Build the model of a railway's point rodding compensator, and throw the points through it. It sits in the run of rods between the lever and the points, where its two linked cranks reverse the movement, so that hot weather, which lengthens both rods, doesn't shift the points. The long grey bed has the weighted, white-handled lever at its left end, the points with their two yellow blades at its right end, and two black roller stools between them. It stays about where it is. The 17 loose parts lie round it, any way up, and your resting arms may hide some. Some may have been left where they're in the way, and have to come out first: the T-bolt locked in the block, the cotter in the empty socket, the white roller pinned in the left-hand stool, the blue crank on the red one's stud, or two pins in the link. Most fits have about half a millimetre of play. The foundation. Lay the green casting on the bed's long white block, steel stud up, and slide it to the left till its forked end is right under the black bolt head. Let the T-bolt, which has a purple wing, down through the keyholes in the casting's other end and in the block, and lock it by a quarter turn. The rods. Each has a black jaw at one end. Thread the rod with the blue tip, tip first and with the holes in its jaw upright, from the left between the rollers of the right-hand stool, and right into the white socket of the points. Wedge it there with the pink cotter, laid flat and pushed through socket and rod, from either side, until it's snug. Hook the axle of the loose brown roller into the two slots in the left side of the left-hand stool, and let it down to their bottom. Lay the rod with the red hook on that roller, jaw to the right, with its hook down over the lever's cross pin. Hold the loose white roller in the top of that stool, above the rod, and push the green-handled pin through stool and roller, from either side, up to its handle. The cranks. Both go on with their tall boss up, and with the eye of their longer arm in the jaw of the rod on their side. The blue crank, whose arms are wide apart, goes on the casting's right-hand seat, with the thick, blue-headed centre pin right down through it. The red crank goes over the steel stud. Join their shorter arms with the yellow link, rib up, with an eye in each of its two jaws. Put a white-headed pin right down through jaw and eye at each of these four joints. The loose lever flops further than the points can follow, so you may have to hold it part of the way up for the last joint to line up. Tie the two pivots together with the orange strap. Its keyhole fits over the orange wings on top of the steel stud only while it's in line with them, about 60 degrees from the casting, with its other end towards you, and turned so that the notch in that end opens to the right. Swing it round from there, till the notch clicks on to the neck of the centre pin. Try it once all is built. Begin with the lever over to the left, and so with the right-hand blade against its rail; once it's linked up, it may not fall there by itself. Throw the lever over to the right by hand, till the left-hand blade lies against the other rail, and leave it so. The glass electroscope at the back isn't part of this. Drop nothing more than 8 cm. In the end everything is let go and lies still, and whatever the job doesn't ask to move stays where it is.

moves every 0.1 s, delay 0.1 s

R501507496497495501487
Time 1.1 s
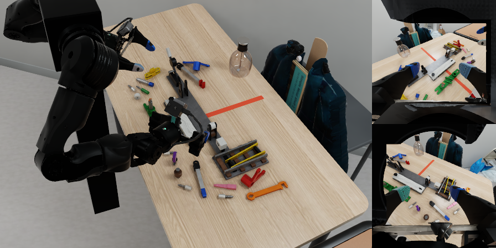C549 R505699421555547569581490443096e432660363 L470691486589536473471500404096e375659488

R502514491493490503487
R505519487491487503479
R507520485490486503485e537486481
R507522484489486503479e542482481
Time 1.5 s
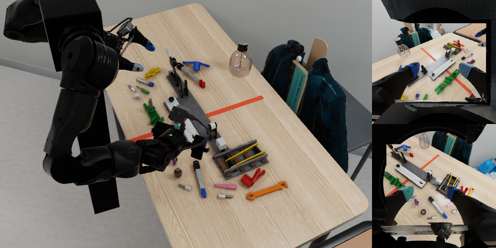C549 R505705417543554573589489456074e439659360 L470691486589536473471500404096e375659488

R505523484489485504486
R505523484489485504479
R507522484489485503486
R508521485489485503479e537491499
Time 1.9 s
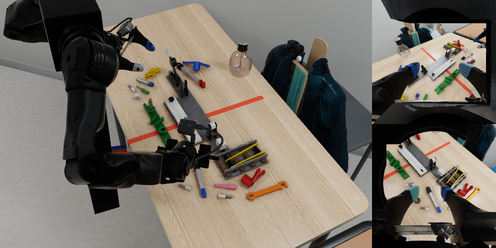C549 R507714411524566571597490477048e453654355 L470691486589536473471500404096e375659488

R508521485489485503485e536492502
R508521483489485503492
R509520484490486503500
R509520483489485502500
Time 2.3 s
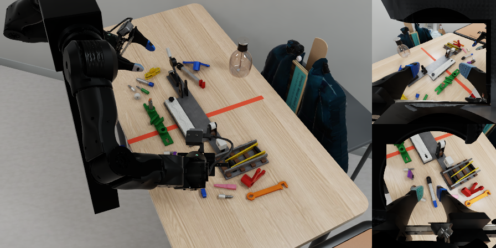C549 R508724405502576565600495502031e467653357 L470691486589536473471500404096e375659488

R510519483489485502500
R509511489493492501500
R509509493494494499500
R504513495495494500500
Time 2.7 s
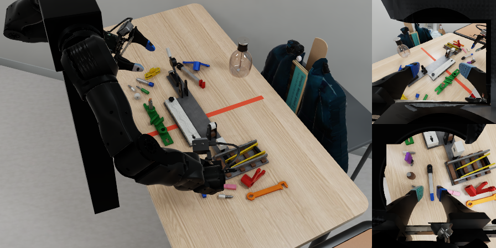C549 R511729400492582556599498516031e477651361 L470691486589536473471500404096e375659488

R502514496496494501500
R502510497497496501500
R501508498
R500508500
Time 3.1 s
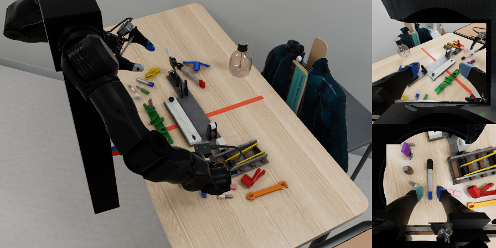C549 R512733399488584552597500523031e481654365 L470691486589536473471500404096e375659488

R499508500
R499508500
R499509500
R499508500
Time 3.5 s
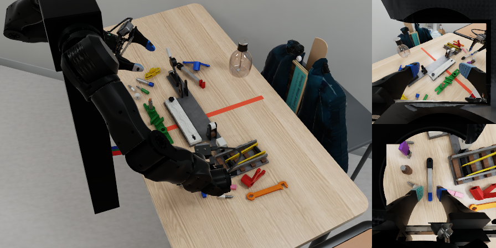C549 R512736400488584552597500522031e481655367 L470691486589536473471500404096e375659488

R499504500e504498502
R500502498e504496501
R500501498
R501500497
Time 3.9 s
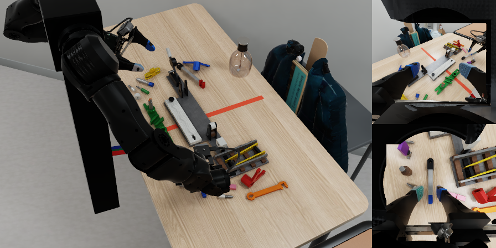C549 R511737401487584552597501523031e482655368 L470691486589536473471500404096e375659488

R500500497
R500501497
R499501500
hold
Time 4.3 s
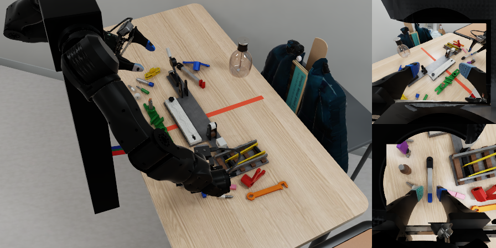C549 R512737400488585552597500523031e483655368 L470691486589536473471500404096e375659488

hold
R499505501
R498510502
R498509501
R498507502
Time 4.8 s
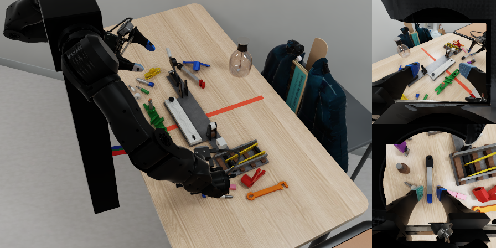C549 R511739400488585552597500523031e483657369 L470691486589536473471500404096e375659488

R499508501
R498508502
R498508502
R499507502
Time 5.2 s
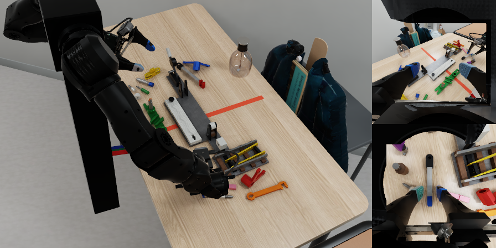C549 R511742401488585552597500523031e483659371 L470691486589536473471500404096e375659488

R499508502
R499505502500500500470
R500502501500500500470
R500500499500500500484
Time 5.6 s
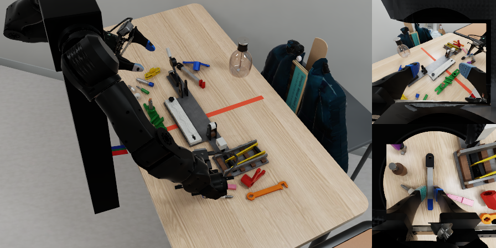C549 R510744402488585552597500523014e483660373 L470691486589536473471500404096e375659488

R500500499499500500490
R500500499499500500490
R500500501500500500490
hold
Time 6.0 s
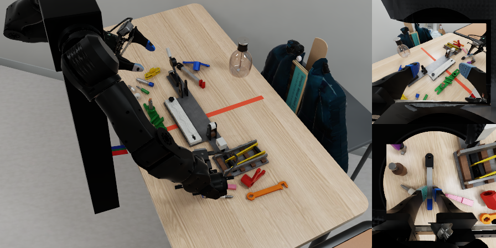C549 R511744402488585552597500523012e483660372 L470691486589536473471500404096e375660488

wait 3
R500491500 L502505496506503499490
R500481500 L504510492511507497490
R497478509500500499490 L506513490514508496483
R493482517499499499490 L507514491515508496488
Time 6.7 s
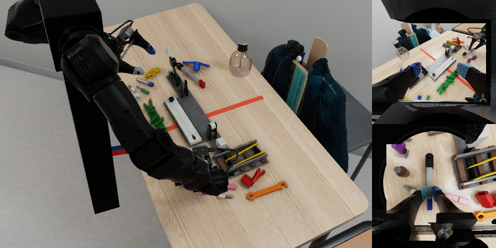C549 R511740402489586550597500523012e482657369 L470694484588537472466511407084e376661489

R487484528500498499490 L508513490514509496483
R485485533499498498490 L508513491515509496488
R490490521 L506507495509505497494
R492491519501499498490 L505507494509505498488
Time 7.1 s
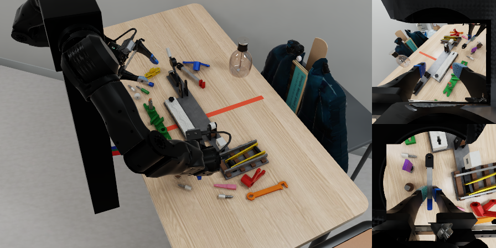C549 R506734412489587548597498525012e481654365 L473699480587539469456531416065e380664490

R492492520499500497490 L506511492514508497489
R488489528500498498490e505496501 L507513490515510496483
R489488528499498498490e506497503 L508513490515509495488
R490488527499498498490 L508513490515509496487
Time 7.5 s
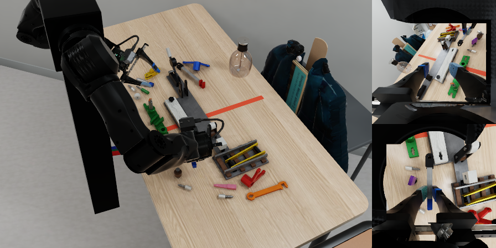C549 R502731421491590544596496527012e481654365 L475704476585542467448550431043e384667492

R492488528500499498490 L507513490515509496493
R491488529500498498490 L508512491515509495500
R492487530500498497490 L508513490515509496500
R492487530500499497490 L508512490515509496500
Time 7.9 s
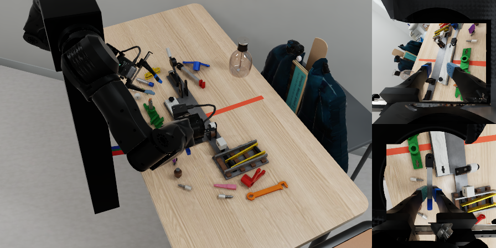C549 R499728429493591541596494529012e482655367 L477708472583545465444565448037e387669494

R491487529500499497490 L508512489514509496500
R495491519 L506507494509505497500
R496492517 L508505496505503498500
R496493516500500499490 L509507495505503498500
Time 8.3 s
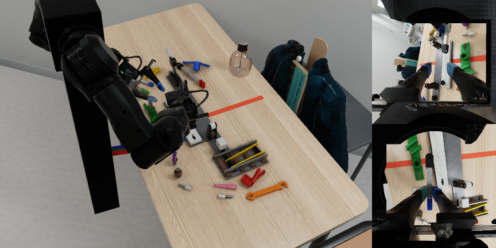C549 R496725437496592538595492530012e484658371 L480712469581547464442574467037e392672494

R495492519501499499490 L509507494505502498500
R496493515 L507504496504501498500
R497495511500499499490 L507502497
R497495510 L507503498
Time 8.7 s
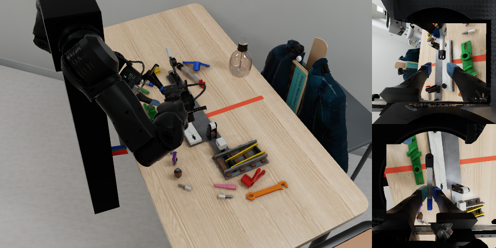C549 R494723442496592538595491531012e484659373 L482715467581547465442577472037e394673493

R498495510 L507503498
R498495509501500499490 L507502498
R498496509 L507502497
R497496510 L507502497
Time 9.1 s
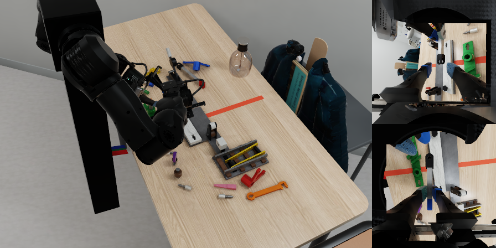C549 R494721445498593538594490531012e485660375 L485716466581547465443577472037e396675492

R498497507 L505502499
R498498504 L503500500
R499498502
R499499501
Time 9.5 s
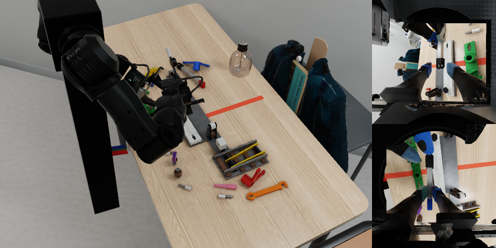C549 R493721447498592538594490531012e485661376 L486716466581547465443577472037e398676492

R500499501
hold
L503503498
L506506497501501501500
L505505497
L506503498
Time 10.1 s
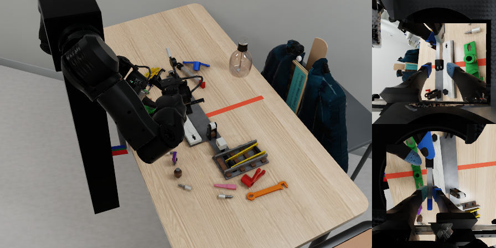C549 R493721447498592538594490531012e485661376 L487717464581548465443577473037e399676491

L505504498
L505504498
L505504498
L506504497
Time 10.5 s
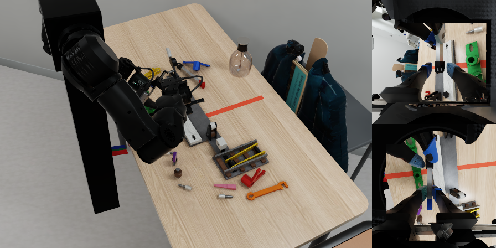C549 R493720447498592538594490531012e485661376 L489719464580548465442577473037e401677490

L506503497
L503501498500500500463
L501500500500500500463
L500500500500500500476
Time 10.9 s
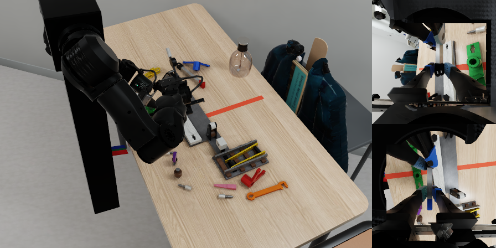C549 R493720447498592538594489531012e485661376 L491720463580548465442577473024e403678490

L500500500500500500477
L500500500500500499477
hold
hold
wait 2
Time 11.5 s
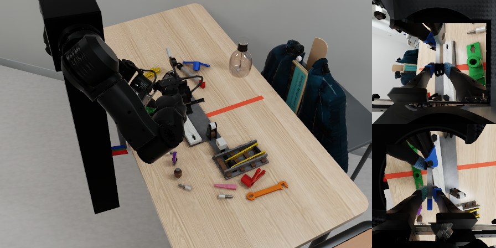C549 R493720447498592538594489531012e485661376 L491720463580548465442577473024e403678490

R499500500499500500514
R499500500499500500510
R499500501500500500507
hold
hold
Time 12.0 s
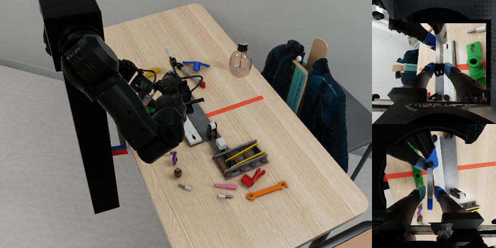C549 R493720447498592538594490531021e485661376 L491720463581548465443577473024e403678490

hold
R501494497
R501489495
R502483492
R503480491
R504487495
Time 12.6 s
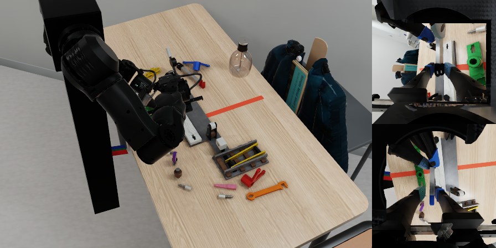C549 R492716445497593538594491531021e486659374 L491720463581548465443577473024e403678490

R503495498
hold
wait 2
R502499499
hold
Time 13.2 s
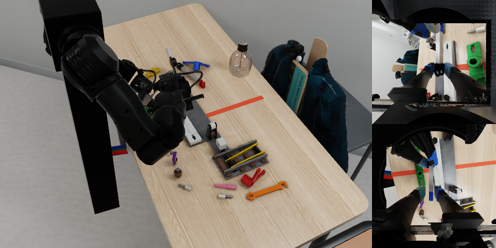C549 R493714444497592538594490531021e486657373 L491720463581548465443577473024e403678490

hold
hold
R505498494504505501500 L505494504501499502490
R509497487508511501500 L509488508501498503490
R511498479509515501500 L516483513502497502490
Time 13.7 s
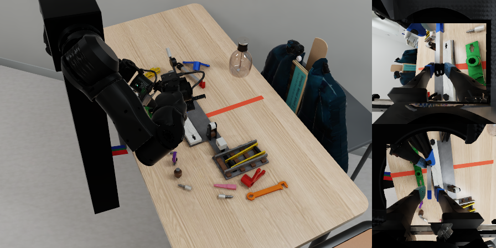C549 R495712444499591542596489527021e485656370 L491719463579550466440576474024e403678490

R511498477509515501500 L520484517503496502490
R512498476509516501500 L525494521503494503490
R512497477509516502500 L528502524503493505490
R510498478508515502500 L526514522503494505490
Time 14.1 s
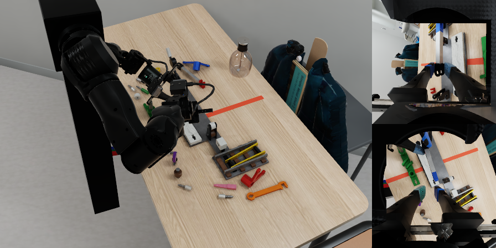C549 R500710435510582557599489500021e479648361 L499717472577558475437573473024e409679491

R510499479507514501500 L524520519503495503490
R507501484505510501500 L518519514502496503490
R509500482506511501500 L514517507501498502490
R512498480508514501500 L512518503501499501490
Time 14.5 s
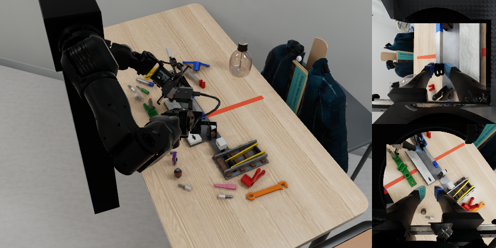C549 R503709430517576563598490484021e477642357 L505725478576562481435570471024e417680490

R508501482504510501500 L507513501
R506502485503509501500 L506507498
R508500486505510501500 L505506496
R508501485504509501500 L503508495
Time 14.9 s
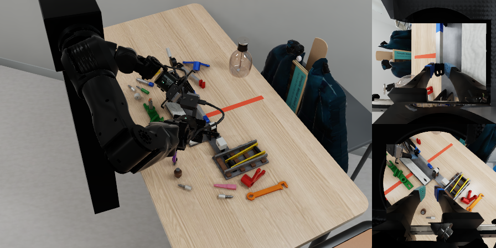C549 R507707425526570567595494469021e475638355 L508730479575563483435570470024e421681489

R505502488503506501500 L503506496
R503502490502505501500 L503502498
R503502490502506501500 L502499499
R504501491502506500500 L502498499
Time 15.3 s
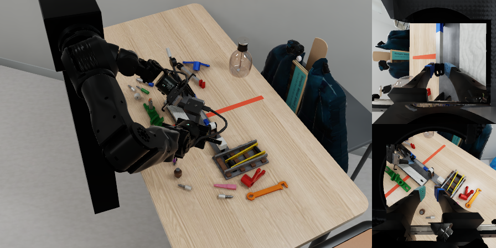C549 R510706422532565568591497459021e475636354 L508733478575564483434569470024e423681488

R503502491502505500500 L502498499
R503502491502505501500 L502499499
R502503491501504501500 L501499499
R500503494 L501499499
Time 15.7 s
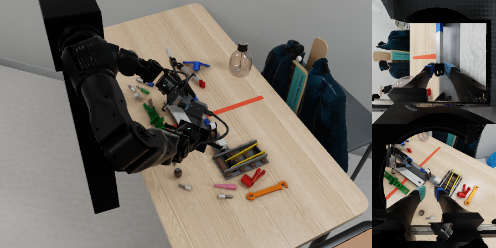C549 R512705420536563569589499454021e474635354 L508732478575563483435570471024e423681488

R499504496
R499503497
R499503497
R499503497
R499502498
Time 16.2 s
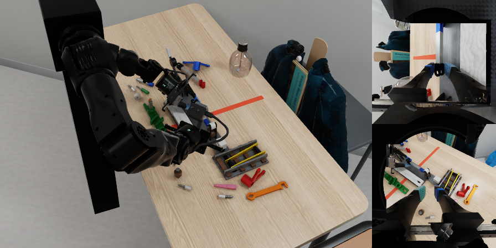C549 R512706419537563568589499453021e474635354 L509732477575563482435570471024e423681488

hold
hold
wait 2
L502499497
L503499494
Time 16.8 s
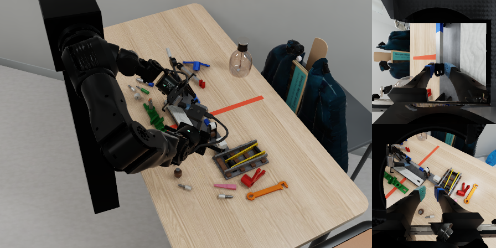C549 R511706419537563568588499453021e474635354 L509732477576563482435570471024e423681488

L504500492
L503501492
L503501493
L503500493
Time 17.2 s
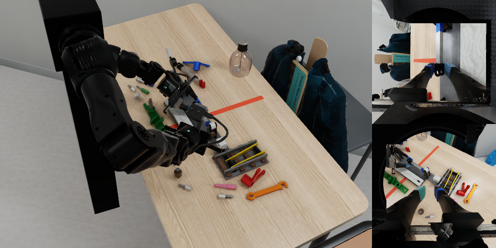C549 R511706419537563568588499453021e474635354 L510732474576563481435570471024e424681486

L503500496
L503500496
L503501495
L502501495
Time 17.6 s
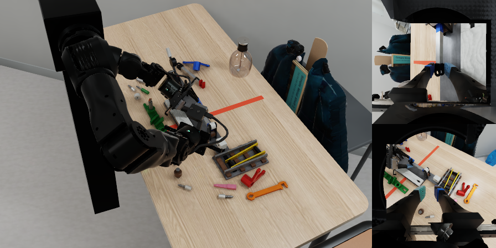C549 R511706419537563568588499453021e474635354 L511732471576563482435570471024e425681485

L501501498
hold
hold
hold
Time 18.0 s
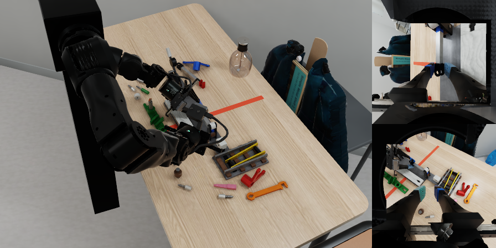C549 R511706419537563568588499453021e474635354 L512732471576563482435570471024e426681484

hold
L502500495
L505500490
L506500486
L505500489
L504499491
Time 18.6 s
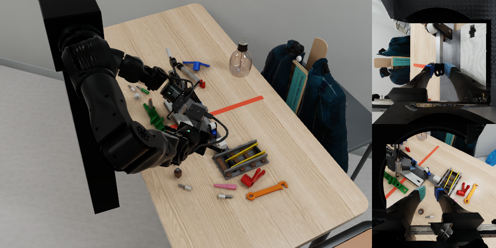C549 R511706419537563568588499453021e474635354 L513732467576563482435570471024e427681483

L503499495
L503500494
L503500494
L503500493e505499502
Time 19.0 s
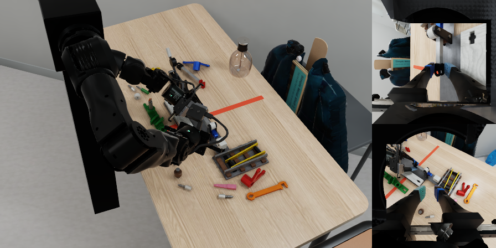C549 R511706419537563568588499453021e474635354 L515732465576563482435570471024e429681481

L503500493e505498503
L502500497
hold
hold
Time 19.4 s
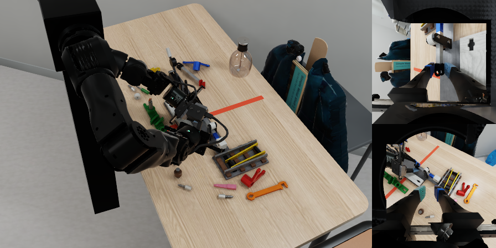C549 R511706419537563568588499453021e474635354 L516732462576563482435570472024e430681481

hold
hold
L500501502
L500501503500499501490
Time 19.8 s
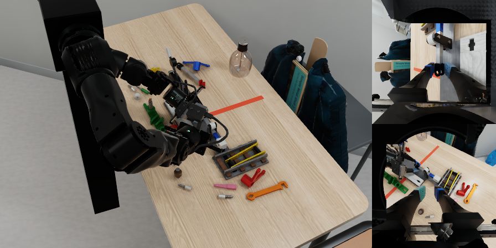C549 R511706419537563568588499453021e474635354 L516732463576563482435570471024e430681481

L500501502
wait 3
L500500498
L501500496
L502501495
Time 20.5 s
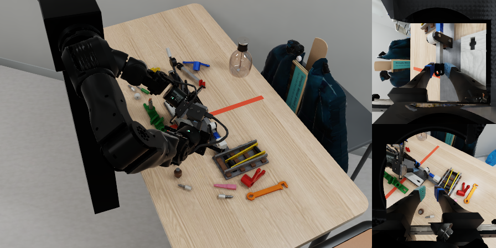C549 R511706419537563568588499453021e474635354 L516732463576563482435570471024e431681481

L503501494
L503500494
L502501494
L501501496
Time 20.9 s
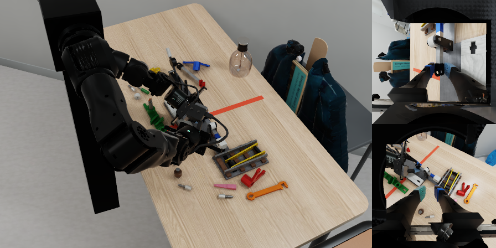C549 R511706419537563568588499453021e474635354 L517732461575563482434569470024e432681480

L501500497e502499503
hold
hold
hold
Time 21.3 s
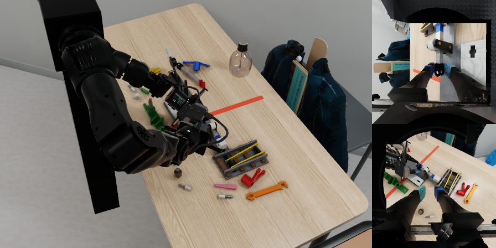C549 R511706419537563568588499453021e474635354 L517732460575564483434569471024e433680480

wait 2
L501500498
L502500495
L503500493
L503501492
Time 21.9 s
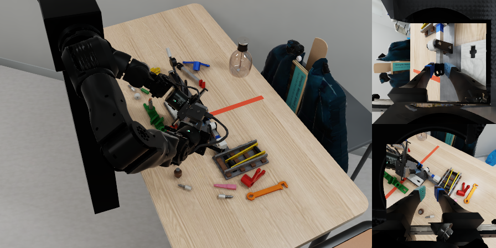C549 R511706419537563568588499453021e474635354 L518732459575563482435570470024e433680480

L503500492
L503500492
L502501494
L501501497
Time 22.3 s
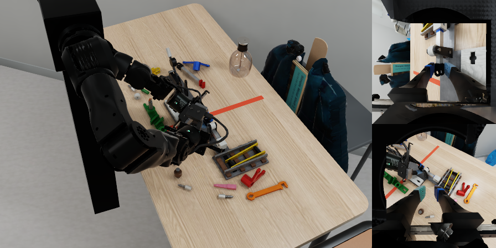C549 R511706419537563568588499453021e474635354 L519732457575563482435570471024e435680479

Le502499504
Le501499504
hold
hold
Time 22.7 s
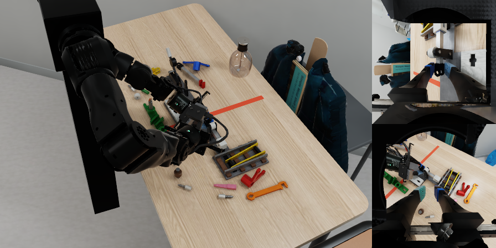C549 R511706419537563568588499453021e474635354 L519732456575563483435570471024e435680479

hold
L499500500500499500514
L500500500500499499509
L499500499500500500506
hold
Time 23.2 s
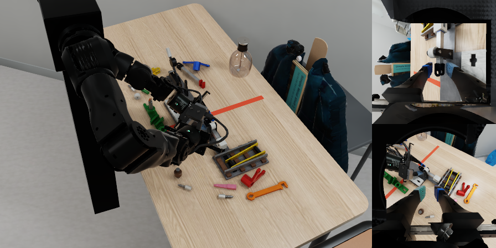C549 R511706419537563568588499453021e474635354 L519732456576563483435570471033e435680479

hold
hold
L496496502
L491492503
L485490504
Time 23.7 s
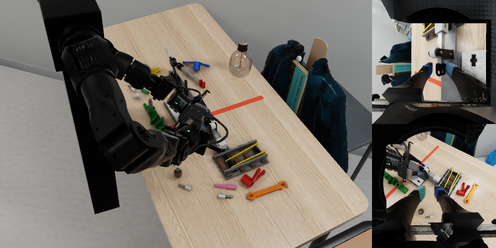C549 R511706419537563568588499453021e474635354 L519730456576563483435570471032e434680480

L481490505
L487495504
L494500503
L498502501
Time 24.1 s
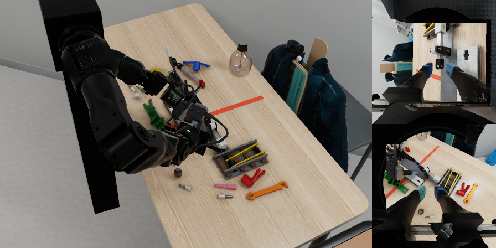C549 R511706419537563568588499453021e474635354 L514727457576563482435570471032e428681482

hold
hold
R503503498499496494500 L489500498497502502500
R506506496498492488500 L479499495494505503500
R506508495497491488500 L468500495492507505500
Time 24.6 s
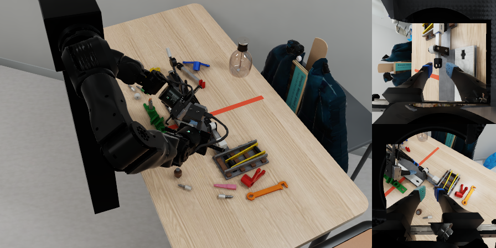C549 R513707418538561569590490458021e474636354 L510727456574563478433568470032e425681484

R505508495497491490500 L463501495491507506500
R505506496497492491500 L466501496492506505500
R505507496497490490500 L469501497493505505500
R507507496497487488500 L472501496494505505500
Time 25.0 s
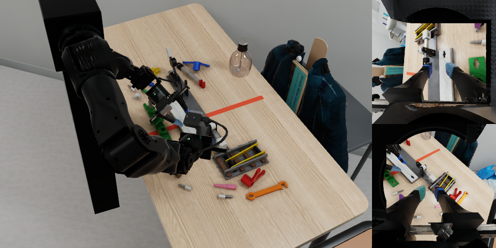C549 R515710415538558572593475472021e474638355 L498726454567565463426559469032e417681488

R509509495495486488500 L483501498497503503500
R509508495495485489500 L493501500
R509507495495485490500
R510508495495485490500
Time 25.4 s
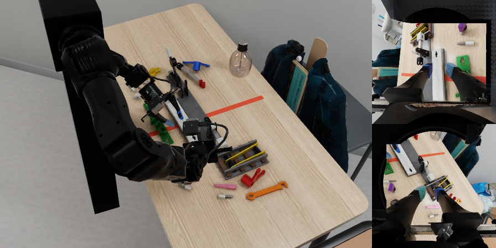C549 R517713413532558575591460492021e475642356 L494727454564566460423556469032e413680490

R510507496494484490500
R510507496493485491500
R510506496493485492500
R510507496493484493500
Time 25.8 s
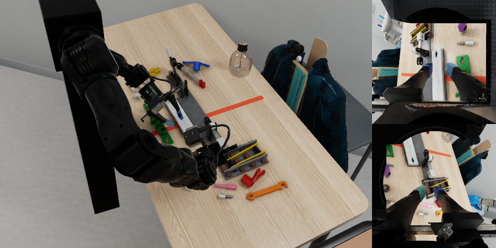C549 R520716411522562575585449517021e477645358 L494727454564566460423556469032e413680490

R510507496492484493500
R511506496492484493500
R510506497492485494500 Le503499505
R511506496490485494500 Le503498505
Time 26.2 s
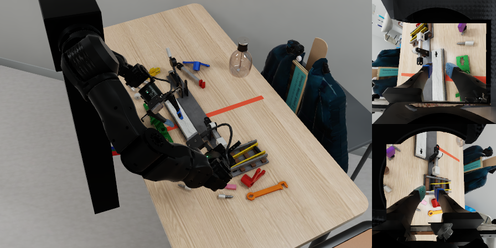C549 R523719408510569572572446542021e481648362 L493727453564566460423555469032e413680490

R510506497489485495500
R511505497490485495500 L503499502
R510505497489485495500 L502499501
R510505497488486494500
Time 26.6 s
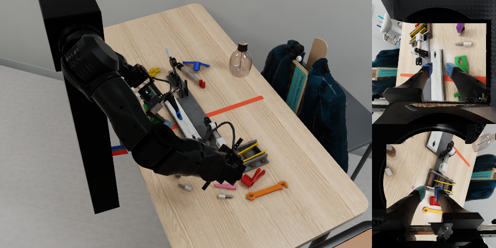C549 R526722405500579561557450565021e485650366 L493727453563566459423555469032e413680491

R510504498488486495500e507505511
R509505497487487496500e507506512
R511504499488489495500
R509505498487488495500
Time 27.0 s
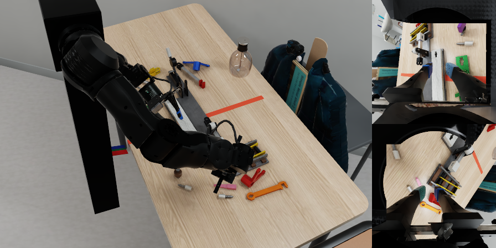C549 R529725403495590544539462584021e489651371 L493727454564566459423556469032e414680491

R509505497485488496500
R509505497484489496500
R509504498485490495500
R509504497484491495500e505504511
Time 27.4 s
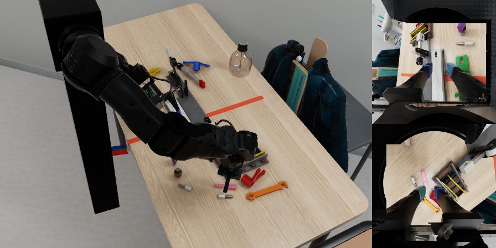C549 R532728400494597522523480595021e492651375 L493727454564566459423556469032e414680491

R508508498484491495500e505507514
R506510503488493496500
R504508501492496497500
R504506500496499498500
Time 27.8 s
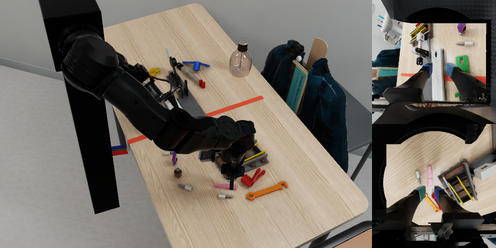C549 R534731399498600502511499599021e494653380 L493727454564566459423556469032e414680491

R504506500
R503507501
R502507500
R501507500
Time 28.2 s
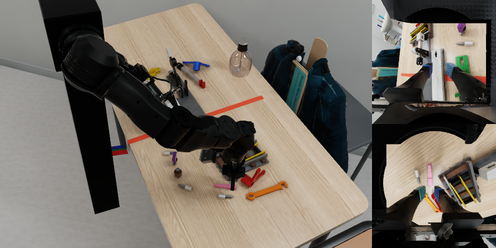C549 R535733399499600500511501599021e494654382 L493727454564566459423556469032e414680491

R500508500
R500506500
R500503500
hold
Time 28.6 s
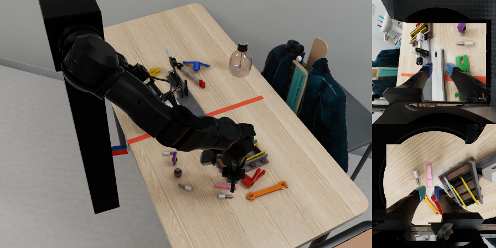C549 R535735399499600499511501599021e494655384 L493727454564566459423556469032e414680491

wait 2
R500507500500498500500
R500511499500497500500
R499509499
R499507500
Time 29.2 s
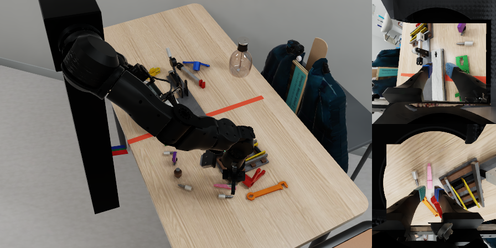C549 R535738399499600500509500600021e494657386 L493727454564566459423556469032e414680491

R500508500
R500508500499499500500
R500505499
R500505500
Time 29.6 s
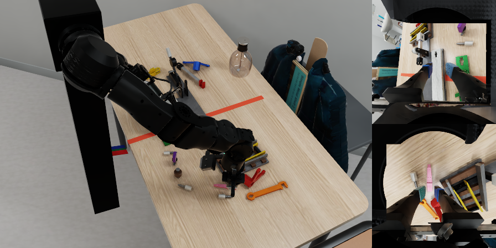C549 R535741399499600499508501600021e494659390 L493727454564566459423556469032e414680491

R500507499
R500508500
R500505500
R500502500500500500479
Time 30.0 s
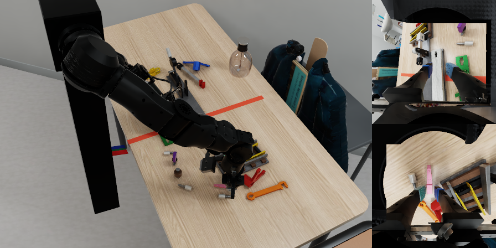C549 R535743399499600499508501600021e494660393 L493727454564566459423556469032e414680491

R500500500500500500479
R500500500500500500488
R500500500500500500488
R500500500500500500488
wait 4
R500489500 L497496507497496501500
R500479500 L494493515494491502500
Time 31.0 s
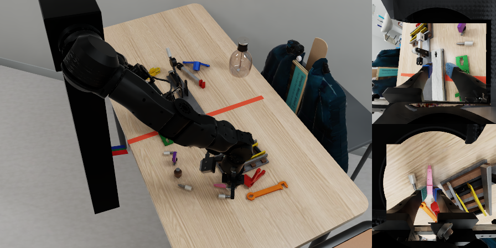C549 R535743399499600499508501600013e494660392 L493726454564565459423555468032e413679492

R499474502508501496490 L490491523492487504500
R498473506516502493490 L487490526491486505500
R495478505518503492490 L486488528491486504500
R494483504517504492490 L485489528491485505500
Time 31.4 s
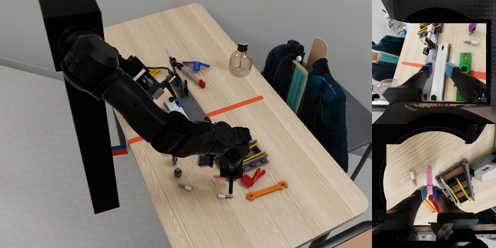C549 R534734401506599512509487599013e491654377 L491721463569563464429548448032e406678493

R493487506517505492490 L485490527490485505500
R493488506517506493490 L485489526490486505500
R493489505517507494490 L485489526491486505500
R494489504516508493490 L486489526491486505500
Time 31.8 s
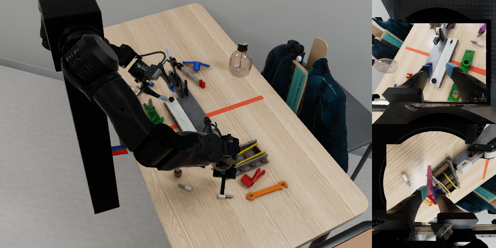C549 R532728404519592535514462592013e485651367 L486716475573562470441534427032e398675494

R493491504515510494490 L486489526491485505500
R492492504515510495490 L486489527491485505500
R493492505515511495490 L486489526490486504500e484488505
R494492504514512495490 L486488527491486504500e485488505
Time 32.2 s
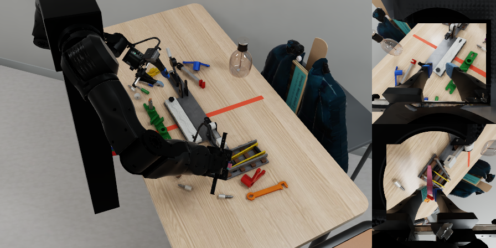C549 R531724406534579551521441578013e479649361 L482711486574563477457519412032e392671494

R493493505514512496490 L486489528492486505500
R493493505514513497490 L487488527491485505500
R493494505513514498490 L488490523492487504500
R493494504513514498490 L490490520494489503500
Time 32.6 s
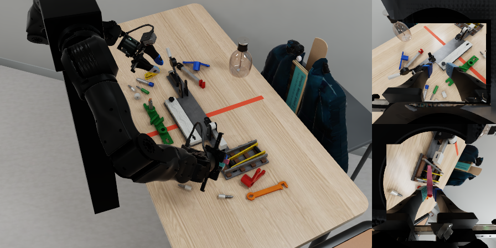C549 R528721408551564558531424557013e475649358 L476706497575565484478502403032e387668495

R493495505513514499490 L494496511497494502500
R494496505512515500490 L497499503
R494495506512516500490 L498501499
R494496507512516501490
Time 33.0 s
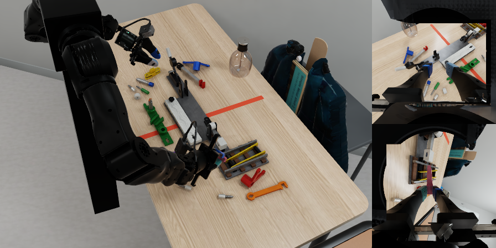C549 R527719409563554555538416539013e473650358 L475704501575565487483500401032e385667495

R493497507511516502490
R494496507511517502490
R494497507511517503490
R495497507511517504490e486514502
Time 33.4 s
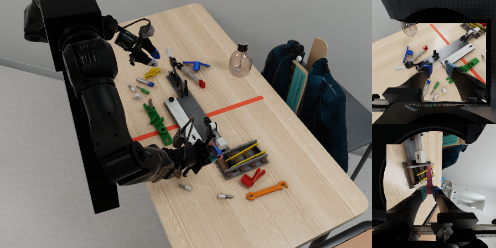C549 R524718411575548546546413516013e470653358 L475705500574566487483500401032e385667495

R495498507510517505490e485514503
R494499505510517506490
R493500506509517507490
R495499506509517507490
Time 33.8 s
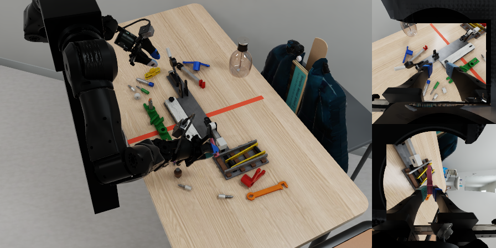C549 R522718412581549533554416493013e465658359 L475705500574566487483500401032e385666495

R495498507509516507490
R496499506508517508490
R496500506508517509490e486516509
R496499507508516509490e485516511
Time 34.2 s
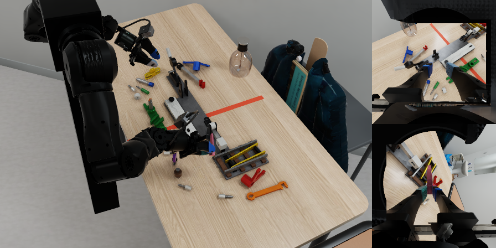C549 R520719414581555518558424471013e462662362 L475705500574566487483499401032e385666495

R495501506508516510490
R495502506507515511490
R496501507507514512490
R498500508507514511490
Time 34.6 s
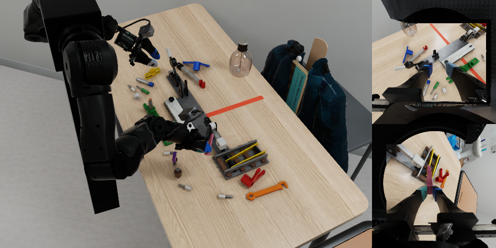C549 R516721416572569504561439449013e458668367 L475705500574566487483499401032e385666495

R498500508507514512490
R497501508507513513490
R499500508506512512490
R498501508506512513490e501511517
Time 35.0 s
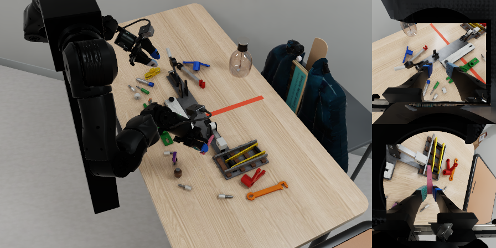C549 R513722417560580497560453435013e459672371 L475705500574566487483499401032e385666495

R499502508506512514490e502511517
R498503507506511515490
R499504507505510515490
R499504506505510515490
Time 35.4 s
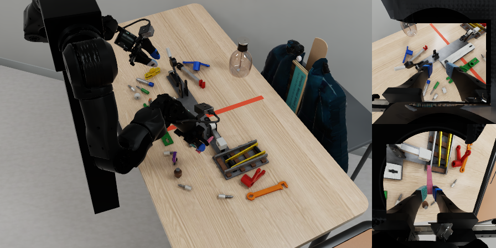C549 R510725420537593495556473422013e460676378 L475705500574566487483499401032e385666495

R499505507505510515490
R499506506505509516490
R499508507506508517490
R499510506505508516490
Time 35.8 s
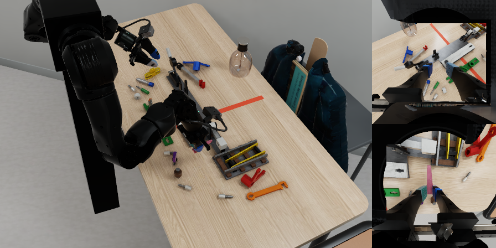C549 R507728423513599498550492414013e463677383 L475705500574566487483499401032e385666495

R502511505503506511490
R505510505502503505490
R506508505502502503490
R505506504502501502490
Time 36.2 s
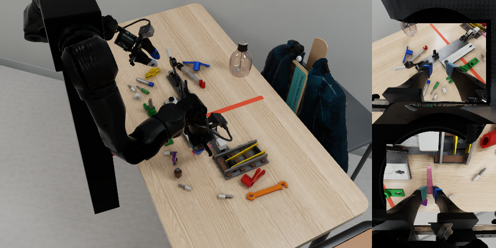C549 R507732424501600500546500411013e466678387 L475705500574566487483499401032e385666495

R505503503
R505502504
R507501505
R508500505e510497502
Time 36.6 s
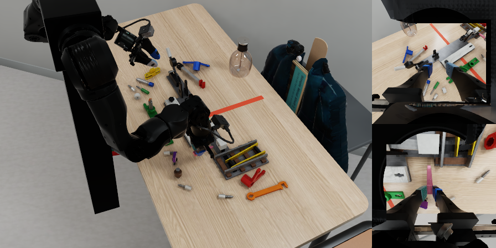C549 R508734425500600500545500411013e467678388 L475705500574566487483499401032e385666495

R508499505e511497501
R506498502
R504498501
R502499501
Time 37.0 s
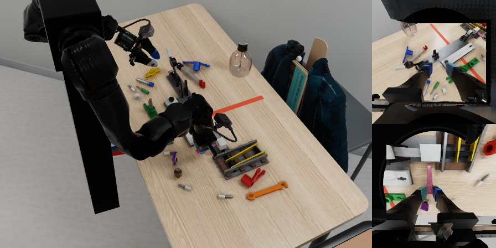C549 R510734426500600502546501411013e469678389 L475705500574566487483499401032e385666495

R502499501
hold
hold
hold
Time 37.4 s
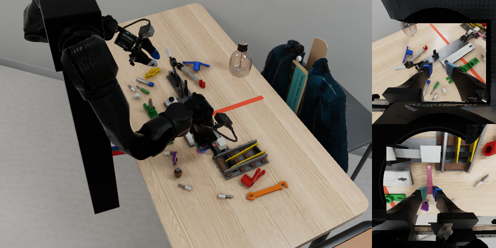C549 R510733426500600502546501411013e469678389 L475705500574566487483499401032e385666495

hold
R501500499500501501490
R502500498
R502499498
hold
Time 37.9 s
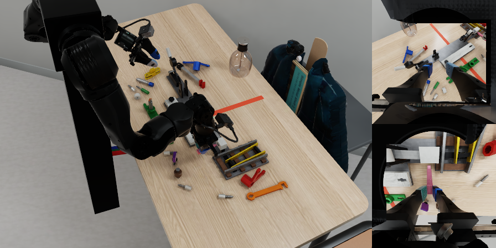C549 R511733426500600502545502411013e470677389 L475705500574566487483499401032e385666495

hold
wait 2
R502500502
R504500502
R505500503499500501490
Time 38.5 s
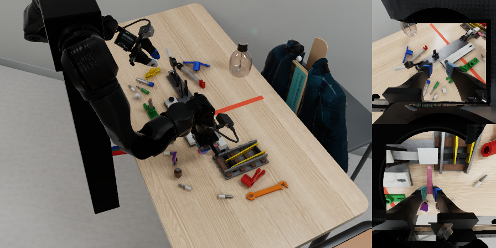C549 R511733426500600501544501410013e470677389 L475705500574566487483499401032e385666495

R505500503
R504500504
R503500503
R503499503
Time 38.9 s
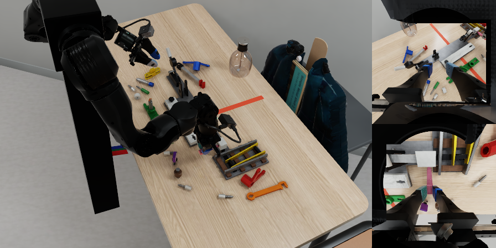C549 R512733426497600500544501410013e472677391 L475705500574566487483499401032e385666495

R503499503
R503499503
R503499503
R503499503
R502499502
hold
R498501499
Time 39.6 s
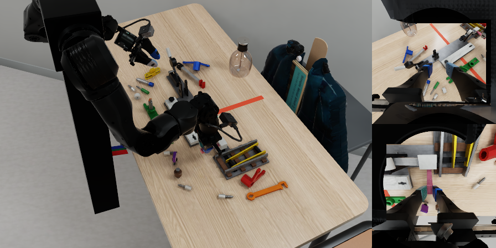C549 R513733427499600501544501410013e472677391 L475705500574566487483499401032e385666495

R498501499
R498500499
R498500499
hold
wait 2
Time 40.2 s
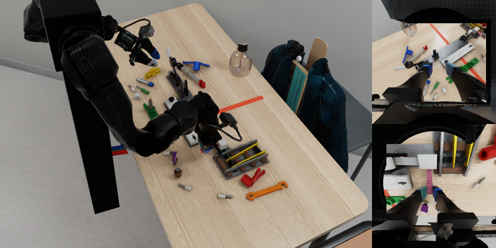C549 R513733427499600501544501410013e472677391 L475705500574566487483499401032e385666495

R502500501500500500508
R505500502
R505501503
R506501503
R504501502
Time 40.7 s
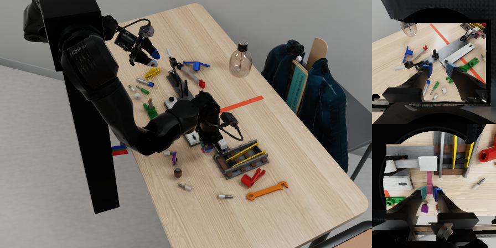C549 R515733427499600501544501410014e473677392 L475705500574566487483499401032e385666495

hold
hold
hold
R504501501
R507500503
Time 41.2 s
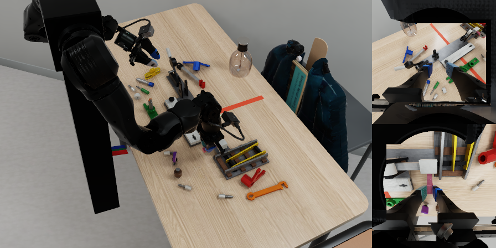C549 R515733428499600501544501410014e474677393 L475705500574566487483499401032e385666495

R508500503
R506500502
R505500502
R506500502
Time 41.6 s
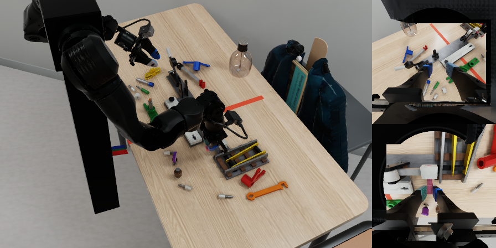C549 R517733429498600501544501410014e476676395 L475705500574566487483499401032e385666495

R507500502
R507500502
R504500501
hold
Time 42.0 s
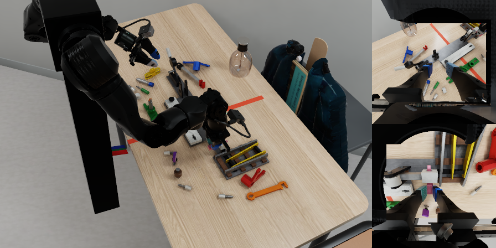C549 R519733430498600501545501410014e477676396 L475705500574566487483499401032e385666495

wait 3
R502500499501500499500
R502501500
hold
hold
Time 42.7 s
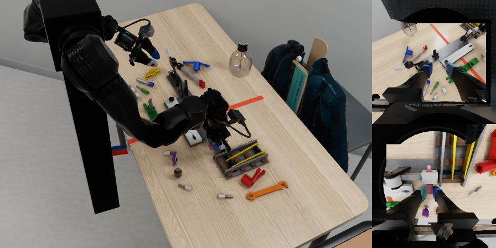C549 R520733430499600501545501411014e477675397 L475705500574566487483499401032e385666495

hold
hold
R500500500500500499514
R500500500500500499509
R498500499
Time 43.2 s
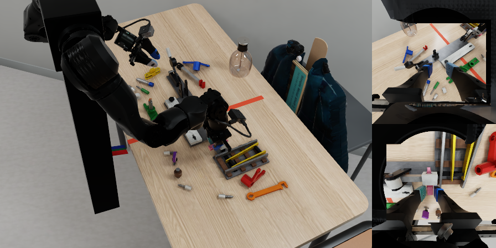C549 R520734431501600502545501411021e477676397 L475705500574566487483499401032e385666495

R498500499
hold
hold
R498494499
R498488499499500501500
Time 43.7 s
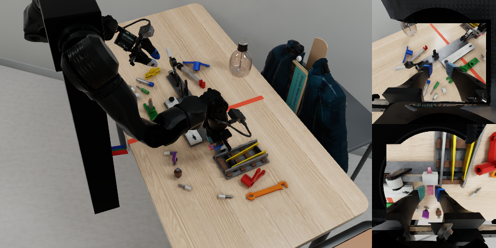C549 R520733431500600502545502411023e477675396 L475705500574566487483499401032e385666495

R500482499
R502479500
R503487500
R504495500
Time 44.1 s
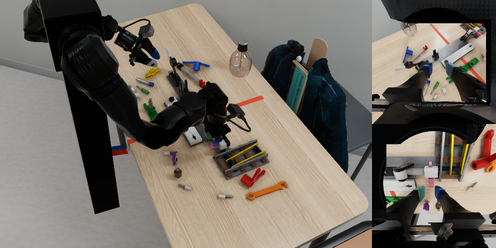C549 R519727430499600501546501411023e478675395 L475705500574566487483499401032e385666495

R502498500
R502498500
R502498500
R502498500
R502499500
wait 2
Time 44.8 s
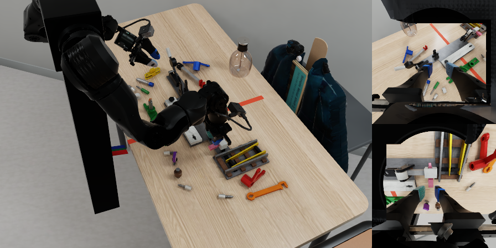C549 R520726430499600501545501411023e478675395 L475705500574566487483499401032e385666495

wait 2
R492500506500497500500 L496500507
R484501512500495500500 L491500513
R474502518500492500509 L484501523
R467504522500490501509 L479502528
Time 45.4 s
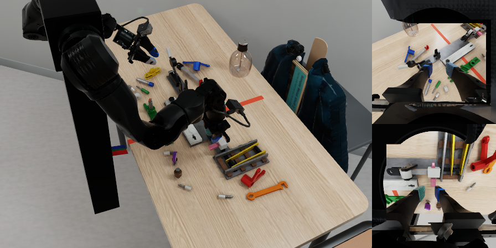C549 R517726433501600501548500412025e477675395 L473704504575565487483499402032e384665496

R478503515500493501505 L485502520
R478503515500494501506 L489503513
R473503518500492501505e497502500 L490501511e496486511
R475503516501492502500e499500499 L492501511e497486513
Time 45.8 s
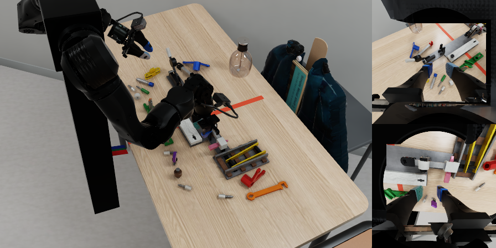C549 R509726439501600501556500417034e474677396 L468704510575565486483499402032e381661498

R477502515500492501511 L495502506
R474502519500492500511 L498501502
R466503524500490501506
R476502515500493501500
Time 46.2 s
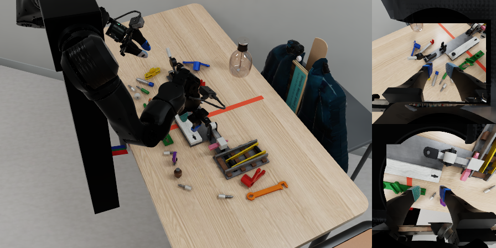C549 R500727446500600501564501424045e473678397 L466705512574566486482499402032e380657501

R477501515500493501500 Le501493508
R472502518500491500500 Le501493508
R464502525501489501500e497502511 L499502499
R476502515500493501500e501500506
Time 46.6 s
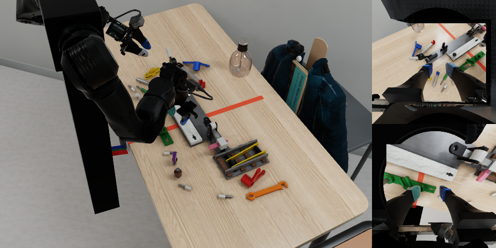C549 R490727453500600501572501431046e470679401 L466704513574566487483500401032e380656502

R479501515500493500500
R477500519501493500500
R473501520501491501500
R483501511500494500500
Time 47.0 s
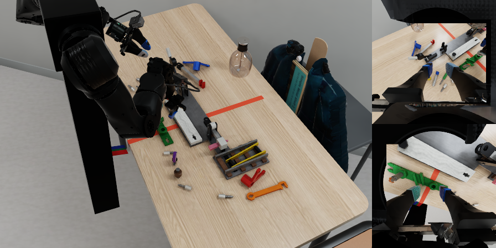C549 R480727460499600502579502439046e469679405 L466704513574566487483500401032e380656503

R486505508499496500500 Le501495506
R487507508499496500500 Le501495506
R486507509500496501500e500499507
R490505505e502499504
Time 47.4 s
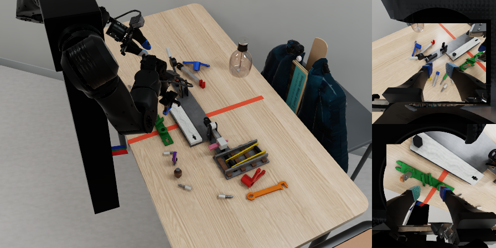C549 R476729463499600501582501442046e468680408 L466704513574566487483500401032e381655504

R495506502
R498507502
R497509500
R496509500
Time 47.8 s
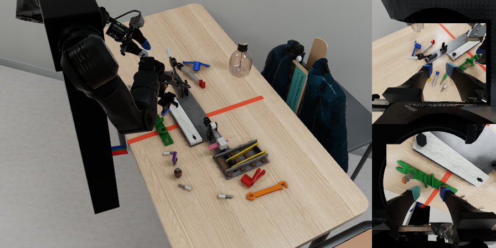C549 R476731464500600502582501443046e468680409 L466704513574566487483500401032e381655504

R496508500
R495508500
R495506500
R495503500
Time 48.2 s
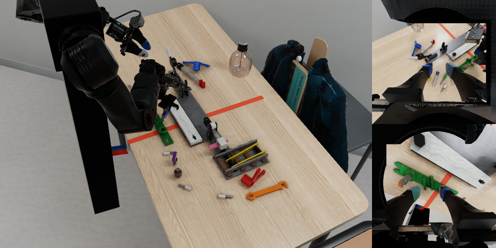C549 R476734464500600501582501443046e468680409 L466704513574566487483500401032e381655504

R495502500
R495501500
R496501500
R496501500
R497501501
R498501500
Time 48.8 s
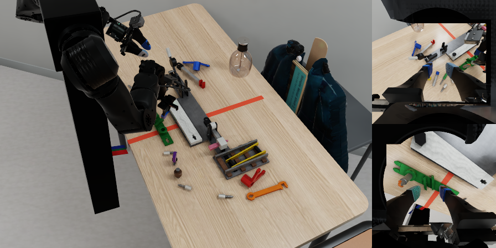C549 R475734464499600501582501443046e468680409 L466704513574566487483500401032e381654504

hold
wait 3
R499506500
R497510500
R497508499
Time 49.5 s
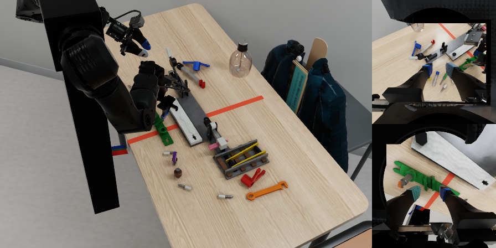C549 R475736464500600502583501444046e467680409 L466704513574566487483500401032e381654504

R498507500499499500500
R499507500
R499508500
R499505500
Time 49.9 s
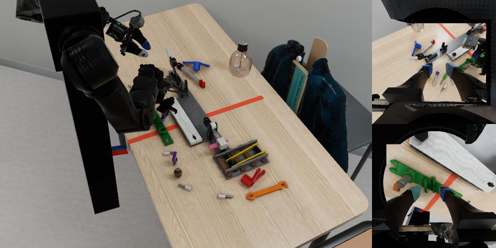C549 R474739464500600501583501444046e466680410 L466704513574566487483500401032e381654504

R499504500
R500506500
R500508500
R500505500
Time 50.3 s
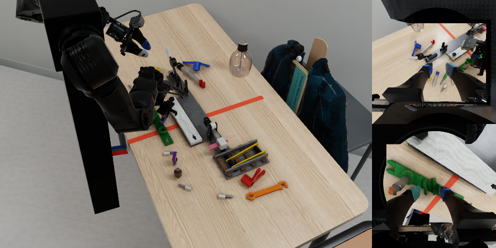C549 R474741464500600501583501445046e466680410 L466704513574566487483500401032e381654504

R500501500500500501460e505499500
R500499501501500500460e505499499
R503499500500501499469
R504499500500501499471
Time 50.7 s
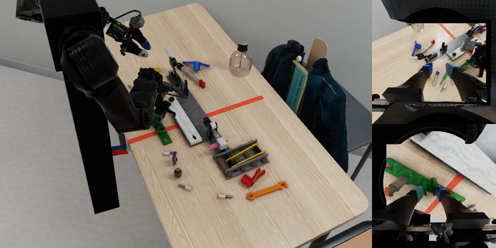C549 R472742464498600501584502445030e466680410 L466704513574566487483500401032e381654504

R504499500500501499471
R503499500500501499471
R502499500
hold
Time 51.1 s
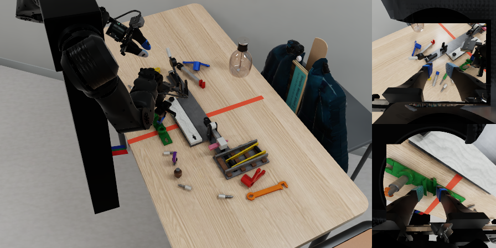C549 R473742464498600501583502445030e466680410 L466704513574566487483500401032e381654504

hold
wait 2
R500491501
R500481501
R514473499
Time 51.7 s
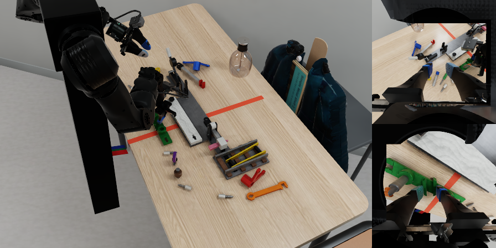C549 R473739463498600500582501443030e468680409 L466704513574566487483500401032e381654504

R528470497
R537477495
R538484495501499499490
R530490495
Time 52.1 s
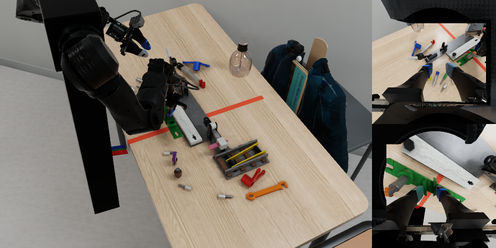C549 R483731461499600501583501445030e474678407 L466704513574566487483500401032e381654504

R527496495
R524500495e515492497
R519501496e514492498
R515504497
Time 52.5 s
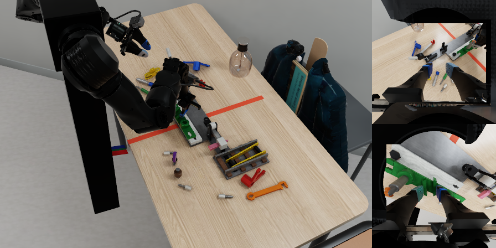C549 R493729459498600501583502444030e479675406 L466704513574566487483500401032e381654504

R509508498
R506509498
R505507500
R503505501
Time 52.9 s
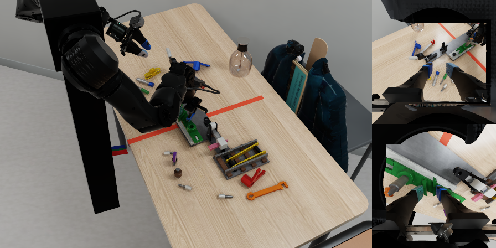C549 R498732457499600500583500444030e481674406 L466704513574566487483500401032e381654504

R500505502
R499506502
R498506502
R497505502
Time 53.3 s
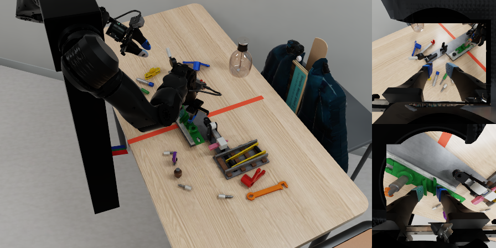C549 R499734457500600500583500444030e480674407 L466704513574566487483500401032e381654504

R497505502
R497504502
R497502501
R496501501
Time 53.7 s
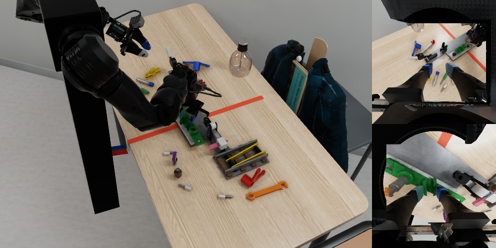C549 R499735458500600500583500444030e480674407 L466704513574566487483500401032e381654504

R496501501
R497501501
R497501501
R497501501
R498501501
hold
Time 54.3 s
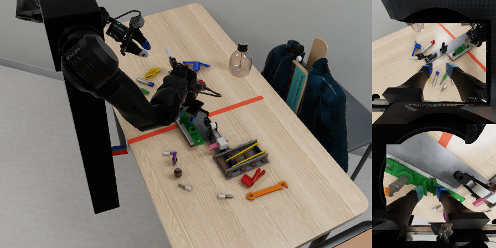C549 R499735458499600500583501445030e480674407 L466704513574566487483500401032e381654504

hold
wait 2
R499499500501499501490
R499499500501498502490
hold
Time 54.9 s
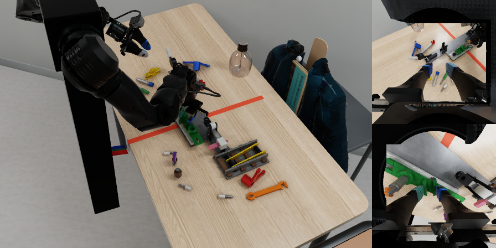C549 R498735458498600501584502446030e480674407 L466704513574566487483500401032e381654504

hold
hold
hold
R502500498
R503499498500501499490
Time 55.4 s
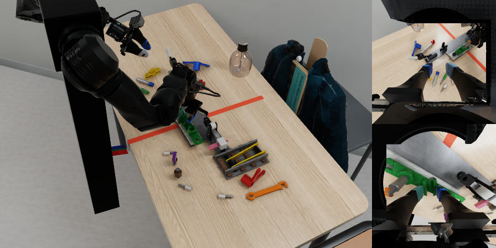C549 R497735458497600501585503447030e480674407 L466704513574566487483500401032e381654504

R502499499
hold
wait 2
R501502502
R500506502
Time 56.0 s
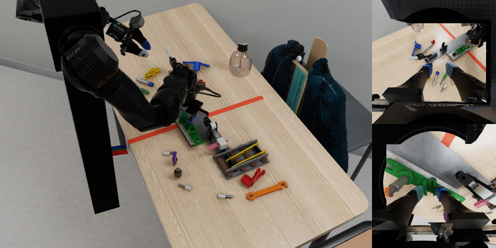C549 R498735458498600501584503446030e480674407 L466704513574566487483500401032e381654504

R499506503
R497503505
R496501508
R496501508
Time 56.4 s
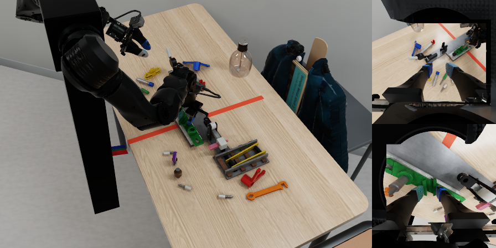C549 R497737459497600501584503446030e480674409 L466704513574566487483500401032e381654504

R497500507
R497500507
R497500509
R497500509
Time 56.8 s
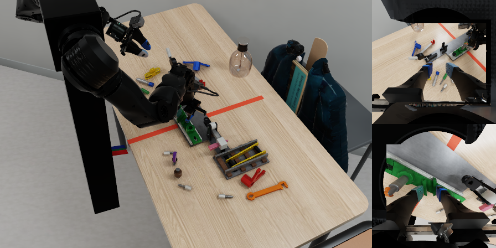C549 R496737461498600501584503445030e479674411 L466704513574566487483500401032e381654504

R497500508
R499500505e505496504
R500500503e505496502
hold
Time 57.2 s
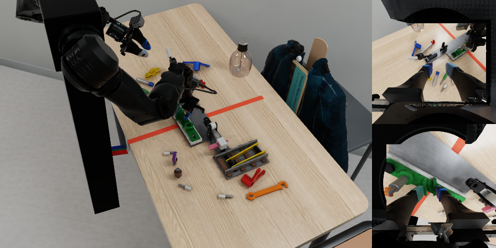C549 R495737464498600502584503445030e479674413 L466704513574566487483500401032e381654504

hold
hold
R501500500500499500514
R501500500500499500509
R501500500500500500507
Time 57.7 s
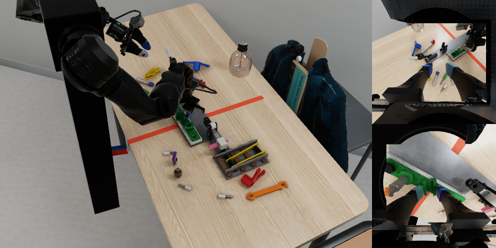C549 R495737464498600502584503446039e480673413 L466704513574566487483500401032e381654504

hold
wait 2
R499494499
R499488499
R500482501
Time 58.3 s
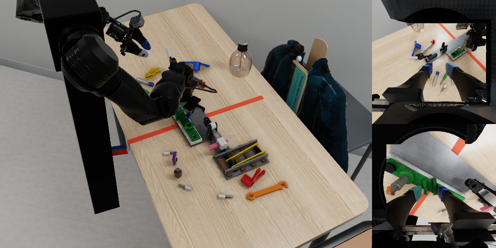C549 R495736464497600502584503446039e480673412 L466704513574566487483500401032e381654504

R501479501
R501486501
R501494501
hold
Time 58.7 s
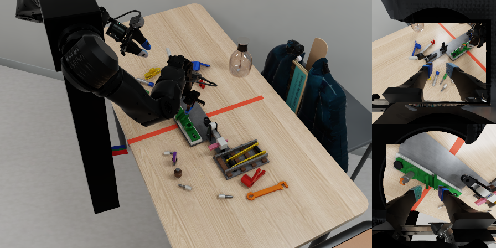C549 R495730464498600502585503447039e482673411 L466704513574566487483500401032e381654504

hold
hold
R499498491500498500500
R498497482500494500500
R496498470500490500493
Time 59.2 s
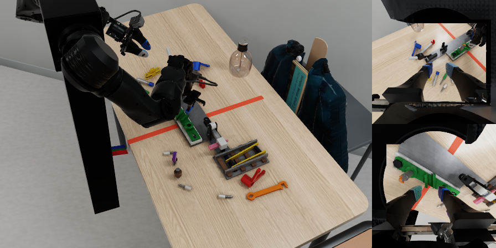C549 R495729462498600502585502448039e482672408 L466704513574566487483500401032e381654504

R494497464500488500493
R493498465499489500500
R493497466499489500495
R493496464500489501495
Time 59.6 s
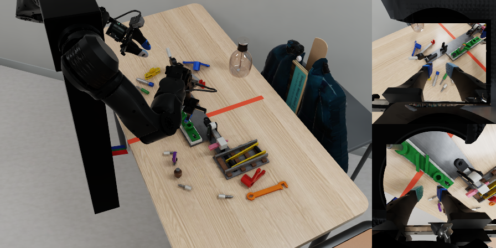C549 R494727449499600502592502462032e483671395 L466704513574566487483500401032e381654504

R494496461499489500500
R494496462499489500500
R493496464500489500500
R494496466500490500500
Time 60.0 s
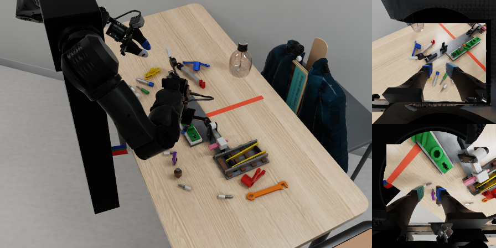C549 R493725434499600501597501477028e482667381 L466704513574566487483500401032e381654504

R495498477500493501500
R496501482500495500500
R496503484500494500500
R497504482499495500500
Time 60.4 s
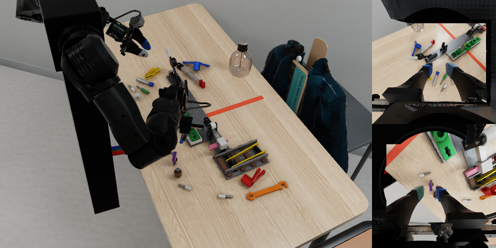C549 R491724425499600502599501486028e481662373 L466704513574566487483500401032e381654504

R498503486499496500500
R497506492499497500500
R498508498
R497509499
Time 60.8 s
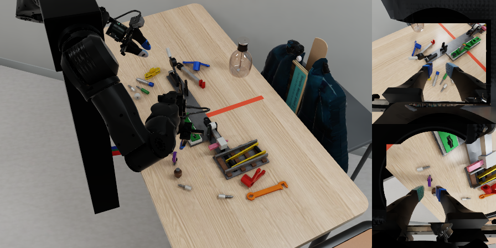C549 R491726421500600501600500491028e480660369 L466704513574566487483500401032e381654504

R498509499
R498509499
R498509499
R498506500
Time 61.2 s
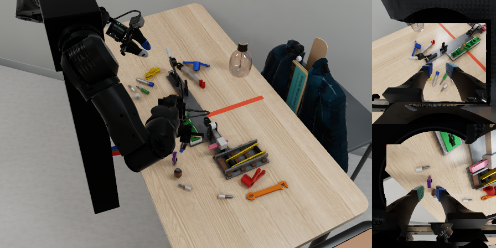C549 R491729421500600501600500491028e480661370 L466704513574566487483500401032e381654504

R498503500
R498501500
R499501499
R499502500
R498501500
hold
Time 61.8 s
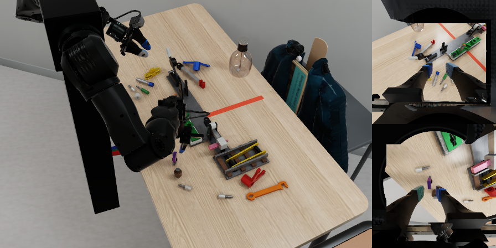C549 R491729421499600501600501491028e479661370 L466704513574566487483500401032e381654504

hold
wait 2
R499506500
R499511499
R498509499
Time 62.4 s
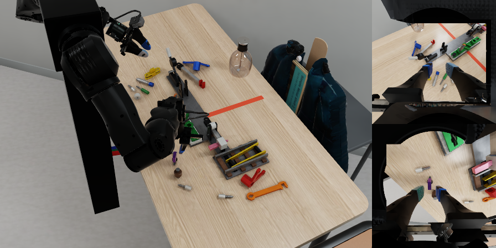C549 R491732421500600501600500491028e479662371 L466704513574566487483500401032e381654504

R499508500
R500508500
R499508500
R499505500
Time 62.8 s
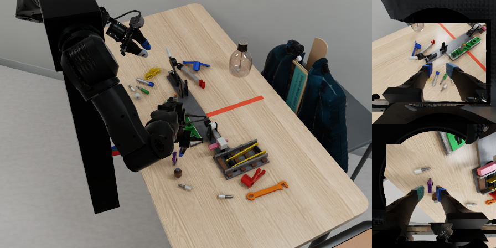C549 R491734420499600501600501491028e479663371 L466704513574566487483500401032e381654504

R499505500
R500506500
R500508500
R500505500
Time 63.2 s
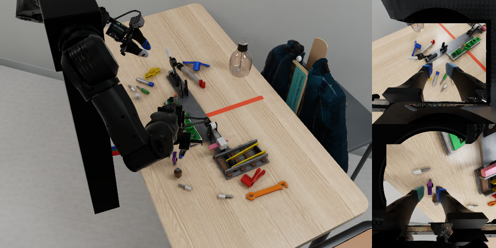C549 R491736420499600501600501491028e478664372 L466704513574566487483500401032e381654504

R499502500500500501473
R500501500500500501473
R500501500500500500486
R501500500500500500493
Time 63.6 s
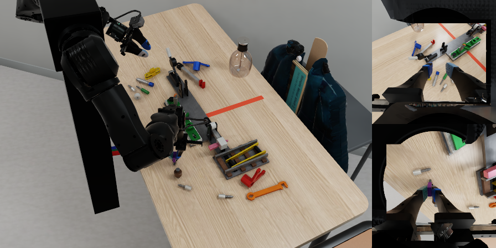C549 R490737420499600501600501492009e478664372 L466704513574566487483500401032e381654504

R500500500500501500493
R500500500500501500493
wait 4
R500491501
R500481501500499500492
R506478510501492500492
R516480518501488499492
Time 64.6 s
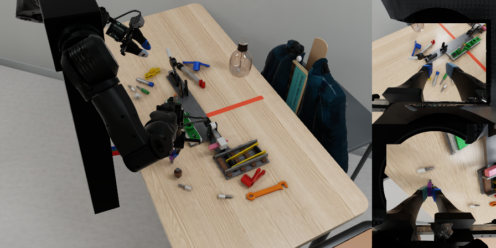C549 R489734420497600499600503494009e479663372 L466704513574566487483500401032e381654504

R521484526502485498492
R522487530502483498492
R522488528501483499492
R520489526501484499492
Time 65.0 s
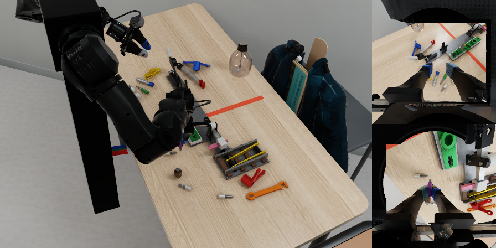C549 R496729429497600500599503515009e484664378 L466704513574566487483500401032e381654504

R520490524501485498492
R517491521500487499492
R513492516500491499492
R511497513500492499492
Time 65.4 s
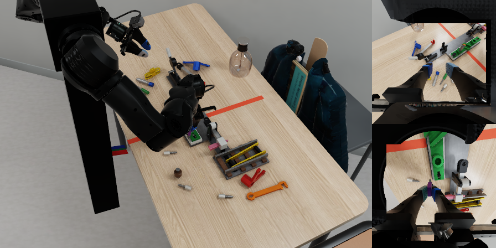C549 R503726438497600500594502534009e489664387 L466704513574566487483500401032e381654504

R509501511500492499492
R509501510500494499492e509494511
R508500508500495499492e509493509
R507499505500496499492
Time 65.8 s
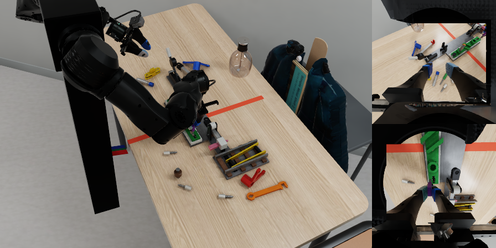C549 R505726442497600500591503542009e491663391 L466704513574566487483500401032e381654504

R503502503
R502504501
R501505500
R501505500
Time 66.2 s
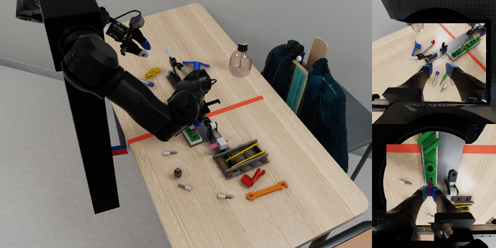C549 R507727443498600500590502544009e492662393 L466704513574566487483500401032e381654504

R500504499
R500502499
hold
hold
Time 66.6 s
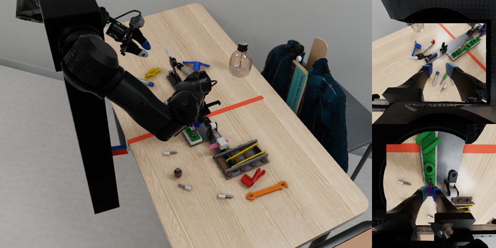C549 R507729443498600500590502544009e492663393 L466704513574566487483500401032e381654504

hold
R499501499
R498502499500498499492
R498503498
R499502499
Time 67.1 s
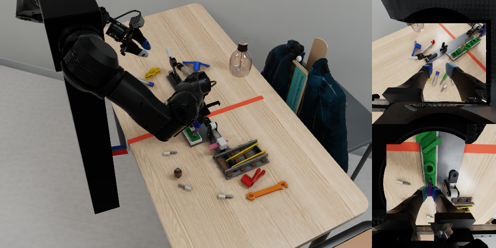C549 R507729443499600500589501545009e492663393 L466704513574566487483500401032e381654504

R500502500
R500502500
R500502499
hold
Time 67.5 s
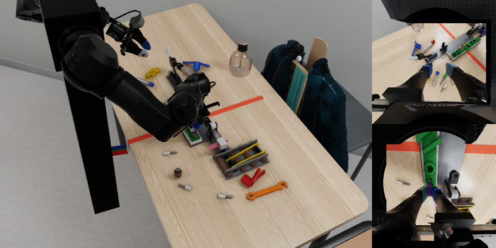C549 R507730443499600500589501545009e492663393 L466704513574566487483500401032e381654504

hold
hold
R500501499
R500502500
R500503500
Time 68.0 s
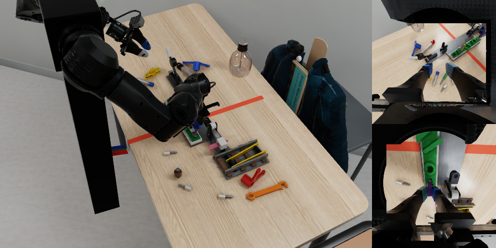C549 R507730442499600500589501545009e492663393 L466704513574566487483500401032e381654504

R500503500
R499504499
R500505499
R500506500
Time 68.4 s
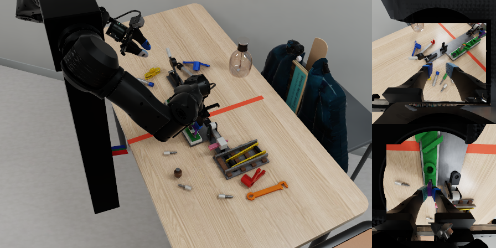C549 R507732442499600500589501546009e491664394 L466704513574566487483500401032e381654504

R500506500
R499504500
hold
hold
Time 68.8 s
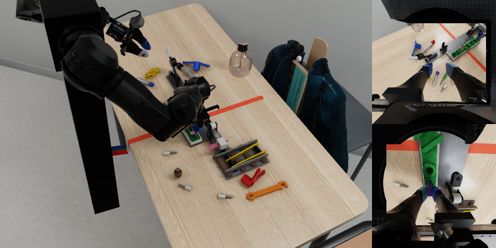C549 R507733442499600500589501546009e491664394 L466704513574566487483500401032e381654504

hold
R500503500
R500506501
R500505501
R500502500
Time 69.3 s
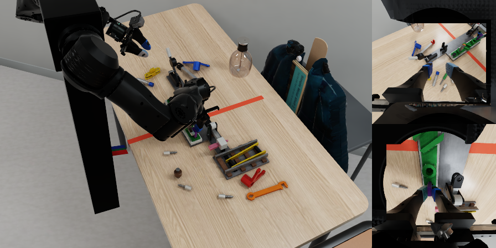C549 R507735443499600500589501545009e491665395 L466704513574566487483500401032e381654504

hold
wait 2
R500500501500508501492
R500500501500516501492
R500500500500520501492
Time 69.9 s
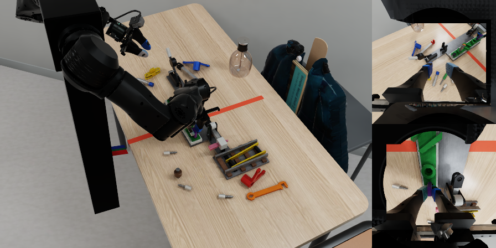C549 R507735443498600499593502536009e490665395 L466704513574566487483500401032e381654504

R500500500500520500492
R499500500500520500492
R499500500500520500492
R500500500501520500492
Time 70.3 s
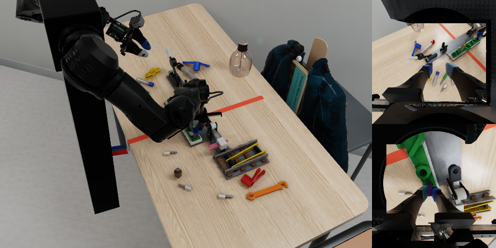C549 R506735443498600500599502512009e489667395 L466704513574566487483500401032e381654504

R500500501501520500492
R500500500500521500492
R500500500500521500492
R500500500500520500492
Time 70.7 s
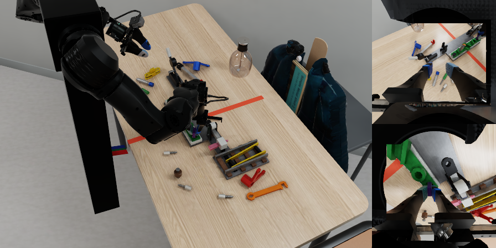C549 R506735443498600501598502480009e486669395 L466704513574566487483500401032e381654504

R500500500500520500492
R500500500500520500492
R500500500500520500492
R500500500500521500492
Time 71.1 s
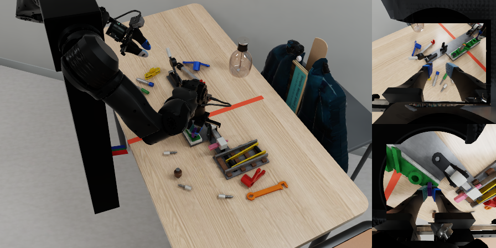C549 R505735443498600501588502453009e484671395 L466704513574566487483500401032e381654504

R501500500501521500492e490508502
R501500500501520500492e490508502
R500500500500520500492
R500500500500520499492
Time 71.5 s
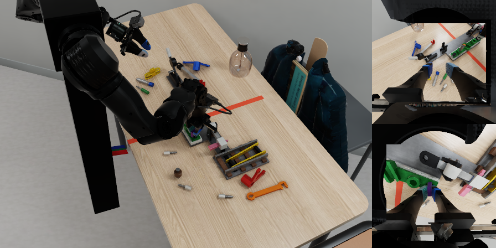C549 R505735444498600501573502432009e481673396 L466704513574566487483500401032e381654504

R501500500500520499492
R501500500500520500492
R501500500500519500492
R501500500500511500492
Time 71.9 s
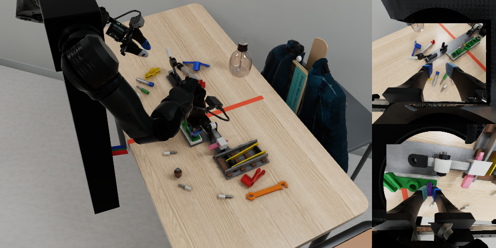C549 R505735444499600501549501413009e479674397 L466704513574566487483500401032e381654504

R501500500500504500492e495503502
Re495503502
hold
R501500500501500500514
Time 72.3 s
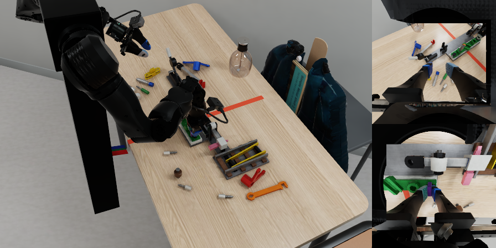C549 R505735444499600501546501411009e478675397 L466704513574566487483500401032e381654504

R501500500501500500509
R501500499500500500506
hold
hold
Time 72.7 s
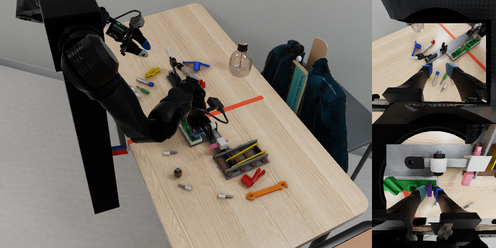C549 R505735444500600502546502411018e478675397 L466704513574566487483500401032e381654504

hold
R500493501
R500487501
R501481501
R503478500
R504485501e499500499
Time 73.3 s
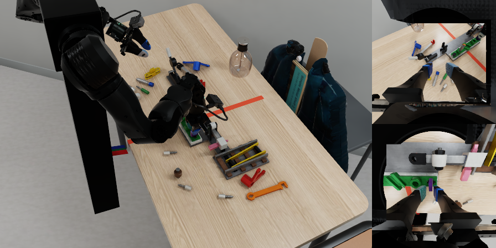C549 R504730444498600501546502411018e478675396 L466704513574566487483500401032e381654504

R504493501e497502502
R499498502
R498500502
hold
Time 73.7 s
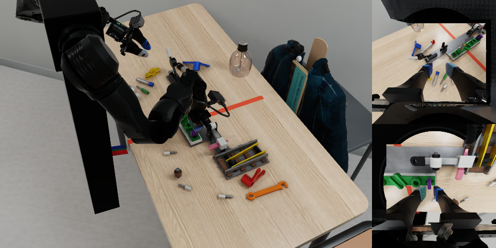C549 R506728444500600501546501411018e478675396 L466704513574566487483500401032e381654504

hold
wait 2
R497501492504496497500
R495501484507491494500
R491503474508489493508
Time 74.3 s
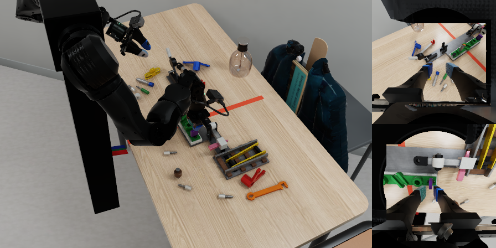C549 R505728443503600506550503414018e476675393 L466704513574566487483500401032e381654504

R489503472510488492508
R487503471510488492510
R487504470509488492506
R487503470509487492508
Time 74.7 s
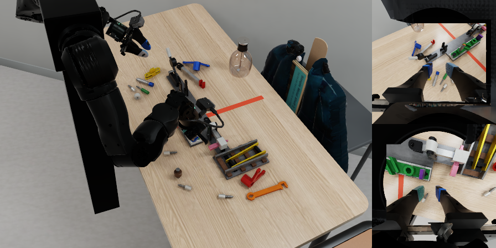C549 R502728434514596523566508425028e468672376 L466704513574566487483500401032e381654504

R487503469509487492505
R487503470508488492509e482474468
R486504469508488493507e485473473
R486504470509487493505
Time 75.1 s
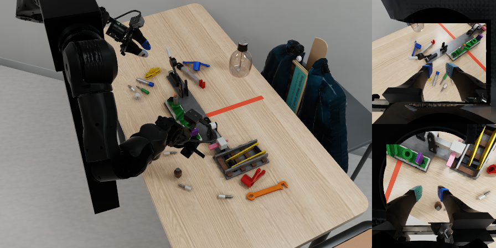C549 R499729424521589541580509440038e461663362 L466704513574566487483500401032e381654504

R487505467507488492500
R488505467507488492500
R488505469507488493500
R493505477503493496500
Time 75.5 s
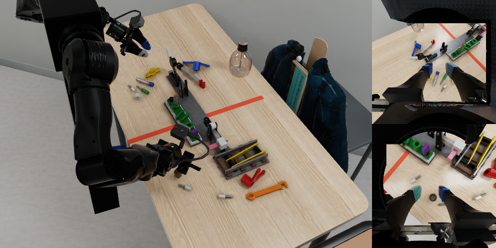C549 R495729414523578559590505458041e459653355 L466704513574566487483500401032e381654504

R494506481502494497500
R495505485505493495500
R495507483504494495500
R495506488502496498500
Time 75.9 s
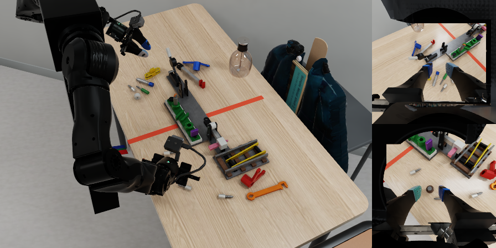C549 R494730407523571566595500467041e459651354 L466704513574566487483500401032e381654504

R497507495
R499508501
R501508503
R502507503
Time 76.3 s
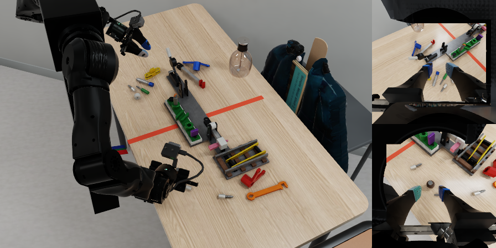C549 R492733406522571567595500470041e458652355 L466704513574566487483500401032e381654504

R502507503
R501507503
R501504502
R501501501
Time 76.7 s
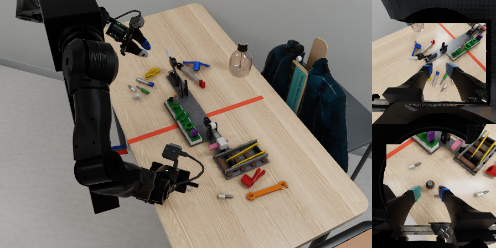C549 R492736407522571567595500469041e458655356 L466704513574566487483500401032e381654504

hold
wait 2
R501505503
R502509505
R501507505501499500500
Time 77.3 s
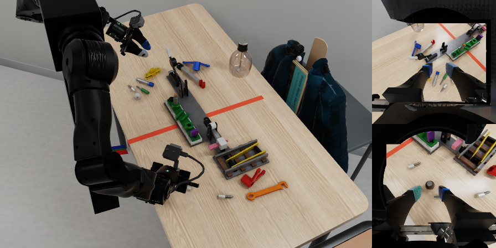C549 R493737407521571567595500470041e458657357 L466704513574566487483500401032e381654504

R502505504
R502506504
R501506505
R501506505
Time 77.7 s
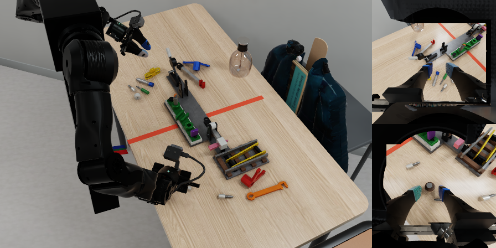C549 R493739409521570568596500471041e458659359 L466704513574566487483500401032e381654504

R502506504
R502506504
R502503503500500500460
R501501501500500500460
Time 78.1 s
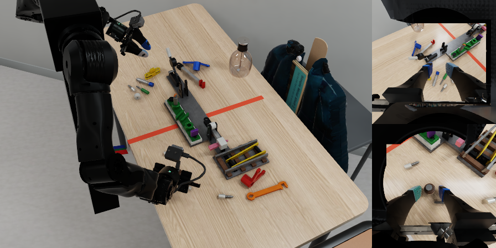C549 R494741410521570568596500470027e458662361 L466704513574566487483500401032e381654504

R500500500500500500474
R500500500500500500478
R500500500500500500478
R500500500500500500478
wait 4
R500491500 L501503490497500496500
R500482500 L501506481493499492500
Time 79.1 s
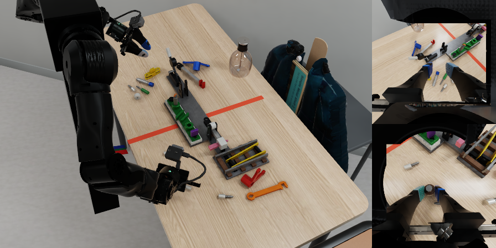C549 R494741411520570568596501471023e458661360 L466704512576564486483499402032e380656502

R498480509500500504490 L501511471490498489495
R498483517499501507490 L502512467489498486495
R498488515501500504490 L501509477492499491500
R498490519501500506490 L502509478492499491500
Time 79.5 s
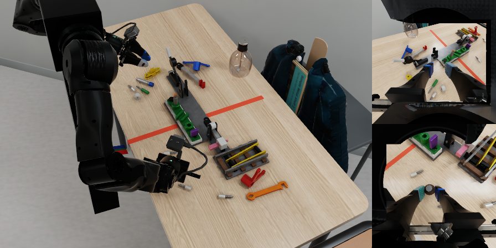C549 R493735415517572567595506470023e459658358 L466709501584550481483490402028e380660497

R496491526499501511490 L504507472490499486500
R500489523501500506490 L502508477491499492500
R501489523502500505490 L502508478492499492500
R499491523500501508490 L504508472491499486500e510515488
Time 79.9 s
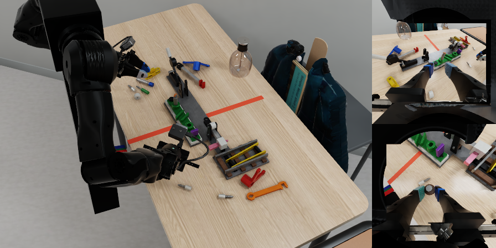C549 R491733422507576565594517469023e460660359 L467711492592533477483482403028e381665490

R500491520502501505490 L502509477492499492500e508511493
R500491520502500505490 L503509478492499492500
R498492523500501508490 L505507473491498486500
R499491521502500505490 L503509477493499492500
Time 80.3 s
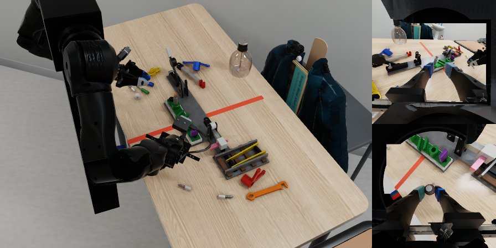C549 R490730429501576564591525468023e461662362 L468715483595517476480474405028e384669487

R498490524501500507490 L508506482494500494500
R496490531499501511490 L512504483494499492500
R499488528502501507490 L509504484495500495500
R500488527502501507490 L513501491498500498500
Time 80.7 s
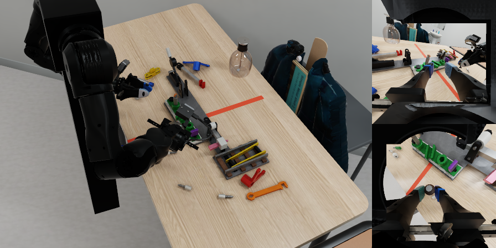C549 R488727438492576564587537467023e463667366 L470718475597506475479468408028e389674482

R497490530499501511490 L517500496
R498489530501501509490 L515499497e510505503
R499489529501501509490 L508498498e506502505
R498490531499502512490 L503500499
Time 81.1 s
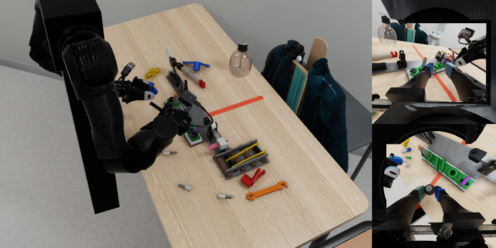C549 R486723449482575564581548466023e466671374 L474718473597504475478467408028e393676481

R499491525500501507490 L501500502
R499491522501501506490 L501500502
R497493522499501509490
R498493519500501507490
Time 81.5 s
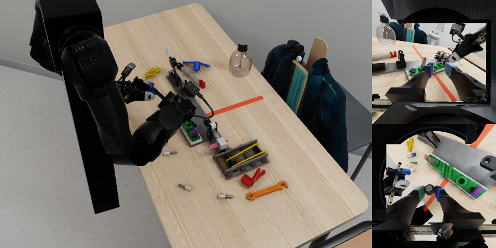C549 R485720458474573563574557464023e469675381 L475718473597504475478467408028e393676482

R500493517500501505490
R499495516500501506490
R498494518501500506490
R499496512500501505490
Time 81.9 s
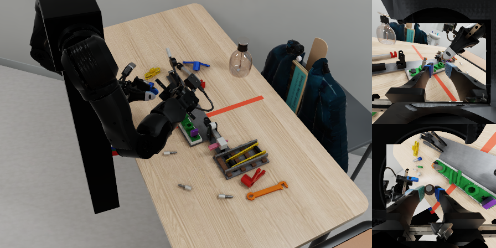C549 R484718465467571563568564464023e471677388 L475718473597504475478467408028e393676482

R499496510500501504490
R499497508499501503490
R499497509500500503490
R499497508500500504490
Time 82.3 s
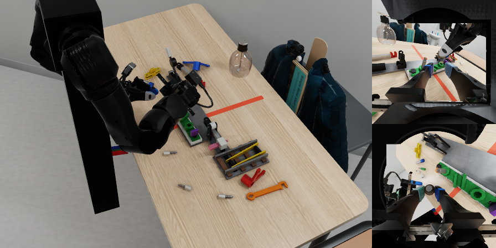C549 R484717468465570562565566463023e472677391 L475718473597504475478467408028e393676482

R499497508500501504490
R499496508500501503490
R499498505
R500499503
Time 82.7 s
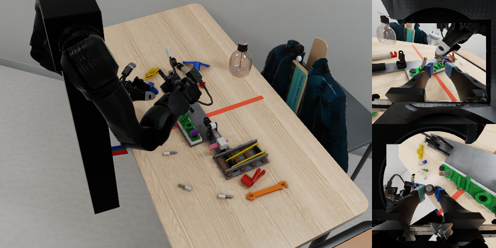C549 R483716471462568562563568463023e473677394 L475718473597504475478467408028e393676482

hold
hold
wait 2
L505500499
L509501498500501499500
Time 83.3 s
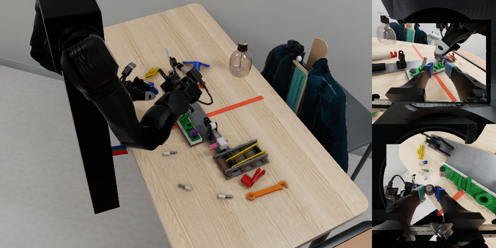C549 R483715471462568563562569463023e473677394 L475718473597505475478467408028e394676482

L508500499
L507500498
L507500496
L507500496
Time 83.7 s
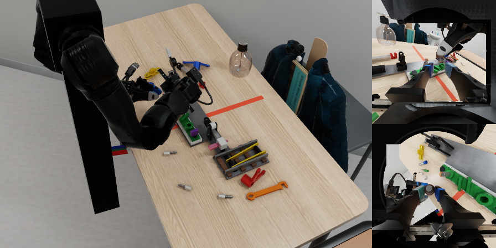C549 R483715471462568562562569463023e473677394 L478719473597504475477468408028e396677482

L507500496
L507500496
L507499496
L504499497500500499472
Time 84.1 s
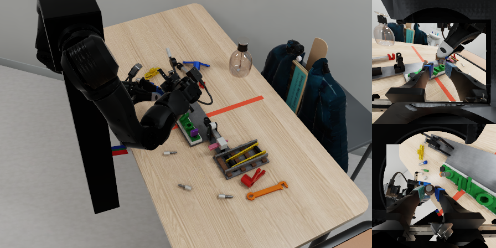C549 R483715471462568563562569463023e473677394 L480719473597504475477468408028e397678482

L502500498500500499472
L501501499500500500486
L501501499500500500489
L500500499500500501489
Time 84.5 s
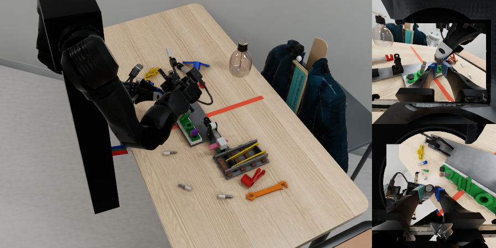C549 R483716471462568562562569463024e473677394 L481718472597503474476468408012e398678481

L500500499500500501489
hold
hold
hold
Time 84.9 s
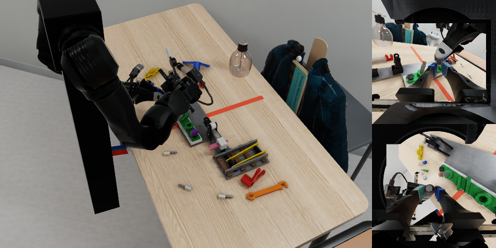C549 R484716471462569562562569462024e473677394 L481719472597503474476468408012e398678481

hold
R499500500500500500514
R499500500500500500510
R500499500500500500508
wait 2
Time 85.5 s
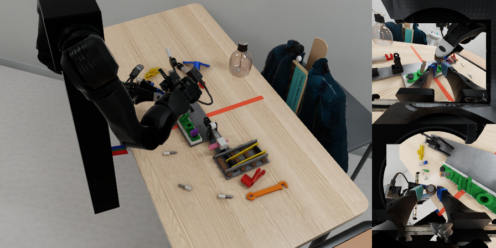C549 R483715472462568563562569463033e473677394 L481719471596504474477468408012e398678481

hold
R503497496
R506492492
R509488488
R511486487
R509492492
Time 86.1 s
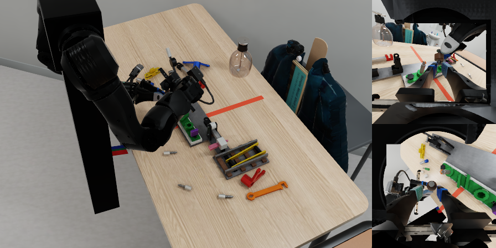C549 R485711468461568562562569463033e474677392 L481718471597504474477468408012e398678481

R505497497e497501500
R502499499e497502502
hold
hold
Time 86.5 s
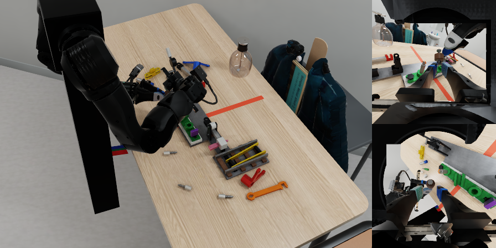C549 R486710467462568562562569463033e474676391 L481718471597504474477468408012e398678481

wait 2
R505499492501501494500 L502492506499498503490
R510498484501502487500 L503483511498496507490
R514498476501503483500 L504475519498493510490
R514498473501503482500 L504475524497492514490
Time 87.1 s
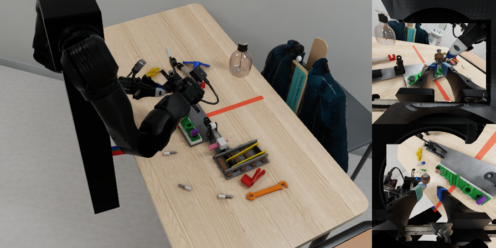C549 R489710463471571564569562463033e472675386 L483715474597511478483464408012e394677481

R514498472501503482500 L504481526496491515490
R513498472501503482500 L504488527497491514490
R513498472501503482500 L505498526497491515490
R513498472501503482500 L507504527497491515490
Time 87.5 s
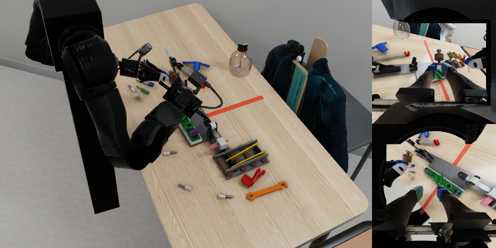C549 R496709452497574567583539460033e467671374 L484710485593536490507457410012e390674482

R513497472500503482500 L508513527496491514490
R512498472500503482500 L510517528497491513490
R506500482500502490500 L508512518498495508490
R504501484499502492500 L508514515499496506490
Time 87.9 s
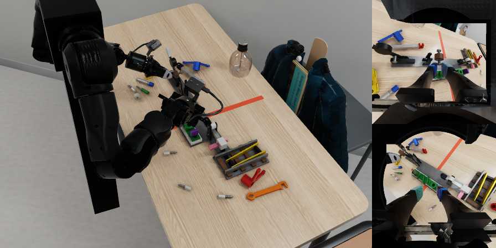C549 R502708442517572568588520456033e462665365 L485716494584554497525457413012e394676483

R508498484500502489500 L506522516498495507490
R507499483500502490500 L506523515498494507490
R504500488500501494500e491495494 L505514510499496504490
R504500489500501494500e491496496 L505511506499498503490
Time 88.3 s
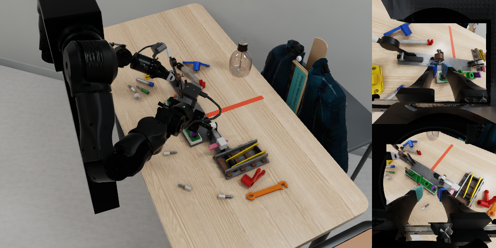C549 R504707438527568568589509455033e460662361 L486724499579561501533458416012e398678484

R506498490501501493500 L504512504
R504500490500501494500 L504512502499499501490
R504500490499501495500 L504510501499499501490
R503501492499501496500 L504506501
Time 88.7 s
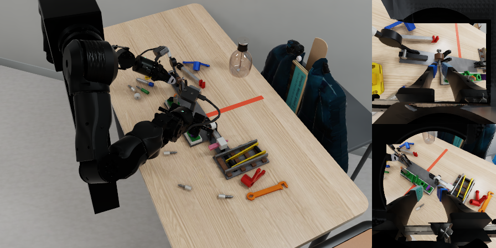C549 R506706435534564569589502454033e457661359 L487729501576564502537458417012e401679484

R503501495 L504504500
R501501497 L503505499
R502500498 L503506498
R502501498 L503503499
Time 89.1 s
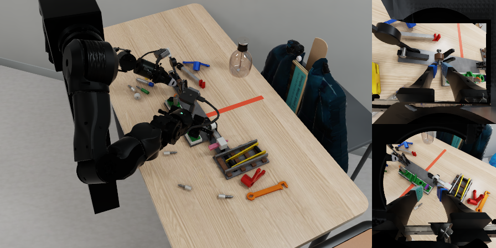C549 R507707433536564568589500454033e456660359 L487732501576565502538458418012e403680484

R502501498 L503502499
R502500499 L503502500
R502500499 L502501499
L503499500
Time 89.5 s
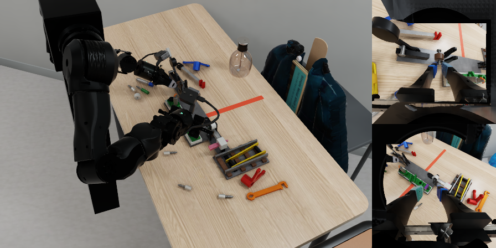C549 R507706433536564568589500453033e456660359 L487734501576565502538457418012e404680484

L503498500
L503498500
L502498499
L502498499
hold
L503499499
L504499499501500500490
L503499500
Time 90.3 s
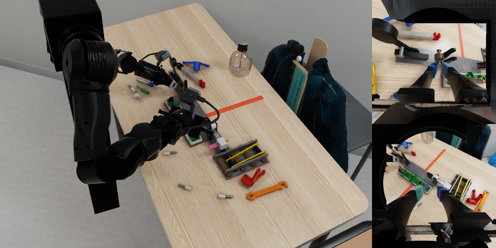C549 R507707433536564568588499453033e456660359 L489733500577564502537458417012e404680484

hold
hold
hold
L498501501
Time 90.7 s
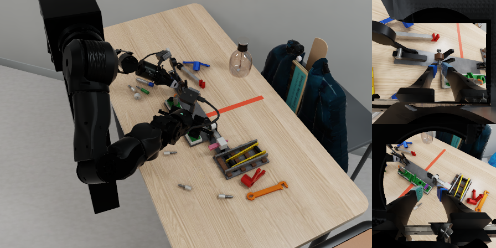C549 R507707433536564568588499453033e456660359 L489733500577564502537458417012e405680484

L497501501
L497502501
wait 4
L499502500
L499503500
L499504499
L500503499
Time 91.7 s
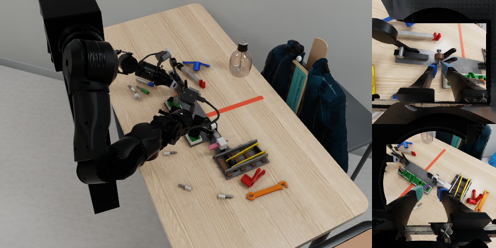C549 R507707433536564568588499453033e456660359 L488734500577564503538458417012e405680484

L501503500500500501490
L501503499
L502502498
L503502496
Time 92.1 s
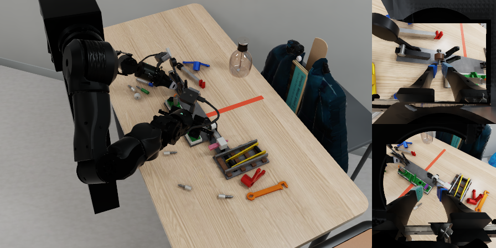C549 R507707433536564568588499453033e456660359 L488735501576565503539459418012e405680484

L503501496
L502500497
L501500498
L501500498
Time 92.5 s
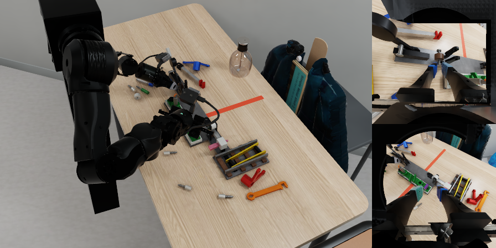C549 R507707433536564568588499453033e456660359 L488735500577564503538459417012e405680483

L501500498
L501500498
L501500498
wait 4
L501500497
L502500495
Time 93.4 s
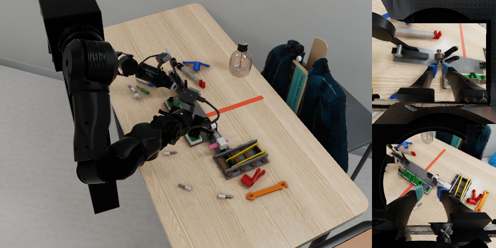C549 R507707433536564568588499453033e456660359 L489735500576565503538459417012e406681483

L503500493
L504500493
L503500494
L503500493
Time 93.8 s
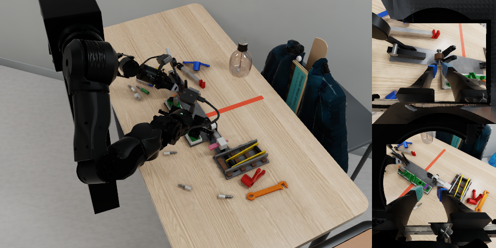C549 R507707433536564568588499453033e456660359 L489735498576565504539459417012e406681482

L504500491
L504500491
L502500496
hold
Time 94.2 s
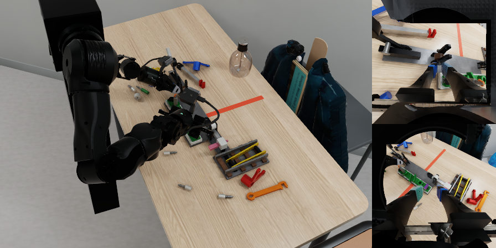C549 R507707433536564568588499453033e456660359 L491735496576565503538458417012e407681481

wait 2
L499502501
L499503501
L500504501
L500505501
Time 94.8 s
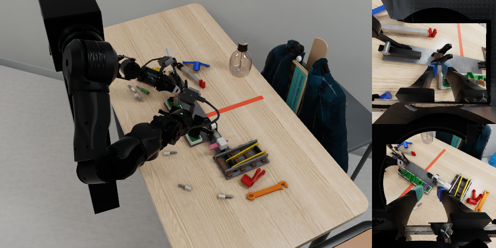C549 R507707433536564568588499453033e456660359 L491736496576564503538458417012e407681481

L499503501
L499501502
hold
hold
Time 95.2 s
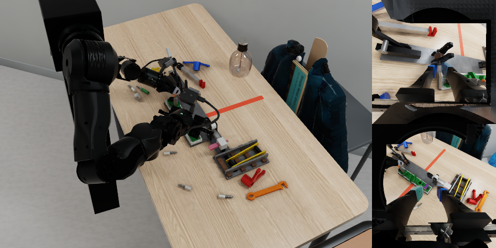C549 R507707433536564568588499453033e456660359 L491737496576565502538458417012e408681481

hold
hold
L499500501500500500514
L500500501500500500508
L500500500500500499505
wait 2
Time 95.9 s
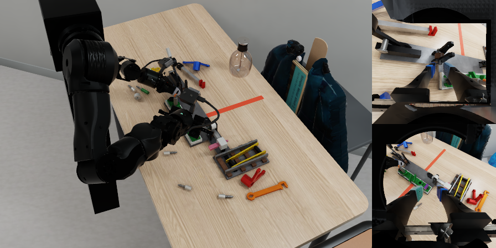C549 R507707433536564568588499453033e456660359 L490737495576565502538458417020e407681481

hold
L496495500
L492491500
L485488500
L481488501
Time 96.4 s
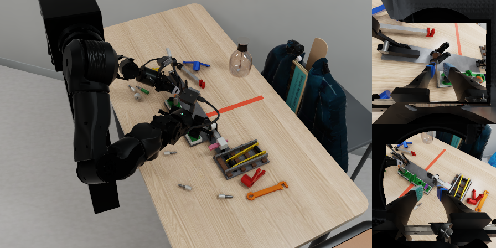C549 R507707433536564568588499453033e456660359 L489734495577563502536458417020e405681481

L486494500
L493499500
L498501500
hold
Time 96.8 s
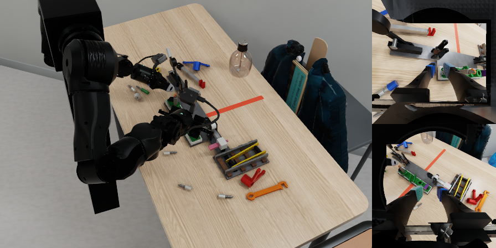C549 R507707433536564568588499453033e456660359 L485732495577564502536458417020e401679481

hold
L505492503501498503500
L510484506503498505500
L523472509505497507511
L531467514507496511511
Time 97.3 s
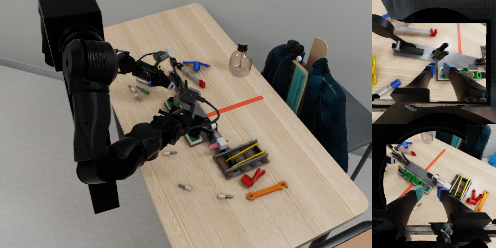C549 R507707433536564568588499453033e456660359 L486729496571570505543463418022e403680482

L539469516507495511515
L541476518508495511510
L529485511505497506505
L528493511505497506500
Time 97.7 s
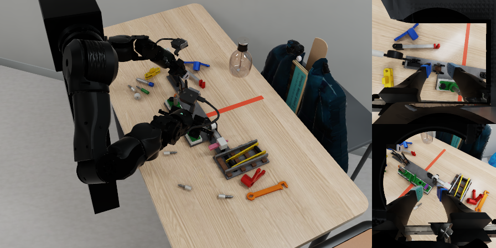C549 R507707433536564568588499453033e456660359 L498721502556581517554480418039e417681486

L526505513506495511500e544496496
L525501509504496508500e538496494
L520503504501497504500
L514509506502498504500
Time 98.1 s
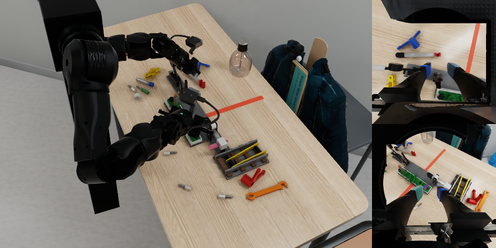C549 R507707433536564568588499453033e456660359 L506723506543587524560492420039e431680486

L512510506502499504500
L511507504502499502500
L508503502
L505503500
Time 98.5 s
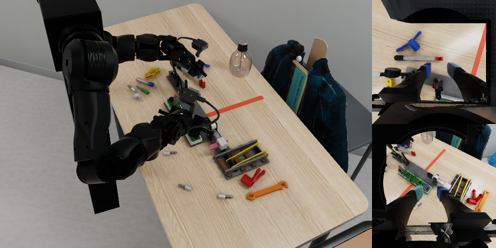C549 R507707433536564568588499453033e456660359 L509726508539588527563496422039e437678485

L505504501
L504506501
L504506501
L504506500
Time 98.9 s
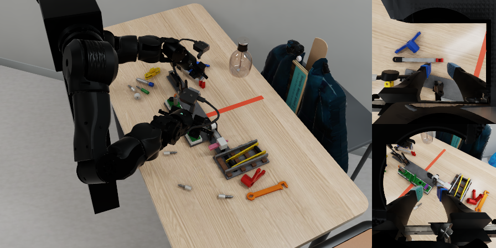C549 R507707433536564568588499453033e456660359 L510729509539588528562498422039e439677485

L504505499
L503502499
L503500499
L503499499
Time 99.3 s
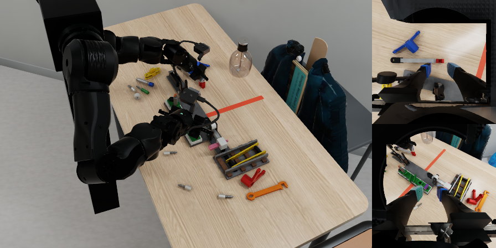C549 R507707433536564568588499453033e456660359 L510731509539588528562498422039e440677484

L503499499
L503498499
L502498499
L502499499
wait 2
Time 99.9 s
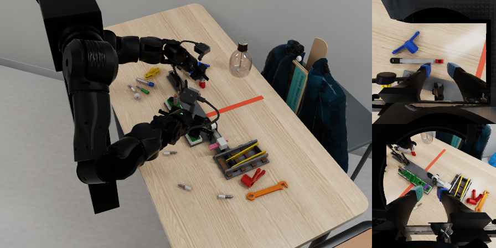C549 R507707433536564568588499453033e456660359 L511730509539588528562497422039e440677484

hold
hold
L501505501
L503509501500500501500
L502508501
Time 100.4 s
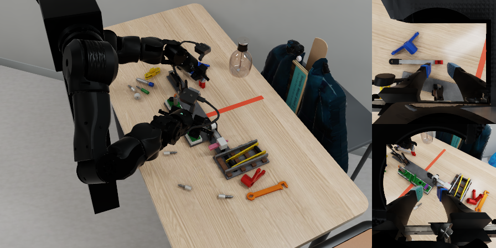C549 R507707433536564568588499453033e456660359 L511732509539588528562497422039e441677484

L504505501
L504506502
L503507501
L502506501
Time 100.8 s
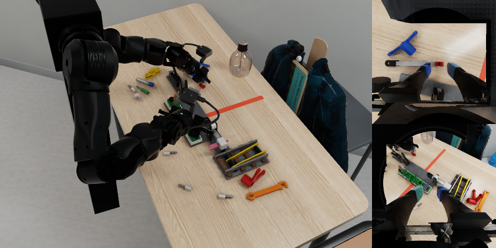C549 R507707433536564568588499453033e456660359 L512735510538588528562498422039e444675484

L503506501
L503506502
L502503501500500500461
L501500500500500500461
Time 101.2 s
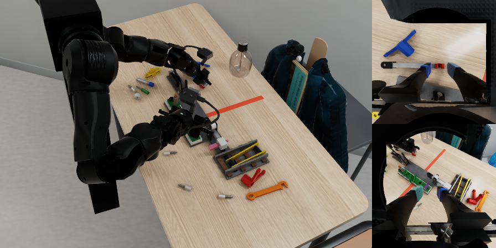C549 R507707433536564568588499453033e456660359 L513737511538588528562498422032e447674484

L500500500500500500476
L500500500500500500478
L500500500500500500478
L500500500500500500478
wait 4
L500492500
L500485500
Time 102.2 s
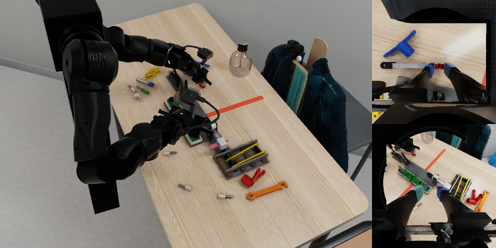C549 R507707433536564568588499453033e456660359 L513736510538589526562497422023e446674484

L500481502
L498481504
L497490503
L498497503
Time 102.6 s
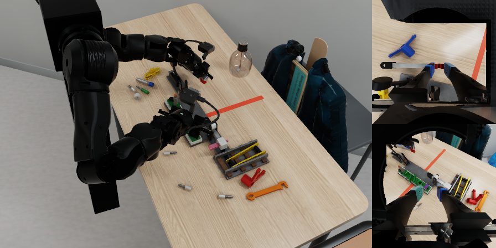C549 R507707433536564568588499453033e456660359 L514729509539588525562495422023e444675485

L497501503
L498500503
L498500503
L499500502
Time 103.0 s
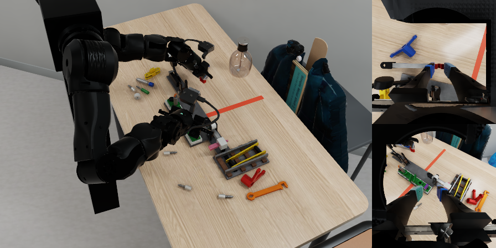C549 R507707433536564568588499453033e457660359 L514729510539588526562496422023e443675485

hold
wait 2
R503496508498501503500 L500498495505505500490
R506491516496502506500 L501495490511509501490
R510481529496501506500 L500495485512512502490
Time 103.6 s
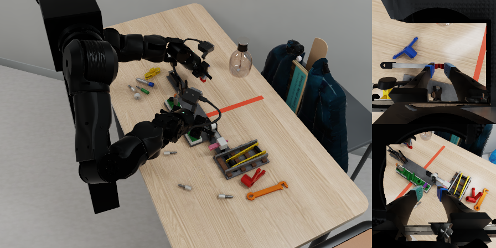C549 R508707433535568564588500452033e458661360 L514729509540587530559501419023e442676485

R512477534495501506500 L500495484513513501490
R510481525 L500498490507508500490
R509482522500500502495 L499498491508507501490
R507486522496501506495 L500495490512510501490
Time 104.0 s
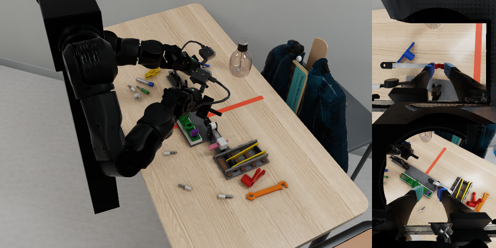C549 R511701443531575558586504450032e467667369 L514727505543582537546515413023e440677484

R511481529496501506500 L501494486513513501490
R511481529495501506500 L500495485513513502490
R512480531495502506500 L500495487514512502490
R512479532495502507500 L500494487514512502490
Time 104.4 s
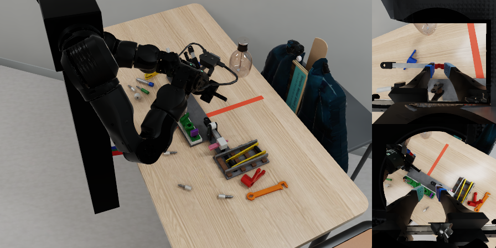C549 R515695453522584549584509446029e478670383 L514724500550574546529536411023e437678484

R513478533495501507500 L500495488513512502490
R514477534494501507500 L500495489512511501490
R510482526496501505500 L500497492508508501490
R510482526495501505500 L500497492508508501490
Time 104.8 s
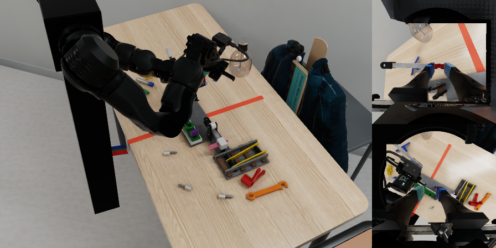C549 R518689463515590542582513444029e488667398 L514722496555567550517550415023e436679484

R511483527492502508500e525470534 L500496491510509501490
R510480529495501506500e523467531 L500497491509508501490
R511486523495501503500 L500496490510509501490
R508494521495501504500 L501494488513512502490
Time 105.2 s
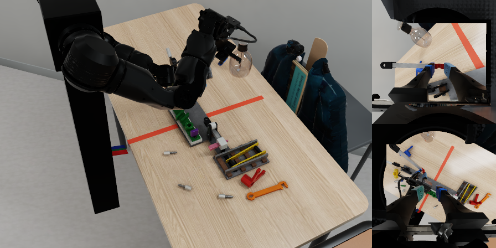C549 R523683473506594533578516440029e496658411 L514720493561559552506563422023e435679485

R504506516497500503500 L501494486514513502490
R501514510e503493505 L501494487514513502490e495502499
R499512504e504494497 L500494487514513502490e495502499
R502504499 L499496486512512502490
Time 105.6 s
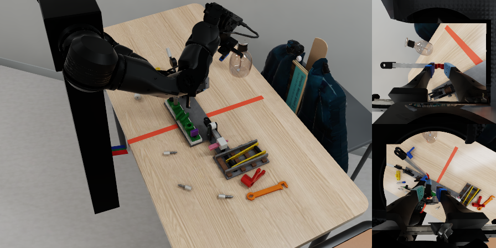C549 R523687478502595530578517440029e497654416 L515716488570550551491577437023e434679486

R503499500 L500495486513512502490
L500494488514512501490
L501494488514512501490
Re505493496 L501494488514512502490
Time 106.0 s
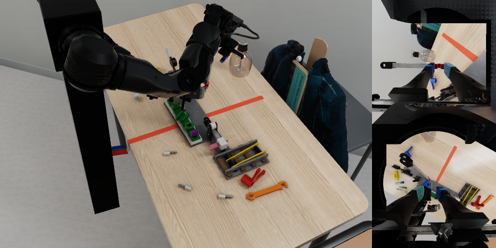C549 R523686478503595530578516440029e498653416 L515715482577543548481586454023e433679487

Re505492495 L502495493509507501490
R503499497 L502494495507506500490
L502493495509507500490
L502493494509508500490
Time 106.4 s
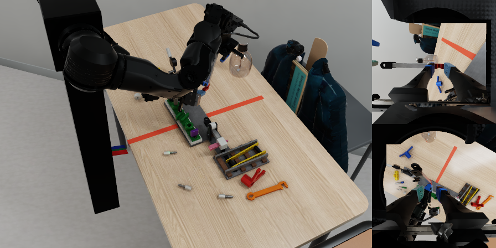C549 R523686478503595530578516440029e499651415 L515713478582537543474592471023e433679488

L503495497505504500490
L503495497505504500490
Re504493497 L502495495507506500490
Re504492496 L502494494508507500490e497501499
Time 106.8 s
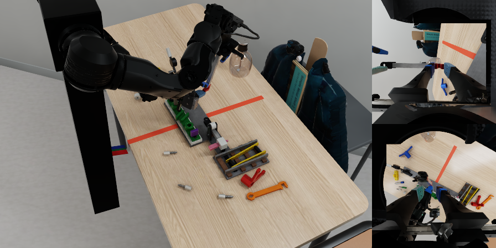C549 R523686478503595530578517440029e499651415 L515712476585535540471593479023e433678490

L502495496506504500490e496502497
hold
hold
hold
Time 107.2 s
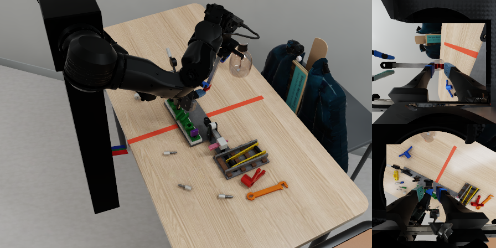C549 R524686478503595530578516440029e500650414 L515711475587532538470595488023e432678490

hold
hold
hold
hold
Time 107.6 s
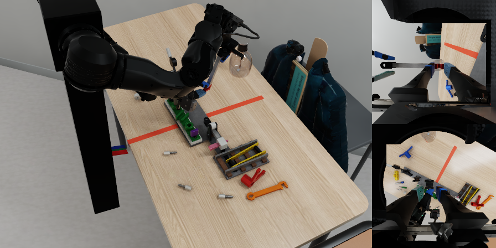C549 R523686478503595530578516440029e500649414 L516710475587532538471595487023e432679489

hold
R500505502
R500508503
R499510502
R498509502
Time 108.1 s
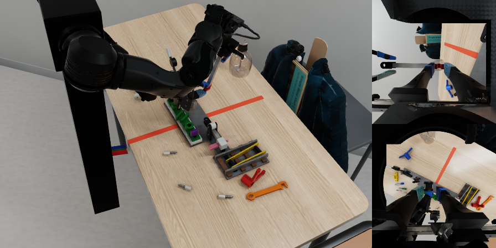C549 R524687479504595531578516439029e500649414 L516710475587532538471595487023e432679489

R499509501
R499510501
R499511501
R499511502
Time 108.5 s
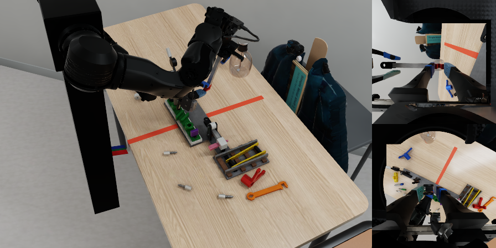C549 R524689479504595531578517439029e500650415 L516710475587532538471595487023e432679489

R499507501498500501472
R498504500499500501472
R499502500499499500486
R499502499499499500487
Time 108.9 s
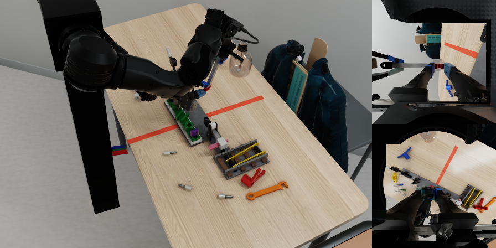C549 R524691480504595531577517439014e499651416 L516710475587532538471595487023e432679489

R499502499499499500487
R499502500499499500487
R499502500
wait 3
L500500500500501500514
L500500500500501500510
L500500501500500500507
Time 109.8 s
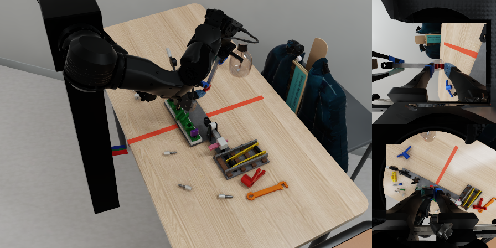C549 R524692480504595529578516440014e499651416 L515710475587532538471595487028e432679489

L499502501
R501498501
hold
L495499499
L490497497
L491497496
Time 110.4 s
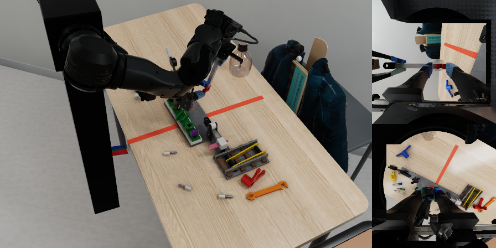C549 R524692480503596529578516440014e499651416 L515710475587532538470595487032e432679490

L492497496
L492498497
L492500497e490503496
L492500497e490503496
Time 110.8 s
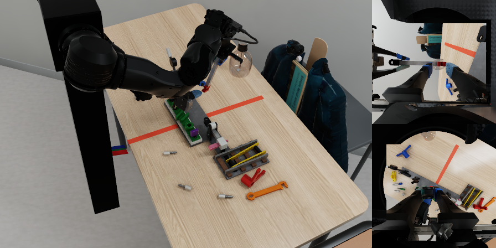C549 R524692480503596529578516440014e499651416 L512708473587531538471595488032e429679490

L491501497
L492499496
L495500498
L497501499
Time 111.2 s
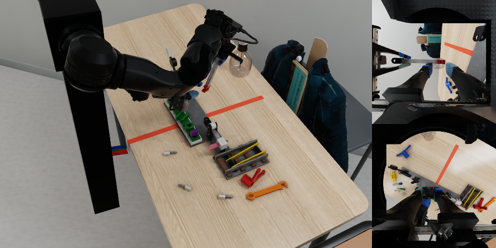C549 R524692480503596529578516440014e499651416 L510707472587532537471595487032e427680489

L498502500
L498502500
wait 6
L493499508
L487497516
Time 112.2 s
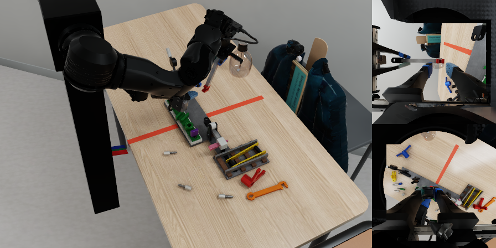C549 R524692480503596529578516440014e499651416 L508708473587532537471595487032e425679491

L480497524
L476497527
L478498526
R495501502504499494490 L480499523497501502500
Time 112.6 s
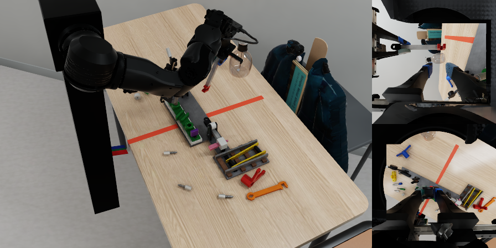C549 R524692480503596529578516440014e499651415 L501706481587531538471595488032e418677498

R491501504508498489490 L481498523495502504500
R485503504509496487490 L480497526493502506500
R485505503509496486490 L480497526490503508500
R483505504510495486490 L481497526489504509500
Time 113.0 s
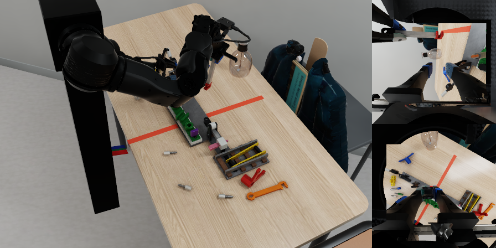C549 R521692482520589542582508444014e497656409 L493706491585543529463590478032e410669508

R483506504511494487490 L481496526490504509500e479471522
R483507504511493488490 L481495527491503509500e480469520
R483508503510493488490 L480496526490503509500
R482508503511492489490 L480496526490504509500
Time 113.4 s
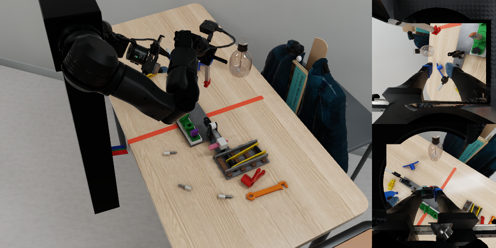C549 R516694484531577555587500451014e494662403 L486705499581556518451581467032e403659516

R482508504511491490490 L481496527490504509500
R482508503511490491490 L481496527490504509500
R482508504512489492490 L481496528491503509500
R482509503512489493490 L483497524492503509500
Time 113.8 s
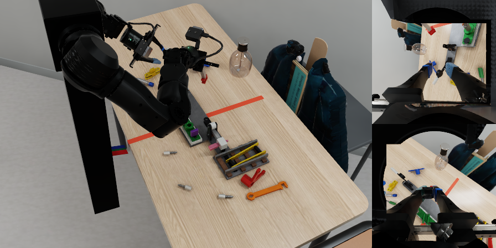C549 R510696487534559574593493463014e489666396 L478704509573569500438566457032e399644523

R482511503512489494490 L487496517492503508500
R483512503511489495490 L500497500496501504500
R484513503511488496490 L511497486
R484512503512488497490e486510497 L516497472
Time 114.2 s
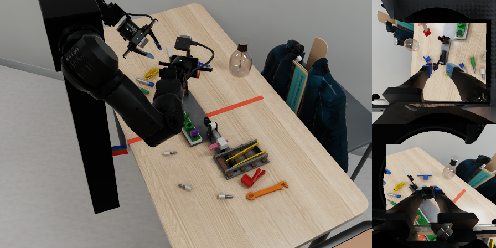C549 R503699490524541588597491478014e485669393 L476704511566575495432557455032e399640524

R485513502512488499490e486511500 L517496469498501498500
R485512503513489501490 L518499474498501498500
R487510504512490501490 L519502479498501498500
R491508503507494501490 L514502487
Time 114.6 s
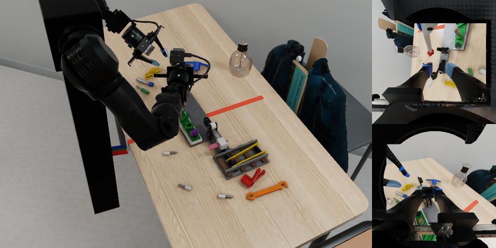C549 R498703490510526596599492492014e482672393 L481704503567574494432557455032e401647522

R491508503507493502490 L512504494
R489506504509492503490 L511507498
R490508504507493503490 L510507498
R493503503505495502490e493506509 L508503498
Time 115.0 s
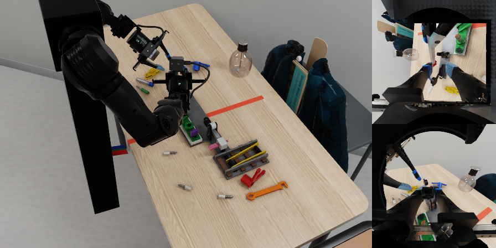C549 R494706491500516599600495501014e481674397 L484707500567574493432557454032e403653520

R495502503504496501490e493505508 L505500499
R497501503506498502490 L503499499
R495504502505496503490 L502499499
R494504503505496503490 L502499499
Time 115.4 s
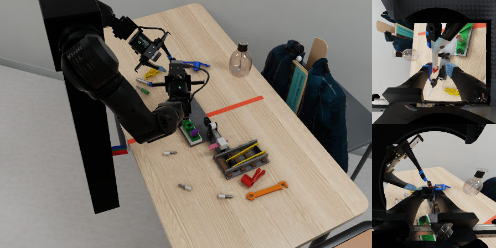C549 R492708492493508599600497507014e479675401 L485708500567574493432557454032e404654520

R494504503504496502490 L502498500
R496500503503497501490 L502499500
R499498502
R500497502
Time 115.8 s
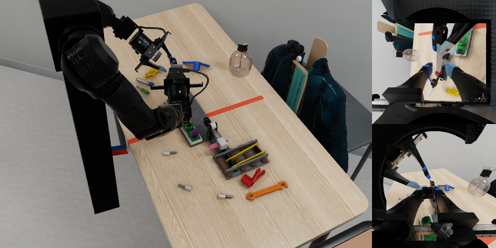C549 R490710492490506599599499510014e478675404 L486708500567573493432558454032e404654520

R499497502
R499496502
R500497501
hold
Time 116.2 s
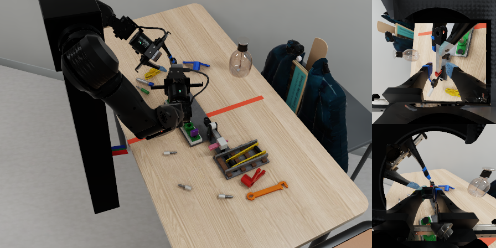C549 R490710493489505599599499511014e478675404 L486708500567573493432558454032e404655520

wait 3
L503504500499500499500
L506507500498500499500
L505506500
L505504499
L505504499
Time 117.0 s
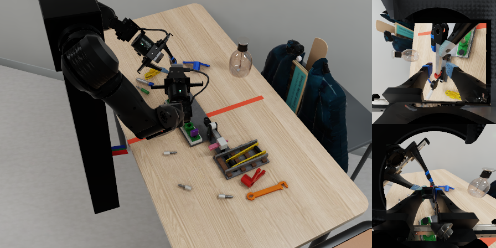C549 R490709493489505599599499511014e479675404 L488710500568573492433557453032e405656519

L505505499499501500500
L505505499
L505505499
L505504498
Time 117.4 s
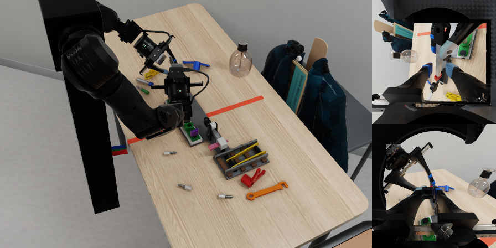C549 R490709493489505599599499511014e479675404 L489712500568573491432557453032e407658518

L503502499499500500468
L502500499499500499468
L500500500500500500482
L500500499500500500484
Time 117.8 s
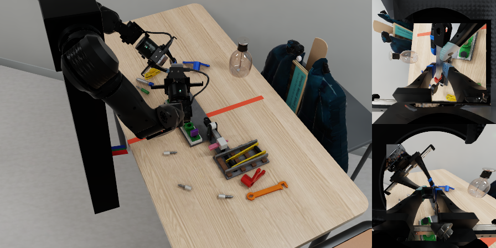C549 R490709493489505599599499511014e479675404 L490713500568573491432557453016e408659518

L500500499500500500484
L500500499500500500484
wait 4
R500500500500500500514
R500500500500500500510
R500501500500500500507
R500503500
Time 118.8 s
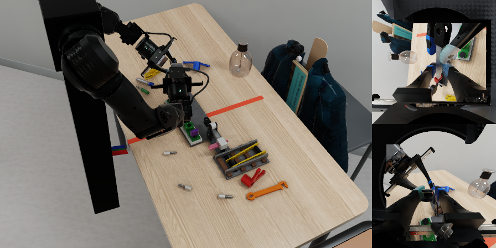C549 R490709493489504599599499511023e479675404 L490713499567573490432556453016e408659518

R500502499
R501503499
R501502493
R502501488
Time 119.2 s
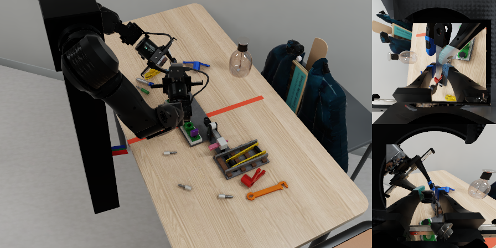C549 R490708493489503599599498511023e479675403 L490713499567573490432556453016e408659518

R502501489
R500501491
R500501491
R500501491
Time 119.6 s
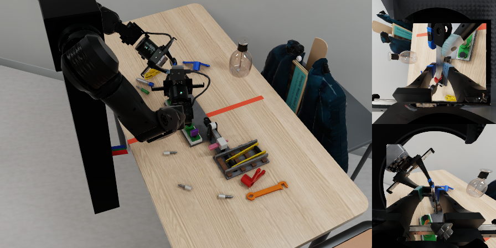C549 R491708490489504599599498511023e479675401 L490713499567573490432556453016e408659518

R500501491
R501500491
R500500492
R500500496
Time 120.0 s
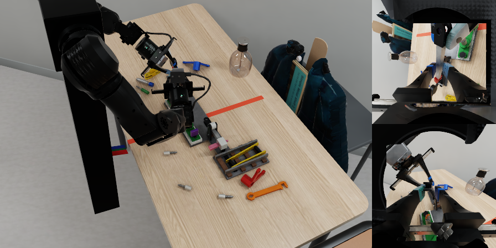C549 R491709486489504599599498511023e479675398 L490713499567573490432556453016e408659518

R499501498
hold
hold
hold
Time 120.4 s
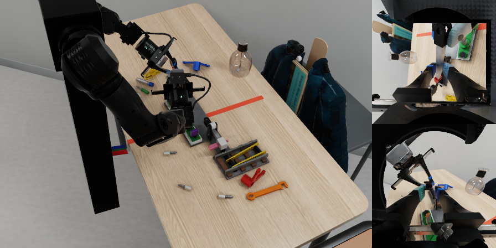C549 R491709486489504599599498512023e479674396 L490713499567573490432556453017e408660517

R501500489 L501501503505497501490
R503499479 L502502505511494503490
R507500472495504501500 L504502502512493503490
R509499470491508501500 L506500501512493502490
R510497467489511502500 L506500503513493502490
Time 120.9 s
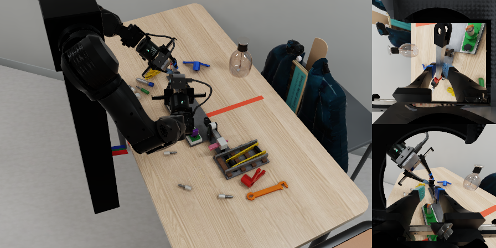C549 R493709478492509599600500508023e479673389 L490714503563577509433560457017e409662516

R511497464487513503500 L506500503514493502490
R506498478492508501500 L505499499507496501490
R506497478493507501500e491491478 L505499499507496501490
R510498471489511503500 L504501505512493502490
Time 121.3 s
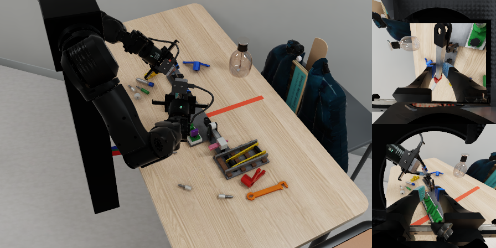C549 R496708466505523597600502494023e477668376 L491715504558576528434564461017e413666513

R509498477492508501500 L505500501508496501490
R506498477492507501500 L505501500507496502490
R509498471488511502500 L505500506512493503490
R508499477491508501500 L505500502508496501490
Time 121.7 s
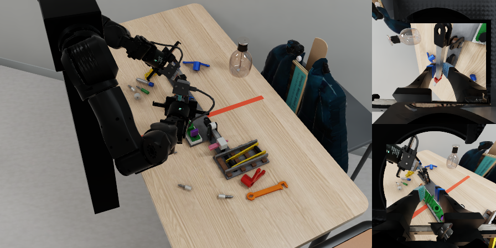C549 R501708454519539590597504478023e474662367 L492715507551572547435568466017e417669510

R506497478492507502500 L504507498505498501490
R509498473489510503500 L503512502507497501490
R508498478492508501500 L502510501504497501490
R505498483494506500500 L502505499
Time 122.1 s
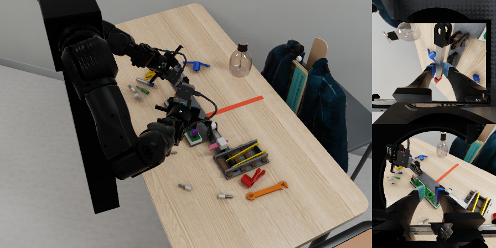C549 R504707445527550582594503467023e474655361 L492719507548570553434569469017e420672506

R505499482493507501500 L502503500
R507499481492506501500 L502503500
R505499486494505501500 L502502500
R504498489496504501500 L502501499
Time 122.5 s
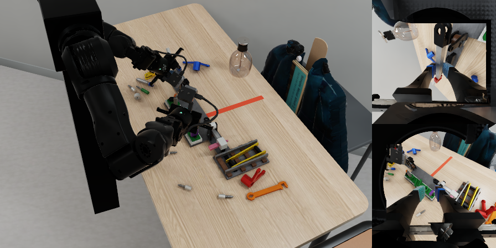C549 R505707439532557576592502460023e473651359 L492720508547570554435569468017e421673506

R503498490497503501500 L502501499
R504499491496503500500 L502500499
R503499492496503500500 L502500500
R503499493497503500500
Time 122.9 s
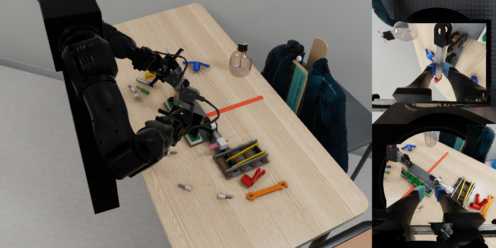C549 R506707436534561571590501456023e473648357 L492721508547570554435569468017e421673505

R503499492497503500500 L502500500
R502499494498503500500
R501499497 L502499499
L502499499
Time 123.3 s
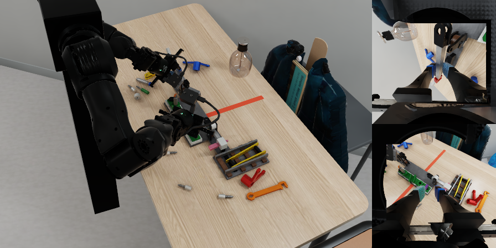C549 R507707433536563568588499453023e473646356 L492721508547570554435569468017e421673505

L502499499
hold
hold
hold
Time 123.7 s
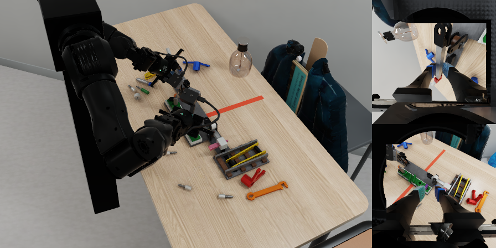C549 R507707433537563568588499453023e473646356 L493721507547569554435569468017e421673505

hold
L500504500
L500509500
L499508500
L499507500
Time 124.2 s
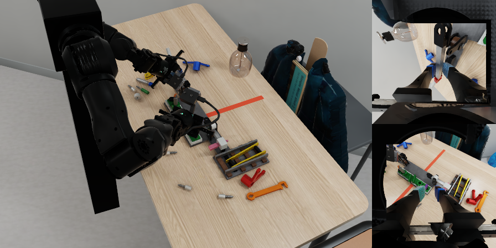C549 R507706433537563568588499453023e473646356 L493723508548569554435569468017e421673505

L499508500
L499508499
L499508499
L499509499
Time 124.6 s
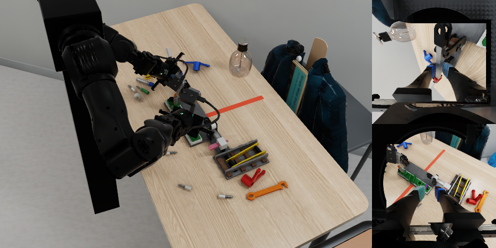C549 R507706433537563568588499453023e473646356 L493725508548569554436570468017e422674504

L499509499
L499506499
L499503499
hold
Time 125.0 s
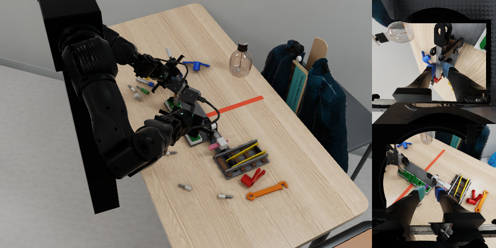C549 R507706433537563568588499453023e473646356 L493728508548569554435569468017e422674503

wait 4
L499500499500501499490
hold
hold
hold
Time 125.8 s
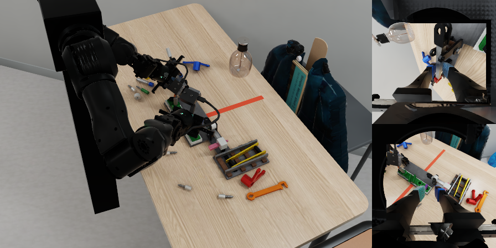C549 R507706433537563568588499453023e473646356 L493728507549569554436570469017e422674503

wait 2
L499502500
L499505500
L499508500
L498509501
L498506500
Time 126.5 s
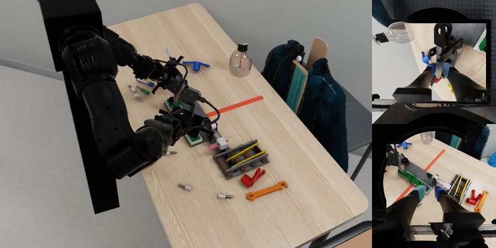C549 R507706433537563568588499453023e473646356 L493729508550568554437571468017e422674503

L498505500
L497505500
L497505500
L497505500
L497505500
L497505500
L497505500
L497505500
L497505500
L497505500
L497505500
L497505500
L497503500499500506490
L498502500497501509490
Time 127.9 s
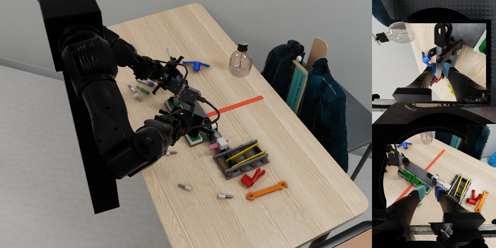C549 R507706433537563568588499453023e473646356 L494729508549569554436570468017e423674503

L499500500496501510490
L500499500496499509490
L501501500498500505490
L501504501
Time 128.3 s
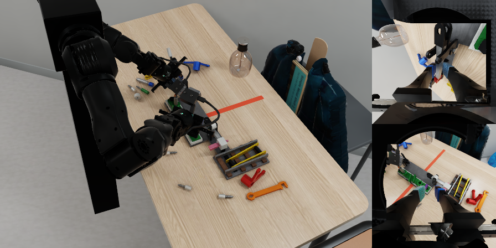C549 R507706433537563568588499453023e473646356 L493729507542576550429562466017e424674503

L500504501
hold
hold
hold
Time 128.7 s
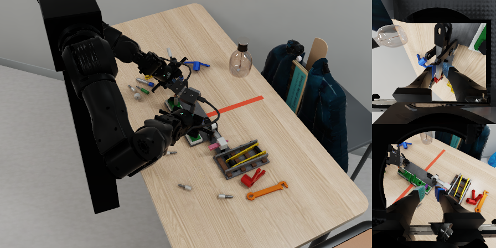C549 R507706433537563568588499453023e473646356 L494730507541576550428561466017e425674503

L499501501499499501514
L500500501499499501509
L500500500500500501506
hold
hold
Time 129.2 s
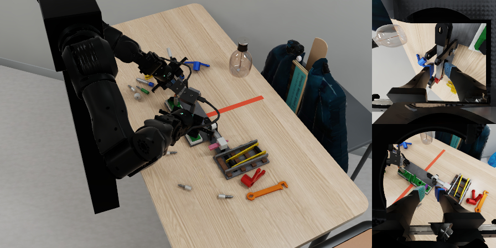C549 R507706433537563568588499453023e473646356 L494730507541577550428560466025e425674503

hold
L498494496
L496489492500501499500
L493485488
L488484489
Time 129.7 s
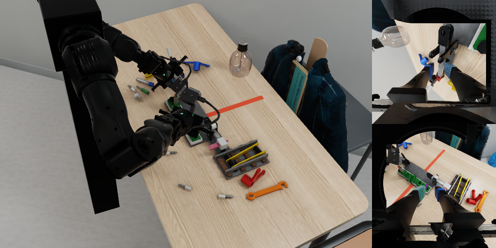C549 R507706433537563568588499453023e473646356 L493727506542576550429561467025e424674503

L492491492
L497498496
L497502499
L497502499
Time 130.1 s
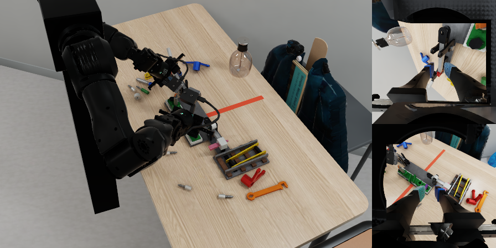C549 R507706433537563568588499453023e473646356 L492723503542576549429561467025e422673504

L497502499
L498501500
L499501500
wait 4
L491501500494498503500
L483501500489496505500
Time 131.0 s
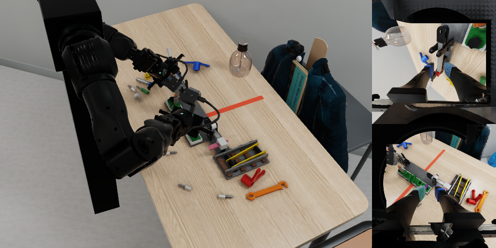C549 R507706433537563568588499453023e473646356 L490724503541578548428560465025e421673505

L477500502487495506500
L474501502485495507500
L473501503485494508500
L473500504485494508500
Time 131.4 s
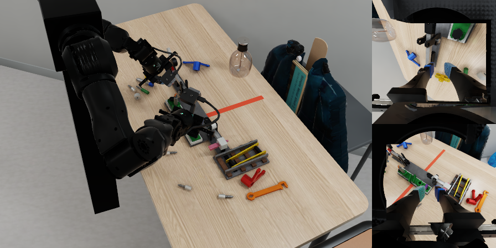C549 R507706433537563568588499453023e473646356 L481725503529590533426543448025e416671508

L474500503485494508500
L474500504486494508500
L474500504485495507500
L474501504486495507500
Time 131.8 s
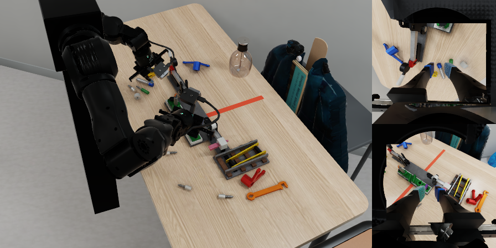C549 R507706433537563568588499453023e473646356 L471726504516598512427520435025e410667512

L483501505493496505500
L487504503494497504500e497489509
L487506500491497504500e498488509
L487505506494497504500
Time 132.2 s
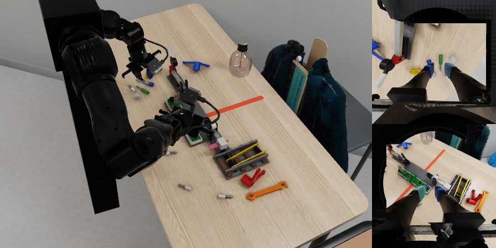C549 R507706433537563568588499453023e473646356 L462728503507600496430502429025e406662515

L494502506497498502500
L498504503
L501507501
L501508500
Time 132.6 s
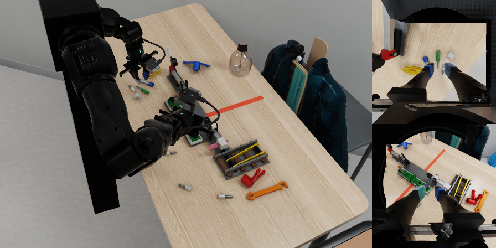C549 R507706433537563568588499453023e473646356 L461729505505600493432499427025e406661516

L501507499e505499502
L501507499e506498503
L503506502
L504503503
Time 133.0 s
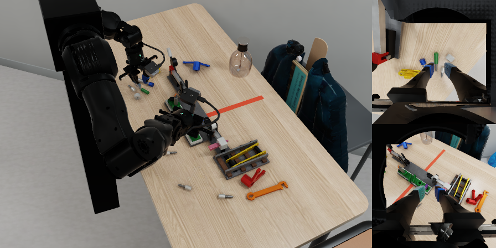C549 R507706433537563568588499453023e473646356 L460732504504600492431497428025e407661516

L503501502
L503500501
L503499501
L503499501
L503500501
L502500501
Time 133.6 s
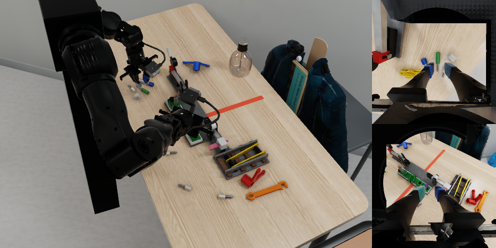C549 R507706433537563568588499453023e473646356 L461733505505600493431498427025e408661516

hold
hold
L500505501
L500510500
L499509499
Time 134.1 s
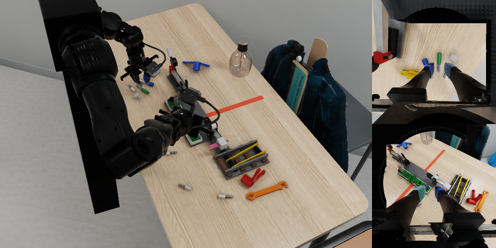C549 R507706433537563568588499453023e473646356 L461734505505600494431499427025e408662516

L500507498
L500507499
L500508499
L500508499
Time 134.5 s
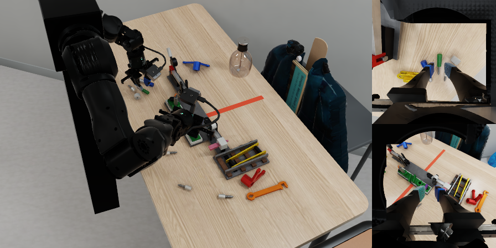C549 R507706433537563568588499453023e473646356 L461737505505600494432499427025e409663515

L500508499e506499502
L500508499e506498503
L501504501
L501500501500499500475
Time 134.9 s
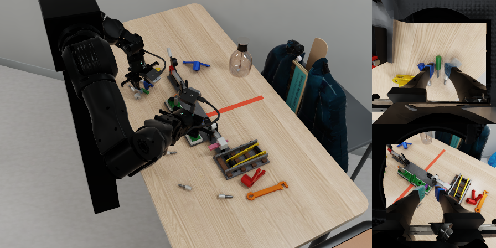C549 R507706433537563568588499453023e473646356 L461740505505600494431499428025e411663515

L501499499500499499475
L500500499500499500488
L499500499499500500489
L499500499499500500489
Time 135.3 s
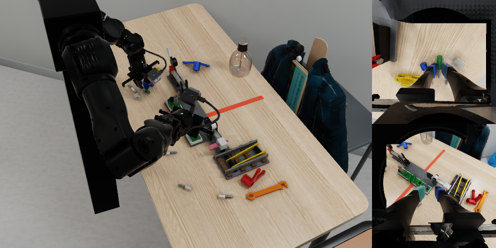C549 R507706433537563568588499453023e473646356 L462740505506600495432500427011e411663515

hold
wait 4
R495500506503494497500 L500490500
R490499511505488494500 L500481500
R487500513506486492500 L502478499499503493490
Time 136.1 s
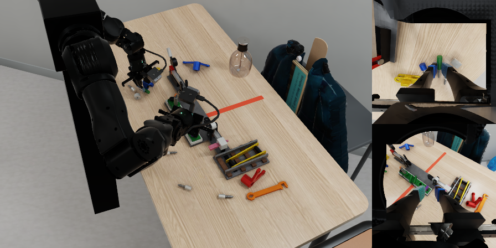C549 R507705435536560572591497458023e473646357 L461738504506600493432499427011e410662516

R486501514507485492500 L503480497498505487490
R485501514507484493500 L499485495497506486490
R486501514506485492500 L499487495497507485490
R487499515507485491500 L498488495497507485490
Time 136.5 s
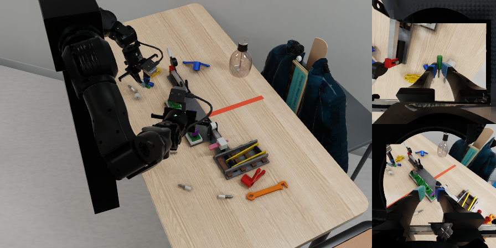C549 R500705441523548585597487480023e473650358 L463730501526596485427509432011e405656519

R487499515507485492500 L498489494497507485490
R488500515507485492500 L498489494497507485490
R487499515507485491500 L498489493497507485490
R487499515507485491500 L498489493497507485490
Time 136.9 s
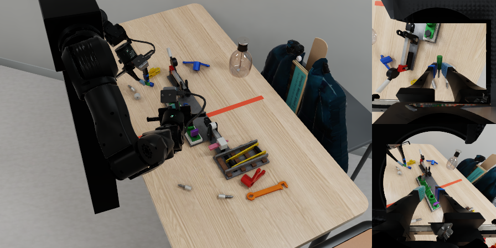C549 R495705447509536593597475500023e474654361 L465724498546585477425524438011e400651521

R487499515507484491500 L498489492496507485490
R488499515507484491500 L498490492496507485490
R488499516507485491500 L498491493497507485490
R488499516507485492500 L498491494497507485490
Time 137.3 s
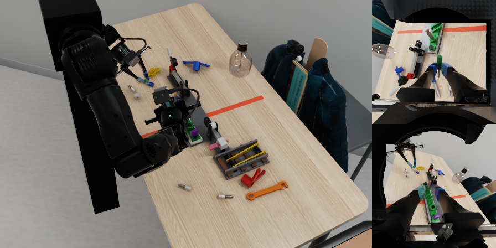C549 R490704452494528596592464516023e475659365 L466719495561572467426537443011e399648521

R487499516507484492500 L499490493497507485490
R488499515507485491500 L499490493497507485490
R487498515507485491500 L499490492496507485490
R487498515507484491500 L500491491496507485490
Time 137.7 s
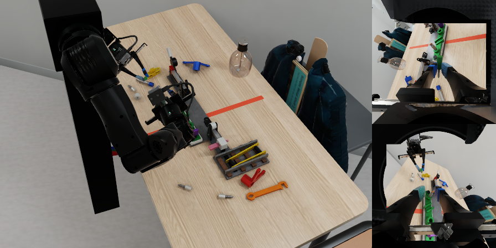C549 R483703459473519594579449533023e479663372 L466714492573552456432552449011e398649520

R488498516507484491500 L501490491496507484490
R488498516507485490500e506511522 L501489491496507484490
R488498516508485490500e505510522 L501490491496507484490
R489497516508485491500 L502489491496507484490
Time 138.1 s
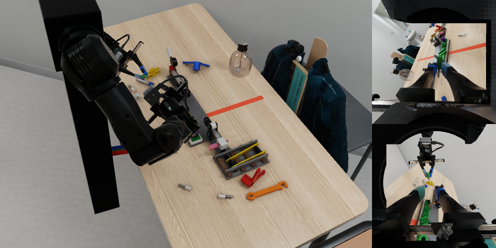C549 R477703465454514587563436544023e481667380 L466709488578531445440564451011e398653518

R490498516508485491500 L503489491496507484490
R489499516506488493500 L504489493497506485490
R490500514504492494500 L504491495498504488490
R491500511503493495500 L503493496499503490490
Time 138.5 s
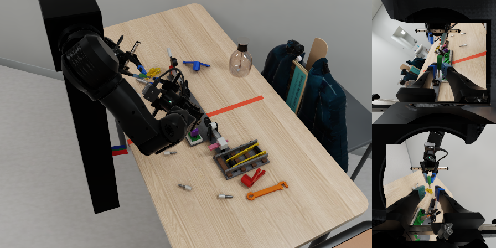C549 R473702471441512580548426547023e484669388 L466705485577513437449571452011e400657516

R495501507501495497500 L503496497500502493490
R496501506 L502498499500501497490
R496501506e495505505 L502499500
R495501506e494506505
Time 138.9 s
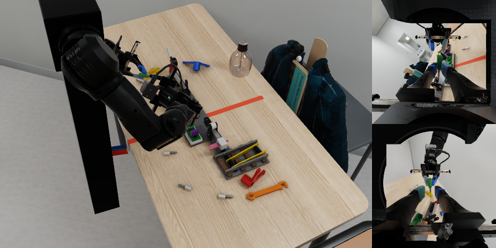C549 R471702473438513578544424548023e484670391 L467704484576508436452574452011e400659515

R496500507
R495502506
R496502505
R497502502
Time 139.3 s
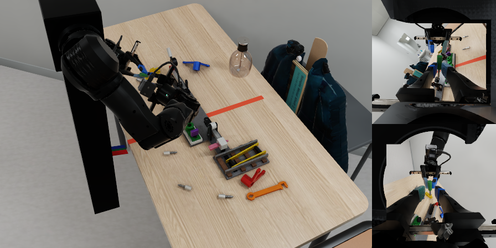C549 R469702475438512577544424547023e483671392 L467704484576508436452574452011e400659515

R499502501
hold
hold
hold
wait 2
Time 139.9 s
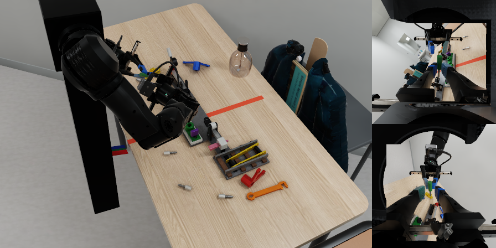C549 R469702476438513577544424548023e483671393 L467704484576508436452574453011e400659515

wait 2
R497501503
R494502506
R496501505
R496501504
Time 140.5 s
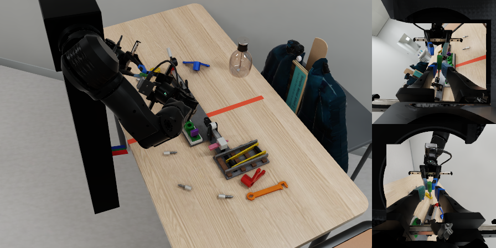C549 R468702477438513578544424548023e482672394 L467704484576508436452574453011e400659515

R495502505
R494502505
R494502505
R495502505
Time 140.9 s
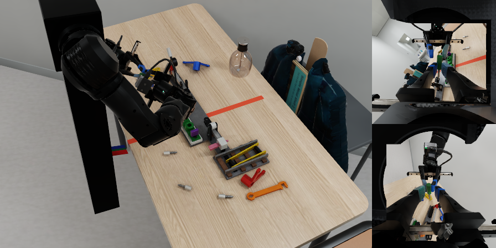C549 R466703480438513578544424547023e482673396 L467704484576508436452574453011e401659515

R495502504
R496502502500500501477
R498502500500500501477
R499500500500500501490
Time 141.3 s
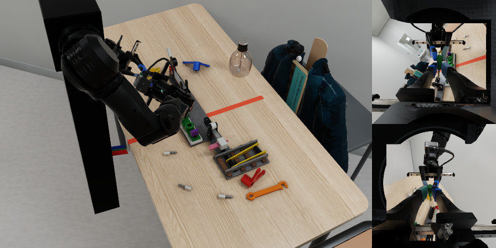C549 R465703481438513577544424548011e481673397 L467704484576508436453574453011e401659515

R499500500500500501490
R499499500500501501490
hold
hold
hold
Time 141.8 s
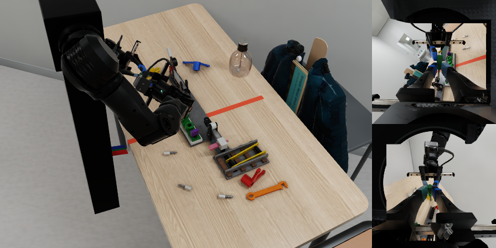C549 R465703481438513578544424548011e481673397 L467704484576508436452574453011e401659515

hold
L500500500500500500514
L500500500500500500510
L500500500500500500507
hold
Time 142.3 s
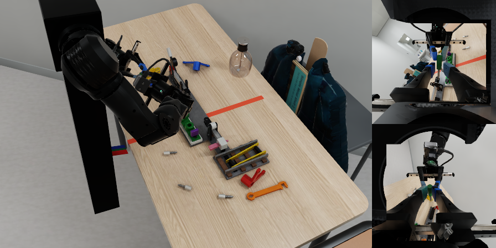C549 R465703481439512578545425547011e481673396 L467704484576508436452574453021e400659515

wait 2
L496499504
L492499507
L492500507
L492502507
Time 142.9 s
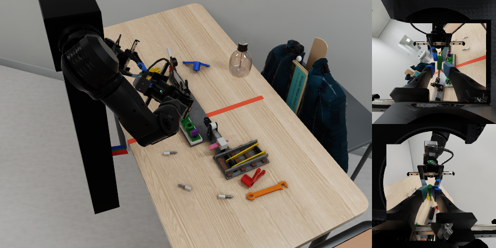C549 R465703481439512578545425548011e481673396 L466704485576507435453575453021e400659516

L493501507
L493501507
L493501507
L493501507
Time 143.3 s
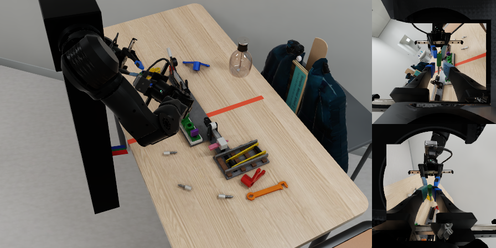C549 R465703481439512578545425548011e481673396 L464704487576507435453575453021e399658516

L493501506
L496501504
L498501502
L499500502
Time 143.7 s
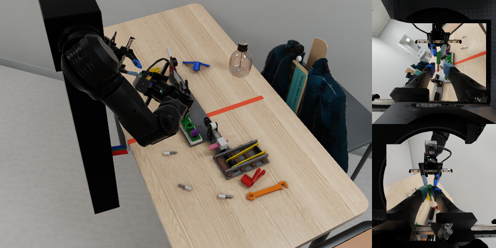C549 R465703481439512578545425548011e481673396 L462704488576507435453575453021e399657516

L499501502
L499500501
hold
hold
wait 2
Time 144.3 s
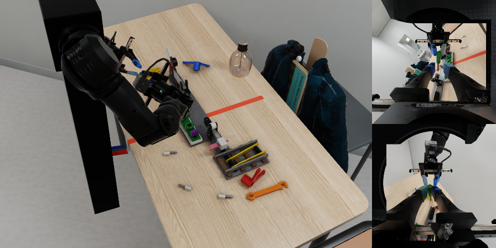C549 R465703481439512578545425548011e481673396 L462704489576508435452575453021e399656517

R506500493500500499490 L499504501505499505500
R512499486 L499507501509498510500
R517503484497500492490 L497508500512499513505
R519505487495501485490 L496509499512500514505
R519505489495501482490 L495508499512500513505
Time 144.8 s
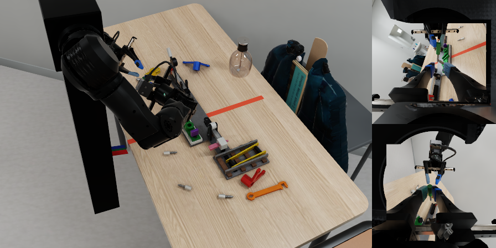C549 R470705475440522577538422551011e483671392 L462707490576529442443573462025e398650520

R517506489495500482490 L495509500512499513500
R517506490495500482490 L495509499512499514500
R516507490495500482490 L496508499512499514500
R516507490495500482490e501495490 L497507500512499513505
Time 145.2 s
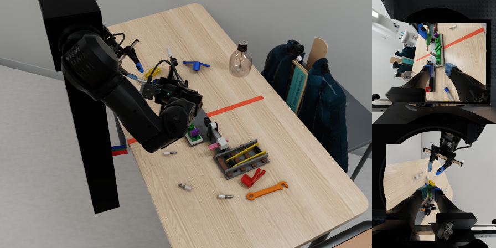C549 R477707471449542575518419556011e486667387 L461711491569554452429565472027e397644522

R516507489495500483490e500495490 L498507500513499513505
R517504491496501484490 L499507500513499512505
R516507489494501483490 L500506500512499511500
R517506490495501482490 L500506501512499512500
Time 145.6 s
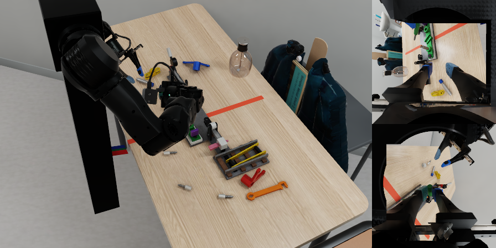C549 R483710467460557572501422562011e487665384 L460714491559572464419555479033e397641523

R516506490495500482490 L501505501512499512500
R516506489494500483490 L502505500512499511505
R515506489495500483490 L503505499511498511505
R515506490495500482490 L504505498511498511500
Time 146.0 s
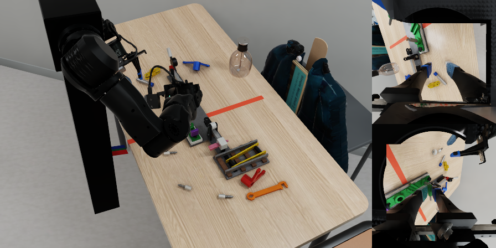C549 R491713463479572567480430569011e488662380 L458718493540590483409538487038e399645522

R515506490494500483490 L504505498511499510500
R515505491495500484490 L505505497510499510500
R515505490495500484490 L505505498511498511500
R508503494497500491490 L506505497511498510500
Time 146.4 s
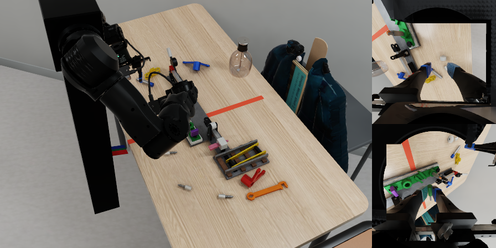C549 R496715459496579561467441574011e488660379 L457721493524597499403524490038e401652520

R502501498 L506505496510498510500
L504507497511498511500
L504507498511498511500e530517494
L505509499510499510500
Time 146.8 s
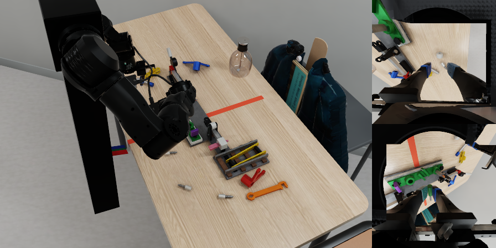C549 R497716458500580560464444575011e488660378 L456724493506598517401508489038e408661516

L508510502509499507500
L506509500506500505500
L504507499502501502500e516499501
L503507500e512495505
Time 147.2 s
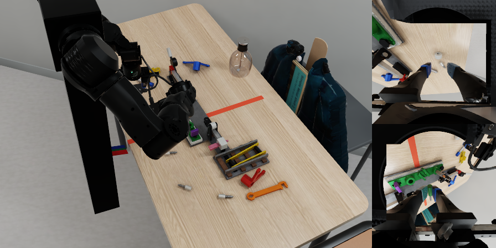C549 R497716458500580560464444575011e488660378 L457728493495596527401498488038e415666514

L504506504
L503506505
L502506503
L502506502
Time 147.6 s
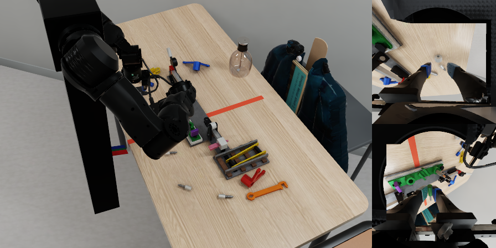C549 R498716458500580560464444575011e488660378 L457731494495596527401498488038e418665514

L502504501
L502502500
hold
hold
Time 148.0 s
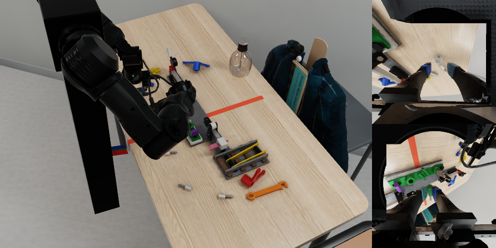C549 R498716458500580560464444575011e488660378 L457732494495596527401498488038e418665514

hold
hold
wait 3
L500505501500498500500
L499510502500496500500
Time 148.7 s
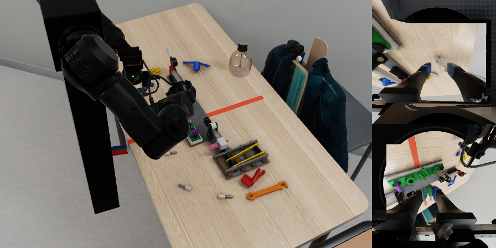C549 R498716458500580560464444575011e488660378 L458732494495596527401499488038e418665514

L498508502
L498507501
L498507500
L497508501500499500500
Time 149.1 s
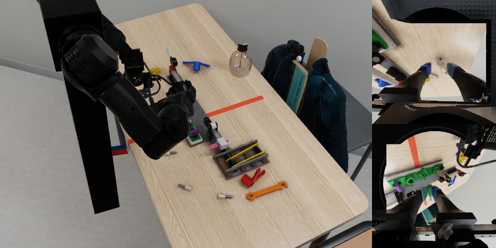C549 R498716458500580560464444575011e488660378 L458735495495596528401499485038e419666513

L497505500
L497505500
L498507500
L498508501
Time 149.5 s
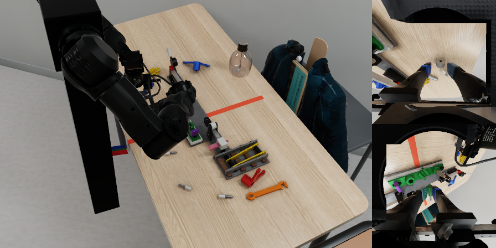C549 R498716458500580560464444575011e488660378 L458737496495596527401500484038e419667513

L498505501
L498502500500500501461
L498501499500500501461
L498501499500500501476
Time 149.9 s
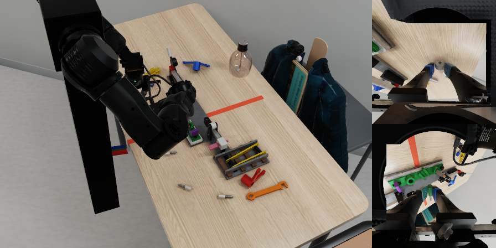C549 R498716458500580560464444575011e488660378 L458739496495596528401500484023e419667512

L498501499500500501479
L498501499500500501479
L498501499500500500479
L499500500
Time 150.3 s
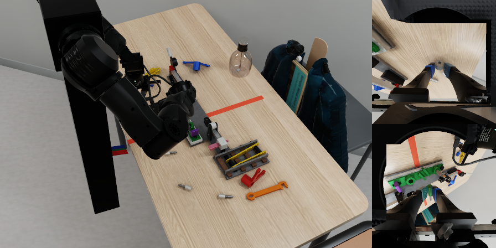C549 R498716458500580560464444575011e488660378 L458739496495596528401500484021e419667512

L498501499
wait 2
L500490500
L501479501
L509478502500492499490
L517483505500485499490
L523486505500481498490
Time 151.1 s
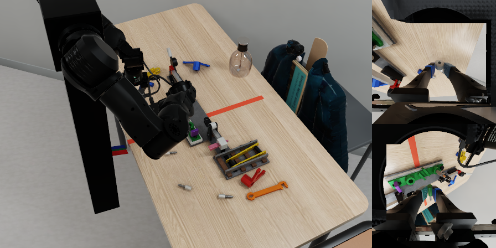C549 R498716458500580560464444575011e488660378 L457734495490596526403497477021e419666513

L524489503500480498490
L522490503500480498490
L522490502500480498490e519496501
L522490502500481499490e521494502
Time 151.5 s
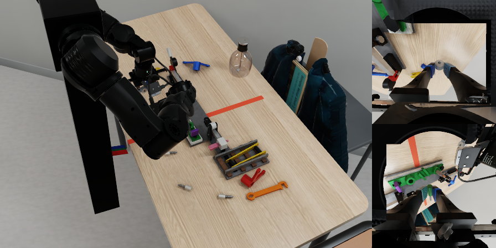C549 R498716458500580560464444575011e488660378 L463731496483596521414496450021e423667511

L524488506501482499490
L523488505500481498490
L522489503500480498490
L521490502500480499490
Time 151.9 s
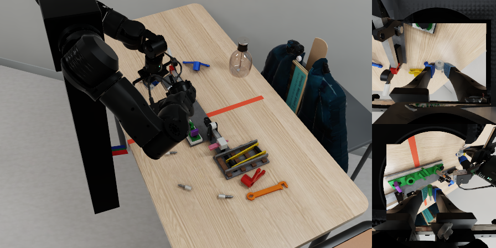C549 R498716458500580560464444575011e488660378 L469728497478596515431495428021e430666511

L521490502499480499490e519492501
L522489502499480499490e520489503
L523488506501481499490
L523488504500481499490
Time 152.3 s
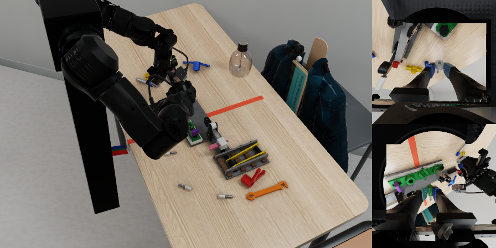C549 R498716458500580560464444575011e488660378 L476725498473596506458494410021e436665510

L521489502499480499490
L521489502499480499490
L520489501499481499490e517488501
L521488501499481499490e517486502
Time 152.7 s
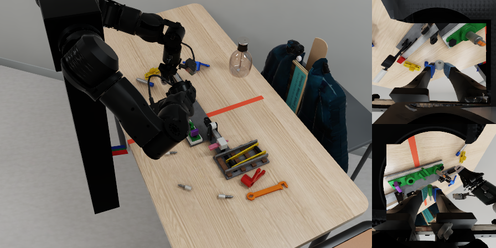C549 R498716458500580560464444575011e488660378 L481722498472596497482492402021e441664508

L522487506501481499490
L522488504500480499490
L521489501499480499490
L521489500499480499490
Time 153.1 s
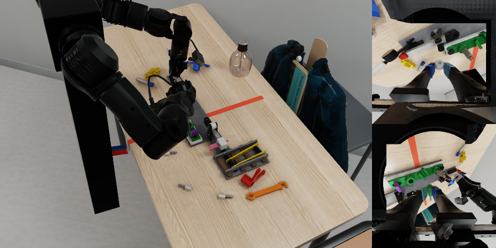C549 R498716458500580560464444575011e488660378 L487720498473596489511492401021e446660508

L520488500499481499490e514488498
L514491500499489499490e510489501
L513495505501491499490
L513498502500489499490
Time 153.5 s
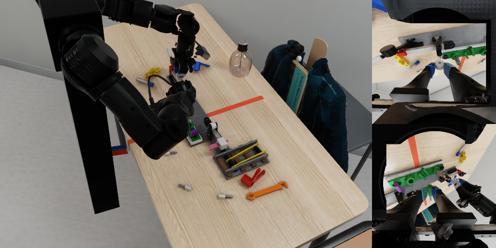C549 R498716458500580560464444575011e488660378 L492717498475595482532490406021e450658506

L512498500499490499490
L509500499499495499490
L506502500
L504503500
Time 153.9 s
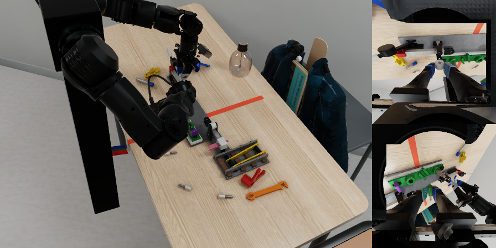C549 R498716458500580560464444575011e488660378 L495719498477595480542491410021e453658504

L503503500
L502502499
L503501499
L502500499
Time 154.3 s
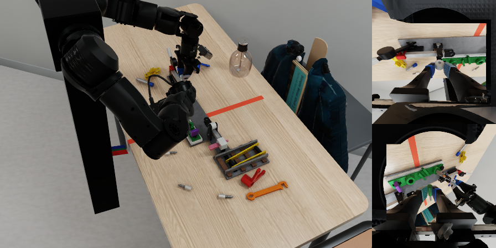C549 R498716458500580560464444575011e488660378 L495720499478595480542491410021e453658503

L502499499
L502498499
L502498499
L502498499
L502498499
L502498499
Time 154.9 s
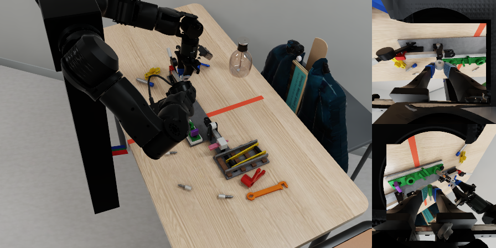C549 R498716458500580560464444575011e488660378 L495721499478595480542491410021e454658503

L501498499
hold
hold
hold
hold
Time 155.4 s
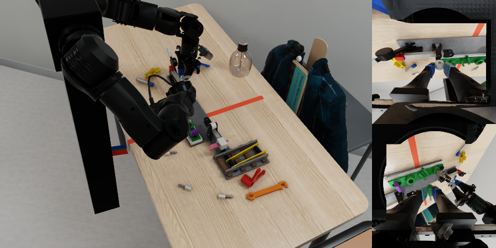C549 R498716458500580560464444575011e488660378 L496721498478595479542490410021e454658503

L501499500
L502498499
hold
L502499500
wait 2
L501500500
L500502500499500499490
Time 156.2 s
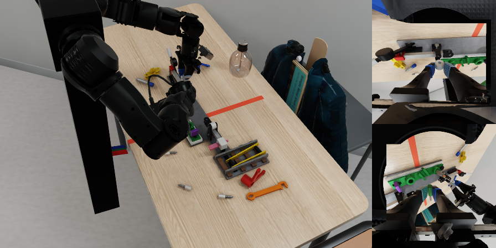C549 R498716458500580560464444575011e488660378 L496720498478595479542490410021e454658503

L500503500
L499504500
L499506500
L499507500
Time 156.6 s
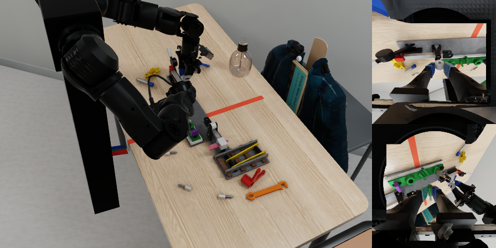C549 R498716458500580560464444575011e488660378 L497721499479595479542489410021e454658502

L499506499
L499505499
L498505499
L498505499
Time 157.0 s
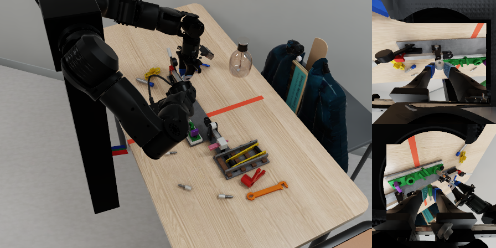C549 R498716458500580560464444575011e488660378 L497721499479595478543488410021e455658502

L498506499
L498506499
L498505499
L498505499
L498505499
L498505499
L498505499
L498505499
L498505499
L498503499
L497501499
L497500499
L496499499
L497500501
L497502501
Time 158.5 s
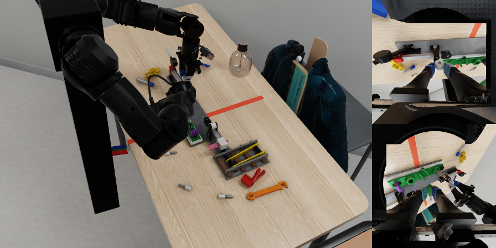C549 R498716458500580560464444575011e488660378 L497721498480596478542488410021e454658502

L498504501
L498506501
L498505502
L498505501
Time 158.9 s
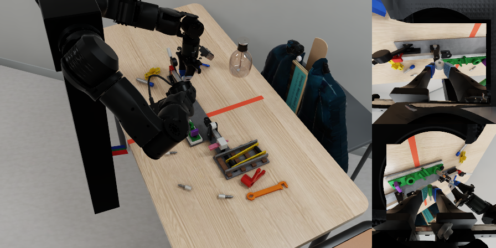C549 R498716458500580560464444575011e488660378 L497721498480595476542487410021e454658502

L498505501
L497505501
L498505501
L498505501
L497505501
L498505501
L497505501
L498505501
L497505501
L498505501
L497505502
L497502501
L497499501
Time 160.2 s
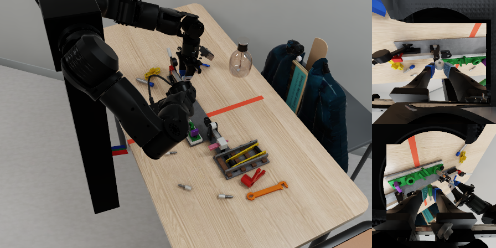C549 R498716458500580560464444575011e488660378 L497721498480595476542487410021e454658502

L497496500
L498494501
L498498502
L499501502
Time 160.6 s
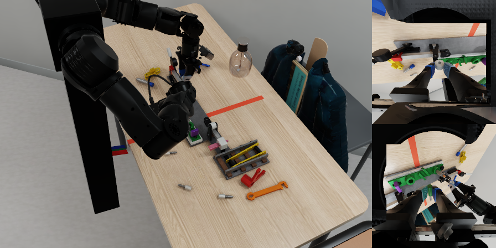C549 R498716458500580560464444575011e488659378 L497720497480595477542487410021e453658503

L499501502
L499500502
L499500502
L499500502
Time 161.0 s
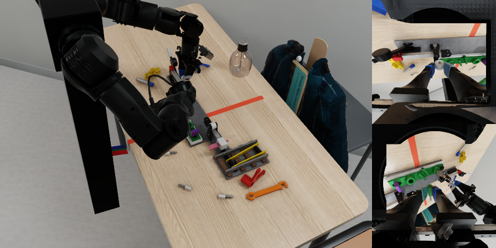C549 R498716458500580560464444575011e488659378 L496720497480595477543487410021e453658503

hold
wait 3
L499500500
L498501500501500501490
L499502500
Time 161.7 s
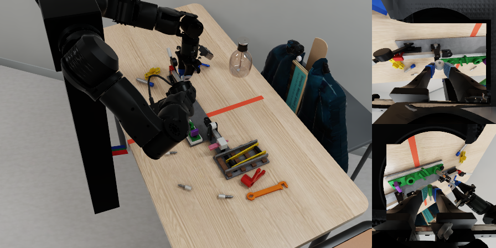C549 R498716458500580560464444575011e488659378 L496720498479595478542488410021e453658503

L500502500
L500502500
L500503499
L500504499
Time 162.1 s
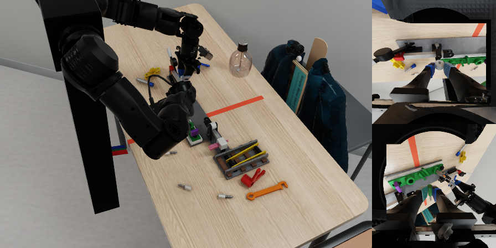C549 R498716458500580560464444575011e488659378 L496721498478595478543489410021e454658502

L501506499
L500504499
L500502499
hold
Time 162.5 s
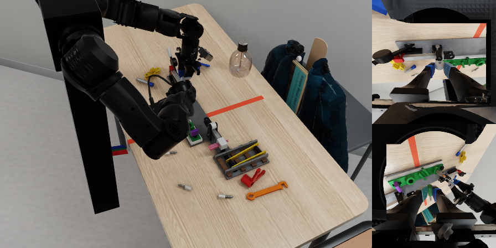C549 R498716458500580560464444575011e488660378 L496722498478595478543489410021e454658501

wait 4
R496499508 L500503499
R492497516 L500505499
R487497524500499499490 L500506499
R485499526 L501506499
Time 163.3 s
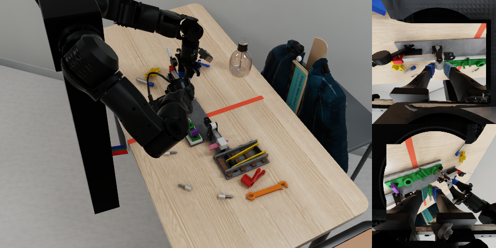C549 R496716461501581559464445576011e488661381 L496724498478595478542489410021e455658501

R482502530499498500490 L501503499
R482505532
R484505529
R484509528499499499490
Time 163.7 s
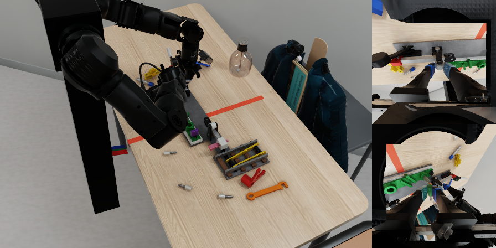C549 R489716474500581558463446575011e488666393 L496725498478595478542489410021e456659499

R484513527
R483512527
R489509516e499502519
R491510511498500500490e499501516
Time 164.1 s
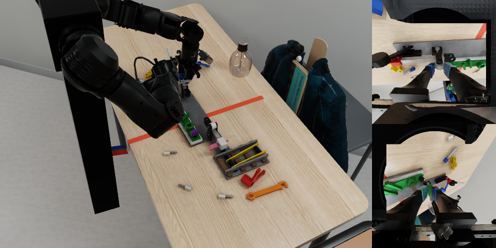C549 R484720483501582558462447576011e487669402 L496725498478595478542489410021e456659499

R494510511
R493508513
R493508510
R495506507
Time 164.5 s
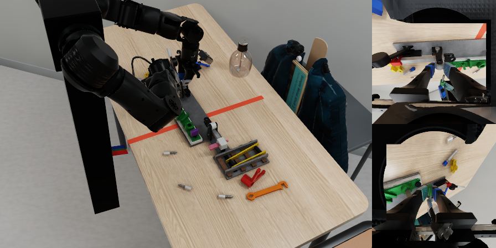C549 R483723487502583556462449577011e486670407 L496725498478595478542489410021e456659499

R497507503
R499507502
R499508501
R498507502
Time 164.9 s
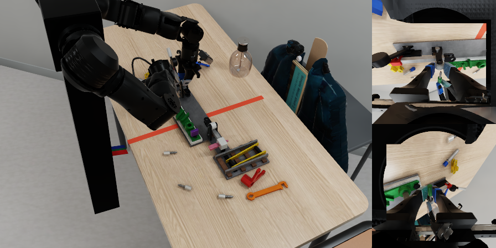C549 R483726489502583556462449577011e485671409 L496725498478595478542489410021e456659499

R500505502
R502503503
R501502502
hold
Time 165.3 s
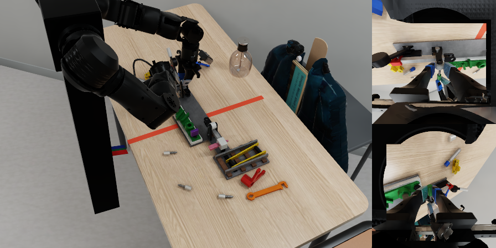C549 R483728489502583556463449577011e484671410 L496725498478595478542489410021e456659499

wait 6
R500499501
R500498502
R501498501
hold
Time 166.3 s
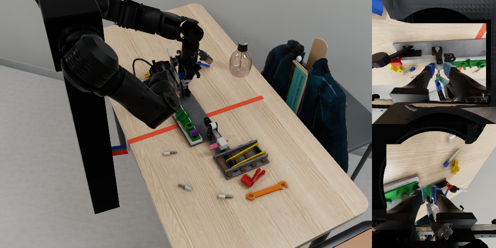C549 R483727490501583556462448577011e484671410 L496725498478595478542489410021e456659499

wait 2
R502500501
R504500501
R506501502
R506500503
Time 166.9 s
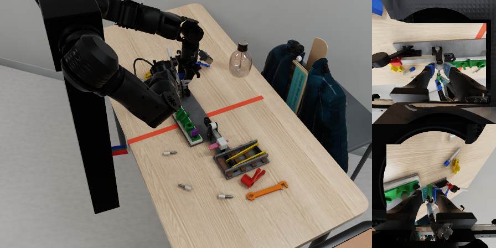C549 R484728490501583556462449577011e485671411 L496725498478595478542489410021e456659499

R504500502
hold
hold
hold
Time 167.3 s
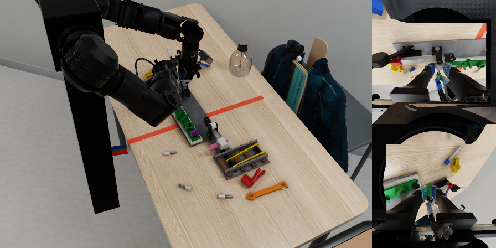C549 R485728490501583556462449577011e485670411 L496725498478595478542489410021e456659499

R503500501
R505500502
R505501502
R506501502
R504501502
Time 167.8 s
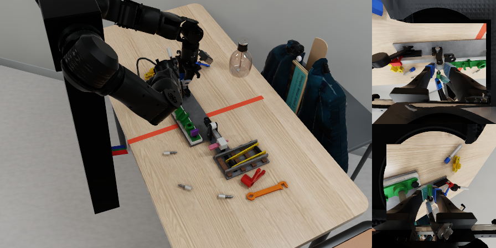C549 R486728491501583556461449577011e485670412 L496725498479595479542489410021e456659499

hold
hold
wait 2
L500500500500500500514
L500500500500500500509
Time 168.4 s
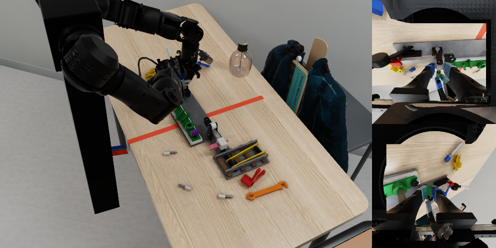C549 R487728492502583556461449577011e485669413 L496725498479595479542489410022e456659499

L500500500500500500506
hold
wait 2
L501495501
L502490502
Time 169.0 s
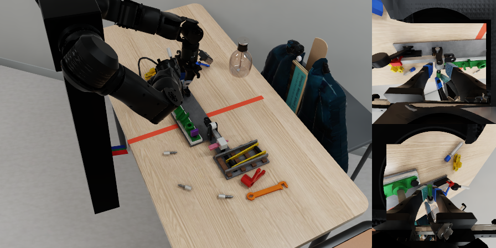C549 R487728492502583556461449577011e485669413 L496725498478595478542489410030e456658500

L505482504
L505477507
L506476507
L505479506
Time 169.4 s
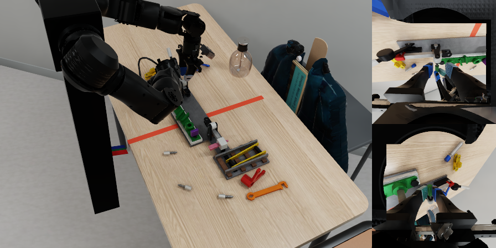C549 R487728492501583556461449577011e485669413 L497718499478595478542489410030e455657502

L503488504
L502496503
hold
hold
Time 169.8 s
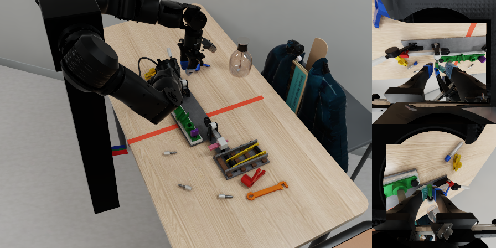C549 R487728492501583556461449577011e485669413 L499714500479595478542489410030e455655504

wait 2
R503500501500500499507
R506500503
R505501502
R506500502
R507500503
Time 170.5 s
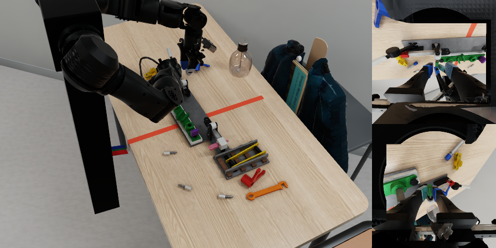C549 R488728492501583556461449577012e485669414 L499714500479595478542489410030e455655504

R509500503
R509500503
R508500503
R508499502
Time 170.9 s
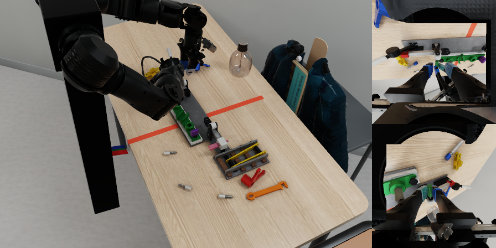C549 R489728493499583555462449577012e486668415 L499714500479595478542489410030e455655504

R507499501
R507499501
R506499501
R507499501
R506499501
R505499501
R504499501
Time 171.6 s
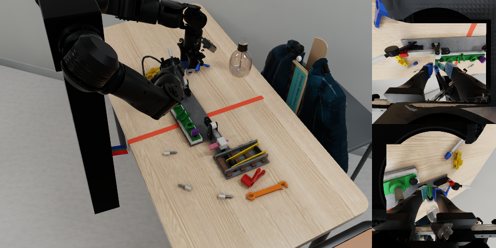C549 R489728493500583556462449577012e486668416 L499714500479595478542489410030e455655504

R503499501
R502499501
R502499501
hold
hold
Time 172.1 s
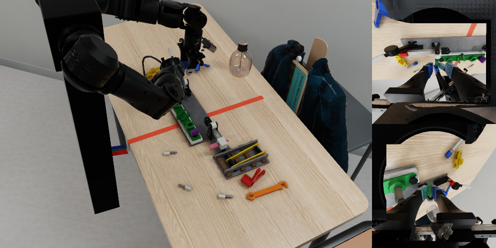C549 R490728494501583556461449577012e486668416 L499714500479595478542489410030e455655504

hold
hold
R496500499
R496500499
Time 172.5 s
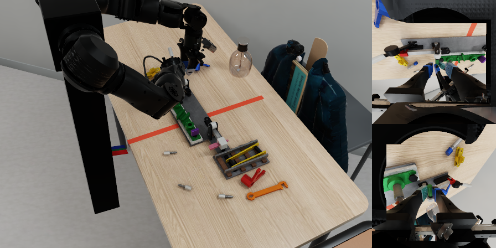C549 R491728494503583556461449577012e486668416 L499714500479595478542489410030e455655504

R497501499
R497501499499500502514
R497501499499500501509
R497500500
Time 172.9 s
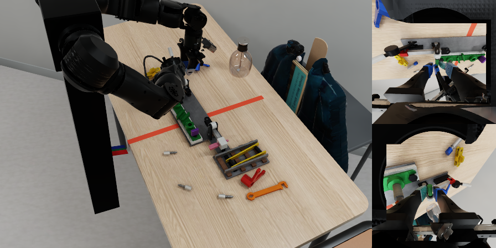C549 R492728494503583556461449577019e486668416 L499714500479595478542489410030e455655504

R497501499
R497501500
R497501500
R499496496
R500490493500500499500
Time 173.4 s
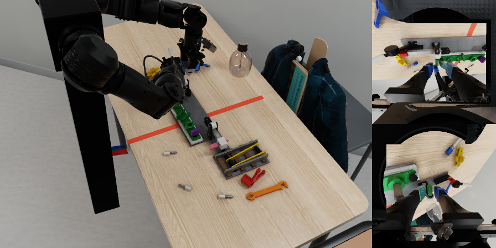C549 R491727494502583556461449577021e486668415 L499714500479595478542489410030e455655504

R501486490
R501483489
R502488494
R502495499
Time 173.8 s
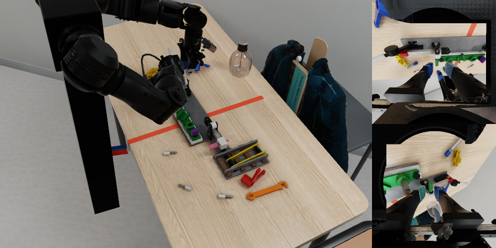C549 R491722490503583556461450577021e488667411 L499714500479595478542489410030e455655504

R502498501
R502499501
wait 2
L492498504502502494500
L485495509504503488500
L474496515505504485500
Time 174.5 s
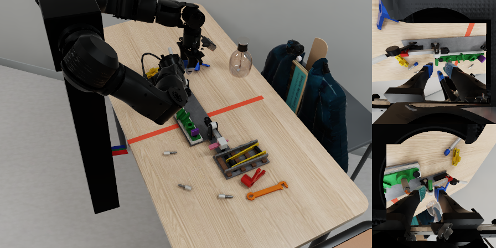C549 R491722490503583556460450577021e488667410 L498712500484597480539488409030e451655507

L470497517505505484500
L469496517506505485500
L469496517506504485500
L469496516505504485500
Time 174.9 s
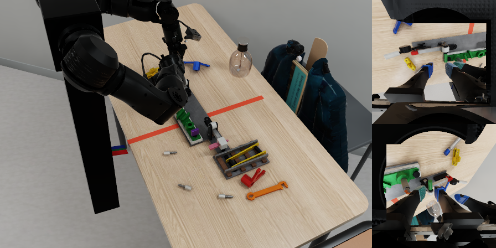C549 R491722490503583556461450577021e488667410 L489710506508599488529486405030e431656518

L467496515505505485500
L467496514506505485500
L466497515506505486500
L465497515505505487500e455468503
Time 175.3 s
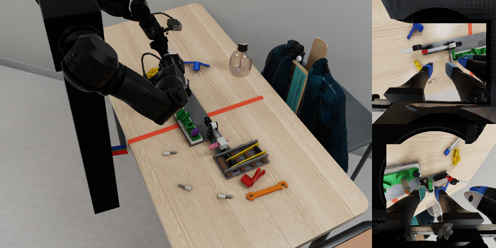C549 R491722490503583556461450577021e488667410 L480707512534594495520488403030e411650523

L464497515506505487500e463460502
L463499513506505487500
L462500512505506488500
L463499513506505489500
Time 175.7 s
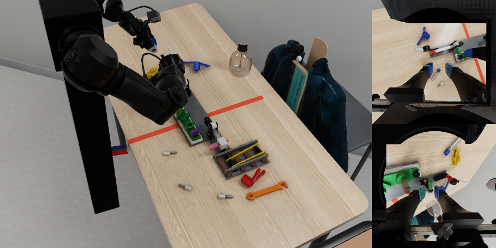C549 R491722490503583556461450577021e488667410 L470704519558581499510492401030e398635524

L464498514506505489500
L468498512505505489500
L471499512505504490500
L482502506502503496500
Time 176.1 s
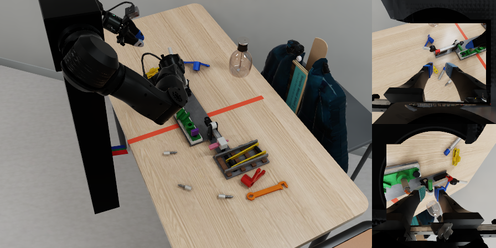C549 R491722490503583556461450577021e488667410 L458701524576565501502499400030e398623525

L491504502
L498501500
hold
hold
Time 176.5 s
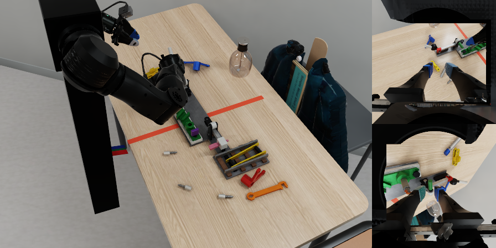C549 R491722490503583556461450577021e488667410 L456702525575566500501499400030e398623525

hold
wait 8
R492497506504501504500
R485494513508502508500
R479491517512503512500
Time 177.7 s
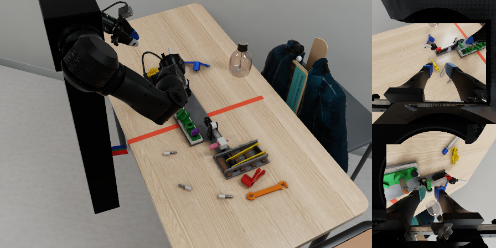C549 R490720492500580560464444575021e487668410 L456702525575566500501499400030e398623525

R476489518513504514500
R479487517513505514494
R481486517513506514494
R484485516513508514495
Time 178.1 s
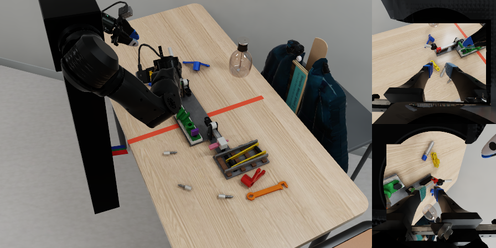C549 R483716499492568573479428566018e483671410 L456702525575566500501499400030e398623525

R486484514512508514500
R489484513511509514500
R491484513511510514500
R493485511510510514500
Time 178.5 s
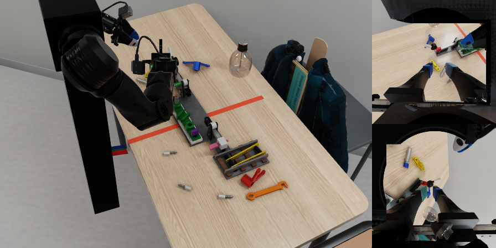C549 R480710504491554584502416554014e478675410 L456702525575566500501499400030e398623525

R495486509510511514500
R499487508509512514495
R500488507508512514495
R502489506507512514500
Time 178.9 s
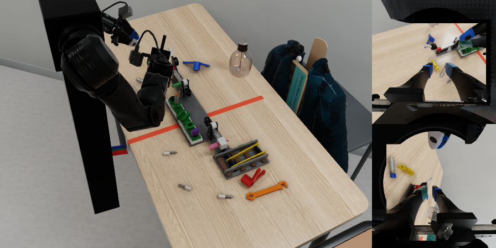C549 R480704508498540592529413539009e472678410 L456702525575566500501499400030e398623525

R503491505507512514500e491503500
R505493503506513514500e492503499
R506496501504513513500
R504497500504513514500
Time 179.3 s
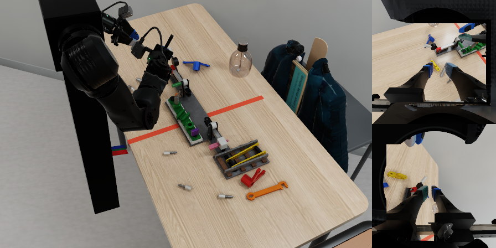C549 R482702510508533594552418525009e467680410 L456702525575566500501499400030e398623525

R506498500504514515500
R506501498503514515500
R506502497502514515500e494501499
R506504496501513514492e497501498
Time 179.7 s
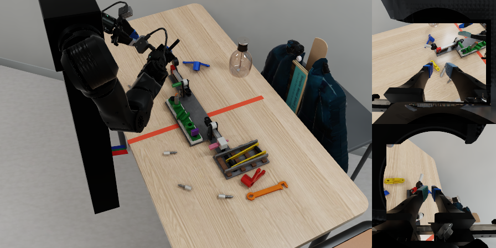C549 R486702509520532593569429510009e462681411 L456702525575566500501499400030e398623525

R504506496500511512492
R506508494500513514500
R504509493500514515500
R503511492499513515500e495501498
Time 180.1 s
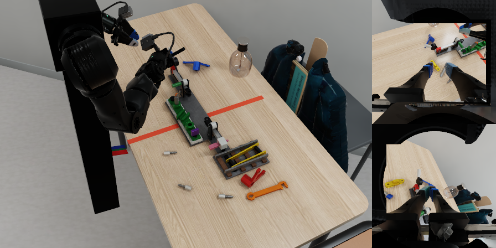C549 R488705507530537588582443496000e459682411 L456702525575566500501499400030e398623525

R502512491498513515500e499500498
R499514490496511514500
R499513490497511514500
R497515489497512515500
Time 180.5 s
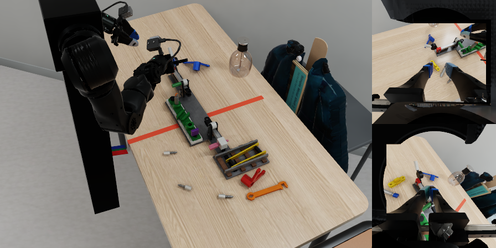C549 R490711503537548580590461482000e457682411 L456702525575566500501499400030e398623525

R496516489497513515500e497500498
R493516488496512516500e501500497
R491517488494509514500
R492515488495510514500
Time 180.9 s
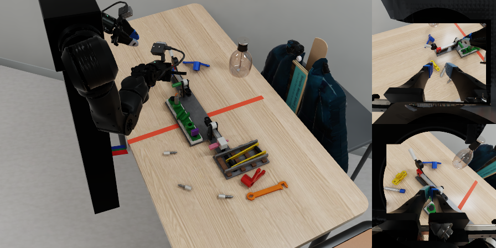C549 R488718498538561570592480467000e455682411 L456702525575566500501499400030e398623525

R492510493497506509500e502500498 Le497501499
R492509493498506509500e505500497
R494506495498503505500 L503498500
R495507495497503506500 L502499500
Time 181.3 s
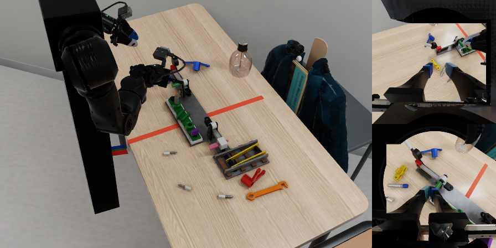C549 R485723494535570562590493457000e455682410 L456702525575566500501499400030e398622525

R493509494497504507500
R494509494497505507500e507500498
R494509495498504506500e510499498
R499507499
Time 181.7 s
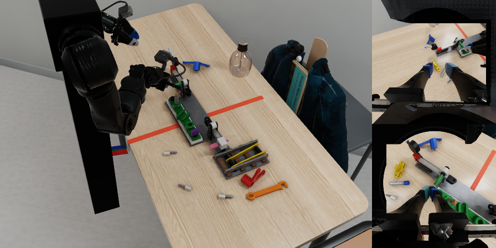C549 R483726492531576557588500452000e455682410 L456702525575566500501499400030e398623525

R502507500
R502507501
R502507501
R501505502e512498502
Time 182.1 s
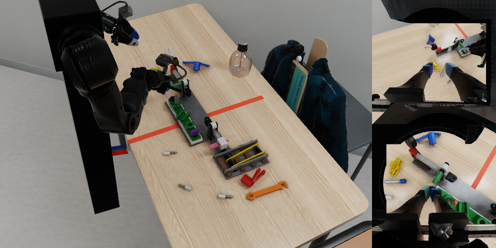C549 R484729491532576556587499452000e457682410 L456702525575566500501499400030e398623525

R500502502e511498501
hold
hold
hold
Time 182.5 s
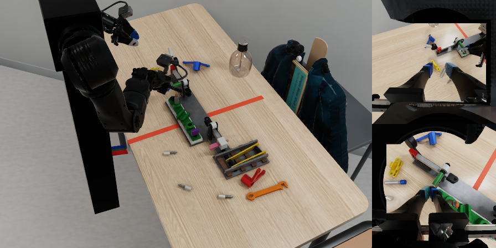C549 R484729492531576557588500452000e460682411 L456702525575566500501499400030e398623525

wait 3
R502500500
R504500501499500501500
R505500502
R505499503
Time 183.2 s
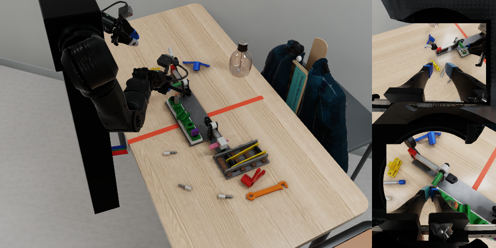C549 R485730492532576556588499452000e461681411 L456702525575566500501499400030e398623525

R503500502e510498501
R502499502e511498500
R499495499
R495493497
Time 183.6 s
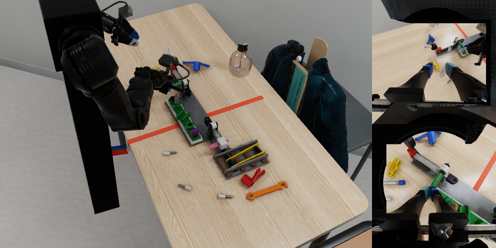C549 R485730492530577556588500452000e463681411 L456702525575566500501499400030e398623525

R495494498
R495490499
R495484499
R495486501
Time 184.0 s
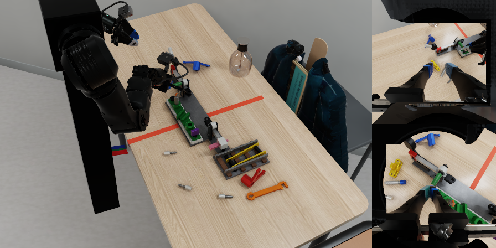C549 R485726491531577556587500452000e464681410 L456702525575566500501499400030e398623525

R497494501
hold
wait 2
R503495492501500499500 L508503501502499502500
R507490484 L517507502504498505500
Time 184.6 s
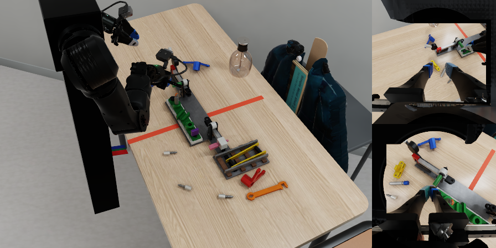C549 R484723491531576557588500452000e464681407 L456703525573569501501500400030e398625525

R511488475502500499500 L528508502507498505507
R513486471 L534508501507498505507
R513487469502500500500 L535508500506498504500
R512487469503500499500 L536507502507498504505
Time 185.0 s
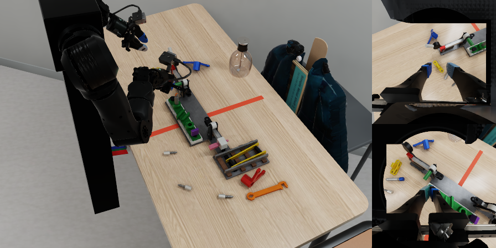C549 R488719481533574559588499452000e466680398 L464707526565575509502509400036e398632525

R512488468503500499500 L536509503507497505505
R512488467502500499500 L538508502507497504500
R508492479 L526503501504498501500
R508493479502499499500 L527503500503498502505
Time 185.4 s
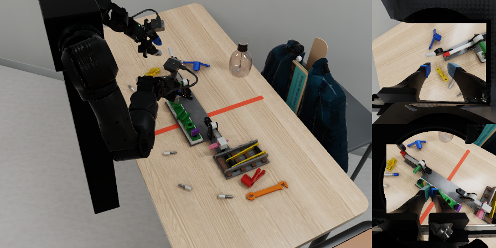C549 R493714469534572560588499452000e468677385 L476712527558580518503520402041e403647523

R509490474503499500500 L528509504507497507505
R514490465502501499500 L537509501507497505500
R508493479 L526504499504498502500
R508495478501500499500 L526504500504498503500
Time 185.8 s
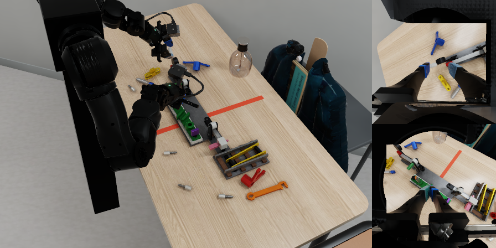C549 R498711458535570562588499452000e468670373 L488715527550583527504529404045e414657520

R509493473503499499500 L528508503507498506500
R514493464502500498500 L536509500507498506500
R508496477 L525505498504499503500
R508497478e494485485 L523504498503499502500
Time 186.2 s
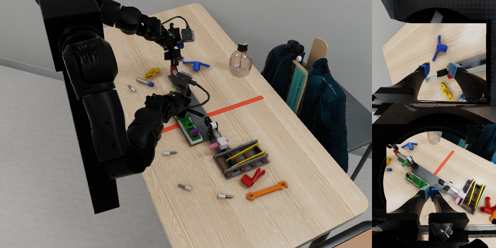C549 R502709448536567565588499452000e467664365 L496719529541584536504538408045e424661517

R508495475503499500500e494481483 L521507502504498505500
R512496471 L522507500504499505500
R507500478500500500500 L519503498503500502500e521506486
R506501482 L511507500e513506488
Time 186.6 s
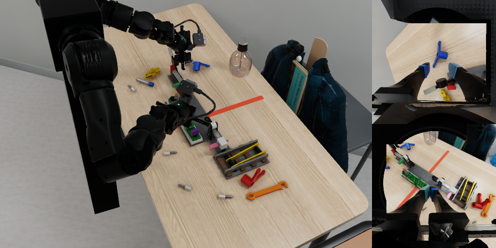C549 R505706440536565567588500453000e466657359 L503721530535584542502544410045e434664512

R505501484501500500500 L506512500500499501500
R505501485 L503513501
R504502489 L504508500
R502501495 L503506500
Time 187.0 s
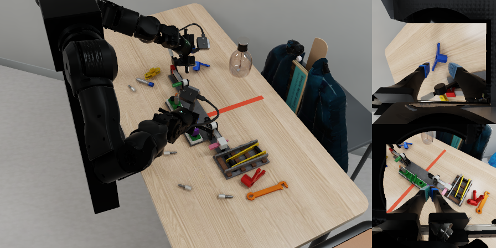C549 R507707434536564568588499453000e466652356 L505725530533584543502545411045e438665509

L502507501
L502507501
L502507501
L502507501
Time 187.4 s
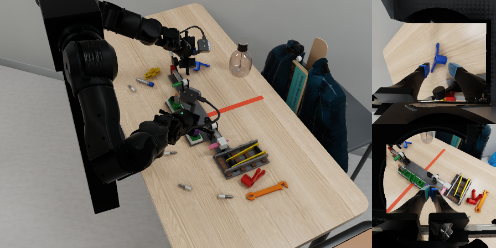C549 R507707433536564567588499453000e467652356 L506728531533584543502545411045e440666507

L501505500
L501502499
hold
hold
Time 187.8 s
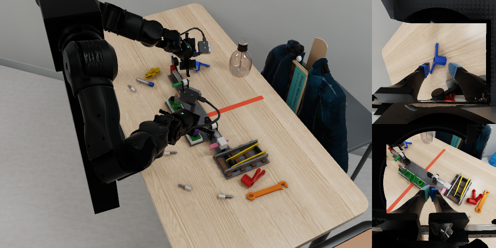C549 R507707433536564568588500453000e467652356 L506730531533584543502545411045e441666505

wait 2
L502505503
L503509504
L502508503
L503507501
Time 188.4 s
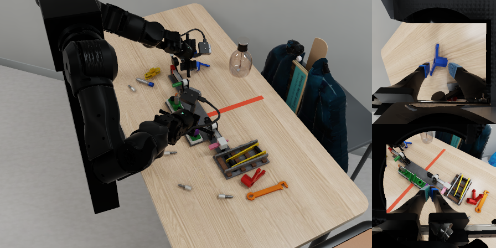C549 R507707433536564568588500453000e467652356 L507732532534584543502545411045e443666504

L503506502
L502506502501501500500
L502506502
L501507501
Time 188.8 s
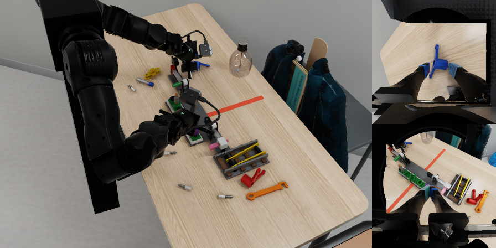C549 R507707433536564568588500453000e467652356 L508735534534583543502546411045e447666501

L502506501
L502503500500500500460
L502500500500499500460
L501500500500500500463
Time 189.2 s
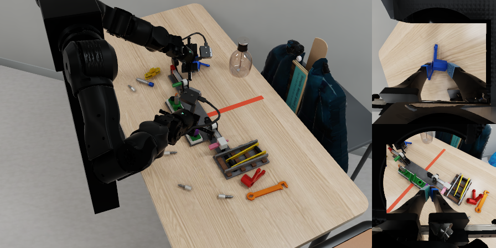C549 R507707433536564568588500453000e467652356 L508737534534583543502546411037e449666498

L501500500499500500463
L500500500499500500463
L500499499
hold
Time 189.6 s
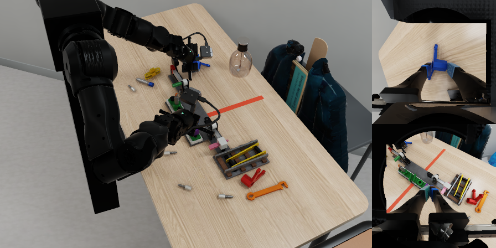C549 R507707433536564568588500453000e466652356 L509736534534584543501545411037e450666497

hold
L498501502
hold
hold
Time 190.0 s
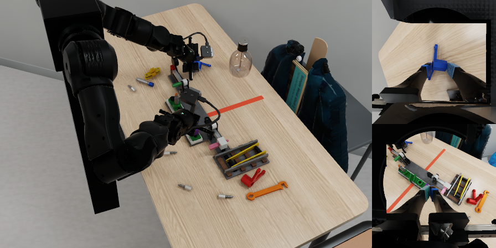C549 R507707433536564568588500453000e466652356 L509736534534584543501545411037e450666498

hold
hold
L500493499
L500485498
L501480497
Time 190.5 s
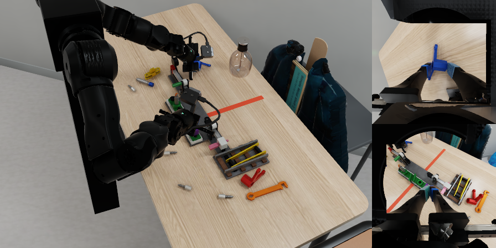C549 R507707433536564568588500453000e466652356 L510733532534584542501545411037e447666500

L499479495
L500487497
L500496500
hold
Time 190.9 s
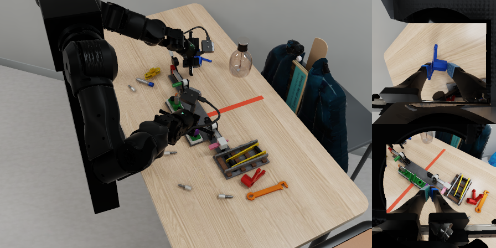C549 R507707433536564568588500453000e466652356 L510728531535584542500545411037e443665505

hold
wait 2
R499500506502494496514 L499491496
R499500513503489492507 L498481491
R500501515503488492505 L500472486
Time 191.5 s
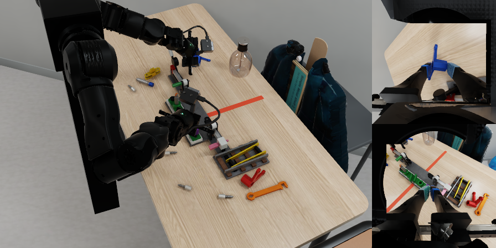C549 R507707434535562571591497458006e467652357 L509726530533584543501545411037e442665506

R500500516503488492500 L499468485500502499490
R501500512502490493500 L500473487
R499499514503489493500 L496482482499508497490
R499499517504486491500 L492488475499515495490
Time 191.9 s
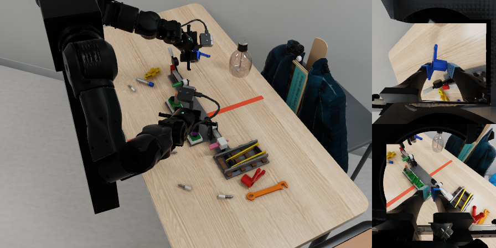C549 R507707440529556578596488473007e468656359 L508716524535584541499544410037e437663511

R499500520504485491505 L487493472499518496490
R501500519504486491505 L485496472499519497490
R501499520504485490506 L486496471498519497490
R500500519504485490500 L485496471498519497490
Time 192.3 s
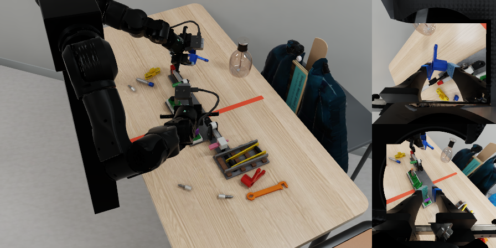C549 R506707447517548586597477493012e470660364 L504712513549582529481542411037e429662515

R500499520504485490505 L486496471499519496490
R500499519504485490500 L486496471499519496490
R500499520504485490505 L485496471498519497490
R500500519503485490500 L485495471498519497490
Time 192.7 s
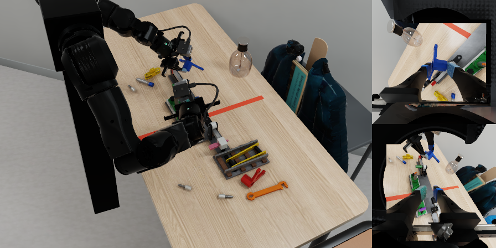C549 R506707455502541591591462514018e475664371 L499710500561579509458542419037e421660518

R500499520504485490500 L486495471499519496490e485498502
R500499520504485490500 L486496470499519496490e487499501
R500499520503484490500 L487497473498516497490
R500499519503484490500 L488497477498514498490
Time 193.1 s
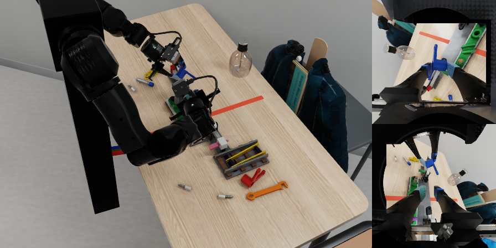C549 R505707462487536592580449531020e481666379 L494708489566575492442544431037e416659519

R500499519504485489500 L493498486499508499490
R500500520504485489500 L497500495500503500490
R499501519503488492500
R500500517502492494500
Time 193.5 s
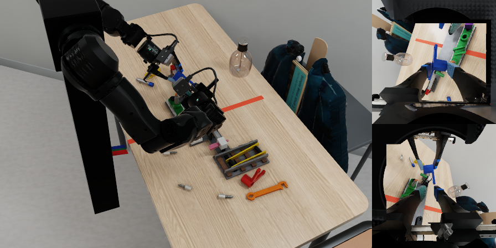C549 R504707469474534590568440542020e486667387 L493707486566574487438543435037e415658520

R499501514501494495500
R499501510501496496500
R499501507501498498500
R498502507
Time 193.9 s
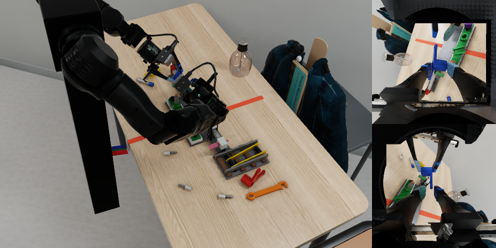C549 R504708473470534589562436545020e488667393 L493707486565574487437544435037e415658520

R498502508
R497502508
R498503508
R499502506
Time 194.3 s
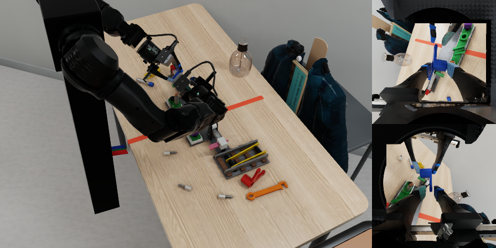C549 R503709476469533589562436545020e488667395 L493707486565574487437544435037e415658520

R499501503
hold
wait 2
R499502505
R498503508499499498500
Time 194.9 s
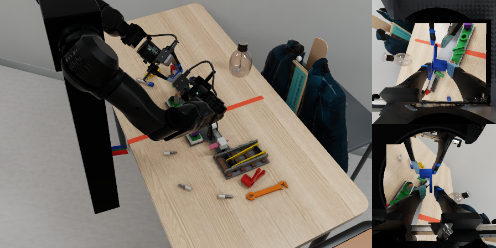C549 R503709477469533589562436546020e488668396 L493707486565574487437544435037e415658520

R497503509
R499502506
R499502505
R499502506
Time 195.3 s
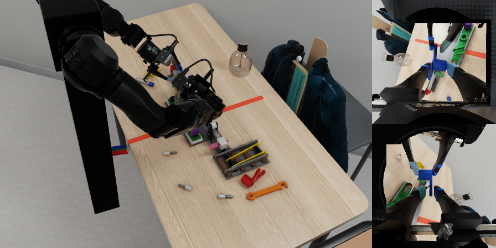C549 R502710480469534589561436546020e488668399 L493707486565574487437544435037e415658520

R498502507
R498502507
R499501505500500499481
R500501502500500499481
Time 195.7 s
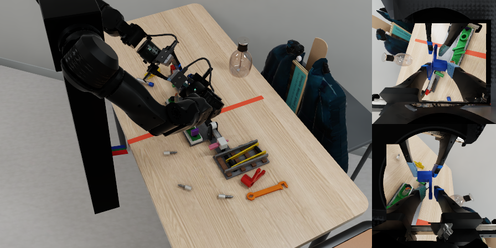C549 R501711482469534589561435546014e488668401 L493707486565575487437544436037e415658520

R500501500500500499493
R500501500500500500494
R500501500500500500494
R500501500500500500494
hold
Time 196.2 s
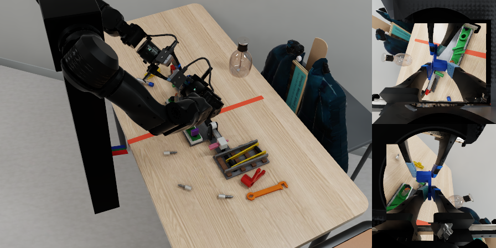C549 R501711482469534589561435546007e488669401 L492707486565575487437544436037e415658520

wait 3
L500500499500500500514
L500500499500500499510
L500500500500500500507
R500498501
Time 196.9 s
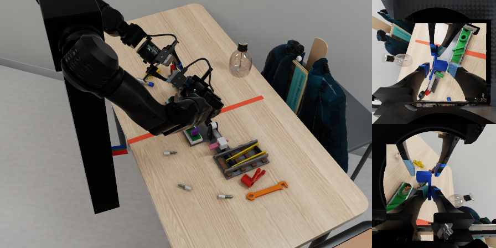C549 R501712482470535589560435546007e488669401 L493707486566574486437544436046e415658520

R500498501
R500498501
R500498501 L496496502
L491491503
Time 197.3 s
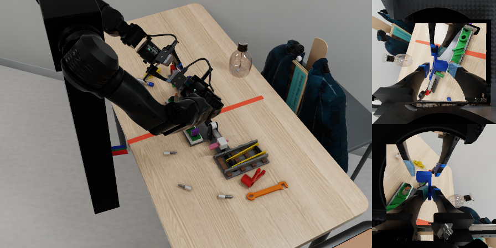C549 R501712482469535589560435546007e488669401 L493707486566574486437544436046e415657520

L487488503
L485486504
L490491503
L496498503
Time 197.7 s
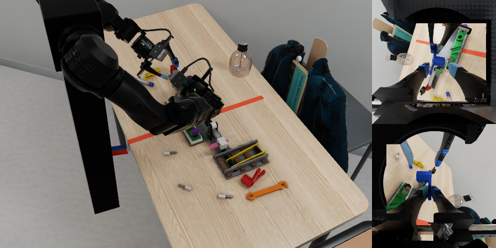C549 R501712482469535589560435546007e488669401 L488702487566574486437544437046e412654522

L499501501
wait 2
R501501497502504505494
R502502494504508511494
R501506491504511514494 L502500497494496501500
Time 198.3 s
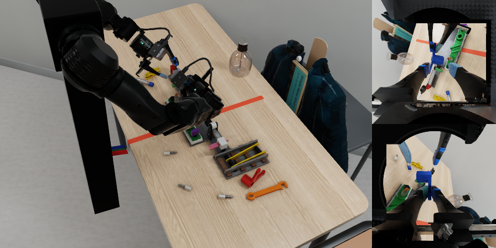C549 R501711482470531590564437543007e487669401 L488702487566574486437544437046e411653522

R501508490504512515494 L504500494488492501500
R501507489504512515494 L505501492485491500500
R502507488504512515494 L504502490484491501500
R502507488504512515494 L504502491484490502500
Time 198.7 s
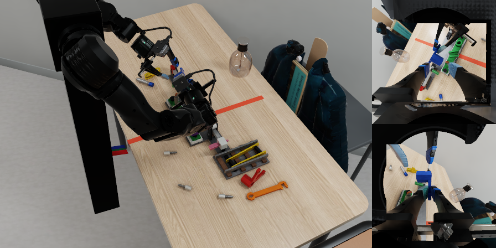C549 R502712479481517597584451525007e482673398 L489703484566573480445529422046e411655521

R501507489504512515494 L505501491484490501500
R500507489504511515494 L505501492484491501495
R500507489504511515494 L504502492484491501495
R501506489504512515494 L504502492485490501500
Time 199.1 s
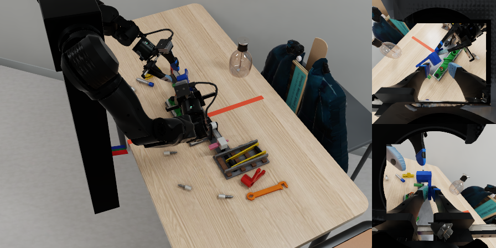C549 R503713476493508599594466509007e477675396 L490703482568569474455511411043e411657520

R500506489504512516494 L504502491484490502500
R499506489505511516494 L504501491484490502500
R499505490505511515494 L505501492484490501500
R499505491505511515494 L504501491484490501500
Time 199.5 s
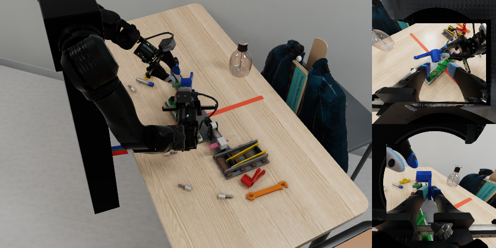C549 R504714472511501599599489489007e471678394 L492704478571563468470486406042e411661517

R499505491505510515494 L504502491484490501500
R499505491505510515494 L504502491484490501500e496514487
R499504490505511515494 L504502491484490502500e495514486
R499504490505511516494 L504502491483490502500
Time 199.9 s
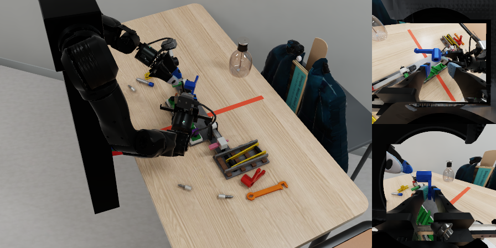C549 R505715469525497597597508475007e466680393 L493704475574558466483467407042e410665514

R498505491505511516494 L504502491483490501500
R498505491505511515494 L504502492484490501500
R498504491505510515494 L504502491484490502500
R499504491505510515494 L504502491484490502500
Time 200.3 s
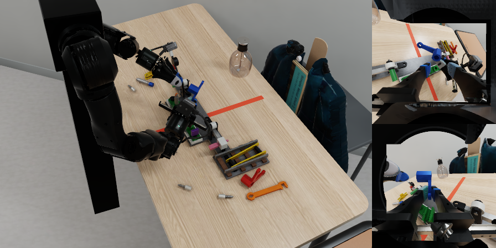C549 R506716465543498590585533460007e458681391 L495705471578550464498443418042e408670508

R499504491505511514494 L505501491484490501500
R498504491505510514494 L507503491486491501500e497515476
R498503492504509512494 L509504491488493501500e499516474
R499502494502506508494 L507504492491495501500
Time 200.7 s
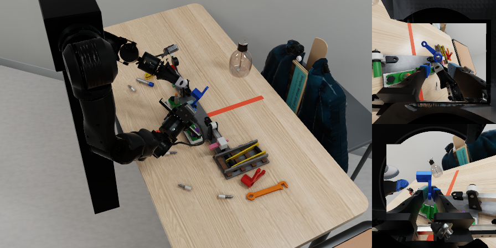C549 R506717462556501583571552452007e453681391 L498705468582545465510428431042e408674502

R498502497501502503494 L506503494496498500500
R499501499 L506503496
L507502496
R498502499 L509501496e504507487
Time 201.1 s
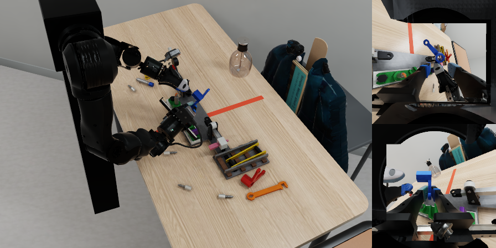C549 R506717462558501582569554451007e451681390 L499707467582545465512426434042e408676497

R498502499 L509500496e504507486
L507500497
L503501497
hold
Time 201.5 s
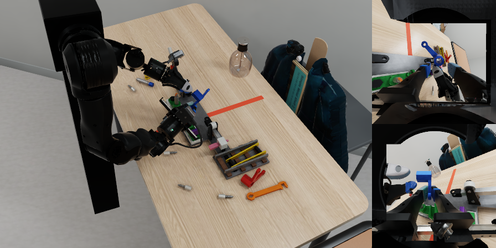C549 R506717462558501582569554451007e451681390 L502708466583544465512426434042e410678494

hold
hold
hold
hold
hold
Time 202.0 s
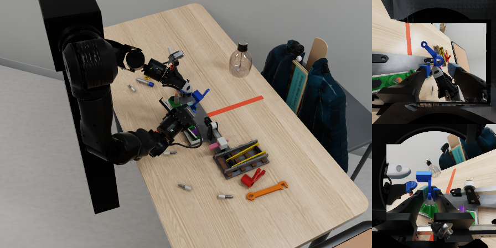C549 R506717462557501582569554451007e451681390 L502708466583544465511426434042e410678494

hold
L504501500
L508503499
L507502499
L506501498
L506502498
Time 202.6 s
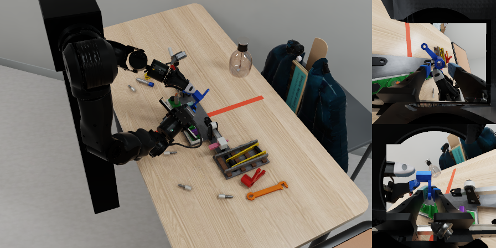C549 R506717462557501582569554451007e451681390 L504709466583544465511426434042e412679493

L506502498
L506502498e504503492
L506502497e504503491
L505502498
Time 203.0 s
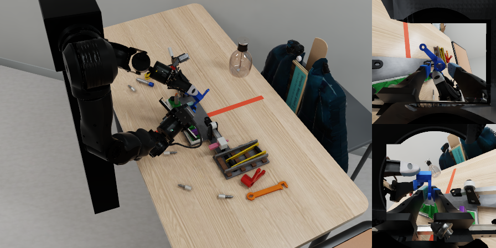C549 R506717462557501582569554451007e451681390 L506710465583544465511426433042e414680491

L502502498500499500460
L502500500500499500460
L501500500500500500474
L501499500500500500474
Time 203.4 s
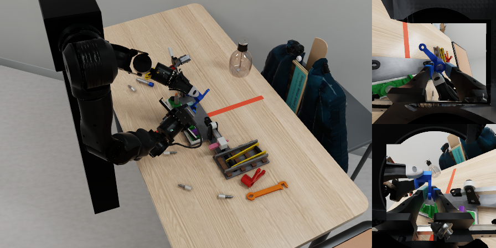C549 R506717461557501582569554451007e451681390 L507711464583544465511426434026e415680490

L501499501500499500474
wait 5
R500500500500500500514
R500500500500500500510
R500500500500500500507
hold
hold
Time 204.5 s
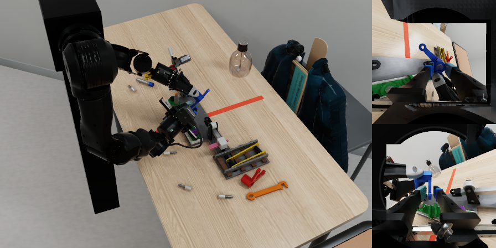C549 R506717461557501582569554451017e451681390 L507711464583544465512426434026e415680490

hold
R497500495
R494500491
R494501492
R495501493
R496499494
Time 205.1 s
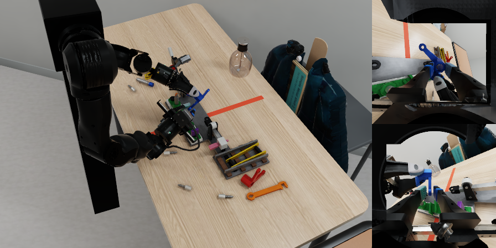C549 R504718459558501582568554451017e450681388 L507711464583544466512426434026e415680490

R495500493
R496500493
R496500493
R497500495
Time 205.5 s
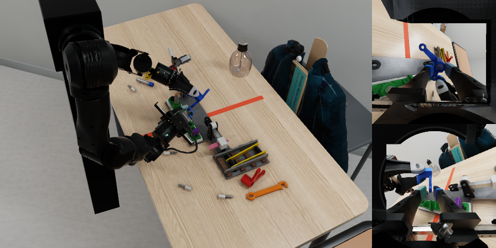C549 R502718457557501582568554451017e449680386 L507711464583544466512426434026e415680490

R498500497
hold
hold
hold
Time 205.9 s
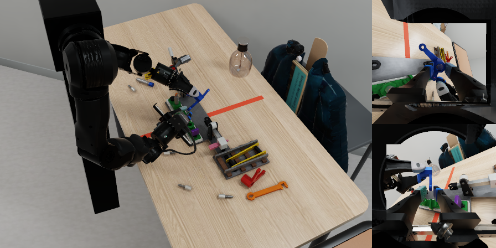C549 R501718456557501582568554451017e448680385 L507711464583544466512426434026e415680490

hold
R496499491 L498503497505504504490
R491499484498499500500 L497505495510507508490
R495498478491497499500 L499503494512509508490
R503495477486495498500 L500502495513509508490
R509492475484495497500 L499503495513509508490
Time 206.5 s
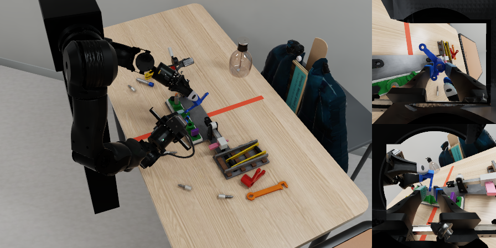C549 R499717450554507584571550450017e447677379 L506713462574558465513437424026e418680492

R510491476483495497500 L500502495513509508490
R510491476483494498500 L500502496513509509490
R510490476483494498500 L501501495513509508490
R510491475483494497500 L501502495513509508490
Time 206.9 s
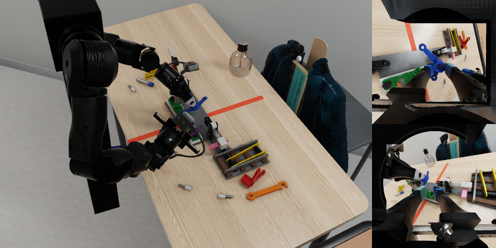C549 R503714440547526584577534446017e450669367 L504716461560574469511454412026e425678495

R510491476483494497500 L500503494512509508490
R510491476482495497500 L501503495513509508490e520497495
R510490476483495497500 L501503495513509509490e520498492
R510491476483494497500 L500503492512509509490
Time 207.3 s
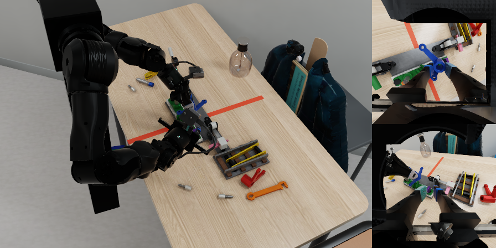C549 R507711430542545579583517447017e455659358 L503718460545586477503473404026e432676495

R510492476483494497500 L500503493512509509490
R506494486490497498500 L502500496507505505490
R505495488491497499500 L503500497508505504490
R505496486489497500500 L500503497510507507490e514498488
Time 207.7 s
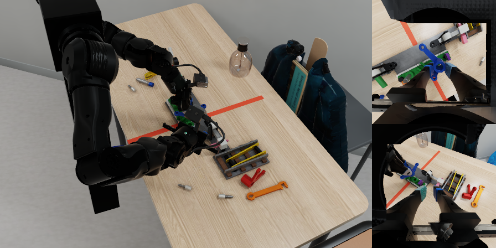C549 R510708422538558572587504451017e460650354 L502719457533593485496486401026e439675492

R506496488492498499500 L501501496507506505490e510500488
R502499495497500499500 L502503495504503503490
L500508497505503503490
L500509498504503503490
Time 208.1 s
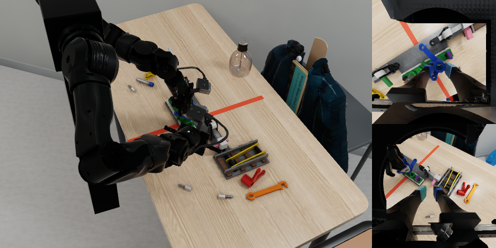C549 R511707418536564568588499453017e462645352 L502721457526596493490495401026e443674489

L499507497503503503490
L500505499502502501490
L501505499
L501506500
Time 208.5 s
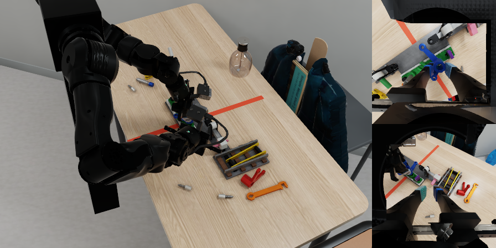C549 R511707418537564568588499453017e462645352 L502724456523597496487499401026e444674487

L500505499
L499504499
L499503499
L498502499
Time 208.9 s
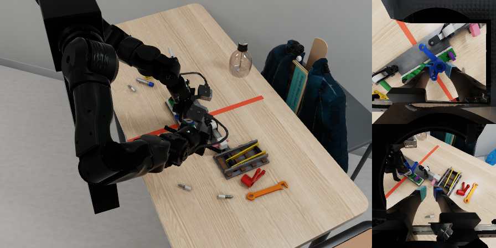C549 R512707418537564568588499453017e462645352 L502725456523597496487499401026e445674487

L499501498
L499501498
L499501498
L499501499
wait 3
L499503499
L499506499500501501490
L499505499
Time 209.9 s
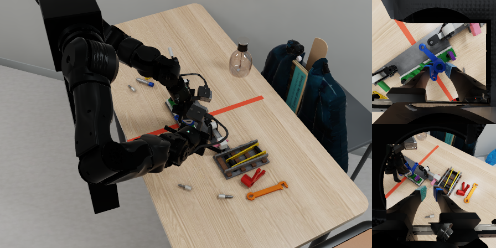C549 R512707418537564568588499453017e462645352 L502727456522597496486499401026e444674486

L500503499500503500490
L500502499500506500490
L500502501500507500490
L500500502500508500490
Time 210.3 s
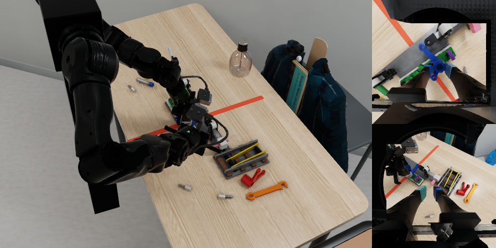C549 R512707418537564568588499453017e462645352 L502728455522597494479498402026e445674486

L500499503501506500490
L501499504501504500490
L501499504501504500490
L501499504500503500490
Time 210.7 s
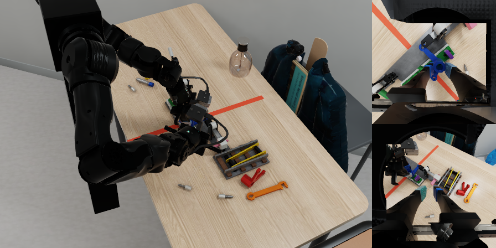C549 R512707418537564568588499453017e462645352 L502728455522597492472499404026e445674487

L501499504500504500490
L501499504501506500490
L501499503501509500490
L501500503500512500490
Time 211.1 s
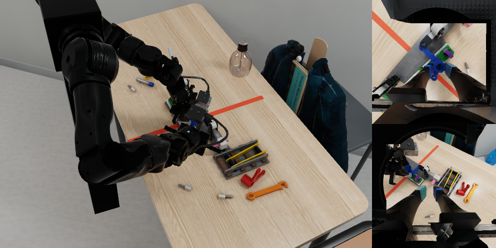C549 R512707418537564568588499453017e462645352 L502728455520597490462499408026e445673489

L502500504500513500490
L502500505501512499490
L502499505501506499490
L501500503
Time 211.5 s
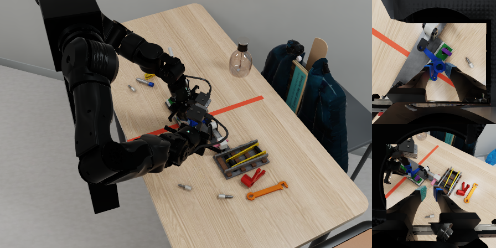C549 R512707418537564568588499453017e462645352 L502728456519597487449498414026e446672490

hold
hold
hold
hold
hold
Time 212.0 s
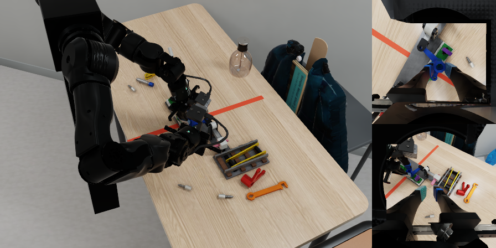C549 R512707418537564568588499453017e462645352 L502728456519597487448498415026e446672491

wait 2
L501500501
L501501502
L501501502
hold
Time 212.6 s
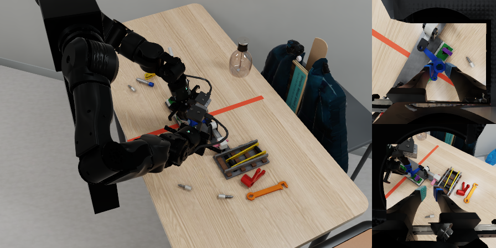C549 R512707418537564568588499453017e462645352 L502728456519597486447498415026e446672491

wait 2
L501501502
L501501503
L500501503
L500501503
L500501503
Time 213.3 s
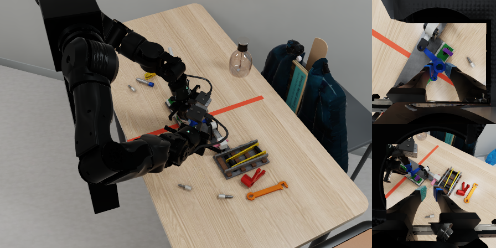C549 R512707418537564568588499453017e462645352 L503728456519597486447498415026e446672491

L500501503
L500501502
L500501502
L500501502
L500501502
L500500502
hold
L500500501501500500514
L500500501501500500509
L500500500501500500506
L499498496
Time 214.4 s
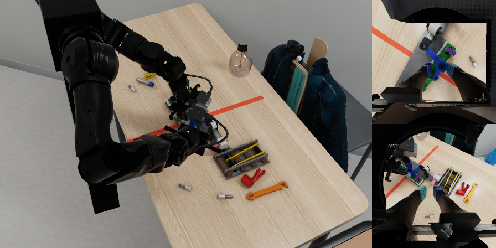C549 R512707418537564568588499453017e462645352 L503728458519597488448500415035e446672491

L500498496
L500499497
L499493498
L498487498498500500500
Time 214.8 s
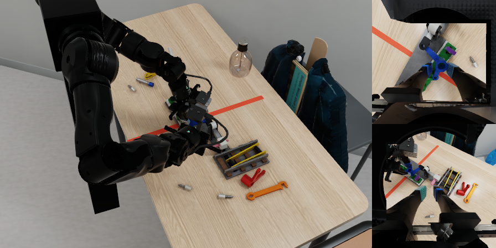C549 R512707418537564568588499453017e462645352 L503727457519597488447500415034e446672492

L498481500
L497478503
L500485502
L502494501
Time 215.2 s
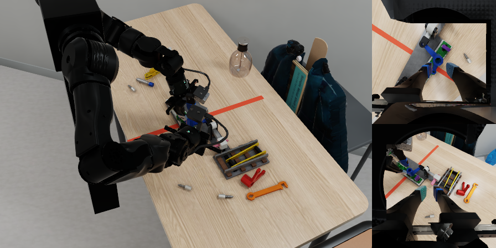C549 R512707418537564568588499453017e462645352 L501721457519597487447499415034e445671494

hold
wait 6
R500504497498504506500 L499490501499500498500
R499507495497509511500 L498480501499500496500
R500507494496511512500 L495473505496501489500
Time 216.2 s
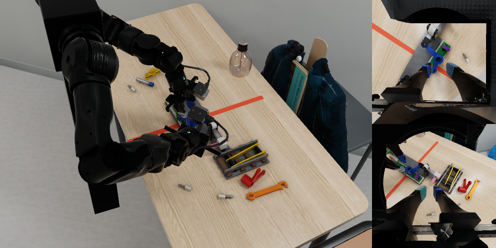C549 R511709417535569563585506447017e462645352 L501717457521597486447499415034e443671497

R500506494496511513500 L491472509494501483500
R501506494496511513500 L485482514494500483500
R502506494496512512500 L482490514494500483500
R501506495496512512506 L482496514494500483500
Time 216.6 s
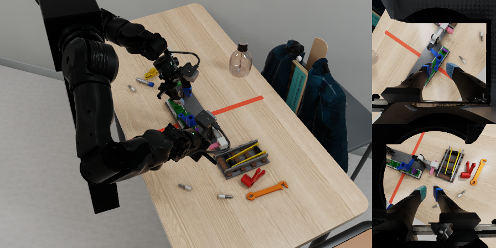C549 R510712414531579554574516434017e462646353 L499708460542588477447504415034e434670504

R500506495496511513506 L481500514495501484500
R500507495496511513505 L481506513495501485500
R501507494496512513500 L481510512494501485500
R501508493496512513500 L479516512494501485500
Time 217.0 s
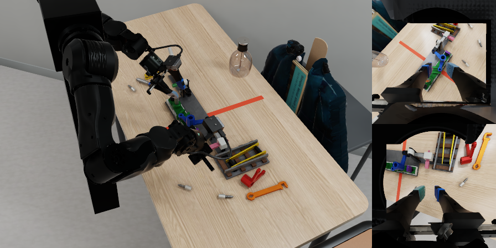C549 R509715411521588542555525420023e463650354 L494706466567567468449510415034e417668511

R501507493496512513500e498518508 L479520513495501485500
R501508493495512513500e498520510 L479526513495501486500
R504507494496513512500 L479529512495501486500
R504506493496512511506 L480535511495501487500
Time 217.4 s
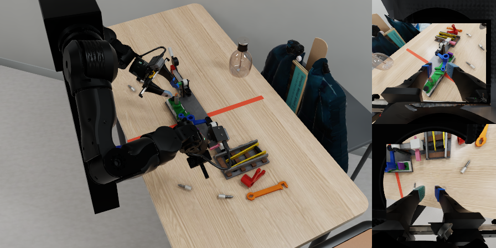C549 R508718408509594533534528410023e463655357 L489712472582543463453517413034e409667511

R502507494496511512506 L481539509494501487500e496519477
R502505497498507508500e500515510 L486529502496501493500e499516480
R502505497498508508500e499516512 L490525500496499496500
R502506494496512511500 L492522499495501491500
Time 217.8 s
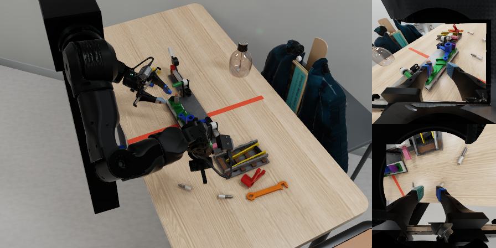C549 R506721406499596528520528406029e465659360 L484723476587530461455519413034e408671506

R503507492495513513500 L494518500498501496500
R502507493495512513500 L499508497
R501508493495512513500 L501499496
R501508493495512513500e509511515 L500500495
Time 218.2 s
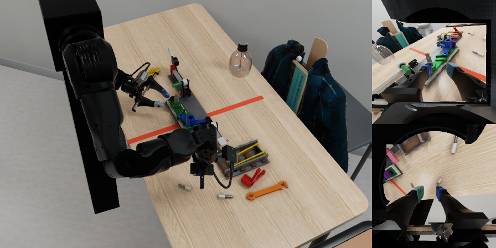C549 R506723403485596524498524403029e468663364 L483728477589524461457519412034e410675501

R501508493495512513500e510510515 L499500496
R502508495496513513500 L499500496
R503508492495512513500 L499500497
R501508493495512514500 L499500498
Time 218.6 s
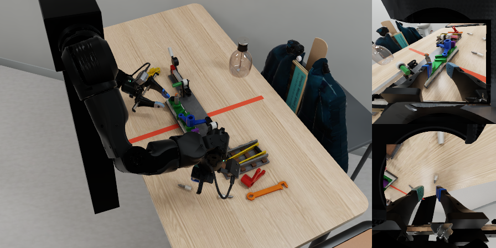C549 R505727400467592521475513404029e473666370 L483728476589524460456519412034e410675501

R500510494495512513500
R500511495496510510500
R500508496497506507500
R500507499498502503500
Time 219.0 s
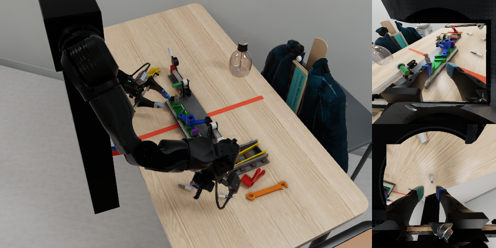C549 R505730398457587522462504408029e476667374 L482728476589524460456519412034e410675501

R500507500
R499508500
R499508499
R499508500
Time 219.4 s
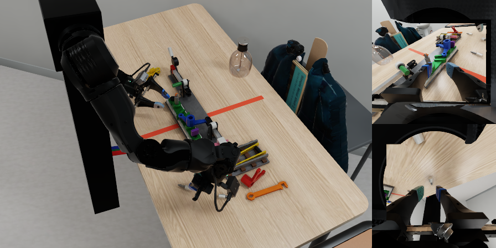C549 R504733399455587522460503408029e477668376 L482728476589524460456519412034e410675501

R500508500
R500505499
hold
hold
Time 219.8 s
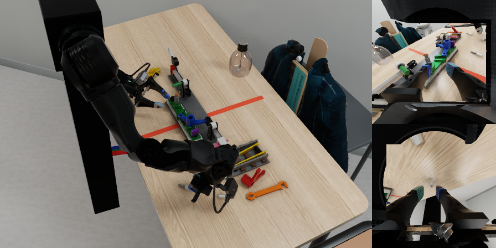C549 R503735399455587522460503408029e477669378 L482728476589524460456519412034e410675501

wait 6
R499505501500498500500
R498509502500496500500
R497507503
R498506503
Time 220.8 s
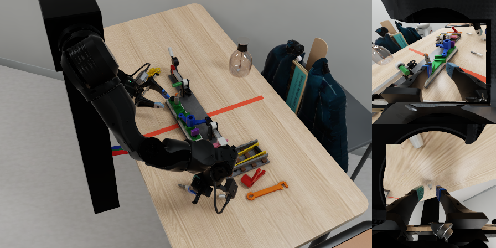C549 R503738399455587520464502407029e478669379 L482728476589524460456519412034e410675501

R498506502500499500500
R497507503
R497507502
R496507502
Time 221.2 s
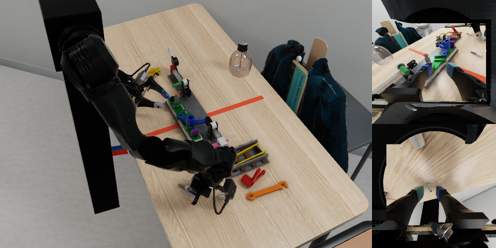C549 R502740399455587519465502406029e478670380 L482728476589524460456519412034e410675501

R496506502
R497504502501499501472
R498502501500499501472
R500500501500500500485
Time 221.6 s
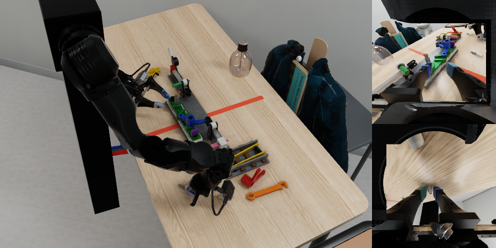C549 R501742399454587519466503406011e478670382 L482728476589524460456519412034e410675501

R500500501500500500490
R499500501500501500490
R500500501500501500490
hold
hold
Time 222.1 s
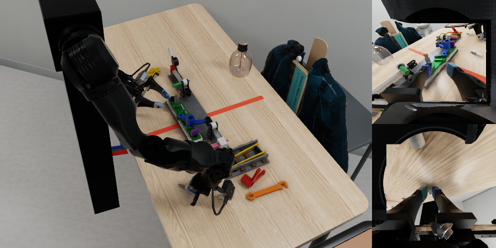C549 R501742400454587519466502406011e478670381 L482728476589524460456519412034e410675501

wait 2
R500490501
R500479501500500499490
R504477507502495492490
R505480514503492486490
R504485521504490484490
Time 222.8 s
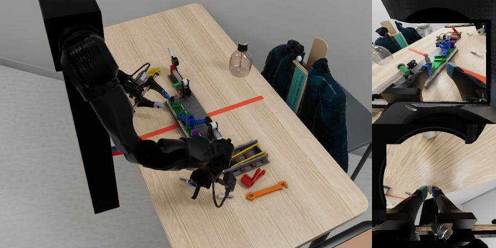C549 R503735402460590518469506405011e475669377 L482728476589524460456519412034e410675501

R503488522504490484490
R504489520504490483490
R504489519504490483490
R504490520503491483490
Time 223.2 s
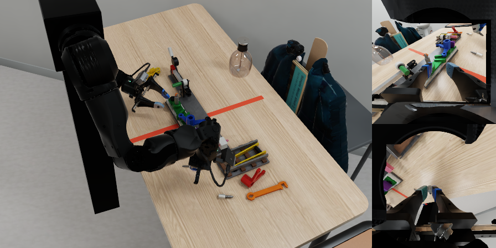C549 R505730413483596520488519402011e469670373 L482728476589524460456519412034e410675501

R504491521503491483490
R504491522504490484490
R503491522504490484490e485509506
R503491523504490483490e484510508
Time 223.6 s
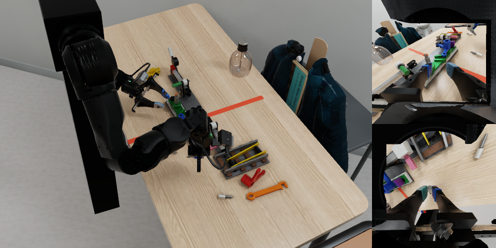C549 R508727419502597522503522403011e466671373 L482728476589524460456519412034e410675501

R502492525505490484490
R504492523504490484490
R503493523504490484490
R502493524504489484490
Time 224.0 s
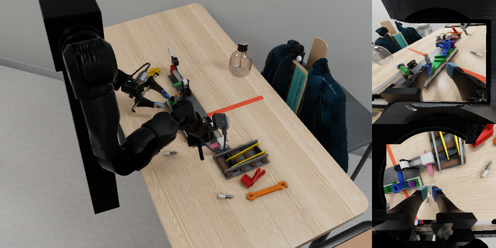C549 R511724428523593529522524405011e461674375 L482728476589524460456519412034e410675501

R501494523503489484490e488507508
R502494523503490484490e488507509
R501495524505491485490
R503495524504490484490
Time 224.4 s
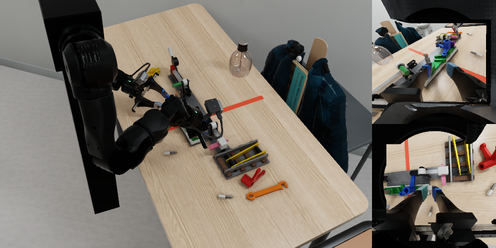C549 R514720439543581539542520412011e457676378 L482728476589524460456519412034e410675501

R501496523503489485490
R502497523503489485490
R503497523503490484490
R503498523503490484490
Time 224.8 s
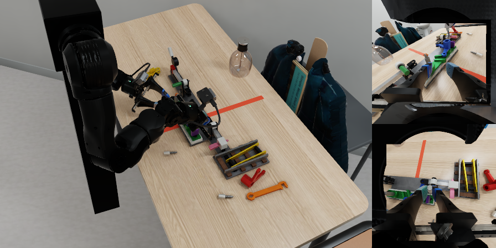C549 R516719448554568550558512420011e457677380 L482728476589524460456519412034e410675501

R503498522503491485490
R502499514502494491490
R502500512502495492490
R504500513501494490490
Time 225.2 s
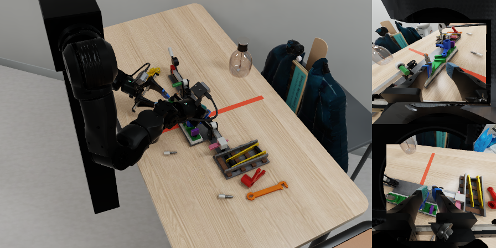C549 R517718453559557557566505425011e457678382 L482728476589524460456519412034e410675501

R501502513501494492490
R502501510501495494490
R501504506501497497490
R501506503
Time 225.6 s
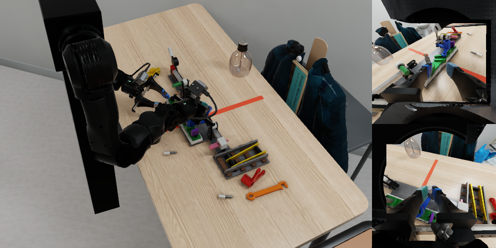C549 R518719457561550561571500430011e458679384 L482728476589524460456519412034e410675501

R499507502
R500505502500499499490
R500504502
R500504502
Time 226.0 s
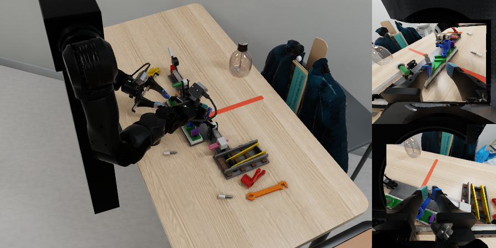C549 R518721458561549562571499430011e458679385 L482728476589524460456519412034e410675501

R499502502
hold
hold
hold
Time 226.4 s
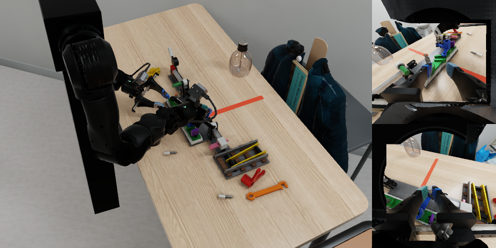C549 R518722458561549562571499430011e458679385 L482728476589524460456519412034e410675501

hold
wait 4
R500500500499500501490
R500501500498500501490
R500501500
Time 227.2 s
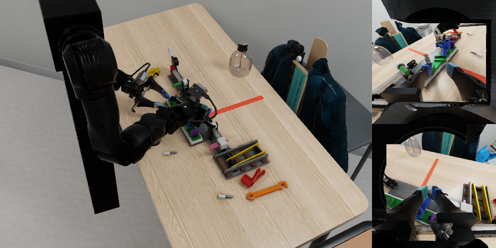C549 R518722458561550562572499430011e458679385 L482728476589524460456519412034e410675501

R500501500
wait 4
R501503499
R501504499
R501504499
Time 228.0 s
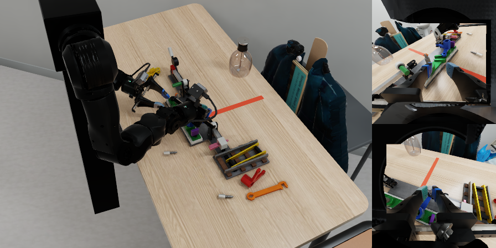C549 R518723458561551561572498430012e459679386 L482728476589524460456519412034e410675501

R500503500
R500504500
R500505500
R500506500
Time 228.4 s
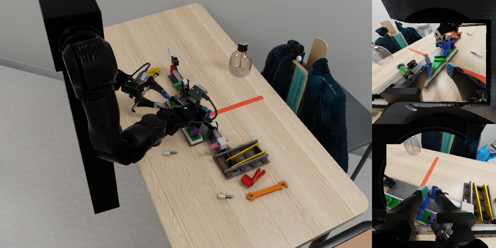C549 R518724458561550561572498430012e459680386 L482728476589524460456519412034e410675501

R500506499
R500504499
R501502499
hold
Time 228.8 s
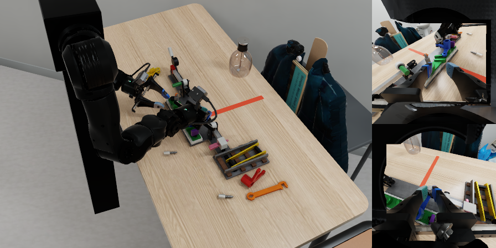C549 R518725458561550562572499430012e459680387 L482728476589524460456519412034e410675501

hold
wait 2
R500502501501501500490
R498503503502500499490
R498505503
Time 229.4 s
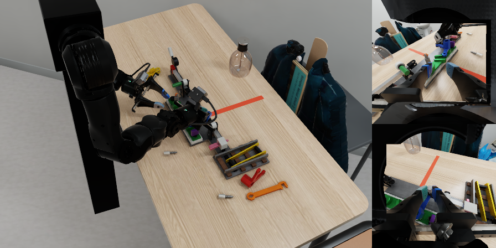C549 R518726458561550562572499430012e459680387 L482728476589524460456519412034e410675501

R498506503501500499490
R499505503
R499502502
hold
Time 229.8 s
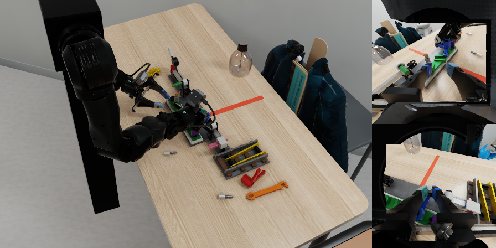C549 R518728459562548562571499430012e458680389 L482728476589524460456519412034e410675501

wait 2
R499499501501500500514
R499499501501500500509
R499500501500500500506
hold
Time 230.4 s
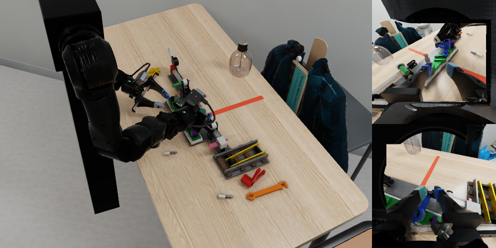C549 R518728459562548562571499430020e458680389 L482728476589524460456519412034e410675501

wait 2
R497497495
R494495492
R495497492
R496498492
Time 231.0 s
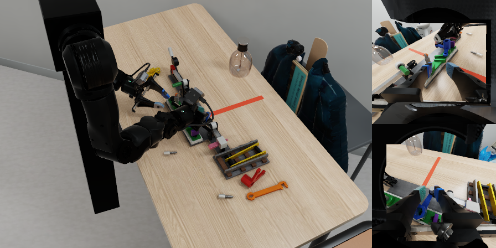C549 R516726459561547563572499431020e457680387 L482728476589524460456519412034e410675501

R496497493
R496497492
R496497492
R497497492
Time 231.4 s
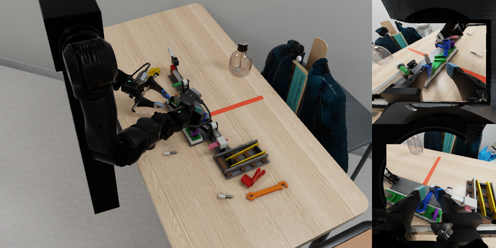C549 R514725457561547564573499431020e456679385 L482728476589524460456519412034e410675501

R497497493
R499499495
R501500497
R502500497
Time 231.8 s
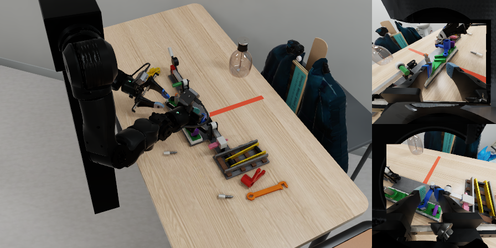C549 R513724456561547564573499431020e455679383 L482728476589524460456519412034e410675501

R502500497
R502500497
R501500497
R501500498
hold
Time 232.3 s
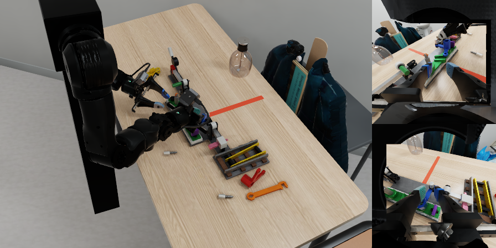C549 R513724456561548563572499431020e455679382 L482728476589524460456519412034e410675501

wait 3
R498494494498497501500 L498501505502499506500
R497488487497495502500 L496501510505498513500
R495481479496492503500 L494499513505498514500
R493478475495490504500 L494498514505499513500
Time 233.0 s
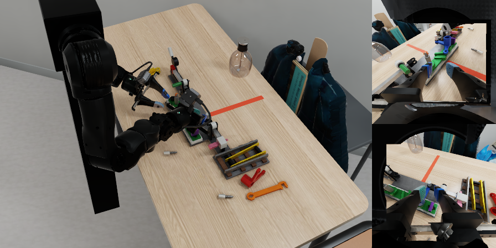C549 R512721451557551564575499434020e456676378 L482728477586535462454517413034e408672504

R494480477496490502500 L495499511504499511500
R494480477496490502500 L496499511504499511500
R492480474495490504500 L495500512504499512500
R494481476495492503500 L497498512504499510500
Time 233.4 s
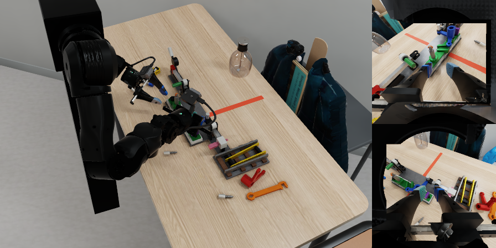C549 R510713441546558567583500444020e458667366 L479729482578552466453514413034e405667510

R495485481495493502500 L497498514505498512500
R494486483496493502500 L497497515506498515500
R497492490498495501500 L498496517507498516500
R498498497 L498496517507498516500
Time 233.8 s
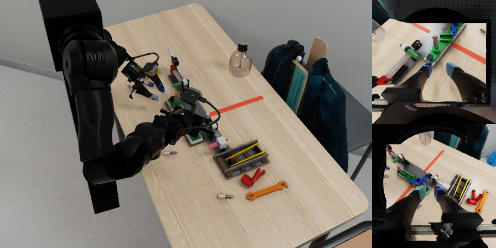C549 R508707433538563567588499452020e461657358 L477729487565571473452511413034e405663514

R498501500 L498496517506498515500
L499496517506498515500
L499496517507498515500
L500495516507498515500
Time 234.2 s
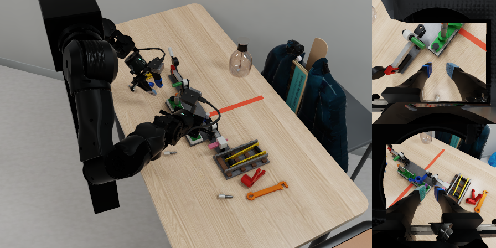C549 R508707433537564568588499453020e461656357 L474729494543589483453506412034e407661517

L500495516506498515500
L501495516506498515500
L501496515506498515500
L501496515506498515500
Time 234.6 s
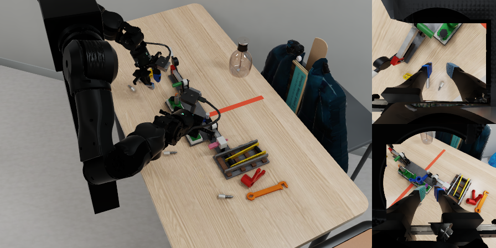C549 R507706433536564568588499453020e461656357 L471728501520598494454503411034e412660517

L500497515506498515500
L500497515506498515500
L499498514506498516500
L500497514506498516500e522507493
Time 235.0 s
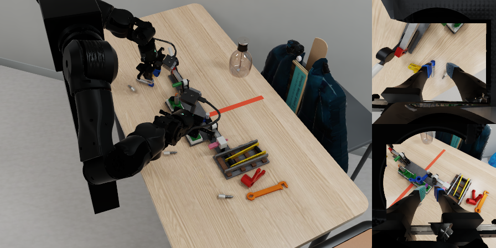C549 R507707433536564568588500453020e461656357 L470727506498600502456501410034e418662517

L501501512505498514500
L501504509504498511500
L501504506503499508500
L502505502501500503500
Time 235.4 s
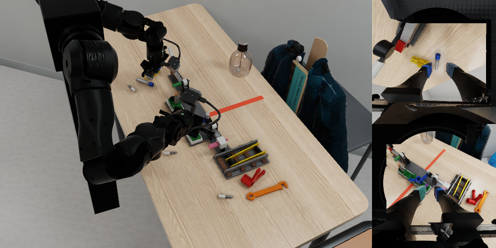C549 R507707433536564568588500453020e461656357 L469728511478597509459499409034e425664514

L501506501
L499507501e504497502
L499508501e505496502
L500507502
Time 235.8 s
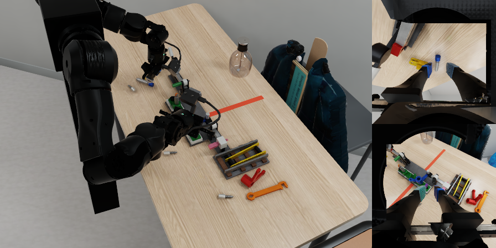C549 R507707433536564568588500453020e461656357 L468731511476597509457498410034e427664514

L501506502
L500503501
hold
hold
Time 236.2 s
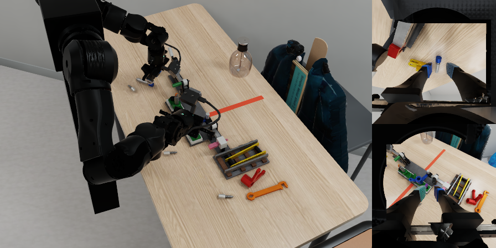C549 R507707433536564568588500453020e461656357 L468733512476597509458499409034e428664514

hold
L499506500500502500500
L498511501500505500500
L497508501501504501500
L497507500
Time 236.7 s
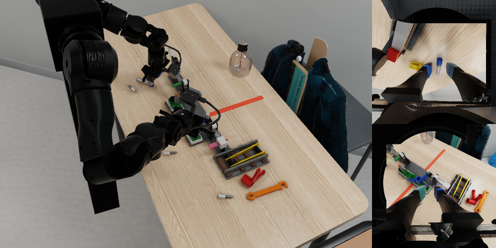C549 R507707433536564568588500453020e461656357 L469735512478597511455499411034e428664513

L498508500500502501500
L497509500
L497506500
L497506500
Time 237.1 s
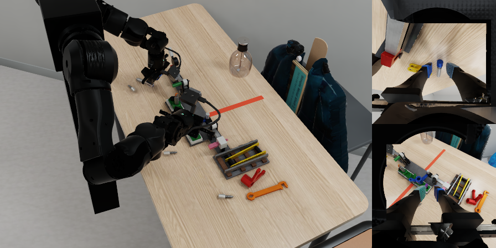C549 R507707433536564568588500453020e461656357 L468737512477597511454499411034e429665513

L497507500
L497508500
L498506500
L498503499500501500465
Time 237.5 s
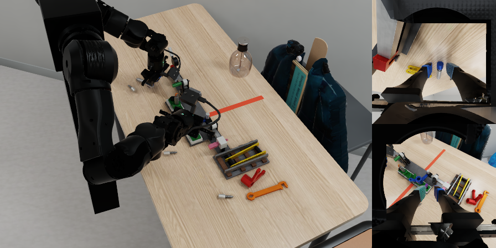C549 R507707433536564568588500453020e461656357 L468739513477597511454499411034e429666512

L498501499500501500465
L498501500500500500480
L498501499500500500485
L499501499500500500485
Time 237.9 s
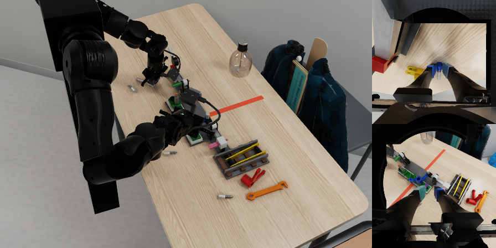C549 R507707433536564568588500453020e461656357 L468740512477597512453500412016e429666512

L499501499499500500485
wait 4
R502500491 L500490499
R505500482 L501480499
R508501474 L508476492498499493490
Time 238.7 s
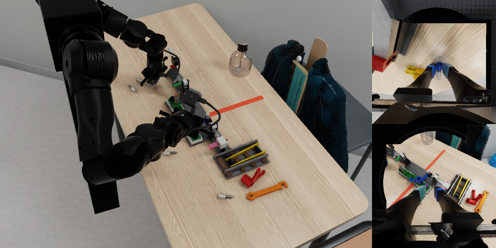C549 R508706430536563569588500453020e461653356 L467737511477597510452498412016e427665513

R508501472 L516476485496497486490
R507502473 L515480480494498484490
R507502474 L513484480494498484490
R504501485 L513485480495497485490
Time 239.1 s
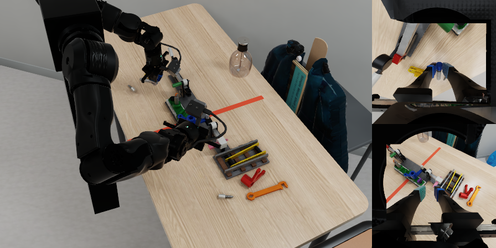C549 R511706420536563569588500453020e462647353 L473730503499600502455501411016e422663516

R501501494 L513485479495498484490
L514484477494498483490
L513485478494498484490
L515485478494498483490
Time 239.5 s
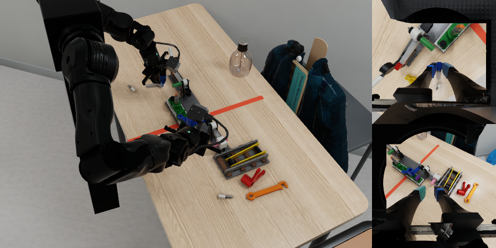C549 R511707418536564568588500453020e462645352 L479724493523597492459503409016e417663516

L515484478494498483490
L514484477493498484490
L514485477493498483490e490509491
L514485477494497483490e491511489
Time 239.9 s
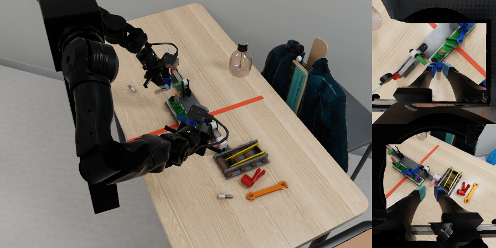C549 R512707418536564568588500453020e462645352 L485719485545588485462504408016e414664515

L513486474493497484490
L513486474493498484490
L514486476493498485490
L513487477494498486490
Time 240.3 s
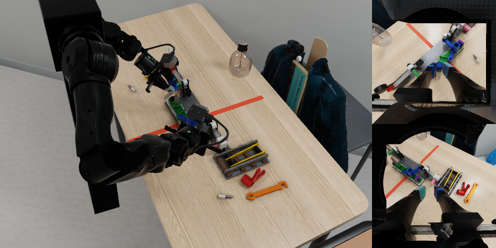C549 R512707418536564568588500453020e462645352 L491712475568571478466503406016e411669510

L514487478494498485490
L513487477494498485490
L513488478494498486490
L513488478494498486490
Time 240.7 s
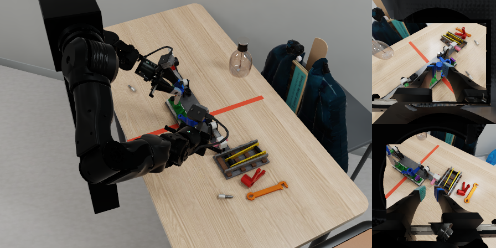C549 R512707418536564568588500453020e462645352 L496707467581553475469503405016e411672505

L512490481495498487490
L509493485496499491490
L508497488497499493490
L508499490497498493490
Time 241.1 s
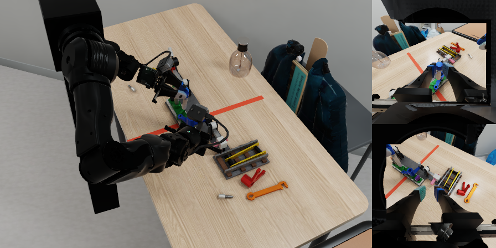C549 R512707418536564568588500453020e462645352 L500704460589537474471501404015e412676500

L507501490497499494490
L506501492498499495490
L504504496
L502507498
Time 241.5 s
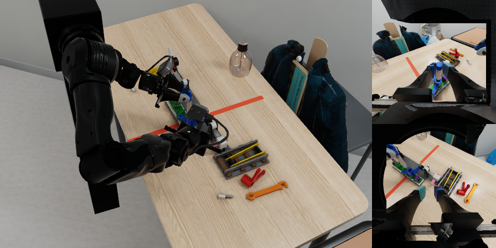C549 R512707418536564568588500453020e462645352 L502704457592528474473499404015e414678496

L502508500
L501505500
L501503499
L502503499
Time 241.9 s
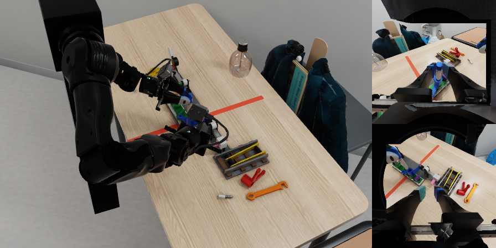C549 R512707418536564568588500453020e462645352 L502706457593528475474500404015e414679495

L502502499
L501501500
hold
hold
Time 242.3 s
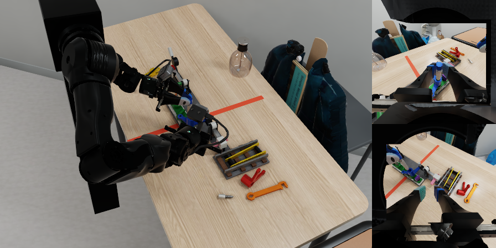C549 R512707418536564568588500453020e462645352 L502707456593528475474499404015e414679494

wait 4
L502500499
L503500498500501499490
L503501499
L503501501
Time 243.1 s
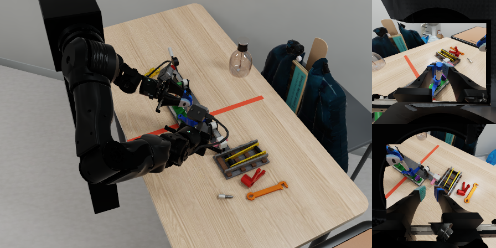C549 R512707418536564568588500453020e462645352 L502708456592528474473499404015e414679494

L502501500
L502500500
hold
hold
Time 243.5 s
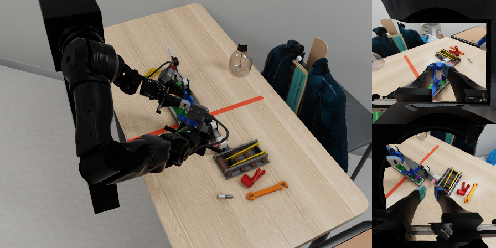C549 R512707418536564568588500453020e462645352 L503709456592528474473499404015e415679493

L501498501
L501498501
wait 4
L500502500
L500503500
L500504500500499499490
L500504499
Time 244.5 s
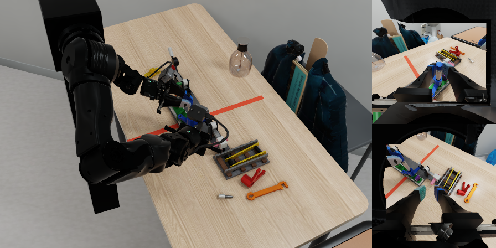C549 R512707418536564568588500453020e462645352 L503709456593526474473500404015e415679493

L500506499
L499507500
L499505499
L499503499
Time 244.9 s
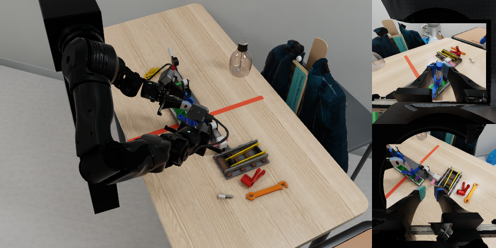C549 R512707418536564568588500453020e462645352 L503711456593526474473500404015e416679492

hold
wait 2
L498507499
L498512500
L498509501
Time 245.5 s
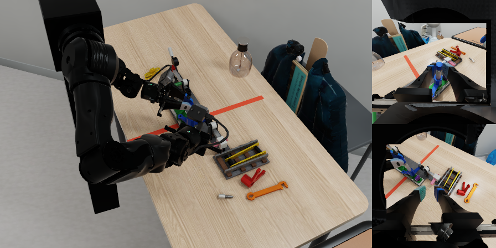C549 R512707418536564568588500453020e462645352 L503712456593525474473500404015e416680492

L498508500
L499509500
L498509500
L499508500
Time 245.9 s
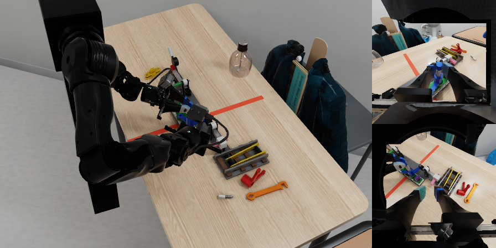C549 R512707418536564568588500453020e462645352 L503716457593526474473501404015e416680491

L499507499
L499508499
L499508499
L499506499
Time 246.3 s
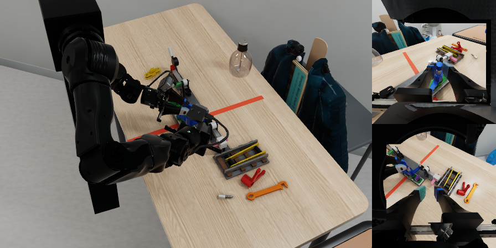C549 R512707418536564568588500453020e462645352 L502718456593526474473501404015e417680490

L500503500
L500502500
L500502500
L500502500
L500502500
hold
L500504500
L500506500
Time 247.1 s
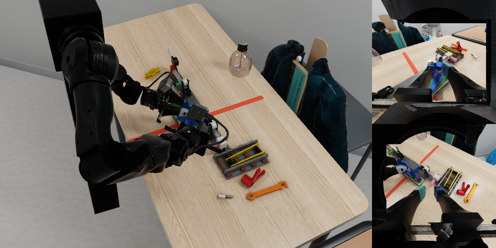C549 R512707418536564568588500453020e462645352 L502719456593525474473500404016e417681489

L500508501
L500505501
L500503501
hold
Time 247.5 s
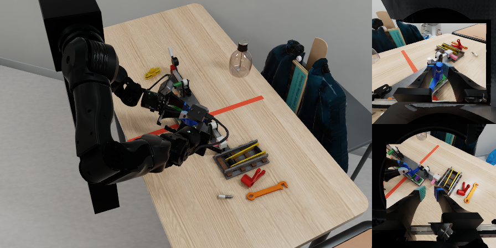C549 R512707418536564568588500453020e462645352 L502721456593526474473500404016e418681488

hold
hold
L500500501500500500514
L500500501500500500509
L500500501500500500506
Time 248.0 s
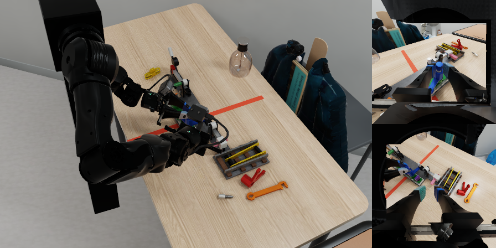C549 R512707418536564568588500453020e462645352 L502721456593526474473501404021e418681488

hold
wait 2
L494498501
L490497502
L490499502
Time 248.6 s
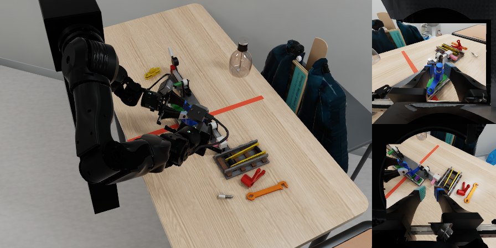C549 R512707418536564568588500453020e462645352 L502720456593525473472500404025e418681489

L490500503
L490499502
L490500502
L490500502
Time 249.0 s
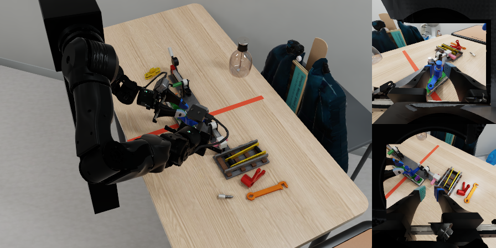C549 R512707418536564568588500453020e462645352 L499720457593525473472500404025e415680490

L491500502
L492500502
L494501502
L497501501
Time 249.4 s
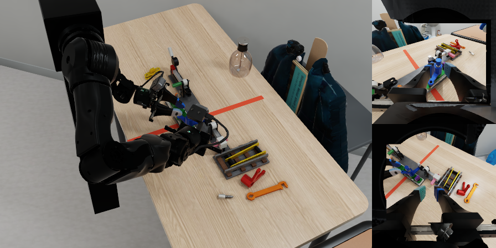C549 R512707418536564568588500453020e462645352 L496719458593525473472500404025e413680491

L498500500
hold
hold
L498501501
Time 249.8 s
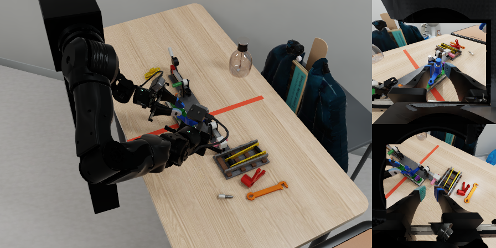C549 R512707418536564568588500453020e462645352 L496719458593525473472500404025e412679492

hold
hold
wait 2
R508504497498502502500 L496498507500499502500
R517507494496503503500 L493495515501499505500
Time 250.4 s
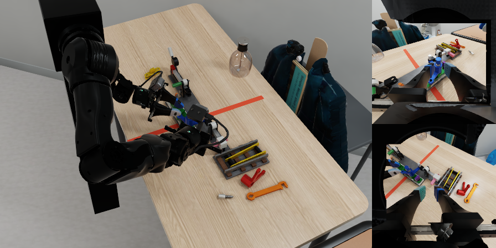C549 R512707418536564567588500453020e463645352 L495719458593526473472500404025e411679493

R524508491495505503500 L489492525502498507500
R526509491495506504500 L486489532502498508500
R522507493496505503500 L487491529502498507500
R522507494496504502504 L486491529502498507500
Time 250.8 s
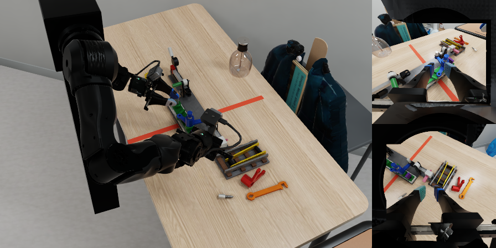C549 R520710414536571560585501447020e465649355 L491716467590536476475499403025e406674500

R522508492495504504500 L485491531502498509500
R522508492496505504500 L485490531503498509500
R527509491495506503500 L485490531503499508500
R531512490493507505500 L485490532502498508500
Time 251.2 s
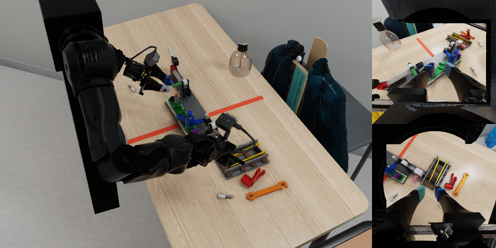C549 R528714410535578552582501442023e468654358 L485712479586547480478499402025e401666509

R534511490493507505500 L485490532503498509500
R534510490494507504500 L484489531503499509500
R530510490494506504500 L485490529502499509500
R526508493495505504500 L487492526503499508500e493475511
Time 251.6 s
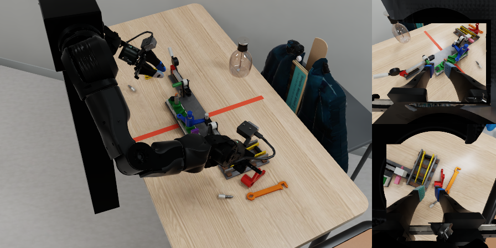C549 R541720404533586539575501434023e476660366 L479707493579560485483498402025e397655517

R517503497497503502500 L492495515502500504500e495486505
R513505499498502501500 L493497510500500503500
R511510498497502502500 L493498509500500504500
R510510498498502502500 L495496511501500503500
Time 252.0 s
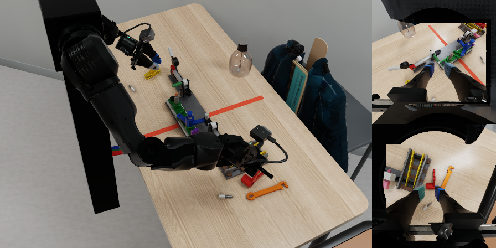C549 R546722403532588534572501431023e480662371 L476706498576564487483499401025e396649519

R507506500 L497497507
R504506500 L498499503
R502507502
R501508502e506497504
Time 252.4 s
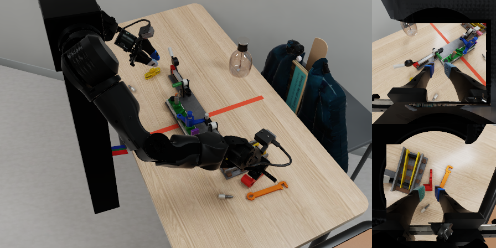C549 R548725402531589533571501430023e483662375 L474705501574566488483500401025e395646521

R502508503e507497504
R502507501
R503505500
R501504502
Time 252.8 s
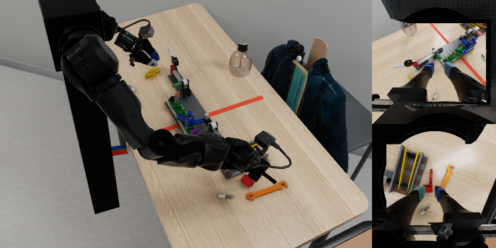C549 R549728403531589533571501430023e484662376 L475705500574566487483499401025e395646521

R501502501
hold
hold
hold
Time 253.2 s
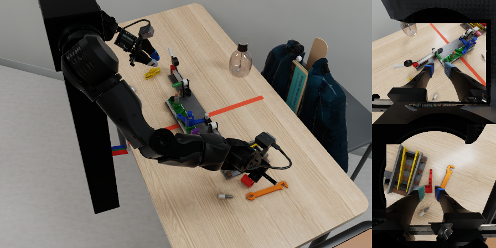C549 R549729403531589533571501430023e485662377 L475705500574566487483499401025e395646521

hold
hold
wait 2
R501505501499500500500
R502509503
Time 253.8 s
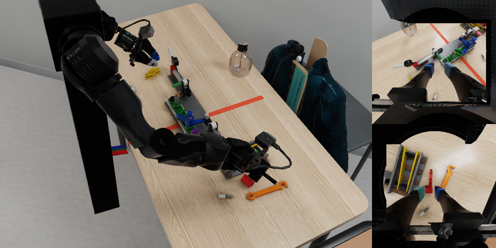C549 R549729403531589533571501430023e485662378 L475705500574566487483499401025e395646521

R502507503
R502506502
R503506501
R502507502
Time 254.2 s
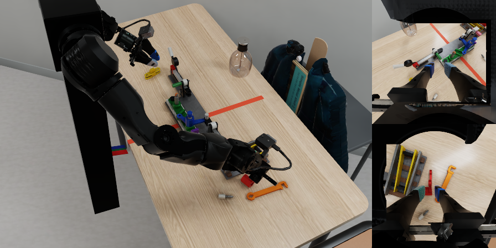C549 R550732404531589532571500430023e487663381 L475705500574566487483499401025e395646521

R502507502
R502507502
R502507502
R502503502
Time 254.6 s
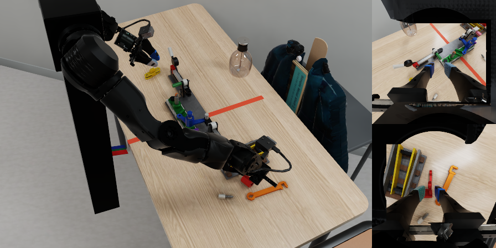C549 R550735405531589532572500430023e488663384 L475705500574566487483499401025e395646521

R501501501500500500477
R500500500500500500477
R500500500500500500490
R500500500500500500494
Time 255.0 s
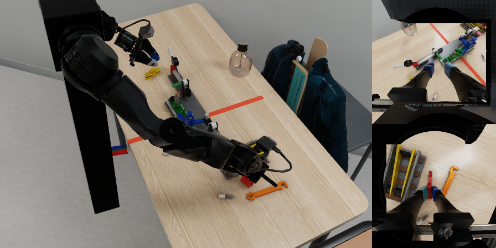C549 R551736405531589532572500430007e489663386 L475705500574566487483499401025e395646521

R500500500500500500494
R500500500500500500494
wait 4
R500491500 L504500492496500496500
R500481501 L507501483491501492500
R495474508505502502494 L508503479489501490506
R488472514508504504494 L507505479489501490506
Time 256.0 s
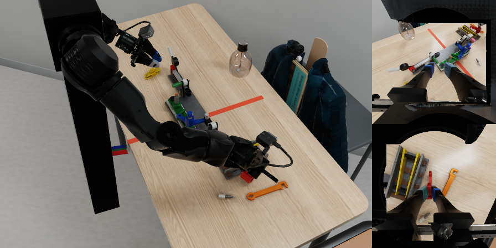C549 R550731407529590533572502431007e487663382 L477704497579558481482493402026e395649519

R488477514508503504494 L506504483491501492500
R485481516508503505494 L506504483491500493500
R482482519510505506494 L507503481490500491500
R482483519510504505494 L507503482491501492500
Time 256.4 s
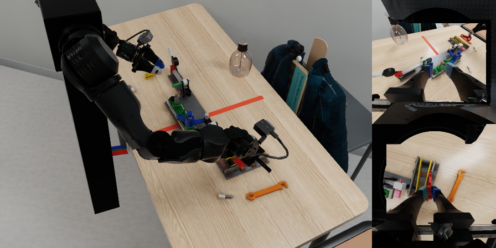C549 R544722414525587542567516428007e483663376 L479706490586544473480482404030e395656515

R481485518509505506494 L508503482491501491506
R479484521510506507494 L510501481490501489506
R482487519509504506494 L508502483492501492500
R482488519509504506494 L509502483492501491500
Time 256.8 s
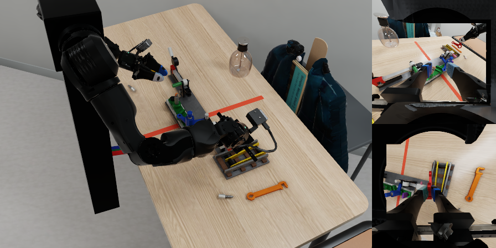C549 R537716423520583553560532427007e479664372 L482707483590529467475472407035e397663510

R479487522511506508494 L510501480490501489500
R482489519509504506494 L508502483491500492500
R481492519509504506494 L509501482491501491500
R478491524512506508494 L510501480490501489500
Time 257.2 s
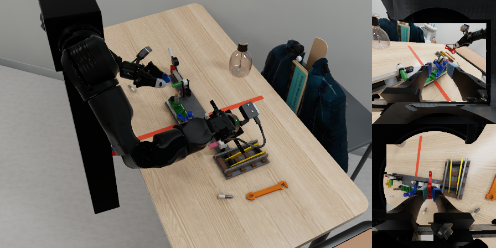C549 R529711431517577561552546428007e475665372 L485708476592513464470463412035e400670504

R481493520510504507494e483516509 L509502482492501492500
R482494520510504507494e481519513 L512500483494501493500
R479493525512507508494 L515499483494501493500
R482495520509505506494 L513499486495501495500
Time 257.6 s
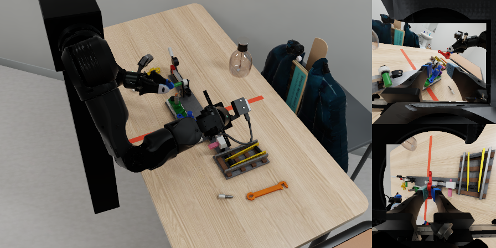C549 R522708440514569571541561432007e469671375 L488709470593498462465457416035e404675498

R482496519509504506494 L515498489498501497500
R482496521511506507494e477517518 L518497491
R485498516508504506494e478516519 L514496493
R487500513507504505494 L507497496
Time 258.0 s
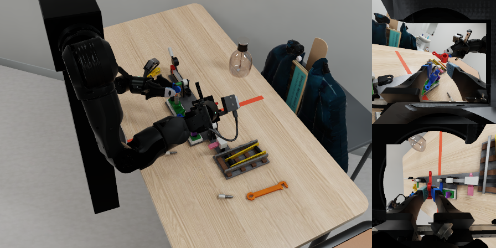C549 R513706450512560579531574440007e462676379 L494708466592493462463456418035e409678494

R489500512507504504494 L503500498
R487501514507504505494 L502500499
R489501511506503505494e485507514 L502499499
R493500506504502503494e488506513
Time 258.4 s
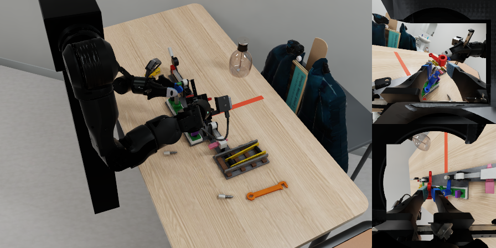C549 R510707454512555583525579444007e458679383 L494709466592493462463456418035e410678494

R497500504503502502494
R496501504503502501494
R495501505503502502494
R495503505502501502494
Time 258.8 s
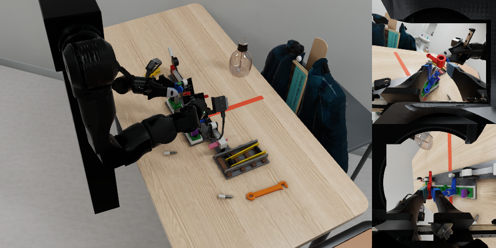C549 R507707456512551585521582447007e454680387 L494708466592493462463456418035e410678494

R496503505502501502494e491503511
R495503505503502502494e489504512
R497501503503502502494
R499502499
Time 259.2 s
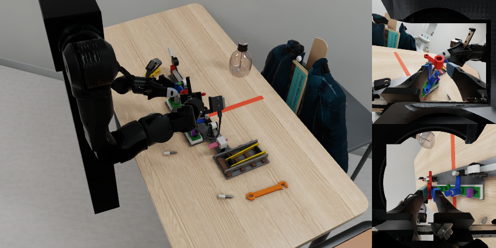C549 R506707459512549587519584450007e451681390 L494708466592493462463456418035e410678494

R501501498
R501501498
hold
hold
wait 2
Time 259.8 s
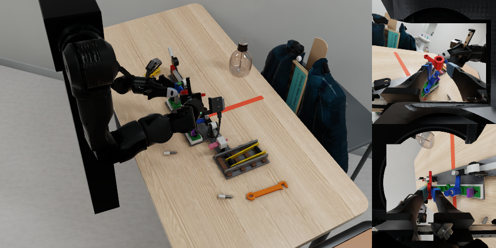C549 R506708458513549587518585450007e451681390 L494708466592493462463456418035e411679494

hold
L504500498
L508500497
L507500498500500499500
L507500499
L507500498
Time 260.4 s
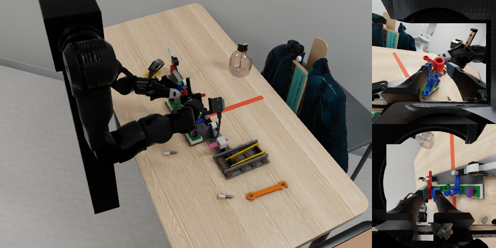C549 R506708458513549587518585450007e451681390 L497709465592493461462457418035e412679493

L507499498
L506499498
L507500498
L506500498
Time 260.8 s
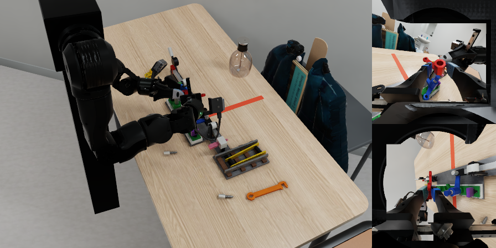C549 R506708458513548587518585450007e451681390 L500708464592492462462457418035e414680492

L504500500500499500464
L501500501500499500464
L500500501500499500474
L500500501500499500474
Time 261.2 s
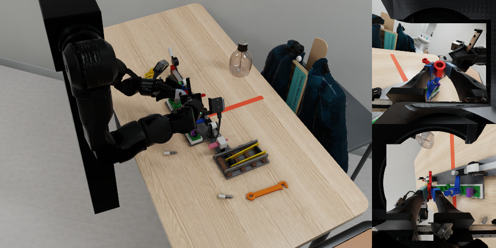C549 R506708458513548587518585450007e451681390 L501708463592492462462457418026e415680491

L500501501500499500474
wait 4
R499499500500500500514
R499500500500500500510
R500500500500500500507
hold
hold
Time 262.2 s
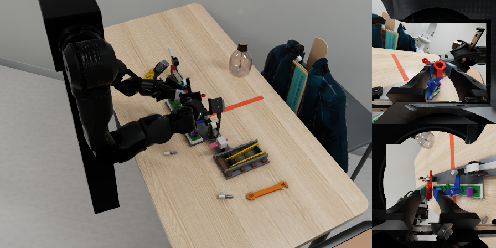C549 R506708458513548587518585450017e451681390 L501709463592493462463457418026e415680491

hold
R500497495
R500495491
R500496491
R500497492
R499497492
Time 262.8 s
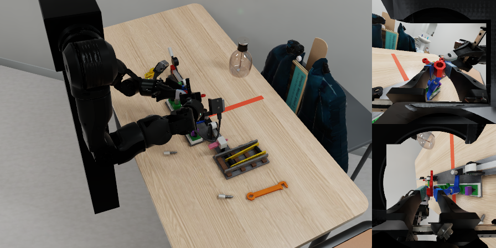C549 R506706456513548587518585451017e450681389 L501709463592493462463457418026e415680491

R500497492e494501503
R499497492e493501505
R500496493
R500497494
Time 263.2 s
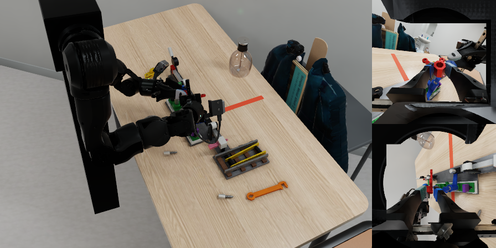C549 R505705453513548587518585450017e449681389 L501708463592493462463457418026e415680491

R500499497
hold
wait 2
R499495491500500499500 L497501506507501502490
R499491483499499497500 L494503512513501504490
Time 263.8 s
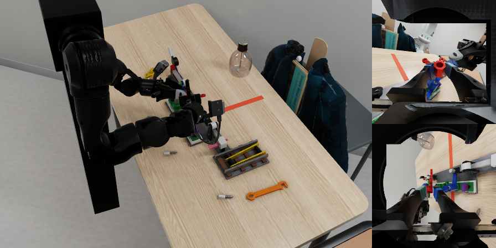C549 R505704452513548587518585451017e448681388 L501708463592494461463458417026e415679492

R500495483495496490500 L491503518516501504490
R501500488492494485500 L490503519517502505490
R501503490491493484500e498498494 L490503520518502505490
R500503491491492484500e498498494 L490502520518501504490
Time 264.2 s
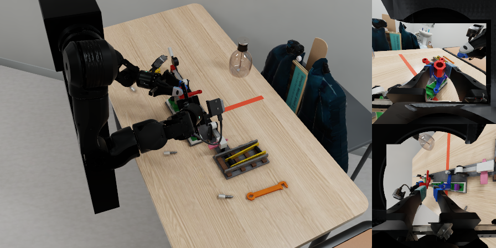C549 R505703446515553584537575446017e447679384 L497709470591510459462476411026e410676499

R501502491492493484500 L490502520518501505490
R501502491492493484500 L490502519518502505490
R500503491491493484500 L492508516514501503490
R500502492491493484500 L494513513510500502490
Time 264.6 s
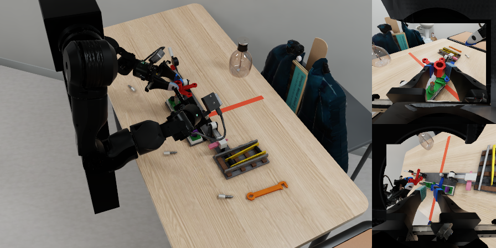C549 R506704442520558579556560442017e446678381 L494710477589523461461493408026e407672505

R499502496495495491500 L497511507506500502490
R499502496495495491500 L499507503
R500503493492493486500 L500508501
R499503492491492484500 L501506501
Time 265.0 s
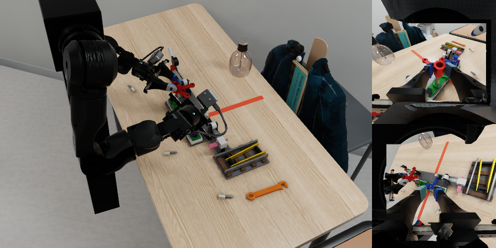C549 R507705439526561575572540443017e445676378 L492714480588528462461499408026e407671506

R499502492492492484500 L502504500
R498502496495495491500 L502501500
R498502496495496492500
R499502495494494488500e502490484
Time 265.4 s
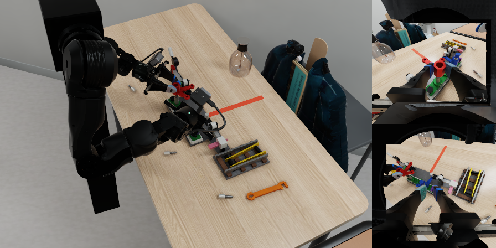C549 R508705436531563571581521446017e444674374 L492715480588528463462499408026e407671505

R498502496495495491500e504489482
R498504494493495491500
R499502494493494487500
R498502496496495492500
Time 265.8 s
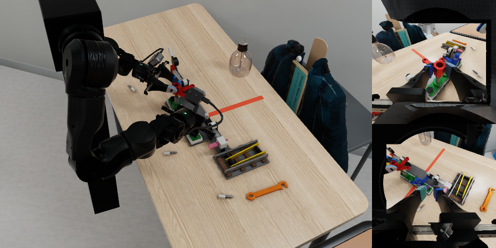C549 R508706433537563568587502451017e445671370 L493715480588528463461499408026e407672505

R497502499498498498500e504494492
Re505495493
R498501500
hold
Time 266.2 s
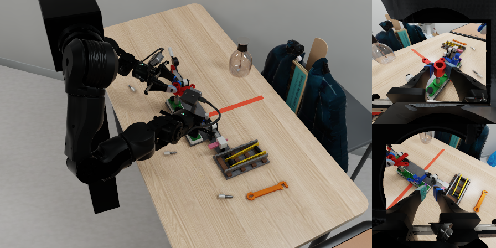C549 R508707432537564567588499452017e445670368 L493715479588528463461499408026e407672505

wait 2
L499501500
L499502501500500501490
L499503501
L499504501
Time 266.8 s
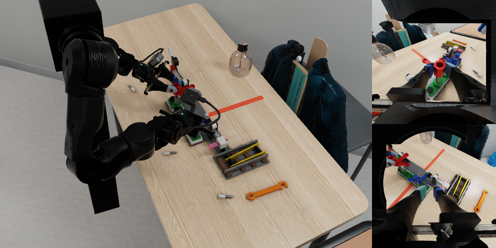C549 R508707433537564567588499452017e445670368 L493716480588528463461500408026e408672505

L500503500
hold
hold
hold
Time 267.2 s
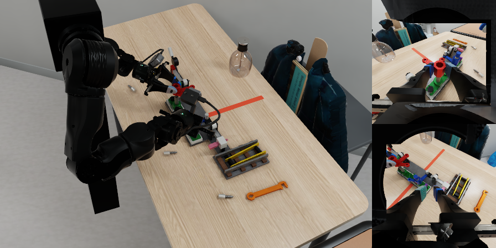C549 R508707433537564567588499452017e445669368 L493716480588529463462499408026e408672505

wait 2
L499501500
L499502500500501501490
L499503499
L500504500
L500505500
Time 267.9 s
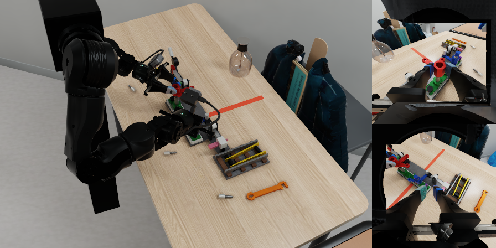C549 R508707433537564567588499452017e445669368 L492717480588529462461499408026e408672505

L500503500
hold
hold
hold
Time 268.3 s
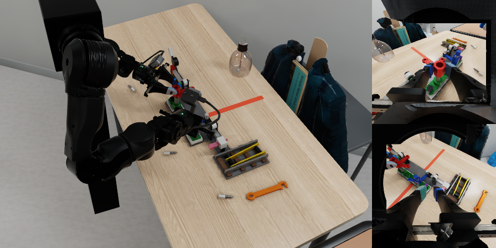C549 R508707433537564567588499453017e445669368 L492718480588529462461499408026e408672505

L500503500
L500507500
L500506499
L500505499
L500506500
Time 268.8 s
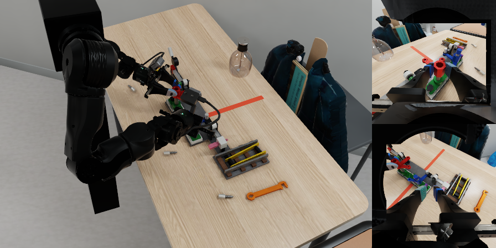C549 R508707433537564567588499453017e445669368 L493720480588529462461499408026e409673504

L500504500
L500502500
hold
hold
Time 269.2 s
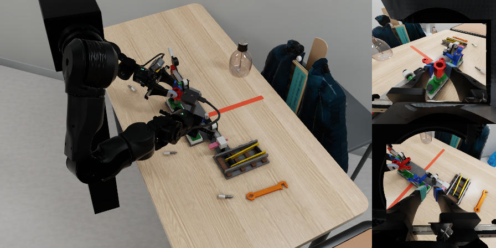C549 R508707433537564567588499452017e445669368 L493721480588529462461499408026e410674503

hold
L500506501500496500490
L500511501500494500490
L500508500500495500490
L500508499500496500490
L500508500500496500490
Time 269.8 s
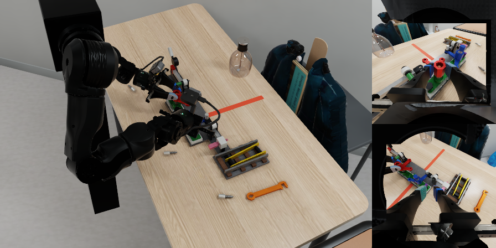C549 R508707433537564567588499452017e445669368 L493724480590529467465499406026e411675501

L500508499500496500490
L500507500
L499507500
L500506500499498500490
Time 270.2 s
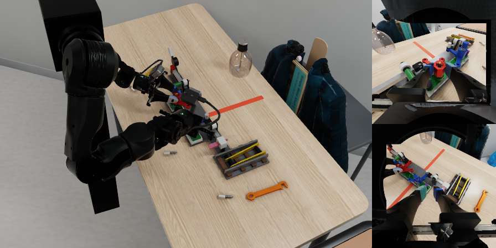C549 R508707433537564567588499452017e445669368 L493727480591529470469499405026e411676499

L500504501500494500490
L500502501500490500490
L499501500499493500490
L499500499499497500490
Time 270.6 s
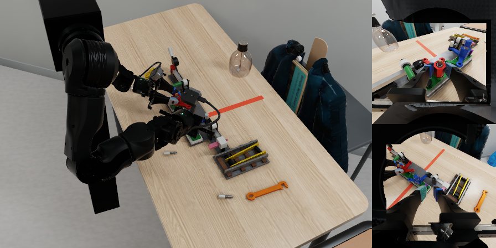C549 R508707433537564567588499452017e445669368 L493728480593529477476500403026e411677496

hold
hold
L499500500499499500514
L499500499499499500509
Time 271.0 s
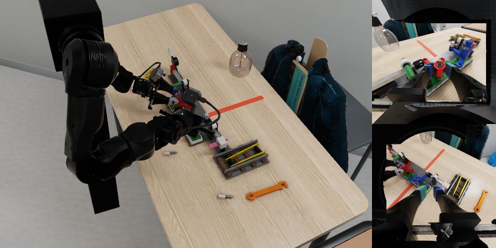C549 R508707433537564567588499452017e445669368 L493728480593529478477500403027e411678496

L499501499499499501506
L500500501
hold
hold
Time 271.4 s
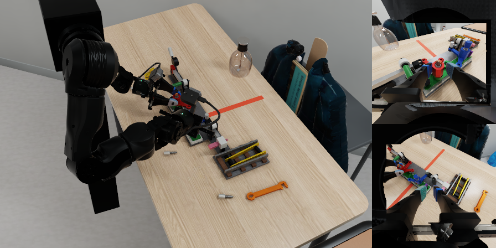C549 R508707433537564567588499452017e445669368 L493728479593529478477499403034e411678496

L494499502
L490498503
L490499503
L491499503
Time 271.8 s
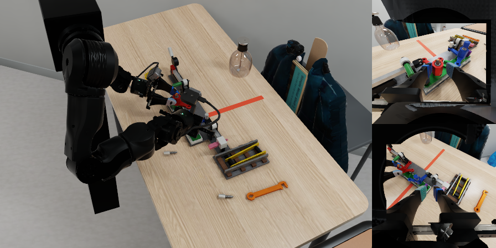C549 R508707433537564567588499452017e445669368 L490728479593529478478498403034e409677496

L492498503
L492498503
L492498503
L492498502
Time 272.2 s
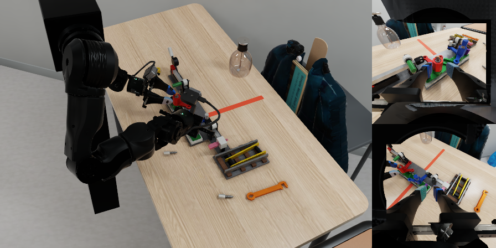C549 R508707433537564567588499452017e445669368 L487727480593529478478498403034e406676498

L493499502
L496499502
L499499501
L500499501
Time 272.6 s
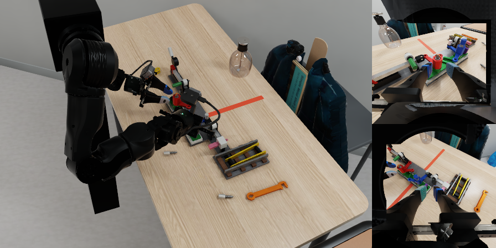C549 R508707433537564567588499452017e445669368 L486727480593529478478498403034e405675498

hold
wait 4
L497500507499496505500
L493500515497492510500
L490499520497490513500
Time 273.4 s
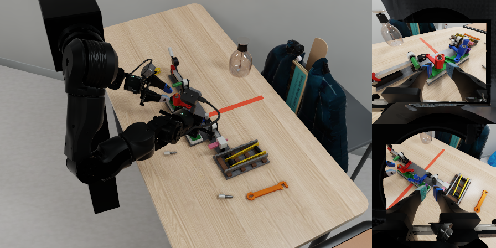C549 R508707433537564567588499452017e445669368 L485726482593533482482496402034e403674499

L489500521497489514500
L489498521497489514500
L488498522497489514500
L489498522497489514494
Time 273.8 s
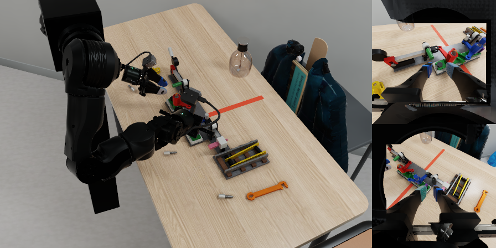C549 R508707433537564567588499452017e445669368 L481726491585552495501489401034e398670503

L489499522497489514494
L490497522497489513495
L490497523497489514500
L490497523497489514500
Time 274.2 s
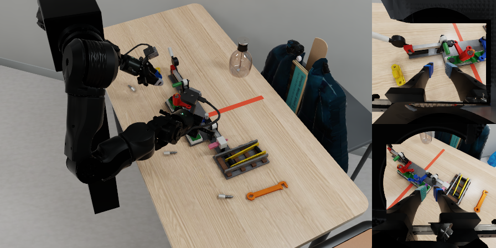C549 R508707433537564567588499452017e445669368 L476726500572569505520486403028e396666506

L491497523497489513500
L492497524497489513500
L494495525498489513500
L495494525498489513500e505500503
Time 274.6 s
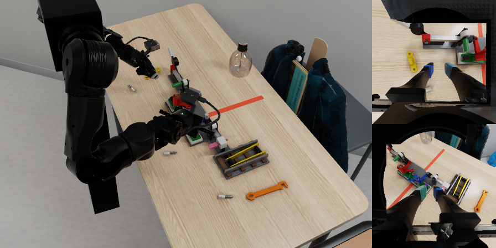C549 R508707433537564567588499452017e445669368 L470726508553584512539488409027e396664509

L495494525498489512500e506501502
L495495525498488512500
L494496524497489512500
L499496517499493506500
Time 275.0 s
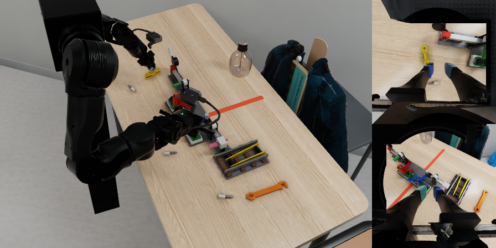C549 R508707433537564567588499452017e445669368 L466724518530594514557494418027e399663512

L500499516500494505500
L497503514499493508500
L498503515499493507500e510509496
L501501509500497503500e505509494
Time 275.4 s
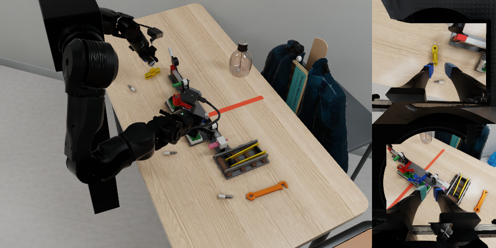C549 R508707433537564567588499452017e445669368 L464725523520597515564499423027e402663513

L504504503
L502507500
L502508501
L503507501
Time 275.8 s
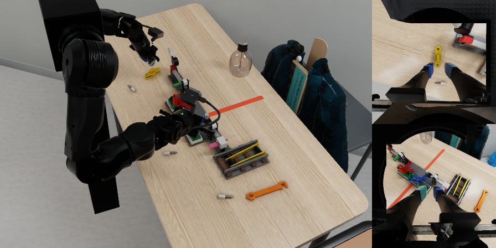C549 R508707433537564567588499452017e445669368 L464727525518597515566499425027e404666511

L503507501e503510490
L503507501e503511489
L501506498
L499504497
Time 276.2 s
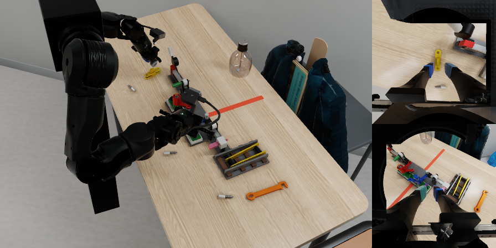C549 R508707433537564567588499452017e445669368 L465728525520597516565499424027e404668509

L500502499
hold
hold
hold
hold
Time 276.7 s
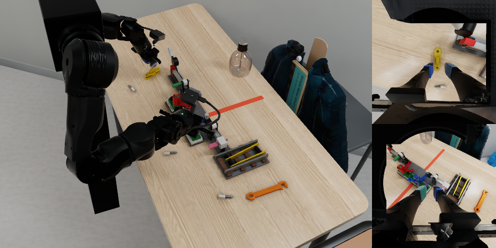C549 R508707433537564567588499452017e445669368 L465729525519597516565499424027e404669508

hold
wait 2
L500505501
L500510502
L500508501
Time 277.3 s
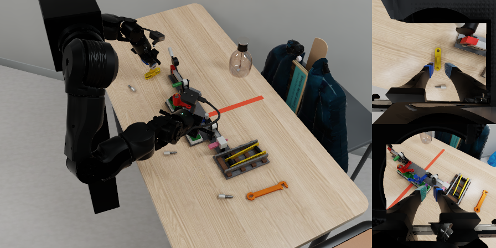C549 R508707433537564567588499452017e445669368 L465731525518597515565499424027e405669507

L501506501
L502506502
L503507502e505507492
L503507501e505508491
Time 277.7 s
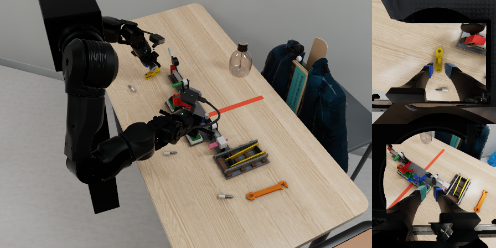C549 R508707433537564567588499452017e445669368 L465734526519597516564500423027e406670506

L503507499
L502507499
L502503501
L503500501500500500473
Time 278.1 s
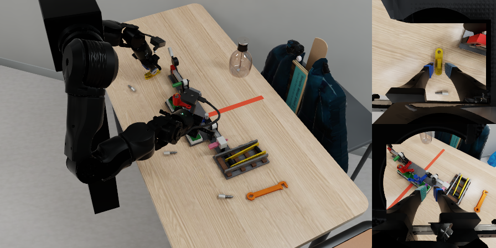C549 R508707433537564567588499452017e445669368 L465737526518597515565499424027e407672504

L502499501500500500473
L502499501500500499487
L501500500500500499493
L501500500500500500493
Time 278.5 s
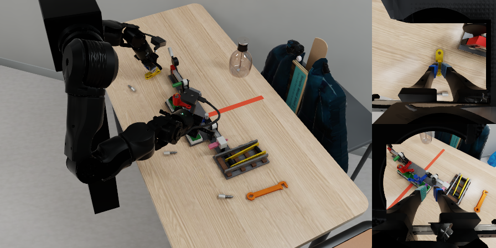C549 R508707433537564567588499452017e445669368 L466736526518597515565499424008e407672504

L501500500500500500493
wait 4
L500490500
L500480499
L506468490501504500493
L509461481501507500493
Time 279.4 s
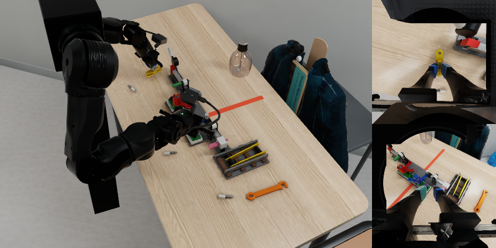C549 R508707433537564567588499452017e445669368 L467730524518597514564499423008e407671506

L517461470501512499493
L521463464501514499493e511504498
L522470465500513499493e515509493
L522478467499510497493
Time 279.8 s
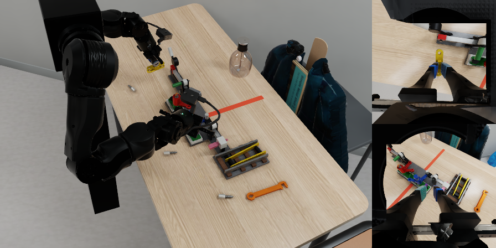C549 R508707433537564567588499452017e445669368 L471717513518598512552501415008e408670507

L520482470500510498493
L513488480500507499493
L515490480500507498493
L516491474500509499493e517509488
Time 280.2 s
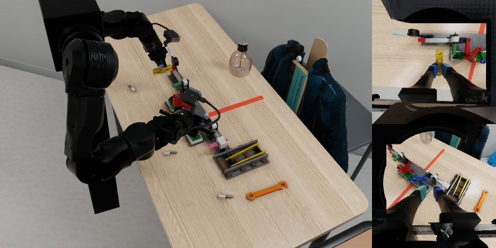C549 R508707433537564567588499452017e445669368 L478712503521597509541500409008e414672505

L519490468499510499493e520510485
L519493468499510498493
L517496470500510498493
L517501469500510499493
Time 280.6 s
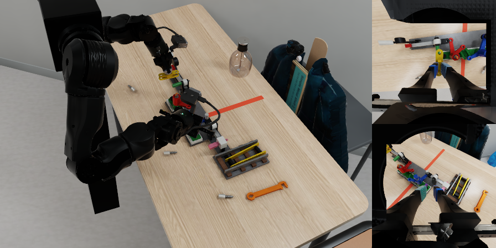C549 R508707433537564567588499452017e445669368 L484709492523597506529499404008e421675501

L518504467500511500493
L517504469500510500493
L517508471500510500493
L516512473500509499493
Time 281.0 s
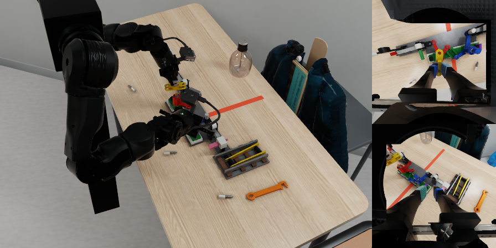C549 R508707433537564567588499452017e445669368 L490711480522597503515499401008e428677496

L514513475500508500493e510505480
L510510482500506500493e507504484
L506511486499504500493
L503513491
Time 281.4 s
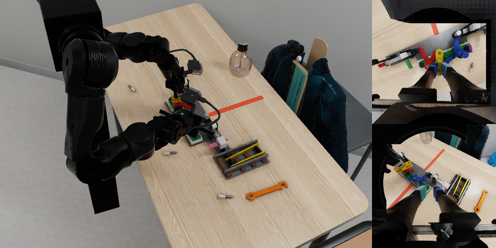C549 R508707433537564567588499452017e445669368 L496716471524597501505499400008e433678490

L501513493499502501493
L501510493
L500509495500502500493
L499508496
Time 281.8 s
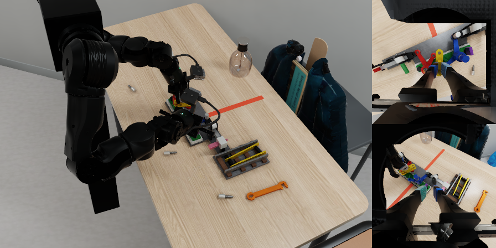C549 R508707433537564567588499452017e445669368 L497719470524597501503500400008e434679488

L497509498
L497510498
L497507497
L498505498
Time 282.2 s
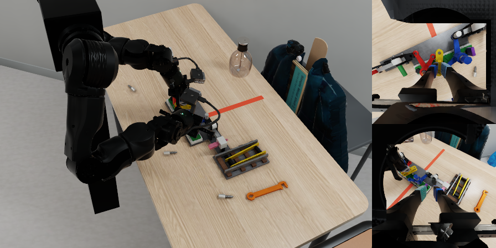C549 R508707433537564567588499452017e445669368 L497722470524597501503500400008e433679487

L498505498
L498504498
L498503498
L498502498
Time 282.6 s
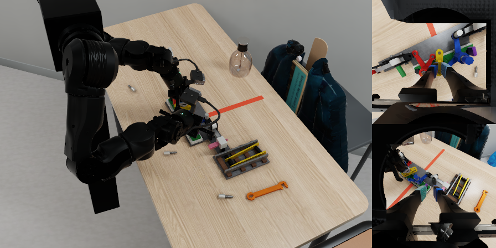C549 R508707433537564567588499452017e445669368 L497723470524597501503500400008e433679487

L498501498
L498501498
L498501498
L499501499
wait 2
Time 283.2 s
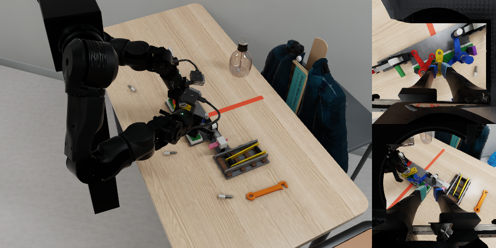C549 R508707433537564567588499452017e445669368 L497723470524597501502500400008e433679487

hold
L499501498499500501493
L499503497
L499502499
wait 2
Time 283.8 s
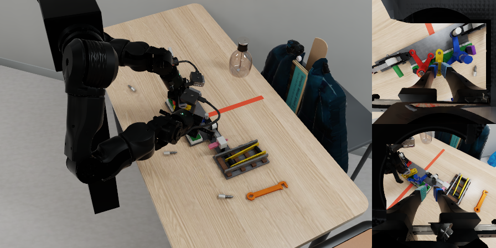C549 R508707433537564567588499452017e445669368 L496724469523597500502499400008e433679486

hold
L500504501
L500506501
L500507500500499500493
L500507499
L500507499500498500493
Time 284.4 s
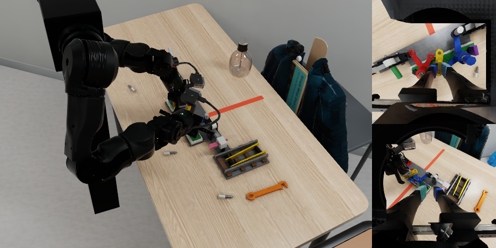C549 R508707433537564567588499452017e445669368 L497726469524597500502499400008e433679486

L500505500
L500502500500496500493
L500500501500493500493
L501500500500490500493
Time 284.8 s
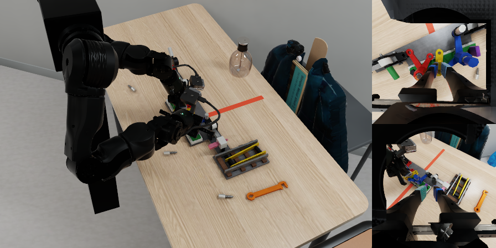C549 R508707433537564567588499452017e445669368 L496728468523597500506499400008e433680485

L501500501501488500493
L500500500500487500493
L500500500500487500493
L500500500500492500493
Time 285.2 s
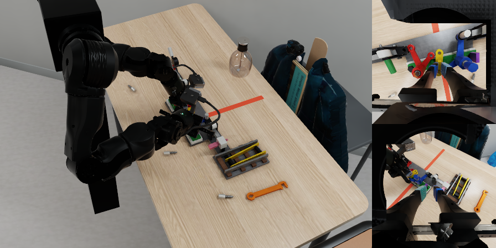C549 R508707433537564567588499452017e445669368 L496728468523597504523498403008e433680482

hold
hold
hold
L500500502
L500500503501498500493
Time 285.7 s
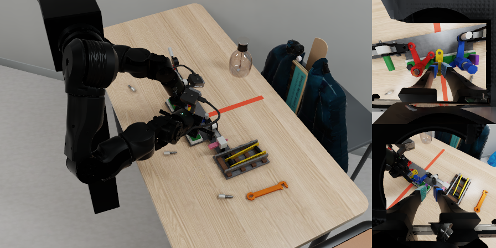C549 R508707433537564567588499452017e445669368 L496728468523597504527498404008e433680481

L500501503
hold
hold
hold
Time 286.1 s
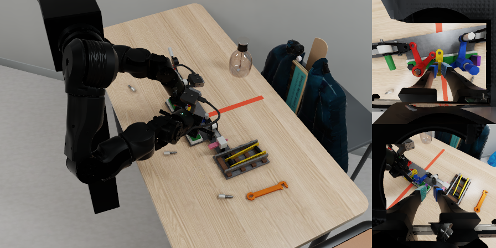C549 R508707433537564567588499452017e445669368 L496728469523597506528499404008e433680481

L500500500501500500514
L500500500501500500509
L500500500500500500506
hold
hold
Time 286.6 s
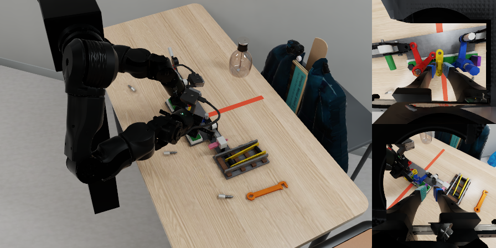C549 R508707433537564567588499452017e445669368 L496728469523597506529499404017e433680481

hold
L499494499
L497488499
L497482498
L496480500
L498487500e496502495
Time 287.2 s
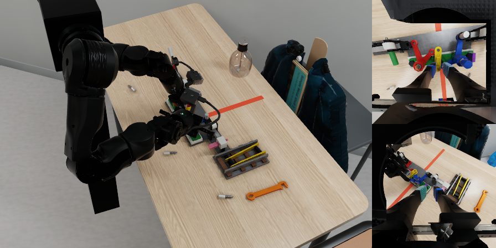C549 R508707433537564567588499452017e445669368 L495723467522597505529499404017e433680482

L501494501e496502493
L499500497
L499500497
hold
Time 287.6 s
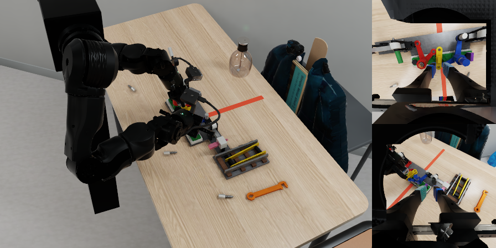C549 R508707433537564567588499452017e445669368 L495721468523597507529500404017e432680481

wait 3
R503500493 L501496500500507501500
R505500486 L501493500501514502500
R508501474 L503491502502517502505
R509502466e508477477 L504491504503518502505
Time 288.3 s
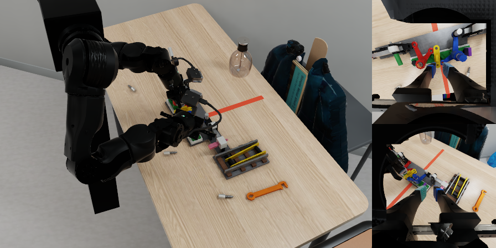C549 R509706430537563568588499453017e446668366 L494720467521598504516500401018e433680482

R508502468e510476477 L504491504502517502505
R506504474 L504491504502517502500
R503502487 L503492504502518502500
R501501495 L503493504502518502500
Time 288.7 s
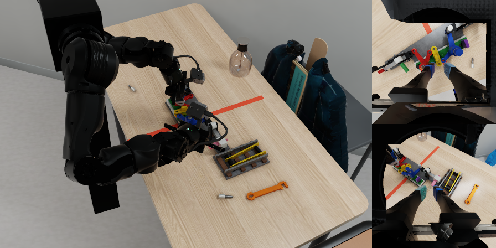C549 R511706419537564568588499453017e448661359 L495717468517598501489503401023e435678487

Re508489492 L503493504502517502506e512490518
Re510487491 L504494504502517502506e513488519
R498503499 L505494507504518502506
L504494506503518502500
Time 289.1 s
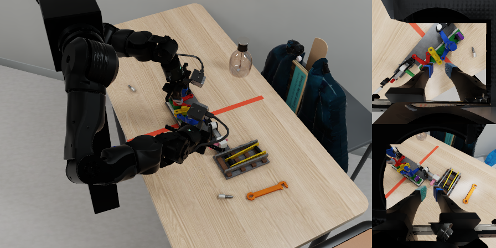C549 R512706418537564567588498453017e450658357 L496715468513599498463503407029e439675492

L503495504502518502500
L503497505503517503500
Re508490494 L503497505503517503500e513486514
Re508490494 L503497504502517503500e514484515
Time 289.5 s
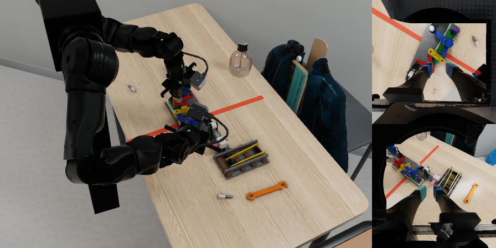C549 R512706419537563568588499452017e450658357 L496713468508600497439503421031e442672495

L505496507503517502500
L505497506503517502500
L504498504502517502500
L504499503502517502500e513484509
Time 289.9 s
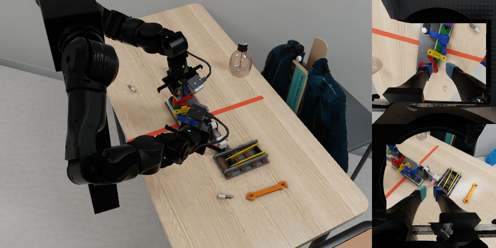C549 R512706418537564567588499453017e452656356 L497713469503600499420502440031e447668498

L503500503502517502500e514482510
L505499506503518502500
Re505494497 L505504507503516502500
Re505494497 L504508504502513502500
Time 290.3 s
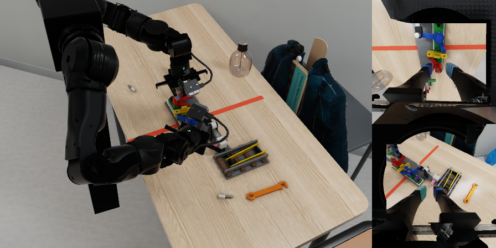C549 R512706419538563568588499452017e452655356 L498714470499600501406499466031e451663500

L502506501501508501500
L502505501
L502506501e503496501
L501507501e503497500
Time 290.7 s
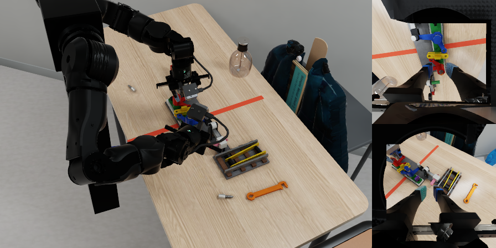C549 R512706418537564568588499453017e453654355 L499717469498600502404498473031e452662499

L502506503
L503506502
L501507501
L500504501
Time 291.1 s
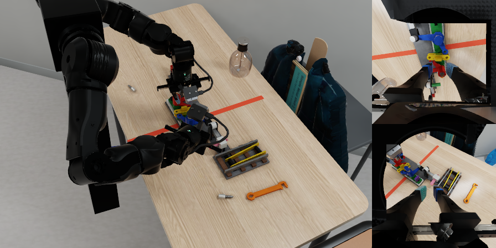C549 R512706418537564568588499453017e453654355 L499719469499600502404499473031e453662499

L500502501
hold
hold
hold
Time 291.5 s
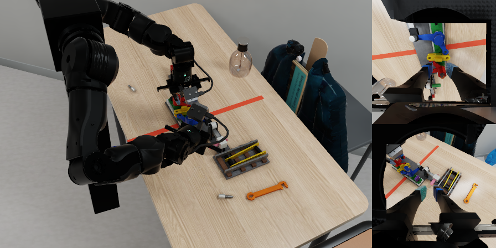C549 R512706418537564568588499453017e453654355 L499720470498600502404499473031e453662499

hold
L500506500
L500511500
L499510499
L498508499500499501500
L499508499
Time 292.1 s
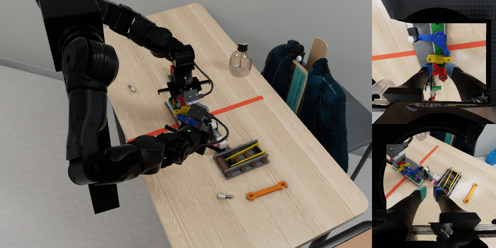C549 R512706418537564568588499453017e453654355 L500723470499600502404499472031e453663498

L499508500
L499508500
L499508500e497507494
L498508500e496507494
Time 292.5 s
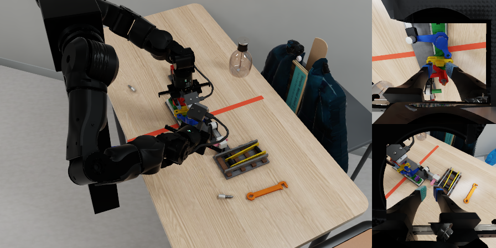C549 R512706418537564568588499453017e453654355 L500726470499600503404500473031e453664496

L498506498
L498503498
L500500499
hold
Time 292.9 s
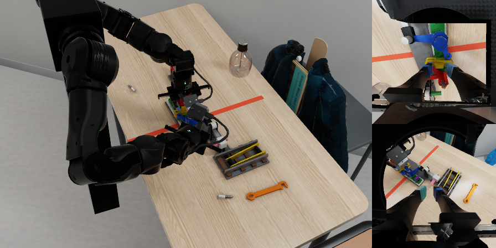C549 R512706418537564568588499453017e453654355 L499728470498600503404499472031e452665495

L500500500499499500468
L500500500499499500468
L500500500500500500479
L500500500500500500479
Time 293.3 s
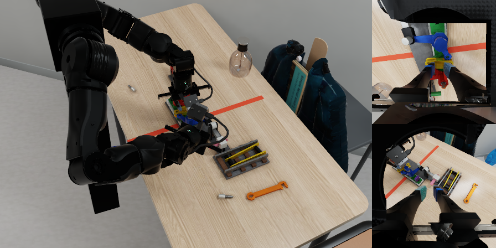C549 R512706418537564568588499453017e453654355 L499728469498600502404499472022e452666495

L500500500500500500479
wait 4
L500500500500495500490
L500500500500491500490
L499500500500489500490
L499500499500489500490
L499500498499489500490
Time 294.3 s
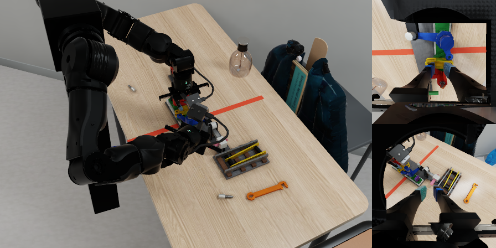C549 R512706418537564568588499453017e453654355 L499728470498600503409500459022e451666495

L499501498499489500490
L499501498499490500490
L499500498500490500490
L499501498500489500490
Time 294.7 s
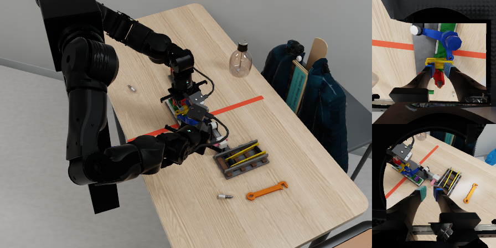C549 R512706418537564568588499453017e453654355 L499728471498600503415500447022e450667494

L499501497499489500490
L499501497499489500490
L498501497499489500490
L499501497499489500490
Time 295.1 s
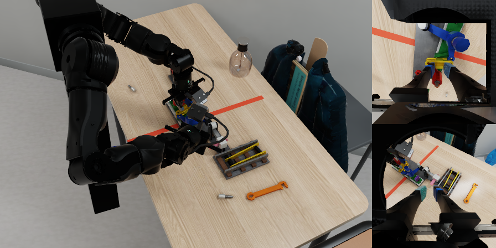C549 R512706418537564568588499453017e453654355 L499728471498600503425500434022e450668494

L499501497499490500490
L499501496499489500490
L499501496499489500490
L499501496499490499490
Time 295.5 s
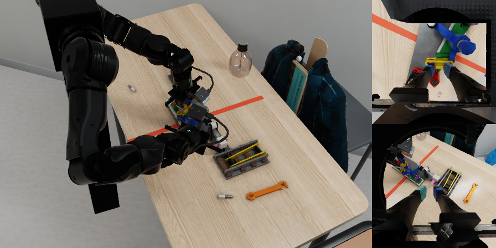C549 R512706418537564568588499453017e453654355 L498728471498600503436500423022e449669493

L499501496499490499490
L498501497499494500490
L498501497
L499500497
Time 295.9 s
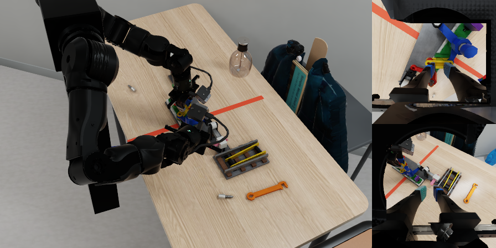C549 R512706418537564568588499453017e453654355 L498728470498600501445500417022e448670493

L499501497
L499501498
L499500498
hold
hold
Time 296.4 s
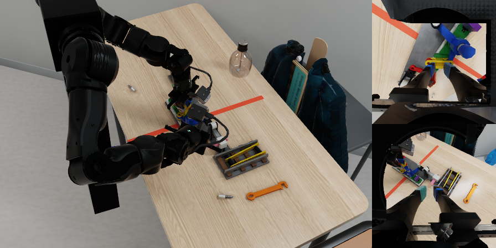C549 R512706418537564568588499453017e453654355 L498728470498600501445500416022e448670492

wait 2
L500500500500500500514
L500500500500500500509
L500500500500500500506
hold
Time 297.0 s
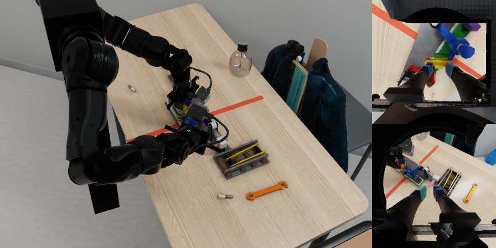C549 R512706418537564568588499453017e453654355 L498728470498600501445499416030e448670492

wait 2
L501493501
L500487500
L501482500
L502479502
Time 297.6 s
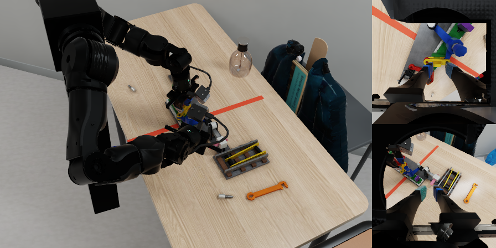C549 R512706418537564568588499453017e453654355 L497725468498600501444499417030e448670493

L503485503
L502494503e503495507
L500499503e502496505
L501499504
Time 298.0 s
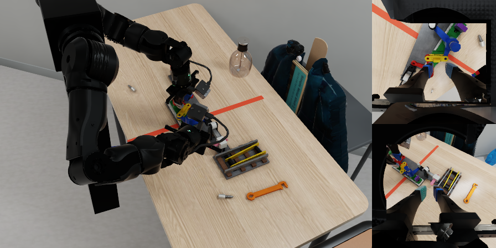C549 R512706418537564568588499453017e453654355 L497721469498600500445499417030e448669495

L502499502
L502499502
hold
hold
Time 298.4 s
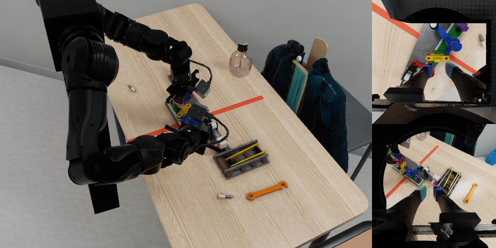C549 R512706418537564568588499453017e453654355 L498720469498600500445499417030e448668495

hold
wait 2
R496504503498505504500 L495497506498498495500
R493509505495510508500 L491494511496496491500
R489510511495511510500 L484494518495493489500
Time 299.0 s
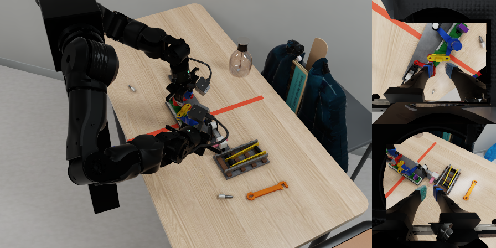C549 R511708418538568563585500447017e453655355 L497719470504600498446501416030e446668498

R489509512496512510500 L482493521495492487500
R489508512496512510500 L480492524495492486500
R490508512495512510500 L479493524495493487500
R490507513496512510505 L479493525496492487500
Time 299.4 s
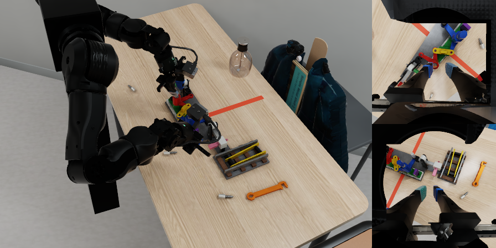C549 R506715420536581546571508430017e451661359 L491714478528596490456503410030e429668509

R490507513496512510505 L479493524495492488500
R491508512495512509505 L478493524495493488500
R492507513495512509500 L477494524495492488500
R491507513495512510500 L477495523495492488500
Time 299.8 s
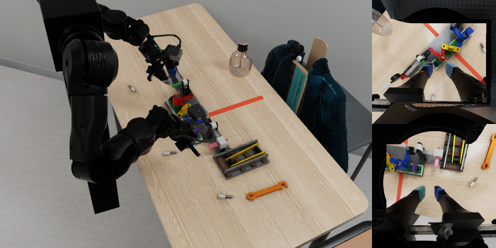C549 R501719423531589533557511418022e451667365 L486710486547587486466504406030e414663515

R491507513495513509500 L477495523495492489500
R492509512495513509500 L476495523495493489500
R491510511495512510500 L477494523496493489500
R492510510495512510500e497518529 L478497520496493491500
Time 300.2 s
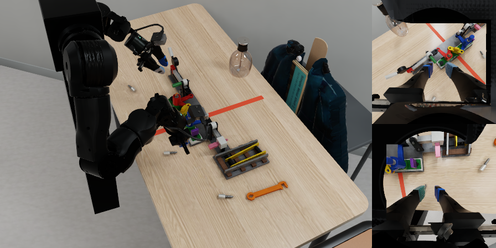C549 R496723426522596520538510408023e453673373 L480706495566573485477501403030e401653520

R492510511495513510500e493518532 L480498517496495492500
R490510511495515510500 L486502510498497497500
R492509510494514509500 L492505505
R493511510495510509500 L497503500
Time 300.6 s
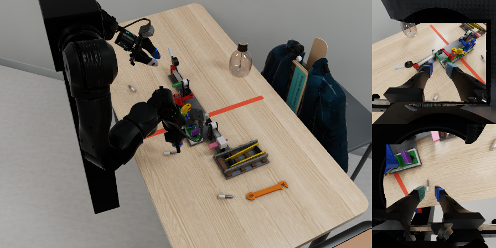C549 R491727429509599507518505402023e452679383 L475704500575565487483500402030e396645522

R496512509497507506500e492508528 L499501500
R497510506497506504500e487507527 L498502500
R496506504499505504500 L499501499
R498506501
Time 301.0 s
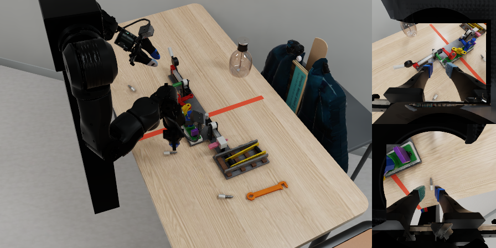C549 R489731432501600502508502400023e450682392 L475704500575565487483499401030e396644522

R502506500
R502507500e488502514
R501507501e486502515
R498508501
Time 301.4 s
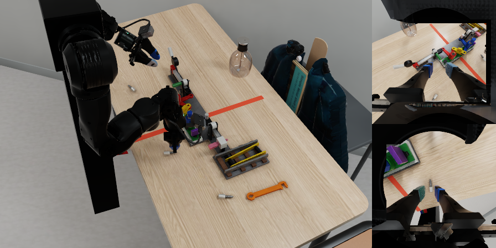C549 R489734432501600501508501400023e448682395 L475705500574565487483499401030e396644522

R499507500
R500504500
hold
hold
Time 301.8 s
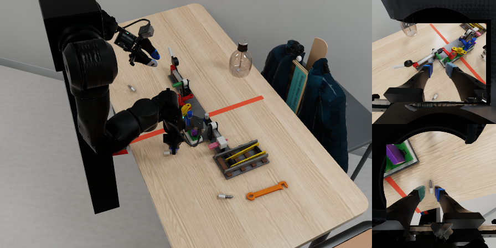C549 R489736432500600501507501400023e447682397 L475705500574566487483499401030e396644522

hold
R500506501501497500500
R500510501501494500500
R499508499500495500500
R500507499
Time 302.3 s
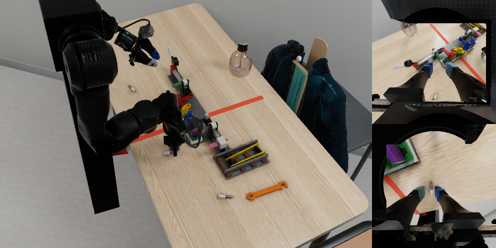C549 R489739432501600502512502401023e447682397 L475705500574566487483499401030e396644522

R500507500500498500500
R499508500
R500507500
R500507500
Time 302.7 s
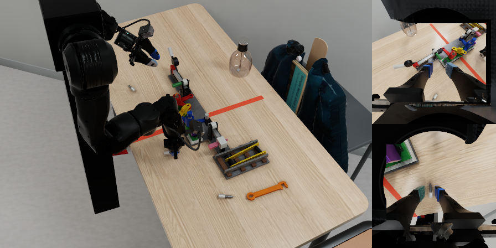C549 R489742432500600501514501401023e447682397 L475705500574566487483499401030e396644522

R501507501
R501504501500500500477
R502500501500500500477
R500500501500499501490
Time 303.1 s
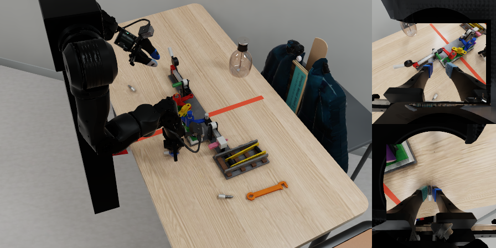C549 R489744432501600501514501401009e447682398 L475705500574566487483499401030e396644522

R500500501500499500495
R501500501500500500495
R500500501500500500495
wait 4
R501490500
R501480501
R507470506504501500495
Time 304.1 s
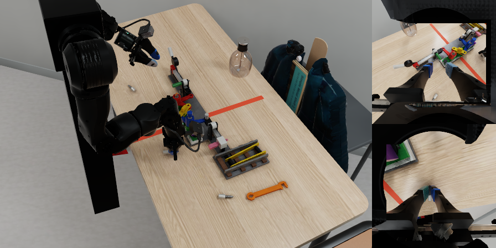C549 R488742432499600501514502401006e447682398 L475705500574566487483499401030e396644522

R509466511508503501495
R512466512509504500495
R515467515510504501495 L504501495497498499500
R516468518512505502495 L508501489493496497500
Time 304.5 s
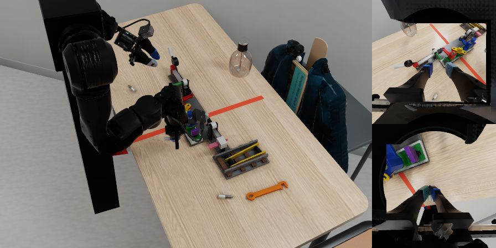C549 R490730437495599511511512401006e449682398 L475705500574565487483499401030e396645521

R517470518512505501495 L510500487492495496500
R516472519513506502495 L513501484490493495500
R516472523515506504495 L517500480487492493500
R514478517512505502495 L514499483490494494500
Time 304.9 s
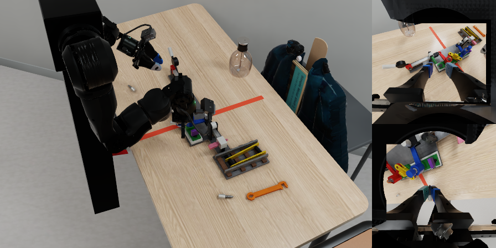C549 R495719444491595528503529404006e454683401 L478706495579560485491487401030e397652518

R515481519513506503495e515498504 L515500482489493494494
R515480524516507505495e517498505 L519500479486491493494
R521482524516507504495 L521500474484490492500
R521486525516507505495 L521500474484490491500
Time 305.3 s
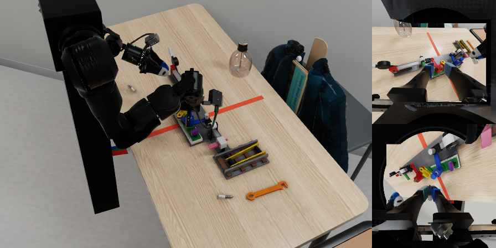C549 R500711454488586549493548413006e459682405 L484706487585551486501471404025e398662512

R518491526517507505495 L521500473484490491500
R517495525517507505495e510497508 L521501473484490492500
R510498514510504504495e509498497 L514500483490494495500
R510503509506503502495 L512500489494496497500
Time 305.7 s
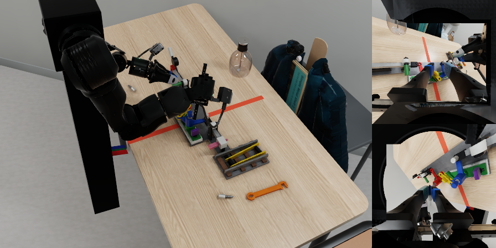C549 R507707465487571570480567428006e463681410 L492707476592538488510450414025e401673501

R511504514509504502495 L513500492495497497500
R510504515510504503495 L513499491494497497500
R508502510507503503495e507498499 L511499494496498497500
R506502507505502502495e508499495 L510499496498499498500
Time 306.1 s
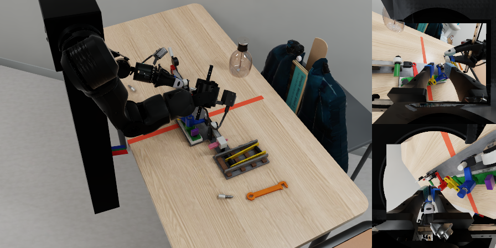C549 R510709470488562577475574437006e465680412 L495708474593536491512446417025e404676497

R505505503502501500495 L509500497
R504505504503501500495 L508500498
R504504505503501501495 L508500498
R505503505503501501495 L508500498
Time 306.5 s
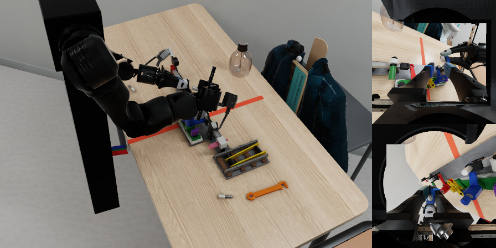C549 R511711472488558580472576441006e466680411 L498709474593535492513445418025e406677495

R505502504504501500495e507499494 L508499498
R505502503503501500495e507499492 L507499498
R503504499 L505499498
L502499498
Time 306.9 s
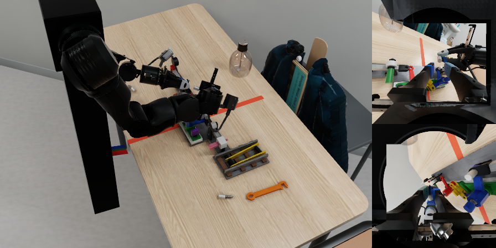C549 R513712474488555583470578445006e468679411 L500709474594534492513445418025e408678494

R502498500 L501498499
R501498499 L501498498
R501498499 L501498499
L501499499
hold
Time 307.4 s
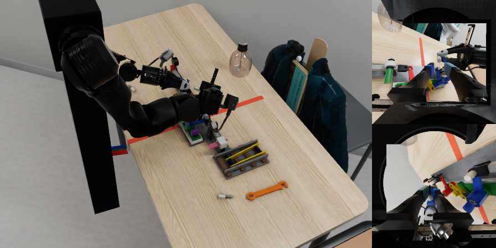C549 R513712474488555583470578445006e469679411 L500709473594534491513445418025e408678494

hold
hold
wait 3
L505501500
L509502499
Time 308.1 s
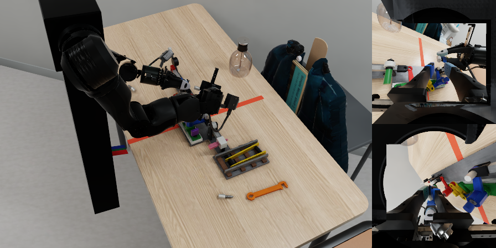C549 R513712474489555583471578445006e469679410 L501709473594534491512445418025e408678494

L510502499501499500500
L506501499
L506501499
L506502501
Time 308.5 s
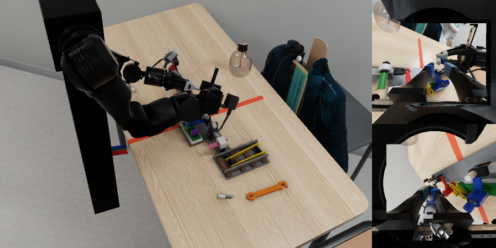C549 R513712474489555583471578445006e469679410 L504710473594534492513444418025e411679493

L507502500
L507503500
L505502500500500500475
L502500500500500500475
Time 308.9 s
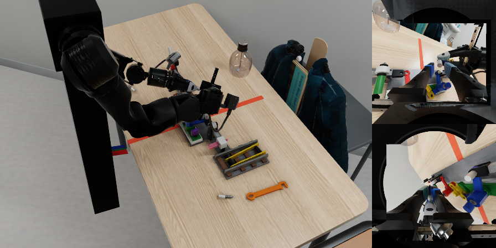C549 R513712474489555583471578445006e469679410 L506711473594534492513445418018e413679492

L500500500500499500489
L500500500500499500489
L500500500500500500489
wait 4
R500500500500500500514
R500500500500501500510
R500500500500501500507
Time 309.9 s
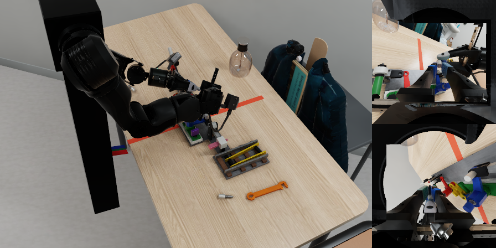C549 R513712474489555583471578445016e469679410 L506711473594534492513444418011e413679492

hold
hold
hold
R501498495
R502494490
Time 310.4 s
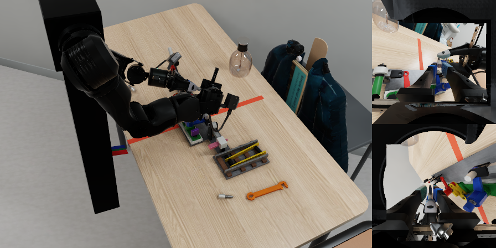C549 R513711473489555583471578445016e469679410 L506711473594534492513444418011e413679492

R503490485
R504488482
R503493488
R502498495e503499493
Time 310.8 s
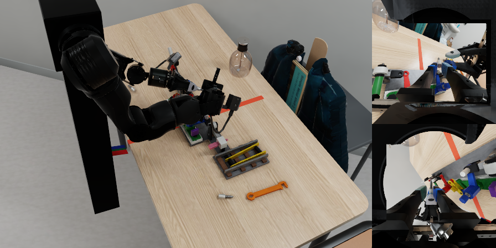C549 R514708468490555583471578445016e469680407 L506711473594534492513444418011e413679492

Re503499495
hold
hold
hold
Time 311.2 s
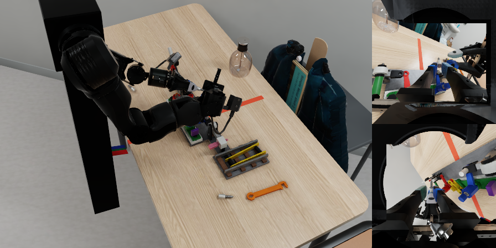C549 R514707468490554583471578445016e469680405 L506711473594534492513444418011e413679492

R504498491 L499502500502501507490
R508496481 L497503500503503514490
R511495471500500498500 L499499500503504515490
R513493466500500497500 L500498502503503514490
R509495473 L501497501503502509490
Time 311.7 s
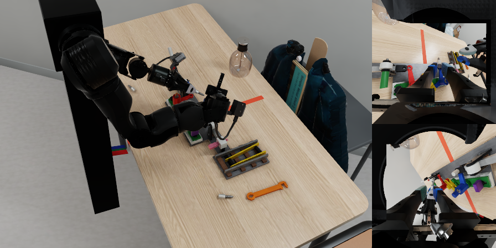C549 R517706460489555583471578445016e470679401 L505713472584553490520451415011e415679494

R496505483497498491500 L501497501503503511490
R483513489495496484500 L499500501503504516490
R475519488493495484500e466508490 L501497502504504516490
R473519489493494484500 L501497502505504516490e519497502
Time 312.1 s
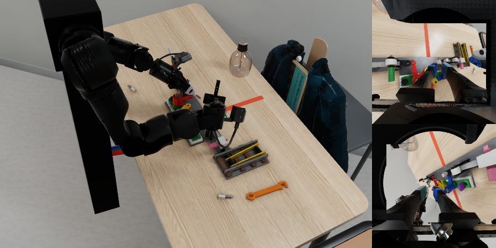C549 R515709452496560580485578440016e465680395 L503714472570570488526460412011e420677498

R474518491494495484500 L501497502505504515490e520498500
R474518489494495484500 L502497500503503516490
R473518490494494485500 L502498501504504516490
R474518491493494485500 L503497502504504516490
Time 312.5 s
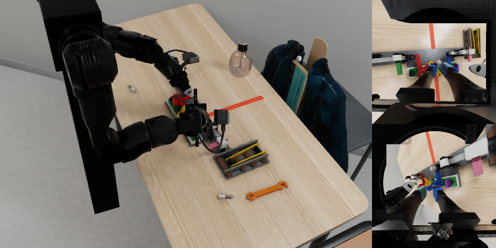C549 R505718447508568573511572431016e451681390 L501715473545588490529475408011e430675499

R474517492493495485500 L502498502504503516490
R475515492495495487500 L503498500503503514490
R481511495497496492500 L504497500502502509490
R485509496497497493500 L503498501503502509490e515498490
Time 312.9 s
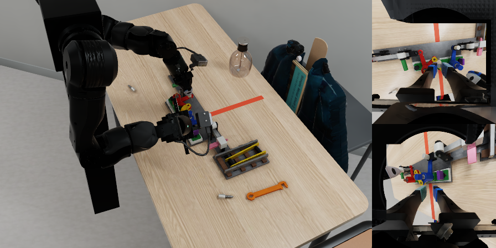C549 R497724443517572567527562427016e441679385 L501714473526596492529485405011e439673498

R487507497497497492500 L500499501503502511490e515499488
R486508497497497494500 L501499497501502510490
R491504499499497496500 L503498498501502505490
R496501500 L501500500502502509490
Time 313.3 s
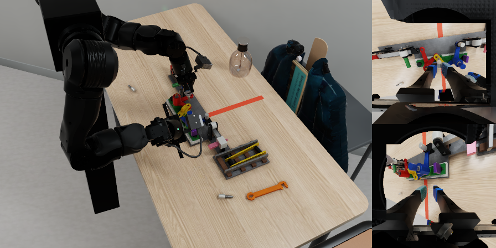C549 R493727442521573565535557425016e437677384 L500715474513599495529492405011e444671495

L498503500503504516490
L502503500503503510490
L505503499
L501506498
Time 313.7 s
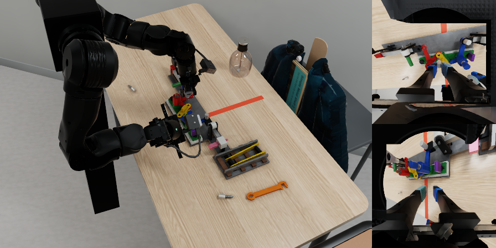C549 R493727442521572566536557426016e436677383 L500716474498600499526499404012e449669493

L499505499
L499504498
L499505498
L499504498
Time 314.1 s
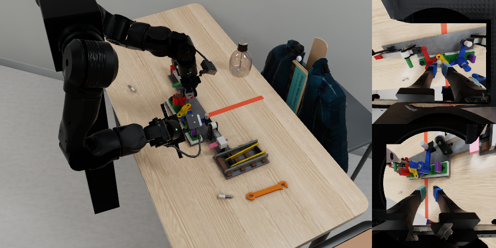C549 R493727442521572566536557426016e436677383 L500717475499600500526500403012e449669493

L499502498
L499501498
L499501498
L499501498
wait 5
L500501499499500498490
L500502499
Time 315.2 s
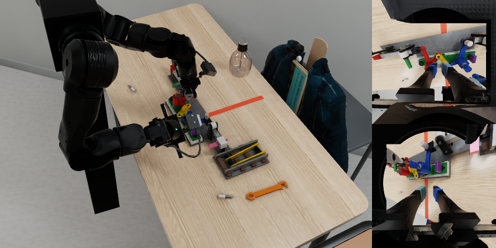C549 R493727442521572566536557426016e436677383 L500718474499600499526500403012e449669492

L499503499
hold
hold
hold
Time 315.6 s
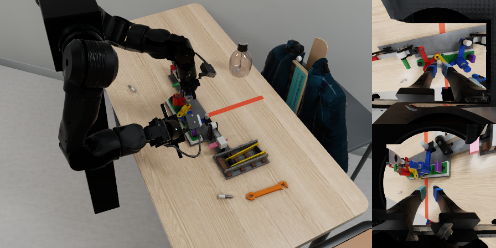C549 R493727442521572566536557426016e436677383 L500719473500600498525498403012e448670492

hold
L501498502501499500490
L501496503
L501497504
L502499504
L502500503
L501501502
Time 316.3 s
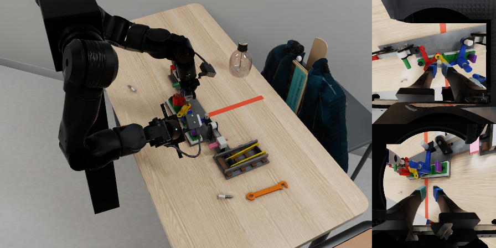C549 R493727442521572566536557426016e436677383 L500719474499600498526499403012e448670492

hold
hold
L502499501
L502499501
hold
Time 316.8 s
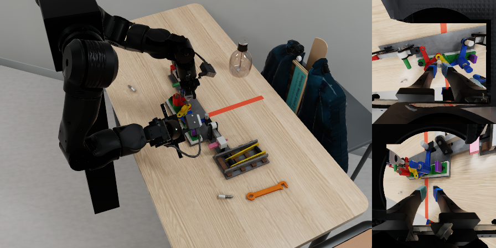C549 R493727442521572566536557426016e436677383 L500719474499600499526499403012e448670492

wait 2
L501500501
L501501500
L501502500
L501503500
L501504499
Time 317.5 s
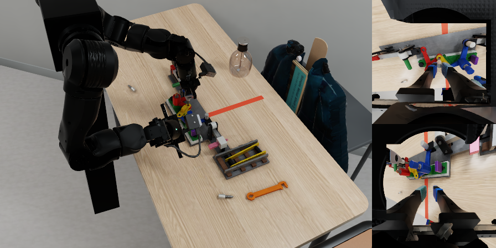C549 R493727442521572566536557426016e436677383 L500720475499600499527500404012e448670492

L500505499
L499505498
L499505498
L498504498
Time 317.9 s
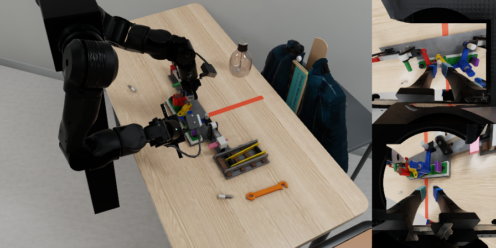C549 R493727442521572566536557426016e436677383 L501721475500600500527500404012e449670492

L498503498
L497503498
L497503498
L497503498
L497503498
L498503498
L498502498
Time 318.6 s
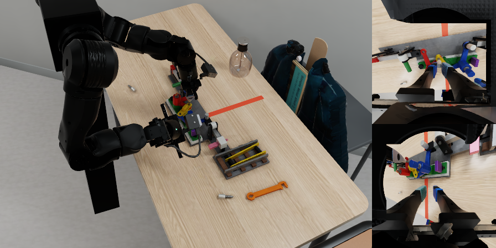C549 R493727442521572566536557426016e436677383 L501721475501600500527499404012e449670491

L498502498
L498502499
L498502499
L498502499
L498502499
L498502499
L498502499
L498502499
L498502499
L498500499
L498499498
L499499498
L500498499
L500497499
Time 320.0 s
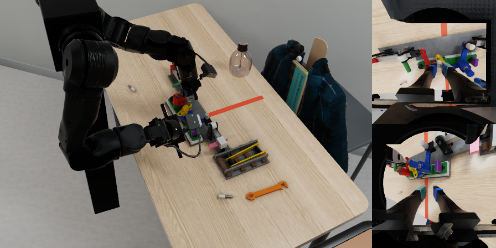C549 R493727442521572566536557426016e436677383 L501721475501600499526499404012e449670491

L500496499
L500496500
L501497501
L503496501
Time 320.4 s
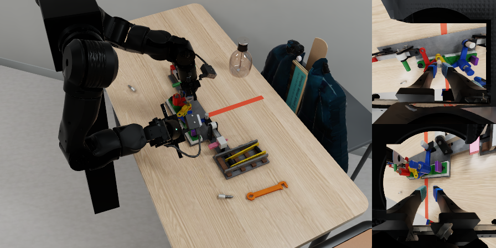C549 R493727442521572566536557426016e436677383 L500721474500600499526499403012e449670491

L503496501
L503496501
L503497501
L502498501
L502498501
L502498500
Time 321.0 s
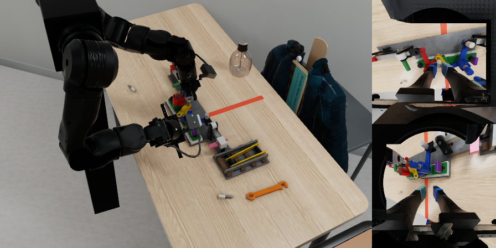C549 R493727442521572566536557426016e436677383 L500721474500600499526499403012e449670491

hold
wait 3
L499500500
L497500500
L498500499
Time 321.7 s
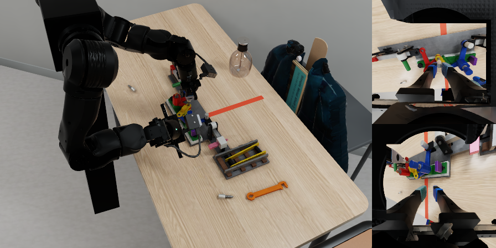C549 R493727442521572566536557426016e436677383 L501720474500600499526499403012e449670491

L498501500
L498502500
L498502500
L498502500
L498502500
hold
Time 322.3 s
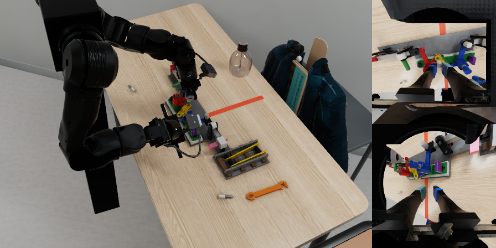C549 R493727442521572566536557426016e436677383 L500720474500600499526499403012e449670491

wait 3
L500501501
L500502502
L500504502
L500505501
L500504500
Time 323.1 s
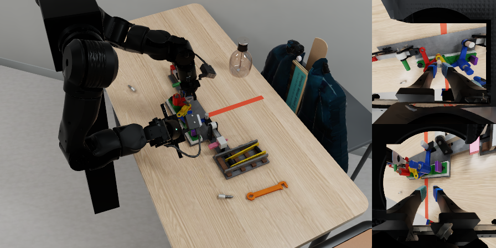C549 R493727442521572566536557426016e436677383 L500721474500600499526499404012e448670491

hold
hold
hold
hold
hold
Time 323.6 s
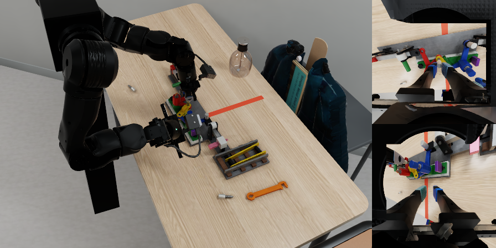C549 R493727442521572566536557426016e436677383 L500722475500600500526500404012e448670491

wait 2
L501502500
L502505500500500501490
L501507500
L501506500
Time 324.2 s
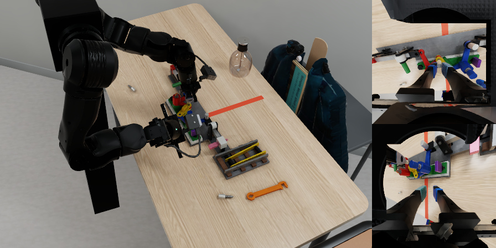C549 R493727442521572566536557426016e436677383 L501724475500600500526500403012e449670490

L500506500
L500504499
L500502499
L500500499
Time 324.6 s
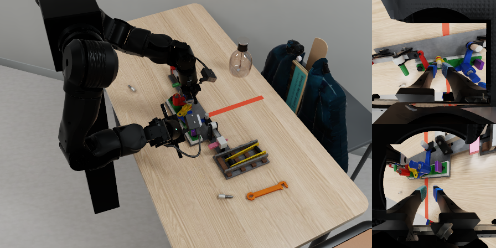C549 R493727442521572566536557426016e436677383 L501725475499600500526500404012e449671490

hold
hold
L500499499499500500514
L500499499499500500509
L500499499500500500506
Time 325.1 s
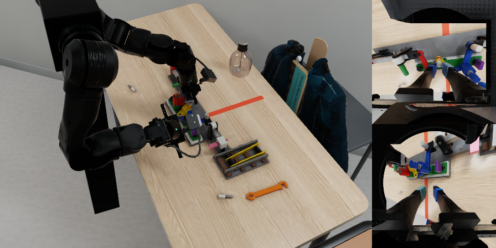C549 R493727442521572566536557426016e436677383 L501725475499600499526500404017e449671489

hold
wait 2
L501494502
L502487503501500499500
L503481504
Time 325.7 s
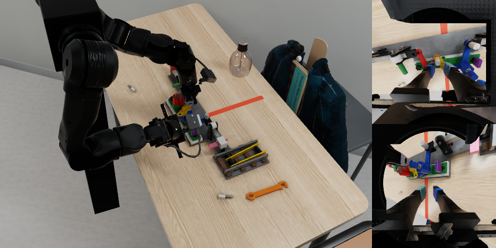C549 R493727442521572566536557426016e436677383 L500724474498600498526498403021e449670490

L504478504
L504485504
L504494504
L502499503
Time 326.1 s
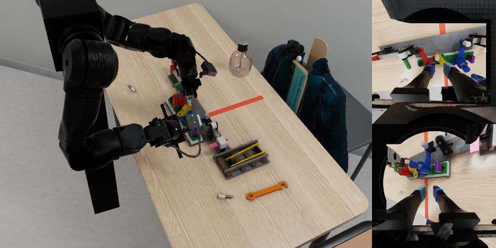C549 R493727442521572566536557426016e436677383 L501718474499600498526498403021e449669492

L501499503
L501499502
L501499503
L501499502
hold
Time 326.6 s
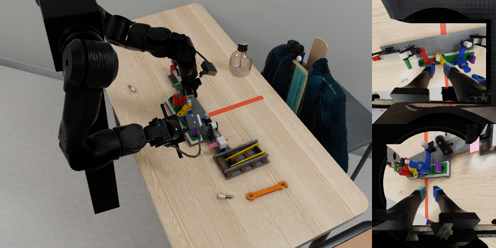C549 R493727442521572566536557426016e436677383 L501718474499600499526499403021e449669492

hold
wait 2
R502500497498497494500 L498493500501502499500
R505500494496493488500 L495485499500505497500
R505501492495491486500 L489489501499510493500
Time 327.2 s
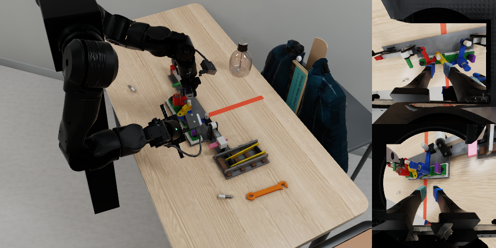C549 R494727441525572565544551426016e437676382 L500715474501600499523499403021e447669495

R506501491495490485500 L483497504499514490500
R505502490495489485500 L476506504497515491500
R504503489494490485500 L475509503495515491500
R504503489494490485500 L475510502491513490500
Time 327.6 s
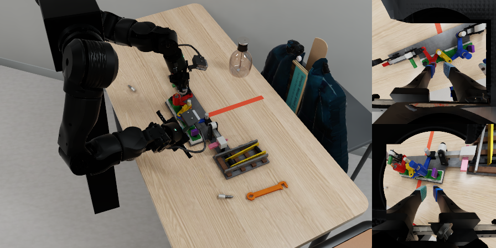C549 R497727438532570564562536430016e438675378 L495714476516599496504495400021e438671501

R503503490495489486500 L474511502489511491500
R504503489494489486500 L474512504488508491500
R504503489494488486500 L475512503486507491500
R504502490495488487505 L475513503485505492500
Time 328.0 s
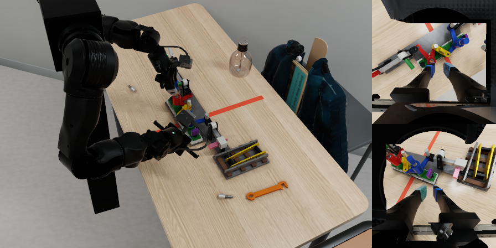C549 R500727434537567564578515439016e440673374 L488717477531592476486480403021e422671507

R504503489495488487505 L475514504485503493500
R505502489495488486500 L476515504484500493500
R505502490494487487500 L476516504483499494500
R505502490494487487500 L477517503483497495500
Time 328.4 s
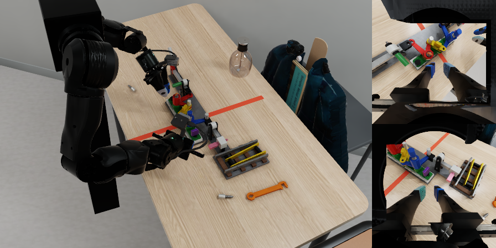C549 R502728429539564566588494454020e443670369 L482720477542578454476461411021e409669509

R506501490494487487500 L479517504483496495500
R507501489494487487500 L480517503484495495500
R509501490494487487500 L481517503485493495500
R509501490494487487505 L487511501490496498500
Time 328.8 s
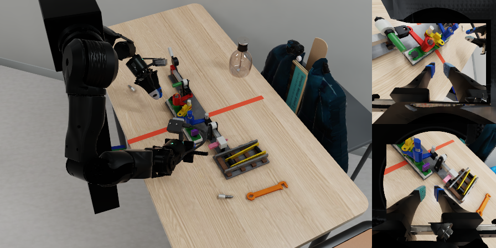C549 R503729425537562569593474473020e448668365 L475726478553561441475444421021e403668509

R509500490494486487505 L493507499496498501500
R509501489493486488500
R509501489493486488500
R509500489493486489500
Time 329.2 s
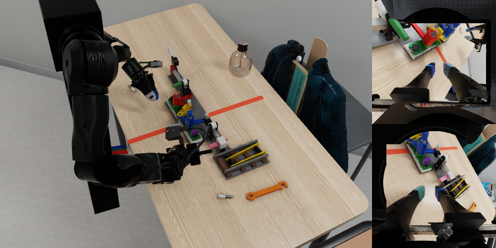C549 R506729421534562571590456496024e454665363 L473728479554558439476441423021e402668508

R509500489492486489500
R510500489492486489500
R509500490492486489500
R510500489491486490505 Le503497505
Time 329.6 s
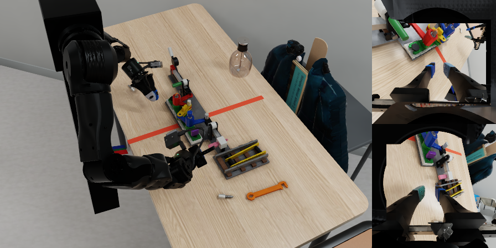C549 R509729416528565570581444519024e459662361 L473728478555557439477440423021e402668508

R509499490490486490505 Le503496506
R510499489490486490500
R509499490490486491500 L502499504
R510499489489486491500 L501500502
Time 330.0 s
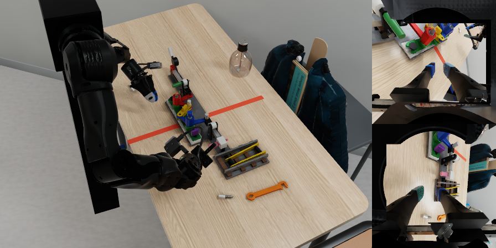C549 R512730412523572565567439543029e464659360 L472728477554556438476439424021e402668508

R510499490489486492500
R510499489489487492500
R510499489488487492500
R510499489487487493500
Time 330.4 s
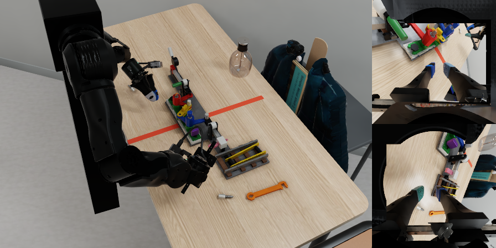C549 R515730406519581555547443568029e469656360 L473728478555556438477439424021e403667509

R510499490487488494500 Le503497505
R509498491487489494500 Le503496505
R509498491486489494500
R509498491485489494500
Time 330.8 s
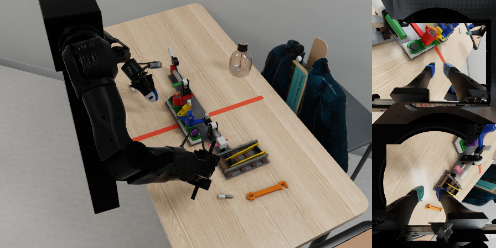C549 R518730402517589542532454583029e472654360 L472728478554557438477439424021e403667510

R510498491485489494500
R510498491485490494500
R510498491485491495500
R509498491484491495500
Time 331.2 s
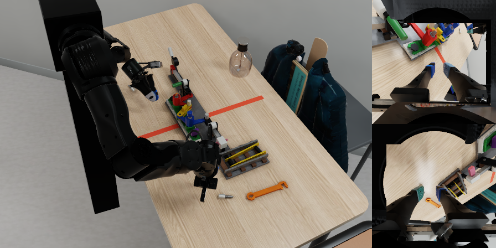C549 R521730396519595523516474595029e475653361 L473728478555556438477439424021e403667510

R509498492484492495500
R509502493485493496500
R509505494487494496500e514498509
R506504498492497498500e513496507 Le503497505
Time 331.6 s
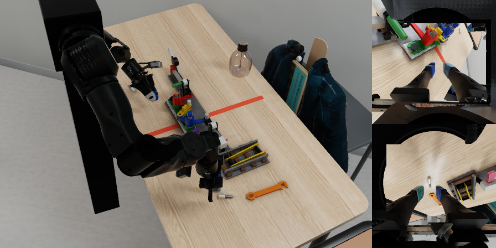C549 R524731391524597500504499600029e478653362 L473728478555556438477439424021e404666510

R505503500497499499500 Le504496505
R506505502
R502508502
R502507502
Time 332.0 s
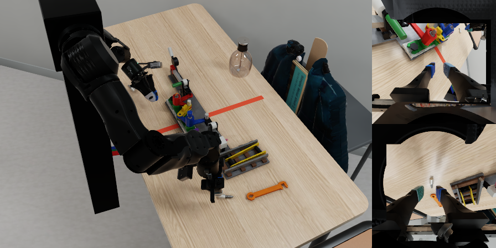C549 R525733390524597497503502600029e481652364 L472728478554557438477439424021e404666511

R503507502e508497505
R503508502e510496506
R504503501
R504499502
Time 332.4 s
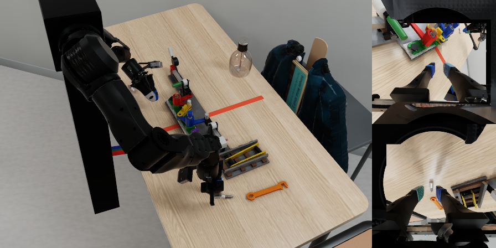C549 R525736390524597497503503600029e483652366 L473728478555556438477439424021e404666511

R502499503
R502499502
R502500502
R501500503
R501500502
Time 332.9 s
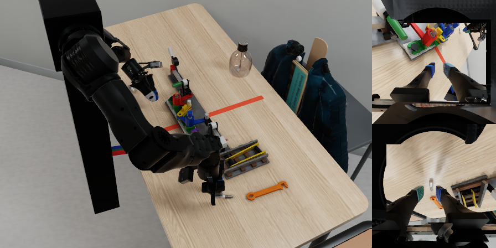C549 R526736390524597497503502600029e483652366 L473728478555556438477439424021e404666511

hold
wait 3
R501505500
R502510500
R502508500
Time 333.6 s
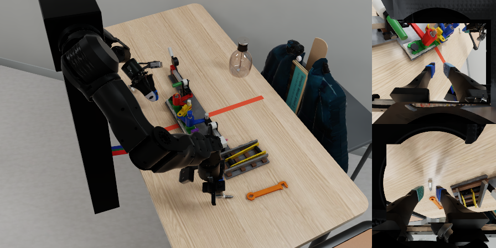C549 R526737391525597498503501600029e483653367 L473728478555556438477439424021e404666511

R501507499
R501507499
R502508499
R501508499
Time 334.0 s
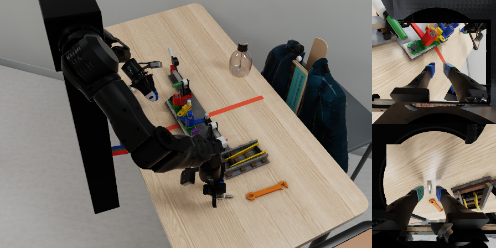C549 R527740391524597498504501600029e484655369 L473728478555556438477439424021e404666511

R501508499
R501508499
R501505498499500500472
R500502498499500500472
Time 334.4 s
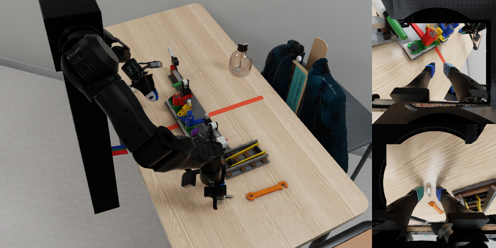C549 R528743391524597498504501600022e484657371 L473728478555556438477439424021e404666511

R500500499499500499485
R500500499499500500490
R499500499499500500490
R499500499500499500490
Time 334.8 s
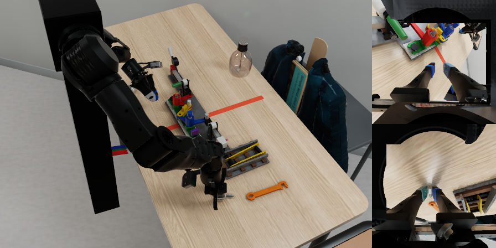C549 R528743391525597497504502600012e484657371 L473728478555556438477439424021e404666511

hold
hold
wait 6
R500491501
R501481502
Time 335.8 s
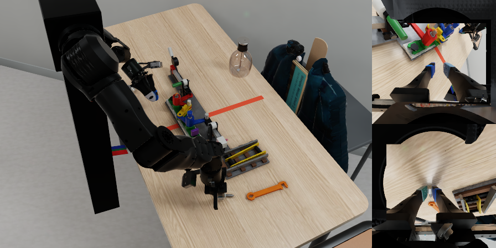C549 R528743392525597498503501600012e484657371 L473728478555556438477439424021e404666511

R493483514505502503490
R486488526511503506490
R487493523510503506490
R484497523510503506490
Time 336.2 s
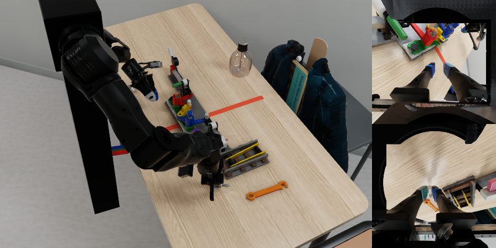C549 R524737398520598506505493600012e484654368 L473728478555556438477439424021e404666511

R481498526511504507490
R483499523510503506490
R484499524510504506490
R480498530513505508490
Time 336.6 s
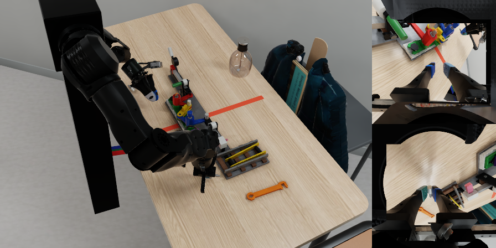C549 R518737406512598518511480597011e482655367 L473728478555556438477439424021e404666511

R483498526511504507490
R484497524510504507490
R482495529512506508490
R485496524510504506490
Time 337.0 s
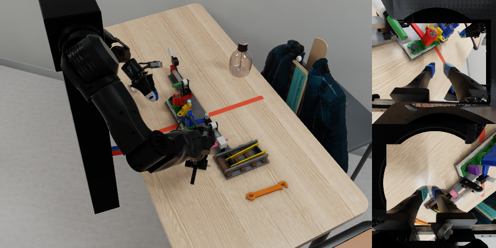C549 R511736417504594533520467592011e481657368 L473728478555556438477439424021e404666511

R484495524511504506490
R483492529513507508490
R486494522510505506490
R487493522510505506490
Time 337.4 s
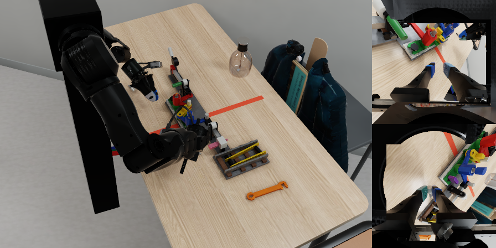C549 R504734427498588547529455585011e479659368 L473728478555556438477439424021e404666511

R484490528513507509490
R488493521509505506490
R489493519508506506490
R487489525512508509490
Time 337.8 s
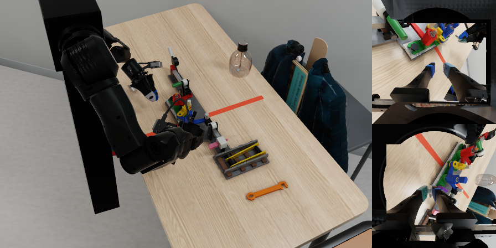C549 R499731436495580560541447574011e477662369 L473728478555556438477439424021e404666511

R484486529515509510490
R486486528514510510490
R488486525513511510490
R490486525513511510490
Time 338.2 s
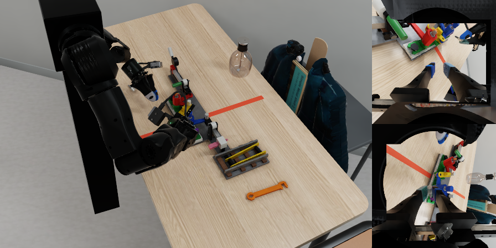C549 R494726446494568573556441559011e474665369 L473728478555556438477439424021e404666511

R491486523513511511490
R493486521513512511490
R495487519512512511490
R495488518511512511490
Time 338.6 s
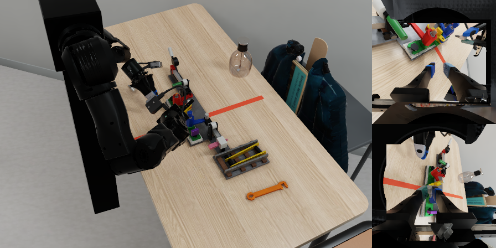C549 R490720456499551586574442535011e469669371 L473728478555556438477439424021e404666511

R498489516511513511490
R499489514511513511490
R500491512510513511490
R501492511510513511490
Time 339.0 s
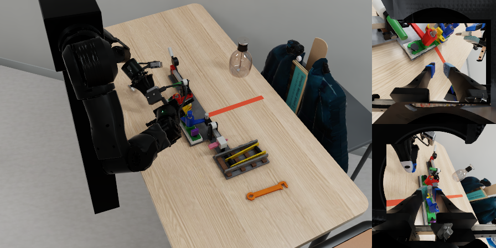C549 R490716461507540592585449515011e464672373 L473728478555556438477439424021e404666511

R503494509510514512490
R504496507509514512490
R505499504507514512490
R505501503507515512490
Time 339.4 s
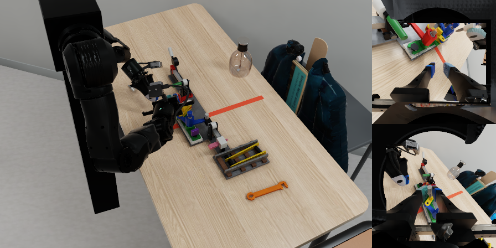C549 R491713465519529594592462493011e459675376 L473728478555556438477439424021e404666511

R505503501507515512490
R505505500507514513490
R506507498506515513490
R506508497506515513490
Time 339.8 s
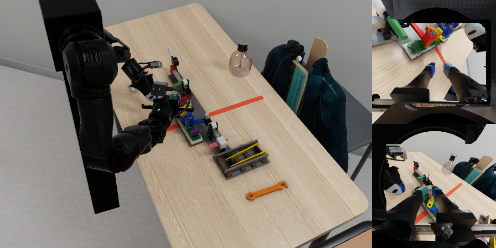C549 R493713466534524591593479471011e453677379 L473728478555556438477439424021e404666511

R504511497505513512490
R504513497503510509490
R503511497503508508490
R502508497502506506490
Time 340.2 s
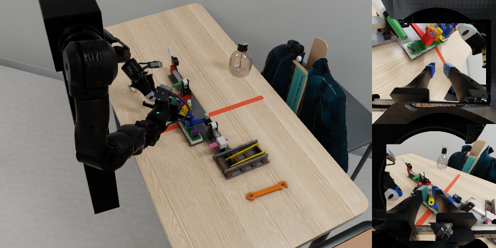C549 R495717465545524586589495455011e448678382 L473728478555556438477439424021e404666511

R501507499501503503490
R501508500
R501509500
R501504500
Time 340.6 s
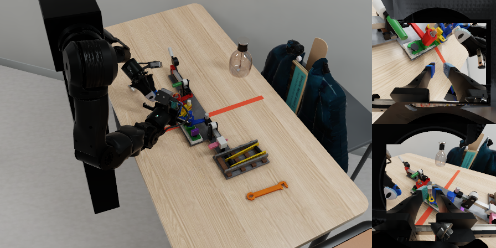C549 R494720464547525585588498452011e447679383 L473728478555556438477439424021e404666511

R501502501
R501503501
R501502501
R501501502
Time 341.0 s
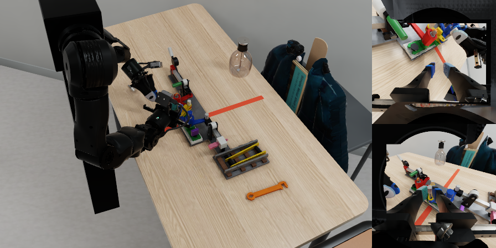C549 R495722464547526584587498451011e448679384 L473728478555556438477439424021e404666511

R501499502
R501499502
hold
hold
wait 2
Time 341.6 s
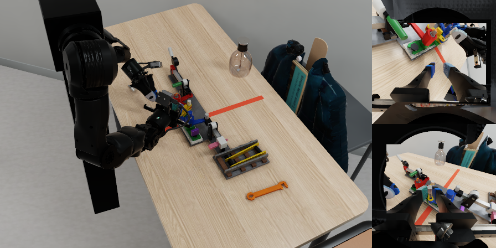C549 R495722464548525584587498451011e448679384 L473728478555556438477439424021e404666511

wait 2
R500502500
R500503500
R500503500501501499490
R500502500
R500503499
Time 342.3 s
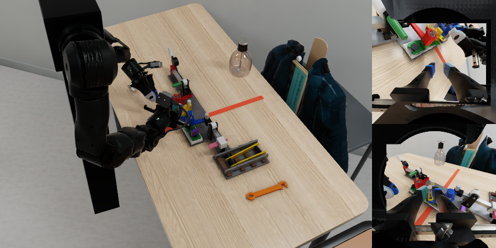C549 R495723464548524584587499451011e448680385 L473728478555556438477439424021e404666511

R501503499
R501503500501500499490
R501503500
R500503500
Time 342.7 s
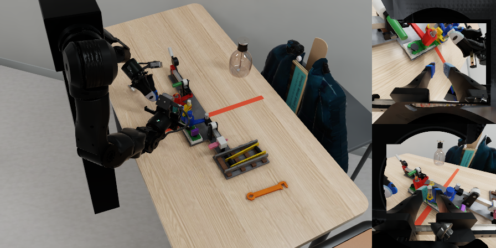C549 R496724464549523584587499450011e448680386 L473728478555556438477439424021e404666511

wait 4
R499500499
R499499499
R498499498
R498499498
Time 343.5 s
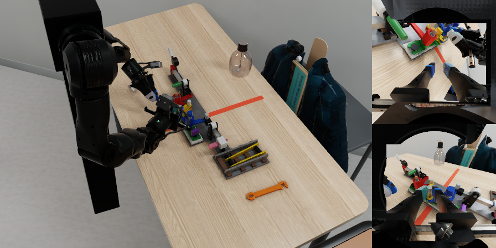C549 R496724464549522585587499450011e448680386 L473728478555556438477439424021e404666511

R498500498
R498500499
hold
hold
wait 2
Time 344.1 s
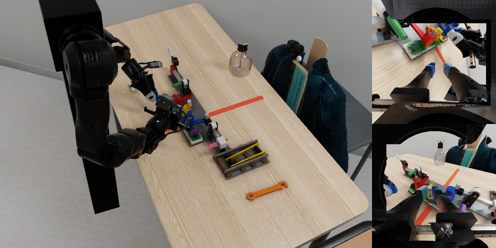C549 R495724464548523585587499451011e448680386 L473728478555556438477439424021e404666511

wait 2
R500500498
R500500497
R500500498
hold
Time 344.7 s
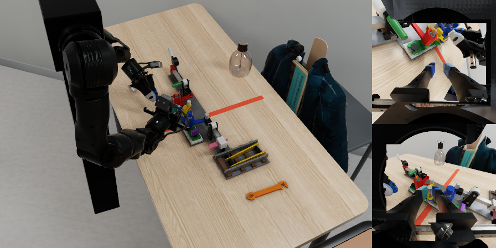C549 R495724463548522585587499451011e448680385 L473728478555556438477439424021e404666511

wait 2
R501502500
R501503500499500501490
R501505501
R501506501
R501504500
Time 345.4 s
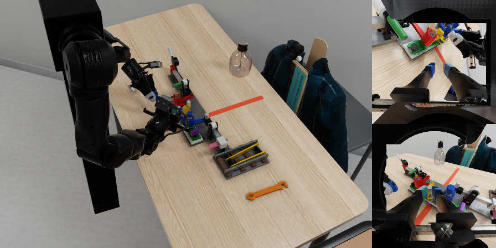C549 R495725463548523584587499451011e448680386 L473728478555556438477439424021e404666511

R501502501
hold
hold
hold
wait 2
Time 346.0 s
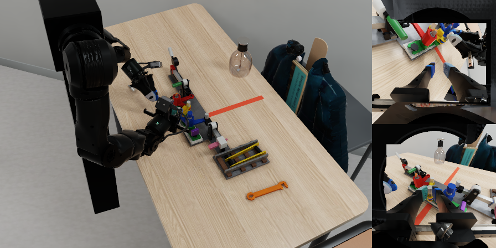C549 R495726463548523584587499451011e448680386 L473728478555556438477439424021e404666511

hold
hold
R501502501
R501505501
R500507501
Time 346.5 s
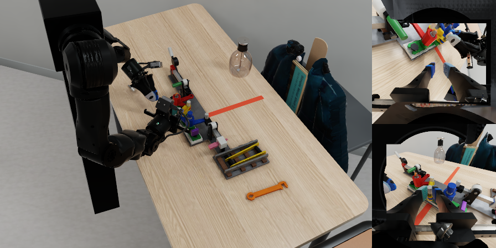C549 R495727463548524584587499451012e449680387 L473728478555556438477439424021e404666511

R500507501
R500506501
R500503501
hold
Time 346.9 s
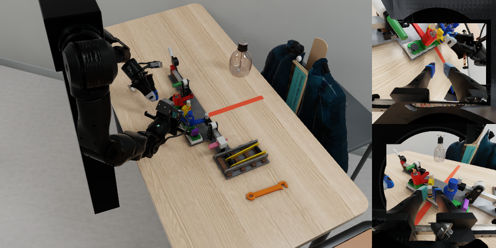C549 R495729463548524584587499450012e449681389 L473728478555556438477439424021e404666511

hold
hold
R500500500501500500514
R500500500501500500509
R500500500500500500506
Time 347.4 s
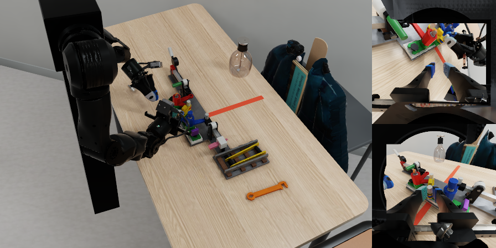C549 R495729463549523584587499450017e449681389 L473728478555556438477439424021e404666511

hold
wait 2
R497499495
R495498491
R496499491
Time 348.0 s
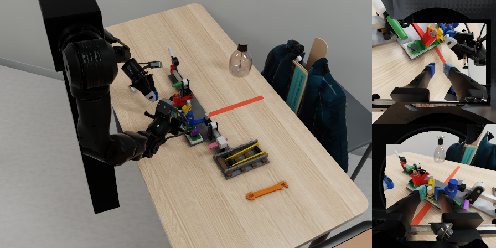C549 R495729463548523585587499451021e449681388 L473728478555556438477439424021e404666511

R496499491
R496498492
R497499491
R498499491
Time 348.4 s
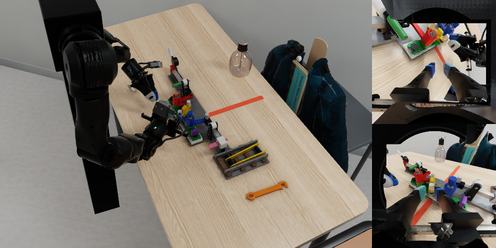C549 R492728460547523585587499452021e448680385 L473728478555556438477439424021e404666511

R498498491
R498498493
R500499496
R501500498
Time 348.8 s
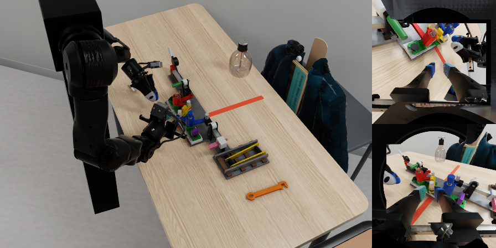C549 R491727459547523585588499452021e447679384 L473728478555556438477439424021e404666511

R501500498
R502500498
R502500498
R501500498
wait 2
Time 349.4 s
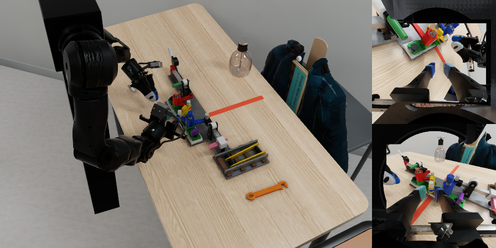C549 R492727458548523585587499451021e447679383 L473728478555556438477439424021e404666511

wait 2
R505494495498501502500
R510487490497503503500
R516482482496505504506
R517483477495506506506
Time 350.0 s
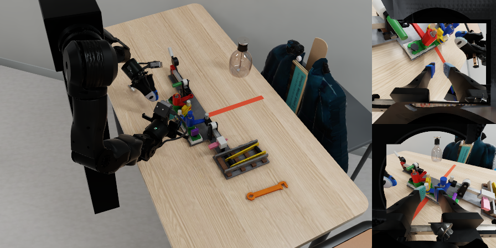C549 R495724455550527582585500448021e446677380 L473728478555556438477439424021e404666511

R516484478496505506500
R517487477495505506505
R519488475494506507505
R520488473494506507500
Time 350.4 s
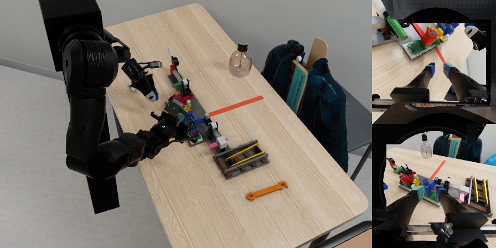C549 R504718443555540573579504438029e446672371 L473728478555556438477439424021e404666511

R520491473494506507505
R521493472493507507505
R518494476494506506500
R517496478495505505500
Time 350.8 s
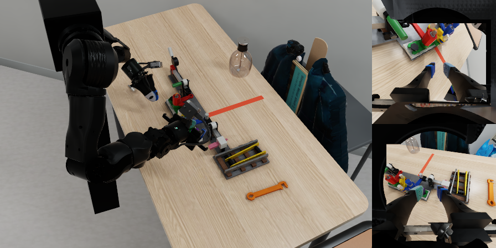C549 R511716434557551565572507431034e448669367 L473728478555556438477439424021e404666511

R517499477495506505500
R520500474494507506507
R523501472493507507507
R522501475494506505500
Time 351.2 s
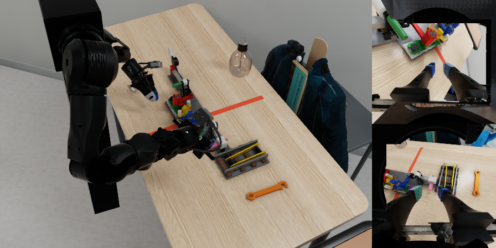C549 R517716423556562555565508425038e450666364 L473728478555556438477439424021e404666511

R522504475494506504500
R522508473493507506500
R524507471493508507500
R525508472494508506500
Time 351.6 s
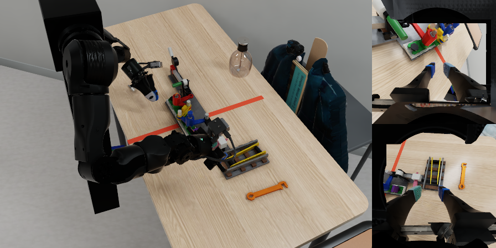C549 R525718413555571543557506418040e455665363 L473728478555556438477439424021e404666511

R525511473494507506500
R523513473494507507500
R523514474494507506500
R520517477494506506500
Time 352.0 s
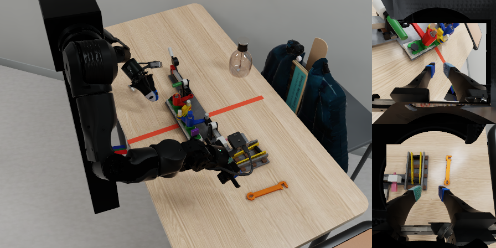C549 R534723401552580531546504412040e461666365 L473728478555556438477439424021e404666511

R518517480495505506500
R512511488497503503500
R509511493498502502500
R507515495498501502500
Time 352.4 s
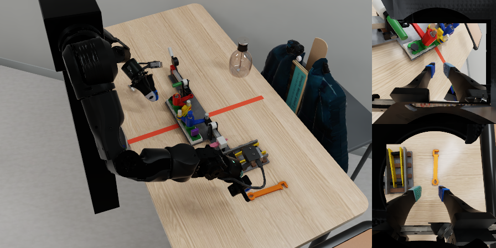C549 R540728393549585522540501408040e467667368 L473728478555556438477439424021e404666511

R507515496498501502500
R505512498
R503506500500500501500
R502506501
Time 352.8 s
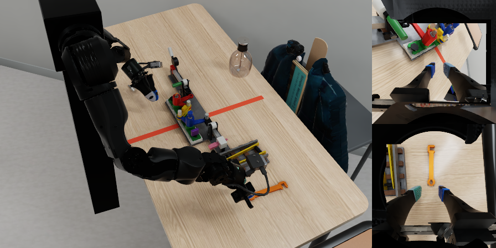C549 R543733391547586520538500408040e470668371 L473728478555556438477439424021e404666511

R502507503
R502509503
R502509503
R501508503
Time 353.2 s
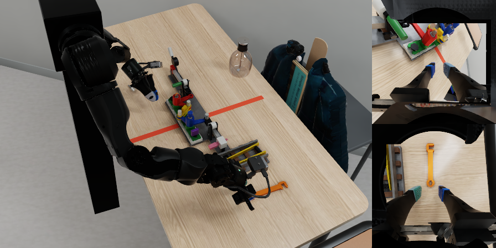C549 R544736391547586520538501407040e472669374 L473728478555556438477439424021e404666511

R501507503
R501504503
R500502502
R500501502
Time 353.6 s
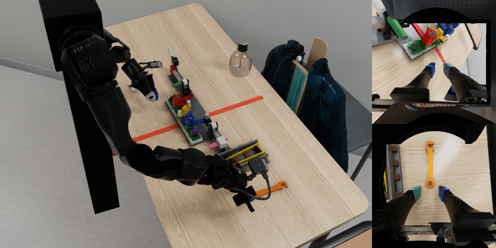C549 R544737391547586520537501407040e473669375 L473728478555556438477439424021e404666511

R499501502
R500501503
R500501502
R500501502
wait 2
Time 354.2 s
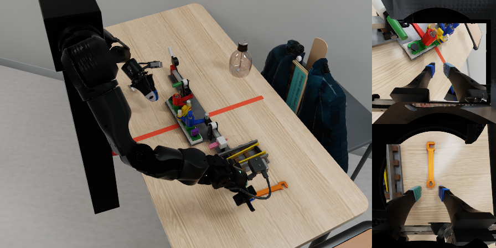C549 R544738391547586520538501408040e473670375 L473728478555556438477439424021e404666511

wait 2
R502505501
R504509502499501500500
R503507502
R503506503
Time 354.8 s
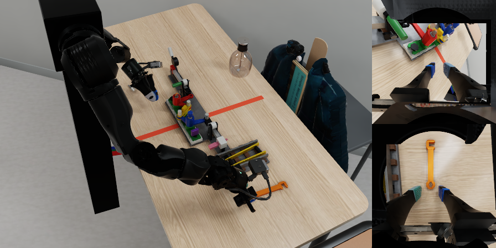C549 R545740392546587519538500408040e475670378 L473728478555556438477439424021e404666511

R504506501
R503507502
R504506502
R503506501
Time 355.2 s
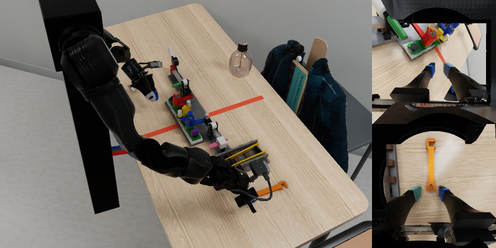C549 R546743392547586519538500407040e477670381 L473728478555556438477439424021e404666511

R503506502
R502503501501500500460
R501501501501500500460
R501500499500500500475
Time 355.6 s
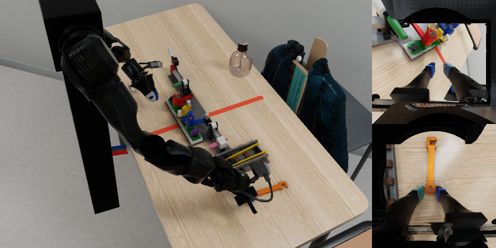C549 R547744393547586520538500407025e479670383 L473728478555556438477439424021e404666511

R500500500500500500477
R500500500500500500477
R500500500500500500477
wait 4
R500491500
R500482501
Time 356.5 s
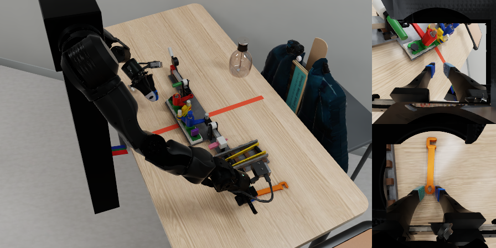C549 R547744394546586520539501408024e479670382 L473728478555556438477439424021e404666511

R502477500
R502478498
R501486499
R501494498
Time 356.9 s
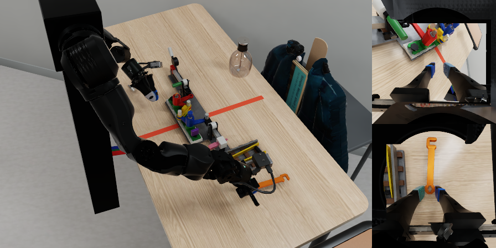C549 R547736395546586520539501408024e476670378 L473728478555556438477439424021e404666511

R500499498
R501499498
R501499498
R501499498
R501499497
hold
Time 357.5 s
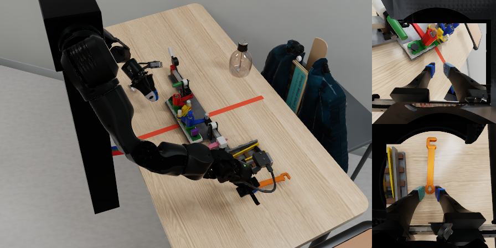C549 R547736395547586520539501408024e475670377 L473728478555556438477439424021e404666511

hold
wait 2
R492493502 L500498499504503495500
R485484505 L500496498508506489500
R479477508 L499496496508507489500
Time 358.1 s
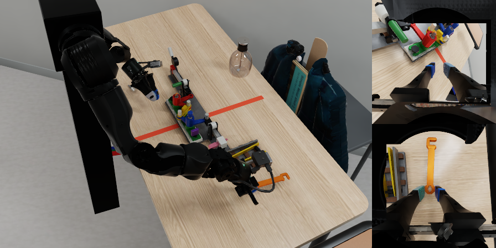C549 R545734395547586520538501407024e473669375 L474728479557556440472444422021e404665511

R475475509 L497498495507506491500
R474475508 L498498496507505491500
R473479513501494502490 L498498496507505491500
R472481517502491504490 L498497496507506491500
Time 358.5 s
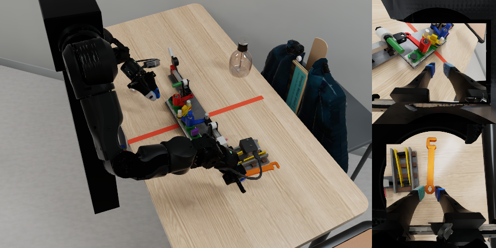C549 R536724398546586521539501408024e465667367 L474726478560554441458459419021e404665511

R476484517501491504490 L497497497507506492500
R476488519501489504490 L498497497507505491500
R474490523502487505490 L498497496508506490500
R478493519501488505490 L497498496506505492500
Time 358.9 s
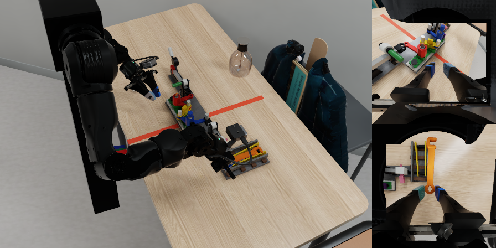C549 R526718405537589528550506414024e462664363 L474724477563551442447475419021e403665512

R478494520501487505490 L498497497506505491500
R474494523502486506490 L498497497508506490500
R477495520502488506490 L498498497507505492500
R477496520501488506490 L498497497507505492500
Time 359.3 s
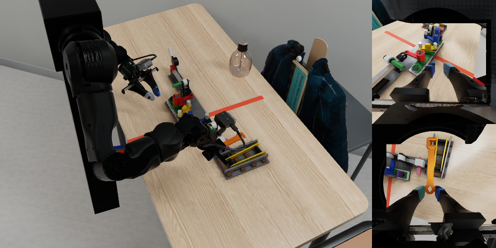C549 R516715413523590536564513425024e462662362 L475723476566548442437493422021e403665512

R473495523502485506490 L499496496508506490500
R479494522503487504490 L499497496506505492500
R479495520502488505490 L499497497506506491500
R475495524502486506490 L499496497508507489500
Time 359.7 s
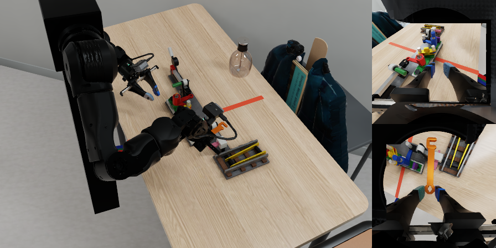C549 R506713420509591540574520436024e463662362 L474721475568545441431509428021e403664512

R479495522502488504490 L500498498507505492500
R479496522503488505490 L501497499507504491500
R474496525503485506490 L501495498509506489500
R479496522503488505490 L499497498507505492500
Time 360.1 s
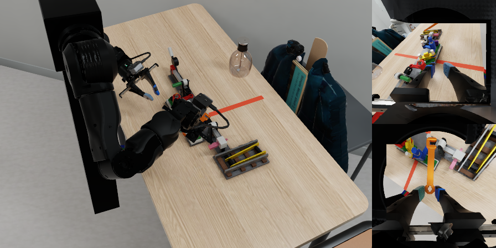C549 R498713427496591541581527449024e465664364 L475720474569542441429525434021e403664512

R479496522503488505490 L500496498507505490500
R475498524502486506490 L500495497509507488500
R481498520502489504490e502512514 L501497498506505492500
R483498519503489503490e501512515 L501496498507505491500
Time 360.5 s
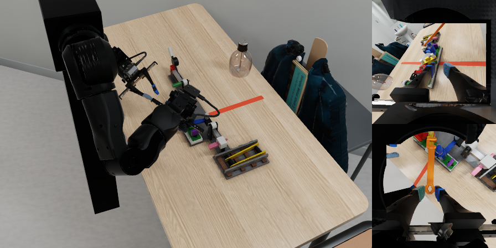C549 R488712434481589541586535463024e467667369 L475718473570539440429542443021e404664513

R478499522503487505490 L501495498510507487500
R485499517502491503490 L500497498506505492500
R487501514502493503490 L500497499506505492500
R485502514501491504490 L500496498509507488500
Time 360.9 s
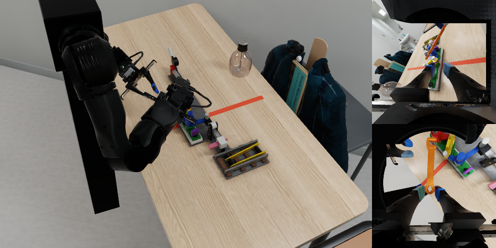C549 R482711441471587541588541476024e468671374 L475716472571535439432556454021e404664513

R487502512501493503490 L500497499506504492500
R496500507502497500490 L501496498506504492500
Re505497498 L500495497510507488500
Re506496498 L501494497511508486500
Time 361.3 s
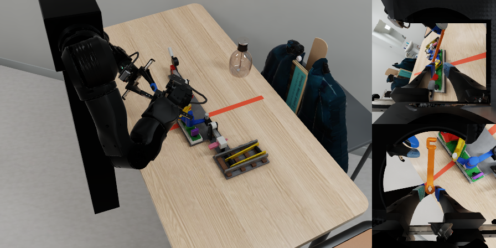C549 R478712444466585540588544482024e469672377 L475714472571532437438570466021e405664513

L501494497510508485500
L503495494509508487500
L506497492509507489500
L505498494505504493500
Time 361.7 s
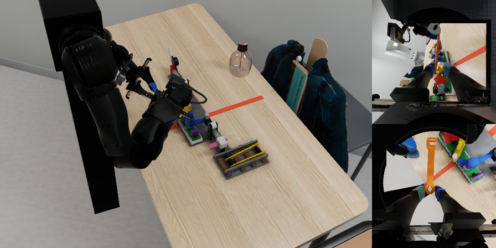C549 R478712444466585539588543483024e470672376 L476712470569528433450585484021e406664514

L506499495501501497500
L505502495
L506502493
L506502493
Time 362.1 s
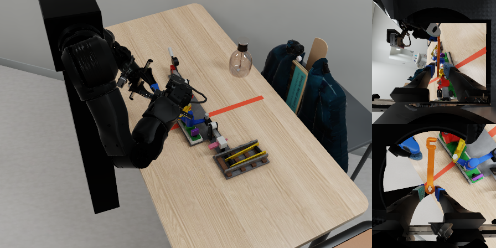C549 R478712444466585539588543483024e470672376 L478712468569527433454588487021e407665513

L506502494
L505502495
L502502497
Re504497498 L501501498
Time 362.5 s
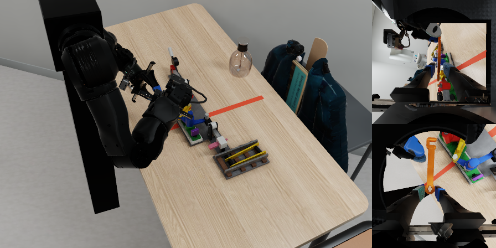C549 R478712444466585540588543483024e470672376 L480712466569526433454588487021e409666512

Re504497498
hold
hold
hold
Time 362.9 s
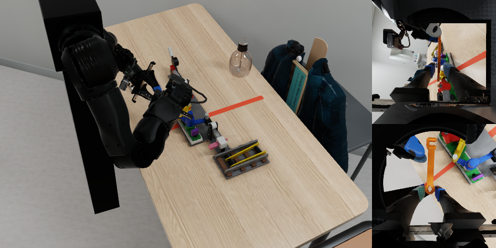C549 R478712444466585539588543483024e471671376 L480712466569527433454588487021e409667511

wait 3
L503502498
L506504496
L508503495
L505501497
L504501497
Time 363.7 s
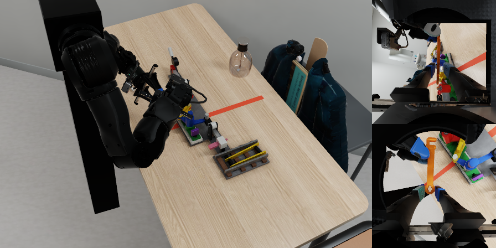C549 R478712444466585539588543483024e471671376 L482714464569527433454588487021e411668510

L504502496
L506501494
L506501495
L503500497500500500479
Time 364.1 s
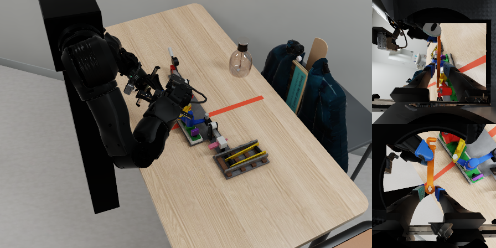C549 R478712444466585540588543483024e471671376 L484714463569527433454588487021e412669509

L501500499500500500479
L500500500500500500492
L500500500500500500494
L500500500500500500494
L500500500500500500494
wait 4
R500499500500500500514
R500499500500500500510
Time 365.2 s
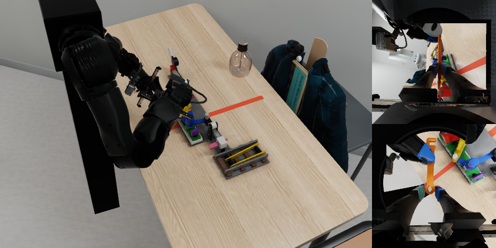C549 R478712444466585539588544483025e471671376 L484714463569527433454588487007e413670509

R500500500500500500508
hold
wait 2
R502495497
R505490496
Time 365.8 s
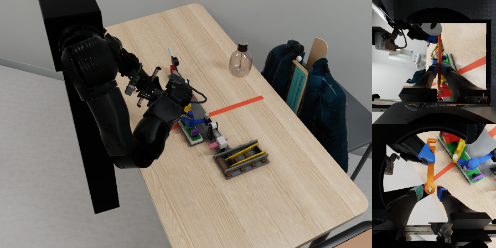C549 R478712444465585540588544483033e471671375 L484714463569527433454588488007e413670509

R508485495
R509482494
R506488496
R503496498
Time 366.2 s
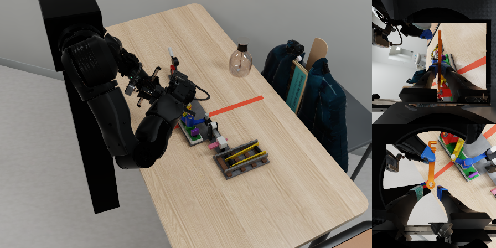C549 R481706442465585540588544483033e473669374 L484714463569527433454588488007e413670509

hold
hold
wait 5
L501500500494498503494
L502500501488495505494
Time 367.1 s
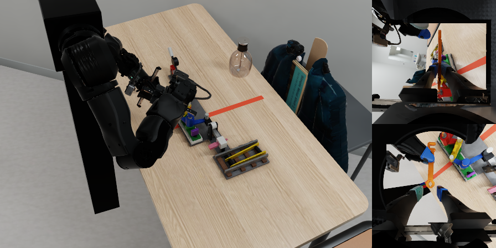C549 R481706442466585540588544483033e473668374 L484715463569527433453587486007e413670509

L502501501485494507494
L502502501484494508494
R504492497 L502502501484493508494
R508483494 L502502501484493507494
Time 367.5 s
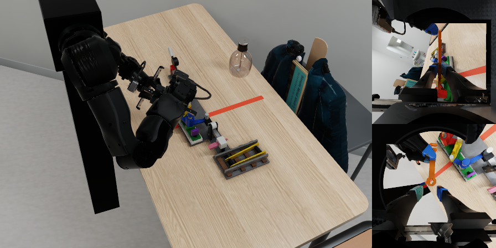C549 R481705441465585540588544483033e473668373 L486715464572520434447578466007e413672506

R510487500506506497500e501491489 L501502501484493507494
R510495507512511495500e490494486 L502502501484493508494
R504504507512512496500 L502501501483494508494
R501507507512512496500 L502501501483494508494
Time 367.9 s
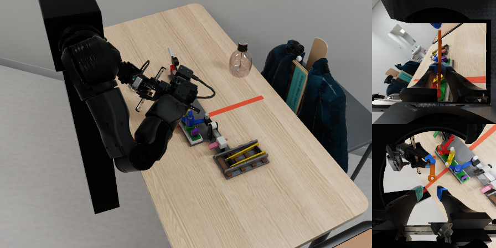C549 R485701443474581552588542479033e472666369 L487716465577512437444562444007e413674503

R499507508512511497500 L502502501484493508494
R500507508512512497500 L502502501484493507494
R501507509513512497495 L502501501483493507494
R499507509513512497495 L502501501483493508494
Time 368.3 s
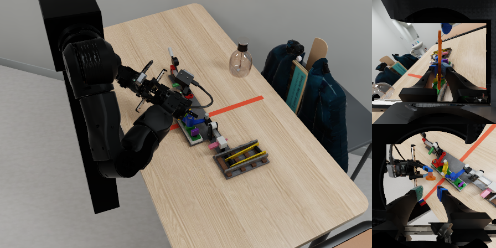C549 R487703448490571570587541472032e463667366 L488716465581507442445541427007e413676499

R500508508512512497500 L502501501484494508494
R500509508512512498500 L501502501484494507494
R501509509513512498500 L502501502483493507494
R501509509513512498500 L502501501483493508494
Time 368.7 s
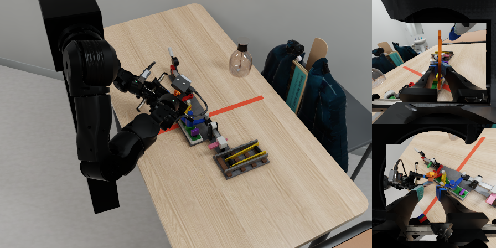C549 R488705453510553584584542464029e453669367 L489717466586502450450514415007e412678496

R500509508512513497500 L502501501484493508494
R499509509512512497500 L501502501484493507494
R499509511511510499500 L501500500484494506494
R499509512508507500500 L501501500486495506494
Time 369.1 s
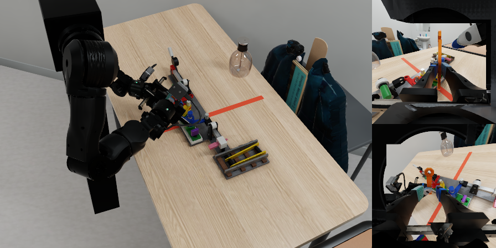C549 R491706456526538589580543458029e446672371 L490717467590501457457492410007e411679493

R500508511505505499500 L501501501489496505494
R500506509502502500500 L500500500492497504494
R501504509 L500500500494497503494e494502492
R502503509 L500500500494497502494e495502492
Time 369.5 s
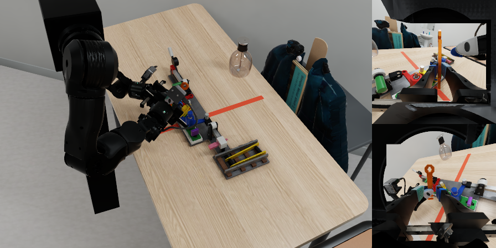C549 R491708460532532589577546456029e444675375 L491718467592502462463477410007e410679491

R501504508 L500500499494497502494
R501504508 L499500498494498503494
R501504506 L499499500495499502494
R500503504 L499499500497500501494
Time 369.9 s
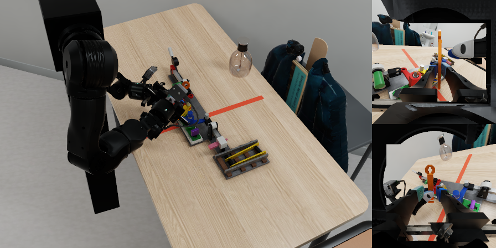C549 R492709463532531589577546456029e445676378 L491718467593502465467470411007e409680489

R499502502
R498502502
R499501502
R499501501
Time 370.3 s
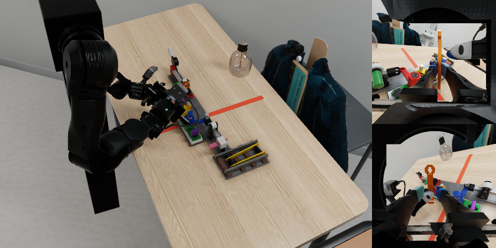C549 R492709463532532589577546456029e445676378 L491718467593502464467468411007e409680489

hold
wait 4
R502502505
R503502508
R504501509501500500500
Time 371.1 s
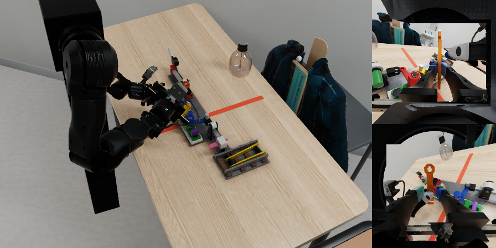C549 R492710464532532589577546456029e445677379 L491718467593502465467468411007e409680489

R503501505
R502501505
R502501506
R503501507
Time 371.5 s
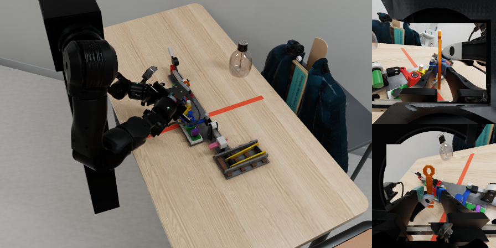C549 R493711467532532589577546456029e446678382 L491718467593502465467468411007e409680489

R503502507
R502501505501500500471
R500500502501500500471
R500499500500500500485
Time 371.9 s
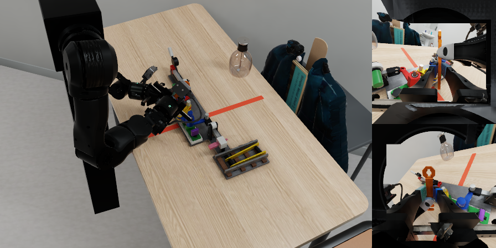C549 R494712469531532590577547457015e447679384 L491718467593502464467468411007e409680489

R501499500500500500487
R501499500500500500487
R501499500500500500487
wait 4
L500501499500500500514
L500501499500500500510
L500500500500500500507
hold
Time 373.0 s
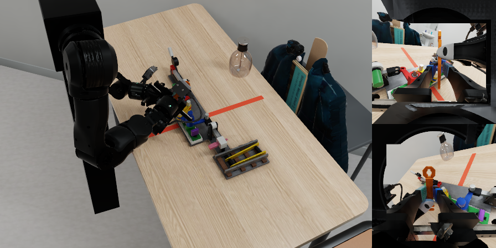C549 R494712469531532589577547456015e447679384 L491718467594502465467468411017e409680489

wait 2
L494500502
L490500504
L490501503
L491501503
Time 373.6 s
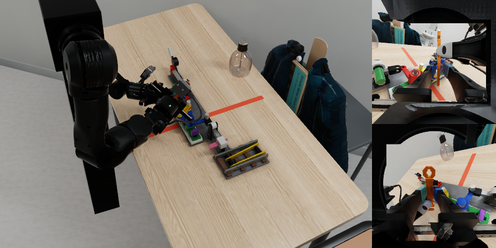C549 R494712469531532590577547457015e447679384 L489718467593502465467467411017e407679490

L492500503
L492500504
L492500504
L492500504
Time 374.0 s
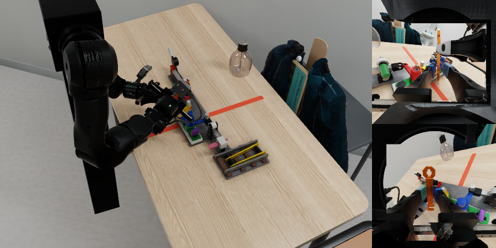C549 R494712469531532590577547457015e447679384 L486718468593502465467467411017e405679491

L493500503
L496500501
hold
hold
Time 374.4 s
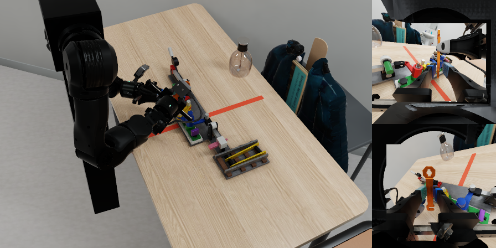C549 R494712469531532590577547457015e447679384 L484718469593502465467467411017e404678491

hold
R499502501493499501490 L492500506
R497503502486497503490 L484500511
R496500504484496503490 L479503519503501500500
R497500504483496503490 L479503525506502500500
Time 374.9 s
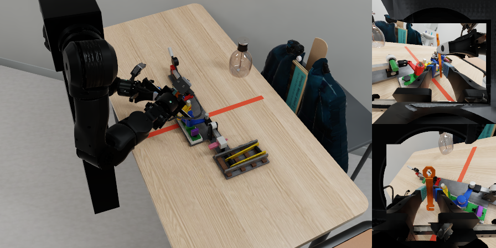C549 R493713469528545585576544452015e448679384 L480718472594501465467467411017e402677493

R497500504482496503490 L491504529512504499500
R497499504483496502490 L501506531516506498500
R496497505484496502490 L510503532517506496500
R497499505483496503490 L512502533518505495500
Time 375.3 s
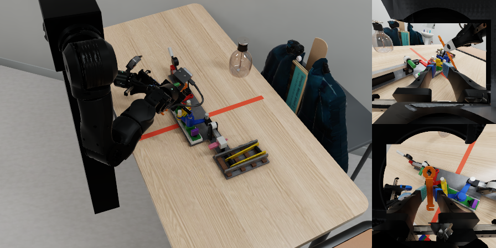C549 R490715468518571568577533445015e454680388 L478719485591505459460485409017e404674500

R498498505483496502490 L512502532518506496500
R498498505483496502490 L512502532517506496500
R499498505490497501490 L509500521510503497500
R500499505490497501490 L508500517509502498500
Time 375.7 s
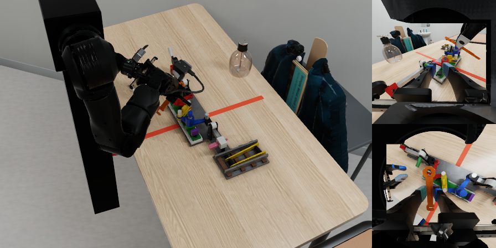C549 R489715469512584553578525443015e459681394 L481720495588509454454505411017e410673504

R498503500484497502490 L506501516510503498500
R500500503490498501490 L506500514507502498500
R500500504489498501490 L505499507503501499500
R498503501483497503490 L502500502
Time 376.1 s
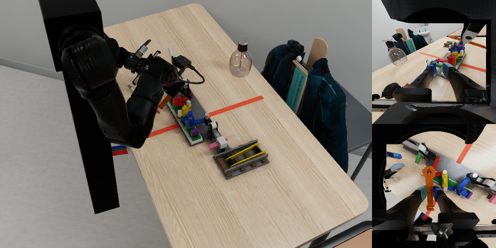C549 R488716469507592538580518442015e464681401 L482720500587512453451514414017e413673505

R497500504482496503490
R499500504482497502490e527488525
R499504504483497502490e527486523
R501506502484496501490
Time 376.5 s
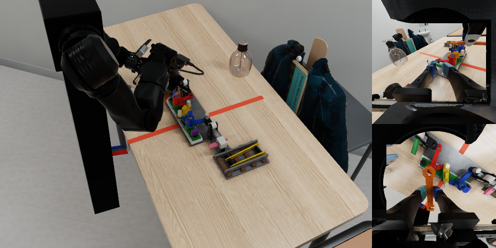C549 R485717469500599514581508443015e471678410 L483720500587512452451514414017e414673505

R501505501490498501490
R501505501496499500490
R501507499e511494499
R500508500e512494497
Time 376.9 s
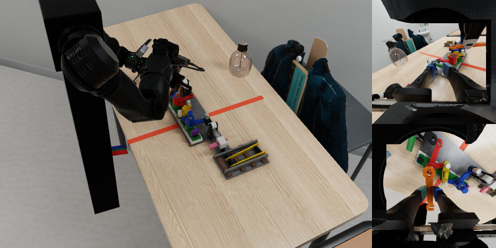C549 R484719470497600502583503444015e475675415 L483720500587512452451515414017e414672506

R505506498
R503505498
R501505498
R501504498
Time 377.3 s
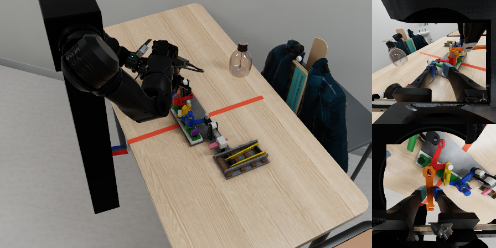C549 R485721470499600502583502445015e478674415 L483720500587512452451515414017e414672506

R501503498e506497498
R501502498e506497499
R504501498
R503501499
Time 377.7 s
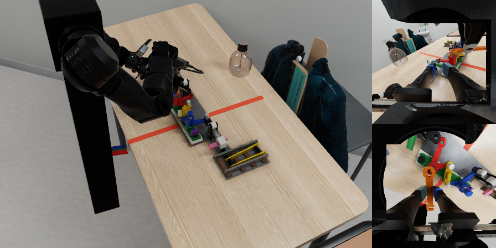C549 R484721470498600502583503445015e479674414 L483720500587512452451515414017e414672506

R502501499
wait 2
R502501498
R503501497500501499490
R502502498
R500503500
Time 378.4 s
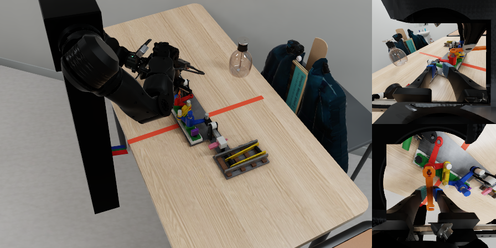C549 R486722469499600501583502444015e479674414 L483720500587512452451515414017e414672506

R499503500
R498503499e506497499
R498502500e506496499
hold
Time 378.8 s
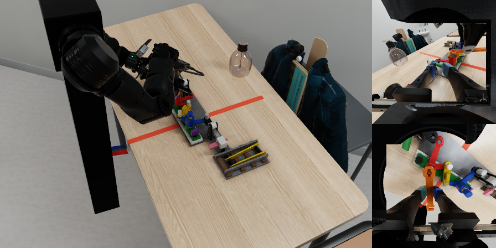C549 R485723469499600502583502444015e480673414 L483720500587512452451515414017e414672506

hold
hold
hold
hold
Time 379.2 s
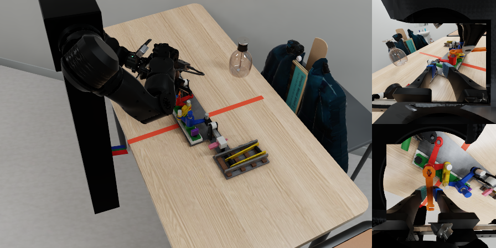C549 R485723469499600502583502444015e481673414 L483720500587512452451515414017e414672506

hold
R500501500
R499503500
R499504500
R498504500500499501490
R499506499
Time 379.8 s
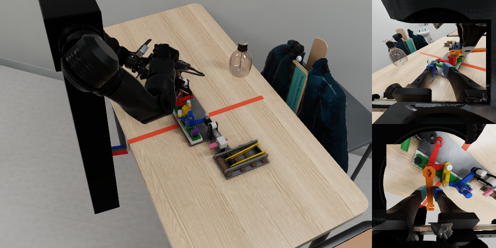C549 R485723469499600502583502444015e480673414 L483720500587512452451515414017e414672506

R499507500
R499506499
R499503499
hold
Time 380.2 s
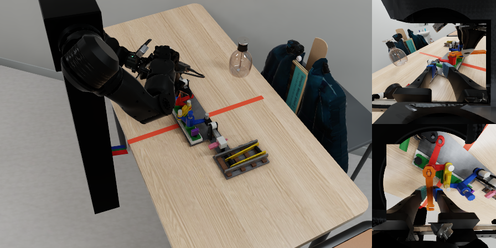C549 R485725469498600502583503444015e480673414 L483720500587512452451515414017e414672506

Re503498500
R499502499
R499501498
R498501498
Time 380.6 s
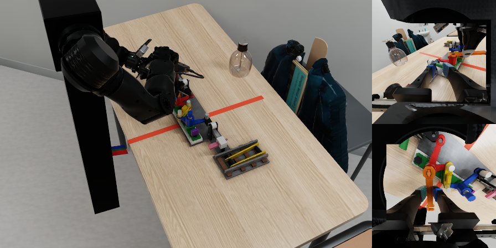C549 R485726469499600502583502445015e480673414 L483720500587512452451515414017e414672506

R499502498
R500501499
R501499500
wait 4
R500503500
R500505501499501500490
R500504501
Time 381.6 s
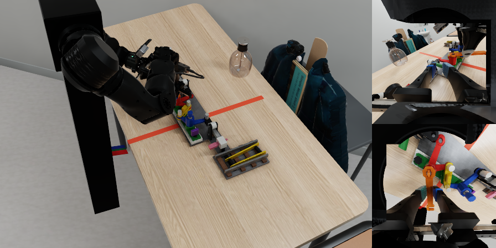C549 R485726469498600502583503444015e481673414 L483720500587512452451515414017e414672506

R500502500
hold
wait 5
R502501500500497499490
R503501499500494499490
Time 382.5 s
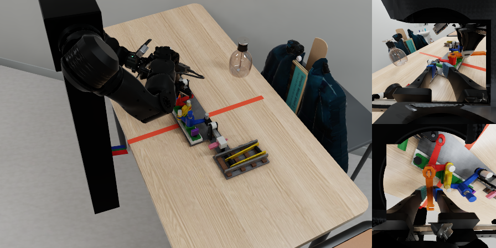C549 R485726469498600501583502444015e481673414 L483720500587512452451515414017e414672506

R504501498500488499490
R506501498500484500490
R507500498500483500490
R507500499500483500490
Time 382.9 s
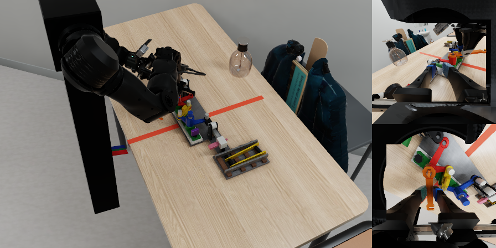C549 R487726468498600500592502460015e482671414 L483720500587512452451515414017e414672506

R507501499500483500490
R507501499501483500490
R507500499501483499490
R507500500500483499490
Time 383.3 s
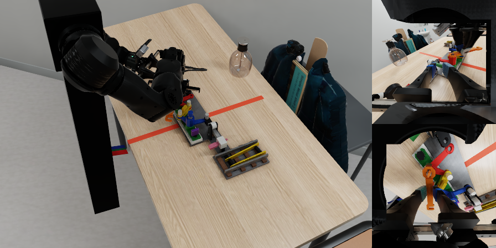C549 R490726467498600499599502484015e485670414 L483720500587512452451515414017e414672506

R507500500500483500490
R507500500500483500490
R507500501501484500490
R506500501500484500490e499501502
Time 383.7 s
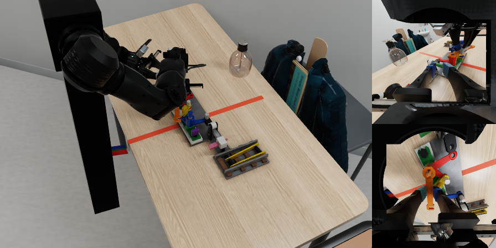C549 R493726467498600499599502512015e487668414 L483720500587512452451515414017e414672506

R504500501500491499490e497503501
hold
hold
hold
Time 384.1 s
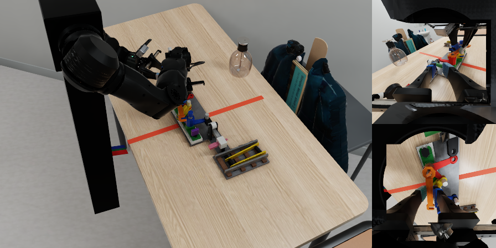C549 R494726467499600499598502521015e487668415 L483720500587512452451515414017e414672506

R501500500499497500490
R502500500498494500490
R505500500498493499490
R504500500499492499490
R504500500500491499490
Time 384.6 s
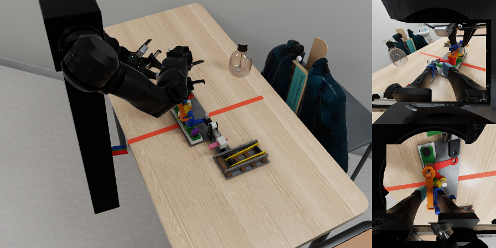C549 R495726467498600497596503528015e487667416 L483720500587512452451515414017e414672506

R504500501500491499490
R503500501500494500490
hold
hold
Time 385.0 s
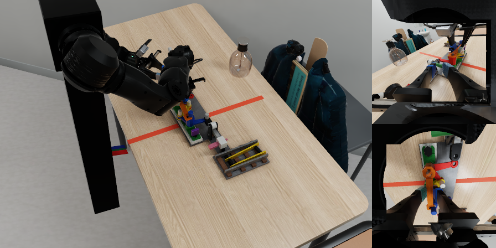C549 R496726467499600497593502538015e488666416 L483720500587512452451515414017e414672506

hold
hold
R501500500500497500490
R502500501500495500490
R503500501500494499490
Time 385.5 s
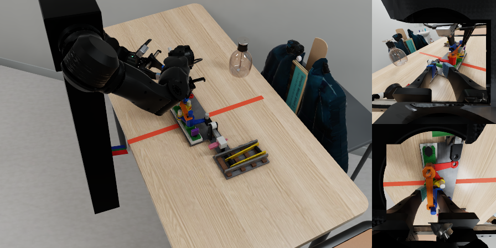C549 R496726467498600497591503540015e488666416 L483720500587512452451515414017e414672506

R503500501500493499490
R502500500500495499490
hold
hold
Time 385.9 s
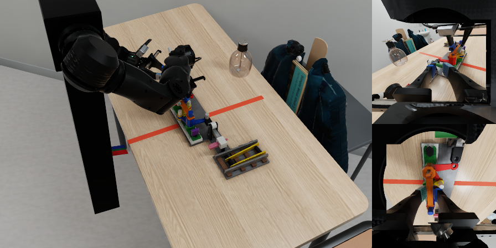C549 R496726468499600497589503545015e489665417 L483720500587512452451515414017e414672506

hold
R501500500500499500514
R501500500500500500509
R501500500500500500506
hold
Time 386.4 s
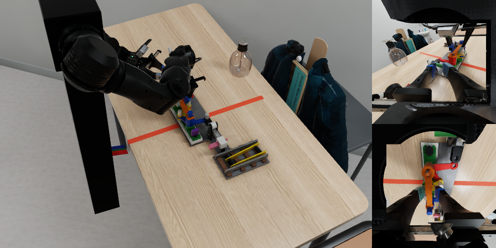C549 R497726467499600497589502546024e489665417 L483720500587512452451515414017e414672506

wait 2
R499493501
R499487502
R499481504
R500478504
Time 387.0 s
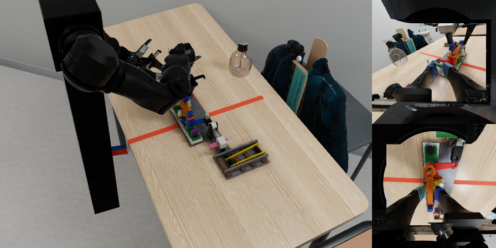C549 R496724467499600496588503547024e489665416 L483720500587512452451515414017e414672506

R500485503
R500494502
hold
hold
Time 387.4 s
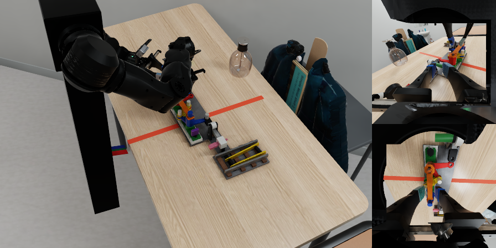C549 R496719468499600496588502547024e491664416 L483720500587512452451515414017e413672506

hold
R500491502501502501500 L493502502503501504500
R500484503502502502500 L485504505505502509500
R501482505507505505500 L476507507507503514500
R501485505510509508500 L472507509508503516500
R502487504511511510500e509494485 L471506509508504516500
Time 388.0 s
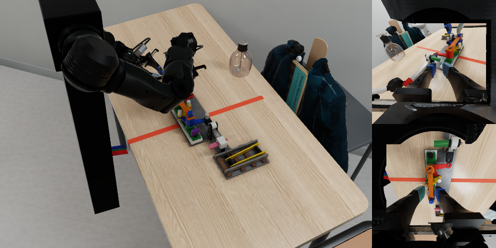C549 R496714469494600502591505542024e492663414 L477722502583528451446515417017e408668510

R499488505511511510500e508494485 L471506509508504516500
R503488503510511508500 L472507509508503516506
R500488505511510509500 L472506509508503516506
R499487505511511510500 L472506508508503516505
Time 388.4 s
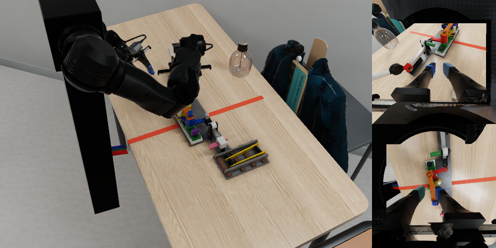C549 R496709472482596520595512529024e494661408 L467724505571551452439511421020e401659515

R497489504510511510500 L472506509508504515500
R498489504510511510500 L472506508508504516500
R498489504511510510500 L473506508508503516500
R499489504511511510500 L473505507507504516500
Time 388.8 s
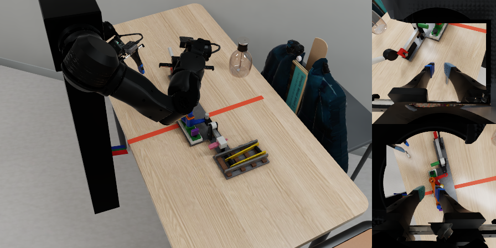C549 R495703474473589538596522517024e493663403 L457727509556571458434507425024e398652519

R499490503510510510500 L473505507507504515500
R498494501506506506500 L483502505505502509500
R499495501505506505500 L486506502503501508500
R498494503506506506500 L487509501503502508500
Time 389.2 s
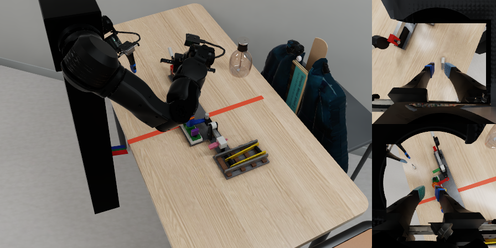C549 R495700476470580551595530508024e492664399 L450728512542583463431503428024e397646521

R499495502505506506500 L488509500503502507500
R498497501503504504500 L493505500502501505500
R499499500 L497505498
R499500500 L500506497
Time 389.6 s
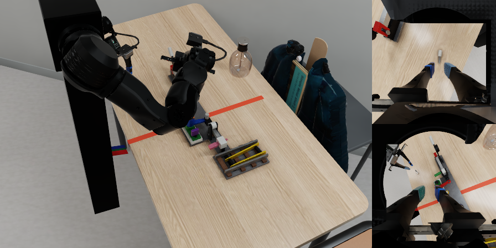C549 R495698476469576557593536504024e491665397 L446731513534588466430499429024e397647521

L501508497
L501508497e506505501
L502508497e506504501
L504505499
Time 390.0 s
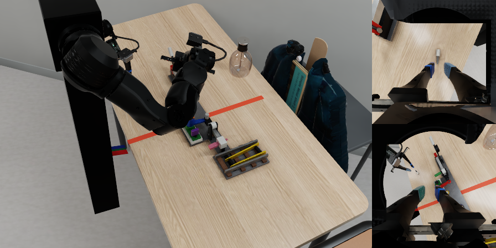C549 R495698476468575558593536504024e490665397 L444735512531588465429497430024e398648521

L505501501
Re497504502 L502500500
Re497504502
hold
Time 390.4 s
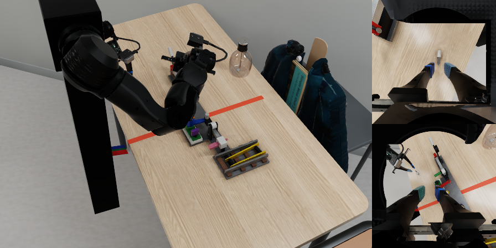C549 R495698476469575558593537503024e490666397 L446735512532588465429499430024e399649521

hold
hold
L501505499500501499500
L501510498500503500500
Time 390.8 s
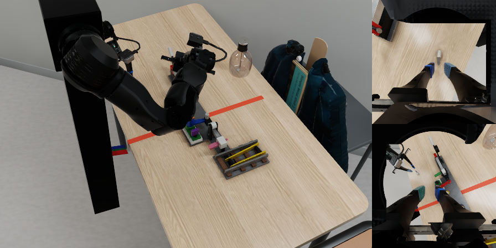C549 R495698476469575558593536503024e490666397 L446735512533588465429499430024e399650520

L501508498
L503506498
L502506498
L501507496499502500500
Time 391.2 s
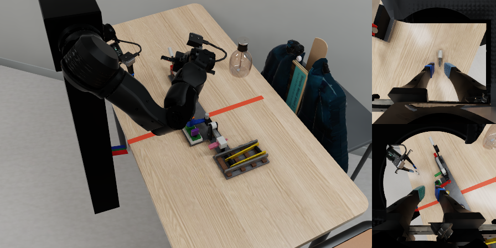C549 R495698476469575558593536503024e490666397 L447739512533588465428500431024e400653519

L501507496
L501507497
L502506497
L501504498500500500476
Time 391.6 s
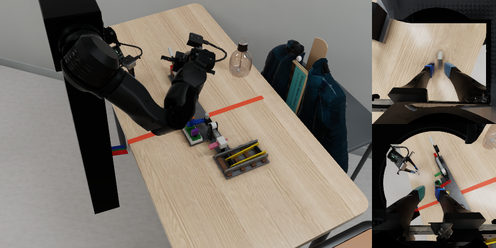C549 R495698476469575558593536504024e490666397 L447741511532588465427499432024e401655518

L500501499500500500476e504498503
L499500499500500501489e503497503
L499500501500501501494
L498500502501500501494
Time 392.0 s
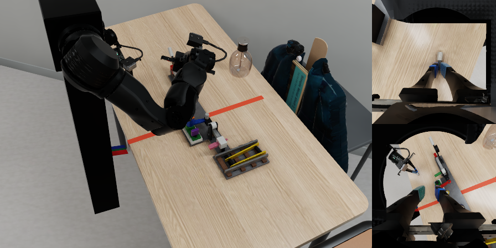C549 R495698476469575558593536504024e490666397 L448742510533587463427499432007e402656519

L499500501501500500494
L498501501
hold
hold
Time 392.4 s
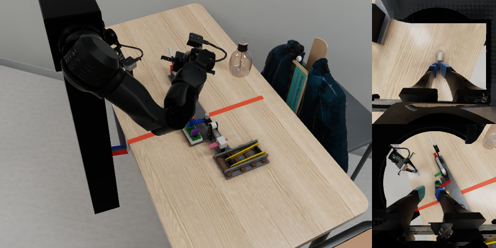C549 R495698476469575558593536504024e489667398 L448742510533587464427499432007e402654519

hold
R498504504 L501489499
R496508507 L501479499
R494512509 L509478495497496493494
R494515509 L517481492495493487494
R494515509 L518486487494492485494
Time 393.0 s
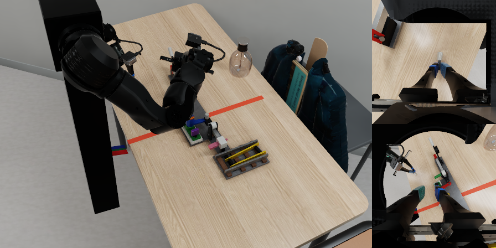C549 R494701480469575559593536504024e489668400 L451734509542583464430504428007e400651520

R494514508 L519488486493491484494
R496509505 L519490486493491485494
R498505501 L520490484493491484494
R500502500 L520489484493491484494
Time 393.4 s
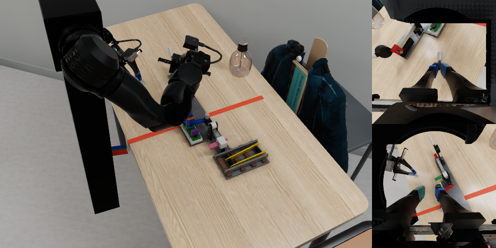C549 R492704482469575558593536504024e488669402 L458730505562570465440513421007e399653519

R500502499 L520489485492491484494
R500502499 L521489486492491484494
R500502499 L520490487493490484494
R500502500 L521490486493490484494
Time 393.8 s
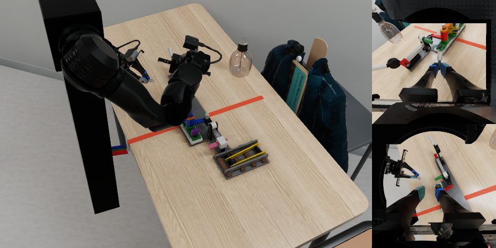C549 R492704482469575558593536504024e488669402 L468725499582547469456518412007e398659514

L520490486493491484494
L521489486493491484494
L521489487493490484494
L522488487492490484494
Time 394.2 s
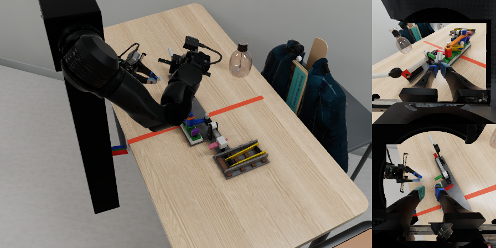C549 R492705482469575558593536504024e488669402 L474721495593527475470519407007e399666509

L522489488492490484494
L515492493496494490494
L514493494496495491494
L514492495496494490494
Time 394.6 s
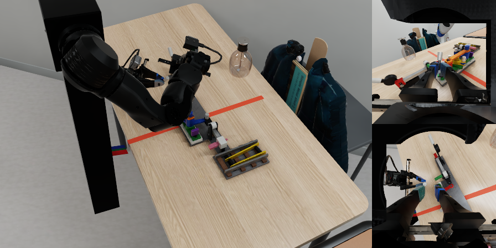C549 R492705482469575558593536504024e488669402 L481718490598509484482515403007e403673501

L515492493496494490494
L511494495497496493494
L509495498498496494494
L508495498498496494494
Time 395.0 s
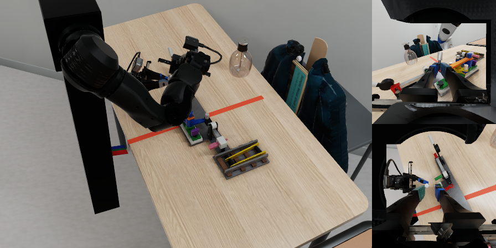C549 R492705482469575558593536504024e488669402 L484716488599498489490513401007e406676497

L509495497498497494494
L509495497498497494494
L509494498498496495494
L508495498498497495494
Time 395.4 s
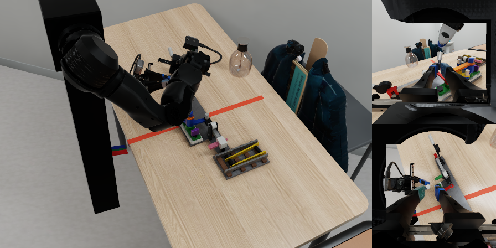C549 R492705482469575558593536504024e488669402 L487715487599491493494511401007e409678493

L505496500498498497494
L503498501
L501498501
hold
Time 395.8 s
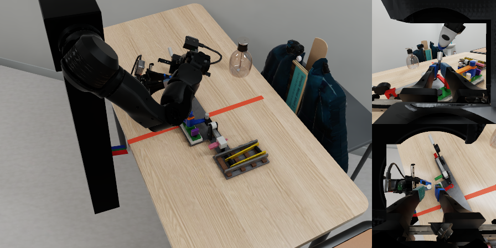C549 R492705482469575558593536504024e487669402 L488714487599487496497510401007e410679492

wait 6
R497503501501500498500
R494506502501500497500
R493506501
R495504502501500499500
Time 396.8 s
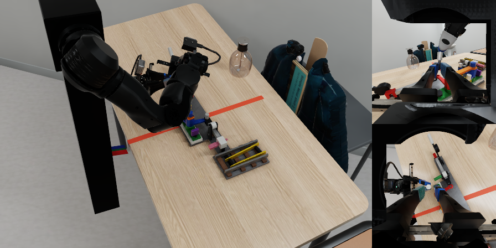C549 R491706482471576559594534504024e487669402 L488714487599487496497509400007e410679492

R496505503
R495505503
R496505504
R498506504
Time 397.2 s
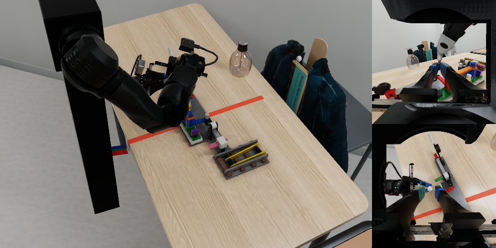C549 R490708484472575560595532504024e486670403 L488714487599487496497509400007e410679492

R497506503
R498503501499500500477
R499502500499500500477
R500501500500500500489
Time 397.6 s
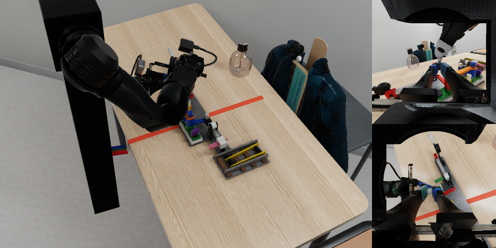C549 R490709485472575559595532504012e486670404 L488714487599487496497509400007e410679492

R500501500500500500490
R500501500500500500490
R500501500
R500500499
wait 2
L500500500501500500514
L500501500501500500510
L500500500500500500506
L500500499
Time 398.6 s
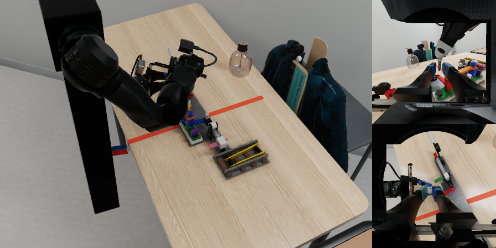C549 R490710485472575559595532504012e485670404 L488714487599488496497509400016e410679492

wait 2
L494501500
L490502500
L490503500
L490503500
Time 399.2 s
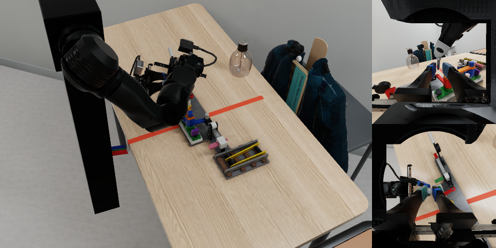C549 R489709485472575559595532504012e485670404 L487714486599487496497509400016e409679492

L491502501
L491502501
L491502501
L490502501
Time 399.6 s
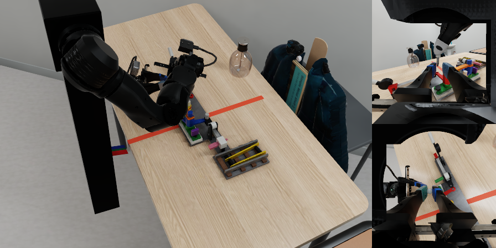C549 R489709485472575559595532504012e485670404 L484715486599487496497509400016e407679492

L491502502
L495501502
L498501501
hold
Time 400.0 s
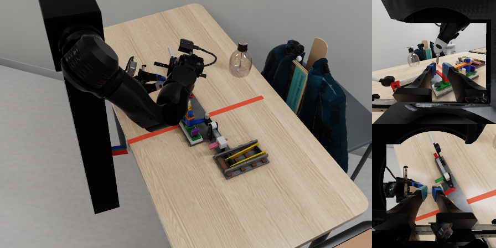C549 R489709485472575559595532504012e485670404 L482715486599487496497509400016e405678492

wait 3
R509505502497503495490 L493501505498499502500
R517510503495505490490 L488502510495499504500
R522514504494507486490 L489503521491498509506
R524514505493508484490 L494502529488497513506
R524515504493508484490 L496499533488496513506
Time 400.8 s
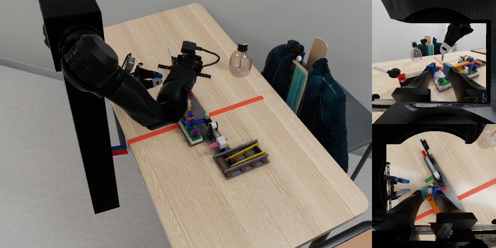C549 R498715485492584554599515492012e486670407 L478716494600498502502497400021e401675496

R523515504493507485490 L496499532488497513500
R514515502495504491490 L496499530488497512505
R505513502498501497490 L496499530489497512500
R502509500 L496499530488497512507
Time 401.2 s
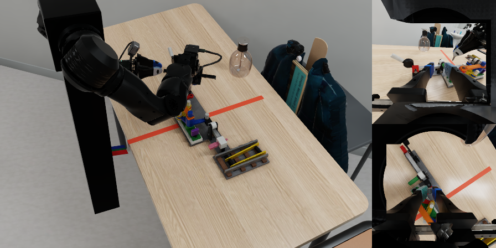C549 R504720487506587549599502485012e485670410 L477716505599516506509481402026e396669503

R501506499 L496498531488497513506
R500504500 L496498532488497513500
R500503500 L497498532488497512500
L497498533488497513500
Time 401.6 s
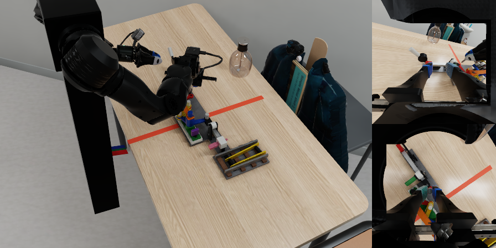C549 R504722486507587549599501484012e485670411 L475717519592538507522463410032e394661510

L498497531489498512500
L500495521495499506500e498496502
L502496518496499505500e498502497
L499502515492498507500
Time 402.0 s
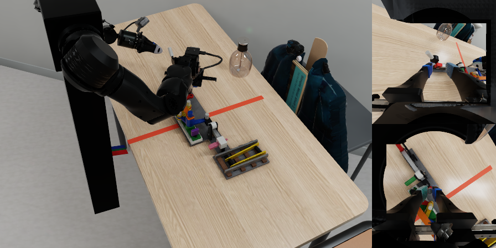C549 R504722486507587548599501485012e485670411 L475715529586551505530457415032e394657514

L499502515493498506500
L501499514496498504500
L502496510e499507494
L505499505e500513490
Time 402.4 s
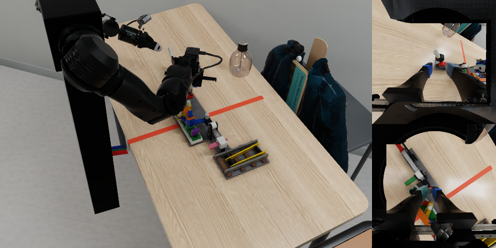C549 R504722486507587548599501485012e485670411 L474716533582557503536453419032e394657514

Re505496499 L506504501
Re505496499 L506507498498501501500
R503499500 L508503501
R503499499 L508503501e506515490
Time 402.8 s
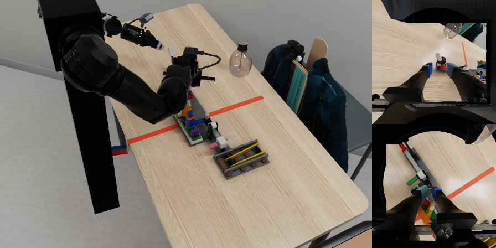C549 R503722487506587548599501486012e486669411 L476718535582558503537452420032e395661511

L508503500e505516488
L506500500
L503500500
hold
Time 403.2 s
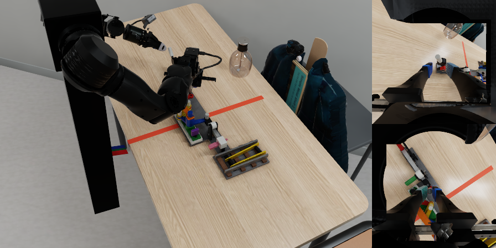C549 R504722486507587548599501485012e486669411 L477719535582558502537452420032e397665509

L502499500
L502499499
L502499499
hold
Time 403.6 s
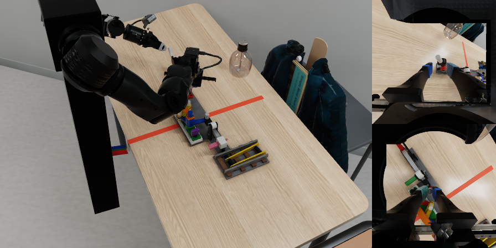C549 R504722487506587548599501485012e486669411 L477719535582558502536452420032e397665509

hold
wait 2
L507505500
L513510501
L518511500
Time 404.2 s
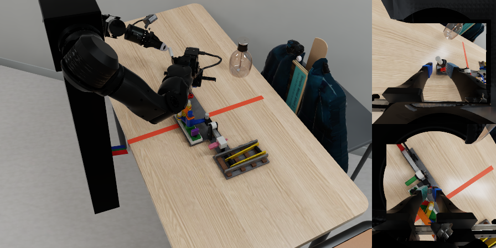C549 R504722487506587548599501485012e486669411 L479721535582558502536452420032e400666508

L519511501
L516502496503499501487
L511493492506499503487
L509488487507501503490
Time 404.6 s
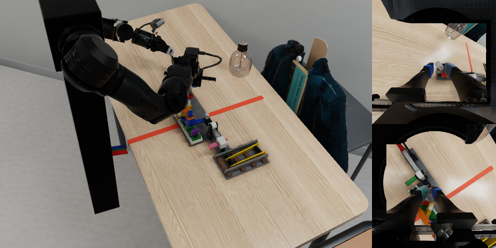C549 R504722487506587548599501485012e486669411 L485722535581559505538456419024e404669507

L505491485507501504500e495502495
L504493485507501504500e495503494
L504494485507500503500
L502497489504501502500
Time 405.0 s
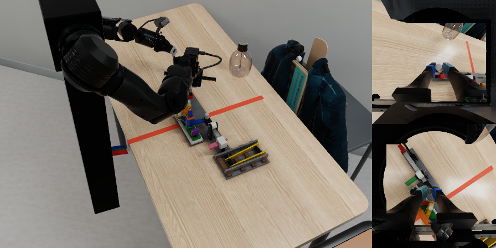C549 R504722487506587548599501485012e486669411 L488718531577562512540467414018e403670506

L503498489503501502500
L502499490504500503500
L504498487504501502500
L502499491
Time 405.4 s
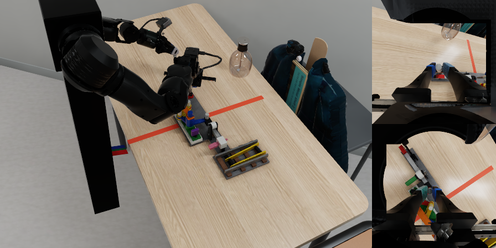C549 R504722487506587548599501485012e486669411 L489716527576563516540474412018e403670505

L501500492501500501500
L502500493503500502500
L503499491503500502500
L503499491503500502500
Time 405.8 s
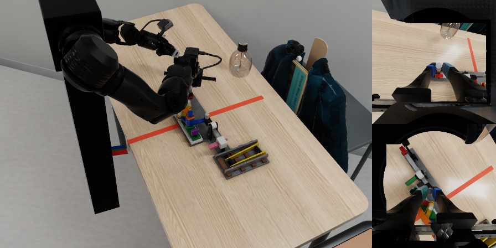C549 R504722487506587548599501485012e486669411 L490716525574565519541479411017e403671505

L503498494
L502499496
hold
hold
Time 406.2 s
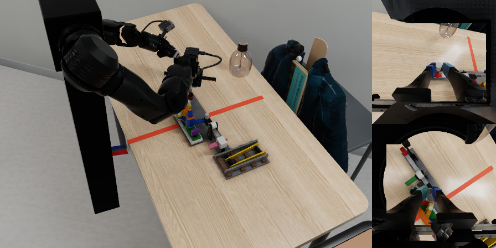C549 R504722487506587548599501485012e486669411 L490716523573565520541481411017e404671504

hold
R499501499501501500490
R499502499
R499503498
R498504498
R498505498
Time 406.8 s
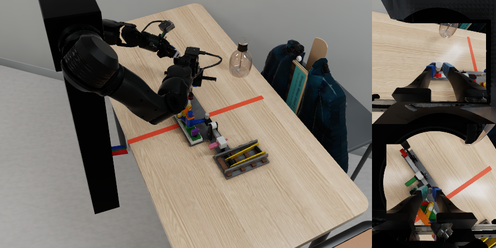C549 R504722487507586550599501484012e486669410 L490716523573565520541481411017e404671504

R498505499
R499504499
R499504498
R499503498
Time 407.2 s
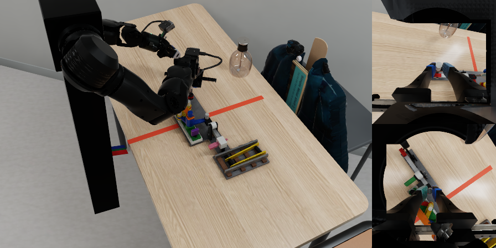C549 R504722487507586550599501484012e486669410 L490716523573565520541481411017e404671504

R499503499
R498503499
R499502499
hold
hold
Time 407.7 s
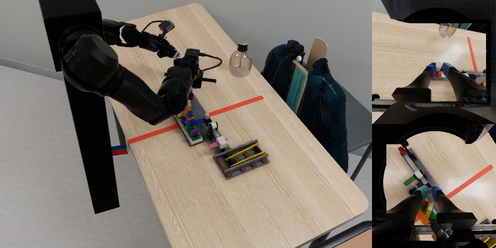C549 R504723486507587549599501484012e486669410 L490716523573565520541481411017e404671504

hold
R498499500500499499490
R497499500
R497500500
hold
R500501500
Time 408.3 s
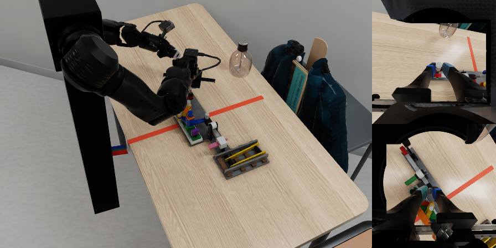C549 R503723486507587549599500485012e486670410 L490716523573565520541481411017e404671504

R500502500
hold
hold
hold
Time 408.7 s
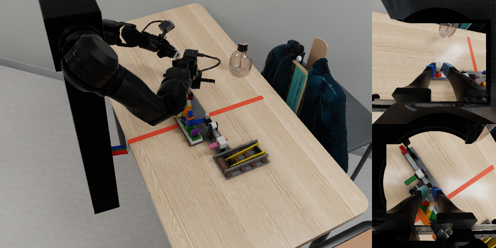C549 R503724486507587549599500485012e486670410 L490716523573565520541481411017e404671504

hold
R501501500499500500490
R501502500
R501502500498500501490
R501503500
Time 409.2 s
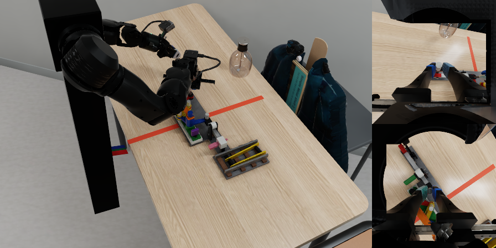C549 R503724486507587548599500485012e486670410 L490716523573565520541481411017e404671504

R501503501
R501503501499500500490
R501504500
R500504501
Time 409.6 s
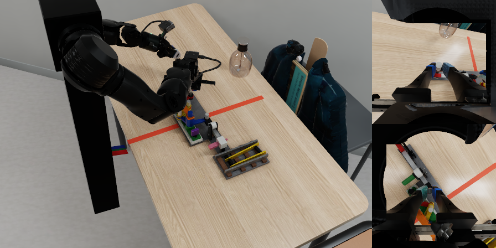C549 R504726486507588547599500484012e485670412 L490716523573565520541481411017e404671504

R499503500
hold
hold
hold
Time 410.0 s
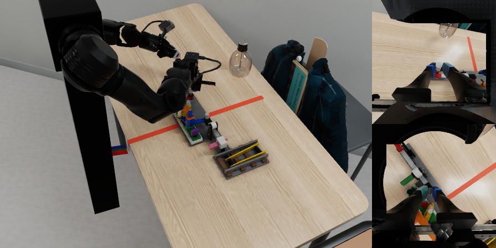C549 R504727486507588547599500484012e485670412 L490716523573565520541481411017e404671504

R500502500
R501505501
R500507501
R500507501
R500506501
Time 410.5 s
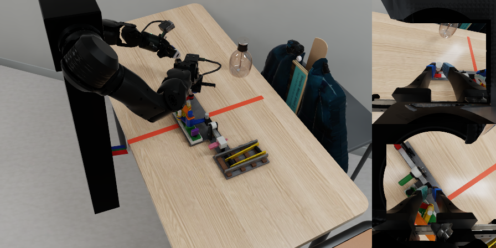C549 R504729486507588546599500484012e485670413 L490716523573565520541481411017e404671504

R501503501
hold
hold
hold
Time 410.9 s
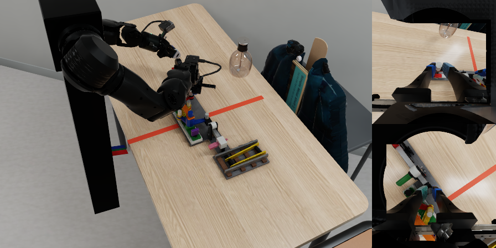C549 R504730486507588546599500484012e484670414 L490716523573565520541481411017e404671504

R500500501500500500514
R500500501500500500509
R499500500500500500506
R500500499
hold
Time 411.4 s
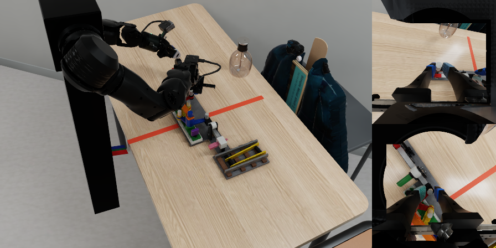C549 R504730487507588546599501485021e485670414 L490716523573565520541481411017e404671504

hold
R500494497
R500488494
R501484491
R500482490
R500489494
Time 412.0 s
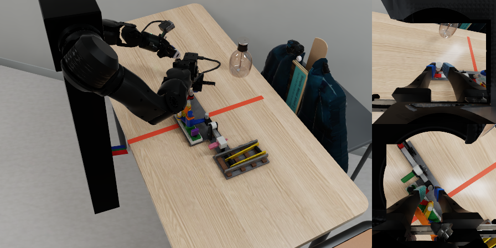C549 R504725484507588546599499486021e486670411 L490716523573565520541481411017e404671504

R500496498
hold
hold
hold
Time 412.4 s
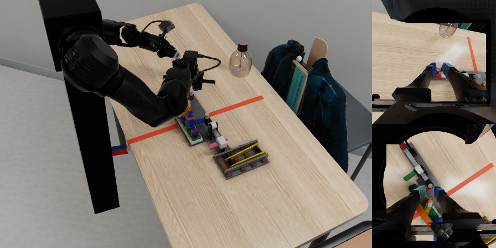C549 R504723484507588547599499486021e486669408 L490716523573565520541481411017e404671504

R504496490500505501500
R508493481500509500500
R511492472500513500500
R510492468501514500500
R509494472501512500500
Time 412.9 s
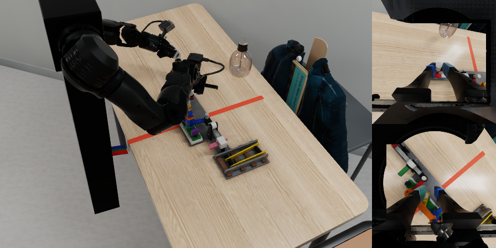C549 R507720476514588545596499472021e486670401 L490716523573565520541481411017e404671504

R509495471500512501500 L498501503498500499500
R510495468500514501500 L497501506497500499500
R509496471500513500500 L496502508497500499500
R508497471500513500500 L494503510497500499500
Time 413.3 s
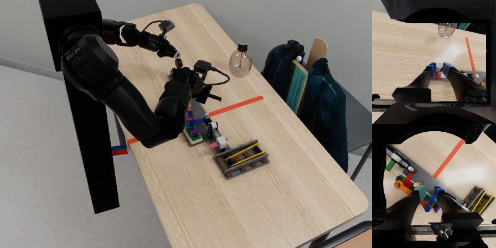C549 R512718462523588542588499452021e484669390 L491716523575564517539478411017e404671505

R509497468500514501500 L493504510496499499500
R509498471500512500500 L494504510497499499500
R509498471500512500500e489500482 L494504509496499499500
R510498468500514501500e487499482 L494505510496499499500
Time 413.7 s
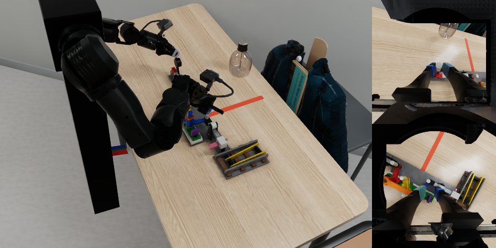C549 R515717452529588538579500439021e482668382 L489717525576563514539472412017e403670505

R509500471500513500500 L494504509497499499500
R508501472500512500500 L494505510496499499500
R508501472500513501500 L494505511495500498500
R510501470499513500500 L495504510
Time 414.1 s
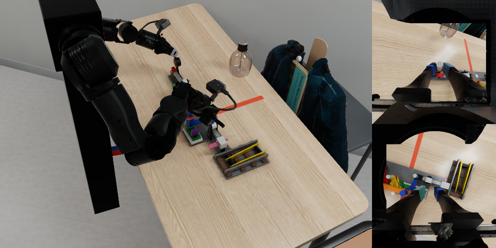C549 R519717441535588532566500425021e478667376 L488719528578562509538466414017e403670505

R508501474500511500500 L497501506
R506502478500510500500 L500499503
R505502482500508500500 L500499503
R503501489500505500500 L500498502
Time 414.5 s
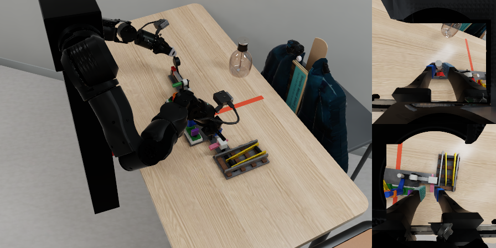C549 R522717431540588526554500416021e475666372 L487720529578563508538464415017e403670506

R503501491500504500500e492504499 L500498502
R503501492501504500500e491505500 L500499502
R502502493501504500500
R501503493
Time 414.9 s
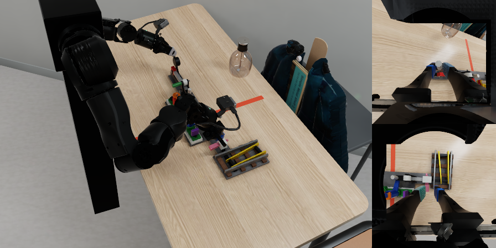C549 R523718427541588523548500412021e473666370 L487720529578562509538464415017e403670506

R502502493500503500500
R502502492500504501500
R503502493500503500500
R502502495
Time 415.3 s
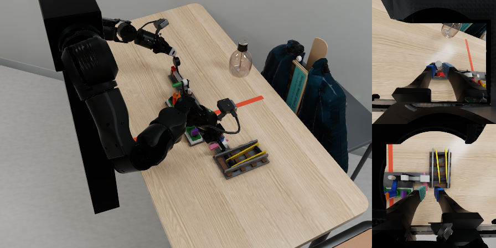C549 R524718425542588523546501411021e472666370 L487720530578562509538464415017e403670506

R501502497e496503502
R501501498
hold
hold
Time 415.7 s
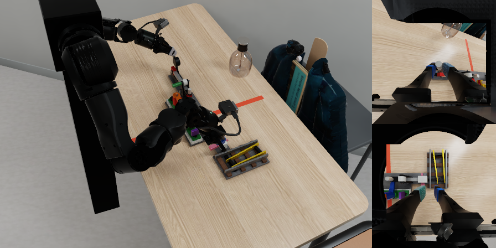C549 R524718424543588522544501410021e471667370 L487720530578562509538464415017e403670506

hold
hold
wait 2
L504496493505500502500
L508492485510499505500
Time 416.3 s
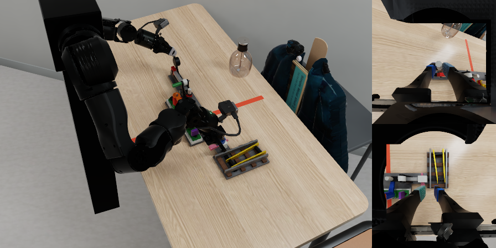C549 R524718424543588522544501410021e471667370 L487719530577563510539466415017e403670506

L512492474513501506500
L513493468513502506500
L514497465513502506500
L515500466513502506500
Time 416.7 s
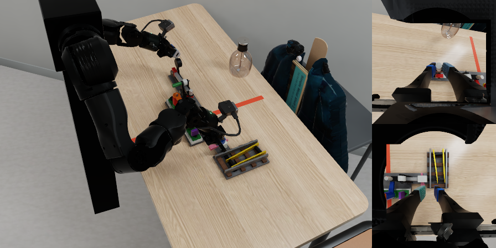C549 R524718424543588522544501410021e471667370 L491716523571566525543488410017e405671504

L511501476507502504500
L510502480505501503500
L507504484508500504500
L508505481507501503500e511511482
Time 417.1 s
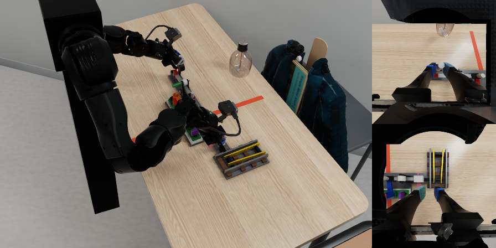C549 R524718424543588522544501410021e471667370 L494716514567566533542502409017e409674501

L506505486505500503500e507511481
L504506488503499502507
L502506489503500502507
L502506491503500503500
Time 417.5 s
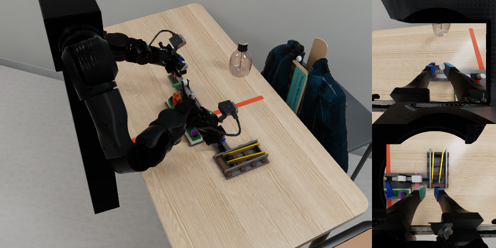C549 R524718424543588522544501410021e471667370 L497717510566565538541511409022e413678496

L503505492504500502500e504507483
L503504493504500502500e503508480
L500507490501499503500
L499507492
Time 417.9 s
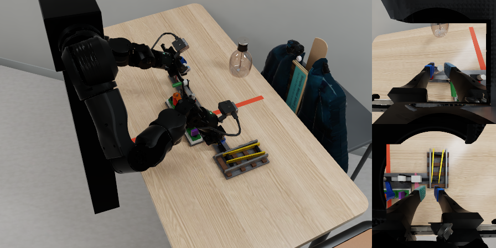C549 R524718424543588522544501410021e471667370 L499718508564564542540518410024e415680492

L499504496
L498503498e499502492
L498502498e499502492
L497504497
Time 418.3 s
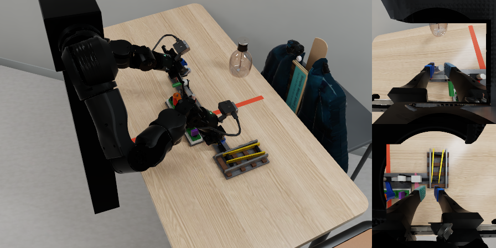C549 R524718424543588522544501410021e471667370 L499718507564565542540518410024e415680490

L498503498
hold
hold
hold
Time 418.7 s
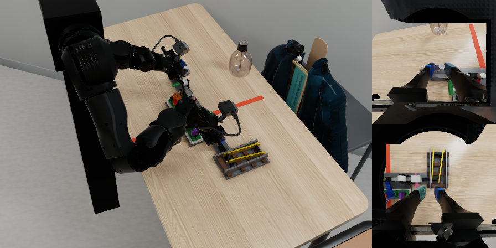C549 R524718424543588522544501410021e471667370 L499719506563565542540518410024e415680489

hold
hold
hold
R492499504501499498500 L500500499500500500512
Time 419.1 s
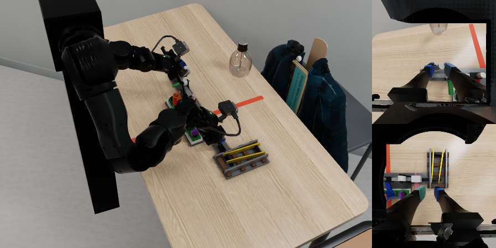C549 R524718424543588522544501410021e470667370 L499719506563565542541518410024e415681489

R484498508502497495500 L500500500501500500512
R477497512504496493500 L495494497501500500507
R474498512505496493500 L490488494e487502489
R472499512504495494500 L484484490500501499500e480501487
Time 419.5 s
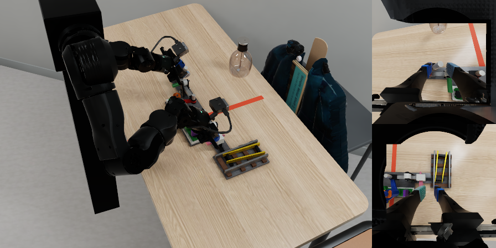C549 R520717427550583526547500412021e466667368 L497718505563565542540519410036e413681488

R471499512504495494500e473506499 L479486488497501499500
R472498513505496494500e470507500 L472489487494507499500
R474498511505497495500 L469491491493512499500
R483499507503498497500 L476496498497508500500
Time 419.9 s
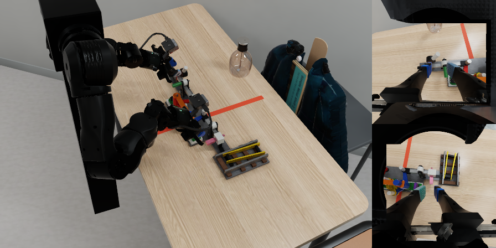C549 R510716432556576534553499415021e457669367 L489713500567567533534513407036e404679486

R486499506502498498500 L480497499497507500500e477489504
R487498507503498497500e481504503 L481497496495508499500e477488504
R487498507503498497500e478504504 L481497499496507500500
R489499504503500498500 L484499498497506501500
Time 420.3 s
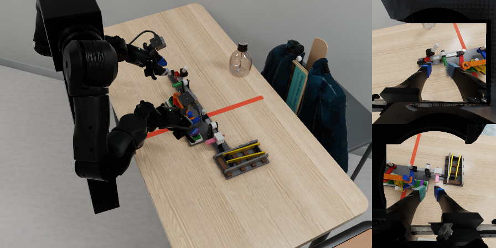C549 R504716434558572538556499417021e452669367 L481712499570568521523506403036e393674489

R495498503 L488497499498505499500
R498499502 L490498499498504499500
R499498502 L491498500498504500500
R500498501e491503504 L493498499498504500500
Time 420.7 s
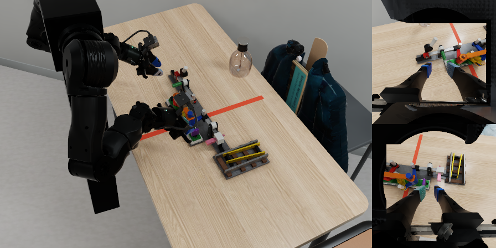C549 R503716435559571539556499417021e448670368 L476712498571569513516502401036e388670492

R500498501e489503505 L493497499499503499500
L493497499498503499500
L495498499
L498498501
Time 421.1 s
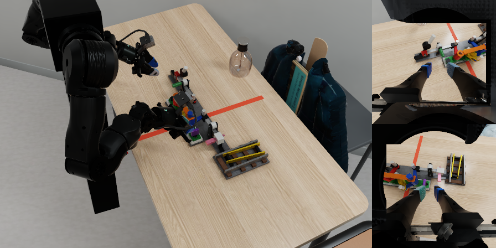C549 R503716435559570540556500417021e446671369 L473712498572569508512499401036e386668493

hold
L501498500
L502498500
L502498500
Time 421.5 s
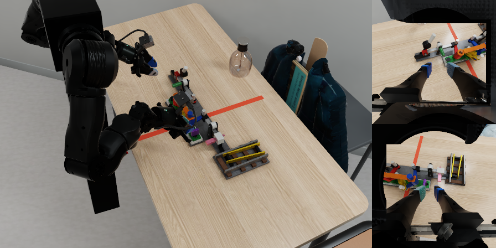C549 R502716435559570540556500417021e446671369 L473712498572569508512499401036e385667493

L501498500
hold
hold
hold
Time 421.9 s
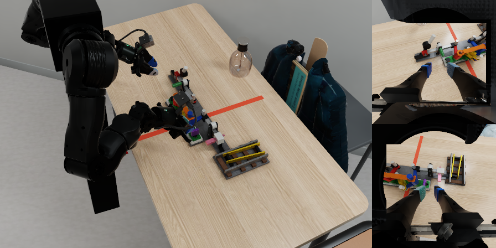C549 R503716435559570540556500417021e446671369 L473711498572569508511499401036e385667493

hold
hold
hold
hold
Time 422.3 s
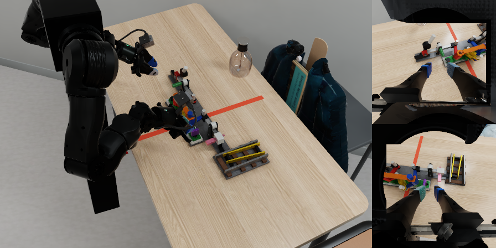C549 R503716435559570540556500417021e446671369 L473711498572569508511499401036e385667494

hold
hold
hold
hold
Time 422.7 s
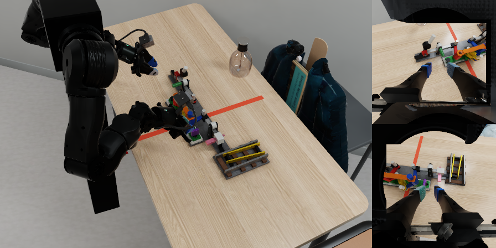C549 R503716435559570540556500417021e446671369 L473711498572569508511499401036e385667494

hold
hold
hold
hold
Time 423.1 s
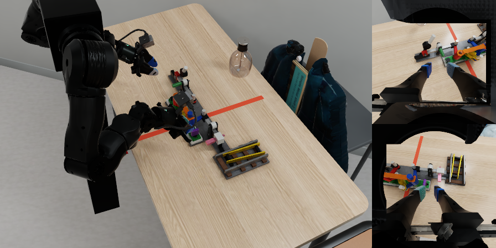C549 R503716435559570540556500417021e446671369 L473711498572569508511499401036e385667494

done
